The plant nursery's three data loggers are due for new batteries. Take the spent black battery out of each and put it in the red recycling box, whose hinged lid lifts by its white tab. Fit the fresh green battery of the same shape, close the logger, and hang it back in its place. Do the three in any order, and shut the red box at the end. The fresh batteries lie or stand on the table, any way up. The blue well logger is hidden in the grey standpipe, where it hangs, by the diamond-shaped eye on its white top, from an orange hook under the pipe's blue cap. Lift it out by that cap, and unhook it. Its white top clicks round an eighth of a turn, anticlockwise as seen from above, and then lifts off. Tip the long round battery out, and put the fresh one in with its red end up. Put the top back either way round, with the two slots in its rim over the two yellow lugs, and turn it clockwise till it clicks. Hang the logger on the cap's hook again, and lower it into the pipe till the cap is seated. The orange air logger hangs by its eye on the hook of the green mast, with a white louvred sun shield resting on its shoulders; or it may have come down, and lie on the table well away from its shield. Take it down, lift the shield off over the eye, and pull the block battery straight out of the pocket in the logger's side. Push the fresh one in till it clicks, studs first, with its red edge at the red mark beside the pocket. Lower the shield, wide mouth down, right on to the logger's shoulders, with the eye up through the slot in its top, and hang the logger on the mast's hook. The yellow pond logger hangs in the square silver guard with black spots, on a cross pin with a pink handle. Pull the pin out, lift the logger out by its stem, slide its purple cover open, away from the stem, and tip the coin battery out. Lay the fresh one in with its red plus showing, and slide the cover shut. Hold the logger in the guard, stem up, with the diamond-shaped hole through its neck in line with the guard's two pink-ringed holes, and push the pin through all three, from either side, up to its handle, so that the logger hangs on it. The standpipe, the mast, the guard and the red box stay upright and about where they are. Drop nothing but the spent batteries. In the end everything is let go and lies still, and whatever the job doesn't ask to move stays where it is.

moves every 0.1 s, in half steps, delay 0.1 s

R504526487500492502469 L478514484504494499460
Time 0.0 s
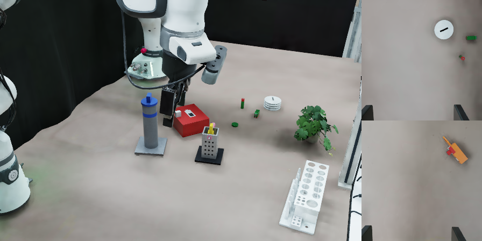C531 R498611448491599508472505404088e389546475 L592598670498600506453504412088e486544717

R507552475500484502469 L459528468509486497460
R511576461497478504470 L439542455511480498460
R511568461498482502486 L448532462511484496473
R510570455495480503500 L443530467512484492488
R511570449495476503500 L440526473514482488500
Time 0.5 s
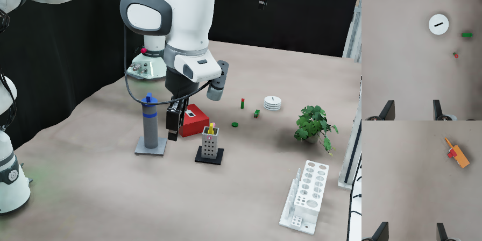C531 R499621445489599508479506402058e392548474 L586604662495599509460506409044e485543716

R512574445493474503500 L430530469515480486500
R508558453493478503500 L443522480512484488500
R510560453493478503500 L441522477513484486500
R511564449495476503500 L441524477513484484500
R514572444495474503500 L434530470513480484500
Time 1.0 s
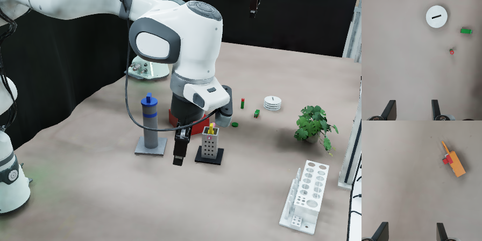C531 R501634439486599505491504400058e397550472 L575611655496599515469513406042e481543715

R511558451495478503500 L447522478511486486500
R511562451493478503500 L445524478511486484500
R513566450493476503500 L445524476511484482500
R514572446493472503500 L438528471512482480500
R510556453495478503500 L449520479509486483500
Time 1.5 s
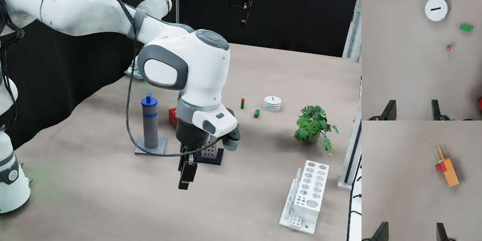C531 R503646432484599503504503400058e403554470 L564617647499598520480520404042e477542714

R509562451495478503500 L447520476509488481500
R511564449493476503500 L448522474507486481500
R514572444493472503500 L441526469508484479500
R512556453493478503500 L453518477507488481500
R510562453495478503500 L451520477507488481500
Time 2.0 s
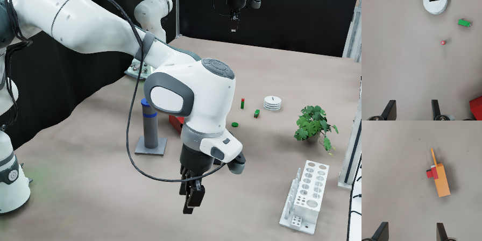C531 R505659425482598499517502401058e409558467 L553624639502597525490525404042e475542713

R513566451495476503500 L450522473506486479500
R513572448495472503500 L443526465506484477500
R512556455495478503500 L456520474505488481500
R510562457495478503500 L455522470504490480500
R510566457493476503500 L453526465502488478500
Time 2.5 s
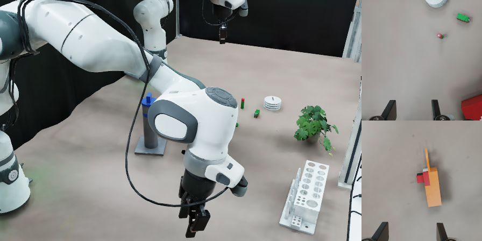C531 R505673420480598496529502404058e414563464 L542629632508595529500529404042e473542711

R510576455493472503500 L449534458502486476500
R507560463495478503500 L459528466504490480500
R502564468496482501500 L456530462503490482500
R497564471496484501500 L457534456501490482500
R493570470496486501500 L450540448500488480500
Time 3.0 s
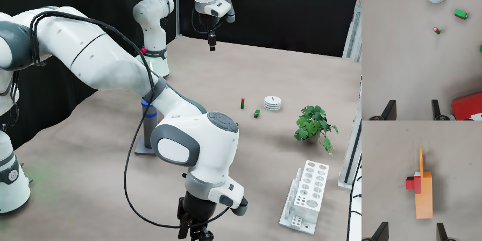C531 R506686415480598493539502408058e419568462 L532634626514594531510530405042e472543710

R492554476496488501500 L463532457499492484500
R493534481496490501500 L459534456499492482500
R497512485496492499500 L457534454497490481500
R498496487498494500500 L449540446498488479500
R498492487498494500500 L459532456497492483500
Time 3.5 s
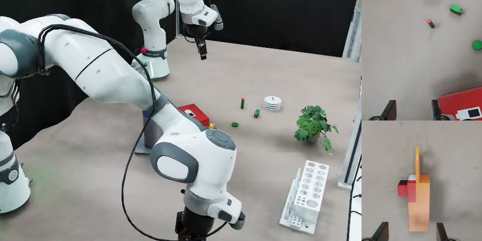C531 R505695414479597492542501409058e422571460 L522641618520593532519528406042e474544706

R498492487498494500500 L457534454497492483500
R498492487 L456534450495492483500
R498492489 L449538442493490481500
R499492494 L460530448495492485500
R500492500 L457532446493492484500
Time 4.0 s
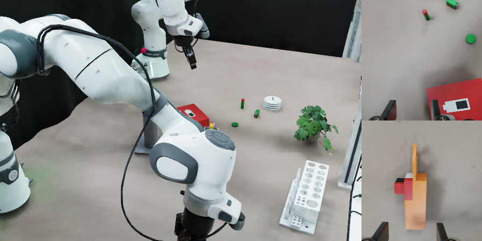C531 R505695412480597490544501410058e421571460 L512648611527591531527524407042e477545701

R500492502 L456536441491492484500
R499494504 L448540436489490482500
R499496504 L459532446492492486500
R497498504 L455536443492494486500
R495500503 L456540441490492486500
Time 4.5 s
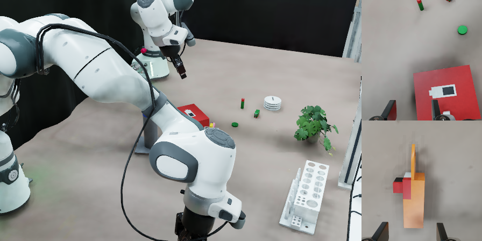C531 R505694412480597490545500411058e421571460 L502655604533590529533518407042e479548694

R496500501 L450546436489490484500
R496502501 L461538446490494486500
R496500501 L463548447488494488500
R495500503 L468554450486492487500
R495500503 L470558450484492487500
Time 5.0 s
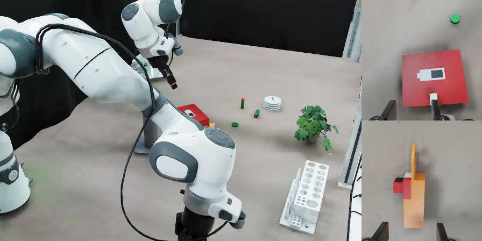C531 R505694412480598490545500411058e421571460 L493663596538589526538511408042e482553686

L478550455488494488500
L490548466492496490500
L505542474493496493500
L514536480493496493500
L515530482493498493500
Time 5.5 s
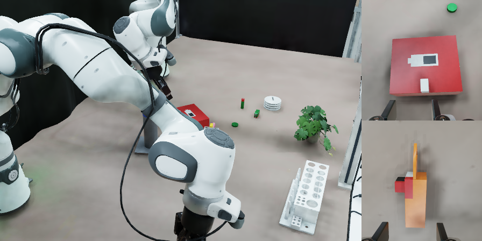C531 R505694412480597490545500411058e421571460 L489673592541588523542505409042e483557680

L513524486493498493500
L508520487493500495500
L508520489495500495500
L510520492495500493500
L509520494495500493500
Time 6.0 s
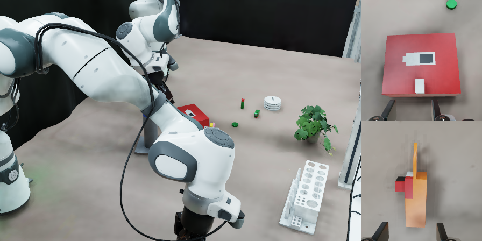C531 R505694412480597490545500411058e421570460 L491678591541589523543503410042e484559678

L507518493495500493500
L505512493495500493500
L505506493495502493500
L503502492495502495500
L503500492495502495500
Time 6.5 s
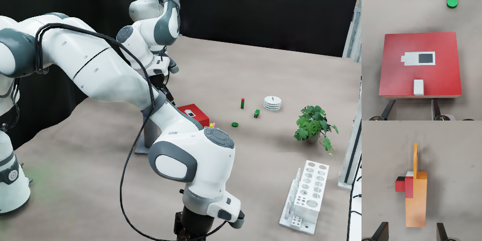C531 R505694412480597490545500411058e421570460 L491680592541588523543503410042e485560677

L505500493495502495500
L505498495497500495500
hold
hold
hold
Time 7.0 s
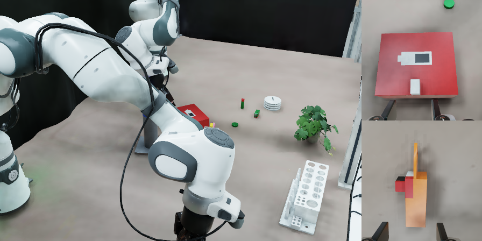C531 R505694412480597490545500411058e421570460 L491680591543588521543501410042e485560677

hold
hold
hold
hold
hold
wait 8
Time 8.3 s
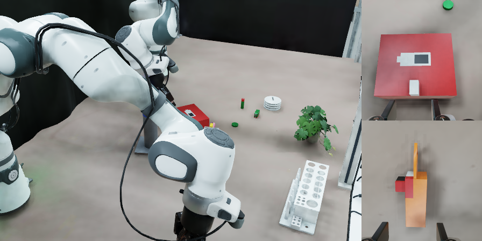C531 R505694412480597490545500411058e421571460 L492680590543588521543500410042e484559677

hold
R498522498 L510520510
R495542495 L519538518
R495544495 L519538518
R496554491 L519546518
R500558488 L518546515
R500558486 L514548513
R503546484 L509540508
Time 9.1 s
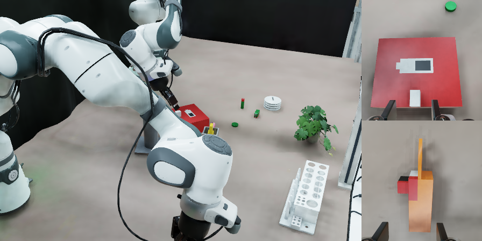C531 R502699413478597491545501411058e422572460 L496685593544587521543500410042e485560677

R503542482 L507540505
R503536482 L506538503
R503534482 L506540503
R503536484 L506540503
R503536484 L506542503
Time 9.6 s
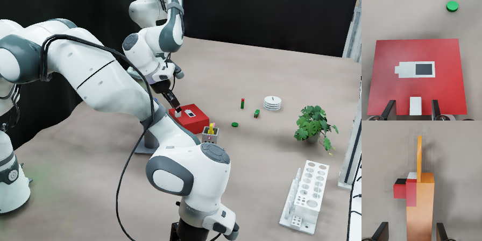C531 R502703412478597491545502411058e423574459 L498688595544587521543500410042e486560676

R503538484 L506540501
R503534484 L504538501
R505528485 L502532500e506512489
R505522485 L498526500e504510491
R507518485 L498522500
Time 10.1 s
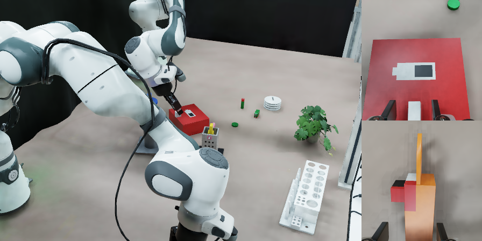C531 R501706412478597491545502411058e424575458 L499691595544587521543500410042e487561675

R507518485 L492520501
R506518487 L490518500
R504516489 L490518500
R503514492 L494514499
R503508496 L498510498
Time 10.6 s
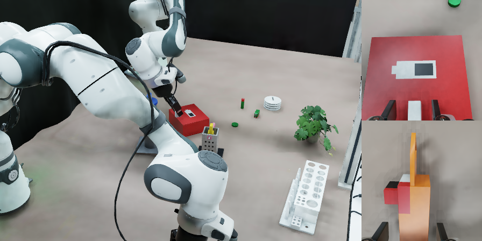C531 R502708411480597490545501411058e424576458 L499693595543588521543500410042e487562675

L501504496
R504496499 L503498496
R504494499498500500460 L503496494498500498460
R502494498498500500460 L501496494498500498460
R502496500500500500460 L501496496498500498460
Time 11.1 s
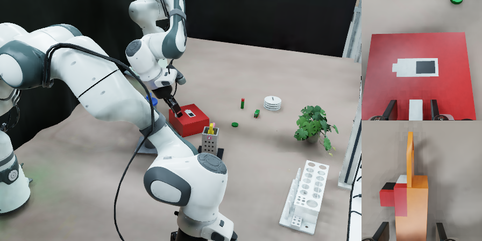C531 R502709410480597490545500411049e425576457 L499694596543588521543500410032e487562674

R500498502500502500460 L503496496500500498475
R500498502500502500471 L502498498500500500485
R500498502500502500471 L502498498500500500485
R500498502500500500471 L502498498500500500485
hold
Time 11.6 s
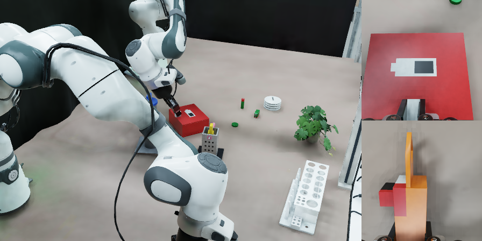C531 R502709410480597490544500410030e424576458 L499694595543588521543500410015e487562675

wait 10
R498478500 L500494502499500504490
R498458500 L502490502497500508490
R500428502 L504480503493500517490
R497404504 L503472505488500524490
R495418505 L500472510490502525490
R505424527507504497490 L499468518489502528490
R514436547513508494490 L497464526488502530490
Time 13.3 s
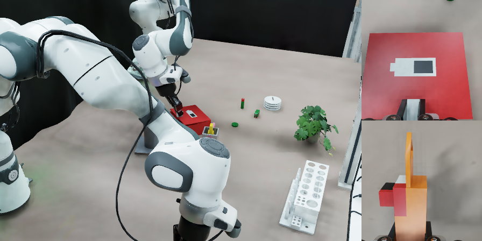C531 R504698410481598489544498410030e421572459 L501692592536592516544499410015e489561677

R518446558518510493490 L493464529488502530490
R518450580522514490490 L494462532486502532490
R514452592525516486490 L496464534486502530490
R510452603527518485490 L496464534486502530490
R499462585522516490490 L494470532490502523490
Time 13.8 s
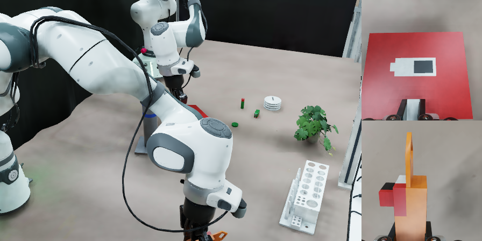C531 R508688419486599497539503408030e418567461 L502687592520598509544499410015e491556685

R490462588522516490490 L494472532490500523490
R488462591524518488490 L494470532490500525490
R486460603529520487490 L496468532489500527490
R487464583523518488490 L496472532490500521490
R487464583523518488490 L498474532488500520490
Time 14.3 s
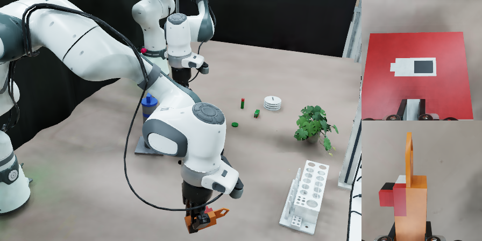C531 R509683434492599509531511406030e413562464 L504683593505600502543500410015e492553691

R486464587523520488490 L498472532488500522490
R486464599526520488490 L502470533488500524490
R488468581522518490490 L500476533489500518490
R487468583522518492490 L503476531489498518490
R489468585522520490490 L503476531488498520490
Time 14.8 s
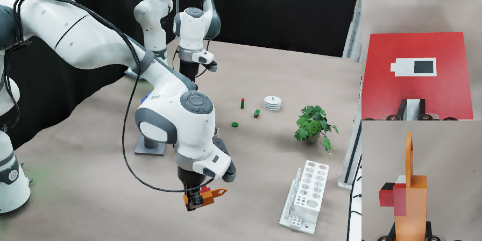C531 R508678449498598521524521405030e408557467 L506680595490599496543500410015e493551696

R489466596524522490490 L507474532488498524490
R488470579520518491490 L505478529489498518490
R488470581519518493490 L505478529489498518490
R489468585521520494490 L507478530489498518490
R491468596523522494490 L509476532488498522490
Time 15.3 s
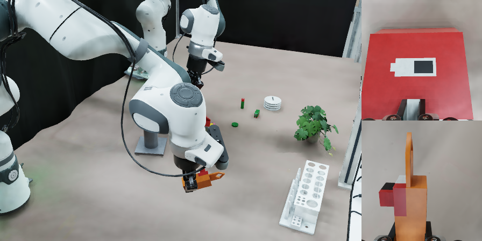C531 R507674463503595531515530406030e403554470 L508677596477597489543500410015e495550700

R492472578519520493490 L505480529491498517490
R492472580517520495490 L507480530491498519490
R491472586519520495490 L507480528490498521490
R493472598521522496490 L509478528490498525490
R494476580517518497490 L506480523491498519490
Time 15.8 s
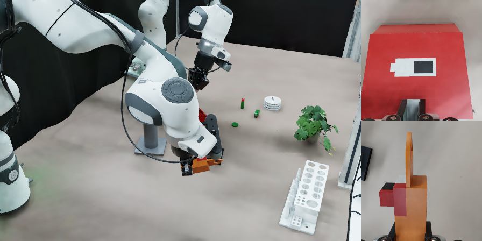C531 R507670478507591541506541409030e400551473 L512674599465592483543499410015e496550703

R493476582517520497490 L509480520490498521490
R495476586518522499490 L507480516488498524490
R495474597520524500490 L508478514487498528490
R494478578516520499490 L505480507487498526490
R496478581516520499490 L508480503485498528490
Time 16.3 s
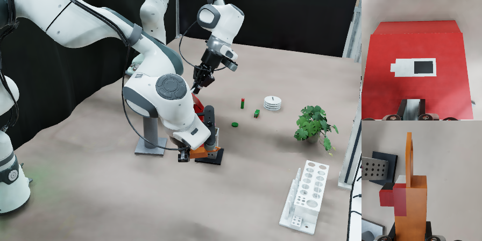C531 R506668494511586549497550413030e397550476 L515673603455587479543500410015e499550706

R497478585518522501490 L506480499485498530490
R498478593520524502490 L508480499482498533490
R496482577516520501490 L505482497485496530490
R498482579516520501490 L507482497485496530490e541520511
R497482583516520503490 L509482497484496532490e545522512
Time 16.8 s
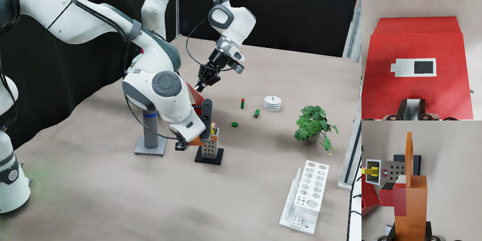C531 R506667509514582556488558419030e396549479 L519672605444579474542500409015e505552709

R500482591517522505490 L511484498482496533490
R499484575514518502490 L507484497485496530490
R500486577513520504490 L507486497484496532490
R502488582515522505490 L509486497484496532490
R502490592519524507490 L510488500482496535490
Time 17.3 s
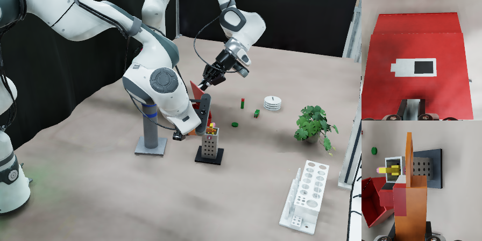C531 R506666524516577561479563426030e396549481 L522671607434569470542500409015e513557711

R501492575515520505490 L507488497484496532490
R503496576515520507490 L509490497482496531490
R504500580515522509490 L509492497482496533490
R506502590516524511490 L510492500482496535490
R509504577515518509490 L507492497485496530490
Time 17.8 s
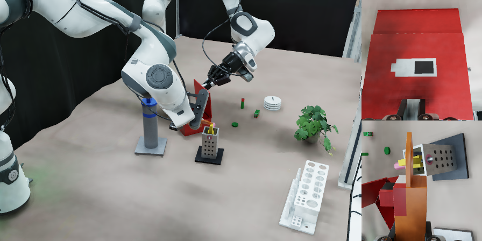C531 R505664538519573566468568434030e396549484 L526671609425557466542501409015e521563713

R506508580514518511490 L507494497484496532490
R510510583516520511490 L509496497482494531490
R510510591516524513490 L510496500482494533490
R514508580514520511490 L507496497485494530490
R511506575514518511490 L503498496485496528490
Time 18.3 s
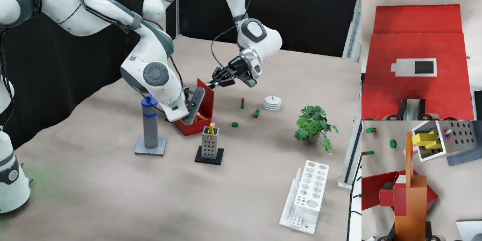C531 R503666553520570568457569442030e398550487 L530671611418543462542501409015e529570715

R508502567513516508490 L501496494488496524490
R508502558513516508490 L497496491488496520490
R507500552511516508490 L496496491489496518490
R508500546511514506490 L494496491491496517490
R511500541509514506490 L494496491491496515490
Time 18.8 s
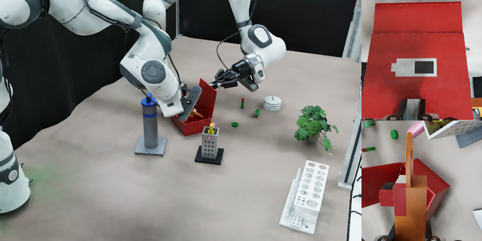C531 R501666563520568570450569447030e400551490 L532672612415534461542501409015e534577717

R512500535509512504490 L492496490492496513490
R513500531508512503490 L492496490492496513490
R513500529508510503490 L492494490492494511490
R514500523508510503490 L495498493491494515490
R517500519506508501490 L499502494489494518490
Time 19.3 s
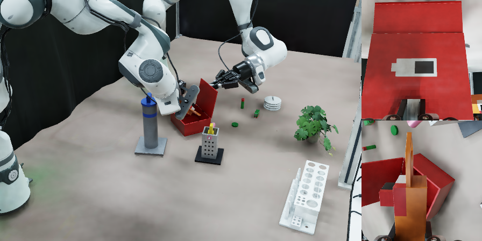C531 R499666568521567571447569450030e400551491 L532672612413531460542501409015e536579717

R518500513506508501490 L497500493489494516490
R518500513506508501490 L495500493491494515490
R518500513506508501490 L494500491492494511490
R518500513506508501490 L492498490494496509490
R514500511504506501490 L490498490495496507490
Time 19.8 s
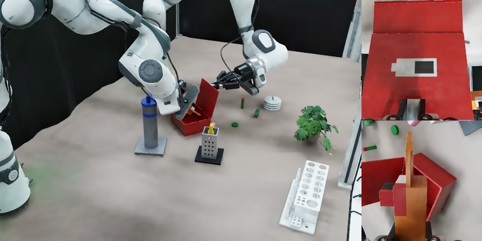C531 R500666568522567571446569452030e400551491 L533673613412526459542501409015e538583718

R511502506 L490498490495496507490
R508500501 L490498490495496507490
L492496490495496505490
L493496493
R499498496 L497496495
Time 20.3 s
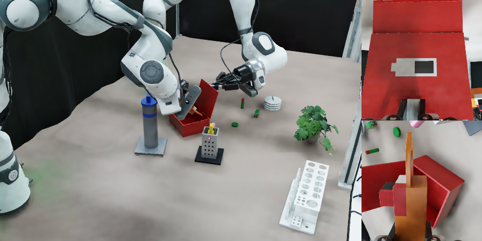C531 R502667570523566572444569454030e402552491 L532673612412522458543501410015e539584718

R497498495 L498494498
R496498497 L500494500
R496498497 L500494500
R496498499 L500494500
R496500499 L500494500
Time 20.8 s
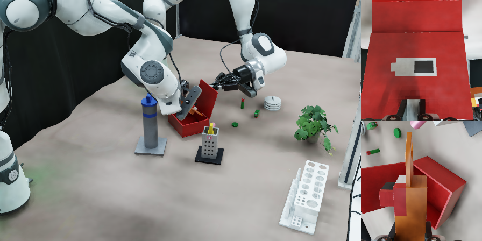C531 R502667570523566572444569455030e402552491 L532673611412521457544500410015e539584718

R496500499 L502496500
R496500497 L502496500
R496500497 L502496502
R496500497 L502496502
R496500497 L502496502
R496500497 L502496502
R496500497 L504496503
R496500497 L502496502
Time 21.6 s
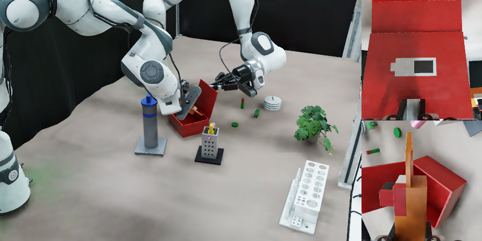C531 R502667570523566572445570454030e402552491 L532673611413522457544500410015e538583718

R496498497 L502496502
L502498502
R498496500 L502498502
R498496500 L502498502
R498496500
R498496500
R498496500
R498496500
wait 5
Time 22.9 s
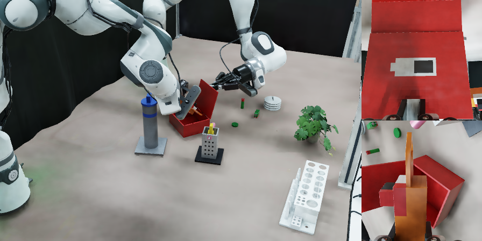C531 R501666569523566572445570454030e402552491 L532673611413522457544500410015e538583718

hold
L498498502500502502522
L500498502500500500522
L500500500500500500522
L502506498502498498512
L502510498
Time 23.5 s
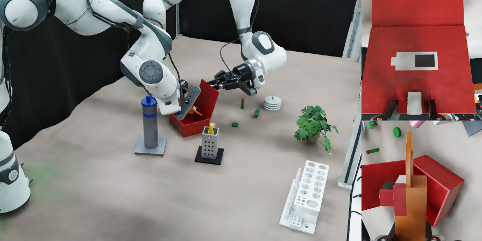C531 R501666570523566572445570454030e402552491 L532671612412521457543500410036e538583718

L502510498
L529504509
L553498522
L561484535505496497507
L555474546507496497507
L501460529515492495506
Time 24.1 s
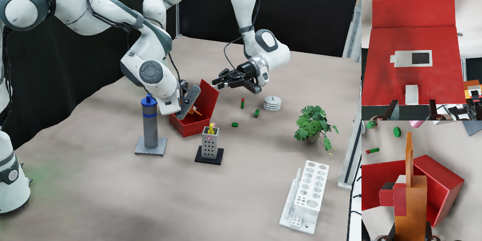C531 R501666570523566572445570454030e402552491 L538669613413521455546499411040e538582720

L448448509522486490500
L417444477524484488500
L406454459527484485500
L414468456527484485500
L437478446525484484500
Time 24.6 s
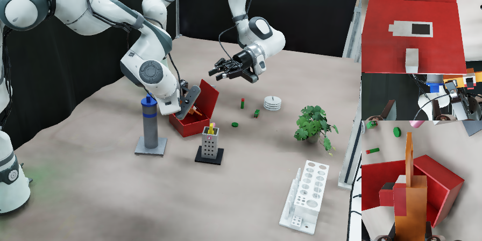C531 R501666570523566572445570454030e402552491 L532658610418526449553503415043e530571722

L454482437523482486500
L468484427523482488500
L478488417520482489500
L488488410520482489500
L492490407518484489500e468484450
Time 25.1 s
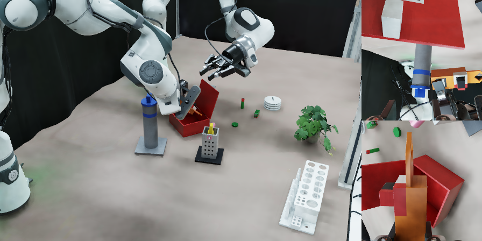C531 R501666570523566572445570454030e402552491 L524654597425538445562509422043e520561716

L501492403518484489500
L507496402516484489500
L512500409516484491500
L513500425511486494500
L509508441509490496500
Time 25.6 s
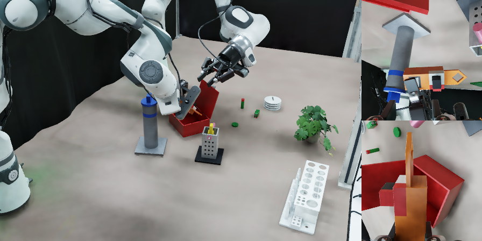C531 R501666570523566572445570454030e402552491 L522653581433547443569512429043e517560709

L503516452507492497500
L499520459504494499500
L497522461
L498520463
L498520463502496502500
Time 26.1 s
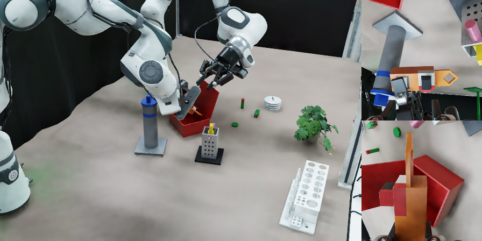C531 R501666569523566572445570454030e402552491 L521654575436551442572513432043e516560705

L500518464
L501518462
L500518464502496502500
L502514468
L503512472
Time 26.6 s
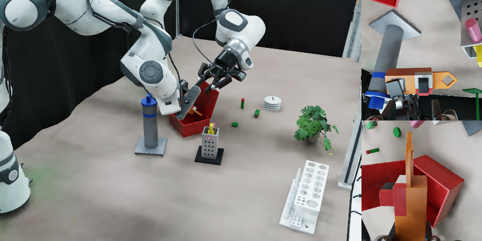C531 R501666569523566572445569454030e402552491 L520656572437551442572513432043e516561703

L506510477
L508510477
L508510479
L505508481
L502508486
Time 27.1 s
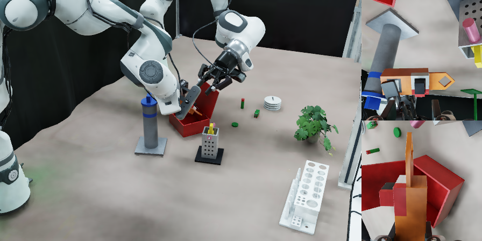C531 R501666569523566572445570454030e402552491 L520656570437551441573514433043e517562702

L501504492
hold
hold
L501500506
L501500506
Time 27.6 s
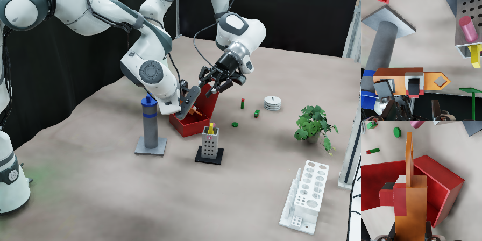C531 R501666569523566572445570454030e402552491 L520657568437550441573514434043e519564701

L499500508
L499500506
L499500506
L499498506
L499498504
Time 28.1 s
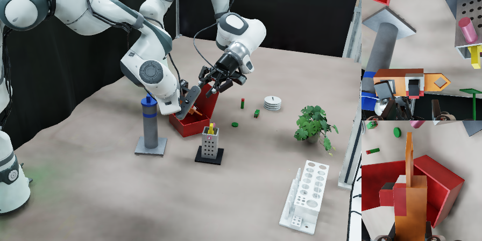C531 R501666569523566572445570454030e402552491 L520657568437550441573514433043e518564701

L499498504
L499498504
L499498504
L499498504
L499498504
L499498504
L499498504
L499498504
L499500504
L497500504
L497502504
L497502504
L497502504
hold
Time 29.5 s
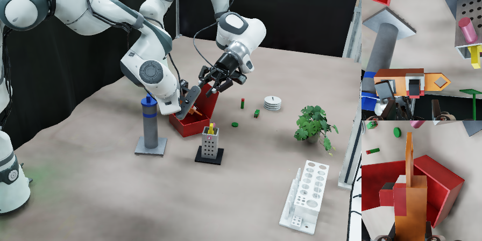C531 R501666569523566572445570454030e402552491 L520657569437551441573514433043e518564701

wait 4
L486508489
L475516481
L468522474
L473524471498496500500
L478524466
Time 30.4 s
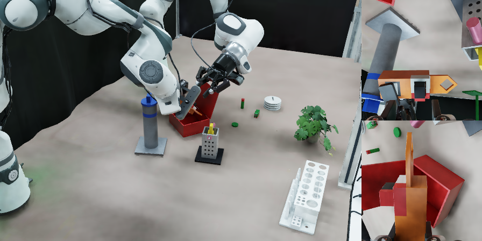C531 R501666570523566572445570454030e402552491 L517658569436551442573514433043e518563701

L482522464
L484520465495496503500
L486518463495496503500
L487520461495496505500
L487520459495496505500
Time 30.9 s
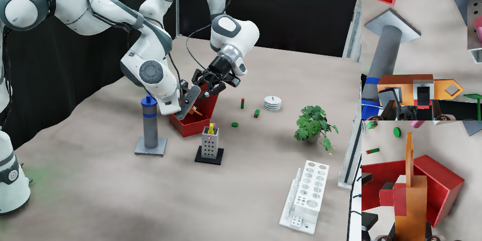C531 R501666570523566572445570454030e402552491 L514660567437553443573514433043e517564699

L487520459495496505500
L493518462495494505500
L498514465495494505500
L500512467495494505500
L501510470495496505500
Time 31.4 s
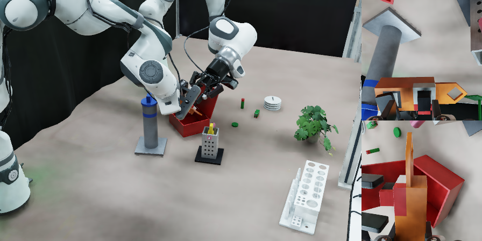C531 R501666570523566572445570454030e402552491 L512662566437553443573514433043e518565698

L501508470495496505500
L501508470495496505500
L501506470495496505500
L503504474495496505500
L503502484
L505500493
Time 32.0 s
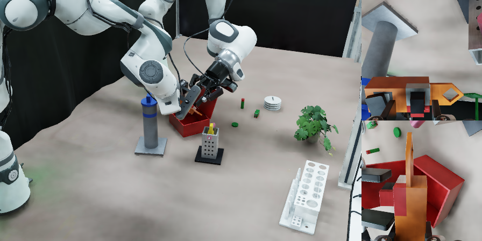C531 R501666570523566572445570454030e402552491 L512663562437551441574515434043e519567696

L504498501498500500460
L503498505498502498460
L499496506500502498460
L497498506500502498475
L499498506500500498485
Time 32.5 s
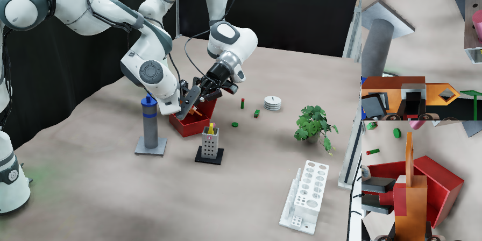C531 R502666569523566572444569454030e402552491 L512664561437550440574514434015e520568696

L499498506500500498485
L499498506502500498485
L499498506
L499498506
L499498506
L499498506
L499498506
L499500506
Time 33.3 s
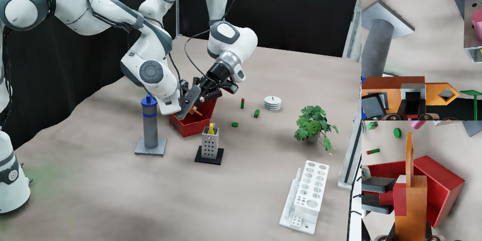C531 R502666569523566572445570454030e402552491 L512663562437550440574514434015e520568696

L499500504
hold
hold
hold
hold
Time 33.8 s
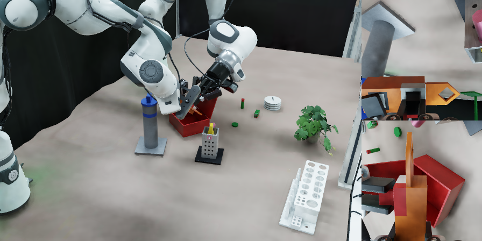C531 R501666570523566572445570454030e402552491 L512663562438551441574513434015e519567696

L505492507
L512484512
L519476518
R501502496 L524470523
R499506496 L530462528
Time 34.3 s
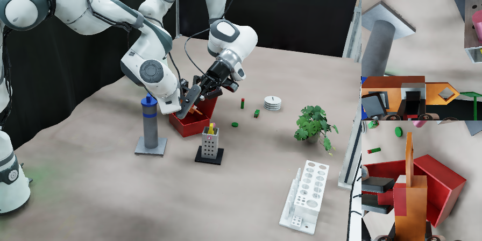C531 R502666570523565572445570454030e402552491 L513662563438551441574514434015e519566697

R499506496 L532460528
R499504496 L532458534
L534454539
L517474552510500492490
L501494565519498483490
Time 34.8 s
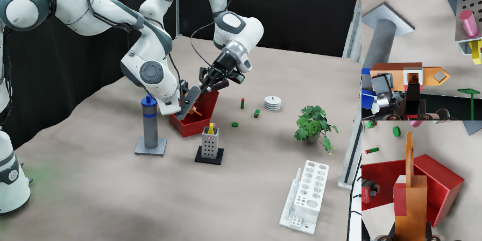C531 R501667570523566572444569454030e402552491 L520655567439552440575514435015e515562700

L478522575531498473490
L464542585539498464490
L464556587544498459490
L464564587545498455490
L465566583545498453490
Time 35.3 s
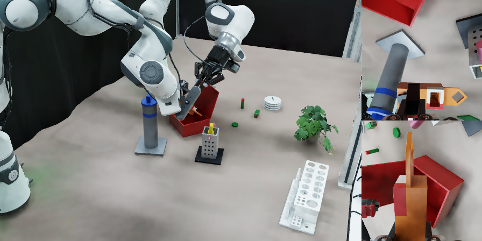C531 R502667569523566572444569454030e402552491 L516659579448569450578515440015e503553703

L468568580545498455490
L470568576543498455490
L471568572542498457490
L479570559538500458490
L486568546533500463490
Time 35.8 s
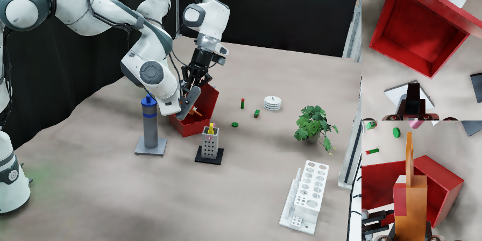C531 R502667569523566572444569454030e402552491 L509671593470591472584511447015e489547702

L493560529526502470490
L497554516516504480490
L499548504508506489490
L501548496503506492490
L500548490501506496490
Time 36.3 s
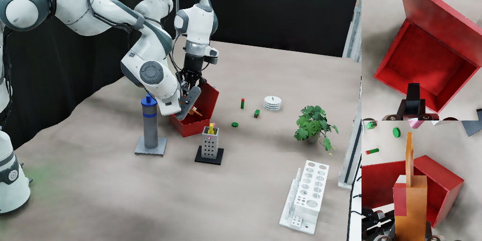C531 R501667570523566572444569454030e402552491 L508678600484598485587506450015e486547701

L496548487500506498490
L493546484500508498490
L491546484500508498490
L489544482500508498490
L489540482500508500490
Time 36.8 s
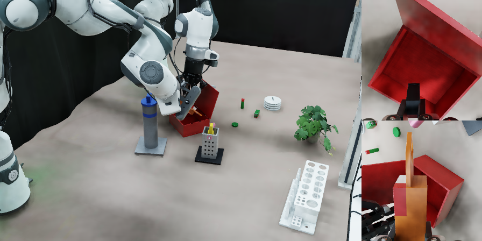C531 R501667570523566572444569454030e402552491 L509682600486598486587505451015e488548700

L489534482500508500490
L491528482500508500490
L493526482500508500490
L493524481500508498490
L491522480500508498490
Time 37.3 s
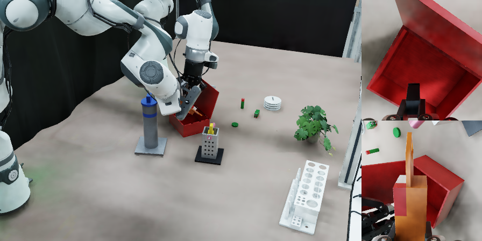C531 R502667570523566572444569454030e402552491 L508684601486598486587506451015e489549698

L491522480498508500490
L493516484498506502490
L498510489
L501504496
L502498498
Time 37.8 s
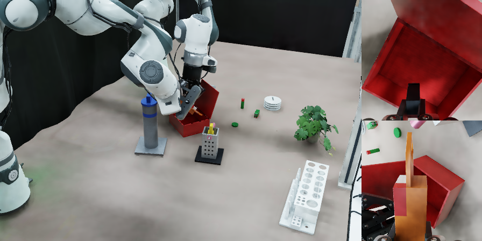C531 R502666570523566572445570454030e402552491 L507688598486598486585505448015e492551696

L504494503
L503494505
L503494507
L503496507
L503496507
L503496507
L503496507
L501496506
L501496506
L499496506
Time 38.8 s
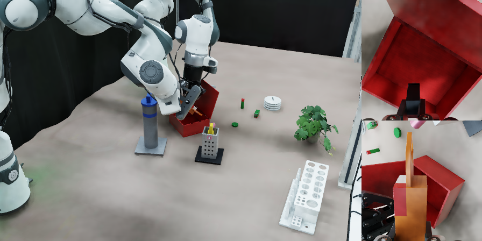C531 R502666570523566572445570454030e402552491 L507688597485598486585505448015e493551696

L499496506
L497496506
L497498508
L497500506
L497500504
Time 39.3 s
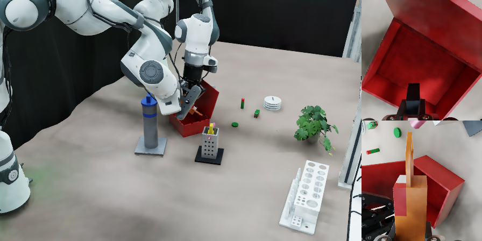C531 R502666570523566572445570454030e402552491 L508687598486598486585505448015e493551696

hold
hold
hold
L498500500502498502522
L498500500502498502522
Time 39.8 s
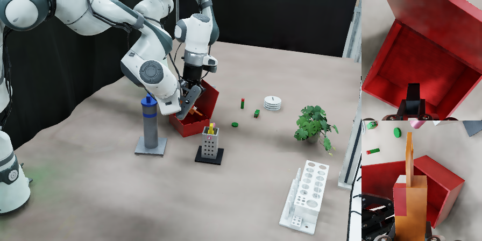C531 R502666570523566572445570454030e402552491 L508687598486598486585505447015e492550697

L498500500502498502522
L498498498500498502512
hold
hold
L498468498
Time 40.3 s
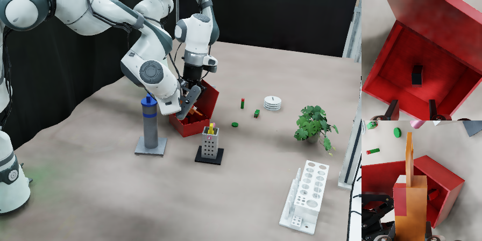C531 R502666570523566572445570454030e402552491 L508687599486598487585505448036e492550697

L498438498500500500500
L500440498
R519492505502490486490 L506430501498514498507
R539486511505482474490 L509428504497524495507
R558476514509476463490 L517432507495538495506
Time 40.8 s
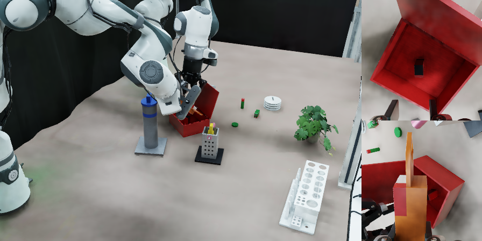C531 R502666569523566572448571452030e402552490 L507679598486598487584505446040e487548700

R573470521513474460490 L527436509495546495500
R582470529516476456490 L537442511495552495500
R588472532518478456490 L543448512495554495500
R589476536518480456490 L547454510492554497500
R589476536518482455490 L549460511492554497500
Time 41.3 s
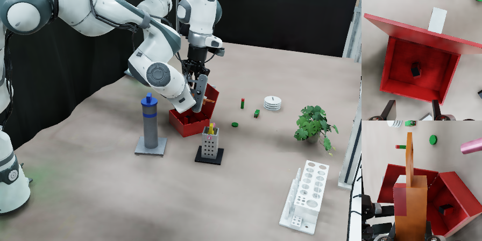C531 R511660570526558577478581446030e405554489 L513667601486598490564501423043e482545704

R591476537517484452490 L552466513492556497500
R591478535515486452490 L554468514492556497500
R594482533515488452490 L558472514492556497500
R596484533513488451490 L560474515493554495500
R596490533513490450490 L564478518493554495500
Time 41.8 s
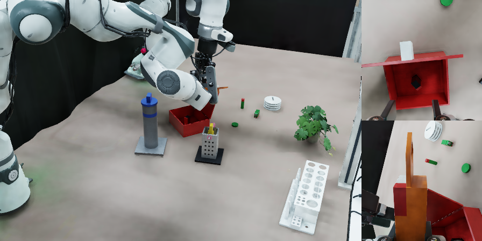C531 R522655573532547583511584448030e412559487 L522662605485598491534497406043e482545706

R598496532511492449490 L566482520493554493500
R598504530511494449490 L569486521495556493500
R598508530509496449490 L573490523496556491500
R598516530507500448490 L577494522496558491500
R598520532507502448490 L579498522496558491500
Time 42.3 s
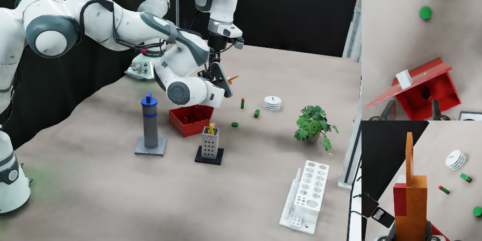C531 R535654576538535586543575450030e421566486 L532659609485598492500492400043e483545707

R596526533503502450490 L580504520496558491500
R593532535501504449490 L580510518496556491500
R594536533499506449490 L578516516497556491500
R594538533499508449490 L579522514497558493500
R592540529497508449490 L579526512497558495500
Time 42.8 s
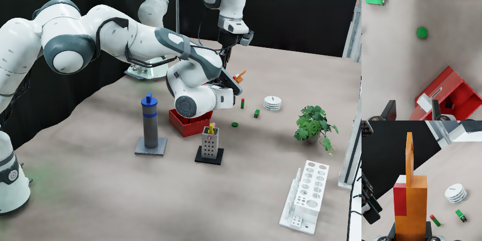C531 R548656580546523586566556449030e429576487 L543657614488599494465490407043e485545708

R593542527495510448490 L579530510495558495500
R593540527493512450490 L581534510495558495500
R593538527491514450490 L582536509495558495500
R571532523494512464490 L580538506495558495500
R551528519500510480490 L581540504495558495500
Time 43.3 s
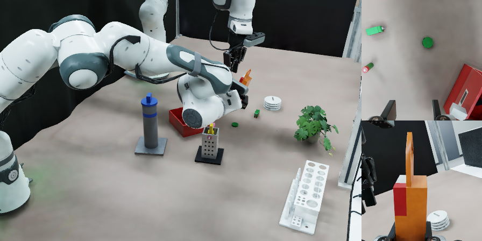C531 R560659582554513583578529444030e436587490 L554660619490599495435490425043e491546709

R534524514502508490490 L581544504493558493500
R525518509503508496490 L581546502493558493500
R521518508505506497490 L581550502491558492500
R517520507504506499490 L579552502493558493500
R515520509504506499490 L577556502491558492500e567532492
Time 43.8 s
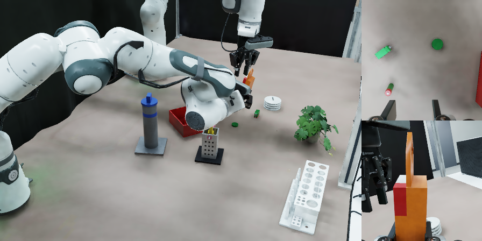C531 R564660583557511582578523443030e438591492 L565664624491600496412490453043e498549709

R511518508 L577558502491558492500e567534492
R507510505 L575562501493558493500
R504502501 L571566499494558491500
R503494496 L566570494493558493500
R499492496 L564572493493558493500
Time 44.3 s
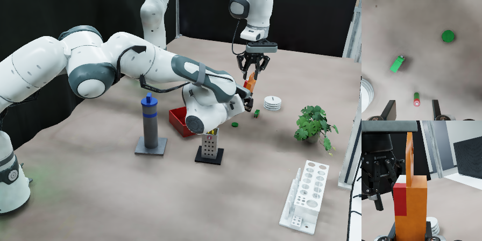C531 R565663585559509581577524441030e439595494 L575671627493600495401492486043e505552710

R496494497 L562576495493558493500
R494496499 L562580497491558492500
R494498499 L554584493491556492500
R494498499 L546584492491554492500
R494498499 L537570488493542495500
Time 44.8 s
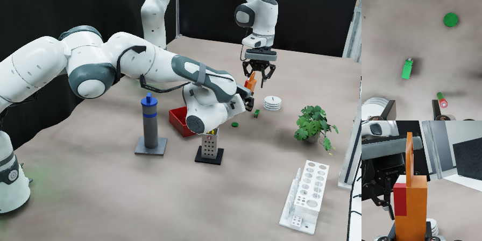C531 R566663585559509580577524441030e439595494 L582680629495600494402496521043e513557711

R494498499 L527566485495528495500
R494498499 L523560484497520495500
R494498499 L519556483497514495500
R494498499 L519554483497512495500
R494498499 L519552485497510495500
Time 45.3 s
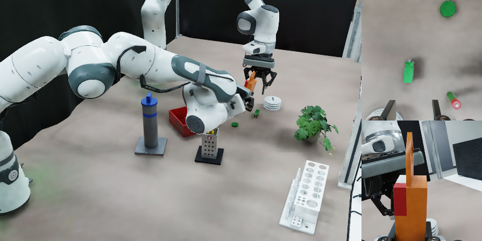C531 R566663585559509580577524441030e439595494 L584687629495600493406497535043e518561711

R494498499 L519552485497510495500
R496498497 L517550487499510496500
R496498497 L517552487498510498500
R499500496 L515548484498510498500
R501500496 L517542483499508496500
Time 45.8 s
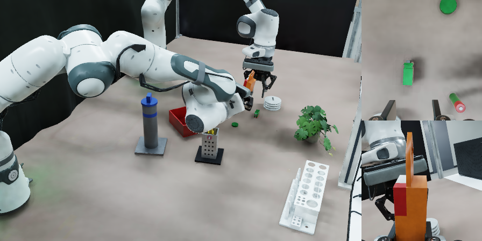C531 R565662585558509581577524441030e438594494 L584691629495600493407498537043e520562711

L517538483499506496500
L515534484499506496500
L515532484499506496500
L515532484499506496500
L513530486
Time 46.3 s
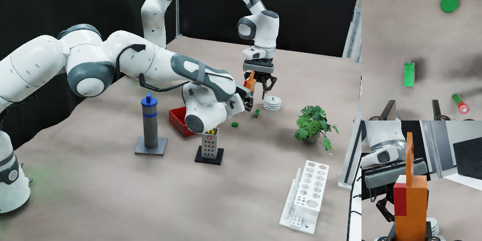C531 R565663584559509581577524441030e438594493 L585693629495600493408498539043e522564711

L508522489
L505512493
hold
L502494502
L499490504
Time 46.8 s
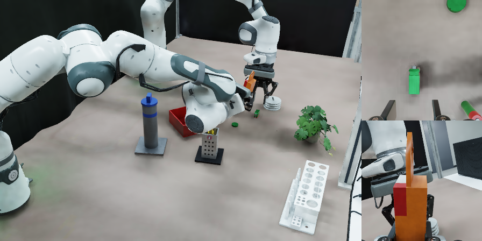C531 R565663584559509581577524441030e438594493 L586697627496600492409499540043e525567709

L497492506
L495492505
L495494507
L495494507
L495494507
L495494507
L495494507
L495496507
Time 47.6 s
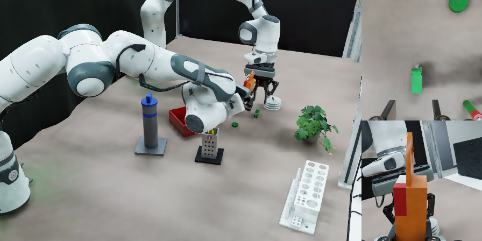C531 R565662584559509581577524441030e438594493 L587696626496600492409500540043e524567709

L493498505
L495500505
L497500504
hold
hold
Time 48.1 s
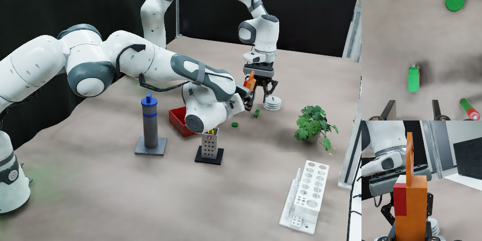C531 R565662584559509581577524441030e438594493 L586696627496600493409500541043e524566709

hold
L503522496500502500500
L502542490500504500500
L502542490
L505554485
L508558479
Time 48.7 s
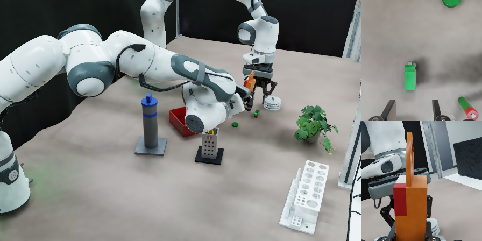C531 R565662584559509581577524441030e438594493 L586698629496600494409499542043e524566709

L509560475496504499500
L509552473
L511546473
L513542474
L517540475
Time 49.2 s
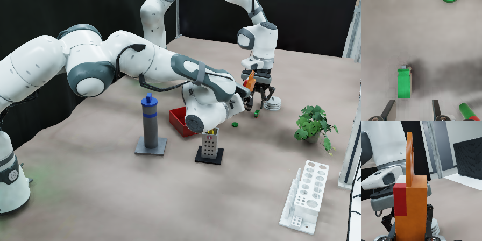C531 R565662584559509581577524441030e438594493 L584704628495600494410498543043e527569708

L517540475
L515540474
L515542474
L515536474
L515532474
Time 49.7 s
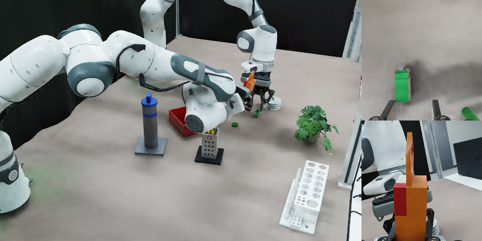C531 R565662584559509581577524441030e438594493 L584707628495600493410498544043e528571708

L517526475
L517522475
L516522477
L514522476
L512522480
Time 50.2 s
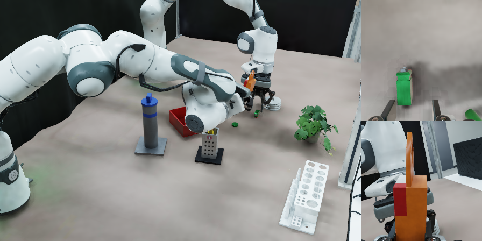C531 R565662584559509581577524441030e438594493 L585708628495600493410499544043e529572707

L507518483
L506510491
L504502499
L502494502
L499492504500498500460
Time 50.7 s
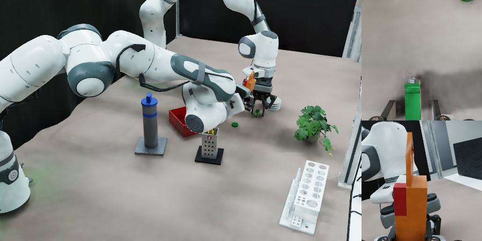C531 R565662584559509581577524441030e438594493 L586712625496600492410499543043e531575705

L497492506500500500460
L497492506500500500460
L493494507502500500475
L490490508502500500484
L490490508502500500484
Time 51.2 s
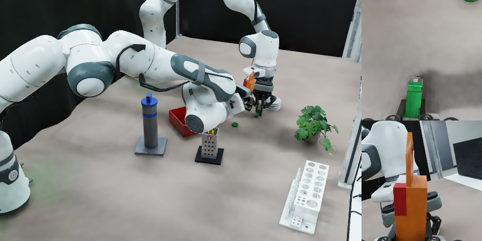C531 R565662584559509581577524441030e438594493 L587711624496600492410500543016e531575705

L490490508502500500484
L490490508
L490490508
L490490508
L490492508
L493492507
L495494505
L497498504
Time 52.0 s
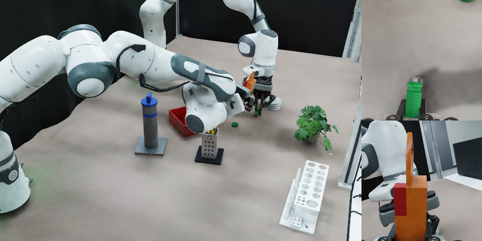C531 R565662584559509580577524441030e438594493 L586710625497600492410500543016e530574706

hold
hold
hold
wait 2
L500472498
L500442498497498504490
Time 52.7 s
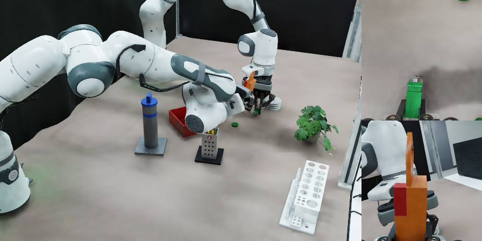C531 R565662584559509581577524441030e438594493 L586710626496600493410500543015e529573706

L494420497498492512490
L491408496496484522490
L483410493497478530490
L480420488494474535490
L473430481491472539490
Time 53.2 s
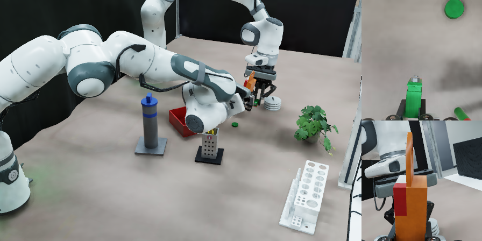C531 R565662584559509581577524441030e438594493 L584697626487599493407490534015e527569710

L470436474491470541490
L466440472490468543490
L465440467490466543490
L464442465490466543490
L464442463490466543490
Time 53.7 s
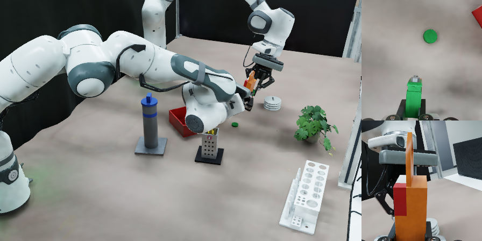C531 R565662584559509581577524441030e438594493 L576685625465593486407467516015e526568713

L464444461488466543490
L463444459488464543490
L463444459488464543490
L463444459488464543490
L463444459488464545490
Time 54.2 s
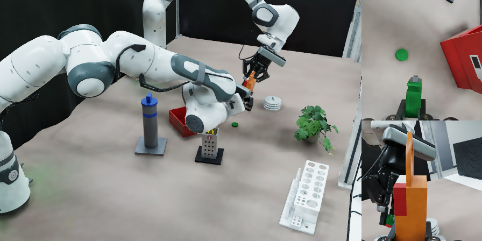C531 R565662584559509581577524441030e438594493 L568675621447581475417445498015e526567716

L463444459488464545490
L461446458488464545490
L460448460488464543490
L458448460490464543490
L458448462490464543490
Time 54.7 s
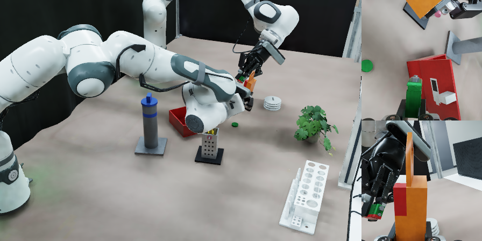C531 R565662584559509580577524441030e438594493 L559665616435564460436425484015e526567720

L460446462490462543490
L462444463491462541490
L464444465493462541490
L466446465495462540490
L468448462495462538490
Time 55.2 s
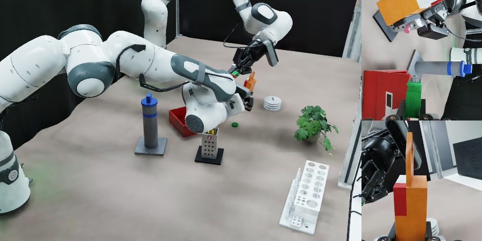C531 R565662584559509580577524441030e438594493 L550655609429543443464410477015e526566724

L473450459496460536490
L482454452498460536490
L488460451498460534490
L509470447498460534490
L526480446499464530490
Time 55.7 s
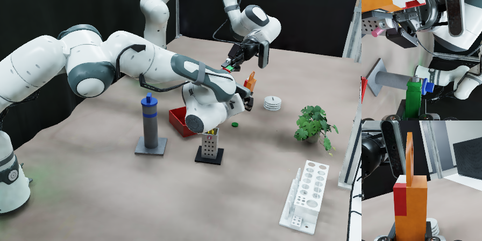C531 R565662584559509580577524441030e438594493 L542647602434523429494403475015e523563727

L532488455500470522490e505504493
L540494460500478514490e512512490
L543500463499484508490
L545504461497488504490
L548504460495488503490
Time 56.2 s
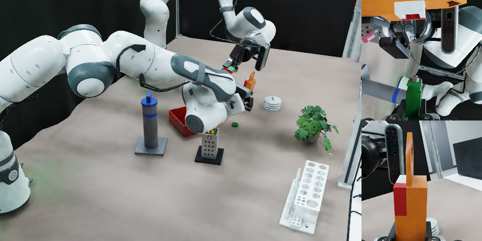C531 R565662584559509580577524441030e438594493 L544645597440517422508404473015e523563727

L548504458495490503490
L548504458493490505490
L548506458493490505490
L548506460495490505490
L545506465495490503490
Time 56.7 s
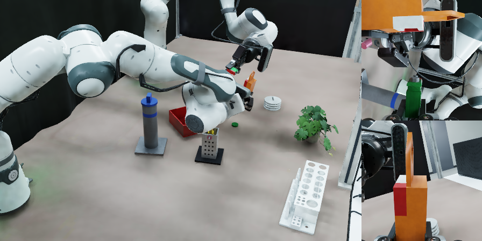C531 R565662584559509580577524441030e438594493 L546645595441516421509404473015e525565726

L540506469495492503490
L535506474496492501490
L533506475496492501490
L531506475496492501490
L531506477496492501490
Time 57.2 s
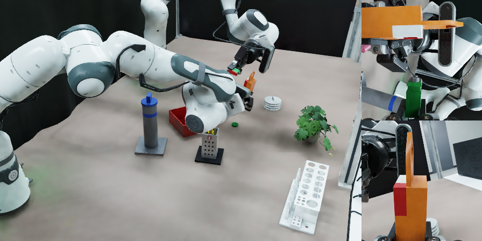C531 R565662584559509580577524441030e438594493 L548645594441515421510404474015e526566725

L526504478496494501490
L519502483
L512500490
L505498495
hold
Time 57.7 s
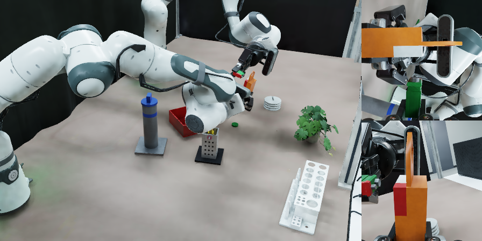C531 R565662584559509580577524441030e438594493 L552646590443514419512404475015e529569724

L497498504
L497498504
L497498504
L497498504
L497498504
L497498504
L497498504
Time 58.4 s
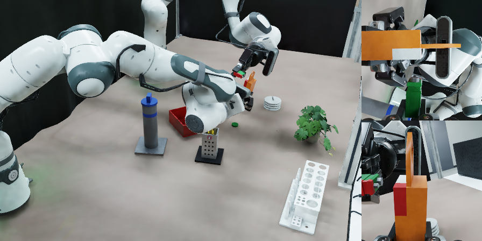C531 R565662584559509580577524441030e438594493 L552646590443513419512404476015e529569724

L497498504
L497498504
L497498504
L497498504
L495500503
L495500503
L495502503
L495502503
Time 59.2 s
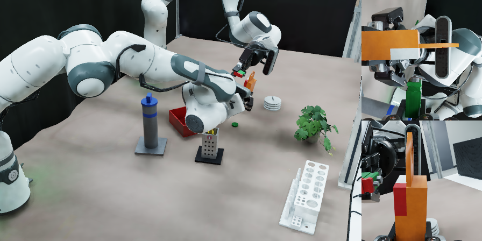C531 R565662584559509580577524441030e438594493 L552646590444514419511404476015e529569724

L497502504
hold
hold
hold
hold
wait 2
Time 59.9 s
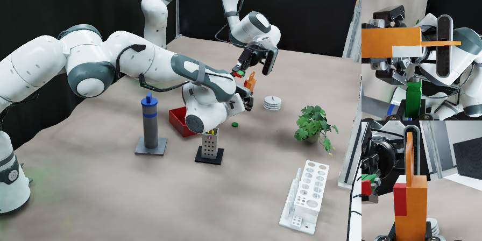C531 R565662584559509580577524441030e438594493 L551646591443514419511404476015e528568724

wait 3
L501502492503500505490
L502506486506498509490
L502506486506498509490
L505508481506498509490
L509512475506500509490
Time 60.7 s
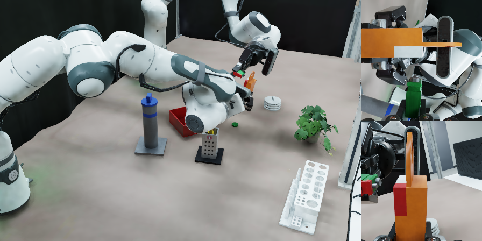C531 R565662584559509580577524441030e438594493 L552646591444514418513404475015e528568724

L509514473506500509490
L515514472505500507490
L522516469505500507490
L526516470503500507490
L523514474
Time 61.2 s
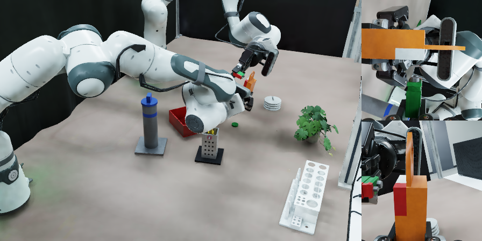C531 R565662584559509580577524441030e438594493 L552646589444515419515405472015e528569723

L519516475
L514516478
L514516480
L514516480
L514516480
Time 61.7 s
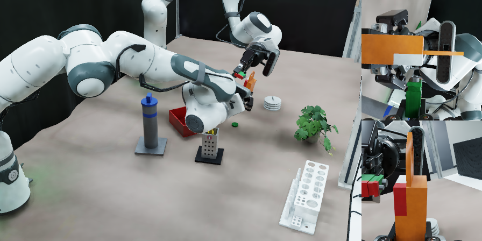C531 R565662584559509580577524441030e438594493 L553646589444515419516405472015e529569722

L511516482
L508514487
L503512494
L502506500
L499500504
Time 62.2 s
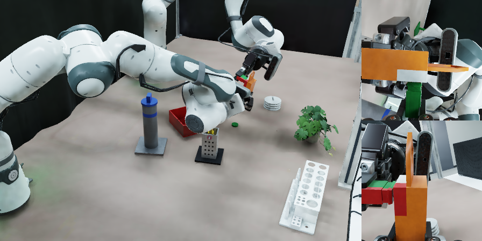C531 R565662584559509581577524441030e438594493 L554649586443513419519406472015e532573721

L497496506
L495496505
L495496505
L495496505
L495494505
L495494505
L495496505
L495496505
L495498505
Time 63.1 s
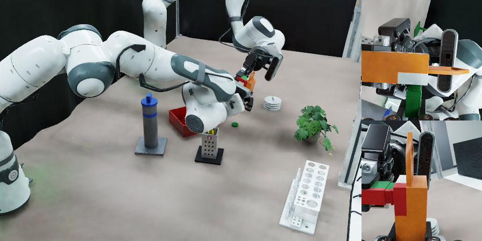C531 R565662584559509581577524441030e438594493 L555649585443513419518406472015e532574721

L495500505
L497500506
L497502506
L499500504
hold
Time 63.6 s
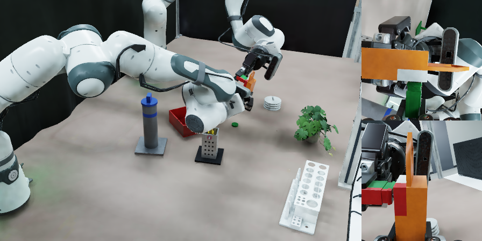C531 R565662584559509581577524441030e438594493 L554648586443514419517406471015e532573721

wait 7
L504500499
L507500497
L509502496
L509502494
L511502494
L516504493
L516504493
L514504492
L514504492
L512504492
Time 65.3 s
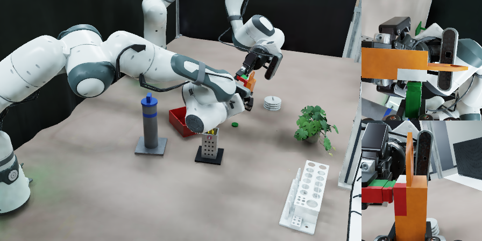C531 R565662584559509581577524441030e438594493 L555648586443514419518406472015e532573721

L512504492
L512506492
L509506494
L507506493
L505506493
L505506495
L505504495
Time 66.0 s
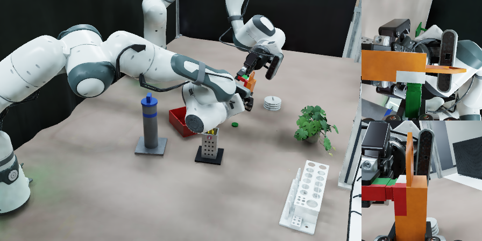C531 R565663584559509580577524441030e438594493 L556648586443514419518406471015e532573721

L505504495
R499496504 L505502497
R499496504 L503502496
R497496506
R497496506
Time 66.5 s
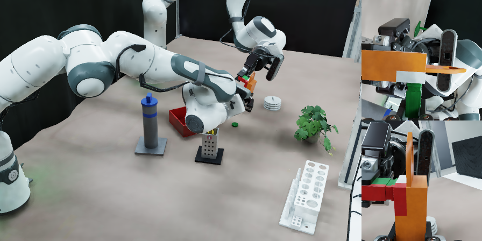C531 R566663584559510580577524441030e438594493 L556649585442513419518406472015e533574720

R497496506
R497496506 L498500502
R497496506 L493500505
R497496506 L488498508
R497496506 L484498511
R497496506 L484498511
R497496506 L486498512
L486498510
R503506492 L486498510
R504506489 L484496509
R504506489 L484496509
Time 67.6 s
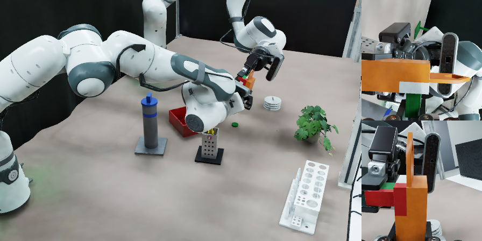C531 R565662586558508581578524442030e438594494 L556649586443513419518406472015e533574721

R504506489 L484496509
R504506489 L484496509
R506504489 L484496507
R506502489 L489494506
R505502493 L495496503
R503502496 L504494501
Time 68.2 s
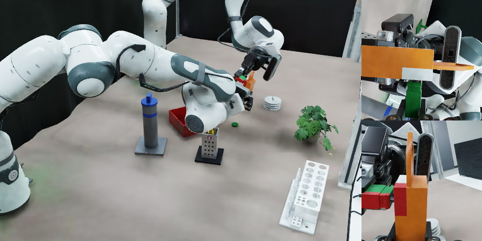C531 R565662585558509581577524441030e438594493 L553649587442514420518406471015e532573721

L508494499
L508496499
L506498499
L505500497
L503500496
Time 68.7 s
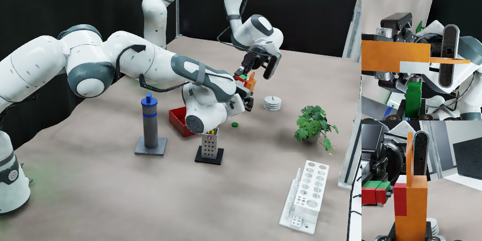C531 R565663584559509581577524441030e438594493 L553648587443514419518406471015e531572722

L503500496
L503500496
L503500496
L503500496
L503500496
L503500496
L503500496
L503500496
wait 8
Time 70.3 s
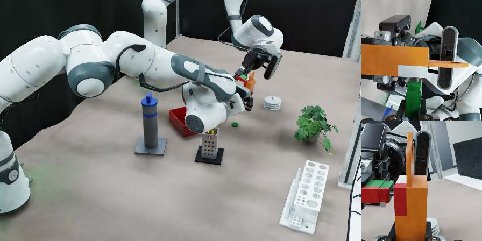C531 R565663584559509581577524441030e438594493 L554648587443513419518406472015e531572721

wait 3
L502502500
L502504498
L505506497
L505506497
L507506495
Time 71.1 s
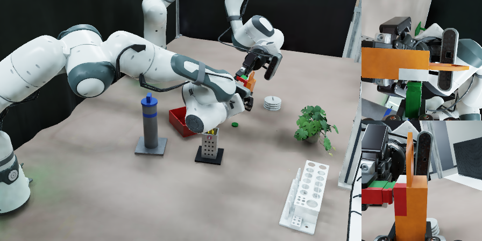C531 R565663584559509581577524441030e438594493 L555649586443514419518406472015e532573721

L507506495
L507506495
L507506495
L507506497
L504504499
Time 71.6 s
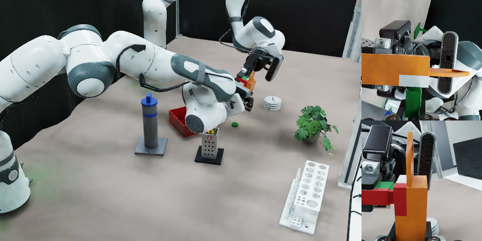C531 R565663584559509581577524441030e438594493 L556649585444513418518406473015e533574720

L502504502
L502504502
L499502504
L499502504
L499502504
L499502504
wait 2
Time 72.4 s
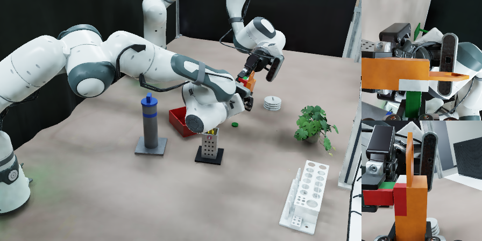C531 R565663585559509581577524441030e438594493 L556650585444513419518405472015e533574720

hold
hold
hold
L505502497
L509504494
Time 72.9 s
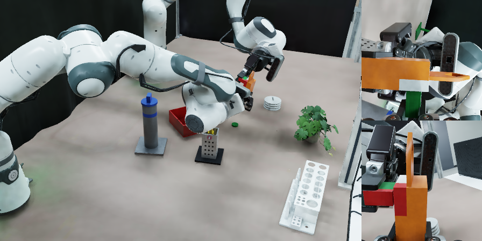C531 R565663585558509581577524441030e438594494 L556650585443514419518406472015e533575720

L512504492
L516504489
L519506487
L519506487
L521508487
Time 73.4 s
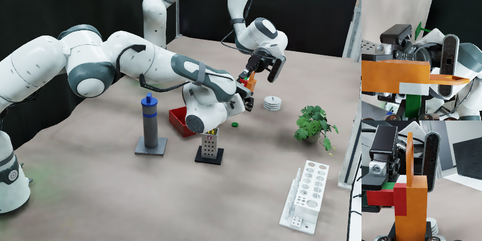C531 R566663584559509580577524441030e438594493 L557650584443513419518406472015e534576719

L521508485
L521508487
L521508485
L523508486
R498498502 L523506486
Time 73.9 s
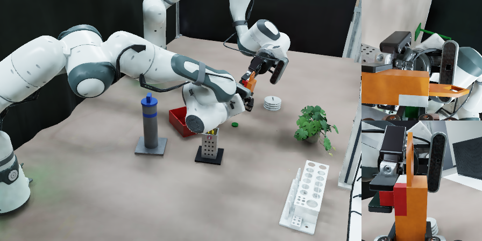C531 R566663584559509580577524441030e439594493 L559651582442513419518406472015e536579718

R497496504 L525506484
R495496505 L529508483
R495496507 L532508481500494498490
R494496509 L534510480501494496490
R494496511 L538510478501494496490
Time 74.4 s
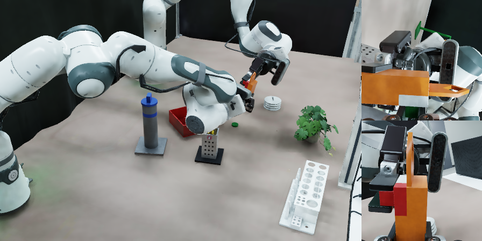C531 R566663583559509580577524440030e439594493 L560651581441513420518406472015e537580717

R492494513 L540510479501494496490
R491494517 L538510480501492496490
R489494518 L537510484501492496490
R488492520 L535510486501492496490
R486492522 L535508488501492496490
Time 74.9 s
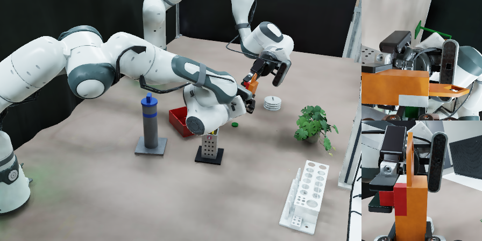C531 R567664582560510579576524440030e439594493 L561651580440512421518406472015e537582716

R486492522 L535508488501492496490
R486492522 L535508488501490496490
R486492522 L535508488501490496490
R486492522 L535508488501490496490
R486492522 L523504496501492496490
R486492522 L509498504500492498490
R486492522 L498494514500494498490
R486492522 L486490522
R486490522 L486490522500494498514
R489490518 L489490518500494498512
R492492511 L492490513501494496512
R496496501 L495490507499494496500
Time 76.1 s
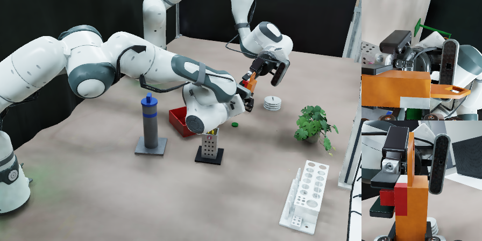C531 R566663584559509580577525441030e439594493 L560651582439511421520406472026e537581718

R498496498 L499490504499494494500
R499498496 L500490502499494494500
R499498496 L515488527501494494500
R499500494 L534486551501494496500
R499500492 L532490548
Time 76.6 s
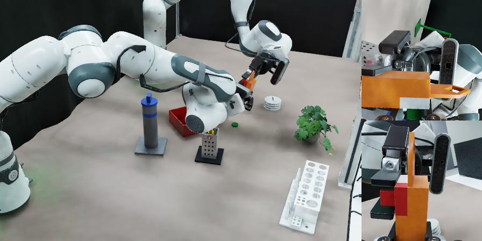C531 R565662585558508581577525442030e439594494 L560650584440512421518406472027e536580718

R500500490 L522506559504500489540
R500502490 L503524565508508479540
R488502490487488502490 L481546574514516468540
R478504488481474505490 L465560581520524459540
R468504486472464507490 L460564588523526453533
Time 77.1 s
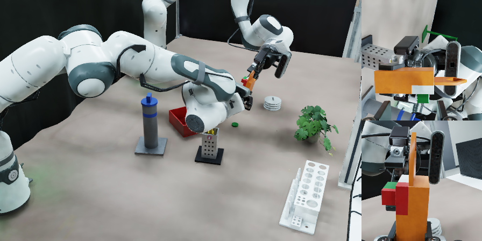C531 R564663586556510582579522443030e438594494 L564653593442520421509405469061e533575722

R465502482472460509490 L461564593523528449521
R460504483470460511490 L468564598523528449508
R458508486469458513490 L474562601523528449500
R457512488467458512490 L484562603523530449500
R459514489467460512490 L492560604523532449500
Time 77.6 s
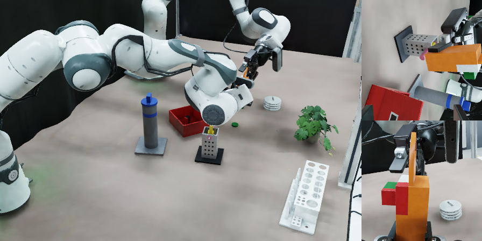C531 R556663584532526591592516463030e437590494 L560663608441546433476412460088e526566722

R477510490476474508490 L500558604521532451500
R495508493485486505490 L506556601521534451500
R505510495491496504490 L517554599521534453500
R509512496493498505490 L526552596521536453500
R511510494493500505490 L536550592520536455500
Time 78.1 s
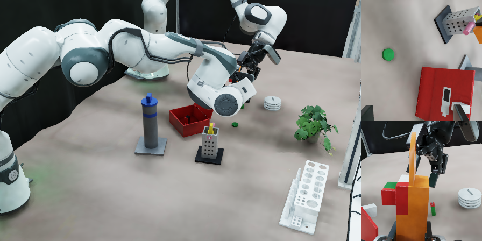C531 R551663584518536592596515475030e436588495 L562673624449570450444429458088e518559722

R511510494495500505490 L544548585520538457500
R511506496495500505490 L553544577520538457500
R510504500 L561542568520540457500
R508504501 L569538557522542457500
R508506503 L575534548522542459500
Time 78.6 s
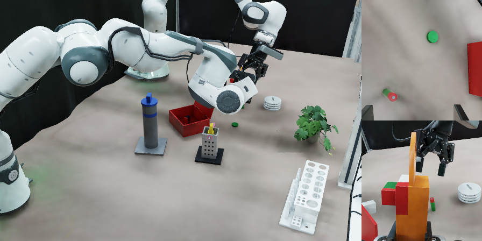C531 R552663583517539590596516475030e436589496 L573681639462587467420452465088e516557721

R506508503 L583528535521542461500
R504508501 L593524527521542461500
R502504500 L599522516521544463500
L601524504520544465500
R500496500 L576524495514532478500
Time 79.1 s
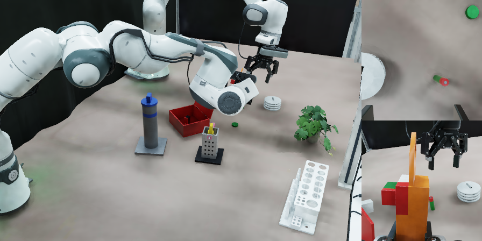C531 R553665583517539591595517475030e436590496 L587684646481597485404479482088e516558718

R500494500 L572526486513530482500
R498496500 L568528484513528482500
L570528484513528482500
L555528486510522488500
L543536487510518492500
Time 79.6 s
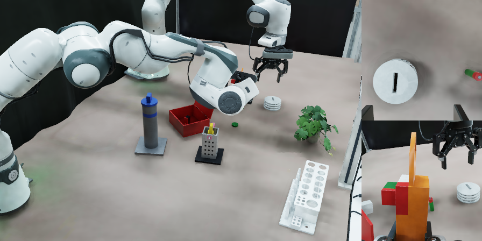C531 R553664583517539591596516475030e437590496 L598684645493600494400493497088e519560715

L536542492509514494500
L532548493509512496500
L528548493507510495500
L525546494507508497500
L525544494507508497500
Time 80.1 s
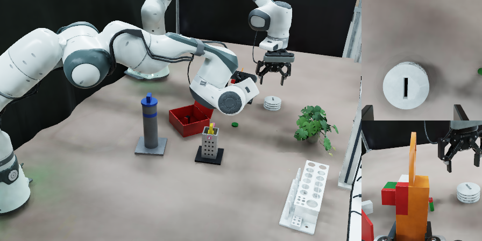C531 R553664583517539591596516475030e437590496 L602687644497600496400497502088e521563713

L525542496507508497500
L525540494507508495500
L521534496507508497500
L519530495507506497500
L517526497506506499500
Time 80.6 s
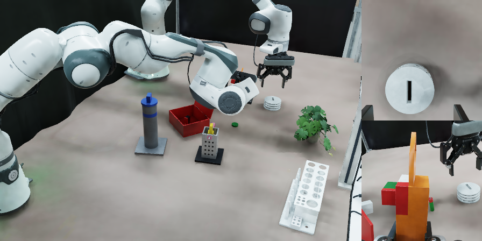C531 R553664583517539591596516475030e437590496 L603690643498600496400498504088e523565712

L516526499506504499500
L516526499506504499500
L516526499506504499500
L513524496506504499500
L509518496
L502508498
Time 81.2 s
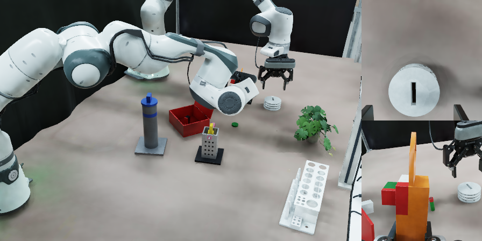C531 R553664583517539591595517475030e437590496 L605693643499600498400500507088e525566711

hold
L499492506
L497490508
L495492505
L495494505
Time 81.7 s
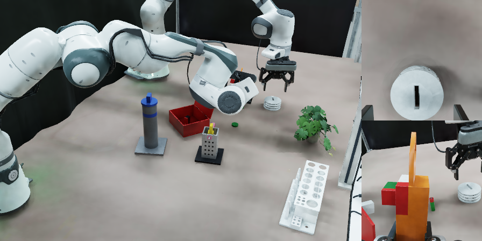C531 R552664583517539591596517475030e436590496 L606694642499600499400499507088e526568710

L493494505
L493494503
L493494503
L493494503
L493496503
L493498503
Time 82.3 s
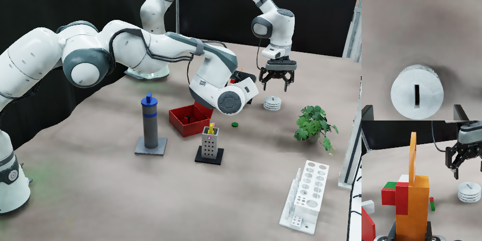C531 R552664583517539591595517475030e436590496 L606693643499600500400499506088e526568710

L493500503
L496500501
hold
hold
hold
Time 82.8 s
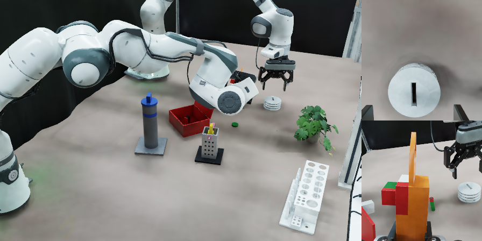C531 R552664583517539591595517475030e436590496 L605693643499600500400499506088e525567710

hold
L503522496498498500500
L505542495498496500500
L505544495
L509554494
L514558492498498500500
L516560491
L516550489
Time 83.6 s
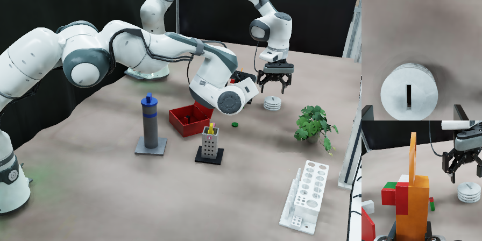C531 R552664583517539591595517475030e436590496 L604698644498600500400498505088e527569710

L517544487
L517540485
L519538485
L519538485
L519540485
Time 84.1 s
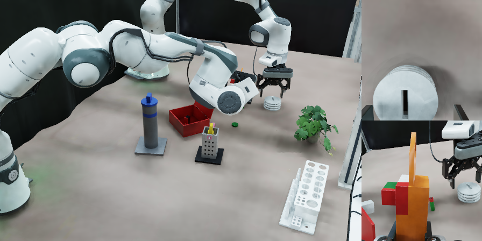C531 R552664583517539591595517475030e436590496 L603703644498600500400498504088e528571710

L521540487
L521536487
L521530485
L521524485
L521522485
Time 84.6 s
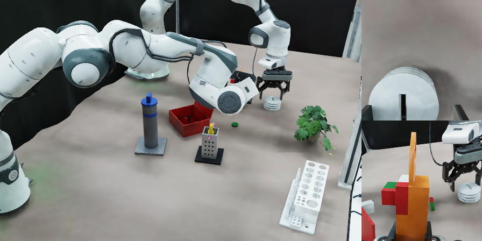C531 R552664583517539591595516475030e436590496 L603705644498600500400498504088e529572709

L521522485
L521522487
L519520487
L512518490
L507512493
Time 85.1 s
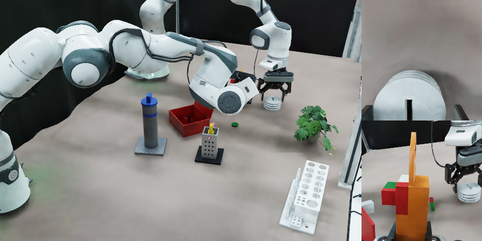C531 R552664583517539591595516475030e436590496 L605707643499600500400499504088e530574708

L504502499
L502494502
L499490504500498498460
L497490504500498498460
L495492505500500500460
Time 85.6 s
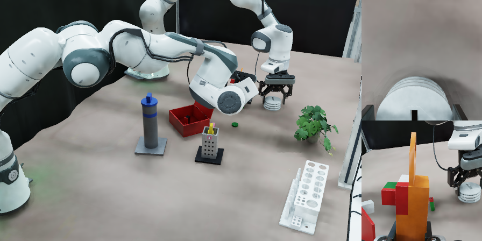C531 R552664583517539591595516475030e436590496 L606709642499600499400499504081e532576707

L493492505500500500460
L493492505502500500460
L493492505502500500460
L493492505
L493492507
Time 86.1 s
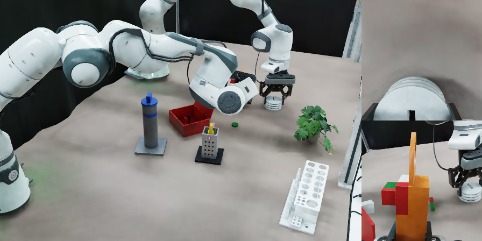C531 R552664583517539591595516475030e436590496 L606709642499600499400499504076e532576707

L493494507
L493498505
L495500503
L497502504
hold
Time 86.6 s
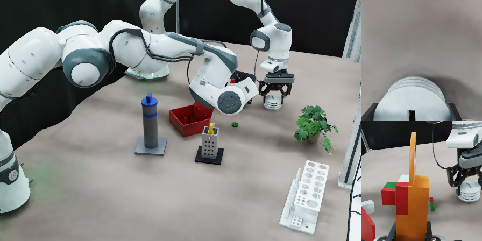C531 R552664583517539591595516475030e436590496 L606708642499600500400499504076e531575708

hold
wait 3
L500468498
L498438498
L478400498498502502490
L456372498493504505490
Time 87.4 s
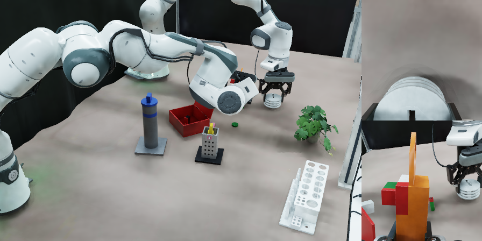C531 R552664583517539591596516475030e436590496 L606705643500600501400500504076e529573708

L424360495490506508490
L403362495490510512490
L392368489490512512490
L392374481490512512490
L394378469488512512490
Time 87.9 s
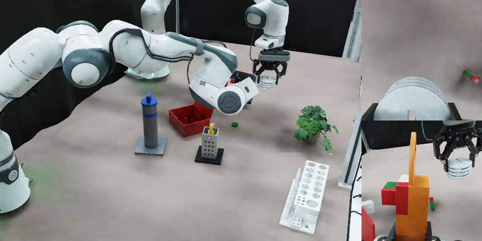C531 R552664583517539591596516475030e436590496 L594680640496600499400496506076e516559712

L400380460488512510490
L408380449488512510490
L415380440488512510490
L423382429486512510490
L431382419486512512490
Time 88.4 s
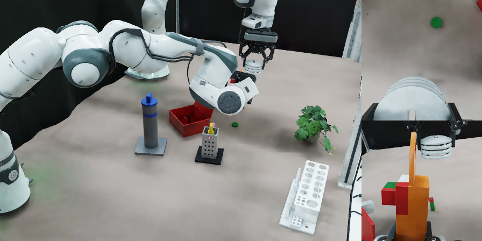C531 R552664583517539591596516475030e436590496 L576658631490599496401490511076e500549712

L442382406484512511490
L450382394484512511490
L459388379483512513490
L465392368483510515490
L475412366483508515490
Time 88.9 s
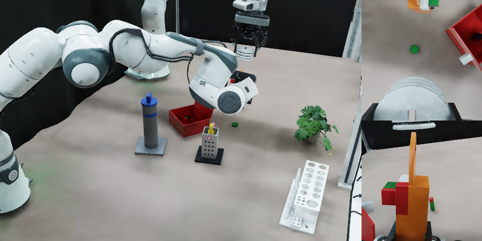C531 R552664583517539591596516475030e436590496 L564638617487599494402488517076e494547710

L487434366483508517490
L501454370485506518490
L514476401487506516490
L521504406489504514490
L521522414490504512490
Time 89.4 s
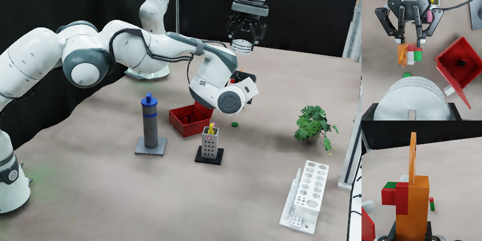C531 R552664583517539591596516475030e436590496 L558626599481598489404484522076e501551705

L521528416490504510490
L517524426492504509490
L516526442493504507490
L516526456493502505490
L518524469493500503490
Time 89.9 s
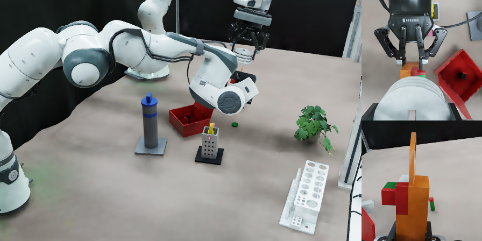C531 R552664583517539591595516475030e436590496 L557632589477597488405481524076e509557700

L519522473493500503490
L519520473492500501490
L517522473492500501490
L517524473492500499490
L515526474492500499490
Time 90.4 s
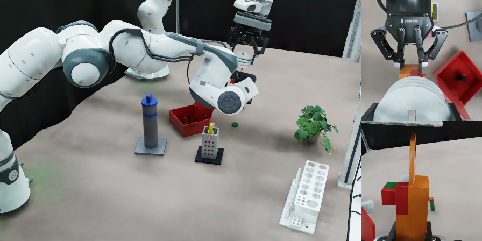C531 R552664583517539591595516475030e436590496 L557635589476596489405479524076e510558699

L517522475494500499490
L516518477494500501490
L518512477494500501490
L520510477492498501490
L520508477492498499490
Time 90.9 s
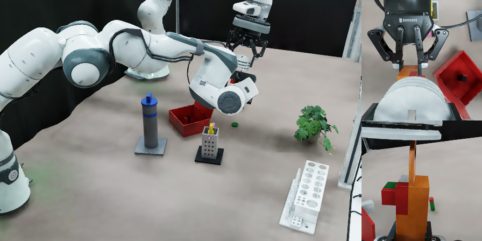C531 R552664583517539591595516475030e436590496 L556637588476596489405479525076e511559699

L520506477492498499490
L516506480494500501490
L511504486
L508500489
L506496491
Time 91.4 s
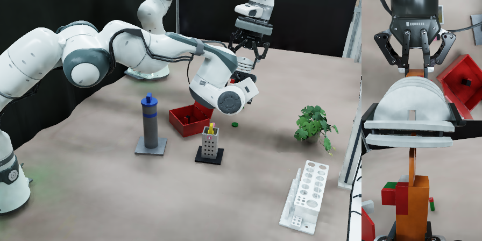C531 R552664583517539591596516475030e436590496 L558638586476596486405480524076e512560699

L501494494
L498494498
L496496501
L495498503
L497500506
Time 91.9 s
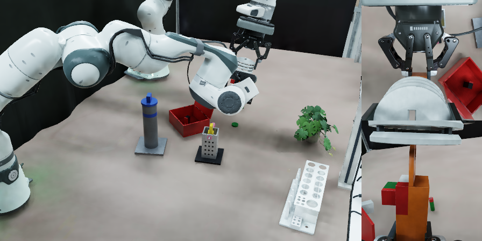C531 R552664583517539591596516475030e436590496 L559638585476596485405480524076e513561698

L497500506
L499500506
L499500506
L499500506
L499500506
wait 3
L498506502
L496514501
L496514501
L496520499500500502490
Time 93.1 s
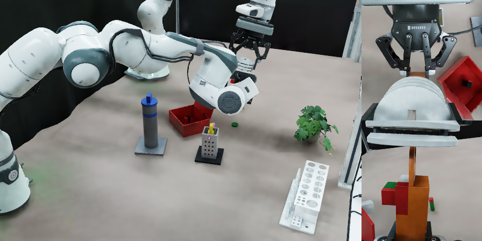C531 R552664583517539591596516475030e436590496 L558638585475596486405480525076e513561698

L496522497
L496524497
L497526495
L497526493
L497524491
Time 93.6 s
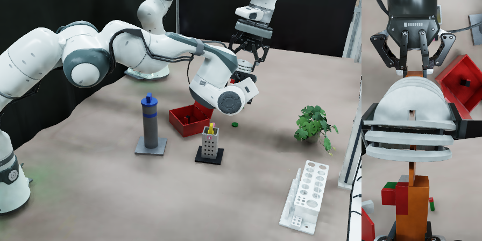C531 R552664583517539591596516475030e436590496 L557641586474596487406478525076e513561698

L499520492
L501514492
L501512492
L503510492
L503510492
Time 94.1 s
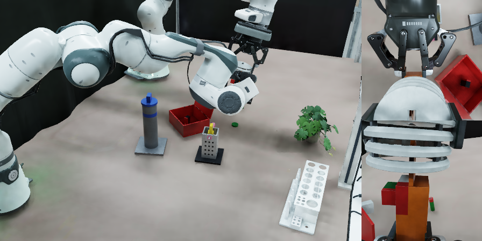C531 R552664583517539591596516475030e436590496 L557642585474596487406478525076e514561698

L503508494
L500506498
hold
hold
hold
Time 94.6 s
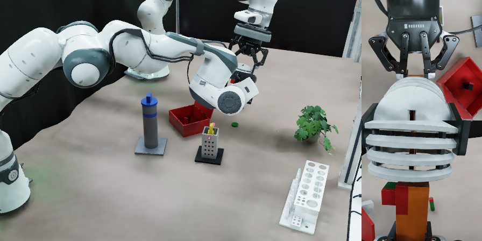C531 R552664583517539591596516475030e436590496 L557644584475596485406479525076e514561698

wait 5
L500500500
L498504502
L498506502
L498510502
L498510502
L498510502
L498508502
L500506502
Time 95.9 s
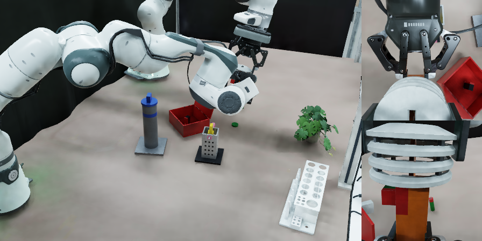C531 R552664583517539591596516475030e436590496 L557645584475596485406479525076e514561698

hold
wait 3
L498506500
L498510498
L496512497
L496516497
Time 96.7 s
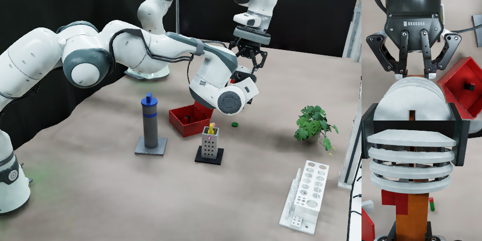C531 R552664583517539591596516475030e436590496 L556646584475596485406479525076e514561698

L496518497
L496518497
L495520495
L495522495
L495522495
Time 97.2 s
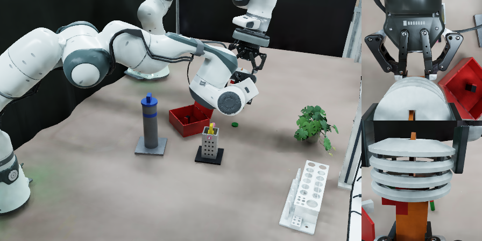C531 R552665583517539591595517475030e436590496 L556648584475596485405480525076e514561698

R502496500 L493526495
R502494500 L493528495
R502496498 L493526495
L493526495
L493526493
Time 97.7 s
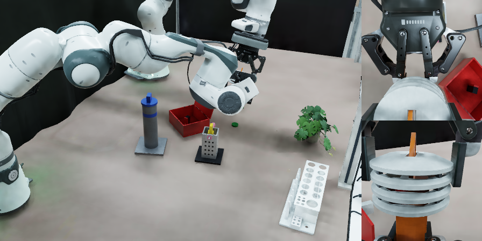C531 R553664583517539591596516475030e436590496 L555651584475596485405480525076e514562698

L493524493
L495520495
L495514495
L497512495
L497510495
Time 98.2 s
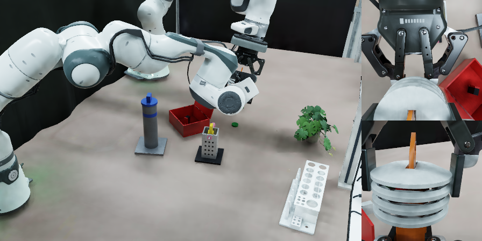C531 R553664583517539591596516475030e436590496 L555653584475596484406480526076e515562698

L497510495
L497510495
L497506495
L499504496
hold
hold
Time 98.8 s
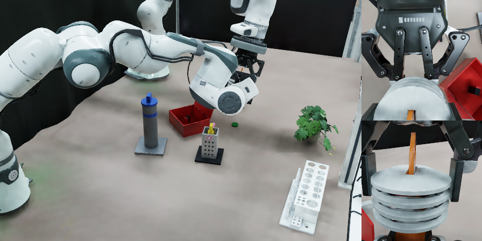C531 R553664583517539591596516475030e436590496 L554655583475596485405480525076e515563697

hold
hold
R497498504
R497498504
R497498504
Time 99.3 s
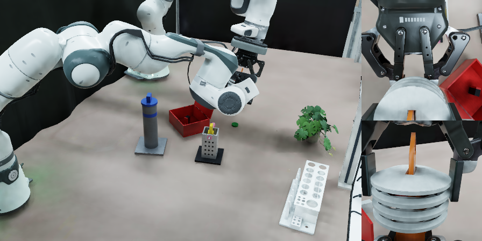C531 R553664583517539591595516475030e436590496 L555655583475596485405479525076e515563697

R497498504
R497498504
R497498504 L498498502500500500514
R498498502 L498498500500500500512
L498498500500500500512
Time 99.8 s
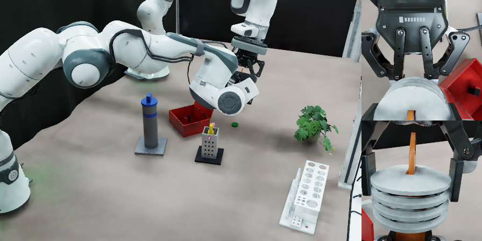C531 R553664583517539591595516475030e436590496 L554655583475596486406479525079e515563697

L500498500500500500506
L504496501
L506496501
L506496501
L506496501
L504498501
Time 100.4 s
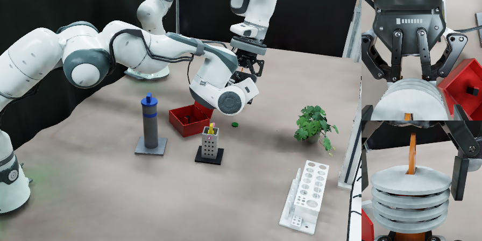C531 R553664583517539591596516475030e436590496 L554655583475596486406479525088e515563697

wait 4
L502500502
hold
L509470506
L514442511
L512444510
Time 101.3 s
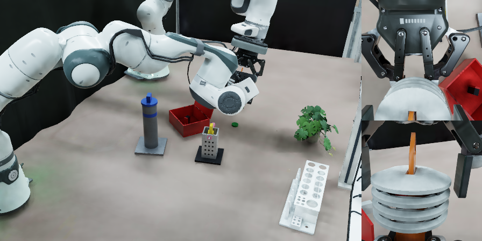C531 R553664583517539591596516475030e436590496 L555653583475596486405479525088e515563697

L512428512
L510418514
L496404511500502500460
L482394507502500498460
L475406506502500498460
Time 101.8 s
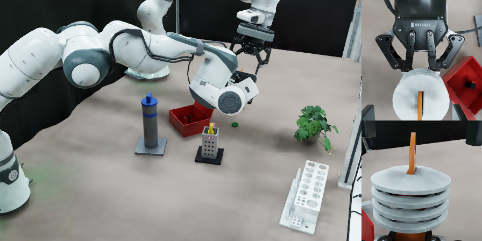C531 R553664583517539591595516475030e436590496 L559641584475596486405479524078e514562697

R482500474500502500490 L450424495505498497474
R469502448498504498490 L429440485505498495489
R457500423498508498490 L412452478507498495500
R461498432499506496490 L426464483505500495500
R456496427497508493490 L422472484507500493500
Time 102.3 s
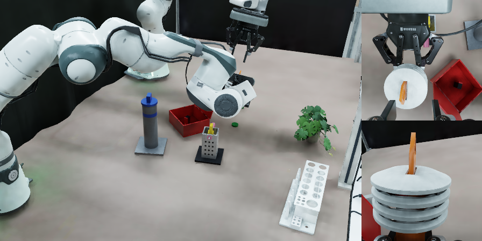C531 R549665577518540590595518474030e434586493 L551629582478597489404481522043e509559697

R452496428497508493490 L421478486507498493500
R447498421495508493490 L411482484510498492500
R458498438497506493490 L428488491508498491500
R457498433497508493490 L426490491508498489500
R457496431497508491490 L424492491508498489500
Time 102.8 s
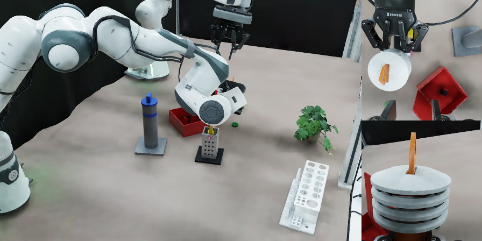C531 R541665564521541589594517470030e429575487 L538625577479597491404481520043e505557694

R453498424497508491490 L415492489510498488500
R462496438497508493490 L430494494508500489500
R461494436497508493490 L426496491508500487500
R459492434497508493490 L424498491508498487500
R455494425497508491490 L417498489510498488500
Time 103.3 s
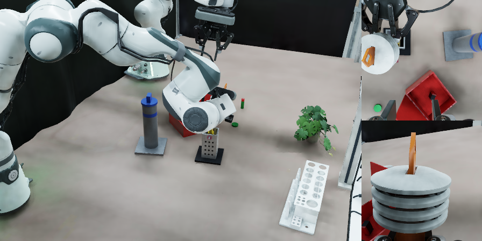C531 R534666552525543587592516465030e422567483 L524624572483598495403484518043e500556692

R464492439499506492490 L432498494508498489500
R463492434499508492490 L428498491508498489500
R459488432499508492490 L427498487508498489500
R455488423499508492490 L418498483508498489500
R464486439501506492490 L434498484506500491500
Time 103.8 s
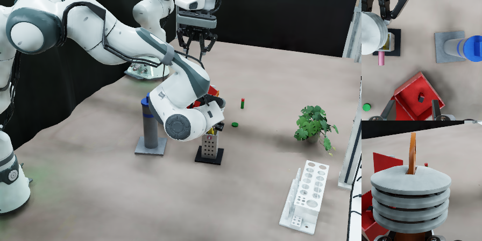C531 R526667540530544584591515460030e416561480 L511625569488599500402488515043e496556688

R463484434501506492490 L431500479506500491500
R462484430501508492490 L429504477507500493500
R459486424501508492490 L420508471507498493500
R468486439501508492490 L434510474505500495500
R467484435502508490490 L430516469505500495500
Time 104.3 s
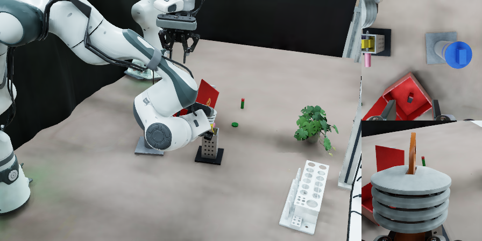C531 R518668527534545583589514456030e409557477 L497625566493600504401493513043e492557684

R463482432500508490490 L430520469507498495500
R459484424500508490490 L421524466509498494500
R470482440502506490490 L436518470507500495500
R469480436502508490490 L434528470507500495500
R467480433502508490490 L436538472507498495500
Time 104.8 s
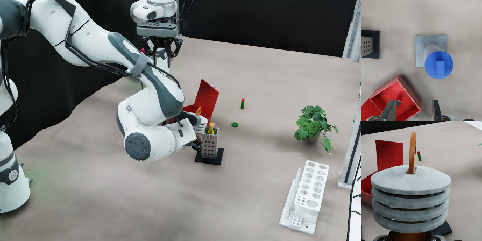C531 R510668515538545581586514451030e403553475 L484628562497600508401496512043e489560678

R461482424502510490490 L432546474507498495500
R470482438502508490490 L445538478505500497500
R469480434502508490490 L458548484505500497500
R468480431500510490490 L473558491
R461482424500510490490 L481568495503500496500
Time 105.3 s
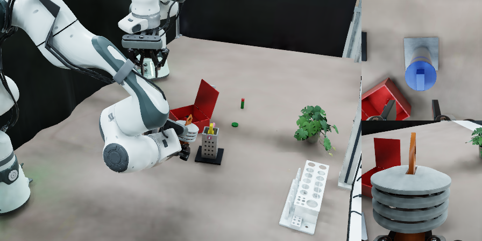C531 R502669503543544579583513447030e398550473 L474636560499599512401498510043e487565672

R470482438500508490490 L485558495
R467480435500508490490 L485540493
R466482431500506490490 L489520494
R459482422500508490490 L491508494
R467484437499504492490 L491504494
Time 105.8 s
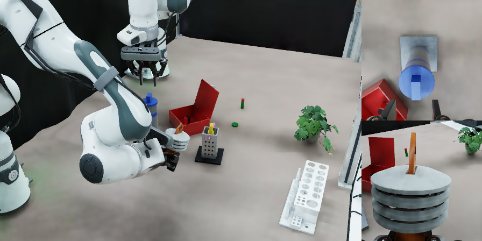C531 R495669491550543575579513441030e393548471 L473643560499599514400498509043e488567669

R461484432497504491490 L493504495
R458486429497504491490 L492504497
R451486422497504491490 L496502499
R461486436497502491490
R457486433497502491490 L503498505
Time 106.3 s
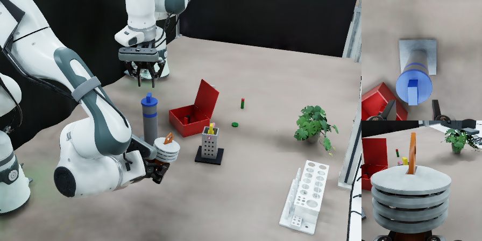C531 R488669478556541572575512435030e388547469 L471644559500599512401499510043e487567669

R456486429496504491490 L505496505
R451486420496504491490 L505494505
R461486436495502493490 L503494505
R457484431497502493490 L501496504
R456486429495504493490
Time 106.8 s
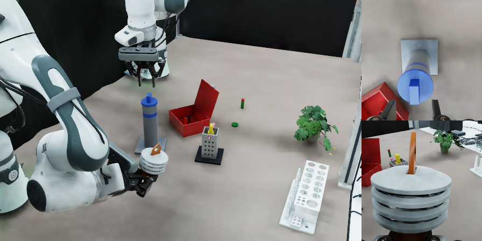C531 R480669466561540568571511430030e385547467 L472644559501599512401500510043e487566670

R449488420496506491490
R459488436496504491490
R455486433497504491490
R454488429496504491490
R450488418496504491490
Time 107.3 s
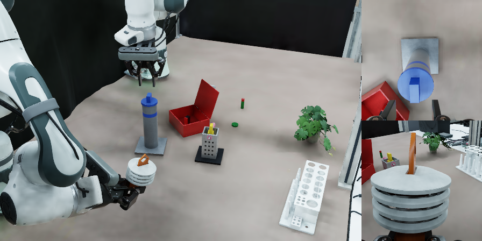C531 R473669454567538564566510425030e382546464 L472644559502599512401500510043e486566670

R459490434495502493490
R456492429495504493490
R456496425495504493490
R450498416495506493490 L496500499
R460498430497502493490 L496500499
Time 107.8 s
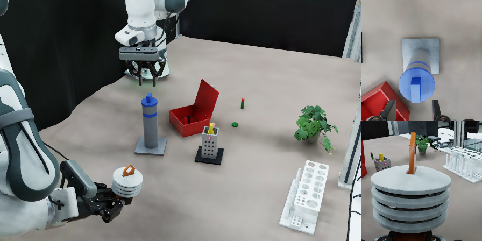C531 R466668442572536559560508421030e380546462 L472644559502599512401500510043e487566670

R456502425497504493490 L496500499
R458506419495504493490 L496500499
R451510408495504493490 L496500499
R461512422495502495490 L496500499
R460514418497502495490 L496500499
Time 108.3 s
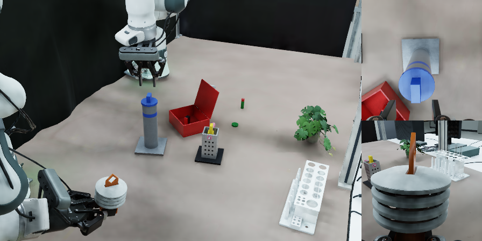C531 R458666430579533552553506416030e377547459 L472644559502599512401500510043e487566670

R459518413497502495490
R452518404495504493490
R460518420495500495490
R456520417495502495490
R454520415495502495490
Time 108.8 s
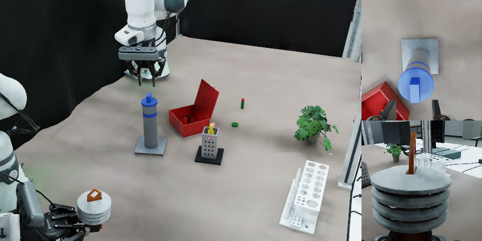C531 R451666417584530546547505412030e377548454 L472644559501599512401500510043e487566670

R450518406495504495490
R457518421497502495490
R456520417497502495490
R455520413495504495490
R452520402495506495490
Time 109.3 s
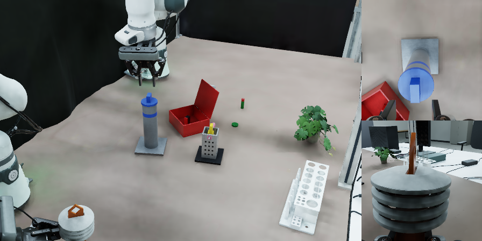C531 R445666405588527539540504408030e377551448 L472644559501599512401500510043e487566670

R460520420495504495490
R461520414495504495490
R462520408493506493490
R461518398493510493490e502542433
R469518411493508493490e500538443
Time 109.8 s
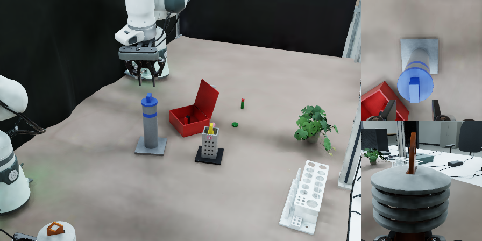C531 R437667393591525533534502406030e377554442 L472644559501599512401500510043e487566670

R475518412493510493490
R484516418493508493490
R489516423493508493490
R490516429493506493490
R493516438495506493490
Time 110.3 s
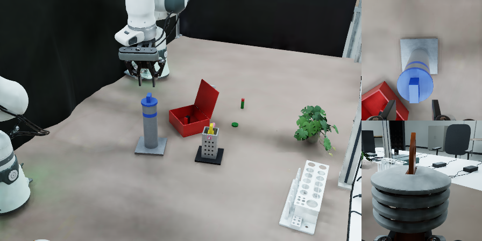C531 R432667381594523526527500404030e376558437 L472644559501599512401500510043e487566670

R496516444495502493490
R499516449495500495490
R503516452494500497490
R504516454
R506514456
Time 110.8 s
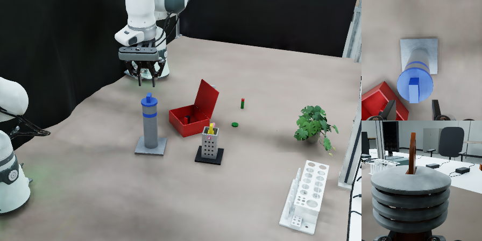C531 R431667375595522523524499403030e376560434 L472644559501599512401500510043e487566670

R504514456
R503514460
R502514466
R501514470e497524471
R501512474e497522473
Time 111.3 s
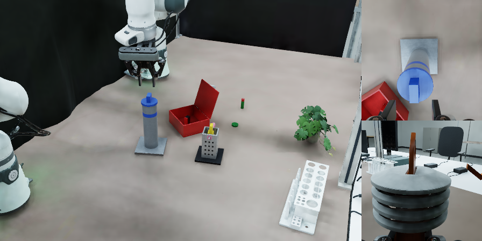C531 R432667372595522523524497403030e377561432 L472644559501599512401500510043e487566670

R501512474
R498514475
R500514478
R502512486
R503506492
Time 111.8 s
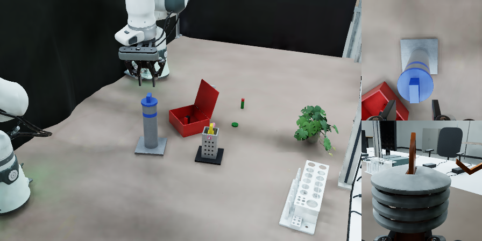C531 R432669369595522523524497403030e376562430 L472644559501599512401500510043e487566670

hold
R500494500
R498492502
R498492502
R500494502
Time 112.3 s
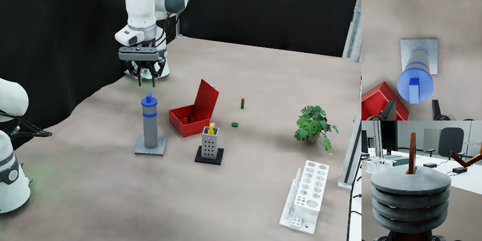C531 R432670368595521523525497403030e377564429 L472644559501599512401499510043e487566670

R500494502
R499494504
R499494504
R499494504
R499494504
R499494504
R499496504
R499496504
R499498506
R499500504
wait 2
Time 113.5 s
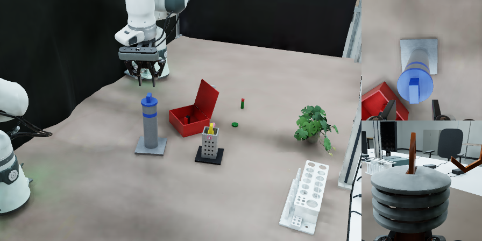C531 R432669369595521523524497403030e376563429 L472644559501599512401499510043e487566670

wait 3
R499504494500498500490
R500504488
R499506482500496498490
R500506480
R498506475
R499510473501494496490
R499512471501494494490
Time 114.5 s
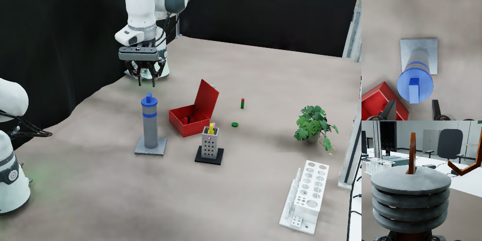C531 R432668368595521523524496403030e376564429 L472644559501599512401499510043e487566670

R499516473503492494490
R501520472503492494490
R501522472505492495490
R503522472505492497490
R505520470505494497490
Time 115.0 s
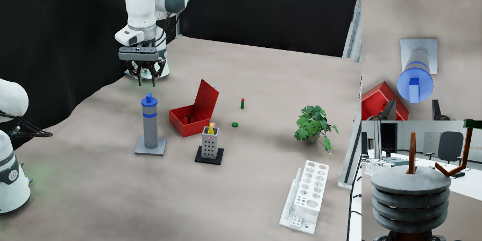C531 R432667364595519524525494403030e376565427 L472644559501599512401499510043e487566670

R507520471505494497490
R507518471505494497490e492534466
R507516471505494497490e492534466
R505516474505496497490
R502516476504496499490
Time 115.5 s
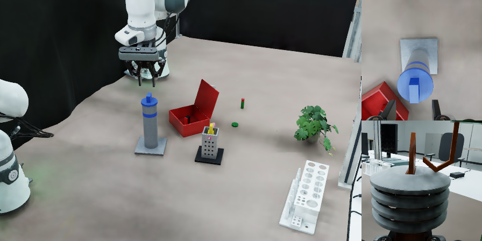C531 R432668362595519525526494404030e376568425 L472644559501599512401499510043e487566670

R502516478504496499490
R503518482504494499490
R505522481504494499490
R505524481504494499490
R505528481504496499490
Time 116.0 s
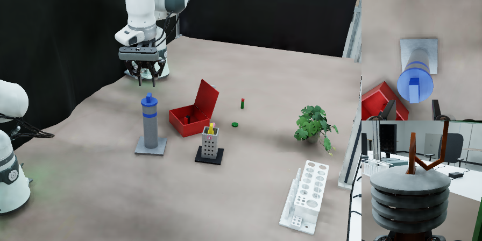C531 R433668360595518525526494404030e375569424 L472644559501599512401499510043e487566670

R503532482504496499490
R503534482504496499490
R503534482504496499490
R505530483
R505526485
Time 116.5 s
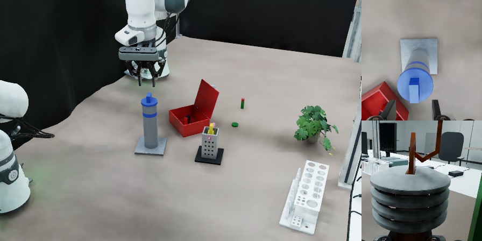C531 R433670358595519525526494404030e375570422 L472644559501599512401499510043e487566670

R504522487
R504520489
R504518489
R504516491
R503512492
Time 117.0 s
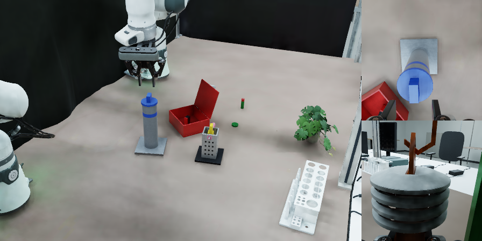C531 R433672357595519526527495404030e376572421 L472644559501599512401499510043e487566670

R501506496
hold
hold
hold
hold
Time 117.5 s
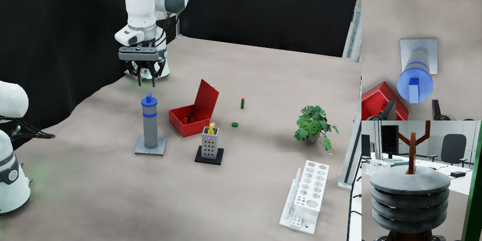C531 R434673357595517527529496404030e376575419 L472644559501599512401499510043e487566670

hold
R498500502500502502515 L504530503
R498500502500502502515 L508560503502498500500
R498500502500502502515 L508560503
R498500502500500502509 L508578503
L509582506
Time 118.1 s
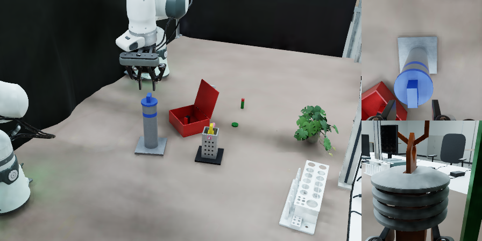C531 R433673356595517527528496404045e375575419 L472649560500599515401498510043e487568669

R503500505 L509564506497498495500
R503500505 L511540506495498495500
R503500505 L511518504495498495500
R484496499 L514506500493498493500
R468492494 L516502501495498493500
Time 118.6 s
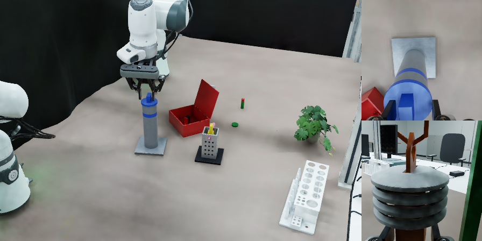C531 R433673356595517527528496404045e375575419 L471658560498599515401496511043e489569668

R457490492 L516502503495498493500
R461490493 L515502505495496493500
R462486497e472498497 L511500506497498495500
R465486500e472500497 L506496509
R467486502500494498500 L503494509
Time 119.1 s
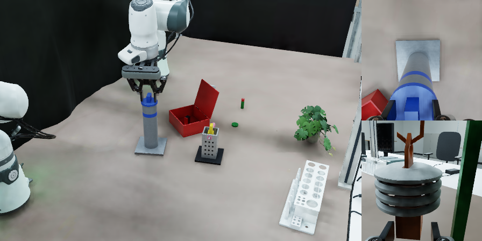C531 R428673354595518524525496403045e374575418 L473659560500599513400498510043e489569668

R469484503500494498500 L499494504
R473486505500492498500 L498496502
R474486508500492498500
R477486506500490500500
R479488506500490500500 L501502496
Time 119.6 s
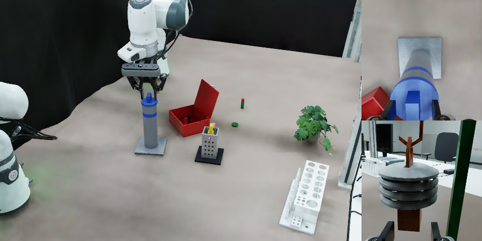C531 R423672352596518523524495403045e371575418 L473658561501599513400500510043e489567670

R482490509502492500500 L501502496
R486492510502492498500 L499502496
R490492512502492498500 L499502496
R490492512500492498500 L497502495
R492494513500492500500 L497502495500500500460
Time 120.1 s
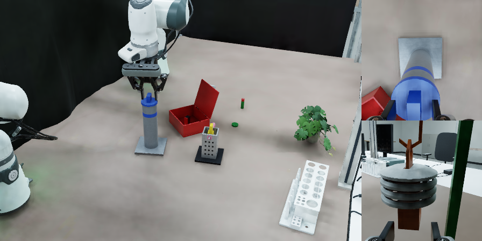C531 R422672352596518523524496403045e370575418 L473658561501599513400500510043e489567670

R492494513500492500500 L497502495500500500460
R492494509500492500500 L499502496500500500460
R495494503 L499502496500500500475
L499502496500500500485
L499502496500500500486
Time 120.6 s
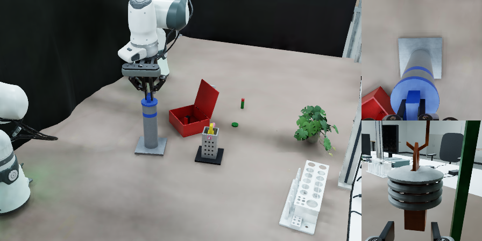C531 R421671353595518527528495404045e370575418 L473658561501599513400500510014e489567670

L499502496500500500486
R502504500 L499502496
R500504500 L499502496
R500504500 L499502496
R500504500 L498502498
R500504500 L498502498
R500504500
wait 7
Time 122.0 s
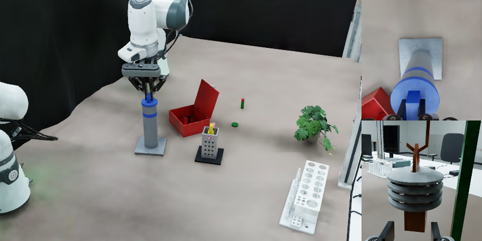C531 R421671353595518527528496404045e369575418 L473658560501599513400500510014e489568669

hold
hold
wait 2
R490512525502494500511 L498492502
R479524551506488503511 L498482502
R471534574508484503511 L498472502
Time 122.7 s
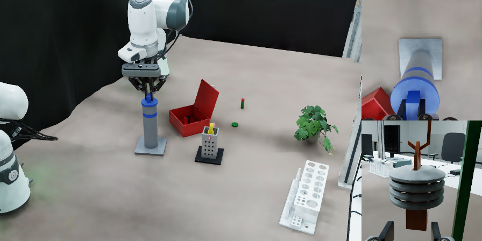C531 R420672355594518529530497405051e369575417 L473658560501599513400500510014e489568669

R475526561506488501500 L498472502
R485516571504488501500 L500458502
R495508582504486501500 L500448502
R503502598504482501500 L499438504
R508496583502486500500e498468524 L499446506
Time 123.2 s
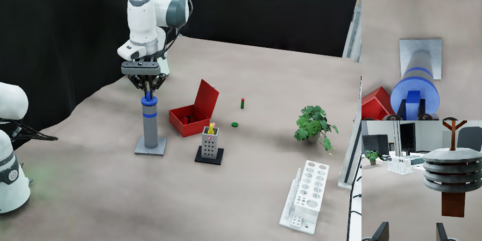C531 R417677366590519538538504408057e369576417 L473655559501599513400500509014e488568669

R517488586500486502500e498458534 L500442510
R524478592500486502500 L500438512
R527474600499486504500 L500430512
R522476583497490504500 L500438512
R523476587497490506500 L500434514
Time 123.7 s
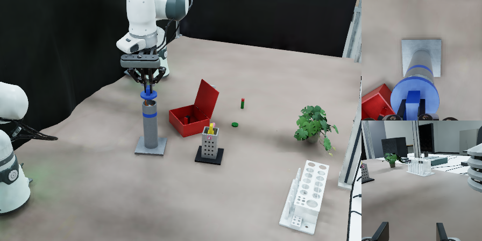C531 R420678380586517549548509413057e371573419 L473649559502599513400501509014e488568669

R528478592497488506500 L498432514
R532478603497484508500 L497426516
R529480586495488505500e499448551 L497432516
R531480589495488505500e496446554 L497430518
R530476593497488506500 L496428520
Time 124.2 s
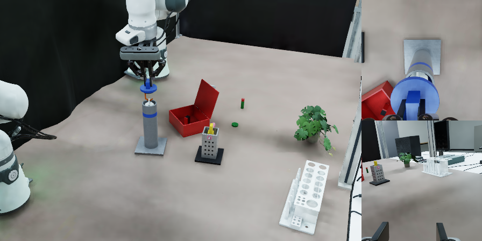C531 R425676394580518557555512418057e373568424 L473642558502599513400501508014e487568669

R529474601499486506500 L498422520
R520476583499490506500 L496430520
R523476585497490508500 L496428522
R527476590497488508500 L496428524502506502490
R533474601498486510500 L495424526501506504490
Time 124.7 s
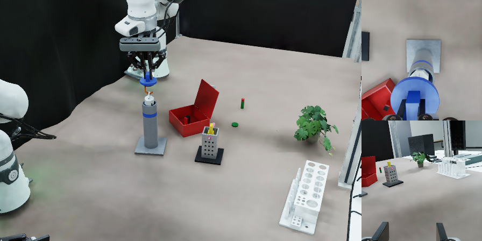C531 R430674408575518563562514423057e374563430 L473635557502599512400501507014e486567668

R527478586499488508500 L496432524501506504490
R527478588497488508500 L493430525501506504490
R526478592497486508500 L493428525503506505490
R529476601497486508500 L491424527503506505490
R522478583497488508500 L490432525503508505490
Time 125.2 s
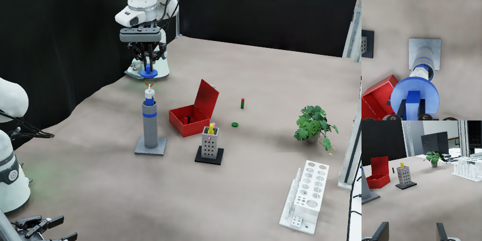C531 R436672421569519570568516429057e376558436 L474627558502599512400501506014e484567668

R523478587495488507500 L490434521501508504490
R525478590495488507500 L491434519501508504490
R527478600495486507500 L491430519501508504490
R522480583495490507500 L493440517501508504490
R523480587493490507500 L493454515501508504490
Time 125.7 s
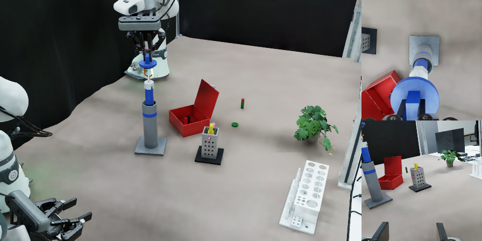C531 R441669435561520577575517436057e378555442 L474619559502599512400501506014e483567667

R525478588493490505500 L494470513501508504490
R529476597493490503500 L494478513501508504490
R524480580493494503500 L494482513503508505490
R528480582493494503500 L494480513503508505490
R534478585494494501500 L494480511501506504490
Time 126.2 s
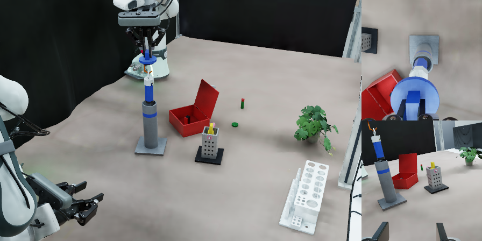C531 R445667450552522583581518444057e379551449 L474616559502599513400501507014e482568667

R538476594494494501500 L492484509
R533480577494498501500 L495492507
R532482581494496501500 L501496508
R532480585494496499500 L503496509
R534480593494494499500 L503496507
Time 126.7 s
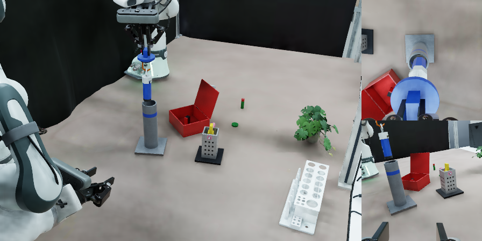C531 R449665463545522587586517452057e381549455 L472615559500599513400498510014e481568667

R529482578494498499500 L503496507
R528484582492496499500 L503498507
R527482586492496497500 L501500504
R528482594492494497500 L501504504
R522484579492498497500 L502504502
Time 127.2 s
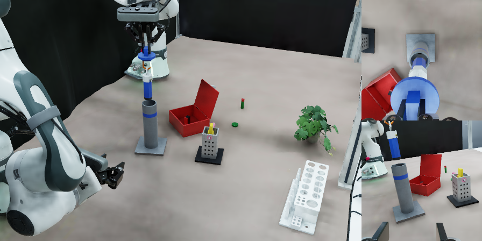C531 R454663477537522590590515459057e382547460 L473613560500599513400499509014e481567667

R520486581492496497500 L500504500
R519484585491496494500 L500502500
R522484593491496494500
R517486578491498494500
R514486582491496492500
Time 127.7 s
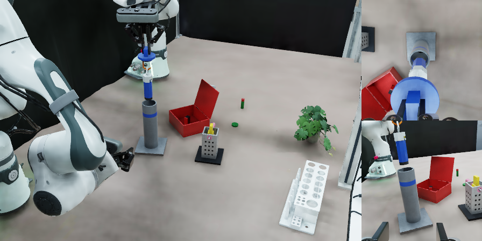C531 R458662492530523592593512466057e383546466 L473614561501599513400500510014e481567668

R513484584491496492500
R518482593492494490500
R513486575491496492500
R511482577492496490500
R512478579492496488500
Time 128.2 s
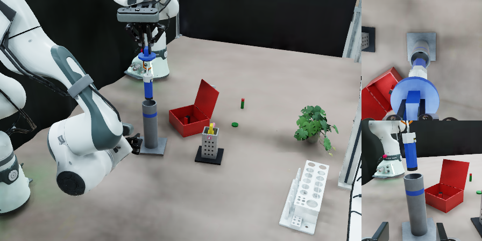C531 R462660507523524594596509474057e383545472 L473614561501599513400500509014e481566668

R515472588492496488500
R512478571492496490500
R514472572492496488500
R518464572492496488500
R522454579494494487500
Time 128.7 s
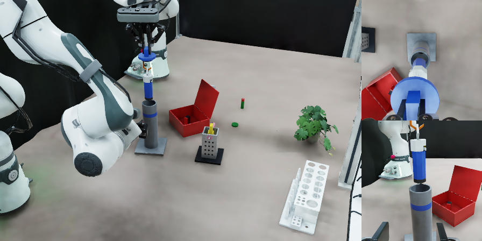C531 R464656521517524595598504481057e382544477 L473614561501599513400500509014e481566668

R519462564494496491500
R523456565493498493500
R526450561494498497500
R528446562496498499500
R524450557
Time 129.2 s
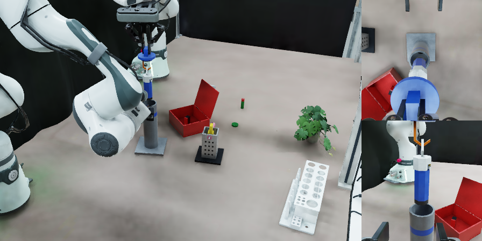C531 R467649533511525596599499489057e380544481 L473614561501599513400499510014e481566668

R521462554
R516474550496504499500
R513484543496506499500
R512488537496506499500
R511488530498506500500
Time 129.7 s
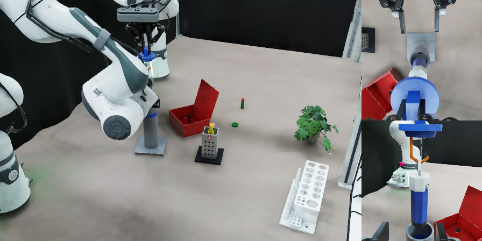C531 R469644541507526596600499493057e379543484 L473614561501599513400499510014e481566668

R512488526498508500500
R512488526498508500500
R512490526498508500500
R512490526498506500500
R510490522498508500500
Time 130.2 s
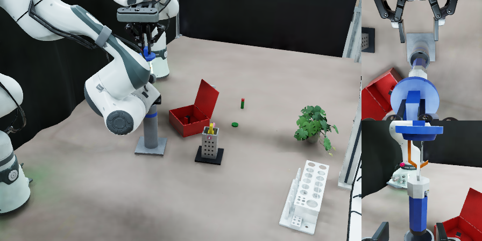C531 R470644545506526596600499494057e379543485 L473614561501599513400499510014e481566668

R509490516500508500500
R510492512500508500500
R509494508500508500500
R509494508500508500500
R509494508500508500500
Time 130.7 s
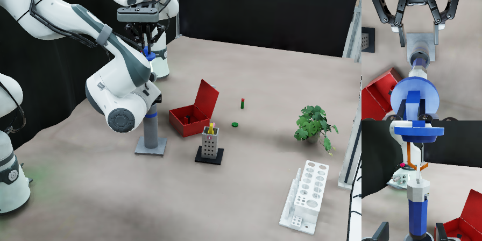C531 R470643547506526596600499494057e379543486 L473614561501599513400499509014e481566668

R505494507498506500500
R499496504
R498498502
R494498499
R494500497
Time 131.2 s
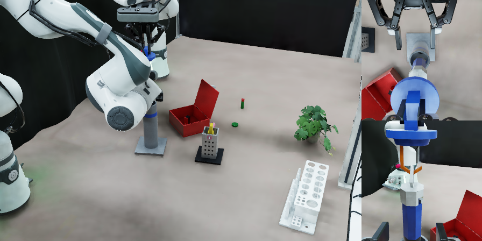C531 R472643548509526596600499491057e378543486 L473614561501599513400499509014e481566668

R494502497
R496502497
hold
hold
hold
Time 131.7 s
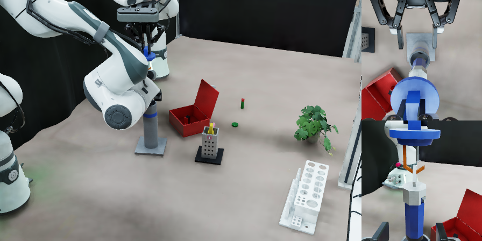C531 R471643548509527596600499491057e377543487 L473614561501599513400499509014e481566668

hold
R504506523
R505510541500500502500
R503514553
R501514549
R502514543
R506514534
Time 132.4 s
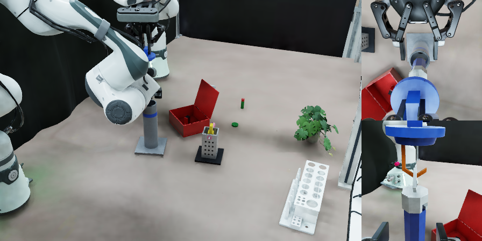C531 R471644554510528595599499490057e377543488 L473614561501599513400499509014e481566668

R509514530
R511514528
R511514528
R511514528
R513514529
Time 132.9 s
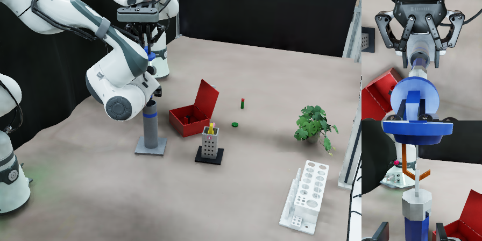C531 R471645558510530595599499490057e377543489 L473614561501599513400499509014e481566668

R513514527
R514512523
R515510517
R516508515
R518506513
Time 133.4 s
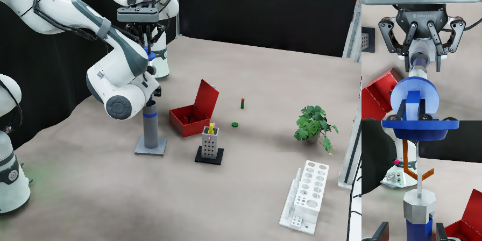C531 R470646560510530595599500489057e377543489 L473614561501599513400499509014e481566668

R518506513
R518506513
R514508511
R509510508
R503510505
R500508502
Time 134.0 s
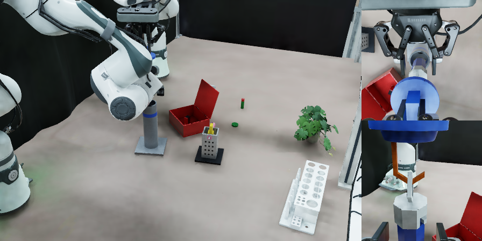C531 R472646562510528596599500490057e381544488 L473614561501599513400499509014e481566668

R498504500498500500460
R496500497498500500460
R494496497496500499460
R494496497496500499461
R494496497496500499472
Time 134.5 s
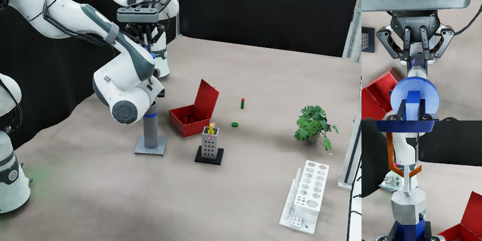C531 R473647562509527596600500490029e383544486 L473614561501599513400499509014e481566668

R494496497498500500472
R494496497498500500472
R494496497
R494496497
R494496497
R492498497
R492500497
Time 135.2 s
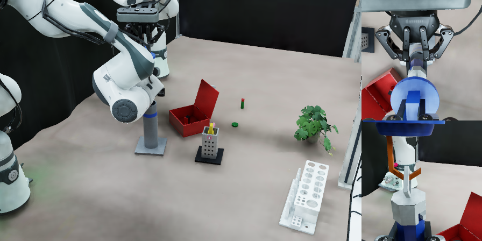C531 R473646562510527596600499490029e382544487 L473614561500599513400499509014e481566668

R494502499
R496500499
hold
hold
hold
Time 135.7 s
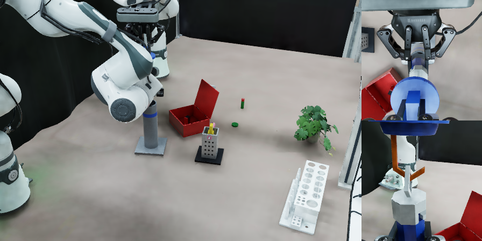C531 R472647562510528595599499490029e381544487 L473614561500599513400499509014e481566668

R500496500
R500492500
R502488500
R502484500
R506482499
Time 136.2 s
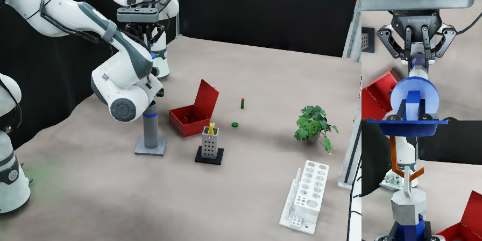C531 R472646562510528595599500490029e381544488 L473614561500599513400499509014e481566668

R510482500
R514482499
R518482499
R523482498
R527486497
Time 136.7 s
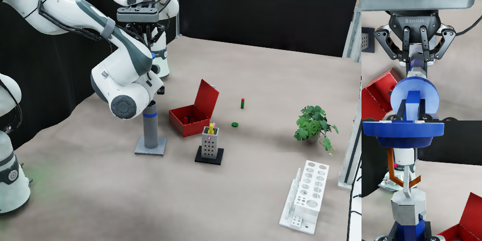C531 R473644562510528595599500489029e380544488 L473614560500599513400499509014e481566668

R531490495
R536494494
R544498492
R550502493
R560502492
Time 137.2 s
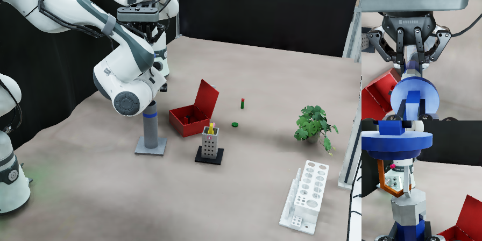C531 R476642562510529595599499489029e380544488 L473614560500599512400499509014e481566668

R568504492 L500504500
R591510492501490496490 L500504500
R607518491497480491490
R619534493496472487490 L500530502
R628544499497466485490 L500558502
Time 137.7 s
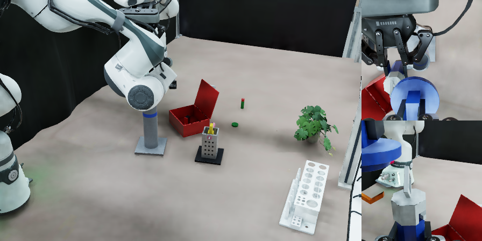C531 R484641561506533594600496495029e387546485 L473615560500599513400499509014e482567668

R611550502500472488490 L500562500
R610558508499470486490 L502578502
R608566511497468485490 L503584505
R594558511497472485490 L503568507
R576544509500482490490 L504572511
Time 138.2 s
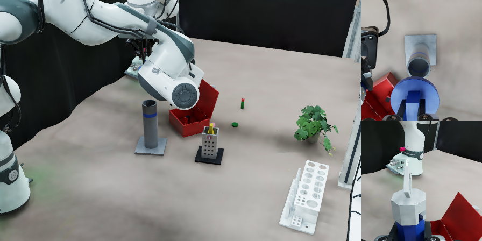C531 R499646561491538592598486516029e406554476 L473627559501599514401499510014e484567668

R552536505503490496490 L504576511
R533530500 L502562511
R521526496 L504570513
R517524495 L504572511496498497490
R515524495 L506564509
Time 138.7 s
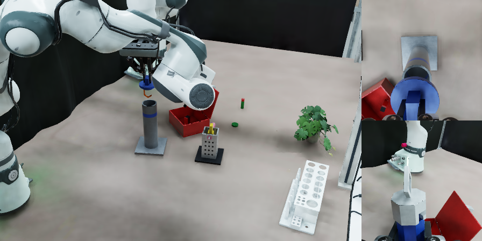C531 R505648562488539591596483520029e414560475 L472641559500599514401499510014e486567669

R515522497 L509556508
R513520498 L511546506
R508514501 L514542502
R504506501 L514538502
L512530500
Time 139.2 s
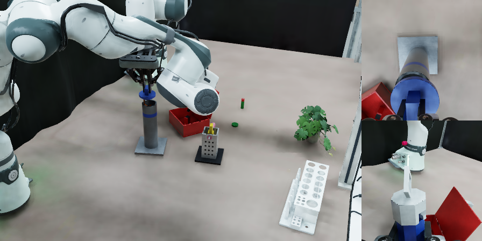C531 R507651561486538591596484521029e417563474 L472651560501599514401499511014e487567669

R498494502 L512520500
R496494499 L512512500
R494494499 L512508500
R494496499 L513508498
R494496497 L512508500
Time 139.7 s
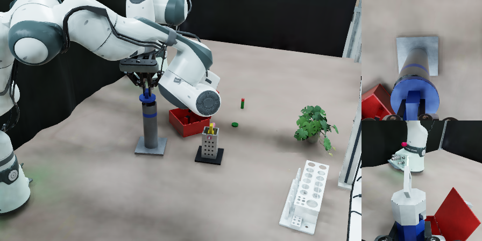C531 R507651562486537592596484521029e418564474 L471654561501599514401499511014e488567669

R494496497 L512508500
R494496497 L514514500
R494498497 L514518499
R492498497 L514522499
R492502497 L513524498
R492502497 L512526500
R494504497 L512526500
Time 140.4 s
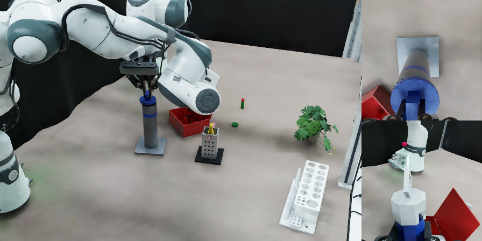C531 R507650562486538591596483522029e417563474 L472656561501599514401499511014e488568669

R498502498 L510524500
L510522500
R505500497 L510522500
R505500497 L510522500
R504500499 L510522500
L510522500
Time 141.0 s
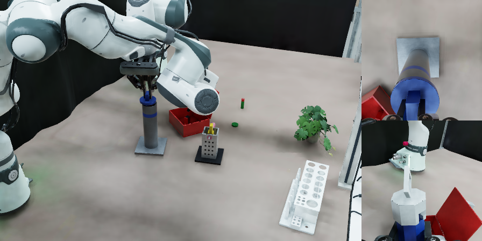C531 R506651561486538591596484522029e417563474 L472656560501599514401500510014e488568669

L509522504
L509522504
L509514504
L509504504
L509494504
L509484504
L509484504
L509484504
L509484504
L509484504
L507484505
L505486505
L501490506
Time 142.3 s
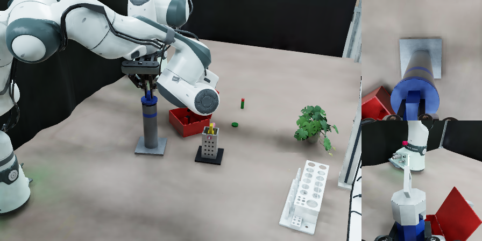C531 R507651561486539591596484522029e417563474 L473655560501599513400500510014e488567669

L497496506
L497502508
L497506508
L497506506
L497502504
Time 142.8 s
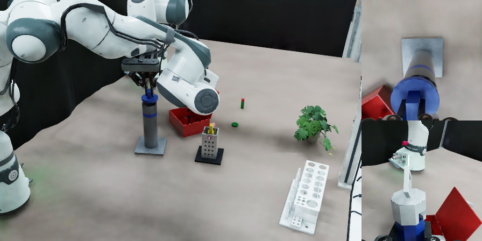C531 R506651561486539591596484522029e417563474 L474654560502599512400501510014e488566670

hold
L496498499
L496498497
hold
hold
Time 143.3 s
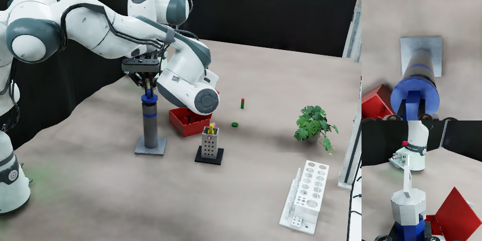C531 R506651561486539591596484522029e417563474 L473654561502599513400500509014e488566670

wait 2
L500502500
L500504500
L500504498
L500504498
L500506498
L500506498
L500510498
L500514498
L500518498
L500520498
L500522498
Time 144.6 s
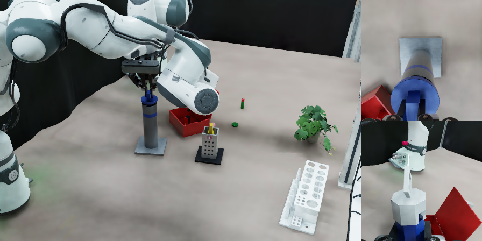C531 R507651561486539591596483522029e417563474 L473656561501599512400500509014e488566670

L501522496
L499518496
L499514494
L499510494
L501508494
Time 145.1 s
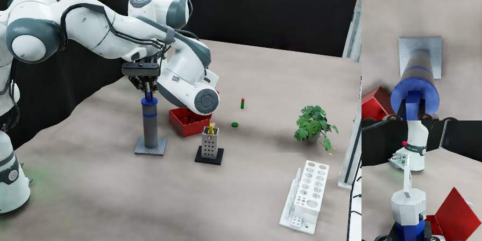C531 R507651561486538591596483521029e417563474 L473658561501599512400500509014e488566670

L501508494
L501508494
L501508494
L501508494
L501508496
L501506494
L501504496
L501504496
L501504496502502500522
L501504494500502500522
L501504496502502498522
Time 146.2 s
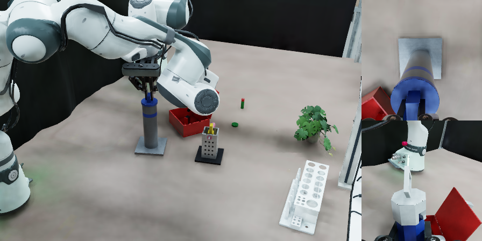C531 R507651561486538591596484521029e417563474 L473658561501599512400500509019e488567670

L501502496500502498512
L499494496
L498490500
L500490502
L501492506
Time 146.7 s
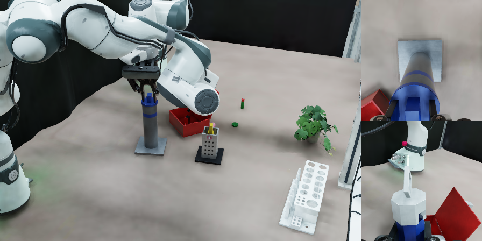C531 R507651562486538591596483521029e417563474 L473660560501599512400500510036e489568669

L503494507
L503494507
L503496505
L503496505
L501496504
L501496504
L501496504
L502466500
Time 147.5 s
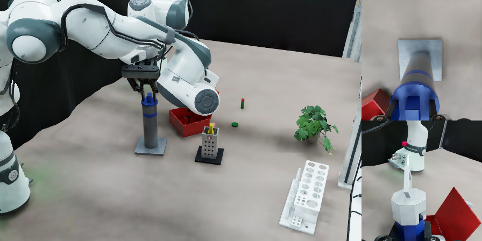C531 R507651562486538591596483521029e417563474 L473659560501599513400500510036e488568669

L501440496
L509406494496494497524
L516384491491490494524
L536376494485482491523
L553376501481476491510
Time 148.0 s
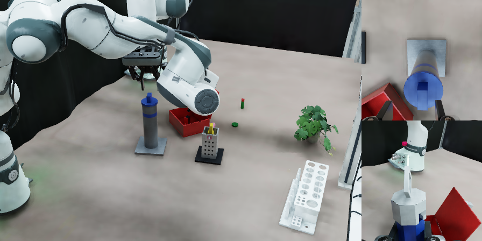C531 R507651562486538591596483521029e417563474 L476646559505599510400504507055e487565671

L573384511480472488500
L592394518478470488500
L598424522479472490500
L591454522481474493500
L574480517483478495500
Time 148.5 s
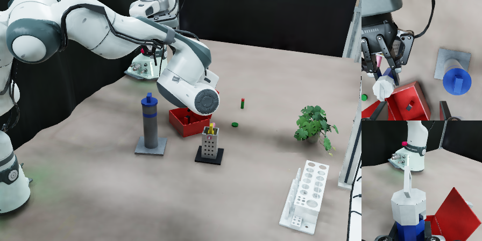C531 R507651562486538591596483521029e417563474 L491623559514599498401514491060e485557681

L550498513488484498500
L531520508492488501500
L520532504493492503500
L514540499493494503500
L513538498493494503500
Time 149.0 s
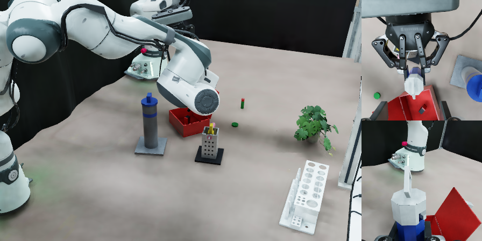C531 R507651562486538591596483521029e417563474 L500622561519598495403518482060e485554686

L513532498493494503500
L513526498493496503500
L514524499494496501500
L514524499494496501500
L514522500494496501500
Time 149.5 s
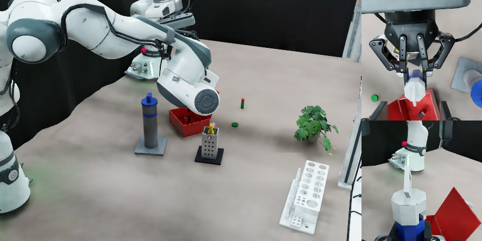C531 R507651562486538591596483521029e417563474 L502626561519598494403517481060e485554686

L512516500494496501500
L508512499494496501500
L506508499
L506506501
L506504501
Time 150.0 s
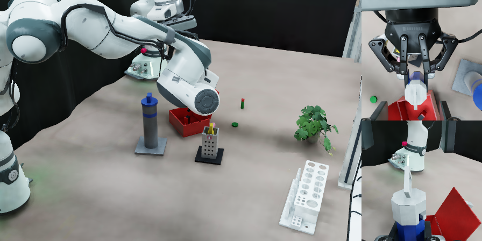C531 R507651562486538591596483521029e417563474 L503628561518598493404517479060e486554686

L506504501
L506504503
L502504502
hold
L494500501
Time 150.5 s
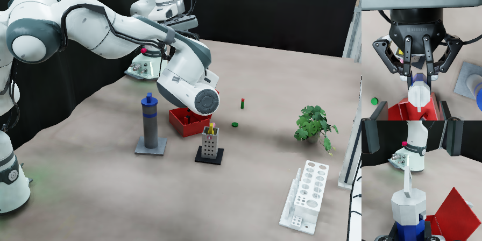C531 R507651562486538591596483521029e417563474 L504629561519598491404517478060e485553687

L494500499
L494500499
L496500499
hold
hold
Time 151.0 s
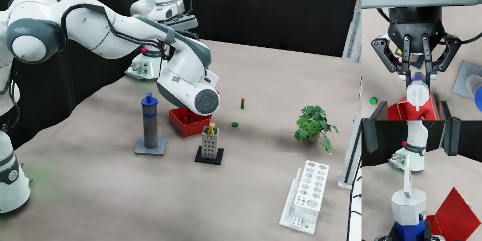C531 R507651562486538591596483521029e417563474 L504629561519598491404516478060e485553687

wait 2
L503518496502500498500
L505534495503500496500
L505546493503500494500
L506546489503500494500
L507544485
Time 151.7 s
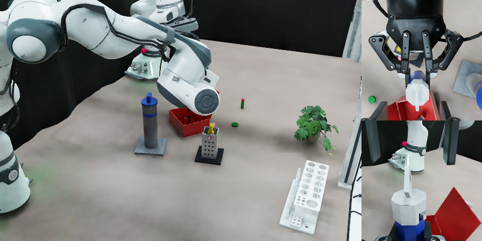C531 R507651562486538591596483521029e417563474 L504632562518598492404516478060e485553687

L507540481501500494500
L508536479501500494500
L508536479501500494500
L508534479499500494500
L508534479499500492500
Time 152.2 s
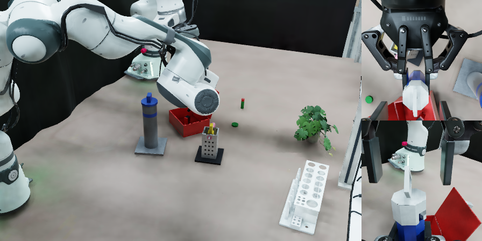C531 R507651562486538591596483521029e417563474 L504636562518598493404516477060e486553687

L508534479499502492500
L507528481501502492500
L505522481501502494500
L505516481499500494500
L506514479499500494500
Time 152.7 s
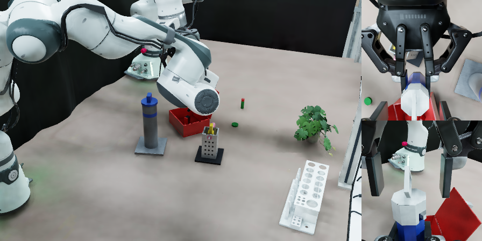C531 R507651562486538591596483521029e417563474 L505639562518598493404516477060e487554686

L504512480499502494500
L504512480501502494500
L501512482
L501508484
L502502488
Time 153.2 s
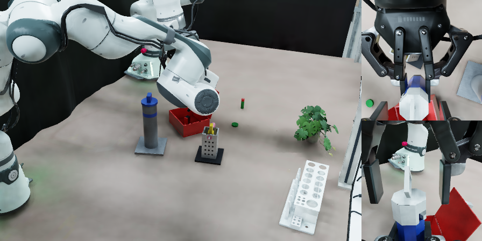C531 R507651562486538591596483521029e417563474 L505641561520598493404519478060e487555685

L505498493
L504494499500498500460
L503494505500500498460
L501496506502500498460
L499498508502500498460
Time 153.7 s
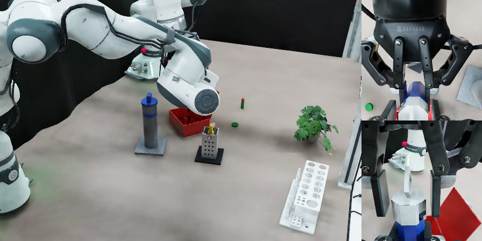C531 R507651562486538591596483521029e417563474 L506641559520598492404518478037e488556683

L499498508502500498468
L499498506500500500468
L499498506500500500468
L499498506
L499498506
L499498506
L499498506
L499498506
L499498506
L499498506
L499498506
L499500506
L499500506
L499500506
L499500504
hold
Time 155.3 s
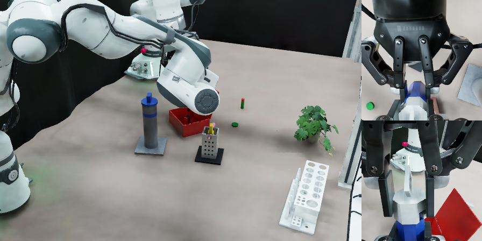C531 R506650562486538591596483522029e417563474 L506641559521597493404519478032e488556683

R501502496
R501502496
R501502496 L502500502498484502490
R501502496 L502500502493470503490
R501502496 L502500502491458504490
R501502496 L501500504491454504490
R501502496 L501500504491452504490
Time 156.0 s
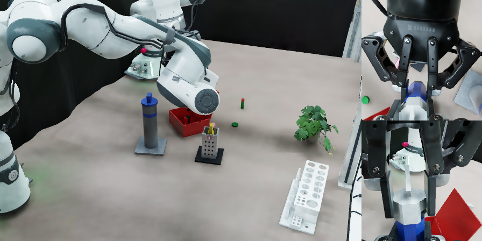C531 R506650562486538591596483522029e417563474 L506641559521597493408517464032e488556684

R501502496 L501500504491450504490
R501502496 L499500504491450504490
R501502496 L500502502491450504490
R501502496 L500502502491450504490
R501502496 L499500504491450504490
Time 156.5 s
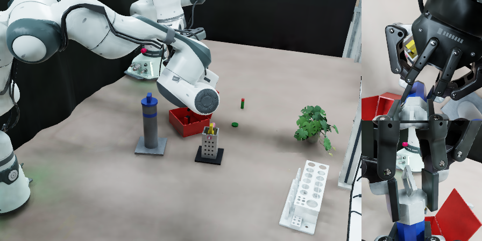C531 R506650562486538591596483522029e417563474 L506641560521597492424511436032e487555684

L497500504491450504490
L497500504491450504490
L495500503493464503490
L495502503498480502490
L495502503500492500490
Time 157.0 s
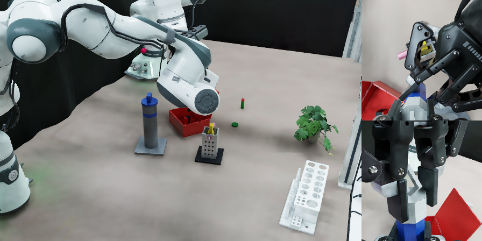C531 R507651562486538591596483522029e417563474 L507641560521597492445505416032e487555684

L495502503
L493492503
L491482504
L489474504
L487466506
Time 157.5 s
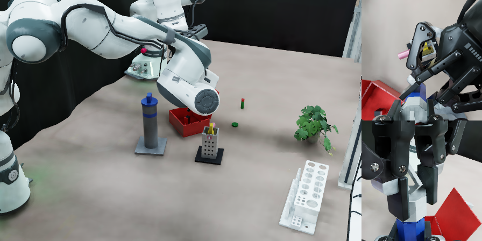C531 R507651562486538591596483521029e417563474 L507640560521597492447504415032e486555684

L485462505
L484462507
R497498504 L486472501
R494496511 L487484492
R494494513 L488494486
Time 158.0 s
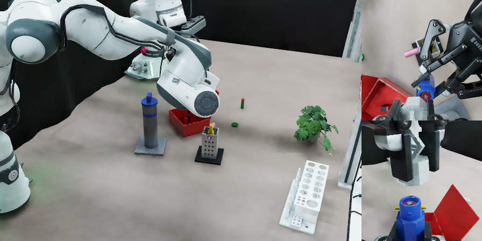C531 R507651560487539591597484520029e417563473 L506634563523597493448506415032e484553686

R494494513 L489502484
R494494513 L489502484
R496496509 L489502484
R497498504 L491502482
L495502483
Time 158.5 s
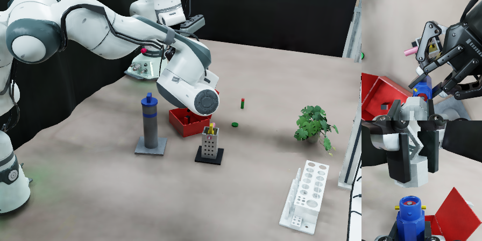C531 R507651561486538591596484521029e417563474 L505633563523597493448506415032e484553686

L499502486
L500506488
L502506490
L503506494
hold
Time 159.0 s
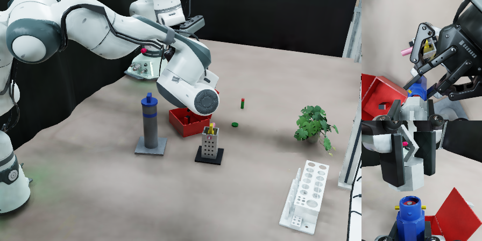C531 R506651562486538591596484521029e417563474 L504634561522597493448505415032e484554685

hold
L500496502
L499496504
L499496504
L499498504
L499498504
L499498504
L499498504
L499498504
L499498504
L499498504
L499498504
L501498504
L501498504
L501498504
L501500504
hold
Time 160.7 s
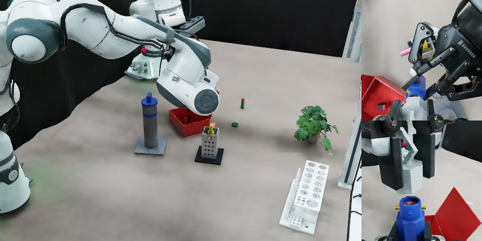C531 R507651561486538591596483521029e417563474 L504634560521597493447505415032e484554684

hold
hold
hold
hold
hold
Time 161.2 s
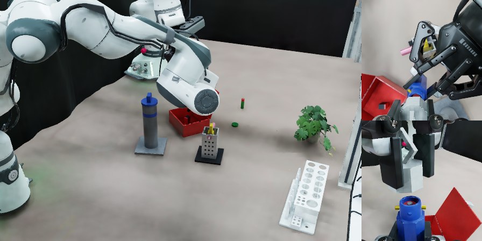C531 R507651561486538591596484521029e417563474 L504634561521597493447506415032e484554685

hold
L507474507500498502490
L511450516500496502490
L532460534499494504490
L548476547501494506490
L562500554503494509490
L567528557503494509490
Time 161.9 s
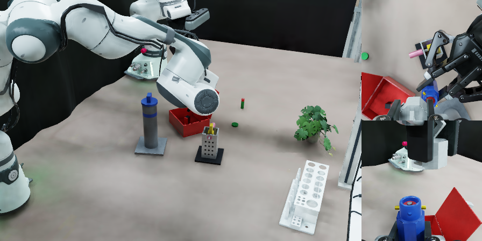C531 R507651561486538591596484521029e417563474 L510628565521598494450505413032e483552689

L568544551501494508490
L565554544499494508490
L545540530499496508490
R504510513491502494490 L544540528499496508490
R506520523481502491490 L546540528497496506490
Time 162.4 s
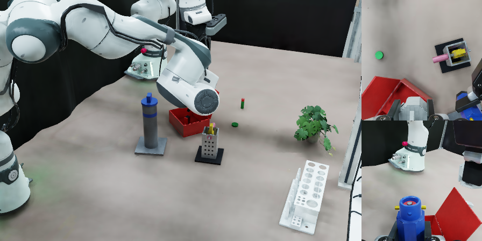C531 R507651561486538591596483522029e417563474 L523636575517599497455505411032e486550693

R508528534472504487490 L555546532497496506490
R503526529473502489490 L542536526497498506490
R501528527470502488490 L544538526497498506490
R502530521467504490490 L546540527497496506490
R507536519463506489490 L554548530497496508490
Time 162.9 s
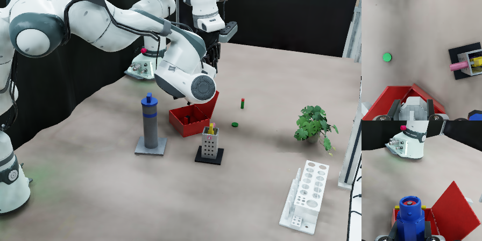C531 R508654568490549586595478523029e416561479 L532644582514599498458504409032e488550695

R503528515471506493490 L543538522497498506490
R503530517471506493490 L545542520497498506490
R505534517469506492490 L545548518497496508490
R507540518465506490490 L551556519497496508490
R505532515473506493490 L541548511497498508490
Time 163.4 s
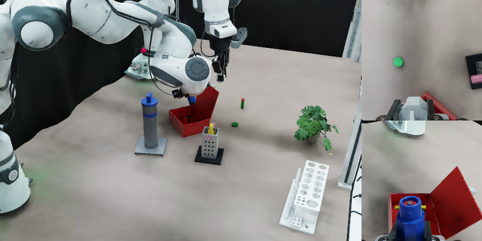C531 R509659573496564577593475525029e414560485 L542652589512599499462504408032e491550696

R505532517471506491490 L545556510497498508490
R505534515469506490490 L548562506496496509490
R507538516466508488490 L553570509496496509490
R506530513473508491490 L542560501496498509490
R505530515473508491490 L544564502496498509490
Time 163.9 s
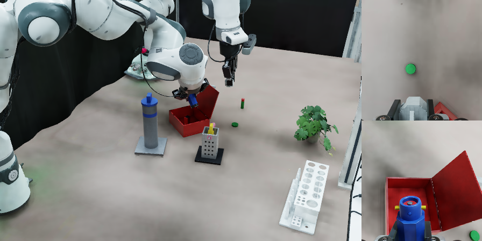C531 R510665577502576565592473529029e414560491 L551660596510600500466504406032e495551697

R506534513472508489490 L546566502496496509490
R510540514468508488490 L554572506496496509490
R506534513475506490490 L543560500497498508490
R507536518475506490490 L544564502496498509490
R509540516474506487490 L547568500497498508490
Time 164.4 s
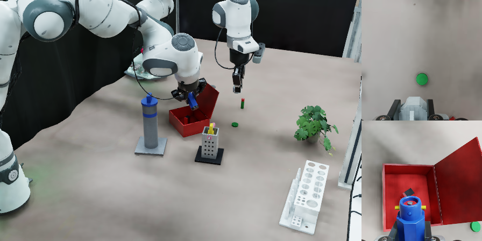C531 R510670581509585552590471532029e413560498 L560670602506600501469503405032e501554696

R513548517470508486490 L554576504496496509490
R511542518477508490490 L545564496497498508490
R512546524477508490490 L547570496497498508490
R516552523476506488490 L550576495497496508490
R520560524472506485490 L556584496497496508490
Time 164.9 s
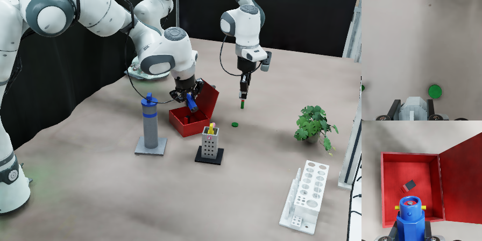C531 R510675583516591537589470535029e411561505 L567680607503600501473502404032e507558695

R520552526478506488490 L546570490497498506490
R521554532478506486490 L541580487497498506490
R524556535474506485490 L537588484497498506490
R529558534471506483490 L535594486497498506490
R526554535473504483490 L529598483
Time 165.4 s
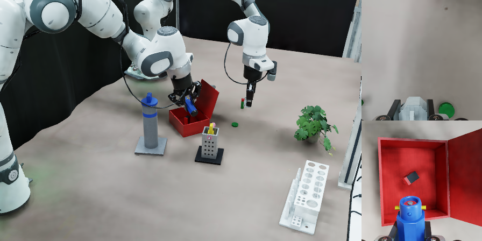C531 R510681584524595521587470538029e409564513 L573692611499600501477501403032e514564693

R523546532476504486490 L524592480
R522538526480502488490 L520582477
R521530518485502491490 L516560477
R522530516481502491490 L516544477500506498490e515536472
R521532518477504490490 L516532477501506496490
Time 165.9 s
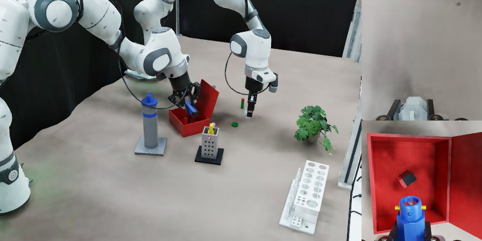C531 R511685588531595509585468541029e407568523 L575704611496600500479499402032e519570690

R519530518468504484490 L516528478501506496490
R517528521463504479490 L512530476501506496490
R515524519456502474490 L510534477
R515520517452500471490 L510536477
R518516515451500469490 L510534477
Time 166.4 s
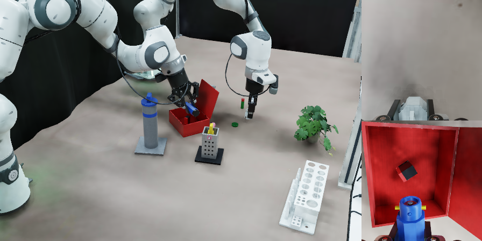C531 R512686588539591490583469546029e403571531 L575706611497600500479499402032e519571689

R520516516451500467490 L512530478
R522514516449500467490 L512526478
R522514516449498467490 L512524478
R523514518449498467490 L510522479
R523514520447498464490 L507518485
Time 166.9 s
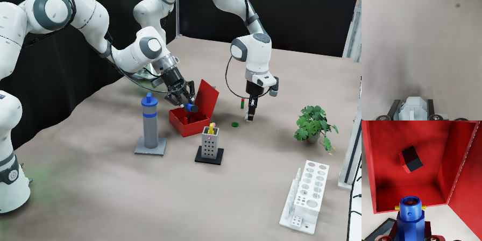C531 R511685588552577464579472555029e396579543 L576708610497600500477499403032e520573688

R522514522448498462490 L505510493
R520514524448496462490e488616565 L504504501
R520516524463494471490e497594548 L501504504
R520518522477494480490 L501504506
R523516516488496486490 L501504506
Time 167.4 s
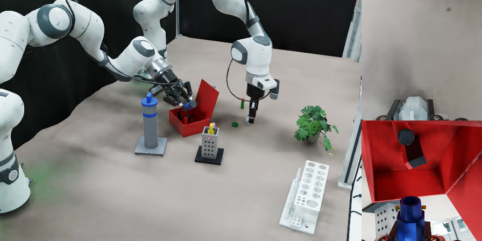C531 R510684590562556446575477562029e392591552 L577709608498600500476500403032e521575686

R523512508492496488490 L501504506
R519512507494496491490 L501504506
R513516506495498493490 L501504506
R507518505 L499504506
R506514503 L499504506
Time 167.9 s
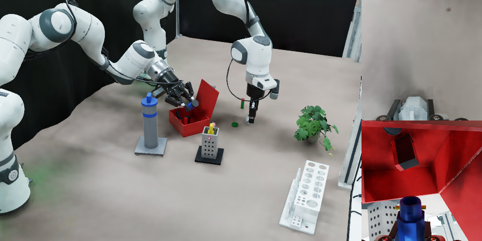C531 R513685591566551444573476564029e392595554 L577709608498600500476500403032e521575686

R504508503 L499504506
L499504506
R498496500 L499504506
R496496499 L499504506
R494498499 L499504506
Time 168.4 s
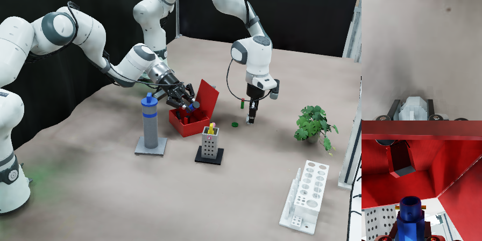C531 R514686591567549444572475564029e393597554 L577709608498600500476500403032e521575686

R494498499 L499504506
R494500497 L499504506
R494500497 L499504506
R494500497 L499504506
R494500497 L499504506
R494498497 L499504506
R494498497 L499504506
R496498497 L499504506
R496498497 L499504506
R497500495 L499504506
R497502495 L499504506
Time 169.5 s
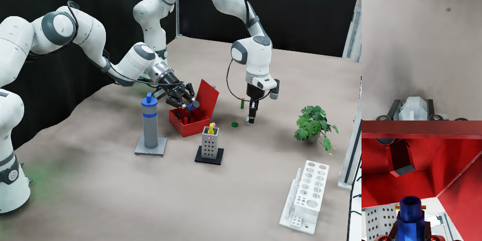C531 R514686592566550444573475564029e393597554 L577709608498600500476500403032e521575686

L499504506
L499504506
L499504506
L499504506
R501498504 L499504506
R501498504 L499504506
R501498504 L499504506
R502492500515498507490 L499504506500498500522
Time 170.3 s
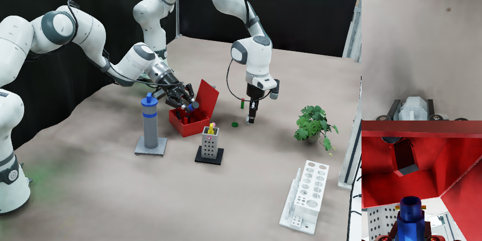C531 R513686591566550444573476564029e393596554 L577709608498600500476500403032e521575686

R504488499528498515490 L499504506500498500522
R503482492541500522490 L499502506500498500522
R501478484546502527490 L499502504500498500515
R496480479546506528490 L498494498
R491484480540506525490 L499488496
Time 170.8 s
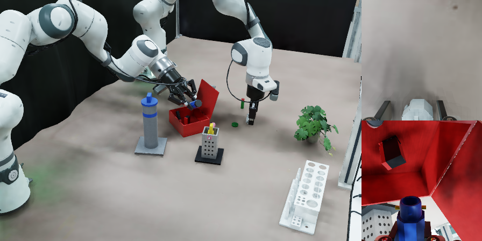C531 R516683591564562455573470562029e395588549 L577711609498600501476500403054e521576686

R489490484537506523490 L499458496
R488496488533506522490 L498430498
R496488479539508521490 L497400504500500502488
R506474468547508523490 L491380515501502504488
R515466464549510523490 L485380540503506509489
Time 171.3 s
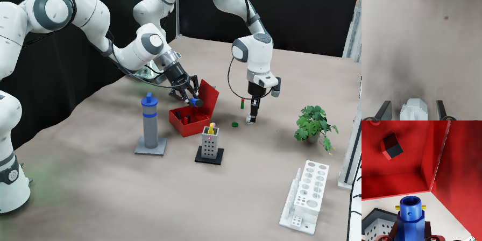C531 R516679588556577469577466554029e398576539 L579705607500600500476500403047e520573688

R516460458547510523490 L477388559504512511500
R513462464541510520490 L469406570503514515500
R511468472542508518490 L463424583503514517500
R512472476540508517490 L458434590503516517500
R516476477540508517490 L455442592501516516500
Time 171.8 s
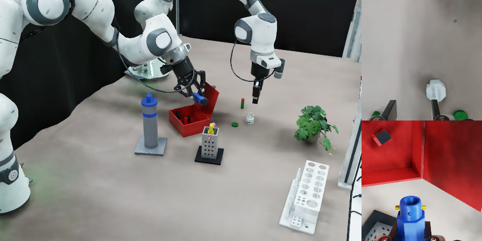C531 R520671582546588488582462542029e401566527 L580688616498600503469502405042e515564695

R523472476540510517490 L450454599501516516500
R529470477542510516490 L447464602501516516500
R530472479540510515490 L446474598501516516500
R536470482542510516490 L447508580501512514500
R541468485544510516490 L447538560500510512500
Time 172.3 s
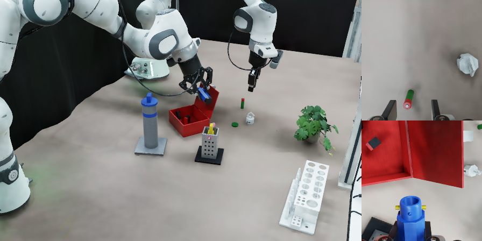C531 R524665578538592507587461531029e405562517 L578683632492600506460502408042e510557702

R536474490538508515490 L451544536498506510500
R549472501542510516490 L462532518497504508500
R557472512548512517490 L474514508497504506500
R565476532553512520490 L486500501495502505500
R572482541555512522490 L490496498495502503500
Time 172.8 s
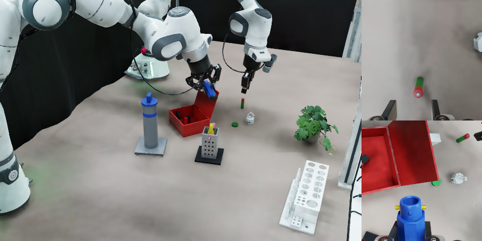C531 R529658577532591528591463518029e409561509 L572689639489599508458503409042e509556704

R575498556555512522490 L490496498495502503500
R577510569557512522490 L490496500495502505500
R575520578559512523490 L490496500495502505500
R573524582559510523490 L490496500
R564522560545508518490 L492496501
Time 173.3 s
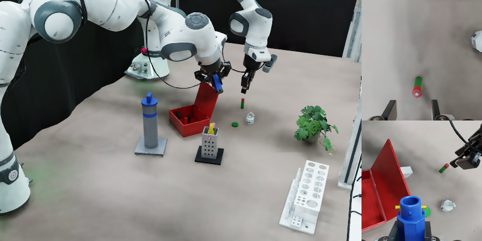C531 R536654586524582553595470503029e417567505 L572690638488599507457501410042e509556704

R562518554544510516490 L494496501
R558512549544510516490 L494494499
R552508548544510516490e562574485 L496494499
R547508535534508512490 L498494502
R548508527532508512490 L500496502
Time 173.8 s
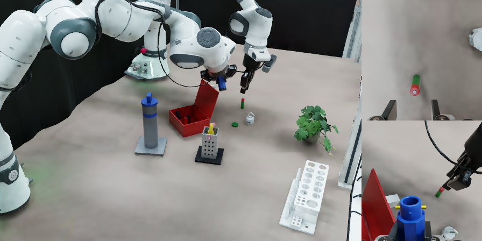C531 R540656596520571567597477495029e425575504 L571689638487599506457499410042e509556705

R549508521530508512490
R547506521530508512490
R545508520530506512490
R543508520531506510490
R544508518529506509490
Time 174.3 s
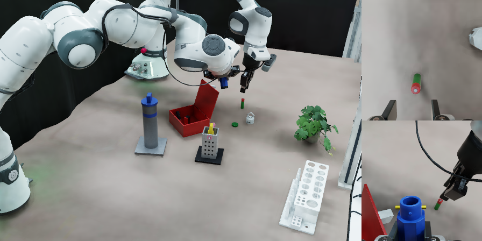C531 R543655600518565574598482492029e429580503 L571689639487599506457500410042e509555705

R542508516529508509490
R539508509525508509490
R536508504521506508490
R535508500517506507490
R533508498515506507490
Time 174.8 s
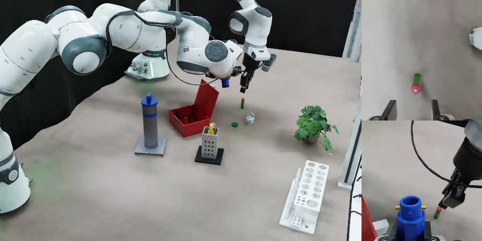C531 R544655603518560578598484490029e431583502 L571689639487599506457500410042e509555705

R531510497515506507490
R529510497515506507490
R527512497513504504490
R523508496510504502490
R516502501506502501490
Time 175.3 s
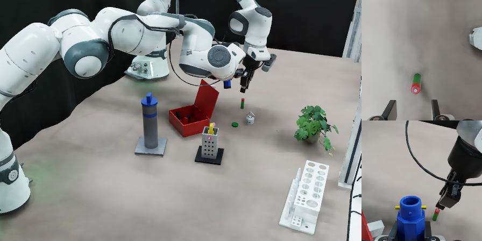C531 R547657602518557580598487487029e433585502 L571689639487599506457500410042e509555705

R508496503
R499492506
R495492505
R494496501
R494500499
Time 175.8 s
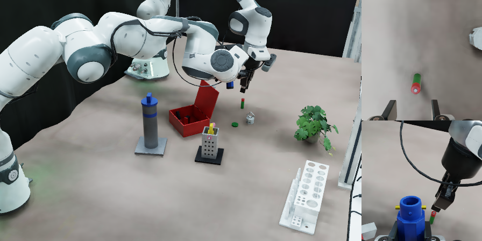C531 R549656603518554582598488486029e434588502 L571689639487599506457500410042e509555705

R494502497
R494502497
R494502497
R494502497
R494502497
R495502495
R497502495
R497502493
R497500495
R498498498
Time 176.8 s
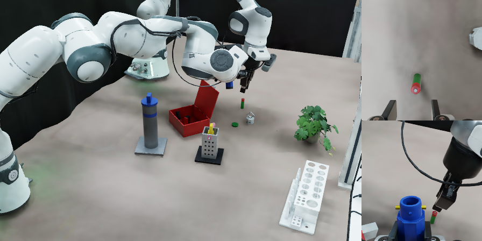C531 R549657603518555582598488487029e434588502 L571689639487599506457500410042e509555705

hold
hold
hold
hold
hold
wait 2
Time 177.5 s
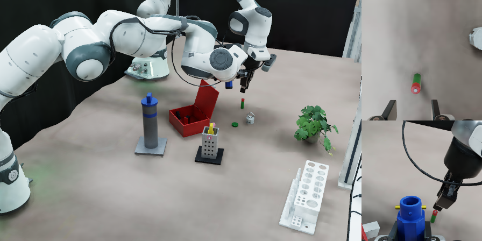C531 R548656602518556581598488487029e434587502 L571689639487599506457500410042e509556705

L502524500500498500500
L502542500500496500500
L502556500
L502552502502494498500
L499546504
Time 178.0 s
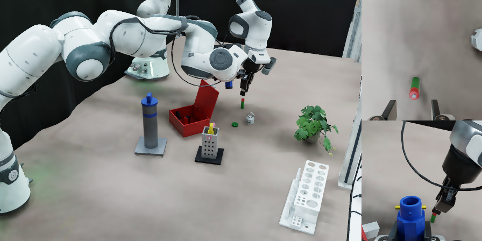C531 R548656603518556581598488486029e434587502 L571694638486599504457498410042e511557704

L499536504505496497500
L501528504505498495500
L501522504505500495500
L503520507505500493500
L503520507505500493500
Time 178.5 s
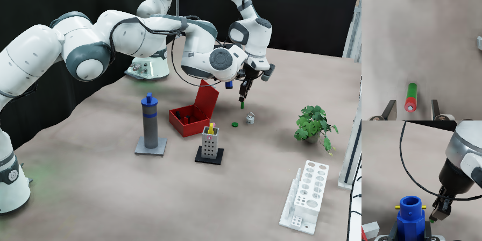C531 R548656603518556581598488486029e434587502 L570700638484599503459496409042e515560703

L503520509505500493500
L501520508505500493500
L500516510507500493500
L500510510507500493500
L501504508507500493500
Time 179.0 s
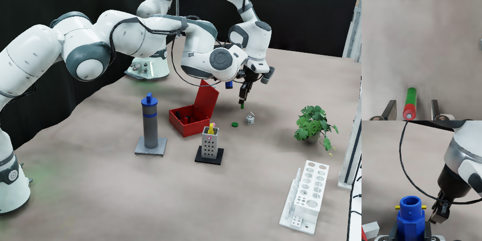C531 R548656603518556581598488486029e434587502 L570703638484599503459496409042e516562702

L503502509505500493500
L503500509505500493500
L501500508505500495500
L499500506
L497498506
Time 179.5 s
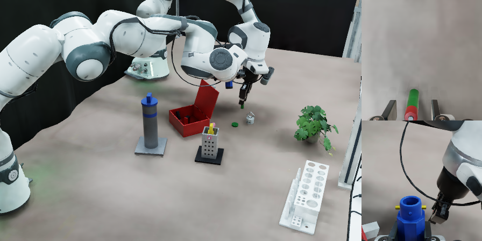C531 R548656603518556581598488486029e434587502 L571704639487599505459499409042e516562702

L499496504
L499496504
L499496504500500500460
L500494502500500500460
L500494502500500500460
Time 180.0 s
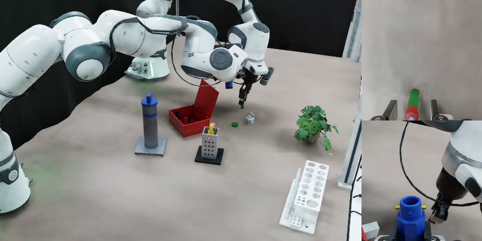C531 R548656603518556581598488486029e434587502 L570704639487599506459500409032e516562701

L500494502500500500476
L500494502500500500486
L500496502500500500486
L498496502500500500486
hold
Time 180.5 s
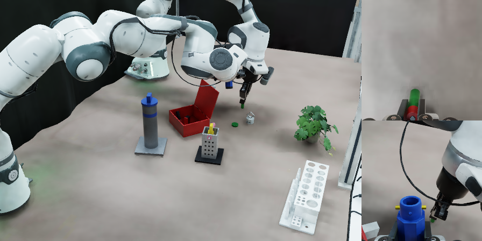C531 R548656603518556581598488486029e434587502 L571704639487599506459500409014e516561702

hold
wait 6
L500472500
L500442500
L495404495496490501490
L485374491491482504490
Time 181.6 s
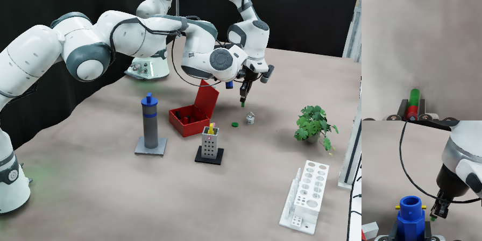C531 R549656603518555581598488486029e434587502 L571701639488599506459501409014e513559702

L472356485485472505490
L462350483483466505490
L453354481483464505490
L447358478483462505490
L444362472481462507490
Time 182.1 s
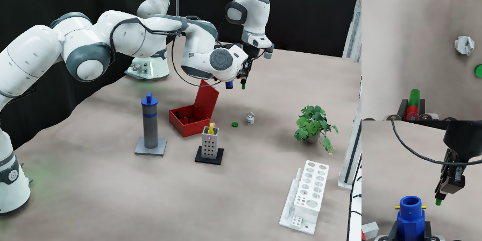C531 R549656603518555581598488486029e434587502 L568675635488599495476492403014e499550708

L443364467481460507490
L444364464481460507490
L444366462481460507490
L443366457479462506490
L441368453479462504490
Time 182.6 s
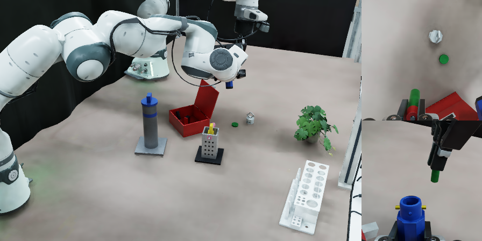C531 R549656603518555581598488486029e434587502 L559650628489597481501481402014e480543713

L438370446479462504490
L436372440479462506490
L439406432481466507490
L448440430482472507490
L457468433484476507490
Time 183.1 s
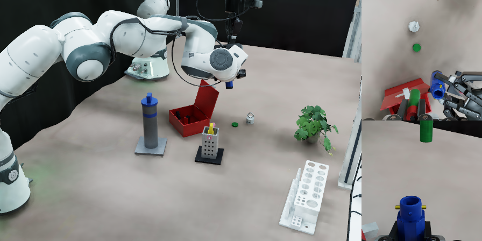C531 R549656603518555581598488486029e434587502 L550628619495595468525470408014e464541717

L471486444485482505490
L486502455487488504490
L494510464489494502490
L497514469491496503490
L498514467491498504490
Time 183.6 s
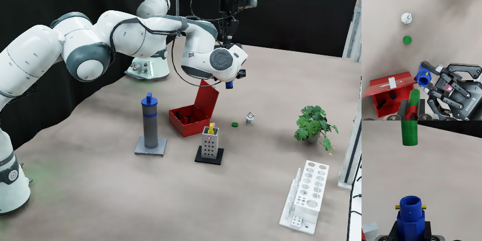C531 R549656603518555581598488486029e434587502 L546628614498593464533467412014e461541717

L498512465491498504490
L498512463491500504490
L499514459491500504490
L499514459493500507490
L499510459493500507490
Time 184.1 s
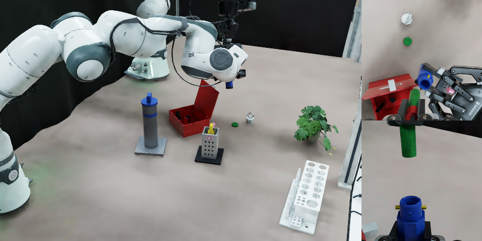C531 R549656603518555581598488486029e434587502 L546631613499593464534467412014e461541717

L501506462493500507490
L502500464491500504490
L502498466491500504490
L502496466491500504490
L500498467493500505490
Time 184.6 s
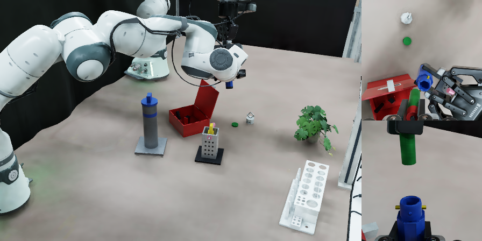C531 R549656603518555581598488486029e434587502 L546632613498593464534467412014e463541716

L501498470493500505490
L502498476495502505490
L503496482
L504496491
L502496498
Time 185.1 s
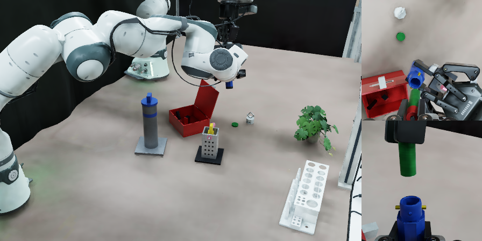C531 R549656603518555581598488486029e434587502 L546632609496592461535465413014e465541716

L499496504
L497498506
L497498508
L497498508
L497498508
L497498508
L497498508
L499498508
L499498506
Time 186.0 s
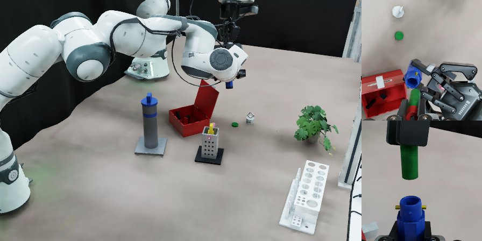C531 R548656603518555581598488486029e434587502 L546632608496592461535465413014e466541715

L499496506
L497496504
L497496504
L497498504
hold
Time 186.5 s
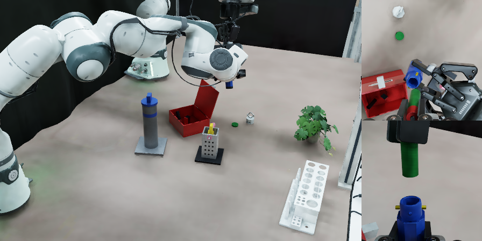C531 R548656603518555581598488486029e434587502 L546632608496592461534465413014e466541715

hold
L500504502
L500504502
L500504502
hold
hold
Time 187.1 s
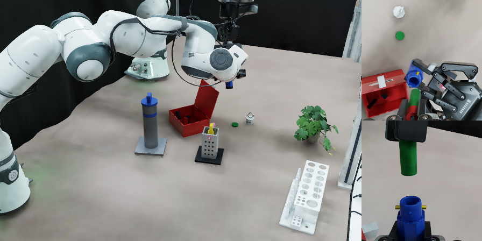C531 R548656603518555581598488486029e434587502 L546632609496592461534465413014e466541715

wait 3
L502506500
L504514501
L504522501
L506526499496500499490
L507526495
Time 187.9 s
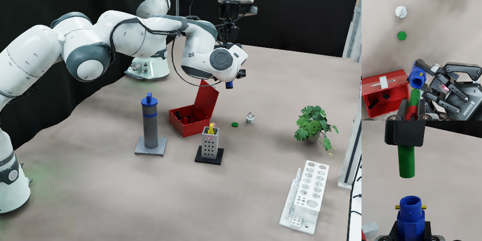C531 R548656603518555581598488486029e434587502 L546633609495592461535465413014e465541715

L507526493
L508522489
L507520485
L507522481
L508522479
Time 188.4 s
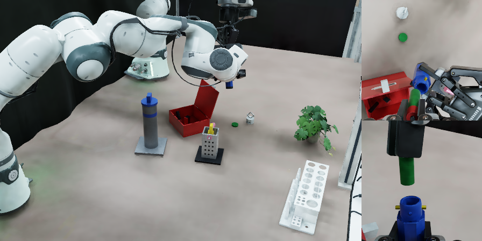C531 R549656603518555581598488486029e434587502 L546636610496592461535464413014e466541715

L508520479
L508518479
L508516479
L508514479
L505512481
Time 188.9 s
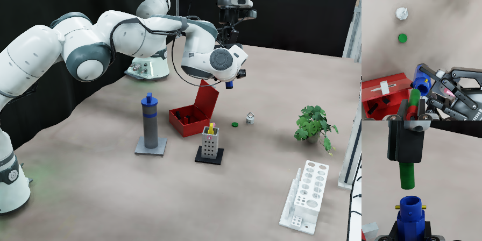C531 R549656603518555581598488486029e434587502 L546638610497592460535464413014e466541715

L505508485
L504502487
L503496492
L501494496
L500496500
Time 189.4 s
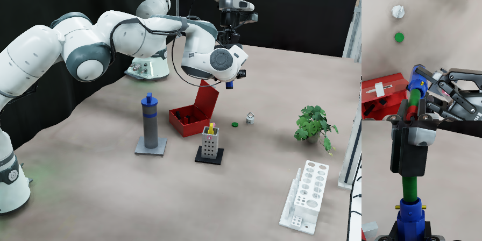C531 R549656602518555581598488486029e434587502 L547639608495591460535464414014e469542714

L499498504
L499498506
L499500506
L499500506
L499500506
L499500506
L499500506
L499500506
L499500506
L499500506
L499500506
L499500506
L499500506
L499500506
L499500506
L499504504
L500506502
L500508500
L500510498
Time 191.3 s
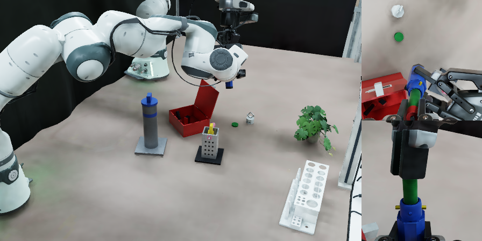C531 R548656603518555581598488486029e434587502 L547639607495591460535464413014e469542714

L502510498
L502510498
L502510498
L504508499
L504508499
L504508499
L504508499
L504506499
L502506498
L502504500
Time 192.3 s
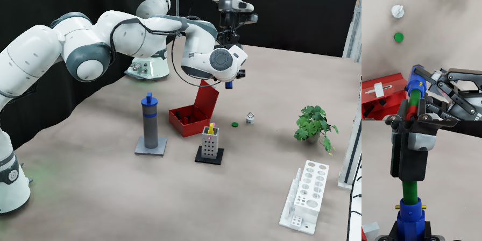C531 R548657603518555581598488486029e434587502 L546640607496591460534463413014e469542714

L502504500
L502504500
L502504500
L502504500
L502504500
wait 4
L502506498
L503512496
L503516494
L503520494
L503516496
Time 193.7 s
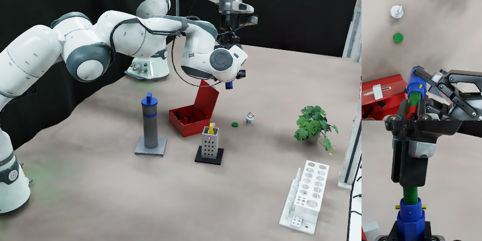C531 R548657603518555581598488486029e434587502 L547642607496591460534463413014e471542713

L503516496
L501516496
L501512496
L500508498
hold
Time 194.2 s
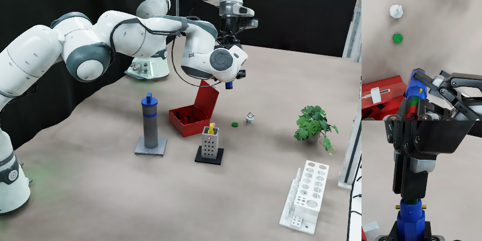C531 R548657603518555581598488486029e434587502 L547645606496591460534464413014e473542712

hold
hold
hold
L500500502500498500522
L500500502500498500522
L500500502502498500522
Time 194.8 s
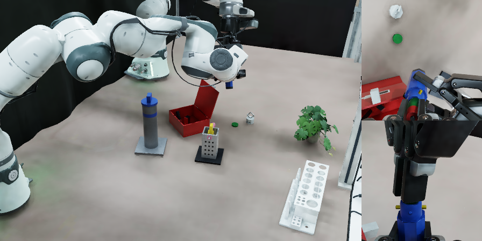C531 R549656602518555581598488486029e434587502 L547645606496592460534464413019e473542712

R496504501 L498496498500498500512
R493506503 L499490492
R491506504 L497490491
R491506504 L497490491
R491506504 L497490491
R493506503 L497490491
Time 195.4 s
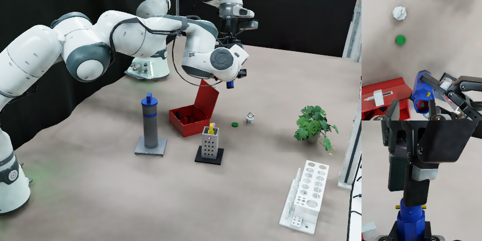C531 R549656602519555581598487486029e434587502 L547646607496592461535465413036e473542712

R493504503 L497492493
L499496496
hold
hold
hold
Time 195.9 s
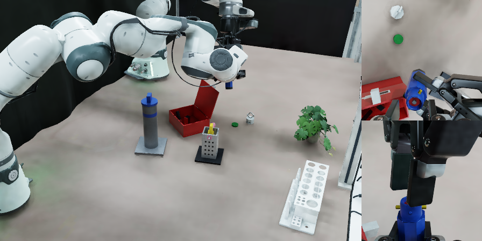C531 R548657603518556581598488487029e434587502 L547645606496592460535464413036e473542712

L500500502
L501472514
L504446525
R480480484504492499490 L516440535504508499525
R461462469506484499490 L524442545509516497525
R450454461508480499490 L529456544511520496523
R442444451510476500490 L540502536515524495510
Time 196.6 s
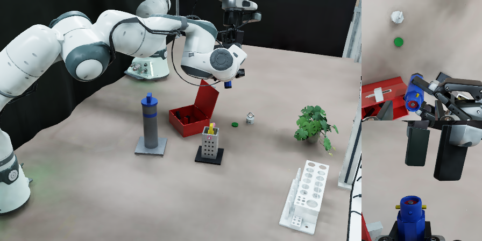C531 R546655602515555582599486491029e433586500 L550638608496592461533465413055e472542714

R436442450510476500490 L548540525518526493500
R431442453512476500490 L552570513519530495500
R429452455512476500490 L555590500519532497500
R427462454512478500490 L559598490517532497500
R425470452512478500490 L562600485515532497500
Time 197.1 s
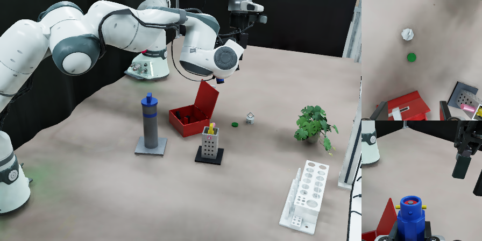C531 R536646593502551586599485506029e430577492 L557644613496596472520473406060e479543712

R444478464510484502490 L548572484511524498500
R444490462510484502490 L544570483511524498500
R444500462510484502490 L543572485511526496500
R436508458512480500490 L546580484514530492500
R451504465512486502490 L535564484509524496500
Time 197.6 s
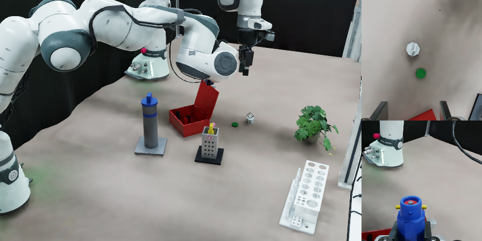C531 R525645586491548587597484519029e427573486 L565659612495598481507482402060e494548707

R452504463512486502490 L534572482509524496500
R448504462512484500490 L538578482511526494500
R440506459514482500490 L541588485514530492500
R455502468512488500490 L533568486511524496500
R474496477508494501490 L529574483511524496500
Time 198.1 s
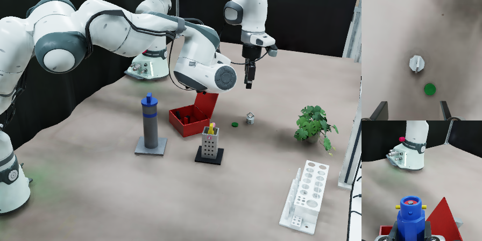C531 R515649579480544588594482530029e426572481 L570672611497599490494490401060e504554701

R488488490506498501490 L531578485511526496500
R494482497 L531582487511526494500
R498482500 L526572488509522496500
R498482498 L522566490507518497500
R501486496 L518554491504516499500
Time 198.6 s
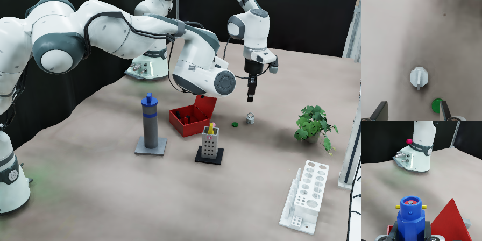C531 R513650578477543588593482533029e426571480 L573686610499600497483497402060e512561696

R501490496 L517546495504514499500
R501496496 L515538497502512498500
L513532496503510496500
L513528496501510496500
L511526496502510498500
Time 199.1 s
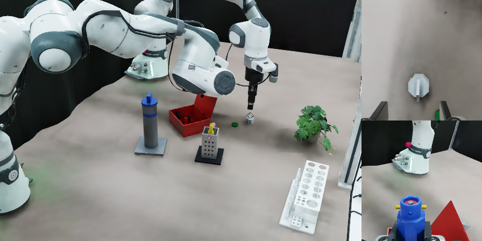C531 R513648577478541588593482532029e425571479 L574693609499600499479499402060e515565693

L511526496502508498500
L511526496502508498500
L511524498500508498500
L511518498500508498500
L511512498500506498500
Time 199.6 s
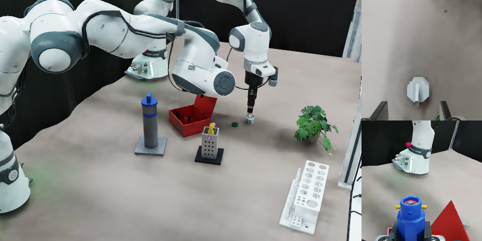C531 R512648577478541588593482532029e425571479 L575697609499600500477500403060e516567691

L509508497500506498500
L509506497500506498500
L509506497500506498500
L507506497
L504506499
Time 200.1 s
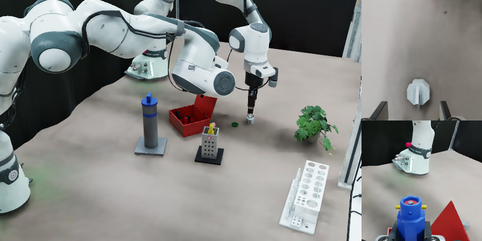C531 R512648577478541588593482532029e425571479 L575697609500600500476500403060e517568691

L504504499
hold
hold
hold
hold
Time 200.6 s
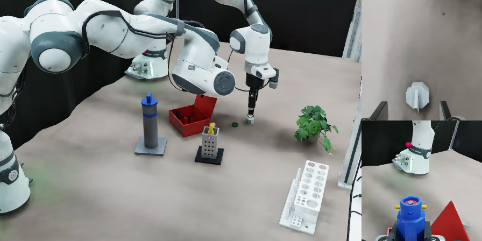C531 R512648577478541588593482532029e425571479 L576698608500600500475500403060e518569691

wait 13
L498518502
L496532501500498500500
L496544501
L496544497
L495544495498496500500
L497538493
L497532493
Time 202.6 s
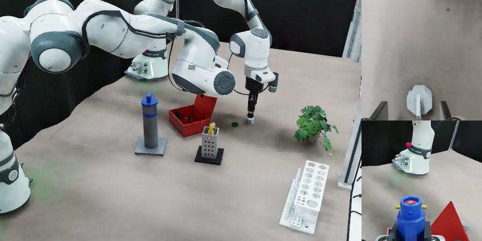C531 R512648577478541588593482532029e425571479 L576703609500600500474500403060e519571690

L497530493
L497528491
L497528491
L497526491
L497522491
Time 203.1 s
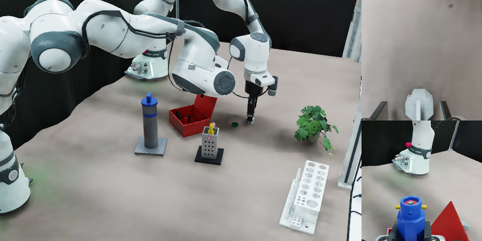C531 R512648577478541588593482532029e425571479 L576707610499600500474499403060e521572690

L497516491
L498512489
L500508490
L500508490
L500508490
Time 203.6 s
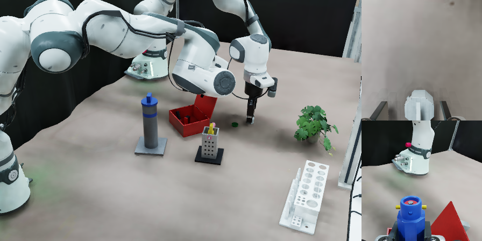C531 R512648577478541588593482532029e425571479 L576709610499600500475499403060e521573689

L499508492
L499508494
L501504496
L502502498
L504500499500500500460
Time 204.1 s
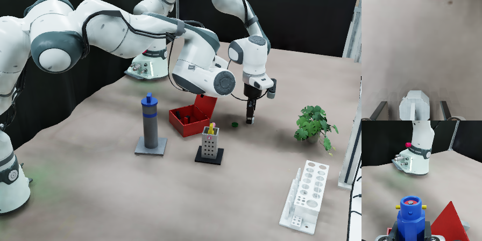C531 R512648577478541588593482532029e425571479 L575710608500600500476500403060e521574688

L504498501500500500460
L502498500500500500460
L500500500502500500460
L498500502502500500468
L498500502502500502468
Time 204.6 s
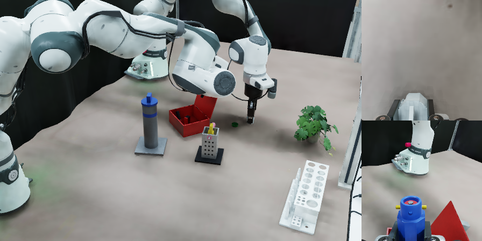C531 R513648577478541589593482532029e425571479 L576710608501600499476500403032e521574688

L498500502502500502468
hold
hold
L496500501
L496500501
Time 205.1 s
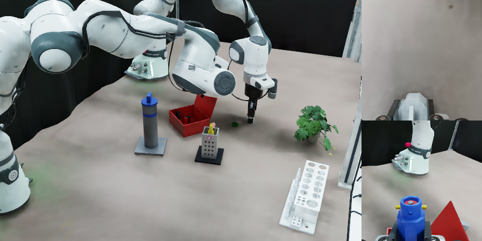C531 R513648577478541589593482532029e425571480 L576710608501600500476500403032e521574688

L496500499
L496500499
L496500499
L496500497
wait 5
L498470500
L498440500
L487400496498502498490
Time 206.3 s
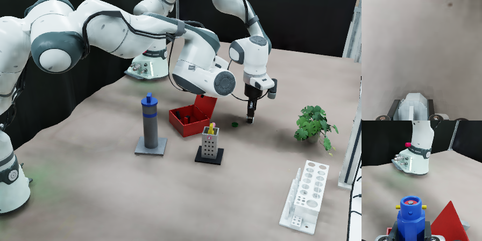C531 R513648577478541589593482532029e425571480 L575709608500600501476501403032e520573688

L476366498497504495490
L454346498496506491490
L433340500498508489490
L414348503498508489490
L404358505498508489490
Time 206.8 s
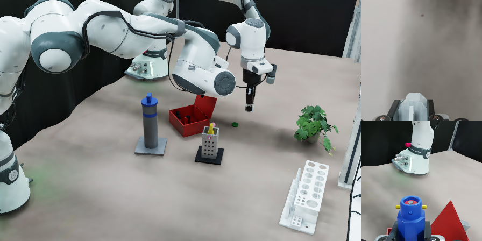C531 R513648577478541589593482532029e425571480 L571688601504600498473499404032e513565691

L400366504498506489490
L400372502498504489490
L398376500498504487490
L399378496498504487490
L397380496498504487490
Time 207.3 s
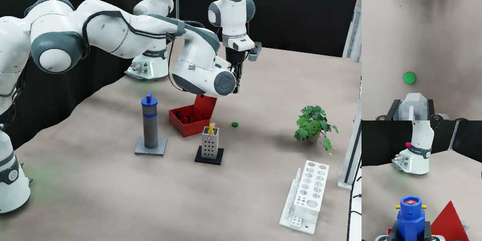C531 R513648577478541589593482532029e425571480 L554665595509599495466499406032e497553697

L397382494498504487490
L397384494498504487490
L398386492496502487490
L399390488496502487490
L399390486496502489490
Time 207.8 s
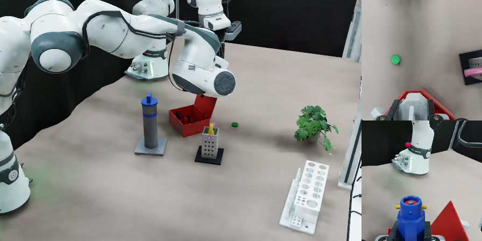C531 R513648577478541589593482532029e425571480 L535644589515599493461500408032e483546701

L398392480496504489490
L399394474496504489490
L410420472496504491490
L424448472496502491490
L445470478496500491490
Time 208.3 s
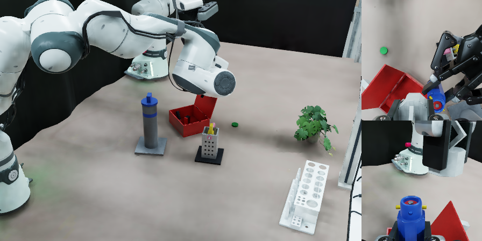C531 R513648577478541589593482532029e425571480 L515627582520597490456500410032e474544705

L464484483497500491490
L490500490500498490490
L505510495499498492490
L513518496499498494490
L515522495499498494490
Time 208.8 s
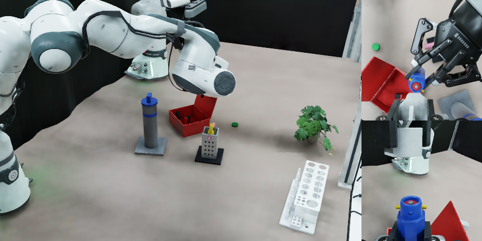C531 R513648577478541589593482532029e425571480 L507626579522597489455500411032e473544704

L517524495499498494490
L516524493497498493490
L514524492497498493490
L514520492495498493490
L511514494495498493490
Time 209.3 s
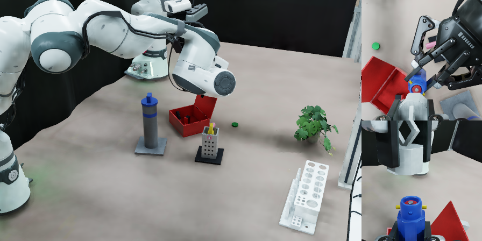C531 R513648577478541589593482532029e425571480 L508629579521597490455501411032e474544703

L511508494495500493490
L511504496495500493490
L511502496497500493490
L511502498497500493490
L511502498497500493490
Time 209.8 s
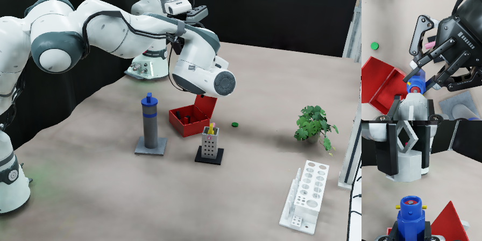C531 R513648577478541589593482532029e425571480 L508630578521597490455501411032e475545702

L509504497497498493490
L506504499
hold
hold
hold
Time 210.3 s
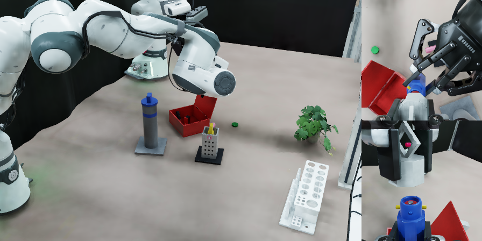C531 R513648577478541589593482532029e425571480 L509631578524596489456501410032e475545702

hold
hold
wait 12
L502504500
L504508499
L506514499
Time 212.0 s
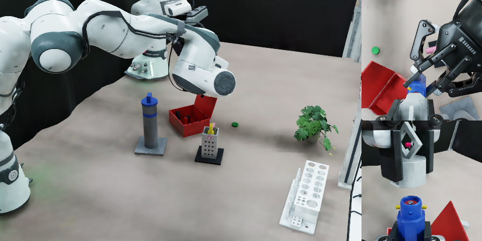C531 R513648577478541589593482532029e425571480 L509631578525596489456501410032e475545702

L507520497
L505520497
L503524496
L503528494
L501526494
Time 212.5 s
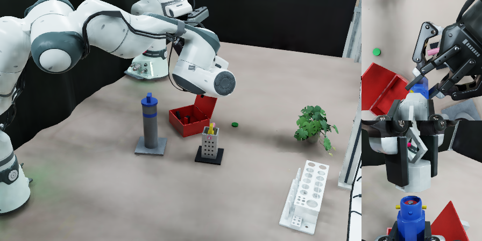C531 R513648577478541589593482532029e425571480 L511632578526596489456501410032e475545702

L501522492
L499518492
L499516492
L499516492
L499516492
L499514492
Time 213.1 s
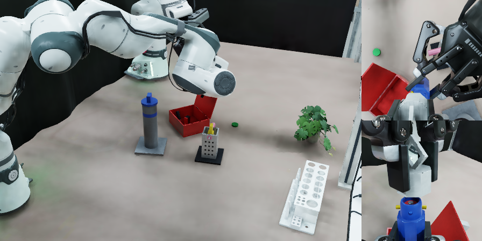C531 R513648577478541589593482532029e425571480 L511634578526596489456501410032e475545702

L499510494
L499504496
hold
L500494498
L500494498
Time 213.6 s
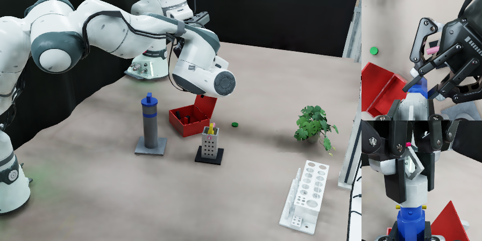C531 R513648577478541588593482532029e425571480 L511636577525596489456501410032e477545701

L500494498
L500496498
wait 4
L500504502
L500506502
L500510502
L500512500
L500514500
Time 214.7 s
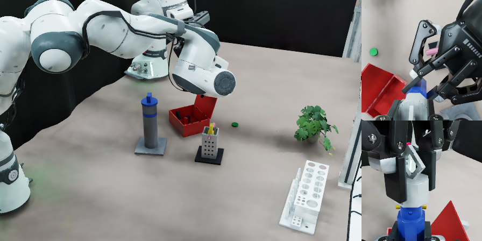C531 R513648577478541588593482532029e425571480 L511635577525596489456501410032e477545701

L500514500
L500510500
L500508500
L500506500
L500504500
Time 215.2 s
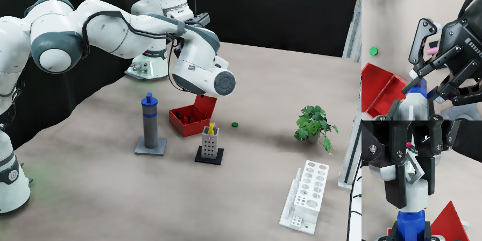C531 R513648577478541588593482532029e425571480 L511637577525596489456501410032e477546700

L500504500
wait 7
L502506500
L504510501
L504512501
L504516501
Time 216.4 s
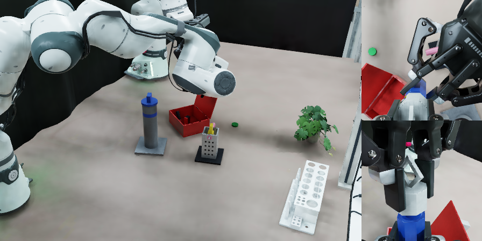C531 R513649577478541588593482532029e425571480 L511638577525596489456501410032e477546700

L506522501
R500496502 L506522501
R499496504 L508526501
R499496506 L508532501
R499494506 L508532501
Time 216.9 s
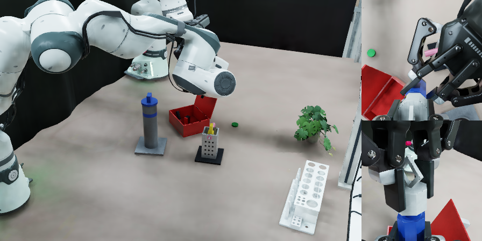C531 R513649577478542588593482532029e425571479 L511638576526596488456500410032e478546700

R499496504 L508534499
L509530497
R501494504 L508528499
R499494504 L510534500
R499494504 L510538500
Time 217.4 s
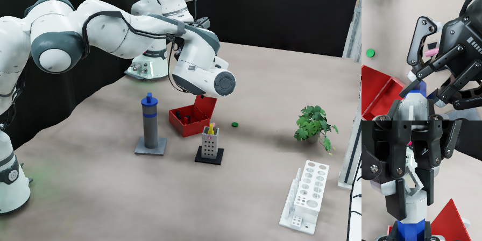C531 R513649577478542588593482532029e425571479 L512640576526596488456500410032e478546699

R499492506 L510540500
R499492506 L512546500
R497492506 L512550500
R497492506 L500500500500500500490
R497490508
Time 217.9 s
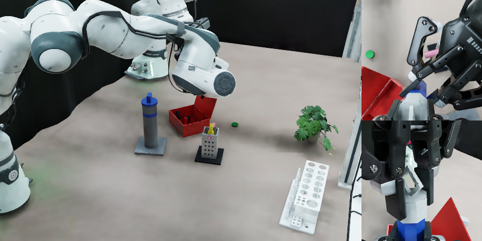C531 R513650576478542588593482531029e425571479 L512641576526596487456500410032e478546699

R497490508
R497490506
R497490506
R497490506 L500498502
R497490506 L497496504
R497490506 L497496504506512499490
R497492506 L497496504509524497490
R497492506 L499498504511536496490
R499492506 L499498504513544496490
R499492506 L499498504513546494490
R499492506 L499498504513548496490
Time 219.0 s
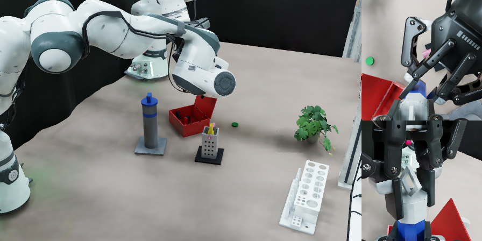C531 R513649576478542588593482532029e425571479 L512640576527596487443505418032e478546699

R499492506 L499498504513548496490
R499494506 L499498506513548496490
R499494506 L499500506513548496490
R497494506 L499500506511548496490
R497494506 L499500506511548496490
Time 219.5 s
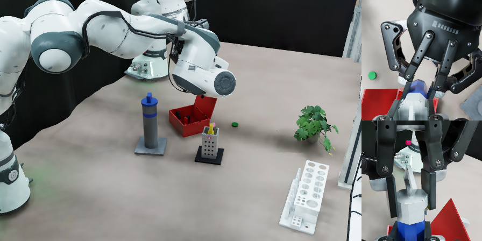C531 R513649576478542588593482532029e425571479 L512640576527596487423513438032e478546699

R497494506 L499500506511548496490
R499494506 L501500506511548498490
R499494504 L501500504511548498490
R499496504 L501502504506536499490
R497496504 L501502504504522501490
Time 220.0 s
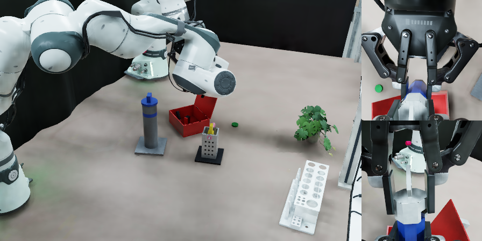C531 R513649577478542588593482532029e425571480 L512640576527596487410520462032e478546700

R497496504 L501502506502512502490
R497496504 L501502506499508504490
R497496504 L501502506499508504490
R497496504 L501502506499506504490
R497496504 L501502506499506504490
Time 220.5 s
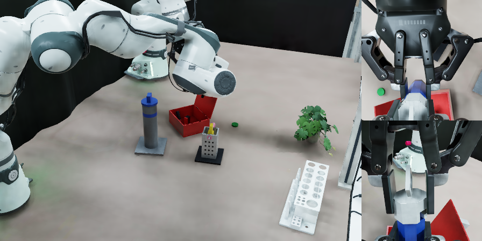C531 R513649577478542588593482532029e425571480 L512640576527595487408521467032e478546700

R497496504 L501502506499506504490
R497496504 L501502506499506504522
R497498504 L501502504499506504522
R497498504 L501502504499506504522
L501502506501504504515
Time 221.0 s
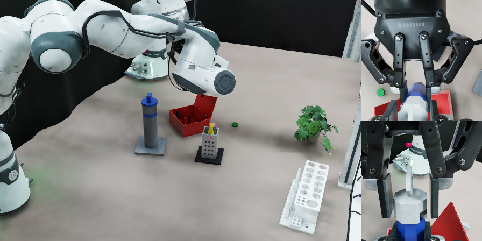C531 R512647578477541588593482533029e425571480 L512640576527595486408521468045e478546700

R508512487 L499498508
R509516481 L495496505
R509516481 L493494503
R506514487 L495494503
R503510492 L497494504
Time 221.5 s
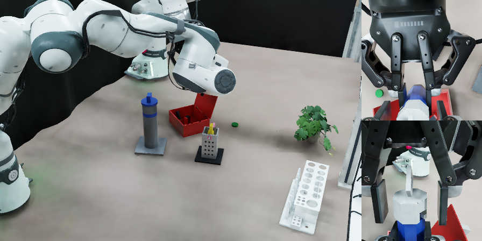C531 R512647578477541588593482532029e425571480 L512641576525596486407519469054e478546700

R500506498 L499494504
R500506502 L501494504
R500504502 L501494504
R500504502 L501496504
R500502502 L501498504
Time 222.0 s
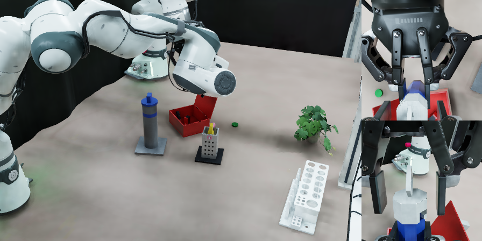C531 R513648577478541588593483532029e425571480 L512640576525596486407519469054e478546701

hold
hold
L493472503
L485444505
L474418508500502500489
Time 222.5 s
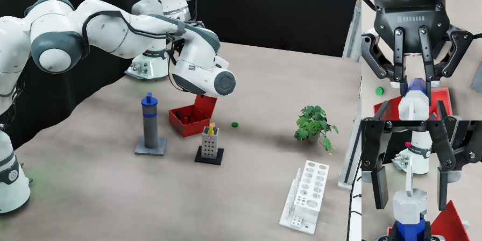C531 R513648577478541588593482532029e425571480 L511639577524596487407519469054e477545701

L468402509500504500489
R516492489 L450416495506510503490
R533484473 L434436480511516508500
R545480461 L429458467512520510500
R558476449 L424488450514522515500
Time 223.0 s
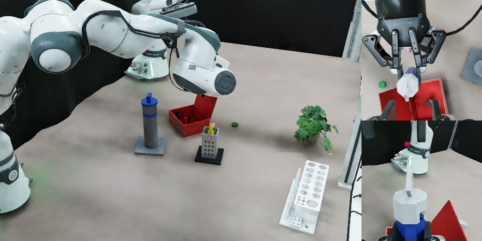C531 R514647576479541589593481531029e426571479 L503623578522597489405519475043e472544704

R559478445 L420514435515522517500
R560484446499496506490 L420532425515520521500
R560490446497496508490 L423548419515520521500
R560494446495494507490 L430556416515522519500
R559496445495494507490 L437560418516522515500
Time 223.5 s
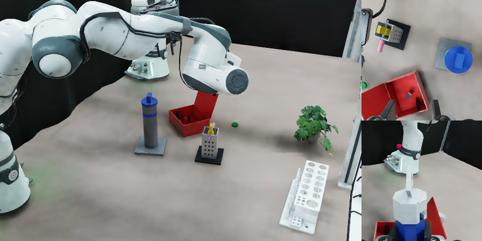C531 R524641568482540590593478529029e427574477 L487622572512599495401511489043e477547696

R544502457495494507490 L445568421516522513500
R528510470495494507490 L450576426516522511500
R513516482493494507490 L459576432514520511500
R504520487493494507490 L474566442511514506500
R500518488491494506490 L488564453508510503500
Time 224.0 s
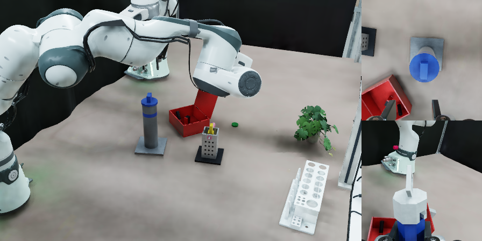C531 R530639563481538591593478528029e431579476 L474632564502600504400502504043e484556682

R500516490491494506490 L500560464504506499500
R504512491493496505490 L507556473
R507508495 L509552475501502496500
R506504499 L509548475
R504502503 L509546475499502494500
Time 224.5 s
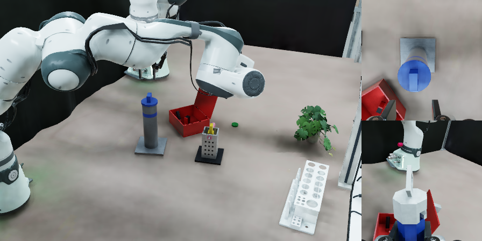C531 R530641561478541589593482531029e432581476 L472639562498600508400497507043e486560676

L509546475499504494500
L507548475499504494500
L507550475497502493500
L509546473497502493500
R496500497 L509542473497502493500
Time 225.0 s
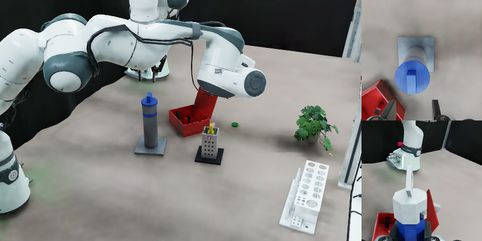C531 R531641562478541589593482532029e433582476 L471641562497599510400496509043e487562675

R496500497 L510536475497502493500
R496500497 L510534475495500493500
R496500497 L510532475495500493500
R496500497 L510530475495500493500
R496500497 L508528479497500493500
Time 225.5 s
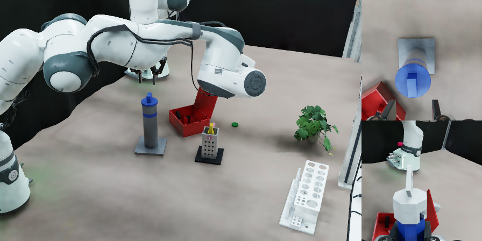C531 R531641562478541589593482532029e433582476 L472643561498600509401497510043e487562674

R496500497 L502522486
R496500497 L501512492
R496500497 L501500494
R496500497 L503492496
R496498497 L502490498
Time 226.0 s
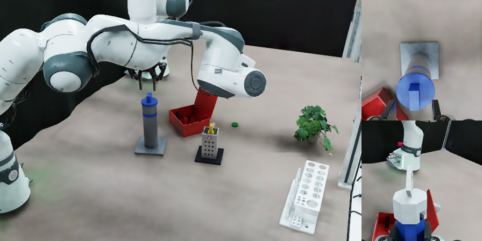C531 R531641562478541589593482532029e433582476 L472648559500600508401499510043e487564672

R496498497 L502492500
L502496502
L499498504
L499498506
L499498506
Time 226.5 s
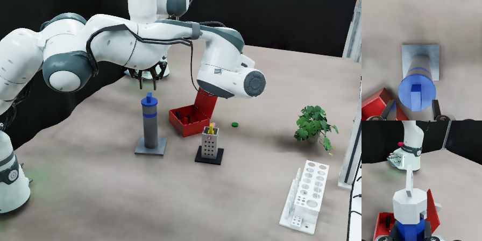C531 R530641562478541588593482532029e433581476 L473647558500600507400500509043e487564672

L501498506
L501498506
L501498504
R504502501 L501498504
R504502501
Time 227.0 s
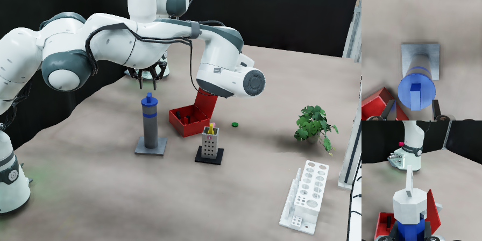C531 R530641562478541588593482532029e432581476 L473647559500600508400500509043e487564672

R504500501
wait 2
L501516504
L501532508500504500500
L502544511
L503544509
L504544503
L504540499
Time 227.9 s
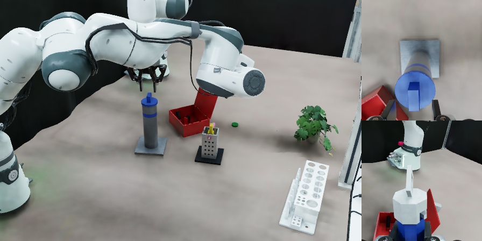C531 R530641562478541588593482532029e432581476 L472650560501600510401500510043e487564672

L504536499
L503534496
L503534496
L503534496
L503534496
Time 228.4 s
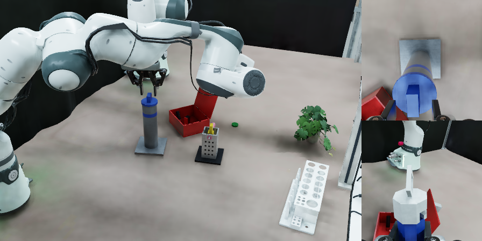C531 R530641562478541588593482532029e432581476 L473654561501600510401500511043e488564672

L503530494
L503524494
L501520492
L501518492
L501516492
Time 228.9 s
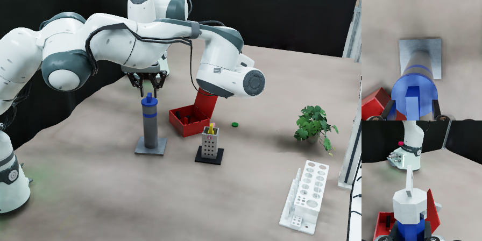C531 R530641562478541588593482532029e432581476 L473656561502600510401501511043e488564672

L501516492
L501516494
L498512498
L496506497
L496500499
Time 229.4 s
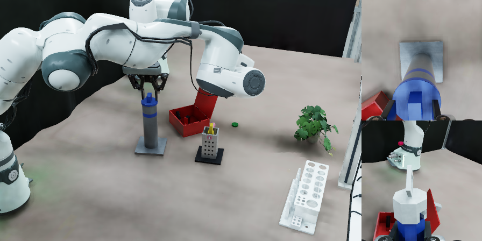C531 R530641562478541588593482532029e432581476 L474658561501600508401500511043e489565672

L496496499500502500460
L498496500500502500460
L500498500500500500460
L502498500500500500475
L502498500500500500485
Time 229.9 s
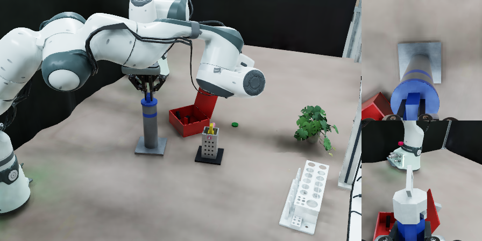C531 R530641562478541588593482532029e432581476 L473658560501600508401500511014e489565672

L502500500500500500485
L500500500500500500485
L500500502
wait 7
L500482502
L500464502
L500434502
L502406502
L503414505
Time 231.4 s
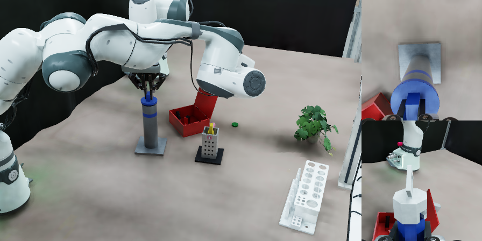C531 R531641562478541589593482531029e432581476 L473656560501600507401500511014e489564673

R469502501503508505490 L501414508
R441504498507516507490 L498422510
R410510492506524511490 L494422511506502503490
R409510484500520510490 L492436509505502505490
R393510475498522510490 L490434508505502507490
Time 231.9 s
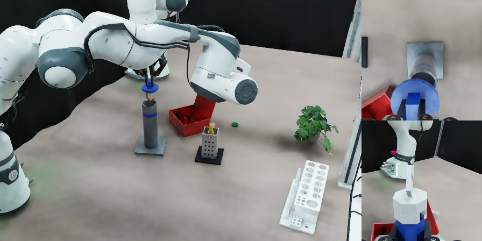C531 R527641564482533593596483524029e430577475 L474643560503600506401503510014e487562674

R385508473498526512490 L488430508505502507490
R377510474498530512490 L488422508505502507490
R393516473494524511490 L486432508503502505490
R387520472494524511490 L484430507503504505490
R387518476496526511490 L482428509503504505490
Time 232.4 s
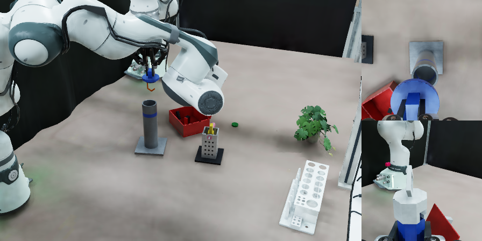C531 R513641563493527596599490510029e417563473 L475633559503600506400502510014e486562675

R380518477498530514490 L482420509505504505490
R397520475494524511490 L484432509503504507490
R397520475490520508490 L484432507503504507490
R407514477491520506490 L484436507503504507490
R412512480493518507490 L484438509505504507490
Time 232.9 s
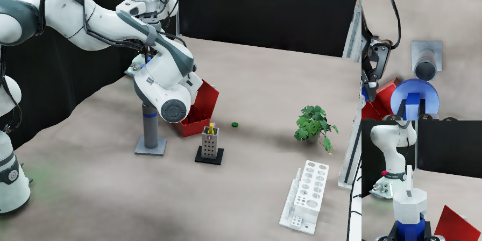C531 R499641563504522598600497497029e405554476 L475623559503600506401503510014e485561674

R418514479493516507490 L482442507505504507490
R427514479491514506490 L482450507505504507490
R437510479491510503490 L483466503503504507490
R445508480492508501490 L484480501503504507490
R449506479492506501490 L486490501505504507490
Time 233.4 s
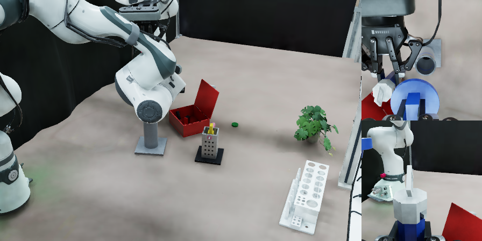C531 R489642564510522597599501489029e395549480 L475615560503600506401503510014e483561674

R453506481494504501490 L485494503505504507490
R459506480494502501490 L486494501505504507490
R461506481494502499490 L486494501503504507490
R461504481494502499490 L486494500503504507490
R460504483494504499490 L490496498
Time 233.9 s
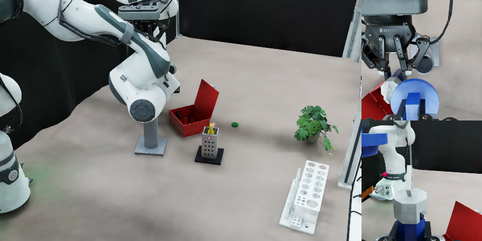C531 R486642564511522597599501489029e392547482 L474614561502600507401501511014e483562674

R463504481494504499490 L494498499
R467504482494502501490
R471504481494502501490
R473504481494502501490
R475504481494502501490
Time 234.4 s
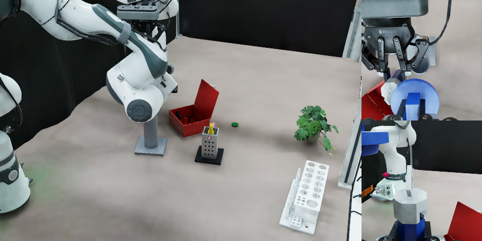C531 R484642564511522597599501489029e390546483 L473614560500600508401499512014e482563672

R475504481494502501490
R477502482494502499490
R482500487
R491496494
R498496500
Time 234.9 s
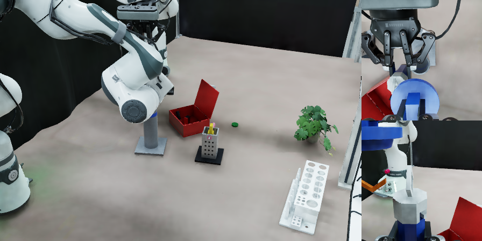C531 R481643561512524596599501488029e387545484 L473614560500600508401499512014e483563672

R502496502
R506500503
R506502501
R506502501
R506502501
R506502501
R506502501
R506502501
R506502501
R506502501
R506502501
R506502501
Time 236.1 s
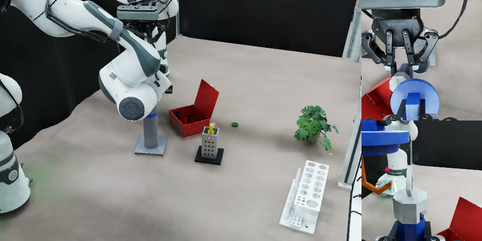C531 R480643561512525596599500488029e385545485 L473614560500600508401499512014e483563672

R506500501
R506500501
hold
hold
hold
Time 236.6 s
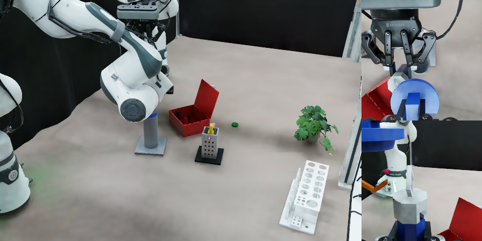C531 R481643562512524596599501487029e386545484 L473613560500600508401499512014e482563672

hold
hold
hold
hold
hold
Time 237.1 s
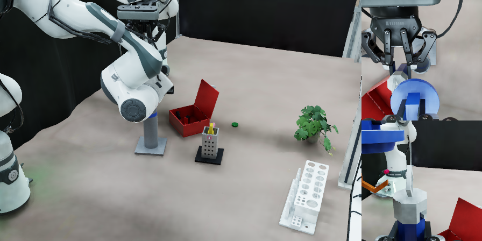C531 R481643562512524596599501487029e387545484 L473614561501600508401500512014e483562673

R492500501
R487500502498500502490
R483500503
R479500504497502504490
R475500506
R471500505
R469498505
R467494504
R465492504
R463490504
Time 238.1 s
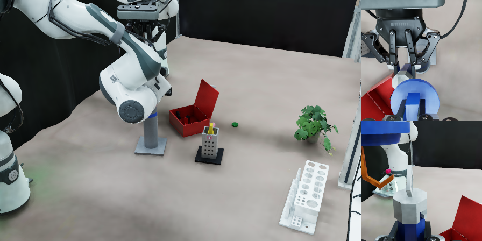C531 R479644562512524596599503487029e386545485 L473614561501600508401500512014e483562673

R465490502
R467490500
R471490501
R473492501
R473496501
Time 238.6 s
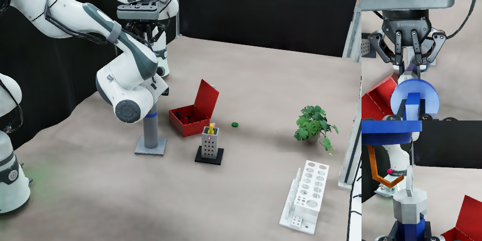C531 R477644563512524596599503487029e384545486 L473614561501600508401500512014e483562673

R471500501
R471502501
R471502501
R473504501
R475504502
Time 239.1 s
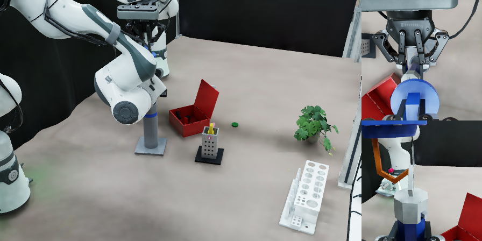C531 R475646563512524596599505487029e384545486 L473614561500600508401499512014e483562673

R475502502
R477502502
R477500502
R479500502
R479500502
R479500502
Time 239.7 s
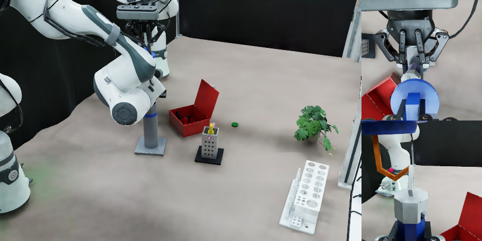C531 R475646563512524596599505486029e384545486 L473614561500600508401499512014e483562673

R477500502
R479500502 L504500499
R481500503 L508500499
R485500503 L511500498
R491500504 L513502498
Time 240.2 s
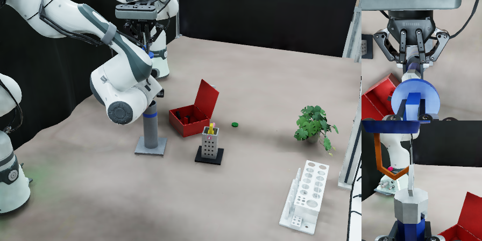C531 R473646562514525596599502485029e381544487 L471614561499600508401498513014e482562673

R493500505 L516502499
R495500507 L516502499
R495500507 L518502499
R495500507 L518502499
R503498505 L518502499
R511496504 L518502499
R513496504 L518502499
R520494504 L518502499
R524492502 L516502499
R526490503 L516502499
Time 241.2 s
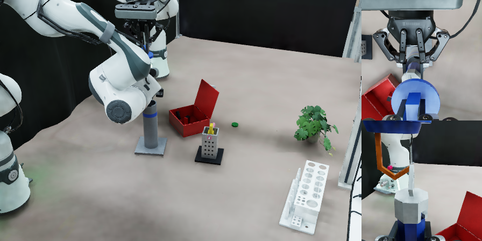C531 R473646562514526596599502485029e380544488 L471613561499600508401498512014e482562673

R528488503 L514502500
R528486501 L510502500
R526486503503496505490 L508502499
R522488502503496505490 L504502499
R518492499503496507490
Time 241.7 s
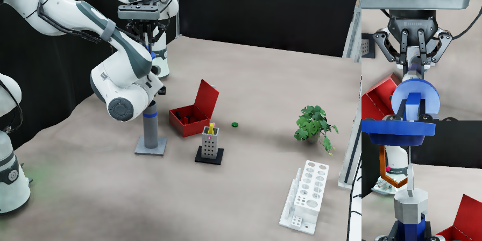C531 R475644562515526596599500485029e380544488 L474614561500600508401499511014e483562673

R521494498503496507490 L486498500
R521494498501498506490 L482496501
R521494496501498506490 L484496499
R521494496501498506490 L486498500
R519496495501498506490 L492498501
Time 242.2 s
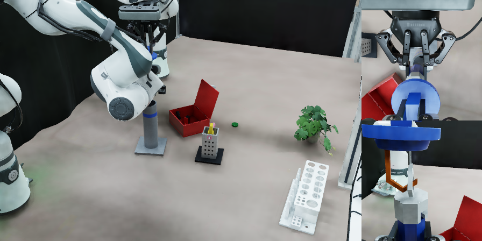C531 R475643563514525596599500485029e380544488 L474614560501600508401500511014e483562673

R517500495 L496498501
R513504494
R509508496
R507510497
R504508499
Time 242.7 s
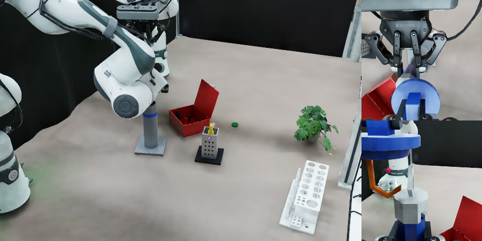C531 R477642562513526596599502486029e381544487 L473614560501600508401500512014e482562673

R502504500
hold
hold
hold
hold
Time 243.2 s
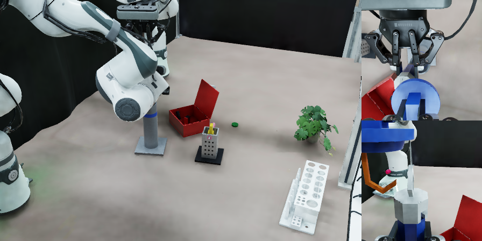C531 R478643562513525596599504486029e384545486 L473614561501600508401500512014e482562673

hold
hold
R492500499
R488500500
R484500499
R480500498
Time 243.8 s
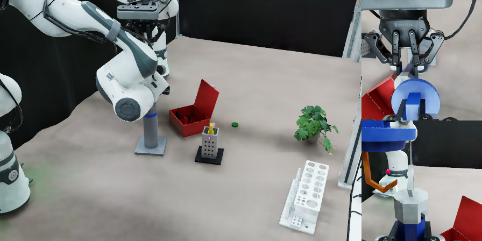C531 R478643562513525596599503486029e384545486 L473614561501600508401500512014e482562673

R476500500
R472498499500500502490
R469496501
R469494501
R469492501
R469492501
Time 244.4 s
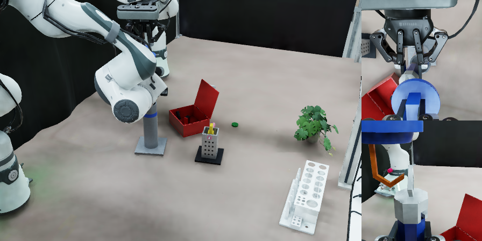C531 R476645562512525596599504487029e383544486 L473614561501600508401500512014e482562673

R473490501
R478490500
R480490500
R481490503
R479492502
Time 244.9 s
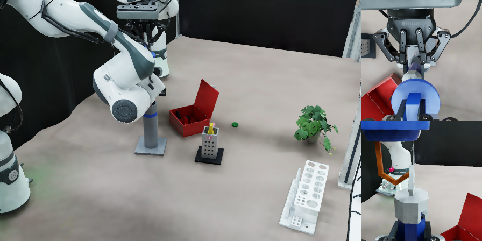C531 R475645562511525596599504487029e382544487 L473614561501600508401500512014e482562673

R477494502
R477498502
R477500502 L504502499
R477504504 L506502499
R500500500500500500490 L506502499
L506502499
L506502499
L506502499
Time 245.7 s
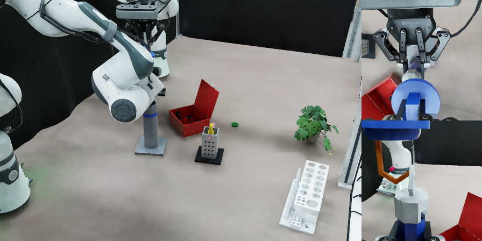C531 R474645562512526596599503487029e381544487 L472613561500600508401499512014e482562673

L504502499
L504502499
L504502499
R498498502 L504502499
R498496502 L504502499
R498494502 L502502498
R498490502 L502502498
R498488502 L502502498
R496488501
R494486501
R493484503
R491484503
R489486502
R487486504
R485486503
R485486503
R485486503
R485486503
R485486503
R485486503
R485486503
R485486503
R488492500 L496500497
R496496497 L488498498
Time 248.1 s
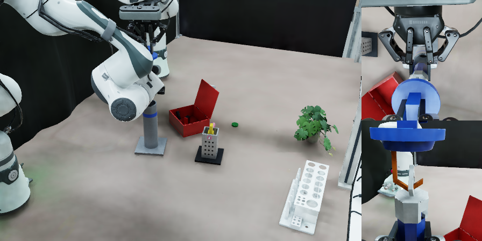C531 R473643562511525596599503488029e380544488 L475614561501600508401500511015e483562673

R500496498 L486500500
R504496499 L488500500
R506498499 L488500500
R508500499 L488500498
R510500500 L490500498
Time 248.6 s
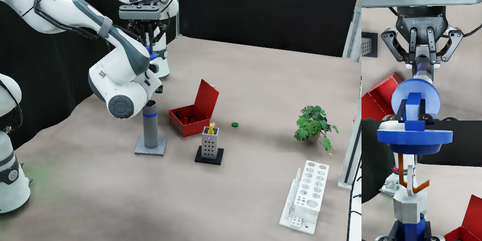C531 R472643562511526596599503488029e378543489 L474614561501600508401500511015e483562673

R510500500 L492500499
R510500500 L492502499
R510500500 L494502499
R510500500 L494502499
R510500500 L494502499
R510500500 L494502499
R510500500 L496502499
R510500500 L496502499
R510500500
R510500502
R510498502
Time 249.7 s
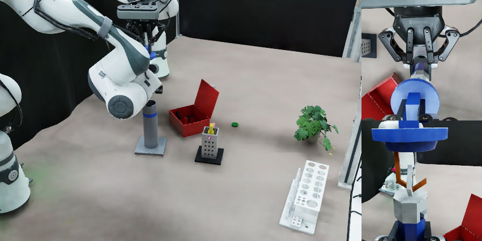C531 R472643562511527596599503488029e378543489 L473613561501600508401500512014e482562673

R506498503
R497504506 L508500499
R493502505 L510500500
R491502504 L510500500
R491502504 L510498500
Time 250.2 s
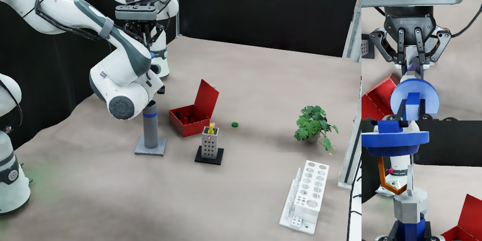C531 R474643562513526596599504486029e379544489 L472614560500600508401499513014e482563672

R491500504 L510498500
R491500504 L508498499
R491500503 L508498499
R494500501 L504498501
R494500501 L502498500
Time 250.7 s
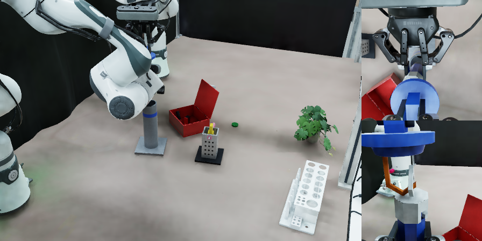C531 R474643562512526596599504486029e379544488 L473614560500600508401499512014e483563672

R494500501 L502498500
R494506501 L502500500
R494514501501498496490 L502504500
R492520501501498494490 L504508501
R492528501 L504512501
R492532501501500496490 L502514500
R492536501501502496490 L500516500
R494536499 L496516499
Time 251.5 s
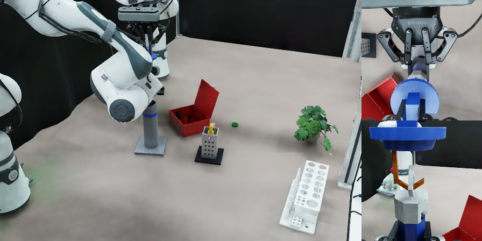C531 R473645562511525596599501488029e381544487 L474615560501600508401500512014e483563672

R496536497499504496490 L492516501
R501538496498506498490 L489520504
R503542496498506498490 L489524504
R505542497498508500490 L489526504
R505542497498508500490 L491524506
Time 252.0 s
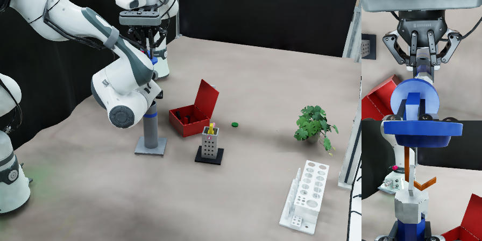C531 R472648563511524597599499489029e385545486 L474618560501600508401500512014e484563673

R505538497498506500490 L491520506
R503538496498506502490 L490518508
R503536496498506502490 L490518508
R505534497498506500490 L490516508
R505528497498506500490 L492510509
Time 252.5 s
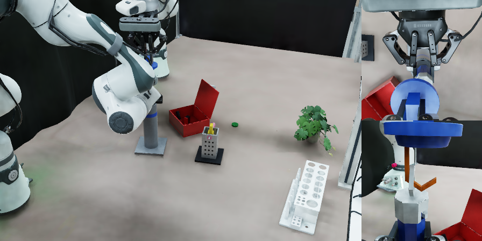C531 R472653563512523597599499488029e388546484 L474623559501600508401500512014e484563673

R507522497 L492504509
R507518497 L492500509
R507516497 L492496509
R507516497496504499490 L492496509
R507516497496504499490 L492496509
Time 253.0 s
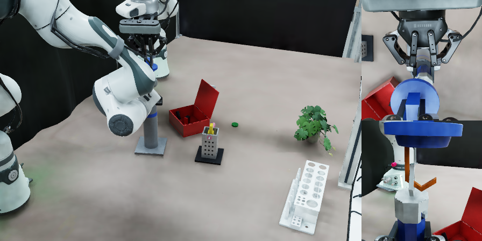C531 R472654563512523597599499488029e390546483 L474624559501600508401500512014e484563673

R505514497 L492496509
R504510499 L492494509
R502506498 L492492509
L495494505
L497496504
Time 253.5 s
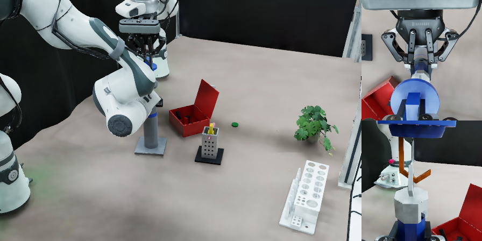C531 R472656562513524596599499487029e390547483 L473624560500600508401499512014e484562674

hold
hold
hold
hold
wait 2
R498500498500500500522
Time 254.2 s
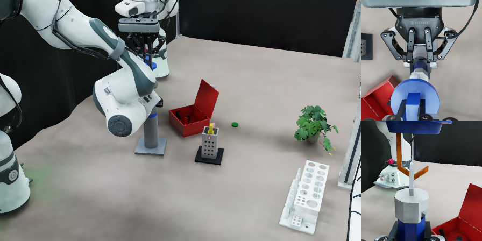C531 R472656562514524596599499486029e390547483 L473623561501600508401500512014e484561675

R498500498500500500522
R498500500500500500522
R498500500500500500514
hold
hold
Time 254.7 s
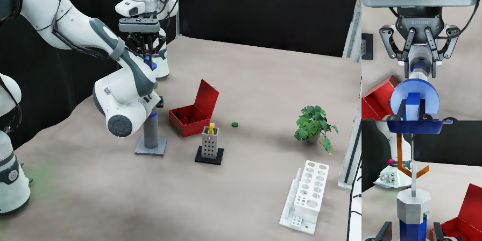C531 R473656562514524596599499486051e390547483 L473623561501600508401500512014e484561675

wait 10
R495492471
R492484442
R490482441
R482476428
R476472419494496499500
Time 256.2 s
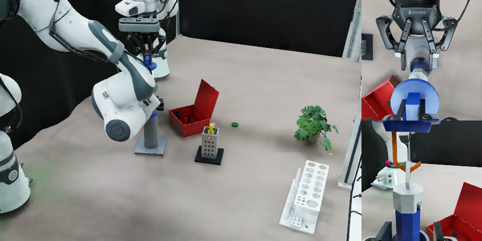C531 R474656557516523596599499484051e390546482 L473623561501600508401500512014e484561675

R484466410486496501488
R495462402477496506488
R504458399470498509488
R501464427474498510500
R523464441472498509500 L498516498
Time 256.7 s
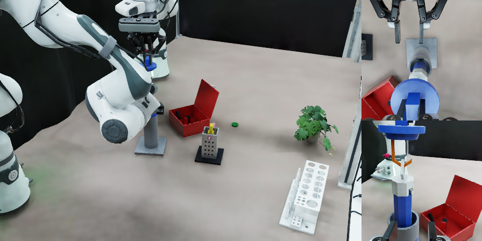C531 R475652542517530594599497483038e383544483 L473623561500600508401500512014e484561675

R541470450468498510500 L498532498
R564474448461500511500 L498546498
R554478457470500511500 L500542498
R564478463470502511500 L502546500
R569482466468502510500 L506546503
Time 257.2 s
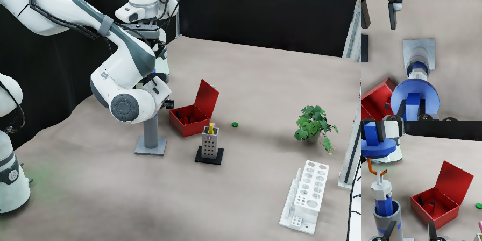C531 R484647534516545588599498483038e379543485 L472628560499600509401498512014e485562673

R581484466463502512500 L509550506
R569488476472502511500 L511540506499498496490
R578488482472502511500 L513544506499496494490
R587494481470502511500 L513546506497496493490
R600496477467502512500 L513552504497496493490
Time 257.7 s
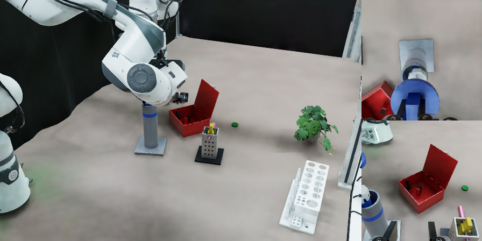C531 R495643529516561578598498481038e380544485 L471635560498600509401497513014e486563673

R586494485476502510500 L515544507497496493490
R592492484476502510500 L517546507497496493490
R597494479472504509500 L517550507497496493490
R608490473468504510500 L517556507497496493490
R593488482476504508500 L517548507499496492490
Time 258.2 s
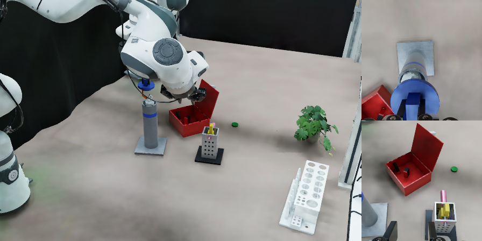C531 R508641525513575565598499481038e388546481 L471642560497600509401496513014e487563673

R591486482479506506500 L517542505497496491490
R584490474479506506500 L517532505497496491490
R581492470477506506500 L518528503497496491490
R576490473479506504500 L519524505497496491490
R565490475481506505500 L520522504497496491490
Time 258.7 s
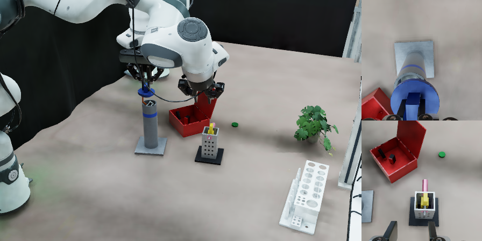C531 R520639523512583554598499480038e397549478 L471648560497600509401496513014e488564672

R555492477485504505500 L517522505497496491490
R544492479487504506500 L515522505497496491490
R534494482491504504500 L515528505497496491490
R526496482493504505500 L515534505497496491490
R517498483493504503500 L515540505497496491490
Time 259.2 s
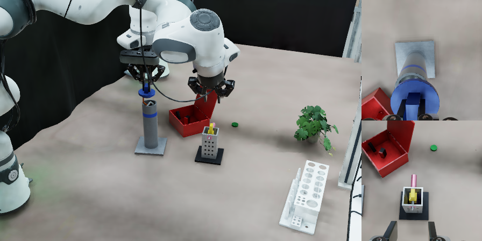C531 R526638522512586549598499479038e402552477 L471649560497600509401496513014e488564672

R515498482493504503500 L515546505497496491490
R515496482493504503500 L515550505497496491490
R515496484493504503500 L515550505497496493490
R513496486495502503500 L515550507497498493490
R510498492 L515550507497498493490
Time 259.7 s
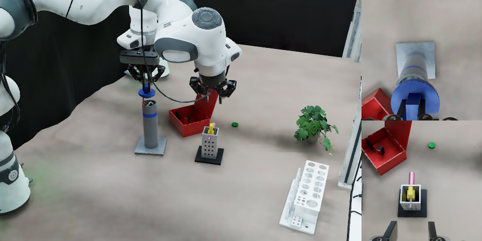C531 R527638521512587548598499478038e403553477 L471649559498600509401496512014e488564672

R507500495 L515548509499498492490
L512548510499498492490
L512548510499498492490
L512548510499498492490
R496498501 L512548510499498492490
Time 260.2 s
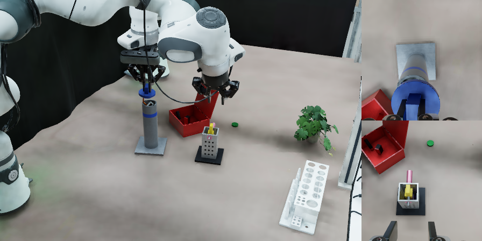C531 R529638520511588547597500478038e405554476 L472649559497600508401496512014e488564672

R496498501 L512548510499498492490
R496498501 L512548510499498492490
R496498501 L512548510499498492490
R496498501 L512548510499498492490
R496498501 L512548510499498492490
R496498501 L512548510499498492490
R496498501 L512548510499498492490
R496498501 L512548510499498492490
R496498499 L512548510499498492490
R496498499 L512548510499498492490
R496498497 L512548510499498492490
R496498497 L512548510499498492490
R496498497 L512548510499498492490
R496500497 L512548510499498492490
R496500497 L512548510499498492490
R496502497 L512548510499498492490
R496502497 L512548512499498492490
R496502497 L512548512499498492490
L512548512499498492490
L512548512499498492490
L512548512499498492490
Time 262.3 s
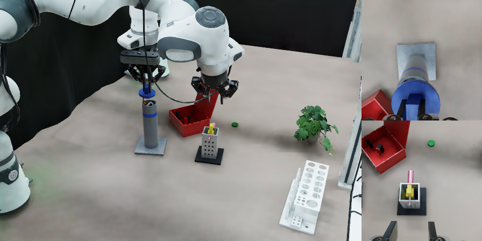C531 R528638520511588547598500478038e404553477 L472649559498600508401497512014e488564672

L512548512499498492490
L512548512499498492490
L512548512499498492490
L512548512499498492490
R481502507504496511500 L512548512499498492490
R459506511506490523500 L512548512499498492490
R443508514509486532500 L512548512499498492490
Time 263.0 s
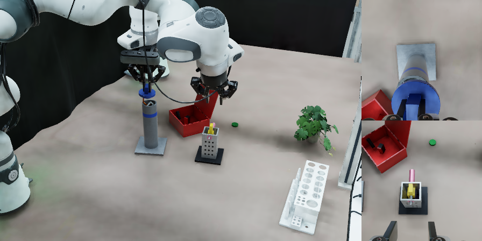C531 R526638520508588547598502479038e404553476 L472649559498600508401497512015e488564672

R441504514510486536500 L512548512499498492490
R451504514512488537500 L512548512499498492490
R463506516512490533500 L512548512499498492490
R479510517511492528500 L512548512499498492490
R498510514509494520500 L512548512499498492490
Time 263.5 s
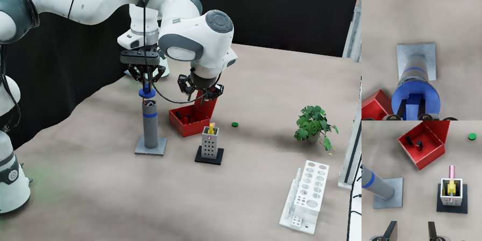C531 R512639521486586550597523488038e405554476 L472649559498600508401497512015e488564672

R502510513509496518500 L512548512499498492490
R504508513507496516500 L512548512499498492490
R502508513507496516500 L512548512499498494490
R502508513507496516500 L512548512499498494490
R502508513507496516500 L512548512499498494490
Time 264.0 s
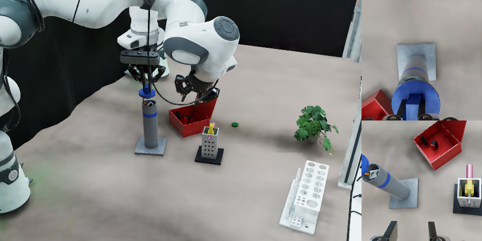C531 R507640522476582551594533492038e408556474 L472649559498600508401497512015e488564672

R504508513507496516500 L512548512501498494490
R506508511506496513500 L512548512501498494490
R512506510506498509500 L512548512501498494490
R518506511505498507500 L512548512501498494490
R521506510 L512548512501498494490
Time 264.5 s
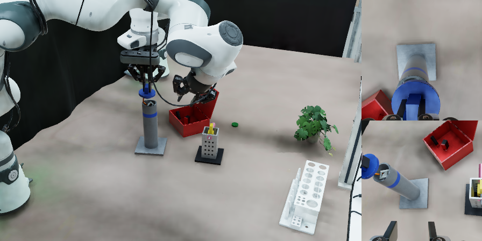C531 R505640522470580552592539495038e410557474 L472649559498600508401497512015e488564672

R521504510 L512548512501498494490
R521506510 L512548512501498494490
R521506510 L512548512501498494490
R517506509 L512548512501498494490
R511502506 L512548512501498494490
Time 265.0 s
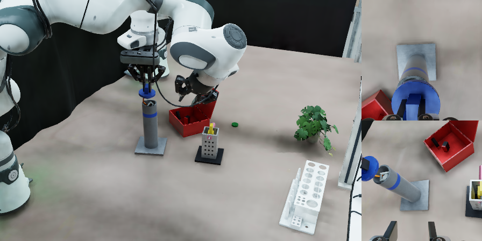C531 R506640523468578554591541495038e412559473 L472649559498600508401497512015e488564672

R506500501 L512548512501498494490
R500496498 L512548512501498494490
R497496495 L512548512501498494490
R494496497 L512548512501498494490
R494498497 L512548512501498494490
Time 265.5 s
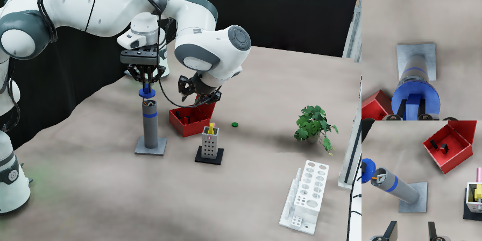C531 R508641524467578554591541496038e414561473 L472649559498600508401497512015e488564672

R494500499 L512548512501498494490
R494500499 L512548512501498494490
R494498499 L512548512501498494490
R494498499 L512548512501498494490
R494498499 L512548512501498494490
R494498499 L512548512501498494490
R494500499 L512548512501498494490
R494500499 L512548512501498494490
R494502499 L512548512501498494490
R496502497 L512548512501498494490
L512548512501498494490
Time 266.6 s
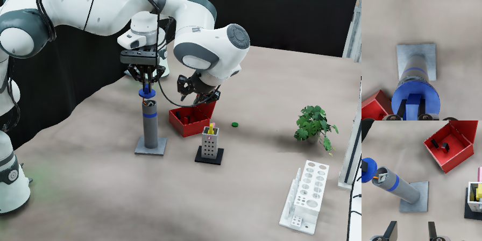C531 R507640524467578553591541496038e413560473 L472649559498600508401497512014e488564672

R503502496 L512548512501498494490
R505502497 L512548512501498494490
R505502497 L512548512501498494490
R505502497 L512546512501498494490
R504500499 L512544512501498494490
L510542510501498494490
L510540510501498494490
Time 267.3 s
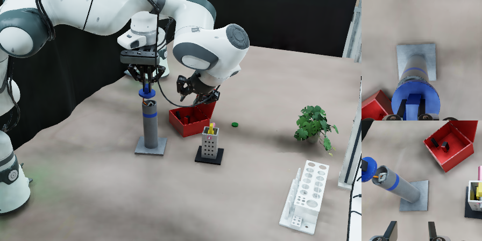C531 R507641524467578553591541496038e413560473 L472649559498600508401497512014e488564672

L510538510
L508536510
L508534510
L509532508
L509532508
L509532508
L509532508
L509532508
L509532508
L509532508
L509532508
L509532508
L507528507
L507526507501498496490
L507522505
L505520505
L506516503
L506514503500498498490
L504510503
L504506501
L504504501
L502502498500500500490
L504500499
L504500499
L504500499
L504500499
L504500499
L506500499
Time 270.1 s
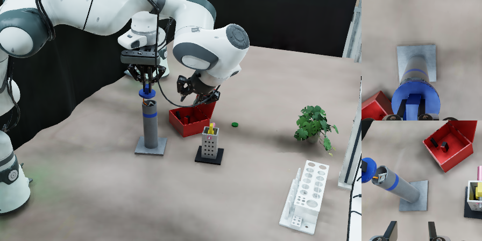C531 R507641524468578553591541496038e413560473 L472649558497600507401496512014e488564672

L506500499
L506500499
L506500499
L508500499
L508500499
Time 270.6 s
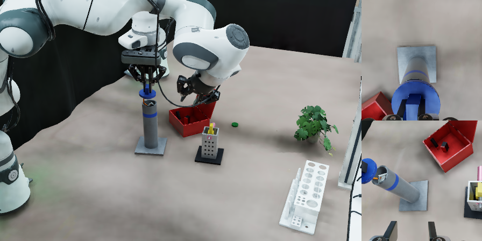C531 R507641524468578553591541496038e413560473 L472649558497600507401496512014e488565672

L508500499
L510500500
L511500498
L510500500
L508500499
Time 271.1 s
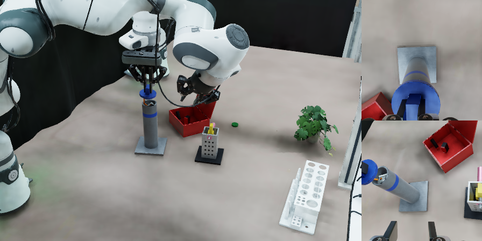C531 R507640524468578553591541496038e413560473 L473649557496600507401496511014e489565671

L508500499
L508500499
L508500499
L508500499
L508500499
L506500499
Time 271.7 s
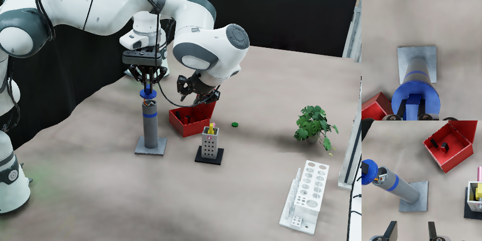C531 R507640524468578553591541496038e413560473 L473649557496600508401495512014e489566671

L506500499
L504500501
hold
hold
hold
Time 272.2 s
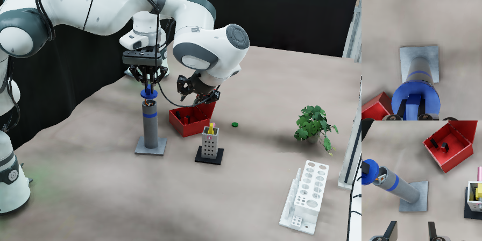C531 R507640524468578553591541496038e413560473 L474649557498600508401497512014e488566671

hold
L499502504498500498490
L499502508497500495490
L498504510495500495490
L496504513495498493490
L497504516493498493490
L496500520492498490490
L496498520490496490490
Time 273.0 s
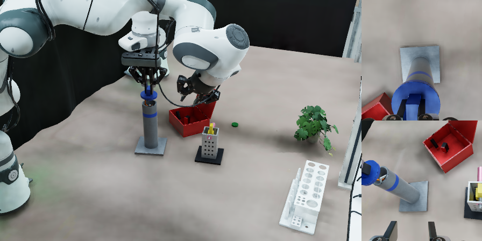C531 R507640524468578553591541496038e413560473 L473650557499600507401498514014e488565671

L498498522490496490490
L500504520491494492490
L504510521493494495490
L507516518495494495490
L509518516494494497490
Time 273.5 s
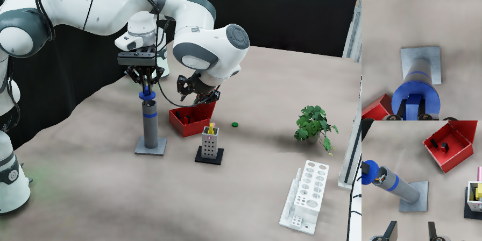C531 R507640524468578553591541496038e413560473 L472651558503600505401502515014e487563673

L508516514494494497490
L508514514494494497490
L508516514496494497490
L506512513496492497490
L506508513496492497490
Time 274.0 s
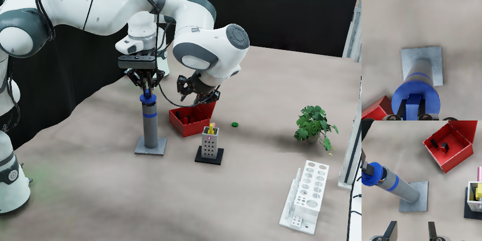C531 R507640524468578553591541496038e413560473 L472654559503600504401503515014e487563673

L504506511496494497490
L504504511496494497490
L504502511496494499490
L502502511496494499490
L504500511496494499490
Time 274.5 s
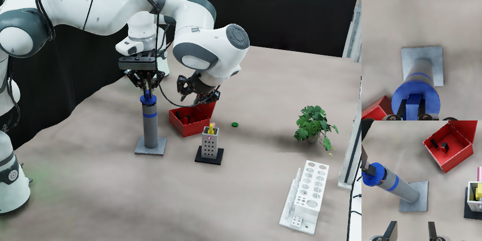C531 R507640524468578553591541496038e413560473 L472655559503600504401503514014e487563674

L504498513
L502494511
L499492508
L495494503
L494498499
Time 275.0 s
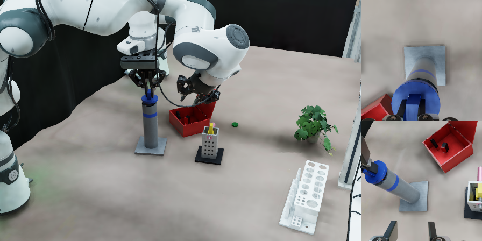C531 R507640524468578553591541496038e413560473 L474655560505600502401504512014e487561676

L494502497
L496504497
L496504497
L497502495
L497502495
L497502495
L497502495
L497502495
L497502495
L497502495
L497502495
L497502495
L499502496
hold
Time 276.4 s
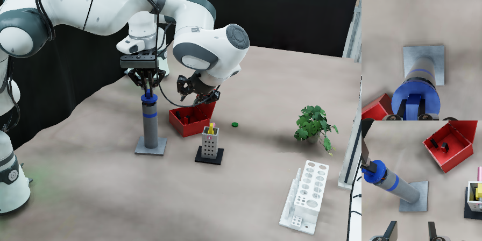C531 R507640524468578553591541496038e413560473 L473655560504600502401504512014e487561676

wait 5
L497502504
L495504503
L495510503
L497514504
L497518504
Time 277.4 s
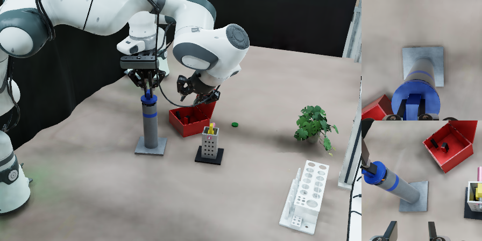C531 R507640524468578553591541496038e413560473 L473655560503600502401503511014e488562675

L497522504
L497524504
L499524504
L501518504
L500516502
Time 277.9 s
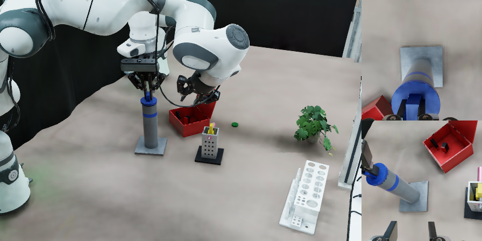C531 R507641524468578553591541496038e413560473 L473657560502600503401502511014e488562675

L499516504
L500514502
L500514502
L500514502
L500514502
L500510502
L499508504
L499508504
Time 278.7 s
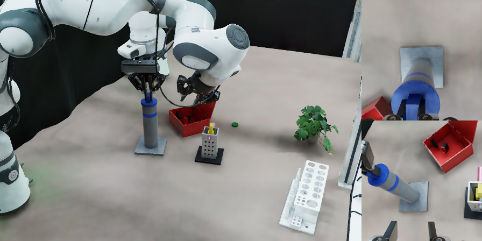C531 R507641524468578553591541496038e413560473 L473658560502600503401502511014e488562675

L499508504
L499508504
L499508504
L499508504
L499508504
L500504502
L500502500500500500490
L500502500500500500522
L500502500500500500522
L500502500500500500522
L502500502500500498512
hold
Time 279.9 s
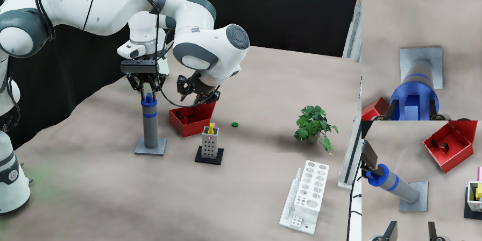C531 R507641524468578553591541496038e413560473 L472659560502600502401502512036e488562675

L504498501
L504498501
L504498501
L504498501
L504498501
L504498501
L504498501
L504498501
L504496501
L504496501
L504466501
L504436501
L522416504496498509508
L535404510491496519508
L530426515492496521507
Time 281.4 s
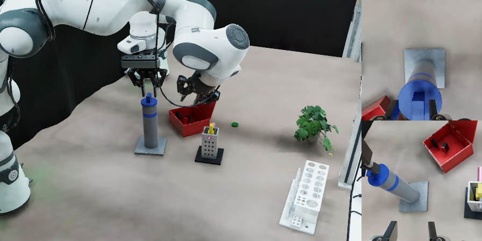C531 R507641524468578553591541496038e413560473 L474652558503600501401502510040e488561676

R521520510498504489500 L552454526491496527500
R539540521496508479500 L561482531488496532500
R548552529493510472500 L561498533486498534500
R549562535491512470500 L571510533483496536500
R548566537490512468500 L573516533482496535500
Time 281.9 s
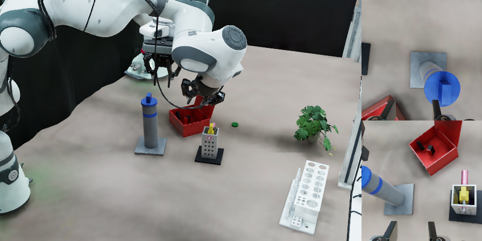C531 R513645526477581554594532492038e413560474 L486645560488599494401488505044e492558683

R545560532489510470500 L567516532482496535500
R541562532490510468500 L568518530482494535500
R537562531488510467500 L568520528480494535500
R534562528490512468500 L563518523480494533500
R523566532490508474500 L564522518478494535500
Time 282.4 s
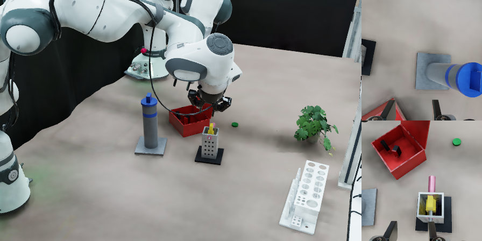C531 R524657533498586551598512483038e414560477 L503650565470594485405470502044e501557691

R514570533491506480500 L565526512477492537500
R510570532495504485500 L562526505475492538500
R508550522496502489500 L565530501475492540500
R506530509497500493500 L565530499472492542500
R506512501 L562526495473492540500
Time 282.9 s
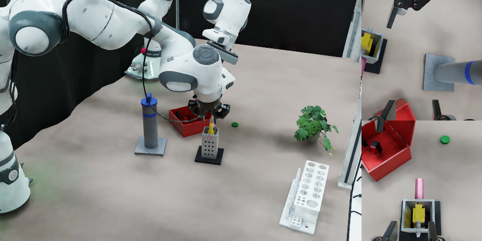C531 R526668540509587548598502479038e416561479 L518656571455586475411454500044e511560696

R505500497 L565524491473492540500
R505498495 L570520486470490541500
R505498495 L568516484471490539500
R503498496 L570518484470490541500e584586519
L572520486470492543500
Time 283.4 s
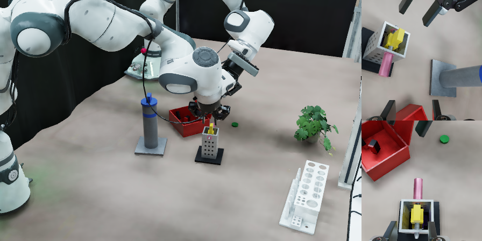C531 R527669540510587548598501479038e416562479 L532665573442573464421438501044e524571700

L570520486470492541500
L567528479470490541500
R498496500 L558530474470490541500
R496496497 L548528470471490539500
R496496497 L536514470474492532500
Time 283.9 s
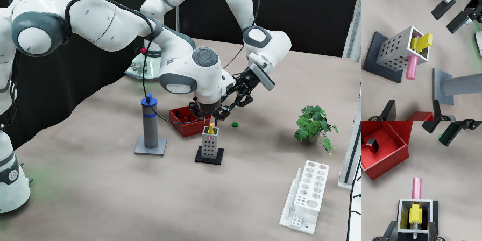C531 R527670540510587548598500479038e417562480 L543675574431557455435424504044e536586701

R496496497 L518502467477494524500
R496496497 L504492464481494517500
R496498499 L496486463481496513500
R496500499 L490482464484496511500
R494502499 L492482464484496509500
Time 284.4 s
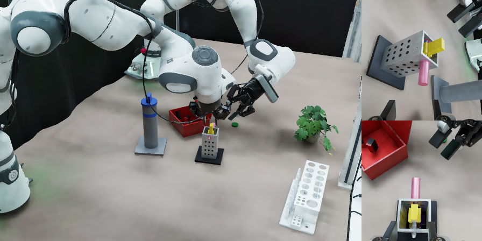C531 R527669540511587547598499479038e416562480 L544681571427547451443418506044e540597700

R494502499 L496484467484494509500
R496502499 L500486467484494509500
L500488467484492509500
L504488468484492509500
L505486470484492507500
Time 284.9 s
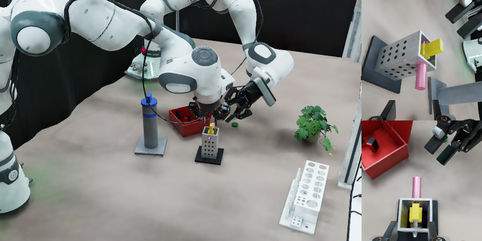C531 R527670539510588547598500479038e416562480 L542682570425545451445417507044e540598699

L509482473484492507500
L511478473485492505500
L513476474485492505500
L510476475485492505500
L509482481489494506500
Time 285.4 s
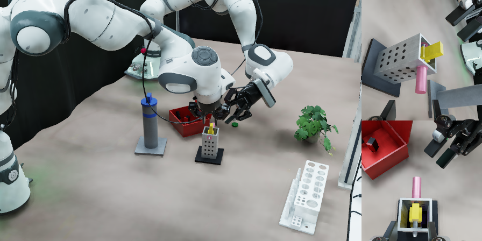C531 R527669539510588547598500479038e416562480 L542682568426543449446416509044e541600698

L506490489493496505500
L505494497
L504496501
L501496504
L499498504
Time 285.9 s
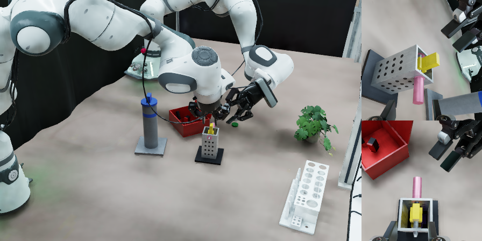C531 R527669540510588547598500479038e416562480 L543681565426539445448415511044e541601698

L497498504
L495500503
L495500503
L495502503
L495502503
L495502503
L495502503
L497502504
hold
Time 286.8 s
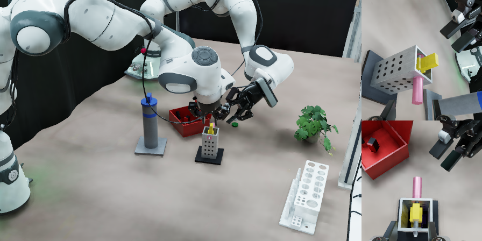C531 R527669540510588547598500479038e416562480 L543680565426538445448415511044e541602699

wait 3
R503520515499504504500 L486508489
R508538526501506506500 L471516479500502498500
R509540528501506506500 L470516476
R514552533501504504500 L467518468
R519556532 L471520466
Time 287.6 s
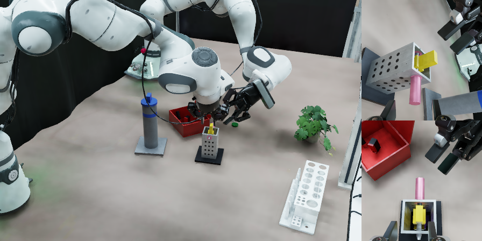C531 R525671541509588547598502478038e417562481 L539681564425539446448415511044e541602698

R525556531 L473520469
R530548526 L483518473
R531536522 L484518475
R530526515 L488516477
R528518513 L488516477
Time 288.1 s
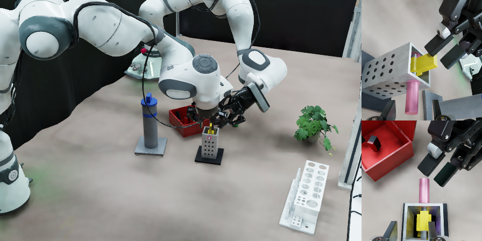C531 R525677544507588548598504479038e420565482 L534683561425540447447416511044e540602695

R528516511 L488516477
R526516513 L486516475
R526518513 L486516475
R522518512 L490512478
R517516507 L493510481
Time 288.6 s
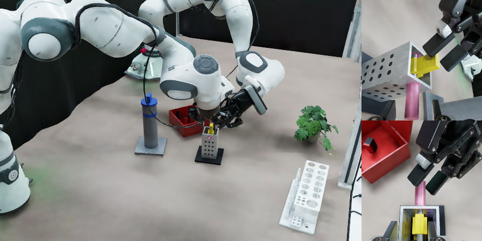C531 R527678545508587548597503477038e421566482 L532685560425540447447416511044e540603694

R510510502 L499508484
R505504497 L501506484
R501498494 L500506486
R497494495 L500504486
R494494497 L500502488
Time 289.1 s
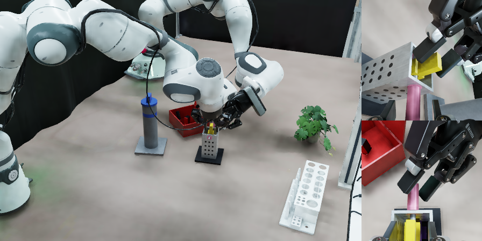C531 R529680546509587548597503477038e423568482 L531686559425540447447416511044e540603693

R494496497 L502500490
R492496497 L505498493
R492496497 L505496495
R492496499 L504496499
R492496499500500502462 L500498500500502502460
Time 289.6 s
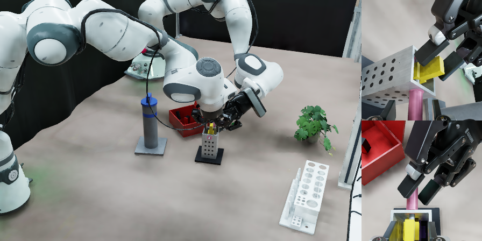C531 R529680546509587548597502477038e423568482 L531686557426539446447416511044e540604693

R492496499500500502462 L500500502500502502460
R492496499500500502464 L498500502500502502460
R492496499498500502479 L497500504500502502474
R494496497498500500489 L499502504500502500484
R494498497500500500490 L499502504500502500484
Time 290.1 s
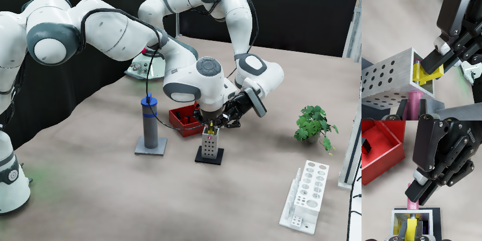C531 R529680546509588548597503477011e423568482 L532686557425538445448415512016e540605692

R494498499500500500490 L499502504500502500484
R496498499 L499502504
hold
hold
hold
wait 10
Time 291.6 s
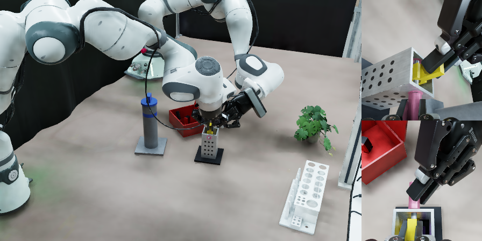C531 R528679546509588547597503477011e422567482 L531686557425538446448415513016e540605692

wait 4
R501498496
R499498494498500502490
R499498492 L500502502502500498490
R498498489496500501490
R497498491 L503504509504500499490
R497500491 L504504513
R497500491 L503504517
R497498493 L504504523
R497498493 L507504528
R497498493 L507504530
R497498495 L506504534
R497498495 L505504538
R497500495 L505504538
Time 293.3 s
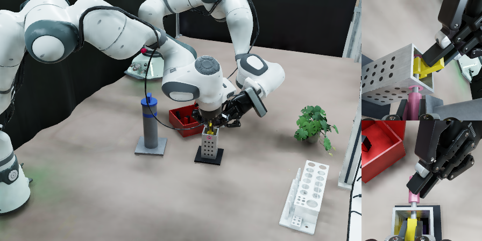C531 R528679545509588546597503476011e422567482 L532686559424538447449415513016e540605693

R498500498 L505504538
L504504537
L504504533
L504504533
L504502535
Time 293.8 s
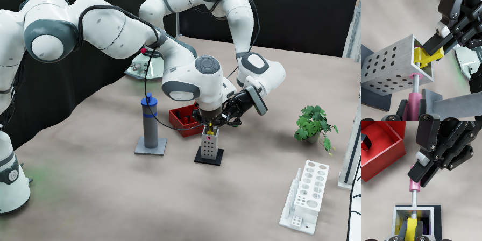C531 R528679544509589546597503476011e422567483 L533686562424537447449415513016e541604696

L504502533
L504502535
L504502535
L502502533
L503500531
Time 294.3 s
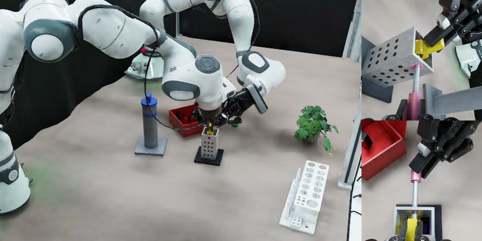C531 R528679544508589545597503477011e421566483 L534686566424538447449415513016e541603698

R502504502 L501498529
R504508503 L499498526
R504510503 L499498528
R504510503 L499498530
R504510503 L499496528
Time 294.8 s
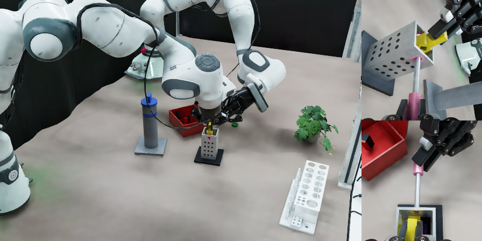C531 R527678544508589545597503477011e421566483 L535687569424538447449415512016e542602701

R506510503 L499496528
R506510503 L497494528
R506508503 L492490523
R506508503 L489488516
R506506503 L486486512
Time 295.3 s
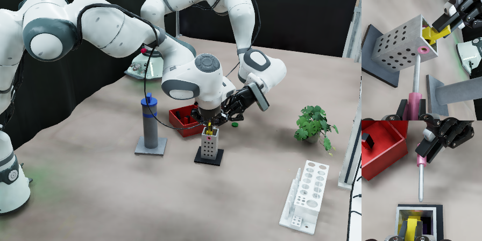C531 R527679544508589545597503477011e421566483 L537688573425538447449415511016e543601703

R506504503 L486486508
R506500503 L485486505
R504498503 L487486506
R504496503 L489488504
R504494503 L493488503
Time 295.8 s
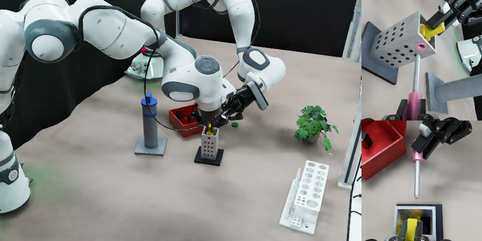C531 R527680544508589545597503476011e422567483 L536687574424539448448415511016e542600704

R504494503 L496490499
R504494503 L499492496
R504496503 L499494494495496503490
R502496502 L501494492495496505490
L501496492497498506490
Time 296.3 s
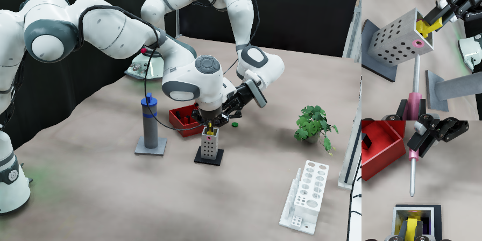C531 R528679544509589545597503476011e422567483 L535687575425541448447416511016e542597705

L501498494
L501498494
L499498494
L501500494
L501500494
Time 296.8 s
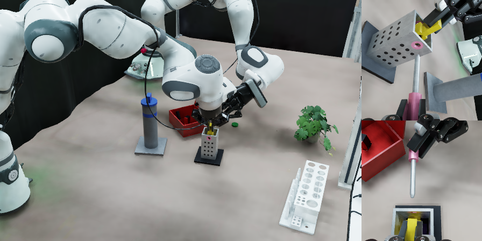C531 R528679544509589545597502476011e422567483 L535686575425540447447416511016e542597705

L501500494
L501500494
L501500496
hold
hold
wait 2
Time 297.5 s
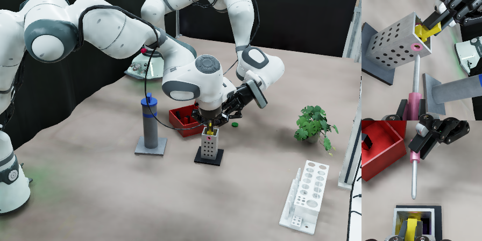C531 R528679544508589545597503477011e422567483 L535686574425538446449415512016e542598705

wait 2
R502498502 L508494510500500498490
R501496506502500500490 L519486518
R501490506 L533462530496504491490
R501488508504500499490 L543442542494506487490
R501484508 L550426552491510482490
R501476506 L550420562494512477490
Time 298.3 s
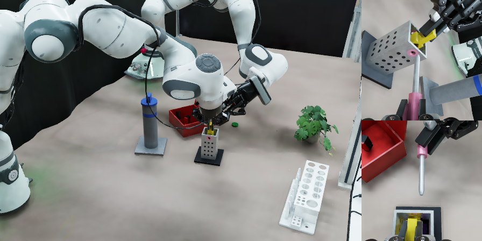C531 R528678545508589546597503477011e422567483 L539681575425536445448416515016e542597707

R499468506 L547420565495514473490
R497458506 L543424565495516471490
R495462505 L527448554498512475490
R493442505 L531440563497514473490
R491422504 L538426574495516471490
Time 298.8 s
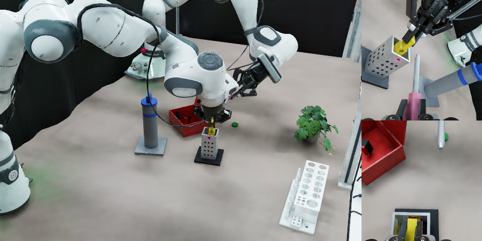C531 R529675545508588547597503478011e421566482 L548665582426540447441423524016e540588713

R489402504 L546410596492518466490
R489390504 L553400611491520462490
R487400504500506500490 L544416618495518462490
R487414502500508500490 L532438615496516465490
R486430501502508502490 L519458607498514467490
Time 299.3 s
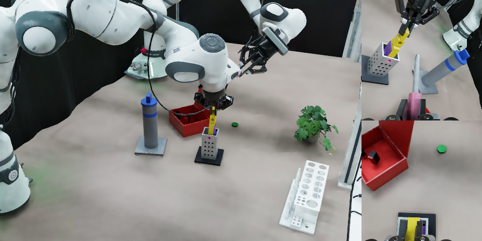C531 R530661545508588547598502480011e417562483 L558646595428546449433436538016e536579721

R486440501502508502490 L505486611497514469490
R486444501501506504490 L494506615497514471490
R487444502502506502490 L489518620499514471490
R487456502502508502490 L479540618499514471490
R487468502502508502490 L472556613501514470490
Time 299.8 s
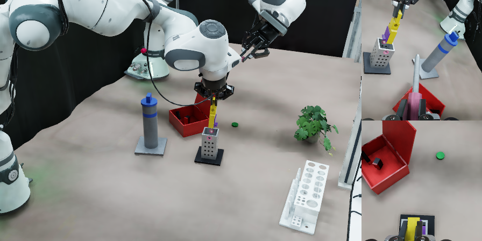C531 R530653545508588547598501480011e414560483 L561640612431552450428449548016e529570731

R486478501501508504490 L467570608501512470490e429434532
R486484501501508504490 L462584597501510470490
R486484501502508502490 L462594589502510468490
R487484502502506502490 L461598582501510470490
R487484502 L470578564503506474490
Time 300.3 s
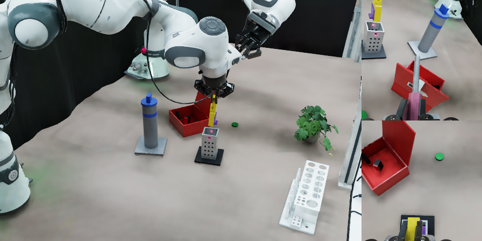C531 R530651545509588547598502479011e413559483 L556649627433556452427462557016e523564739

R487488502 L471582560503506474490
R487494502 L471586558503508474490
R490500500 L467598561501510472490
R494504499 L474582556505508474490
R498504498 L472586556505508474490
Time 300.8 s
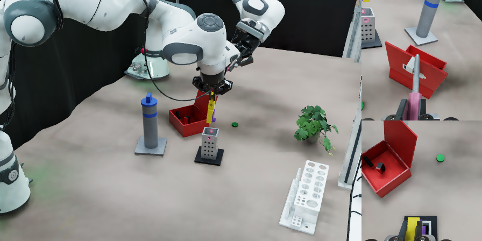C531 R528649546508588547597503477011e412558483 L550662633437560451426473562016e520562742

R504502499 L472590556503508474490
R507502497 L469600558501510472490
R506500499 L474582552502508476490
R506500499 L475586550502508476490
R506500501 L475592546500510476490
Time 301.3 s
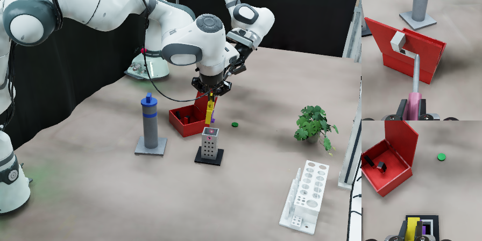C531 R528649545508588547597504476011e411558483 L545674638441564451427484566016e519562745

R506500503 L473604546499512473490
R504500503 L477586541500510480490
L476590532499508482490
L479592525497508483490
L480596519497508483490
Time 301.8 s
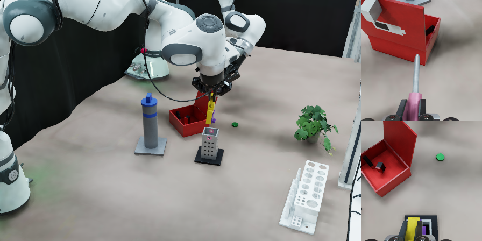C531 R528649545509588547597503476011e411558483 L542687643447570452429494570016e520564746

L481580513498508487490
L486570510499506492490
L492562509499504492490
L496558509501504492490
L498554510501502494490
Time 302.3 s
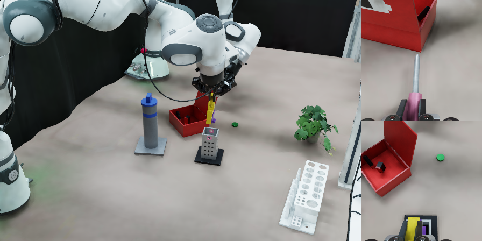C531 R528649545509588547597503477011e411558483 L539699644448571452430498572016e525569746

L498548510503502494490
L500538510503502494490
L503532509503504494490
L504530509503504494490
L504530509503502492490
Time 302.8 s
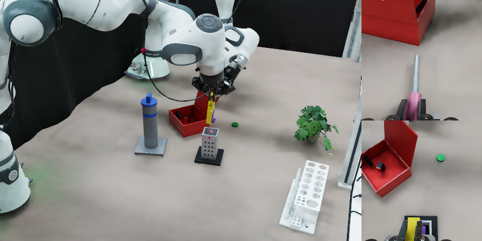C531 R528649546509588547597503477011e411558483 L538704644448570452431498572016e528572746

L504530509501502494490
L503532509501502494490
L502532511501502494490
L503528509503502494490
L503524509503502494490
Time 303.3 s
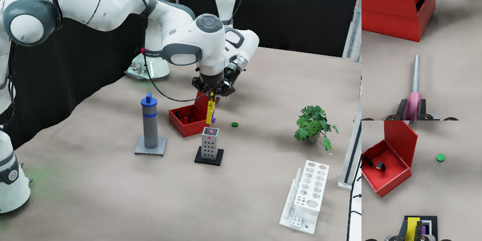C531 R528649546509588547597503477011e411558483 L538706644448570451430499572016e529573746

L503520509503504494490
L504518509503504492490
L504518511503504492490
L502518511503502494490
L501516508
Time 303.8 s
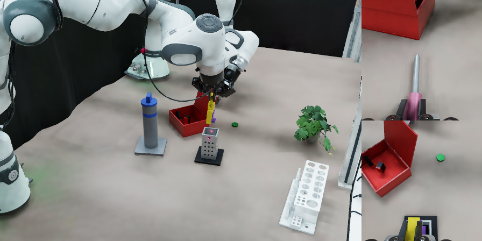C531 R528649545509588547597503477011e411558483 L539707644449571452431499572016e530574746

L499510506
L497506504
hold
hold
hold
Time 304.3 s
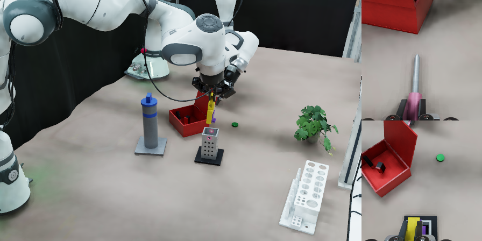C531 R528649546509588547597503477011e411558483 L539709645449572453431500573016e530575746

hold
hold
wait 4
R505492527494498491490 L502498500500500500522
R510484557489494484490 L502498500500500500522
R513480573484492477490 L502498500500500500522
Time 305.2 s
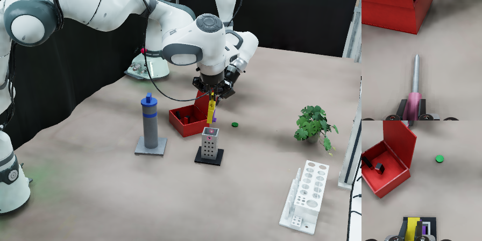C531 R529649547510588547597501477011e411558484 L539709645449572453431500573020e530575746

R514476582478490474490 L502498500500500500512
R515474578475492471490
R516474568476494473490
R518474568477494471490
R522478569477494471490
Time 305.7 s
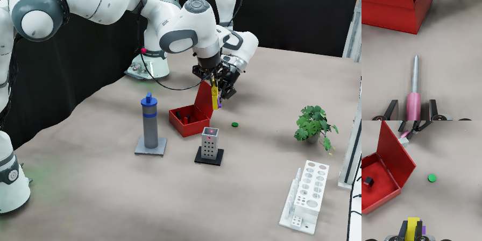C531 R531644565522589540597483485011e411558492 L539709645449572453431500573038e530575746

R525480567477494471490
R525490574477494471490 L512482510
R529500578477494469490 L523466520
R531504577479494472490 L530454528
R533514579479492470490 L537436523507500505462
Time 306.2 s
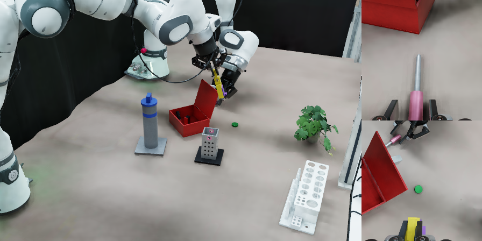C531 R533641580535588531593465494011e411560500 L540707645450572452431500572038e530574746

R535520579479492470490 L540424513517498509462
R535522575481494470490 L540420503521498510464
R533526575481494470490 L532416477526496513480
R533526575481494468490 L523416459528494513500
R536526573481492468490 L516416442530494515500
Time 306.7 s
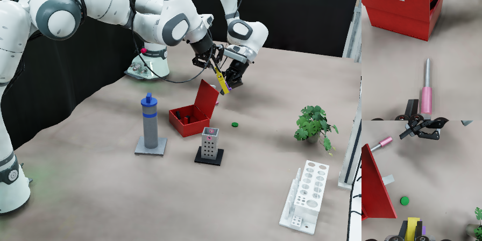C531 R536646596548585523587450504011e414566510 L548696646447572455429491570000e526570746

R529518552486494475490 L509436451522496512500
R531516554486494475490 L510434445520494514500
R535514555485496473490 L512430443520492516500
R535514565483494469490 L515422438523490518500
R529510554488496474490 L513436450518492515500
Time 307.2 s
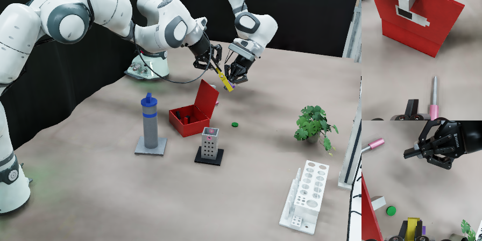C531 R539651608558580518578440514011e416573520 L550685637443574464428475565000e525566737

R524504535493498481490 L518434444518492515500
R523496510496500487490 L520430443520492516500
R524488492497502491490 L526422436521490518500
R523484488499502492490 L520434445516492515500
R519486487499502494490 L525432441515494517500
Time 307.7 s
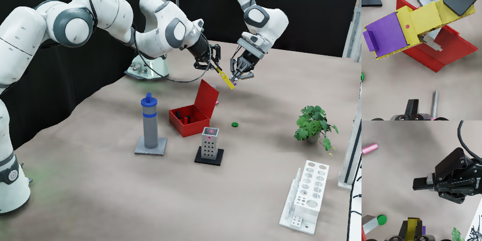C531 R540654615563576517574435518011e416579526 L554675628439574471427461556000e527567729

R512492490 L527432442517492519500
R507498493 L534426435518490524500
R503502496 L527442442513492521500
L529444438514492523500
R497502504 L529448440516492523500
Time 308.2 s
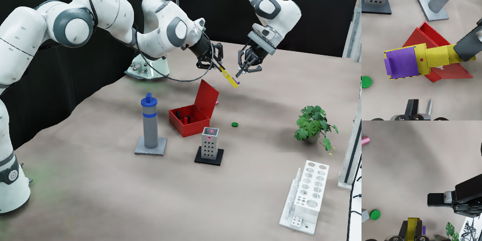C531 R543652613565574516572433518011e416579526 L559663621435573477427450546000e529569720

R495502505 L531448442516494523500
R495502503 L525460450511496518500
L506480456509498516500
L488498463509498516500
L481504472508500514500
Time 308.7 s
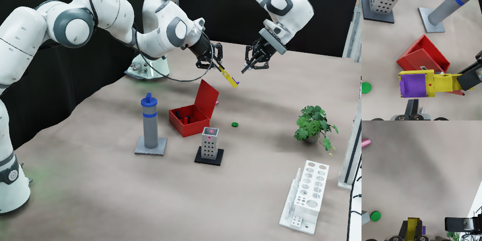C531 R542652614565574516572433518011e416579526 L563656614430569481430439537000e533576713

L478508478504500509500
L479508482501502506500
L480508486
L480510486
L478512486
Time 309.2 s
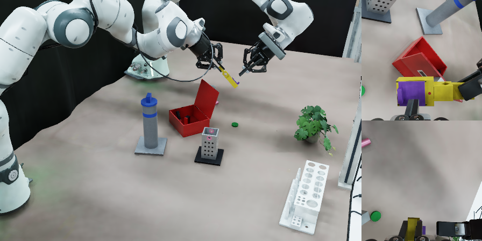C531 R542652614565574516572433518011e417579526 L560658612428567482432435534000e534578711

L477514484
L478512484
L482508485
L486502485
L490498486
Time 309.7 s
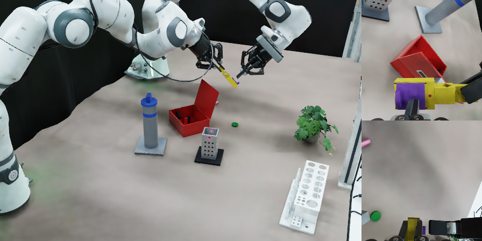C531 R542652614565574516572433518011e417579526 L558660612427566483432435534000e534578711

L490498486
L490498486
L492496488
L495496493
L499496496
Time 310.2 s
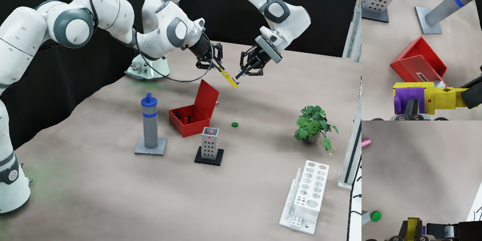C531 R542653614565575516572433518011e417579526 L557660610427567483432435535000e534578711

hold
hold
hold
hold
hold
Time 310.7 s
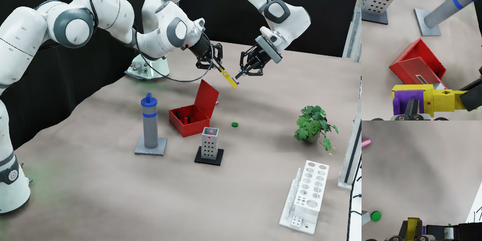C531 R542653614565575516572433518011e417579526 L557660610427566482433434535000e534578710

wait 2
L496502499
L492508499502500502500
L490510498
L486516498
L483518495501500504500
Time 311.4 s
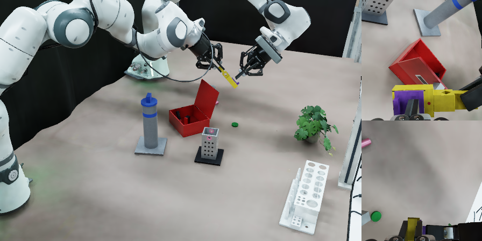C531 R542653614565575516572433518011e417579526 L557660610426565482433434535000e534578710

L483520495
L489522492
L497522491
L504520491
L508520491
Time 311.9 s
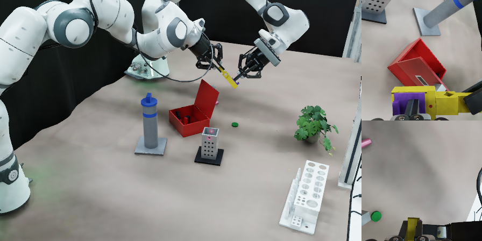C531 R542653614565575516572433518011e417579526 L555663609426565483434434535000e534579710

L510520488
R502496500 L513520486
R502496500 L513520486
L513522486
L513522486
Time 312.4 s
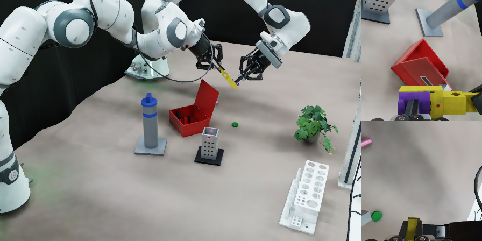C531 R542653614565575516572433518011e417579526 L557664609426564482434433534000e535581709

L514522488
L514524488
L514524490
L514524490
L516526493504506501500
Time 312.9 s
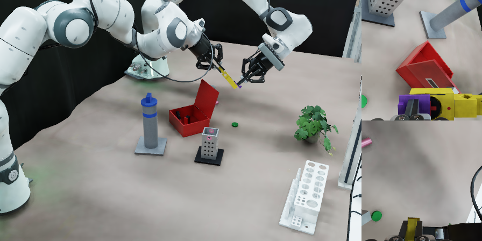C531 R542653614565575516572433518011e417579526 L559666607426564480434434534000e536583707

L513526494504506501500
L515528495504506501500
L515530495504506499500
L514530499504506499500
L514530499504506499500
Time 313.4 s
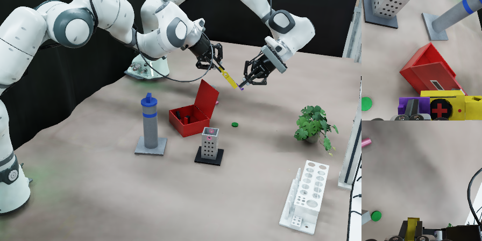C531 R542653614565575516572433518011e417579526 L561668605425563480434433535000e538587705

L514530499504506499500
L514530499504506499500
L514528500505504497500
L512528500505504497500
L512528502505504495500
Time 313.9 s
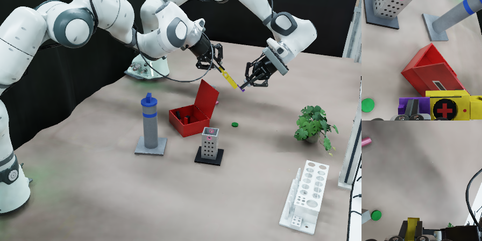C531 R542653613565575516572433518011e417579525 L562669604424562480435432535000e539589704

R499498504 L512528502505504495500
R499498504 L511528504505504495500
R499498504 L511528504505504495500
R499498504 L512528502505504495500
R499498504 L511528504505502497500
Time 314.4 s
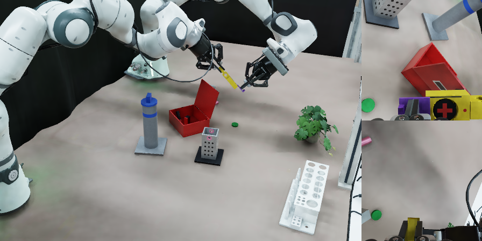C531 R542653613565575516573434518011e417579525 L562669604424562481436432536000e539590703

R499498504 L511526504505502497500
R499498504 L511526504505502497500
R499498504 L511526504505502497500
R499498504 L511528504505500495500
R499498504 L511528504505500495500
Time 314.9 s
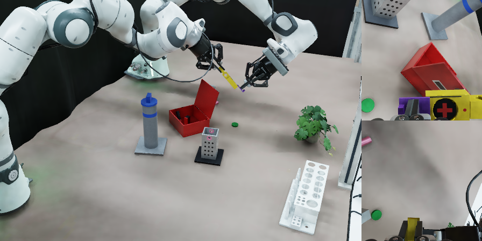C531 R542653613565575516573434518011e417579525 L562669604424562482436432536000e539590703

R499498504 L511528504505500495500
R499498504 L515520507505500495500
R499498504 L517514509505500495500
R499498504 L518508511505500495500
R499500504 L520502512505500495500
R490498474504510499490 L532494514505500495500
R482498442506522499490 L542488516505500495500
R474498416510532500490 L548482515505500495500
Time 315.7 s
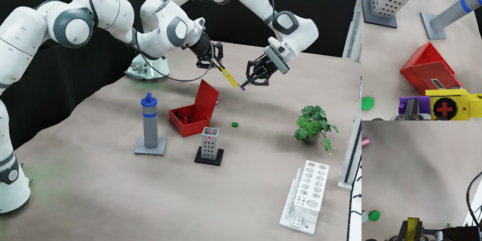C531 R543651614565574516572433517011e416578525 L563667605424562482436432536000e539591703

R467500387508538501490 L546482514505502495540
R463506365508542503490 L540484513503504492540
R461510355508542503490 L537486511504504491540
R457514352509544504490 L521502506503508482540
R451518355511544504490 L509516504502512476529
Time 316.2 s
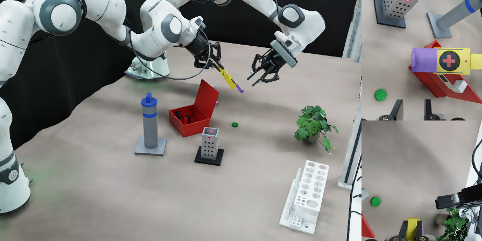C531 R540647602570571509572430498011e409570524 L571663606427566481432436536033e539592702

R448520361511542506490 L500526502501514472516
R431526374511544504490 L488534500500516464500
R417532386511546504490 L477538504501516460500
R418534402509542504490 L472532511503516462500
R412542437509544506490 L466532518503516462500
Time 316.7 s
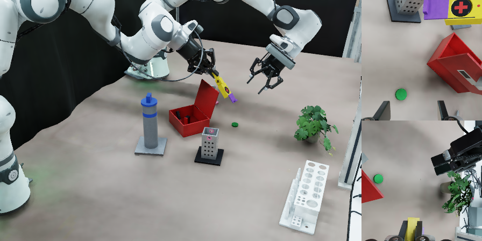C531 R533647586571571499569431476011e401562520 L573669601438577483425449542056e537588701

R410546468509546506490 L465534524503516462500
R420546484508544503490 L469534527502514464500
R431548502506544501490 L466534529502514464500
R443548512506544499490 L466534529502514464500
R456550521506544499490e499526538 L469532527502514464500
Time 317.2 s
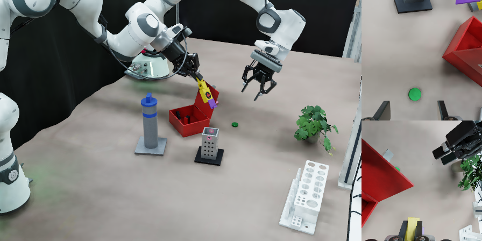C531 R518652589568573489563435457011e394559522 L569676599454588485419467549056e532579702

R467552535506544499490e511540551 L467532525500514464500
R477556547508546501490 L467532525500514464500
R485560552508546501490 L468532523500514464500
R494558548515544507490 L466538522501516460500
R501554541520542512490 L464542518500516453500
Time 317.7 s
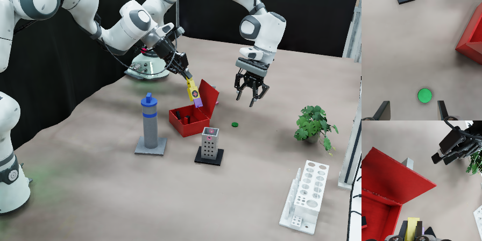C531 R509656601565573480552438441011e394563529 L565684597472595485419485556056e527572703

R513542508529534519490 L470530519502512464500
R522530480534526524490 L476514522504506476500
R528522454539518529490 L489498527507500485500
R529518442543512532490 L503492527506498489500
R519516436545508534490 L506492525506496491500
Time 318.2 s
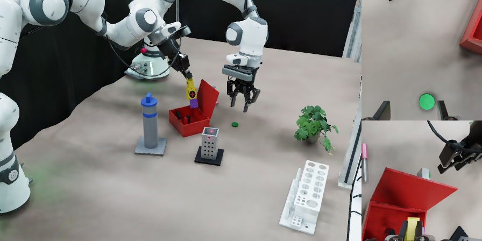C531 R511659608554583488549457424011e398567531 L560689596485598484422498562056e523568702

R506518434544506536490 L502494525506496491500
R495520436544506536490 L496496520505496493500
R491524437544504536490 L495496515503498496500
R489526439544504536490 L496496509
R491530439544504536490 L499498504
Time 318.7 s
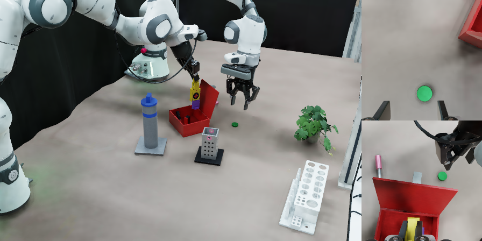C531 R516658602538591515553491416011e405564519 L560688599489598487421499561056e521566703

R492532440544504536490
R494534442544504536490 L502502498
R494534444544504536490 L503502496
R495536448545506534490 L501502496
R496540455543504534490 L499502494
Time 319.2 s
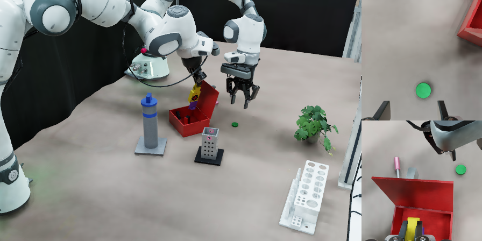C531 R519659595520589542552526419011e411563508 L561688600490599487421500561056e520565703

R495546462537504533490 L497502493
R493546470533502530490 L497502493
R491542482524502525490 L497502493
R492536486522502522490 L497502493
R496532491522502522490 L497502493
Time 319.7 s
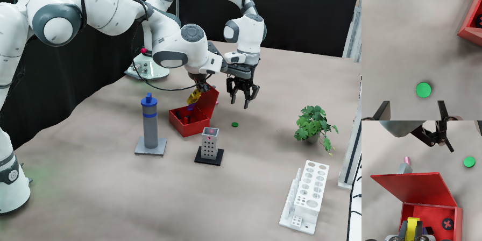C531 R520662589510581558548548426011e417564499 L561688600490599487421500561056e520565703

R498530489526502525490 L499504494
R500532486528502525490 L499504496
R500530486522502522490 L501502496
R500528490517502517490 L503502496
R497522495512502514490 L503500496
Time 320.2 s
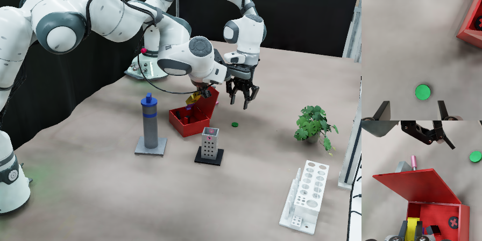C531 R520664587504575566544559432011e420567495 L560688600489598487421499561056e521565703

R492518501510502512490 L503498496
R489516502508502512490 L503498496
R490518500508502512490
R493518495506502509490
R497516493505502507490
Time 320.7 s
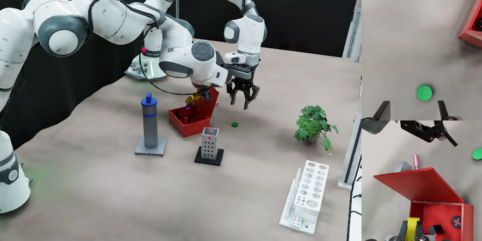C531 R520665588502573569541562433011e422568495 L561688599489598486420500561056e521566703

R499510496
hold
R499496504
R499494504
R500496502
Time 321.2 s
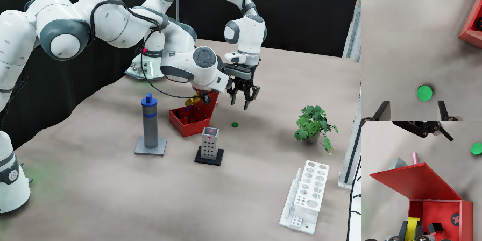C531 R520667587500571570539565434011e423569493 L561688599489598486421500561056e521566703

hold
hold
hold
hold
hold
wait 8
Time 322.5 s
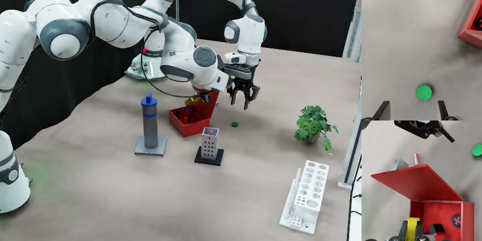C531 R520666588500571570539565435011e423569494 L561688600489598486421499561056e521566703

hold
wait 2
R495486505487500492490 L506504513488498508500
R490474510476500486490 L510510524477496516500
R487462516465500480490 L514512537465494524500
R483456517458502476490 L515516543456492529500
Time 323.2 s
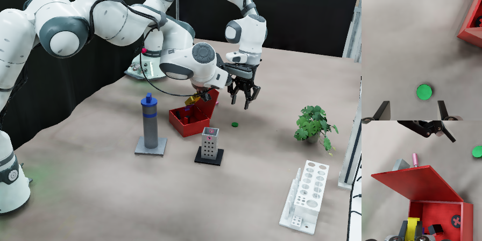C531 R520665589502574567542560432011e421568496 L561689601486597483421499561056e523567706

R481454515456504474490 L514516545454490532500
R480458509456504472490 L509514540452490532500
R486474498469502480490 L506510534452490532500
R494490491480502488490 L503508527452490532500
R501504482489502494490 L499510518450488532500
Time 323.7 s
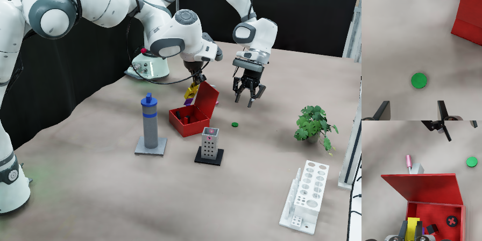C531 R516656595512586550548538421011e412562504 L566693611469587460420499559056e533574724

R508514477493502495490 L496512509450488532500
R507514481492502497490 L487514492459490525500
R504512487492502497490 L484510477471490517500
R501506492 L482504466480492511500
R503502496 L486496465487492506500
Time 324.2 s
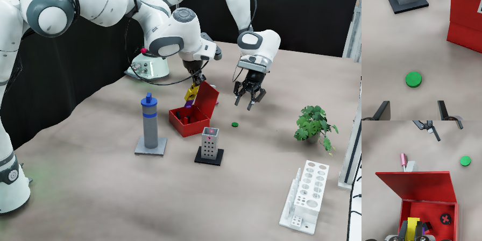C531 R517657592514588546549535420011e411561504 L566698615458570442418498557056e540589739

R500500500 L489494470491494503500
L492496474493494503500
L494498477493494503500
L496500479493494503500
L497500483494494501500
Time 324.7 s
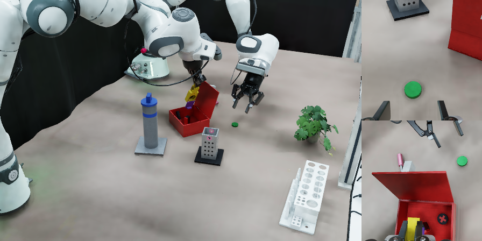C531 R517658592515588545548533419011e411561504 L563699611457568440418498557056e542593739

L500500486494494501500
L502498488494494501500
L502496490496494501500
L502496490496494499500
L501496492496494499500
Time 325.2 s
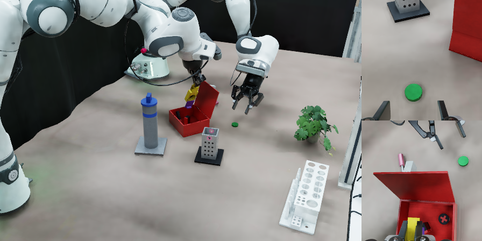C531 R517657592515588545548534419011e411561504 L563700610457567439418499557056e543594739

L499496494
L494498497
L494500501
L494500501
L495500503
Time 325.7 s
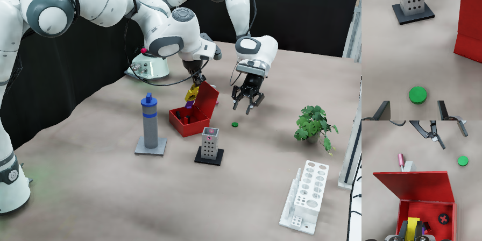C531 R517657592515588545548534419011e411561504 L564700609458566437416500555056e543594739

L497498504
L499498504
L501498504
L501498504
L501498504
L501498504
L501498504
L501498504
L501498504
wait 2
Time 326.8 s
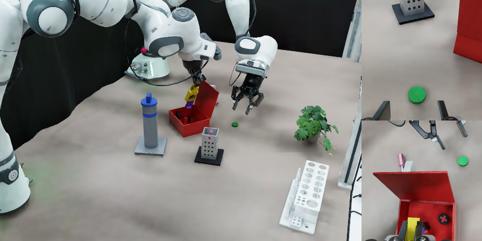C531 R517657592515588545548534419011e411561504 L563700609459566437416500555056e543594739

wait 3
L488512486
L481524472
L478534464
L482534462
L487538461
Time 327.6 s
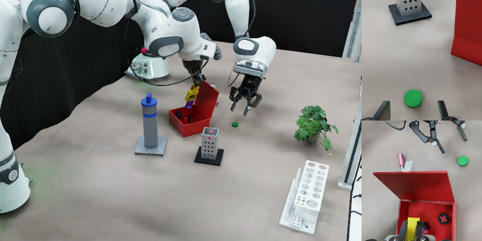C531 R517657592515588545548534419011e411561504 L561701608458566437417500555056e543594738

L490536464
L494536466
L496534467
L498532467
L500530467
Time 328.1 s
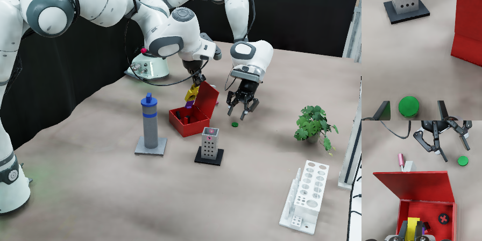C531 R517657592515588545548534419011e411561504 L558704605458567438417500556056e544596735

L500530467
L502530468
L505526470
L509524473
L510520477
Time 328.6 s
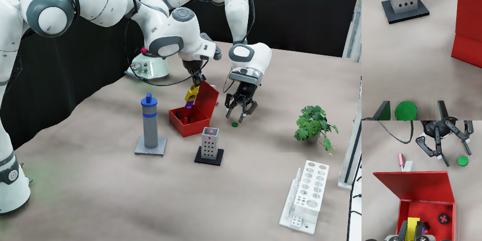C531 R517657592515588545548534419011e411561504 L556706603458566438417500556056e544597733

L510520477
L510520479
L510520479
L508518479
L505514485
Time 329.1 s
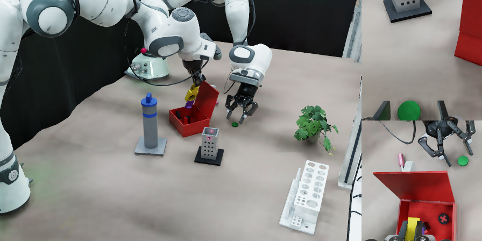C531 R517657592515588545548534419011e411561504 L557708602458566438417500555056e545598732

L502506490
hold
L501498504502502500460
L501496506502502498460
L499496508502502498460
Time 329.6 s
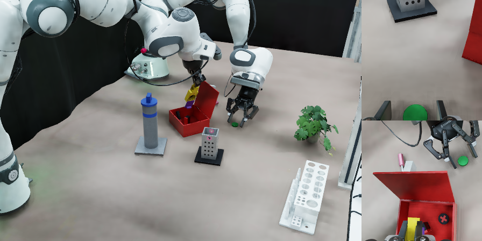C531 R517657592515588545548534419011e411561504 L558709599458565436416500554045e546601731

L497496508502502500462
L497496508502502500473
L497496508502502500473
L497496508502502500473
L497496508
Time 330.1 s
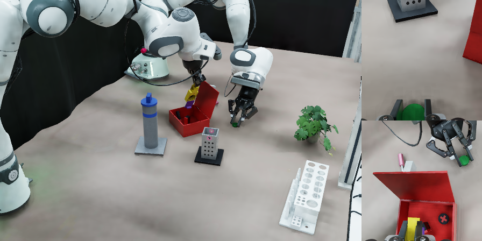C531 R517657592515588545548534419011e411561504 L558709599459565436416500554027e546601731

L497496508
L499496508
L499496506
L501496504
L502496502
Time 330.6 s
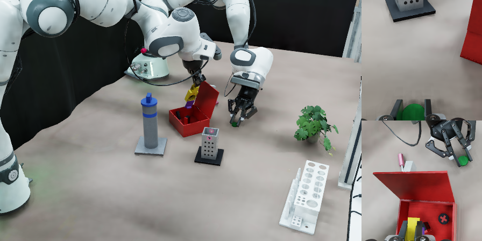C531 R517657592515588545548534419011e411561504 L557709600458565437417499555027e546601731

L500498502
hold
hold
hold
hold
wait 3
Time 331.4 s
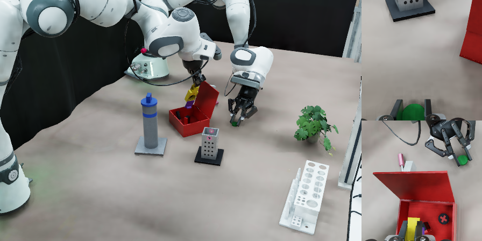C531 R517657592515588545548534419011e411561504 L557709600458566437417499555027e546600731

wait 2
R491492494 L508488499509498494490
R482486489 L514476499516498489490
R473478483 L525476498527498485490
R467474478 L533482496536498480490
R463472477 L540494495545498474490
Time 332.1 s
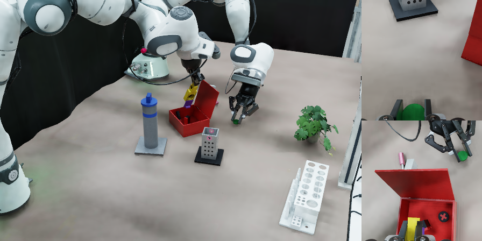C531 R515656591515588545549533419011e409559503 L559706600460570440416498554027e544595728

R463472477 L547500496552498471490
R461472479 L558500494554498469490
R461472481 L565496491555498467490
R470480488506500501490 L565492489552498469490
R478486496508500501490 L561494491548498470490
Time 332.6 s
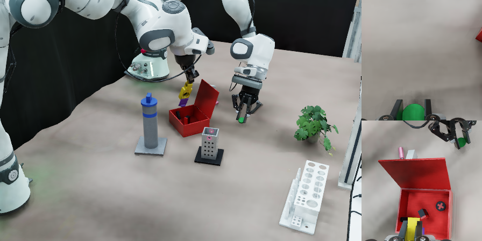C531 R510651586516589543549531418011e403555501 L565706601474590465414495551027e535580710

R487492504508500503490 L552496491548496472490
R495496507508500503490 L546502494545496474490
R498498510508500503490 L540504495547496474490
R498498512508500501490 L538504495547498474490
R498498510508500501490 L536504494548498472490
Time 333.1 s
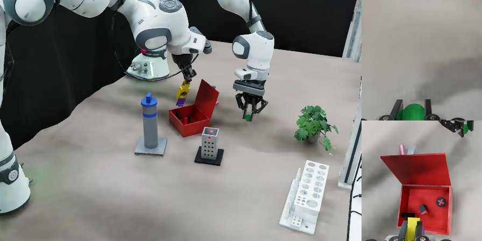C531 R508650585516589544549531419011e401553500 L572705603490599494411494546027e525575694

R501498508 L534504492548498472490
R503500505 L528506493548498472490
R504500503 L524512492547500474490
R504500503 L520520489547500474490
R504500503 L518528489547500476490
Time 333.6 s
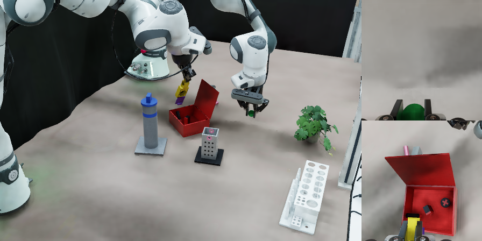C531 R507650586515588546549534420011e401553499 L575702607507597525409496541027e518577681

R504500503 L514532488545498476490
R504502501 L512534488543498477490
L511532486538500478490
L509530485536502482490
L509530485531502485490
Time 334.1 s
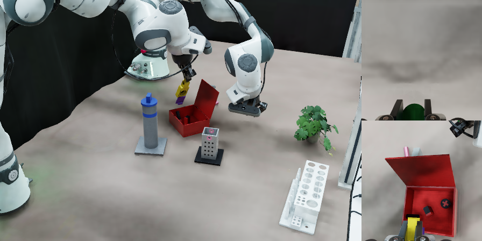C531 R507649586515587546549534420011e401553499 L576703610519584550407498537027e514586669

L507530483527502487490
L507530481518502491490
L506530479511504494490
L504530478507504497490
L504526480504506499490
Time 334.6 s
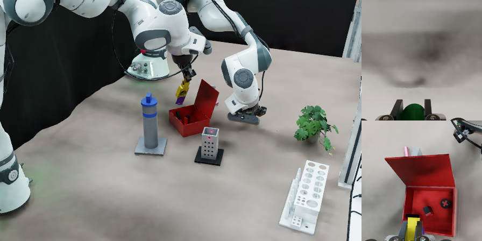C531 R507650586515587546549534420011e401553499 L577705611523576560407500536027e512595663

L502526480504506499490
L500526480504506499490
L500524480504506499490
L500524480504506499490
L498522479504506499490
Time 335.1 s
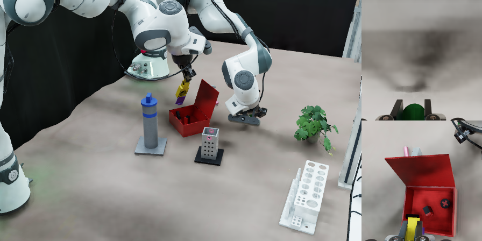C531 R507650586515587546549534420011e401553499 L577706611523576561406500535027e512596663

L498520479504506499490
L499518482502506498490
L501510482
L506500489
L507492493
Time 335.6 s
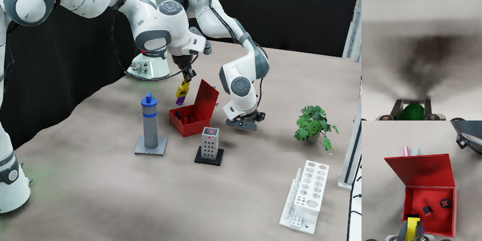C531 R508650586515587546549534420011e401553499 L576710608525575561407500537027e511600661

L506490499
L504494503
L499498504
L497500506
L497500506
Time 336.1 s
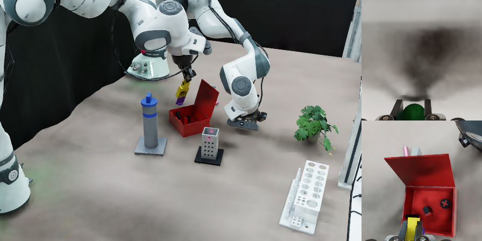C531 R508650586515587546549534420011e401553499 L577709607526575561408501538027e511601660

L495500505
L495500505
L495500503
L493500503
L494500501
L494498501
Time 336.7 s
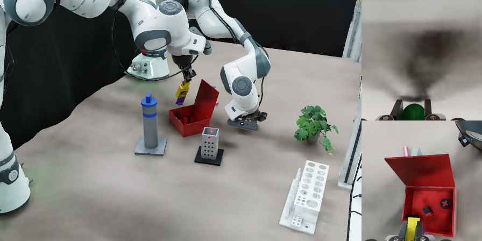C531 R508650586515587546549534420011e401553499 L578709608525575561407500538027e511601660

L494498499
L496496499
L498496500
hold
hold
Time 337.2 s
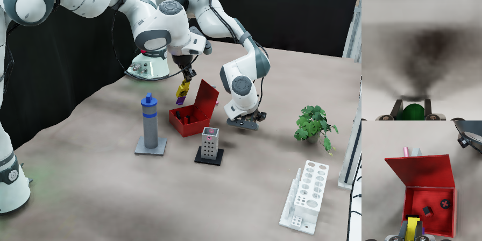C531 R508650586515587546549534420011e401553499 L577709608525575561408500538027e511600661

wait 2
L500504498
L500504498
L500506498
L500508498
L500510498
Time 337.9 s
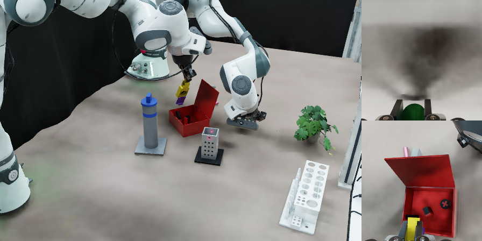C531 R508650586515587546549534420011e401553500 L577709608525575561408500538027e511600661

L500510498
L500512498
L502514498
L502514498
L502512498
L503510496
L503510496
L503510496
L503510496
L503508496
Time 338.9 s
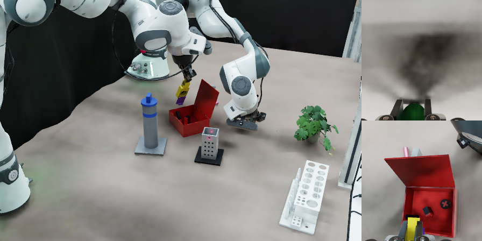C531 R508650586515587546549534420011e401553500 L577710608525575561408500538027e511600661

L503506496
L503506496
R504498503486500489490 L503504496500500500530
R509496506473502479490 L500504498500500500530
R515494507463504469490 L500502500500500500530
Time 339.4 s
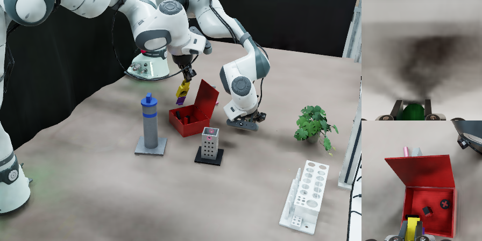C531 R508650586516588544550531419011e401553500 L577710608525575561407500538031e511600661

R517490509460506464490 L498500500500500500521
R517488509458506462490 L498498500500500500508
R522486504458506462490 L498494502
R524484502458506462490 L489472484
R526484503460506460490 L482450466
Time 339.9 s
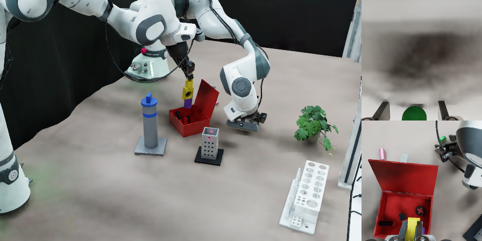C531 R510649589535591520553498415011e398554506 L577711608525575561407500538057e511601660

R526488501458506462490 L473438461496490501500
R528488503458506462490 L465434467491480503500
R530488503458506460490 L460446483487468506500
R532486506458506460490 L459456501482458507500
R533486506459504458490 L460462517481452507500
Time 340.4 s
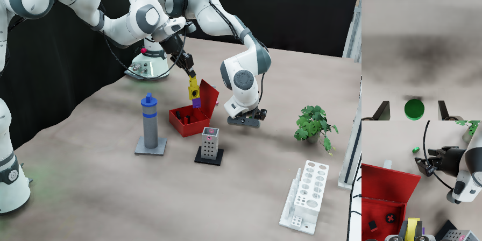C531 R512648590555583496548465419011e396555513 L573705602519579558404502529056e511600660

R533484508457504458490 L461460527480450509500
R535482508457504456490 L459458533480450509500
R535480510459504456490 L457458535480450509500
R534478512459504456490 L455460537482450507500
R534478512459502454490 L453460538482450507500
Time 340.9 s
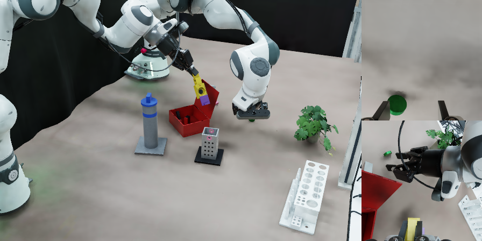C531 R515647591571565474536435433011e395560523 L570703604499587550400501496056e515596665

R536476513459502454490 L453462538485450505500
R536476515459500454490 L454462541485450505500
R534474514459500454490 L456462543487450506500
R534472516460500452490 L455462545487448506500
R533472518460498452490 L457460545489448506500
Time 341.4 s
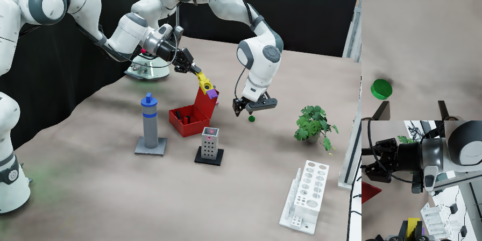C531 R518646592582540459519413454011e395569534 L566701607482591537407496464056e518587673

R533470520458498452490 L459460548489448506500
R533470520458498452490 L461462548491448506500
R533470522458496452490 L463462546491448506500
R532470524458496452490 L465462547493448507500
R530468526458496452490 L468464545493448505500
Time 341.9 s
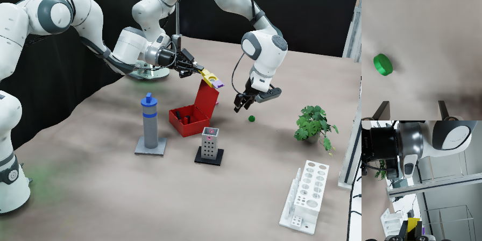C531 R522644593587508451498402479011e394581545 L565699612468592522424490436056e520579681

R524472523470494462490e510566532 L470464545495446505500
R520474522481494472490e509542518 L472464544495446507500
R515474517491492482490 L476464544495446507500
R514472513496492487490 L480464543495446507500
R513472508498492489490 L484466542497446508500
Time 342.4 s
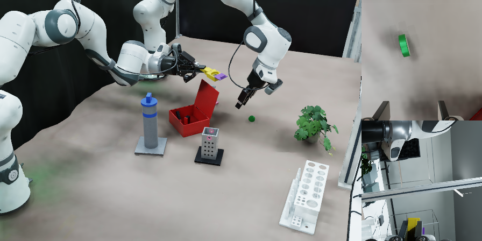C531 R524644595587488451483402494011e395591551 L565697617460591506450484415056e521573689

R513476506497494491490 L484466542497446508500
R510482502499494494490 L487468538499448508500
R508490499 L489468537499448508500e470452533
R504496499 L494470533501446508500
L496470532501446508500
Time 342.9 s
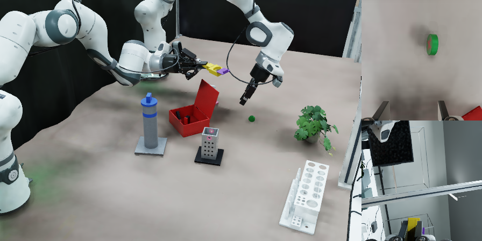C531 R525640596587483454479402495011e396591550 L567695621455589490483480404056e521570695

R496504499 L499472530501446508500
R496504499 L499472530501446508500
R496504499 L501472529500446510500
R496504499 L501472527502446511500
R496502497 L502474525502446511500
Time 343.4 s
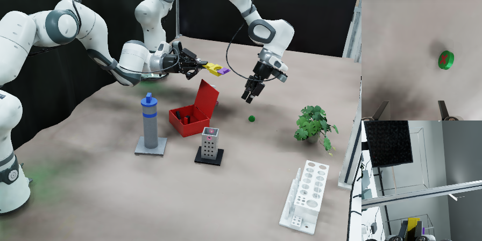C531 R526640596587483454479402495011e396591550 L571694623456586475517480403056e521568698

L504474523502446513500
L502476521502446513500
L504476521502446513500
L505476519502446513500
L503476517502446513500
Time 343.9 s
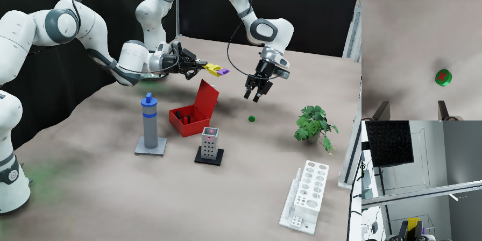C531 R525640596588484454479402495011e396590550 L577694624460583461550484415056e521567701

L503476515502448513500
L501478514503448515500
L502478513503448515500
L502480511503446515500
L501482508503446515500
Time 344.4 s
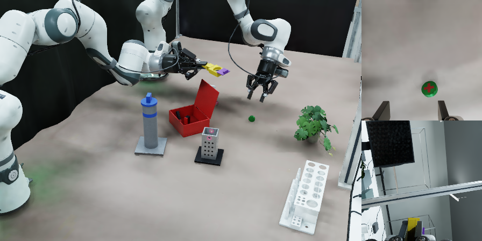C531 R525640596588484454480402495011e396590550 L582694624467580450576491436056e522567702

L499486508503448517500
L489490504502462513500
L484494501501474508500
L480498498501484504500
L478500496502488502500
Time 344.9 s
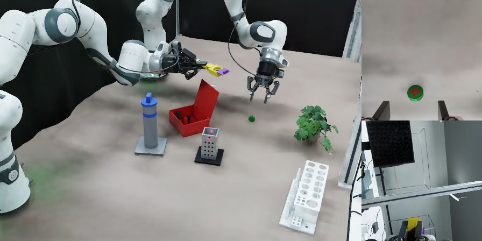C531 R525640596588484454480402495011e396590550 L584696622474578443590499457056e522567702

L477502492500490500500
L477504490500492500500
L477508490500492502500
L479506492502494502500
L482502497
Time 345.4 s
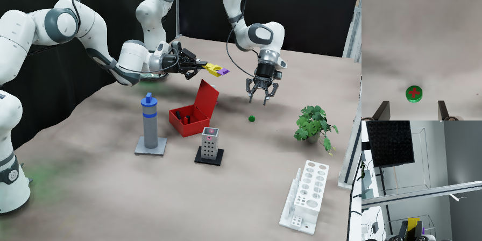C531 R525640596588484455480402495011e396590550 L583697621476578442592500461056e522567701

L484498497
L488494498
L488492500
L488492500
L487492504
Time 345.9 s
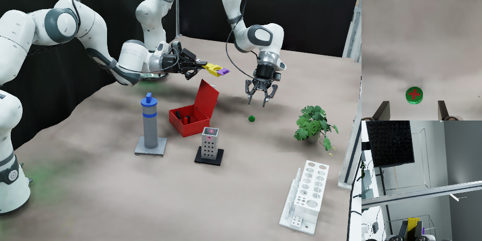C531 R525640596588484455480402495011e396590550 L583698620476578442593500462056e522567701

L491492506
L492490509
L497488508
L499490506
L499494504
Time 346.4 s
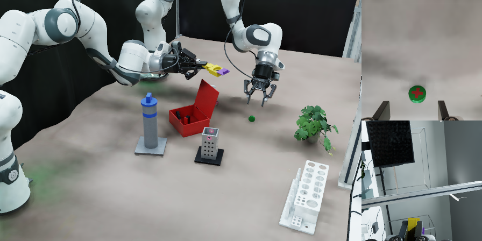C531 R525640596588484455480402495011e396590550 L581698620476578442593500463056e521566701

hold
hold
L500504498
L500504498
L500504498
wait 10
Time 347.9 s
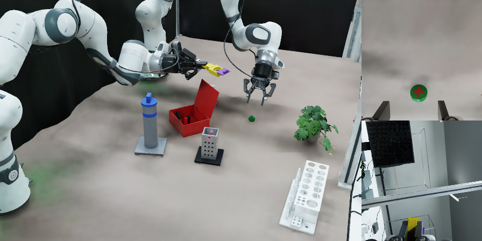C531 R525640596588484455480402495011e396590550 L581697621477578442593500463056e520566701

hold
L503498496
L505498497
L505498497
L499518484
L495536473
L495536473
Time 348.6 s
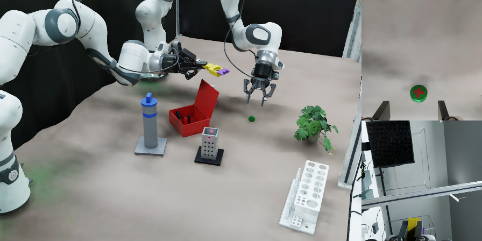C531 R525640596588484455480402495011e396590550 L581698620476578442593501463056e521566700

L495542469
L499542469
L499538471499500494500
L502528476499500494500
L502522480497500493500
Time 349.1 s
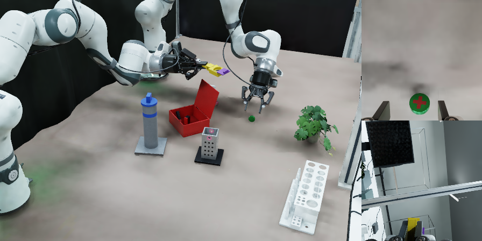C531 R525640596588484455480402495011e396590550 L578705615475578442593503463056e523570697

L503518482497500493500
L503518484497500493500
L503518484499500494500
L503518482499502494500
L501518482499502494500
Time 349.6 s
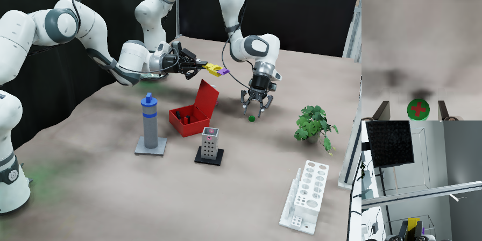C531 R525640596588484455480402495011e396590550 L578708613475577442593502463056e525573696

L503516484499502494500
L504512489499500494500
L505508493499500494500
L507504493499500494500
L507502495499500494500
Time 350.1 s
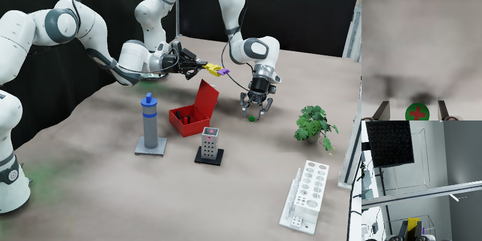C531 R525640596588484455480402495011e396590550 L577710612475577442593502463056e525574695

L505502495499500494500
L503502494
hold
hold
hold
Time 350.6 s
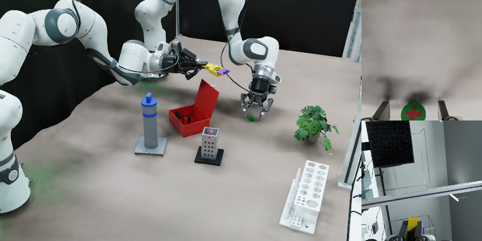C531 R525640596588484455480402495011e396590550 L578710610477578442593500463056e525574694

L501500504
L499498504500500500460
L499498504500500500460
L499498504500500500460
L500498502500500500461
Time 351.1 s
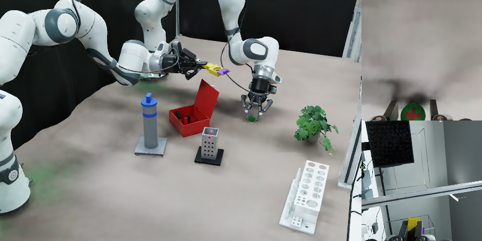C531 R525640596588484455479402495011e396590550 L578710611477578442593500463033e525574695

L498498502500500500473
L498500502500500500473
L498500502500500500473
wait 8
L498468502500502500490
L496436501498504500490
L493420505495516495490
L484408509492526490490
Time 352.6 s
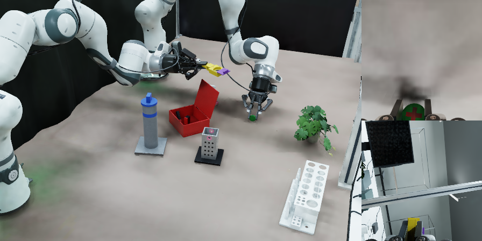C531 R525640596588484455479402495011e396590550 L579708610478578441593498462027e525573695

L476414518488538486490
L469424525487546483490
L465434526487550481490
L465440526487552481490
L463442524487552481490
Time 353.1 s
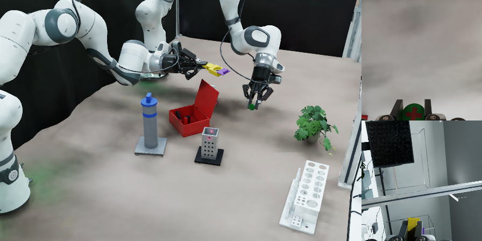C531 R525640596588484455479402495011e396590550 L576695610473574438581483444027e521567700

L464442522487552481490
L464440522485552479490
L462438522485552479490
L461438524485552479490
L459438523485552479490
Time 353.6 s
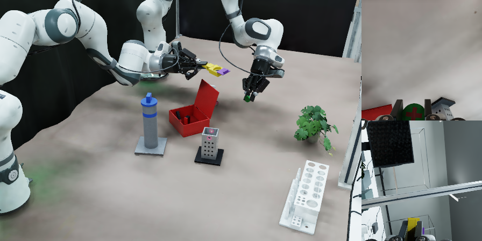C531 R525640596588484455479402495011e396590550 L572686611464570439558465426027e518563703

L461440524485550479490
L461442524485550479490
L461444524485550479490
L462444522486550477490
L462444522486550477490
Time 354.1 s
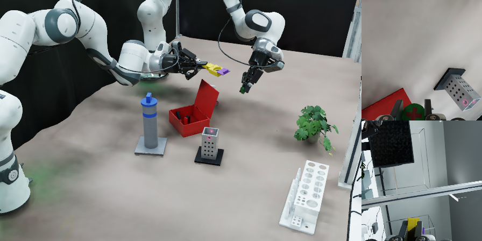C531 R525640596588484455479402495011e396590550 L566676612457568440528448420027e515559706

L462444522484550477490
L462442522483550479490
L463442524483550479490
L464442522484550477490
L466442520484550477490
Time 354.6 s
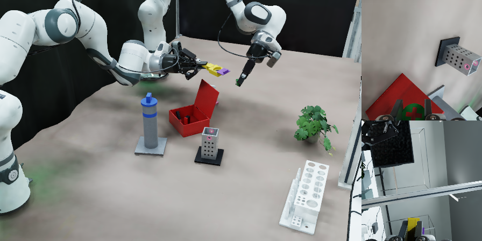C531 R525640596588484455479402495011e396590550 L560667612450566444497433425027e512556708

L466444518484548477490
L469444517484548477490
L471444517484548477490
L471444515483548479490
L473442513483548479490
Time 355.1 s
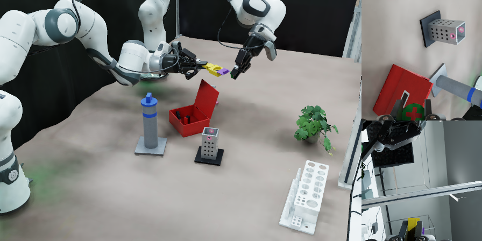C531 R525640596588484455479402495011e396590550 L553658611444565448467425442027e508554709

L474442512483548479490
L474442512482550476490
L474442510482550476490
L474442510482548476490
L476442510482548478490
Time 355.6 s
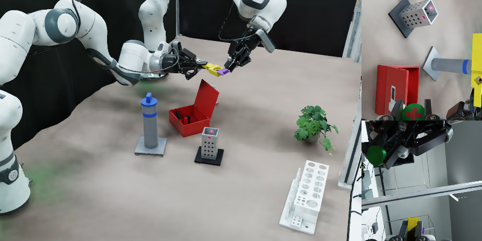C531 R525640596588484455479402495011e396590550 L547649609439565454444424468027e505552709

L478444508482548478490
L478446508483548479490
L479446506482548478490
L479446504482548478490
L479446502482548478490
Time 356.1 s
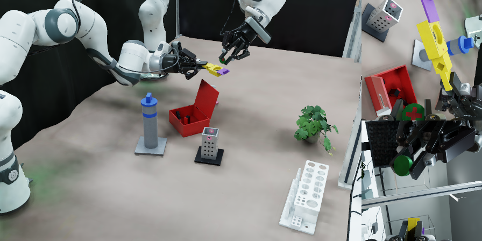C531 R525640596588484455479402495011e396590550 L541640606435565460429429500027e502551709

L480446500482548476490
L480446496482546476490
L481448495482546476490
L483450493482548478490
L483452491482548478490
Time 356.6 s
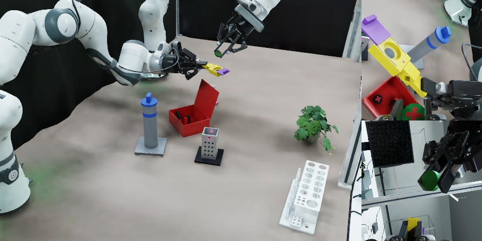C531 R525640596588484455479402495011e396590550 L536631602433566466426441532027e501550708

L486456487482548478490
L487460481482548478490
L488464474482548478490
L491466468481548480490
L495472460481548482490
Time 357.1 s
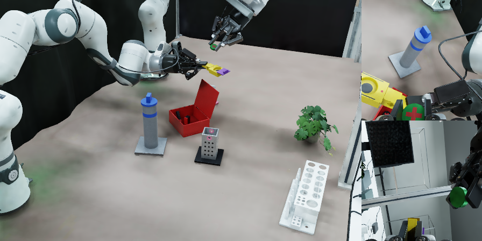C531 R525640596588484455479402495011e396590550 L530623597434570473432459561027e500551706

L500476455480548484490
L505486450480550484490
L509494447480550484490
L515506448482548485490
L521514449482548487490
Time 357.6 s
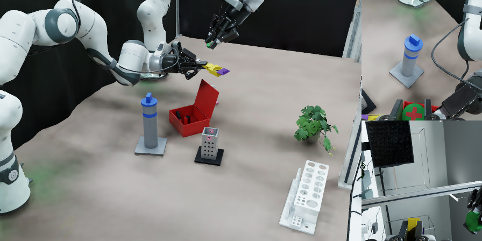C531 R525640596588484455479402495011e396590550 L527618588435573480451479585027e505554701

L528530456482546487490
L533540463484542487490
L531536475492530490490
L528538489497520493490
L527534499503512494490
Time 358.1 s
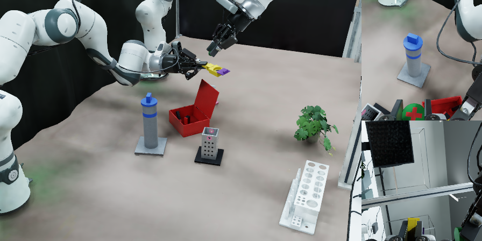C531 R525640596588484455479402495011e396590550 L528622580435575485473495596027e512562694

L526534505505508495490
L525530507505504493490
L524530504507504493490
L524530504507502493490
L526532505505502493490
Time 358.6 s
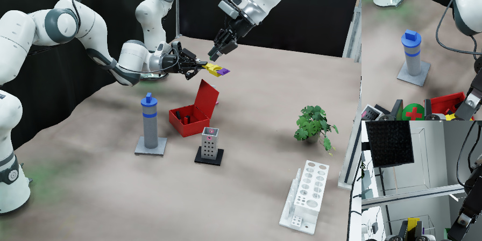C531 R525640596588484455479402495011e396590550 L529626580434574486477497597027e514565693

L526534503505502493490
L524530502506502491490
L524526504508500491490
L522522504508500491490
L520520504508500491490
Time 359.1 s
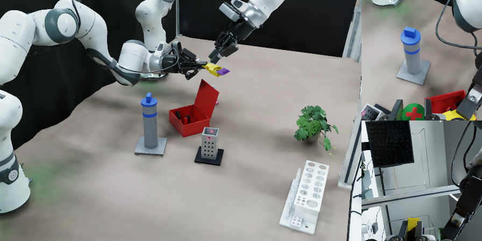C531 R525640596588484455479402495011e396590550 L529629580434574487478498597027e515565692

L520518504508500491490
L520518504508500491490
L516514501505500495490
L513508496
L509504496
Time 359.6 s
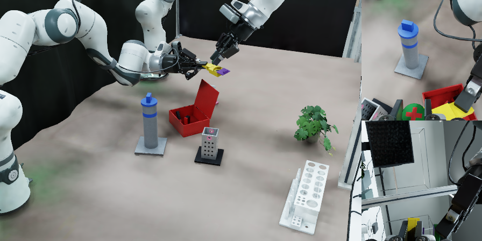C531 R525640596588484455479402495011e396590550 L531631581436576489479497598027e515566692

L505500497
hold
L498496502
L497496504
L497498506
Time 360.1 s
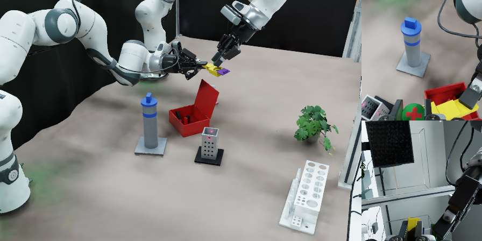C531 R525640596588484455479402495011e396590550 L532631580437577488478496597027e516567691

L499498506
L499498506
L499498504
hold
hold
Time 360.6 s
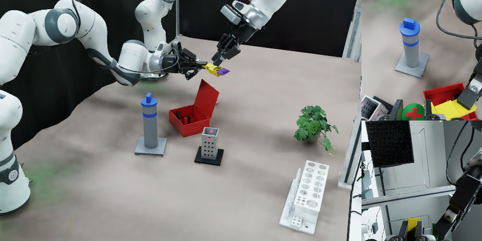C531 R525640596588484455479402495011e396590550 L532631580437577489478496597027e516567691

hold
L499506504
L499512504502500498490
L499518506
L499524506
L497522504
L498524502
L500526500
L500524500
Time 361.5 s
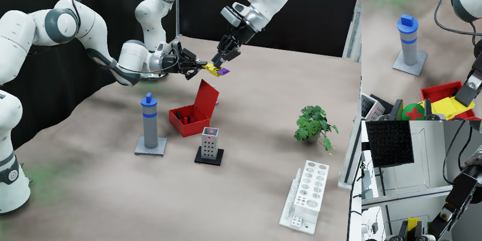C531 R525640596588484455479402495011e396590550 L532633581437577490478494597027e516567691

L498520498
L499514496
L499512496
L499510496
L499510496
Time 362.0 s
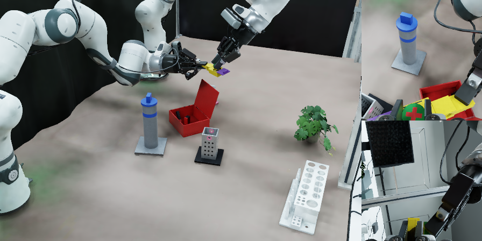C531 R525640596588484454480402495011e396590550 L532635581436577491478493597027e517568691

L498506498
hold
hold
hold
L500496502
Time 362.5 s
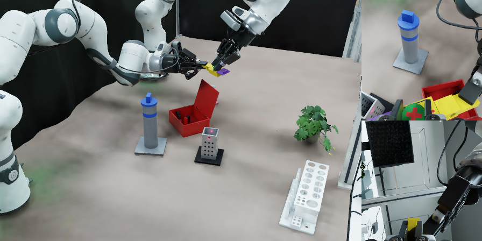C531 R525640596588484454480402495011e396590550 L532636581437577490478495597027e516568691

L499496504
L499496504
L499496504
L499496504
hold
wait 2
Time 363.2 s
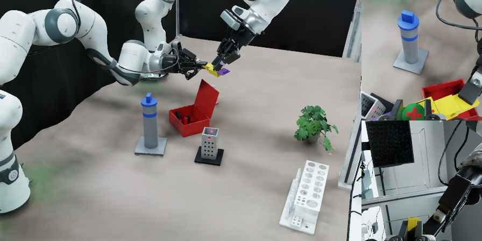C531 R525640596588484454480402495011e396590550 L532636581437577490478495597027e516567691

hold
hold
hold
hold
hold
hold
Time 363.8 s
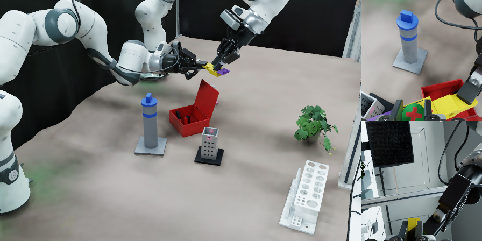C531 R525640596588484454480402495011e396590550 L532636581437577490478495597027e516567691

hold
hold
L498504498
L500508498
L500508498
L500506498
L500504498
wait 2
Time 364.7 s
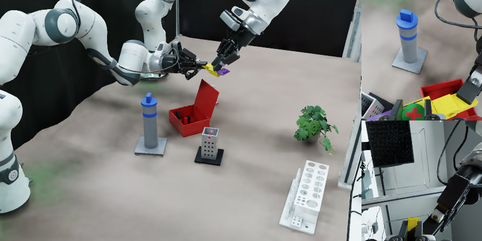C531 R525640596588484454480402495011e396590550 L532637581437577490478495597027e516567691

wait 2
L503502496
L503502494
L503502494
L503502494
L503502494
L503502494
L503502494
L503502494
L503502494
L503502494
L503502494
L503502494
L503502494
L501502496
hold
R501498504
R501498504
R501498506
R501498506
R501498506
R501498506
R501498506
R501498506
R501498506
R501498506
R501498506
R499498504
R499498504 L498504498
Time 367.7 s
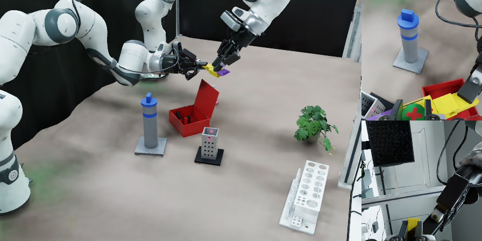C531 R525640595588484454480402495011e396590550 L532637581437577490478495597027e517568691

L498504498
L498504498
L498504498
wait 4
L500502498500498500514
L500502500500498500510
L500502500500498500510
L503502496
L500498498
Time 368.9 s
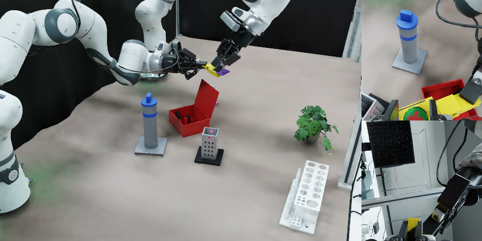C531 R525640597588485455480402494011e395590550 L532637581437577490479495598037e517568691

R506500489 L500496502
R506500487 L497492506
R506500487 L499488506
R506500487 L500478510
R506502489 L504470513
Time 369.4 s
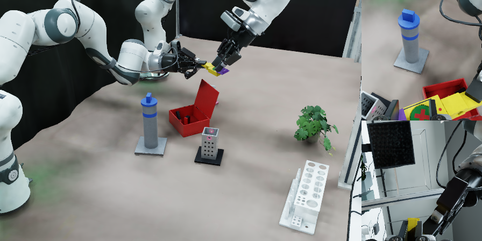C531 R525640597588485455480402494011e395590550 L533636580437577489478496597036e517568691

R504504491 L513454519
R501506496 L518440526
R500508500 L513446527
R498508502 L508460524
R498508502 L500476522
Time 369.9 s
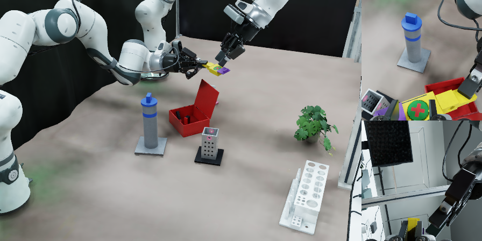C531 R525639596587484454479402495011e396590550 L536631580438578488477497597036e517568691

R498508502 L494486521
R499506504 L492488521
R499506504 L493488519
R499504504 L495488517
R499502504 L496490511
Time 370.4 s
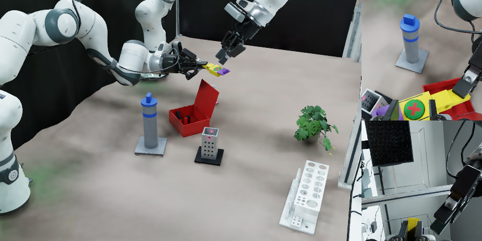C531 R525640595587484454479402496011e396590550 L536629582437577489478495597036e517568691

L497490508
L495492505
L495492503
L496494501
L496498501
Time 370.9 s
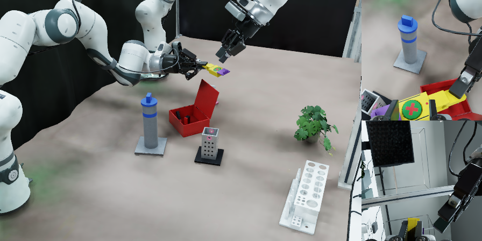C531 R525640596588484454480402495011e396590550 L536628583437577490478495597036e517568691

hold
L498502502
L498504502
L498504502
hold
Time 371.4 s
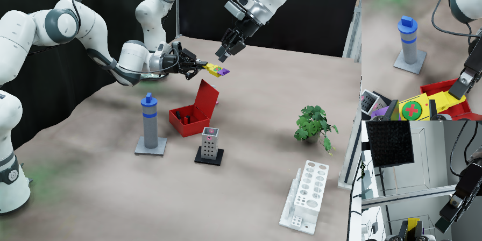C531 R525640596588484454480402495011e396590550 L536628583437577490478495597036e517567692

hold
hold
hold
hold
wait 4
L502490488496494487463
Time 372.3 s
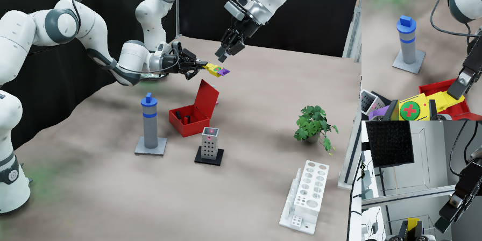C531 R525640596588484455480402495011e396590550 L536628584437577490478494597036e516566692

L505478481495488473463
L504468478495484460465
L501460484496482453481
L502460488497480447500
L506466491500480445500
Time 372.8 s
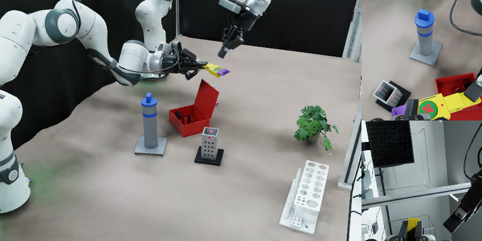C531 R525640596588484455480402495011e396590550 L537623578451585480469504595000e509560695

L508474489500480443500
L511480484500482443500
L512494476500482445500
L513502472500482445500
L515516472497480447500
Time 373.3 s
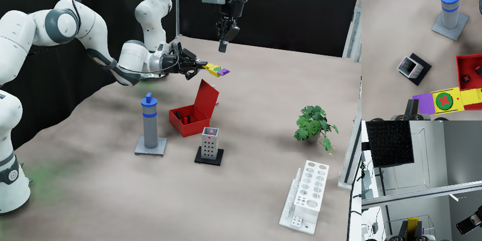C531 R525640596588484455480402495011e396590550 L537618573483595473460518590000e494550700

L515526474497480447500
L516532480497480447500
L515534484497482447500
L515532486495482446500
L514530488493482448500
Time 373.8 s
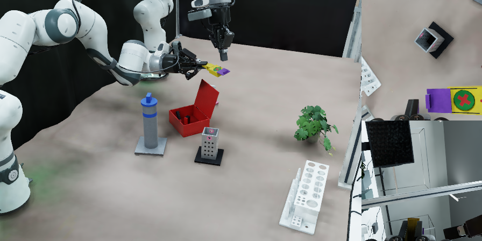C531 R525640596588484455479402495011e396590550 L539625569517594471456534583000e487547700

L517530487495486459500
L517526487495492471500
L519518485498496479500
L522512480499498486500
L520510477498500489500
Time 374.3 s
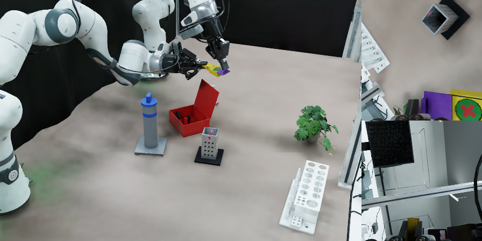C531 R525640596588484455479402495011e396590550 L541633569537588471457544579000e484547700

L515510470497500491500
L514514466497502493500
L513516464
L513518462
L513516464
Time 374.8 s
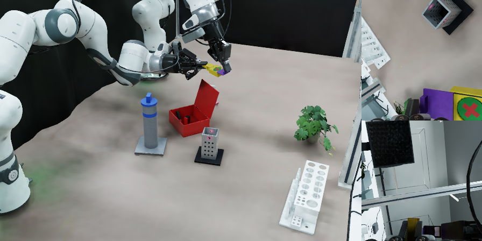C531 R525640596588484455480402495011e396590550 L543635569540587471458545579000e485547699

L510512465
R499498496 L508510467
R499498496 L506508468
R499498496 L506508468
R499498496 L505506470
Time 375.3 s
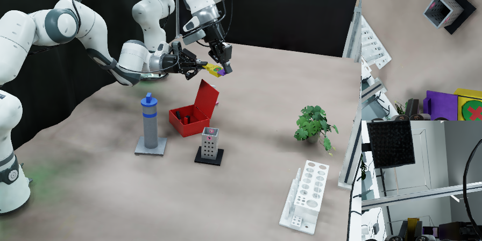C531 R525641596588485455480402494011e396590550 L544636568540587471459546579000e486548698

R499498496 L504504476
L505498485
L505492495
L504488503
L501488506
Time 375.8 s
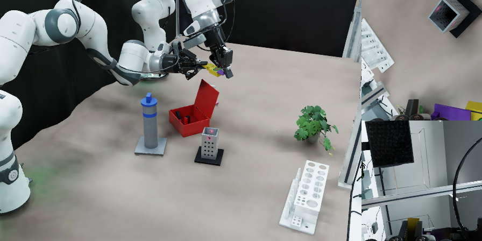C531 R525640596588484454479402495011e396590550 L545638564540586470459547579000e489550695

L498492510
L498494510
L496496509
L496496509
L497496508
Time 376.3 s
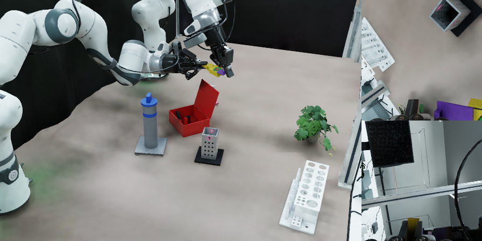C531 R525640596588484454479402495011e396590550 L545637564541586470459546579000e489550695

L497496508
L497496508
L497500508
L497502506
L497504506
L500504502
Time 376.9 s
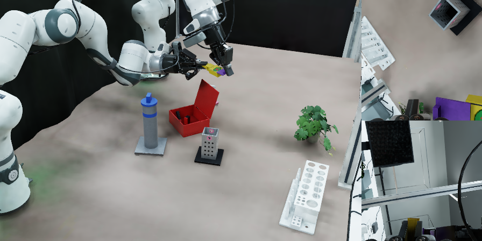C531 R525640596588484454479402495011e396590550 L545636565541586470460546579000e488549696

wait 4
L497500504
L494500509
L494500511
L491500515
L491498517
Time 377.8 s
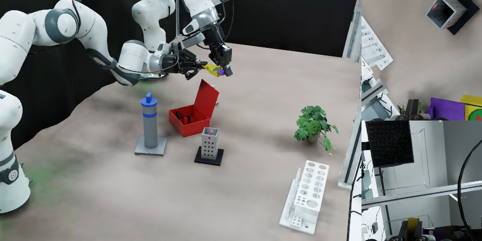C531 R525640596588484454479402495011e396590550 L544637566541586471460546579000e488549696

L491498515
L489500516497500504500
L487502518
L487504516499500506500
R503500496 L485504518499500506500
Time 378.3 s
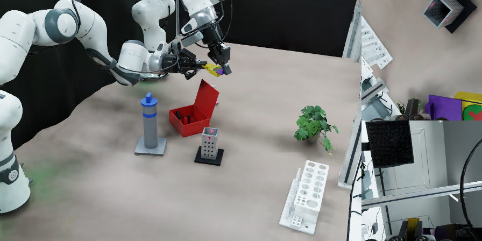C531 R525640596588484455479402495011e395590550 L543636568542586471461546579000e486548698

L484504520499500508500
L485504518499500508500
L484504520499500506500
L484504522
L484504520499502506500
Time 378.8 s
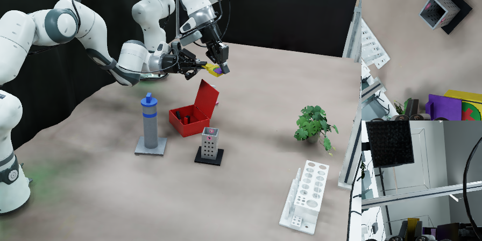C531 R525640596588484455480402495011e395590550 L542636570542586471460546579000e484547700

L484504520499502506500
L484504522499502506500
L486506520499504506500
L484506520499504506500
L484506522499504506500
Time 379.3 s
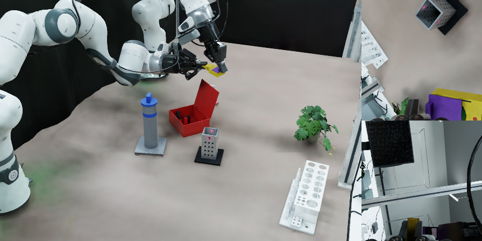C531 R525640596588484455480402495011e396590550 L540637573541586470459547578000e482546702

L486504520501504504500
L484504520501504504500
L484506522501504506500
L482508521501504506500
L484510520501504504500
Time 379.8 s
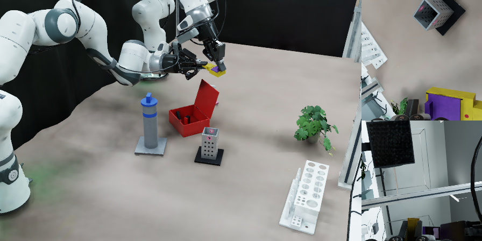C531 R525640596588484455480402495011e396590550 L539636575541586469459547578000e480545703

L487510516503504505500
L487512514503502505500
L490514512503502507500
L492514513503502507500
L492512511
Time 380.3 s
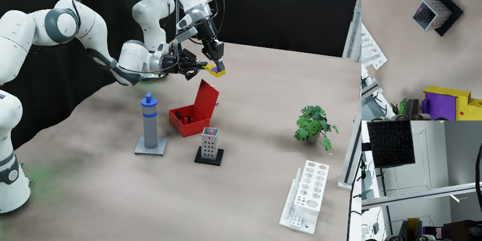C531 R525641596588485455480402495011e396590550 L538636576540586469460547578000e478544704

R500496498 L494512509
R500494498 L494512509
R500494498 L495512507
R500496498 L497512504
R500496498 L498512500
R500496498 L500512498
R500496498 L501510496
R500496498 L494486501
R500496498 L485462503
L503450527510498510540
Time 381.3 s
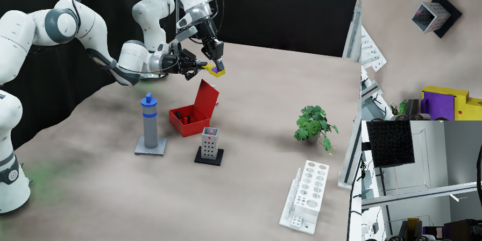C531 R525640595588484454480402495011e396590550 L537635576539587468460547579000e478544705

R501502504 L522442549518496515540
R502508511 L529448542514496513540
R508510503506492511490 L546466541512496514530
R515510495511488520490 L553492542513496519517
R522504480513484527490 L562510550516496523505
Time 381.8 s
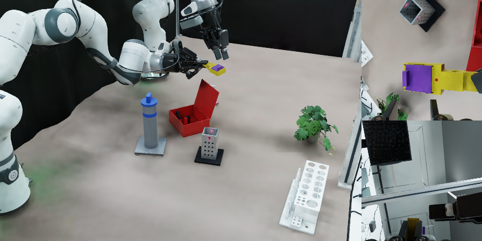C531 R526639594587484454479402494011e396589549 L540629585532592478454536581042e474543708

R517502475512488524490 L553508532511498518500
R514498466512486526490 L550514529509500520500
R512500468512484526490 L546524528508500524500
R512502470513482529490 L549536535509500530500
R508502477508484524490 L547530523506500523500
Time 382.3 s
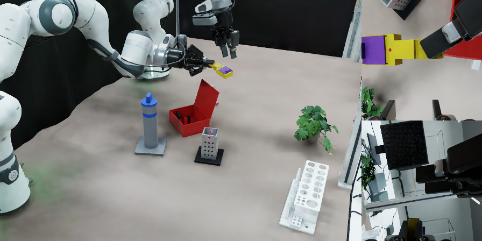C531 R532637590591500458492402484011e397579542 L548634598521597487448523582044e476543709

R508500477508484526490 L547534523504500525500
R510498479508482526490 L544538524503500527500
R512498478509480530490 L545544534503500531500
R507498481508484524490 L541534523502500525500
R508496479508484526490 L540538525499500526500
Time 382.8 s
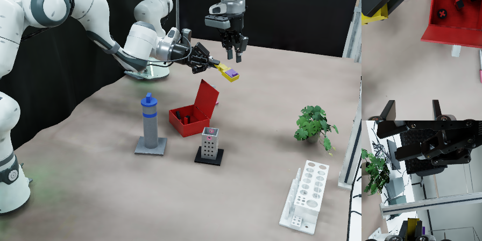C531 R536635584593515466507403476011e398570534 L554641609507599492444511582044e481544709

R506496479510482526490 L537542529499500528500
R508498479511480530490 L538548537499500530500
R503500482508484526490 L536540527498500524500
R502500478510486526490 L534544528495498526500
R498502477511486528490 L527548531493498527500
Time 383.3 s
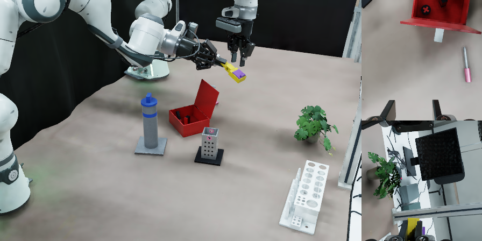C531 R541631579593528475521407471011e399563525 L559650619492599493442501581044e487545709

R500504478512486533490 L527556541493498529500
R497504483509488528490 L525546533494500523500
R497500481511486528490 L522552538492498523500
R495502481513486529490 L515554539490498525500
R496502477515484531490 L514562547487498528500
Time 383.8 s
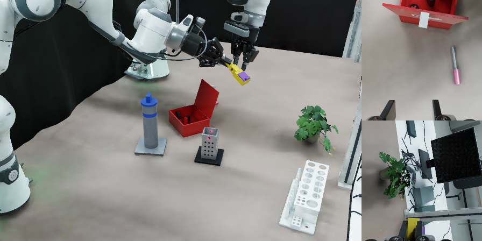C531 R544629573589543484536413467011e400559517 L561658629477597489440495580044e493547710

R493502481512486524490 L516550537490498523500
R492502478512486524490 L513554539488498522500
R488504477513486527490 L507558540486496522500
R486504475515484531490 L502566545481496525500
R487502481512484524490 L505554538484496520500
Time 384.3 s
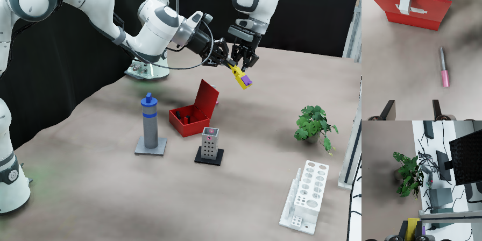C531 R546628567582556493551422464011e402557510 L561668639464592482439492579044e498548711

R483502479512484523490 L501558539484496520500
R478506478514484525490 L497560538482494519500
R474510475515482527490 L491568541478494520500
R477506482513486521490 L496558534481494515500
R473508479515486521490 L489564528479494515500
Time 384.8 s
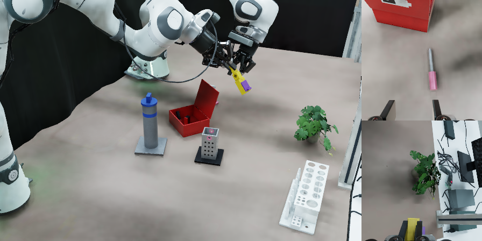C531 R546628560573568504564433463011e402555503 L558678649454584471437493577044e503550714

R469512478516484523490 L484568523477492514500
R465516478518482526490 L473576524475490514500
R471510481513486519490 L485566518482490509500
R467514478513486521490 L480570500485492505500
R461520479516486525490 L475572481487494504500
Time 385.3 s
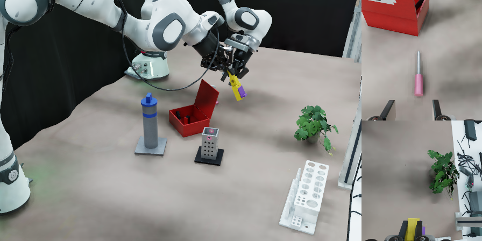C531 R544630554562577515576446463011e402553496 L552689656449575458433496574044e509553717

R457524480515484527490 L469572470487494504500
R450530475519482532490 L480558474491496503500
R444536472520480536490 L496540479
R440544473524478539490 L509524485
R441546477526478539490 L517514487
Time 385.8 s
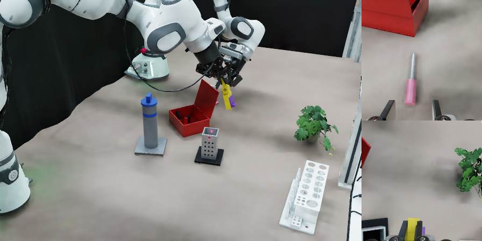C531 R537636548544585529588466467011e401552491 L545697654448571453431498573044e513555717

R450550487526478537490 L517510487
R460548497525482533490 L517510487
R476540508522484526490 L515510486
R495538519517490517490 L512510488
R508536524514494511490 L510508490e517512509
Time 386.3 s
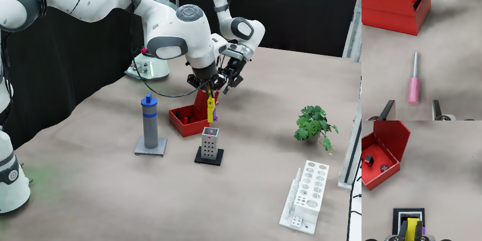C531 R526645542521589541596489475011e402552487 L546698654449571452431499572044e514556717

R513532527513496504490 L505506493e514508511
R514528525511496504490
R517524521512498502490 L501500506
R517520519512498500490 L500498510
R517520519512498500490 L498498510
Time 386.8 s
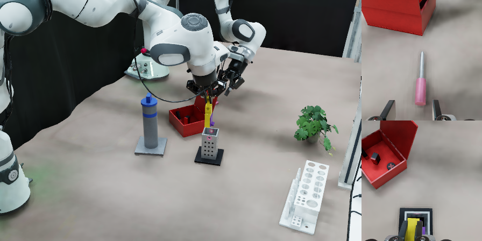C531 R525650543516589542597493476011e405554486 L548699651449570450430500572044e516558718

R519522518510498500490 L497498508
R519516518510500500490 L495498507
R519512518510500500490 L495498505
R521506518511500498490 L497498504
R521504518511500498490 L497498504
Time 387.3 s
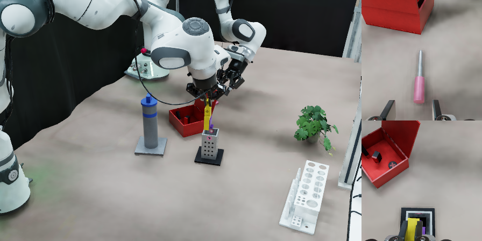C531 R525653543515589543597495477011e406554486 L548699652449571451431500573044e516558718

R521502518511500498490 L497496504
R521504518511500498490 L498496502
R518504515509500497490 L498496502
R514506511 L498496502
R507504505 L498496502
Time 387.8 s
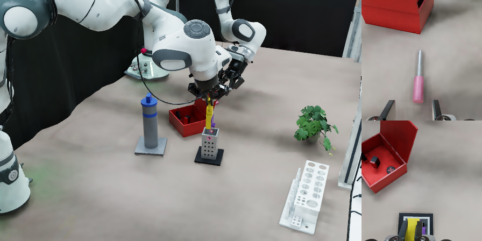C531 R527653545516587546597494477011e408555486 L547699652449571452431500572044e516558718

L498496502
L498496502
R496494499 L498496502
R496496499 L498496502
R496498499 L498496502
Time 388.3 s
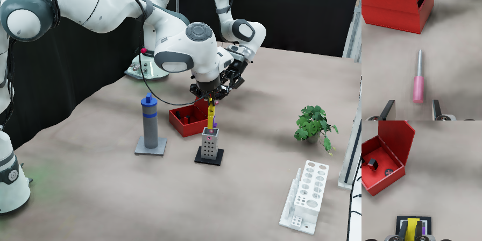C531 R528654545516587547597494477011e409556485 L548699652449571452431500572044e516558718

R494498497 L498498502
R494498497 L496498501
R494498497 L496500501
R494498497
R494498497
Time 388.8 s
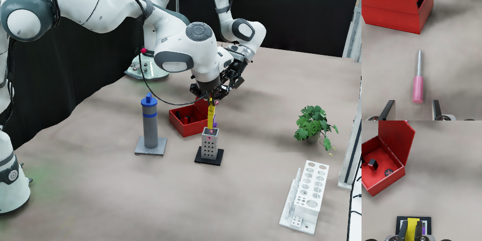C531 R528654545516587547597494477011e409556485 L547699653449571452431500572044e516557718

R494498497
R494498497
R494498497
R494498497
R494498497
R494500497
R494500497
R496502497
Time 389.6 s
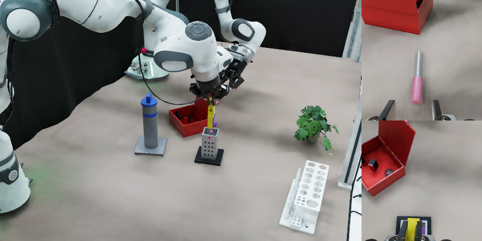C531 R528653545516587547597494477011e409556485 L547699653449571452431499572044e516557718

hold
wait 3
R500506498 L486518485
R498510498502500502490 L474532475
R498514500 L467542470500498498500
R500516500 L469550466
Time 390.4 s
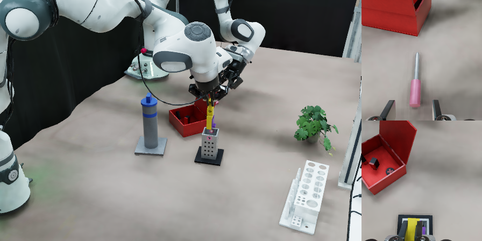C531 R527654545516587547597495477011e408556485 L545700652448571452432499573044e516557718

R500516502 L476552463
R502514502 L482550464
R504514503 L490546466498494500500
R506512503 L493544468496494499500e537530498
R508512503 L495540471496496499500e534528502
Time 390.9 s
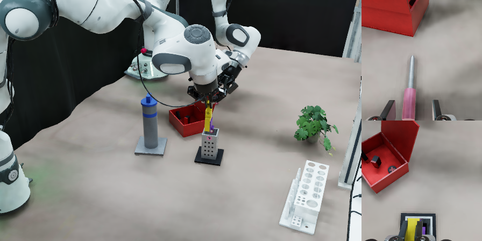C531 R525656544515587547597496477011e408556485 L540704649448572454432498573044e517558716

R509510504 L497534473496496499500
R509514504 L500528480496494499500
R511520504 L505524485496494499500
R511522504 L506520487496494499500
R511520504 L506520489496494499500
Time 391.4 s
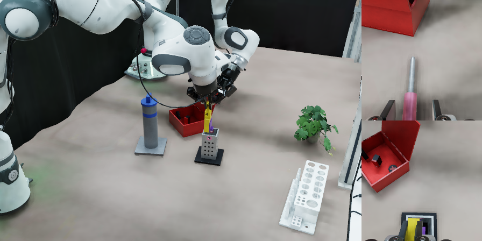C531 R525657544515587547597496477011e408556485 L539707647448572454432498573044e519560716

R513516506 L506520487496494499500
R515514507 L504518489496494499500
R515512507 L502514490
R515512507 L503506494
R513512506 L505500497
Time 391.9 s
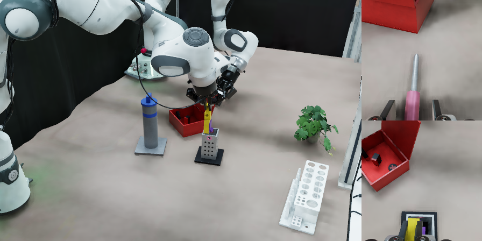C531 R525658544515587547597496477011e409556485 L539709646450572452430499571044e521562717

R511510506 L507496497
R511506508 L507494497
R509500508 L502496498500502500460
R507498507 L500496500500502500460
R503500507 L498498500500502500460
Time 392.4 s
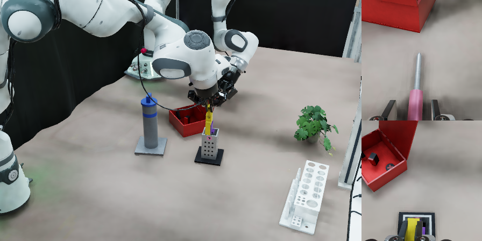C531 R526659544516587547597495477011e410557485 L540709645450572451430500571034e521562717

R501500506 L496498501500502502474
R499500504 L496498501500502502484
L496498501500502502484
L498498502500502502484
R498496500
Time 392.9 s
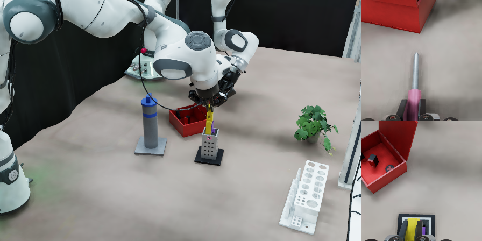C531 R527659545515586548597496477011e411557485 L540709645450571451430500571015e521562717

R498496500
hold
L499502504
R496498497 L499502504
R496498497 L499502504
R496498497 L499502504
R496498497 L499502504
R496498497
R496498497
R496498497
R496498497
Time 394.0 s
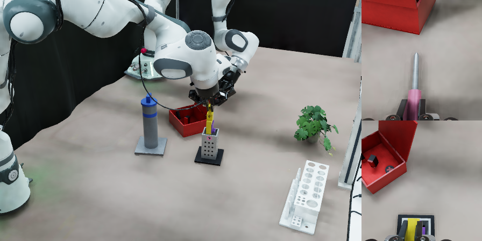C531 R527659545515586548597495477011e411557485 L539709645449571451430500572015e521562717

R496498497
R496498497
R496498497
R496498497
R496498497
R496498497
R496500497
hold
R499502496
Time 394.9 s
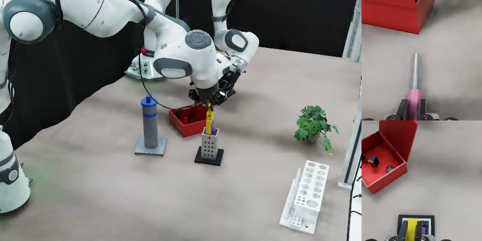C531 R527659545515586548597495477011e410557485 L539709645449571451431500572015e521562717

R499502496
R499502496
R498502498
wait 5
R500502500 L502470500502498500490
R500504500 L504440503
R500504500 L504438503
R502506500 L518418515505492505490
R504506501 L528408525506486509490
R504506501 L534402535508484514490
R504506501 L549404521509482518490
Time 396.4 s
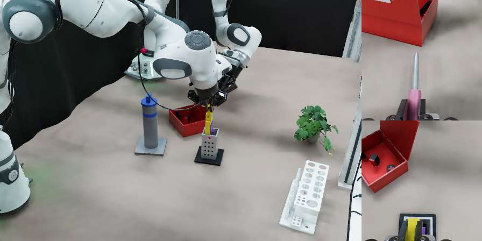C531 R526659545515587548597496477011e410557485 L541700645447569451429496570015e517558717

R506508501 L557408502509480520490
R506508501 L564414483508480522490
R506508501 L548438480507484516490
R506508501 L547446466507486516490
R506510501 L545450453507484518490
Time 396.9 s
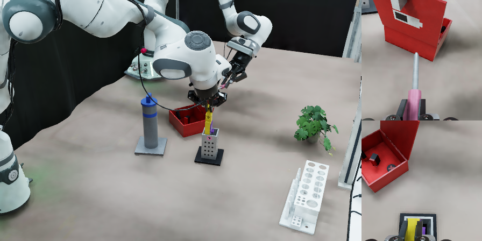C531 R526660545515587548597496477011e410557485 L550686645444565448423483561015e513556719

R506512501 L550450438508484522490
R506512501 L543462443505488517490
R508512501 L539470430505488519490
R508512501 L536474421506488521490
R508512501 L537470409508486524490
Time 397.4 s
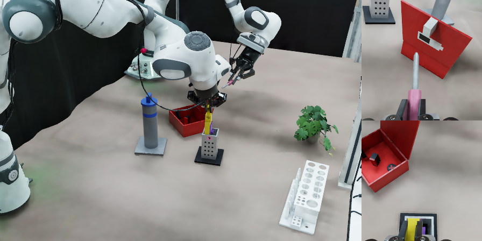C531 R526660545515587548597496477011e410557485 L556678636442562447420471553015e516557717

R510512502 L532474424505488519490
R510512502 L525476417505488519490
R510510502 L518478412506486523490
R510510502 L516474399508484526490
R510510502 L514476413504488521490
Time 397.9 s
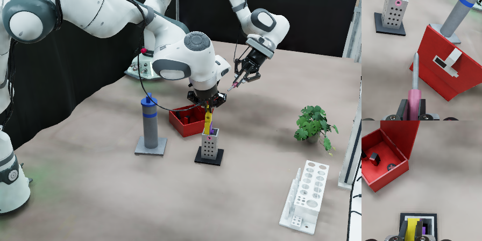C531 R526660545515587547597496477011e410557485 L559675623438558447421457545015e521562713

R510508502 L508478408502488521490
R508506501 L501480405504486523490
R506502503 L497480394505484527490
R506498503 L500480409502484523490
R506496503 L495482404502484525490
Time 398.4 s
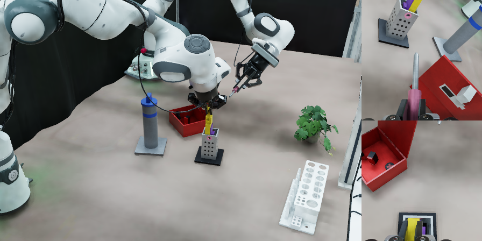C531 R526662545515587547597496476011e411558485 L557674609434555448425445536015e525568708

R506496503 L489484403502484525490
R504496503 L482484393503482527490
L488482408502484523490
L484488406502484525490
L480494405504482525490
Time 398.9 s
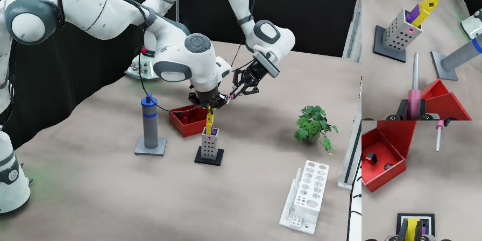C531 R527662545516587547597495477011e411558485 L552674596431550449431433528015e527573701

L476498398505482527490
L485498412504484523490
L485510414504484523490
L487520416504482523490
L486524420504482523490
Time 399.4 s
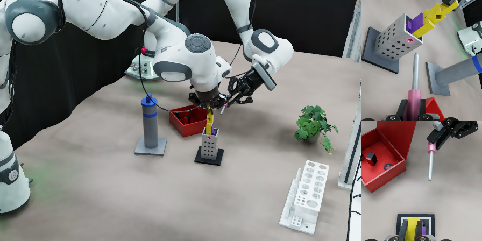C531 R527662545516587548597495477011e412558485 L545677584426545450439423519015e529579695

L494518432503484519490
L493512446500486514490
L495506459496486509490
L496500467495486507490
L495498473495486505490
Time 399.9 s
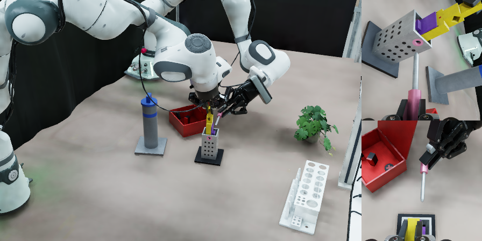C531 R527662545515587548597495477011e412558485 L540684578424542450445417513015e531586691

L492496478493488503490
L489494480493488503490
L489492482493490503490
L491492482491490503490
L491492482492490501490
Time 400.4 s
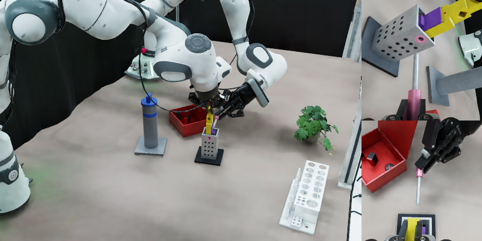C531 R527662545515587548597495477011e412558485 L537687578424542450446416512015e531586690

L495490483492490501490
L499488482490490500490
L503484482490490500490
L505482481490490500490
L505482481490490500490
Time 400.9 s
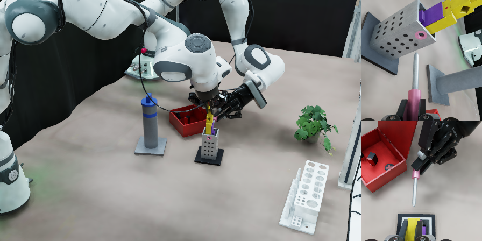C531 R527662545515587548597495477011e412558485 L535688578424541450447416511015e531586690

L505482481490490500490
L504484487492492499490
L503486494496496499490
L504488503
L503490507
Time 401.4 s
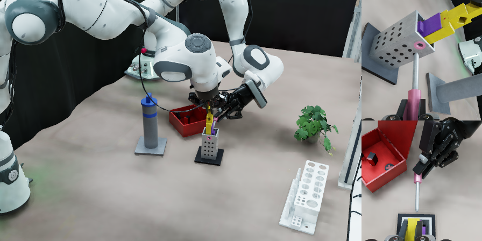C531 R527662545515587548597495477011e412558485 L536687575426540445446417513015e531586690

L503492507
L499494506
L498496502
hold
hold
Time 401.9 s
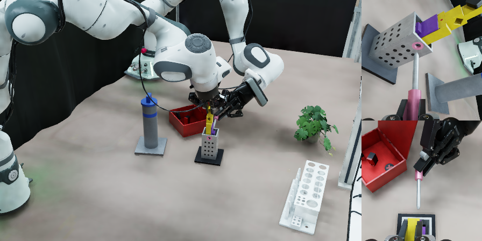C531 R527662545515587548597495477011e412558485 L536686576427540445446417512015e531585691

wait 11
R500514500 L499502492
R500528500 L499502486498502502490
R500544498 L500502480
R502558498 L501502474
R507566497 L504504478
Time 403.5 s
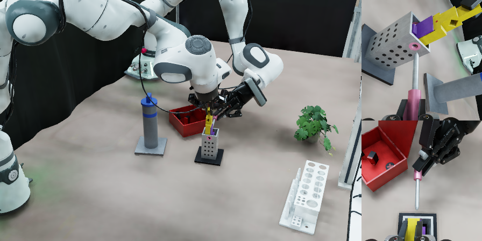C531 R526664545514587548597496477011e412558485 L535685575426540446446417513015e530585690

R511564498500500498490 L505506483
R510554500 L508508487
R512546500 L510508490
R512538500 L510508490
R512534502 L508508489
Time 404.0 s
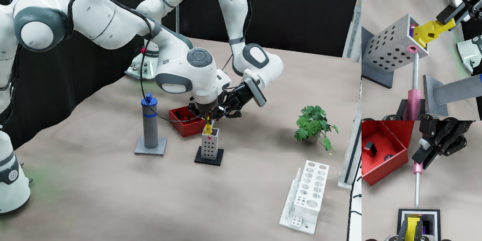C531 R526672544513587547597498477011e416561484 L534685573426540446445417514015e530585690

R512530502 L508506491
R512530502 L503504494
R512530502
R511532504
R511528504 L498496502
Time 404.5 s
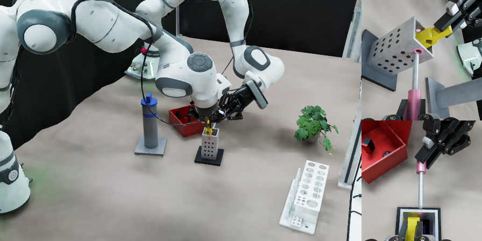C531 R526676544513587547597498477011e418563484 L536687572426538445446417514015e531588689

R511524504 L498496502
R511518504 L499498504
R511514504 L499500504
R511512504 L499500504
R511512504 L499500504
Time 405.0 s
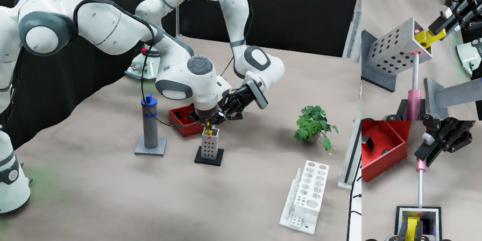C531 R526677544513587547597498477011e419564484 L536686571426538445447416514015e531588689

R509512506 L499500504
R507508505 L499500504
R503504505 L499500504
L499500504
R501496504 L499500504
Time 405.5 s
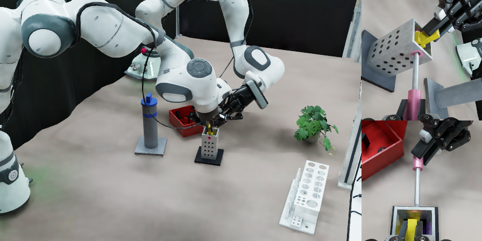C531 R528680544515587547597496477011e420565484 L536686571426538445447416514015e531588689

R499494504 L499500504
R499494504 L499500504
R497496504 L499500504
R495498503 L499500504
R495498503 L499500504
R495498503 L499500504
R496498501 L499500504
R496498501 L499500504
hold
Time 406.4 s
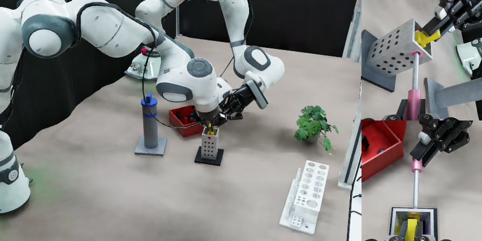C531 R528679544515587547597496477011e420565484 L536686572426538445447417514015e531588689

hold
hold
hold
hold
hold
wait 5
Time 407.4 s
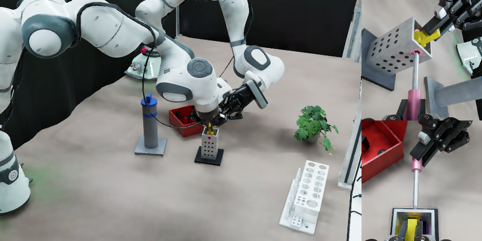C531 R528679545515587548597496477011e420565484 L535686572426539445447417514015e531587689

L499500496
L496500491
L494500487
L493500482
L493500482
L495500483
L495500483
L497500485
L497500485
L497500485
L499500486
L500502486
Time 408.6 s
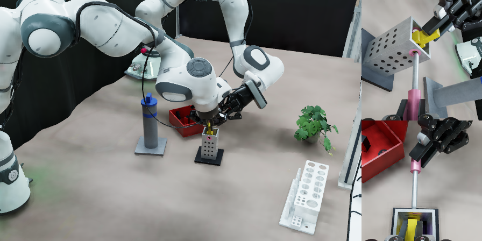C531 R527679545515587548597496477011e419565484 L534686571425538446447416514015e531587689

L502502488
L504502491
L503502492
L503502496
L503502496
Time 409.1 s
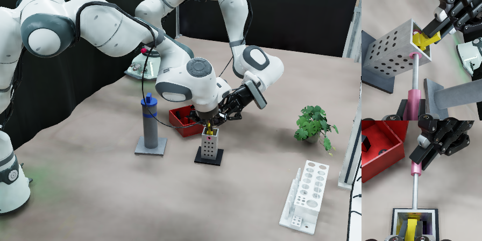C531 R527679545515587548597496477011e419564484 L534686570426539446446417514015e531587688

L503502496
L503502496
L503502496
hold
hold
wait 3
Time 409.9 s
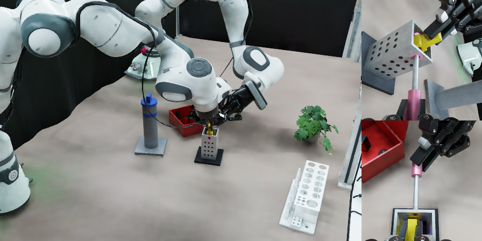C531 R527679545515587548597496477011e419564484 L534686570426539445446417514015e531588688

hold
R502502498 L500500498
R504502499 L499500494
R504502499 L498500489
L497498485
L497498483
L495498481
L495500481
L495500481
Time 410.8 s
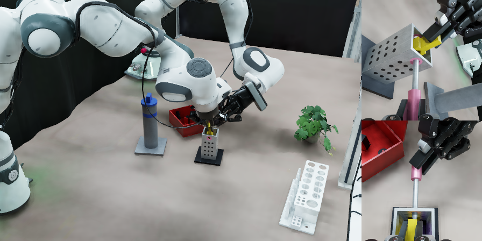C531 R528679544515587548597496477011e419564484 L534686567426538445447417514015e531589687

L497500481
L497500481
L496500487
R504500503 L497500491
R504500503 L499500494
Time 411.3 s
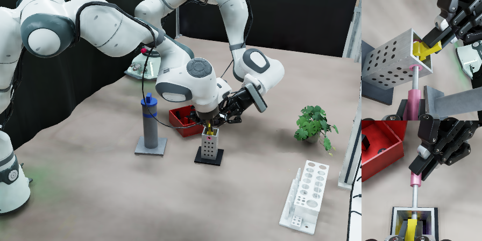C531 R528679544515587548597496477011e419564484 L533686565425538445447417515015e531591685

R502502502
hold
hold
hold
hold
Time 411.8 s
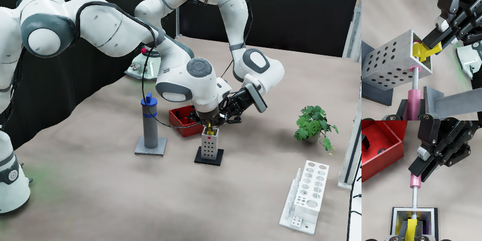C531 R528679544515587548597496477011e419564484 L533686565425538445447416514015e530591685

hold
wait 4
L501500496
L497500491
L497500491
L497500485
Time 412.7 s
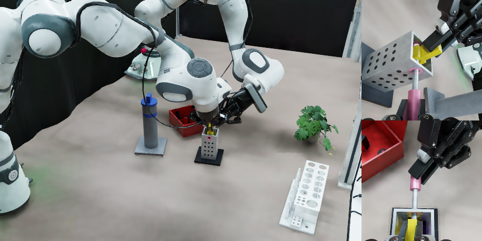C531 R528679544515587548597496477011e420565484 L533686564426539445447417514015e530591685

L497500483
L497502485
L497502485
L497502485
L498500487
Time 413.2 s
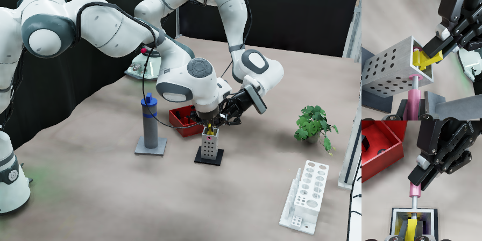C531 R528679544515587548597496477011e420565484 L533686561426539445446417513015e530592683

L497500485
L497500485
L496502487
L497502485
L497502485
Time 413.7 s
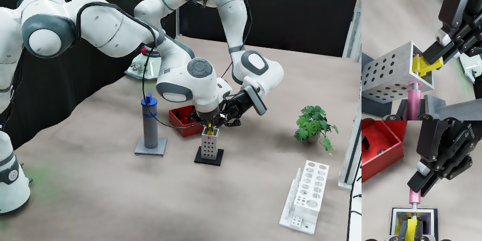C531 R528679544515587548597496477011e420565484 L532686559426539445446417513015e530593682

L496502487
R500500502 L497500485
R501500504 L497500485
L498500487
R501500504 L497502485
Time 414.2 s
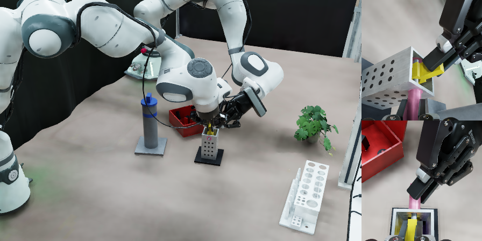C531 R528679544515587548597496477011e420565484 L532686556426539445447417513015e529594681

R501500506 L495502483
R501500506 L495502485
R501500508 L494502487
R501500508 L494502487
R501500508 L494502487
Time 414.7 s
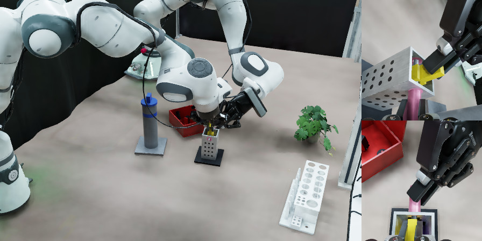C531 R528679544515587548597496477011e420565484 L532686555426539445446417513015e529595680

R501500508 L494502487
R501500508 L494502487
R501500508 L494502487
R501500508 L494502487
R501500508 L494502487
R500500502 L497502493
R498500498 L498500498500500500490
R498500498500500500516 L498500498500500500516
R498500498500500500516 L498500498500500500516
R498500498500500500516 L498500498500500500516
R499500496500500500506 L498500500500500500508
R502498490 L496502501
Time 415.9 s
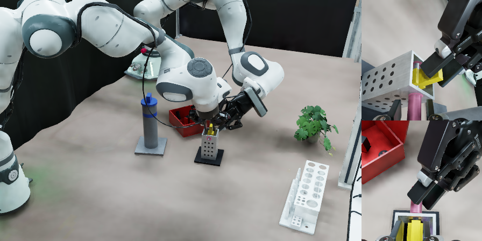C531 R528679546514587548597496478027e420565484 L532685555427539445446417513031e529595680

R504498487 L495504503
R500476476 L519492520
R496456465 L542480536
R492456466 L542478536
R482440462 L548466551502502502511
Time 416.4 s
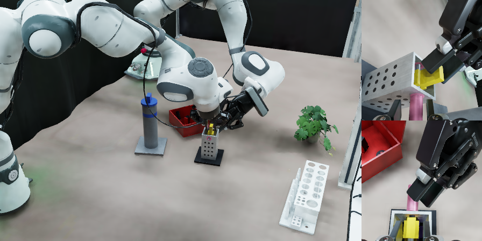C531 R529678544515586548597496477027e420565484 L534685555427539444446417513031e529595681

R474428461 L544458561505502505511
R473440471 L526438570515500509510
R471454479 L509422577524498514500
R472474489 L494426570526500513500
R471488493 L475422573530498514500
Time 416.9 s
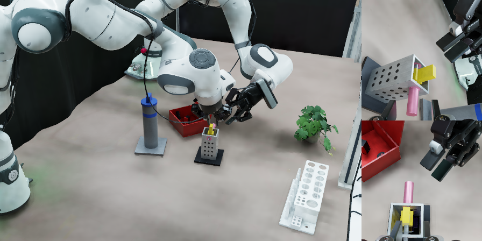C531 R530669539515586548597496477027e416561482 L542677561427537443451413507043e531591685

R471494493 L460422576534496516500
R473492493 L461434572530496514500
R477490492 L458430576532494516500
R483488493 L455426579533492520500
R491490496 L460432574529492519500
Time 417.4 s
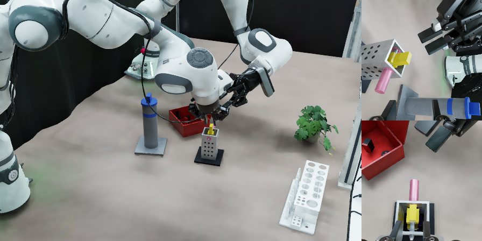C531 R527669539515587548597496477027e414560482 L537665568425540448460409489043e526580689

R496494499 L460426576529490519500
L458420576531486522500
R503502505 L461428568527488519500
R505502505 L460424574529488521500
R506502503 L458420578531486522500
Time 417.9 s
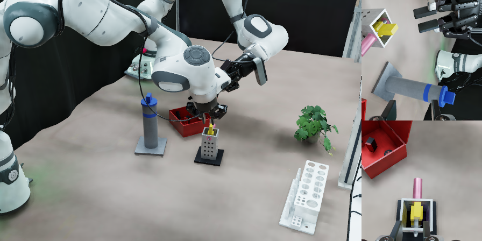C531 R525668538515587547597496477027e412558482 L531654576422540451471409470043e520569694

R506502503 L463430571527486521500
R506504503 L464428577527486521500
R506504503 L463424583529486521500
R506504503 L466432575525486521500
R506504503 L469430582527486521500
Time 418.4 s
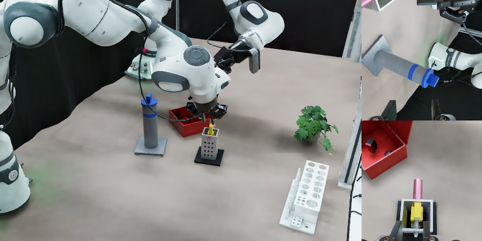C531 R525668538515587548597496477027e412558482 L526643585420540454485414452043e513560699

R506504503 L470430588529484521500
R506504503 L476440579525486519500
R506504503 L484444589527484521500
R506502503 L489448598530484524500
R506502501 L491456586525484521500
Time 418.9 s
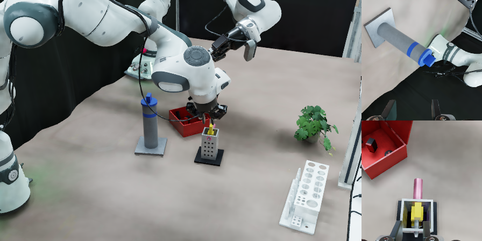C531 R525668538515587548597496477027e413559482 L523634596419539457498424435043e505553705

R506500501 L507472589525484521500
R504498501 L516486590528484523500
R502498500 L515492578523486520500
L527510574525488521500
L536526571529488521500
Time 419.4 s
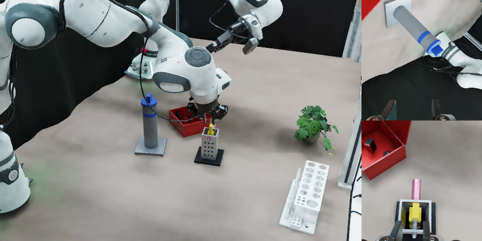C531 R526668538515586548597496477027e413559482 L526632609418536456513437424043e503551709

L533528563527492519500
L541540556527492521500
L548550549528492523500
L544542540524494523500
L551548535526494525500
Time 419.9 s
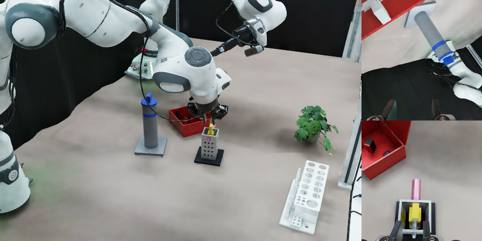C531 R526668538515586548597496477027e413559482 L533640617418536455526454415043e508554710

L555552532528494525500
L552548528524494523500
L555554524526494523500
L555560522528494525500
L545548520524496523500
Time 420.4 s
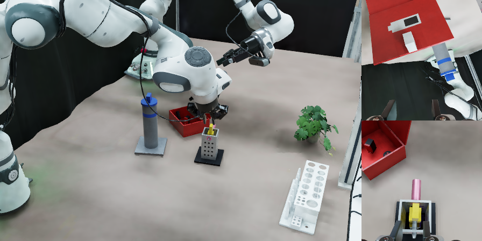C531 R526668538515586548597496477027e413559482 L542651620417533455537473411043e519562708

L540552513524496523500
L533552510523496520500
L529550507523498518500
L521538508518500513500
L508528503514502511500
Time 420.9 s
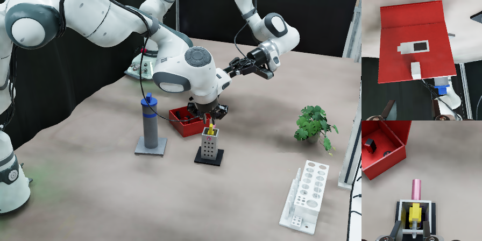C531 R526668538515586548597496477027e413559482 L549662620416529455545492411043e528572706

L496518501509502508500
L487512502507504505500
L485510503506504503500
L487510504506502503500
L489510504506502503500
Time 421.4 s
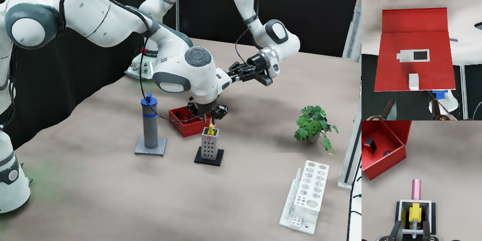C531 R526668538515586548597496477027e413559482 L548666618414527456545498411043e531576704

L489512504
L491514503506500501500
L493510505
L497506508
L498504510
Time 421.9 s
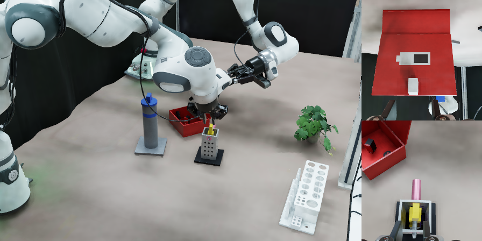C531 R526668538515586548597496477027e413559482 L546668617414527457545501411043e531577703

L500502512
L500502512
L498502512
L498500510
L495498507
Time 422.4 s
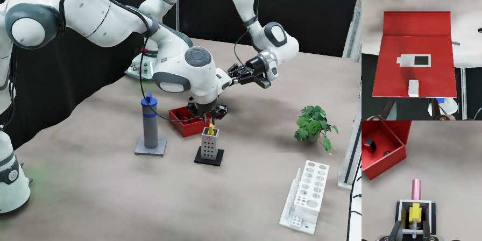C531 R526668538515586548597496477027e413559482 L547669617414528457545502411043e531577703

L495496505
L493494505
L495492505
L495492505
L497492504
L497492504
L498494502
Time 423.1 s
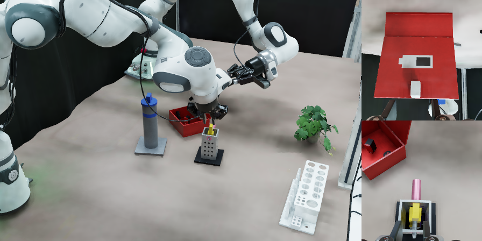C531 R526668538515586548597496477027e413559482 L546669618414528457545503411043e530576703

hold
hold
hold
hold
hold
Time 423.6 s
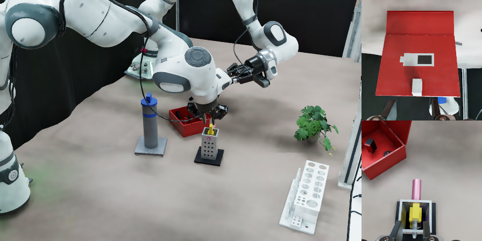C531 R526668538515586548597496477027e413559482 L546668618414528458545502411043e530575703

hold
hold
L486512489496498501500
L469520482
L469520480495498503500
L466520474
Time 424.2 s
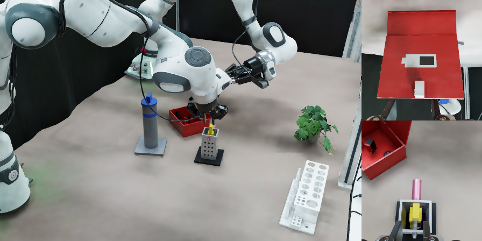C531 R526668538515586548597496477027e413559482 L544669618413527458544501410043e530575703

L469518470
L471516468
L478512474
L482508474
L486504477
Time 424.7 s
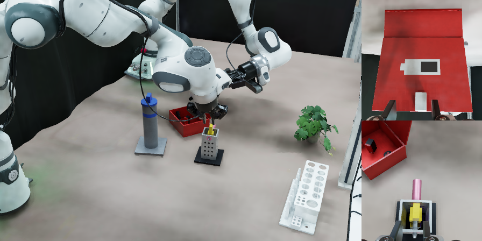C531 R526668538515587548597496477027e413559482 L538673616413526459543501410043e529575701

L486502477496494499500
L484502477496496497500
L484502477
L484502477
L488500477
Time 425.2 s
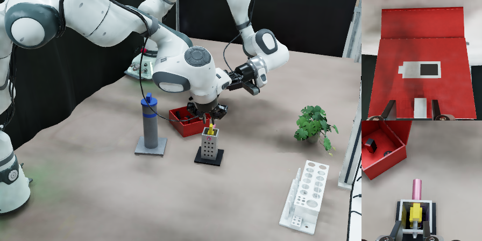C531 R526668538515587548597496477027e413559482 L535674615413525459543500410043e529575700

L493498481500494500500
L497498483500494500500
L501498484500494500500
L501498484500494500500
L501496484498494500500
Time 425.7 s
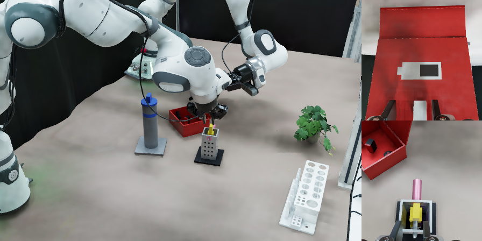C531 R526668538515587548597496477027e413559482 L533674614413525459543500410043e528575700

L500496488
L499496494
hold
hold
hold
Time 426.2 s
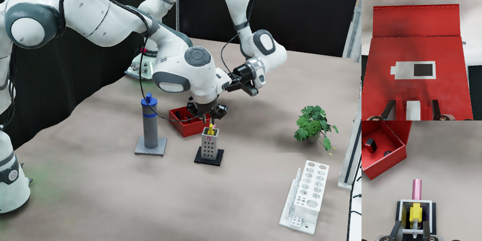C531 R526668538515587548597496477027e413559482 L533674612414526457545499410043e528575700

L504498501500498500460
L502500500500500500460
L502500500500500500460
L500500500500500500475
L500500500502500500486
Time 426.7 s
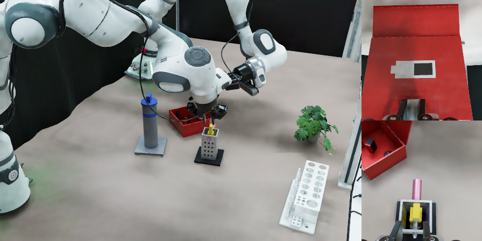C531 R526668538515587548597496477027e413559482 L534674612414526456545499411014e528574700

L500500500502500500485
L500500500502500500486
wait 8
L496498499503500496490
L492494497506500491490
L483490493509500481490
L477488490513502474490
L468486486517502464490
L460484487520504459490
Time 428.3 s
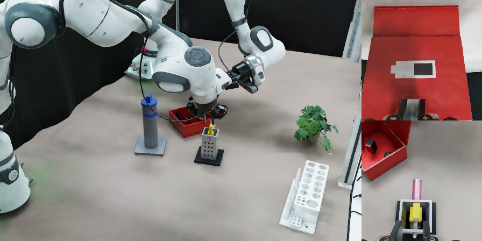C531 R526668538515587548597496477027e413559482 L532673610416533456547500412014e524570700

L453486488523506453490
L451488491523506451490
L450490493523506451490
L450492493523506453490
L450496493522506455490
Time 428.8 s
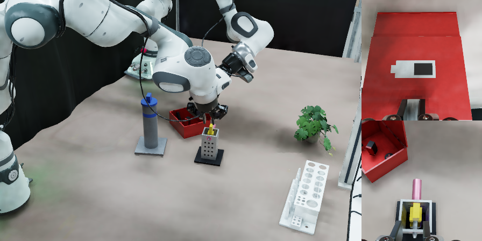C531 R526668538515587548597496477027e413559482 L525671606429560462548500412014e508557700

L452498494522508455490
L452502494522508455490
L452504494522508455490
L454508494522508455490
L454510494524508456490
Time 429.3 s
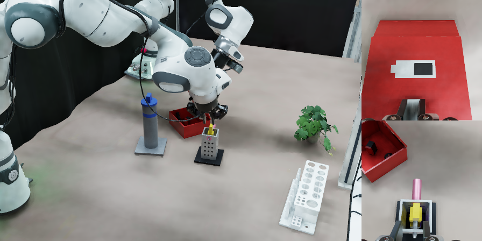C531 R526668538515587548597496477027e413559482 L517672602450582472548499412014e493549700

L456514494524508456490
L459516493524508458490
L461518493524508458490
L463520491524508458490
L465524492524508458490
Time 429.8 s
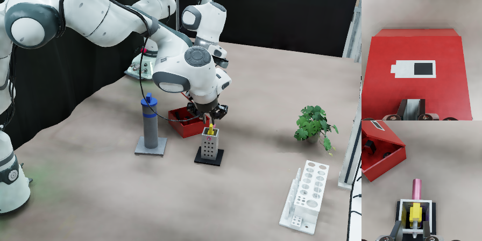C531 R526668538515587548597496477027e413559482 L510675599475596485548499412014e484547699

L467526490522508457490
L472530487522508457490
L477534482522508457490
L484538475522508457490
L489540472524506458490
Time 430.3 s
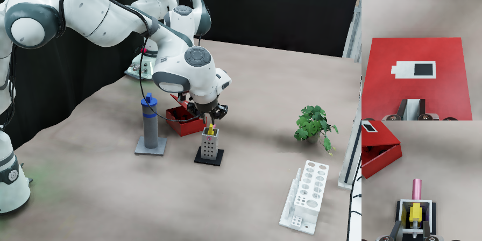C531 R526668538515587548597496477027e413559482 L502680599502600499547498412014e480548696

L493542470526506458490
L497546469526506458490
L502546468526506458490
L506544468523504461490
L509542471522504465490
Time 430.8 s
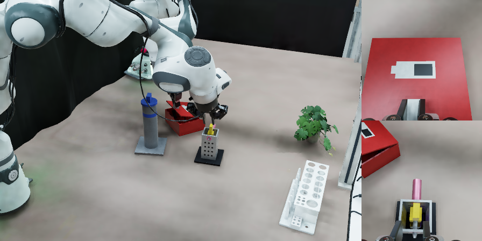C531 R526668538515587548597496477027e413559482 L497686598527596511546498411014e479552687

L513532474516504477490
L515528474514504480490
L516528477514506480490
L518528477514506478490
L518528477514506478490
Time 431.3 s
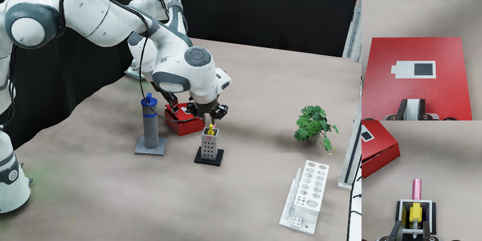C531 R526668538515587548597496477027e413559482 L496690597538591518546498411014e477556679

L518528477514506478490
L518528477514506478490
L520524477511506482490
L520520477510506488490
L522516480508506489490
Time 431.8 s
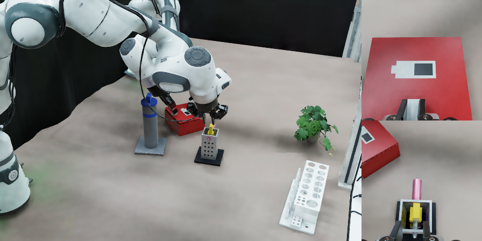C531 R526668538515587548597496477027e413559482 L495692597545587522546499411014e476559675

L522514480506506491490
L522514480506506491490
L522514480506506491490
L520512479505506493490
L515508482505504495490
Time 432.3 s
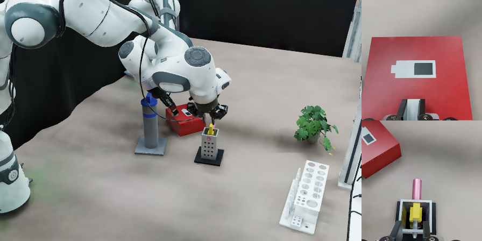C531 R526668538515587548597496477027e413559482 L496693596547585523545499411014e475561673

L510506488
L505508493
L503508496
L500508498
L500508500
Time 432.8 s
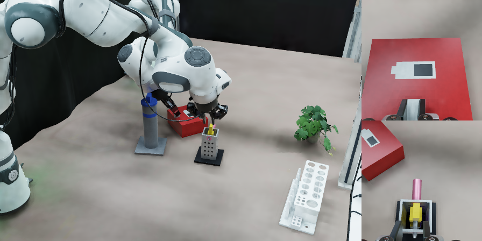C531 R526668538515587548597496477027e413559482 L498693594550583524545499411014e475563671

L500508500
R499482492 L500504500500502502522
R499464486 L500502500500502502522
R498448477 L500502500500502502522
R493434472 L498502500500500502512
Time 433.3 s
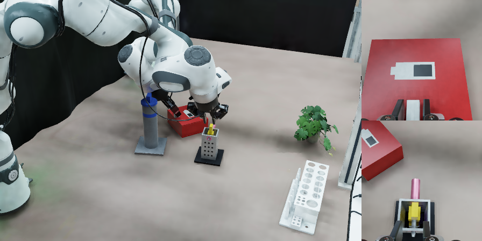C531 R526667537516587548597495477027e412558482 L498694594550583524545499411030e475563670

R489428470 L496498499
R488428467 L494496501
R488430467 L495476503
R487434469 L495458505
R487436469 L500432510
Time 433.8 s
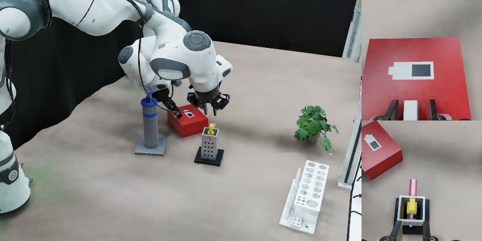C531 R526655532516587547597494478027e406554482 L498694593550583524545499411036e475563670

R487436469 L504408521
R490454478 L508390536
R490472486 L508384548
R491486494 L503404553501498506500
R492496497 L503414562503498507500
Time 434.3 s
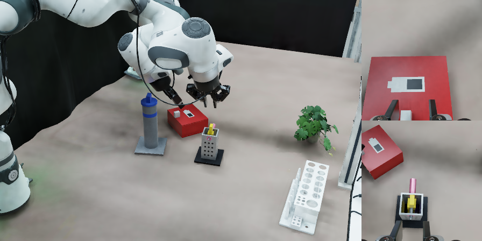C531 R525646529516587547597494478027e402552482 L501680592552582522543496410036e474558676

R492498497 L503428563503498509500
R492498497 L503436563504498509500
R494496497 L502446559503498509500
R498496500 L498454555503498507500
R500494502 L497460552503496507500
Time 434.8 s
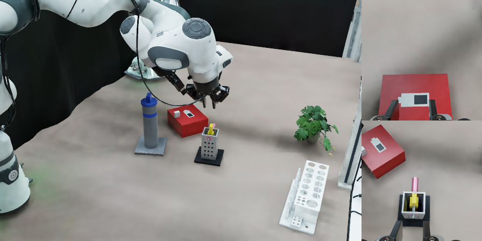C531 R525646528515587547597496477027e402552482 L504668597552582521543496410036e473552685

R501494504 L493468550505496507500
R501496504 L492472547504498509500
L492474545504498509500
L492474543503498509500
L494472544503496509500
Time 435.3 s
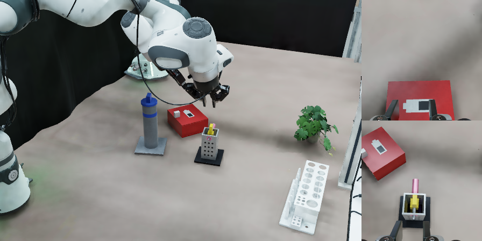C531 R525645528515587548597496477027e402552481 L504664599553582522543496410036e472550689

L492476543503496509500
L491480541503498507500
L489486537503498507500
L490490535503498507500
L490492535503498507500
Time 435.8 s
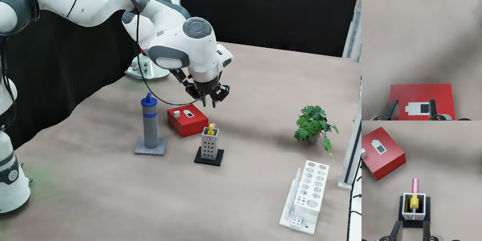C531 R525645528515587548597496477027e402552481 L505661601552582522543496410036e472549691

L490492533503498507500
L491490529503498507500
L494490521
L498492512
hold
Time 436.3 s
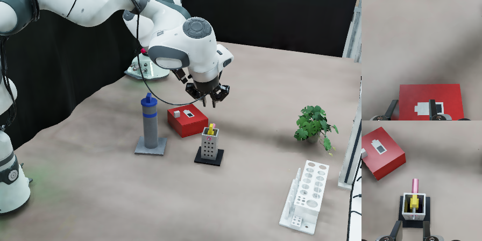C531 R525645528515587548597496477027e402552481 L504660605550584523544499410036e471547694

L498504498
L499506496
L499506494
L499506494
L499506494
L499506494
L499506494
L499506494
L499506492
L499504492
L499502492
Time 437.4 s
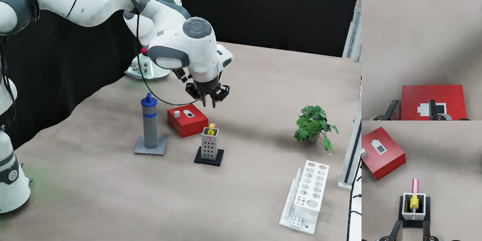C531 R525645528515587548597496477027e402552481 L504660606549584524544499410036e471547695

L499500492
L501498494
hold
hold
hold
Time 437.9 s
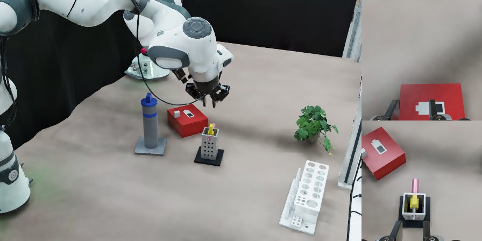C531 R525645528515587548597496477027e402552481 L503660605549584523544499410036e471547694

hold
hold
hold
hold
hold
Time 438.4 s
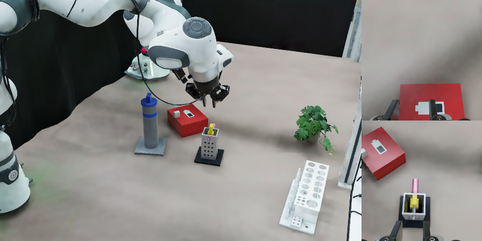C531 R525645528515587548597496477027e402552481 L503660605549584523544499410036e471547694

hold
hold
hold
hold
hold
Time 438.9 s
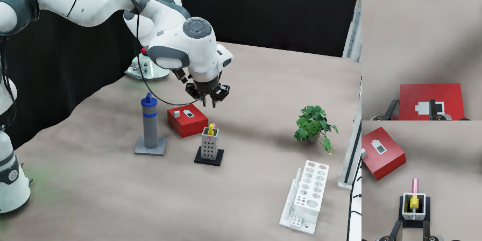C531 R525645528515587548597496477027e402552481 L503660605549584523544499410036e471547694

hold
hold
hold
hold
hold
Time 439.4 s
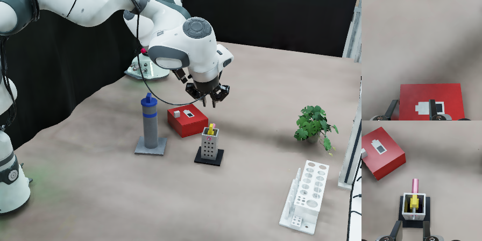C531 R525645528515587548597496477027e402552481 L503660605549584523544499410036e471547694

done
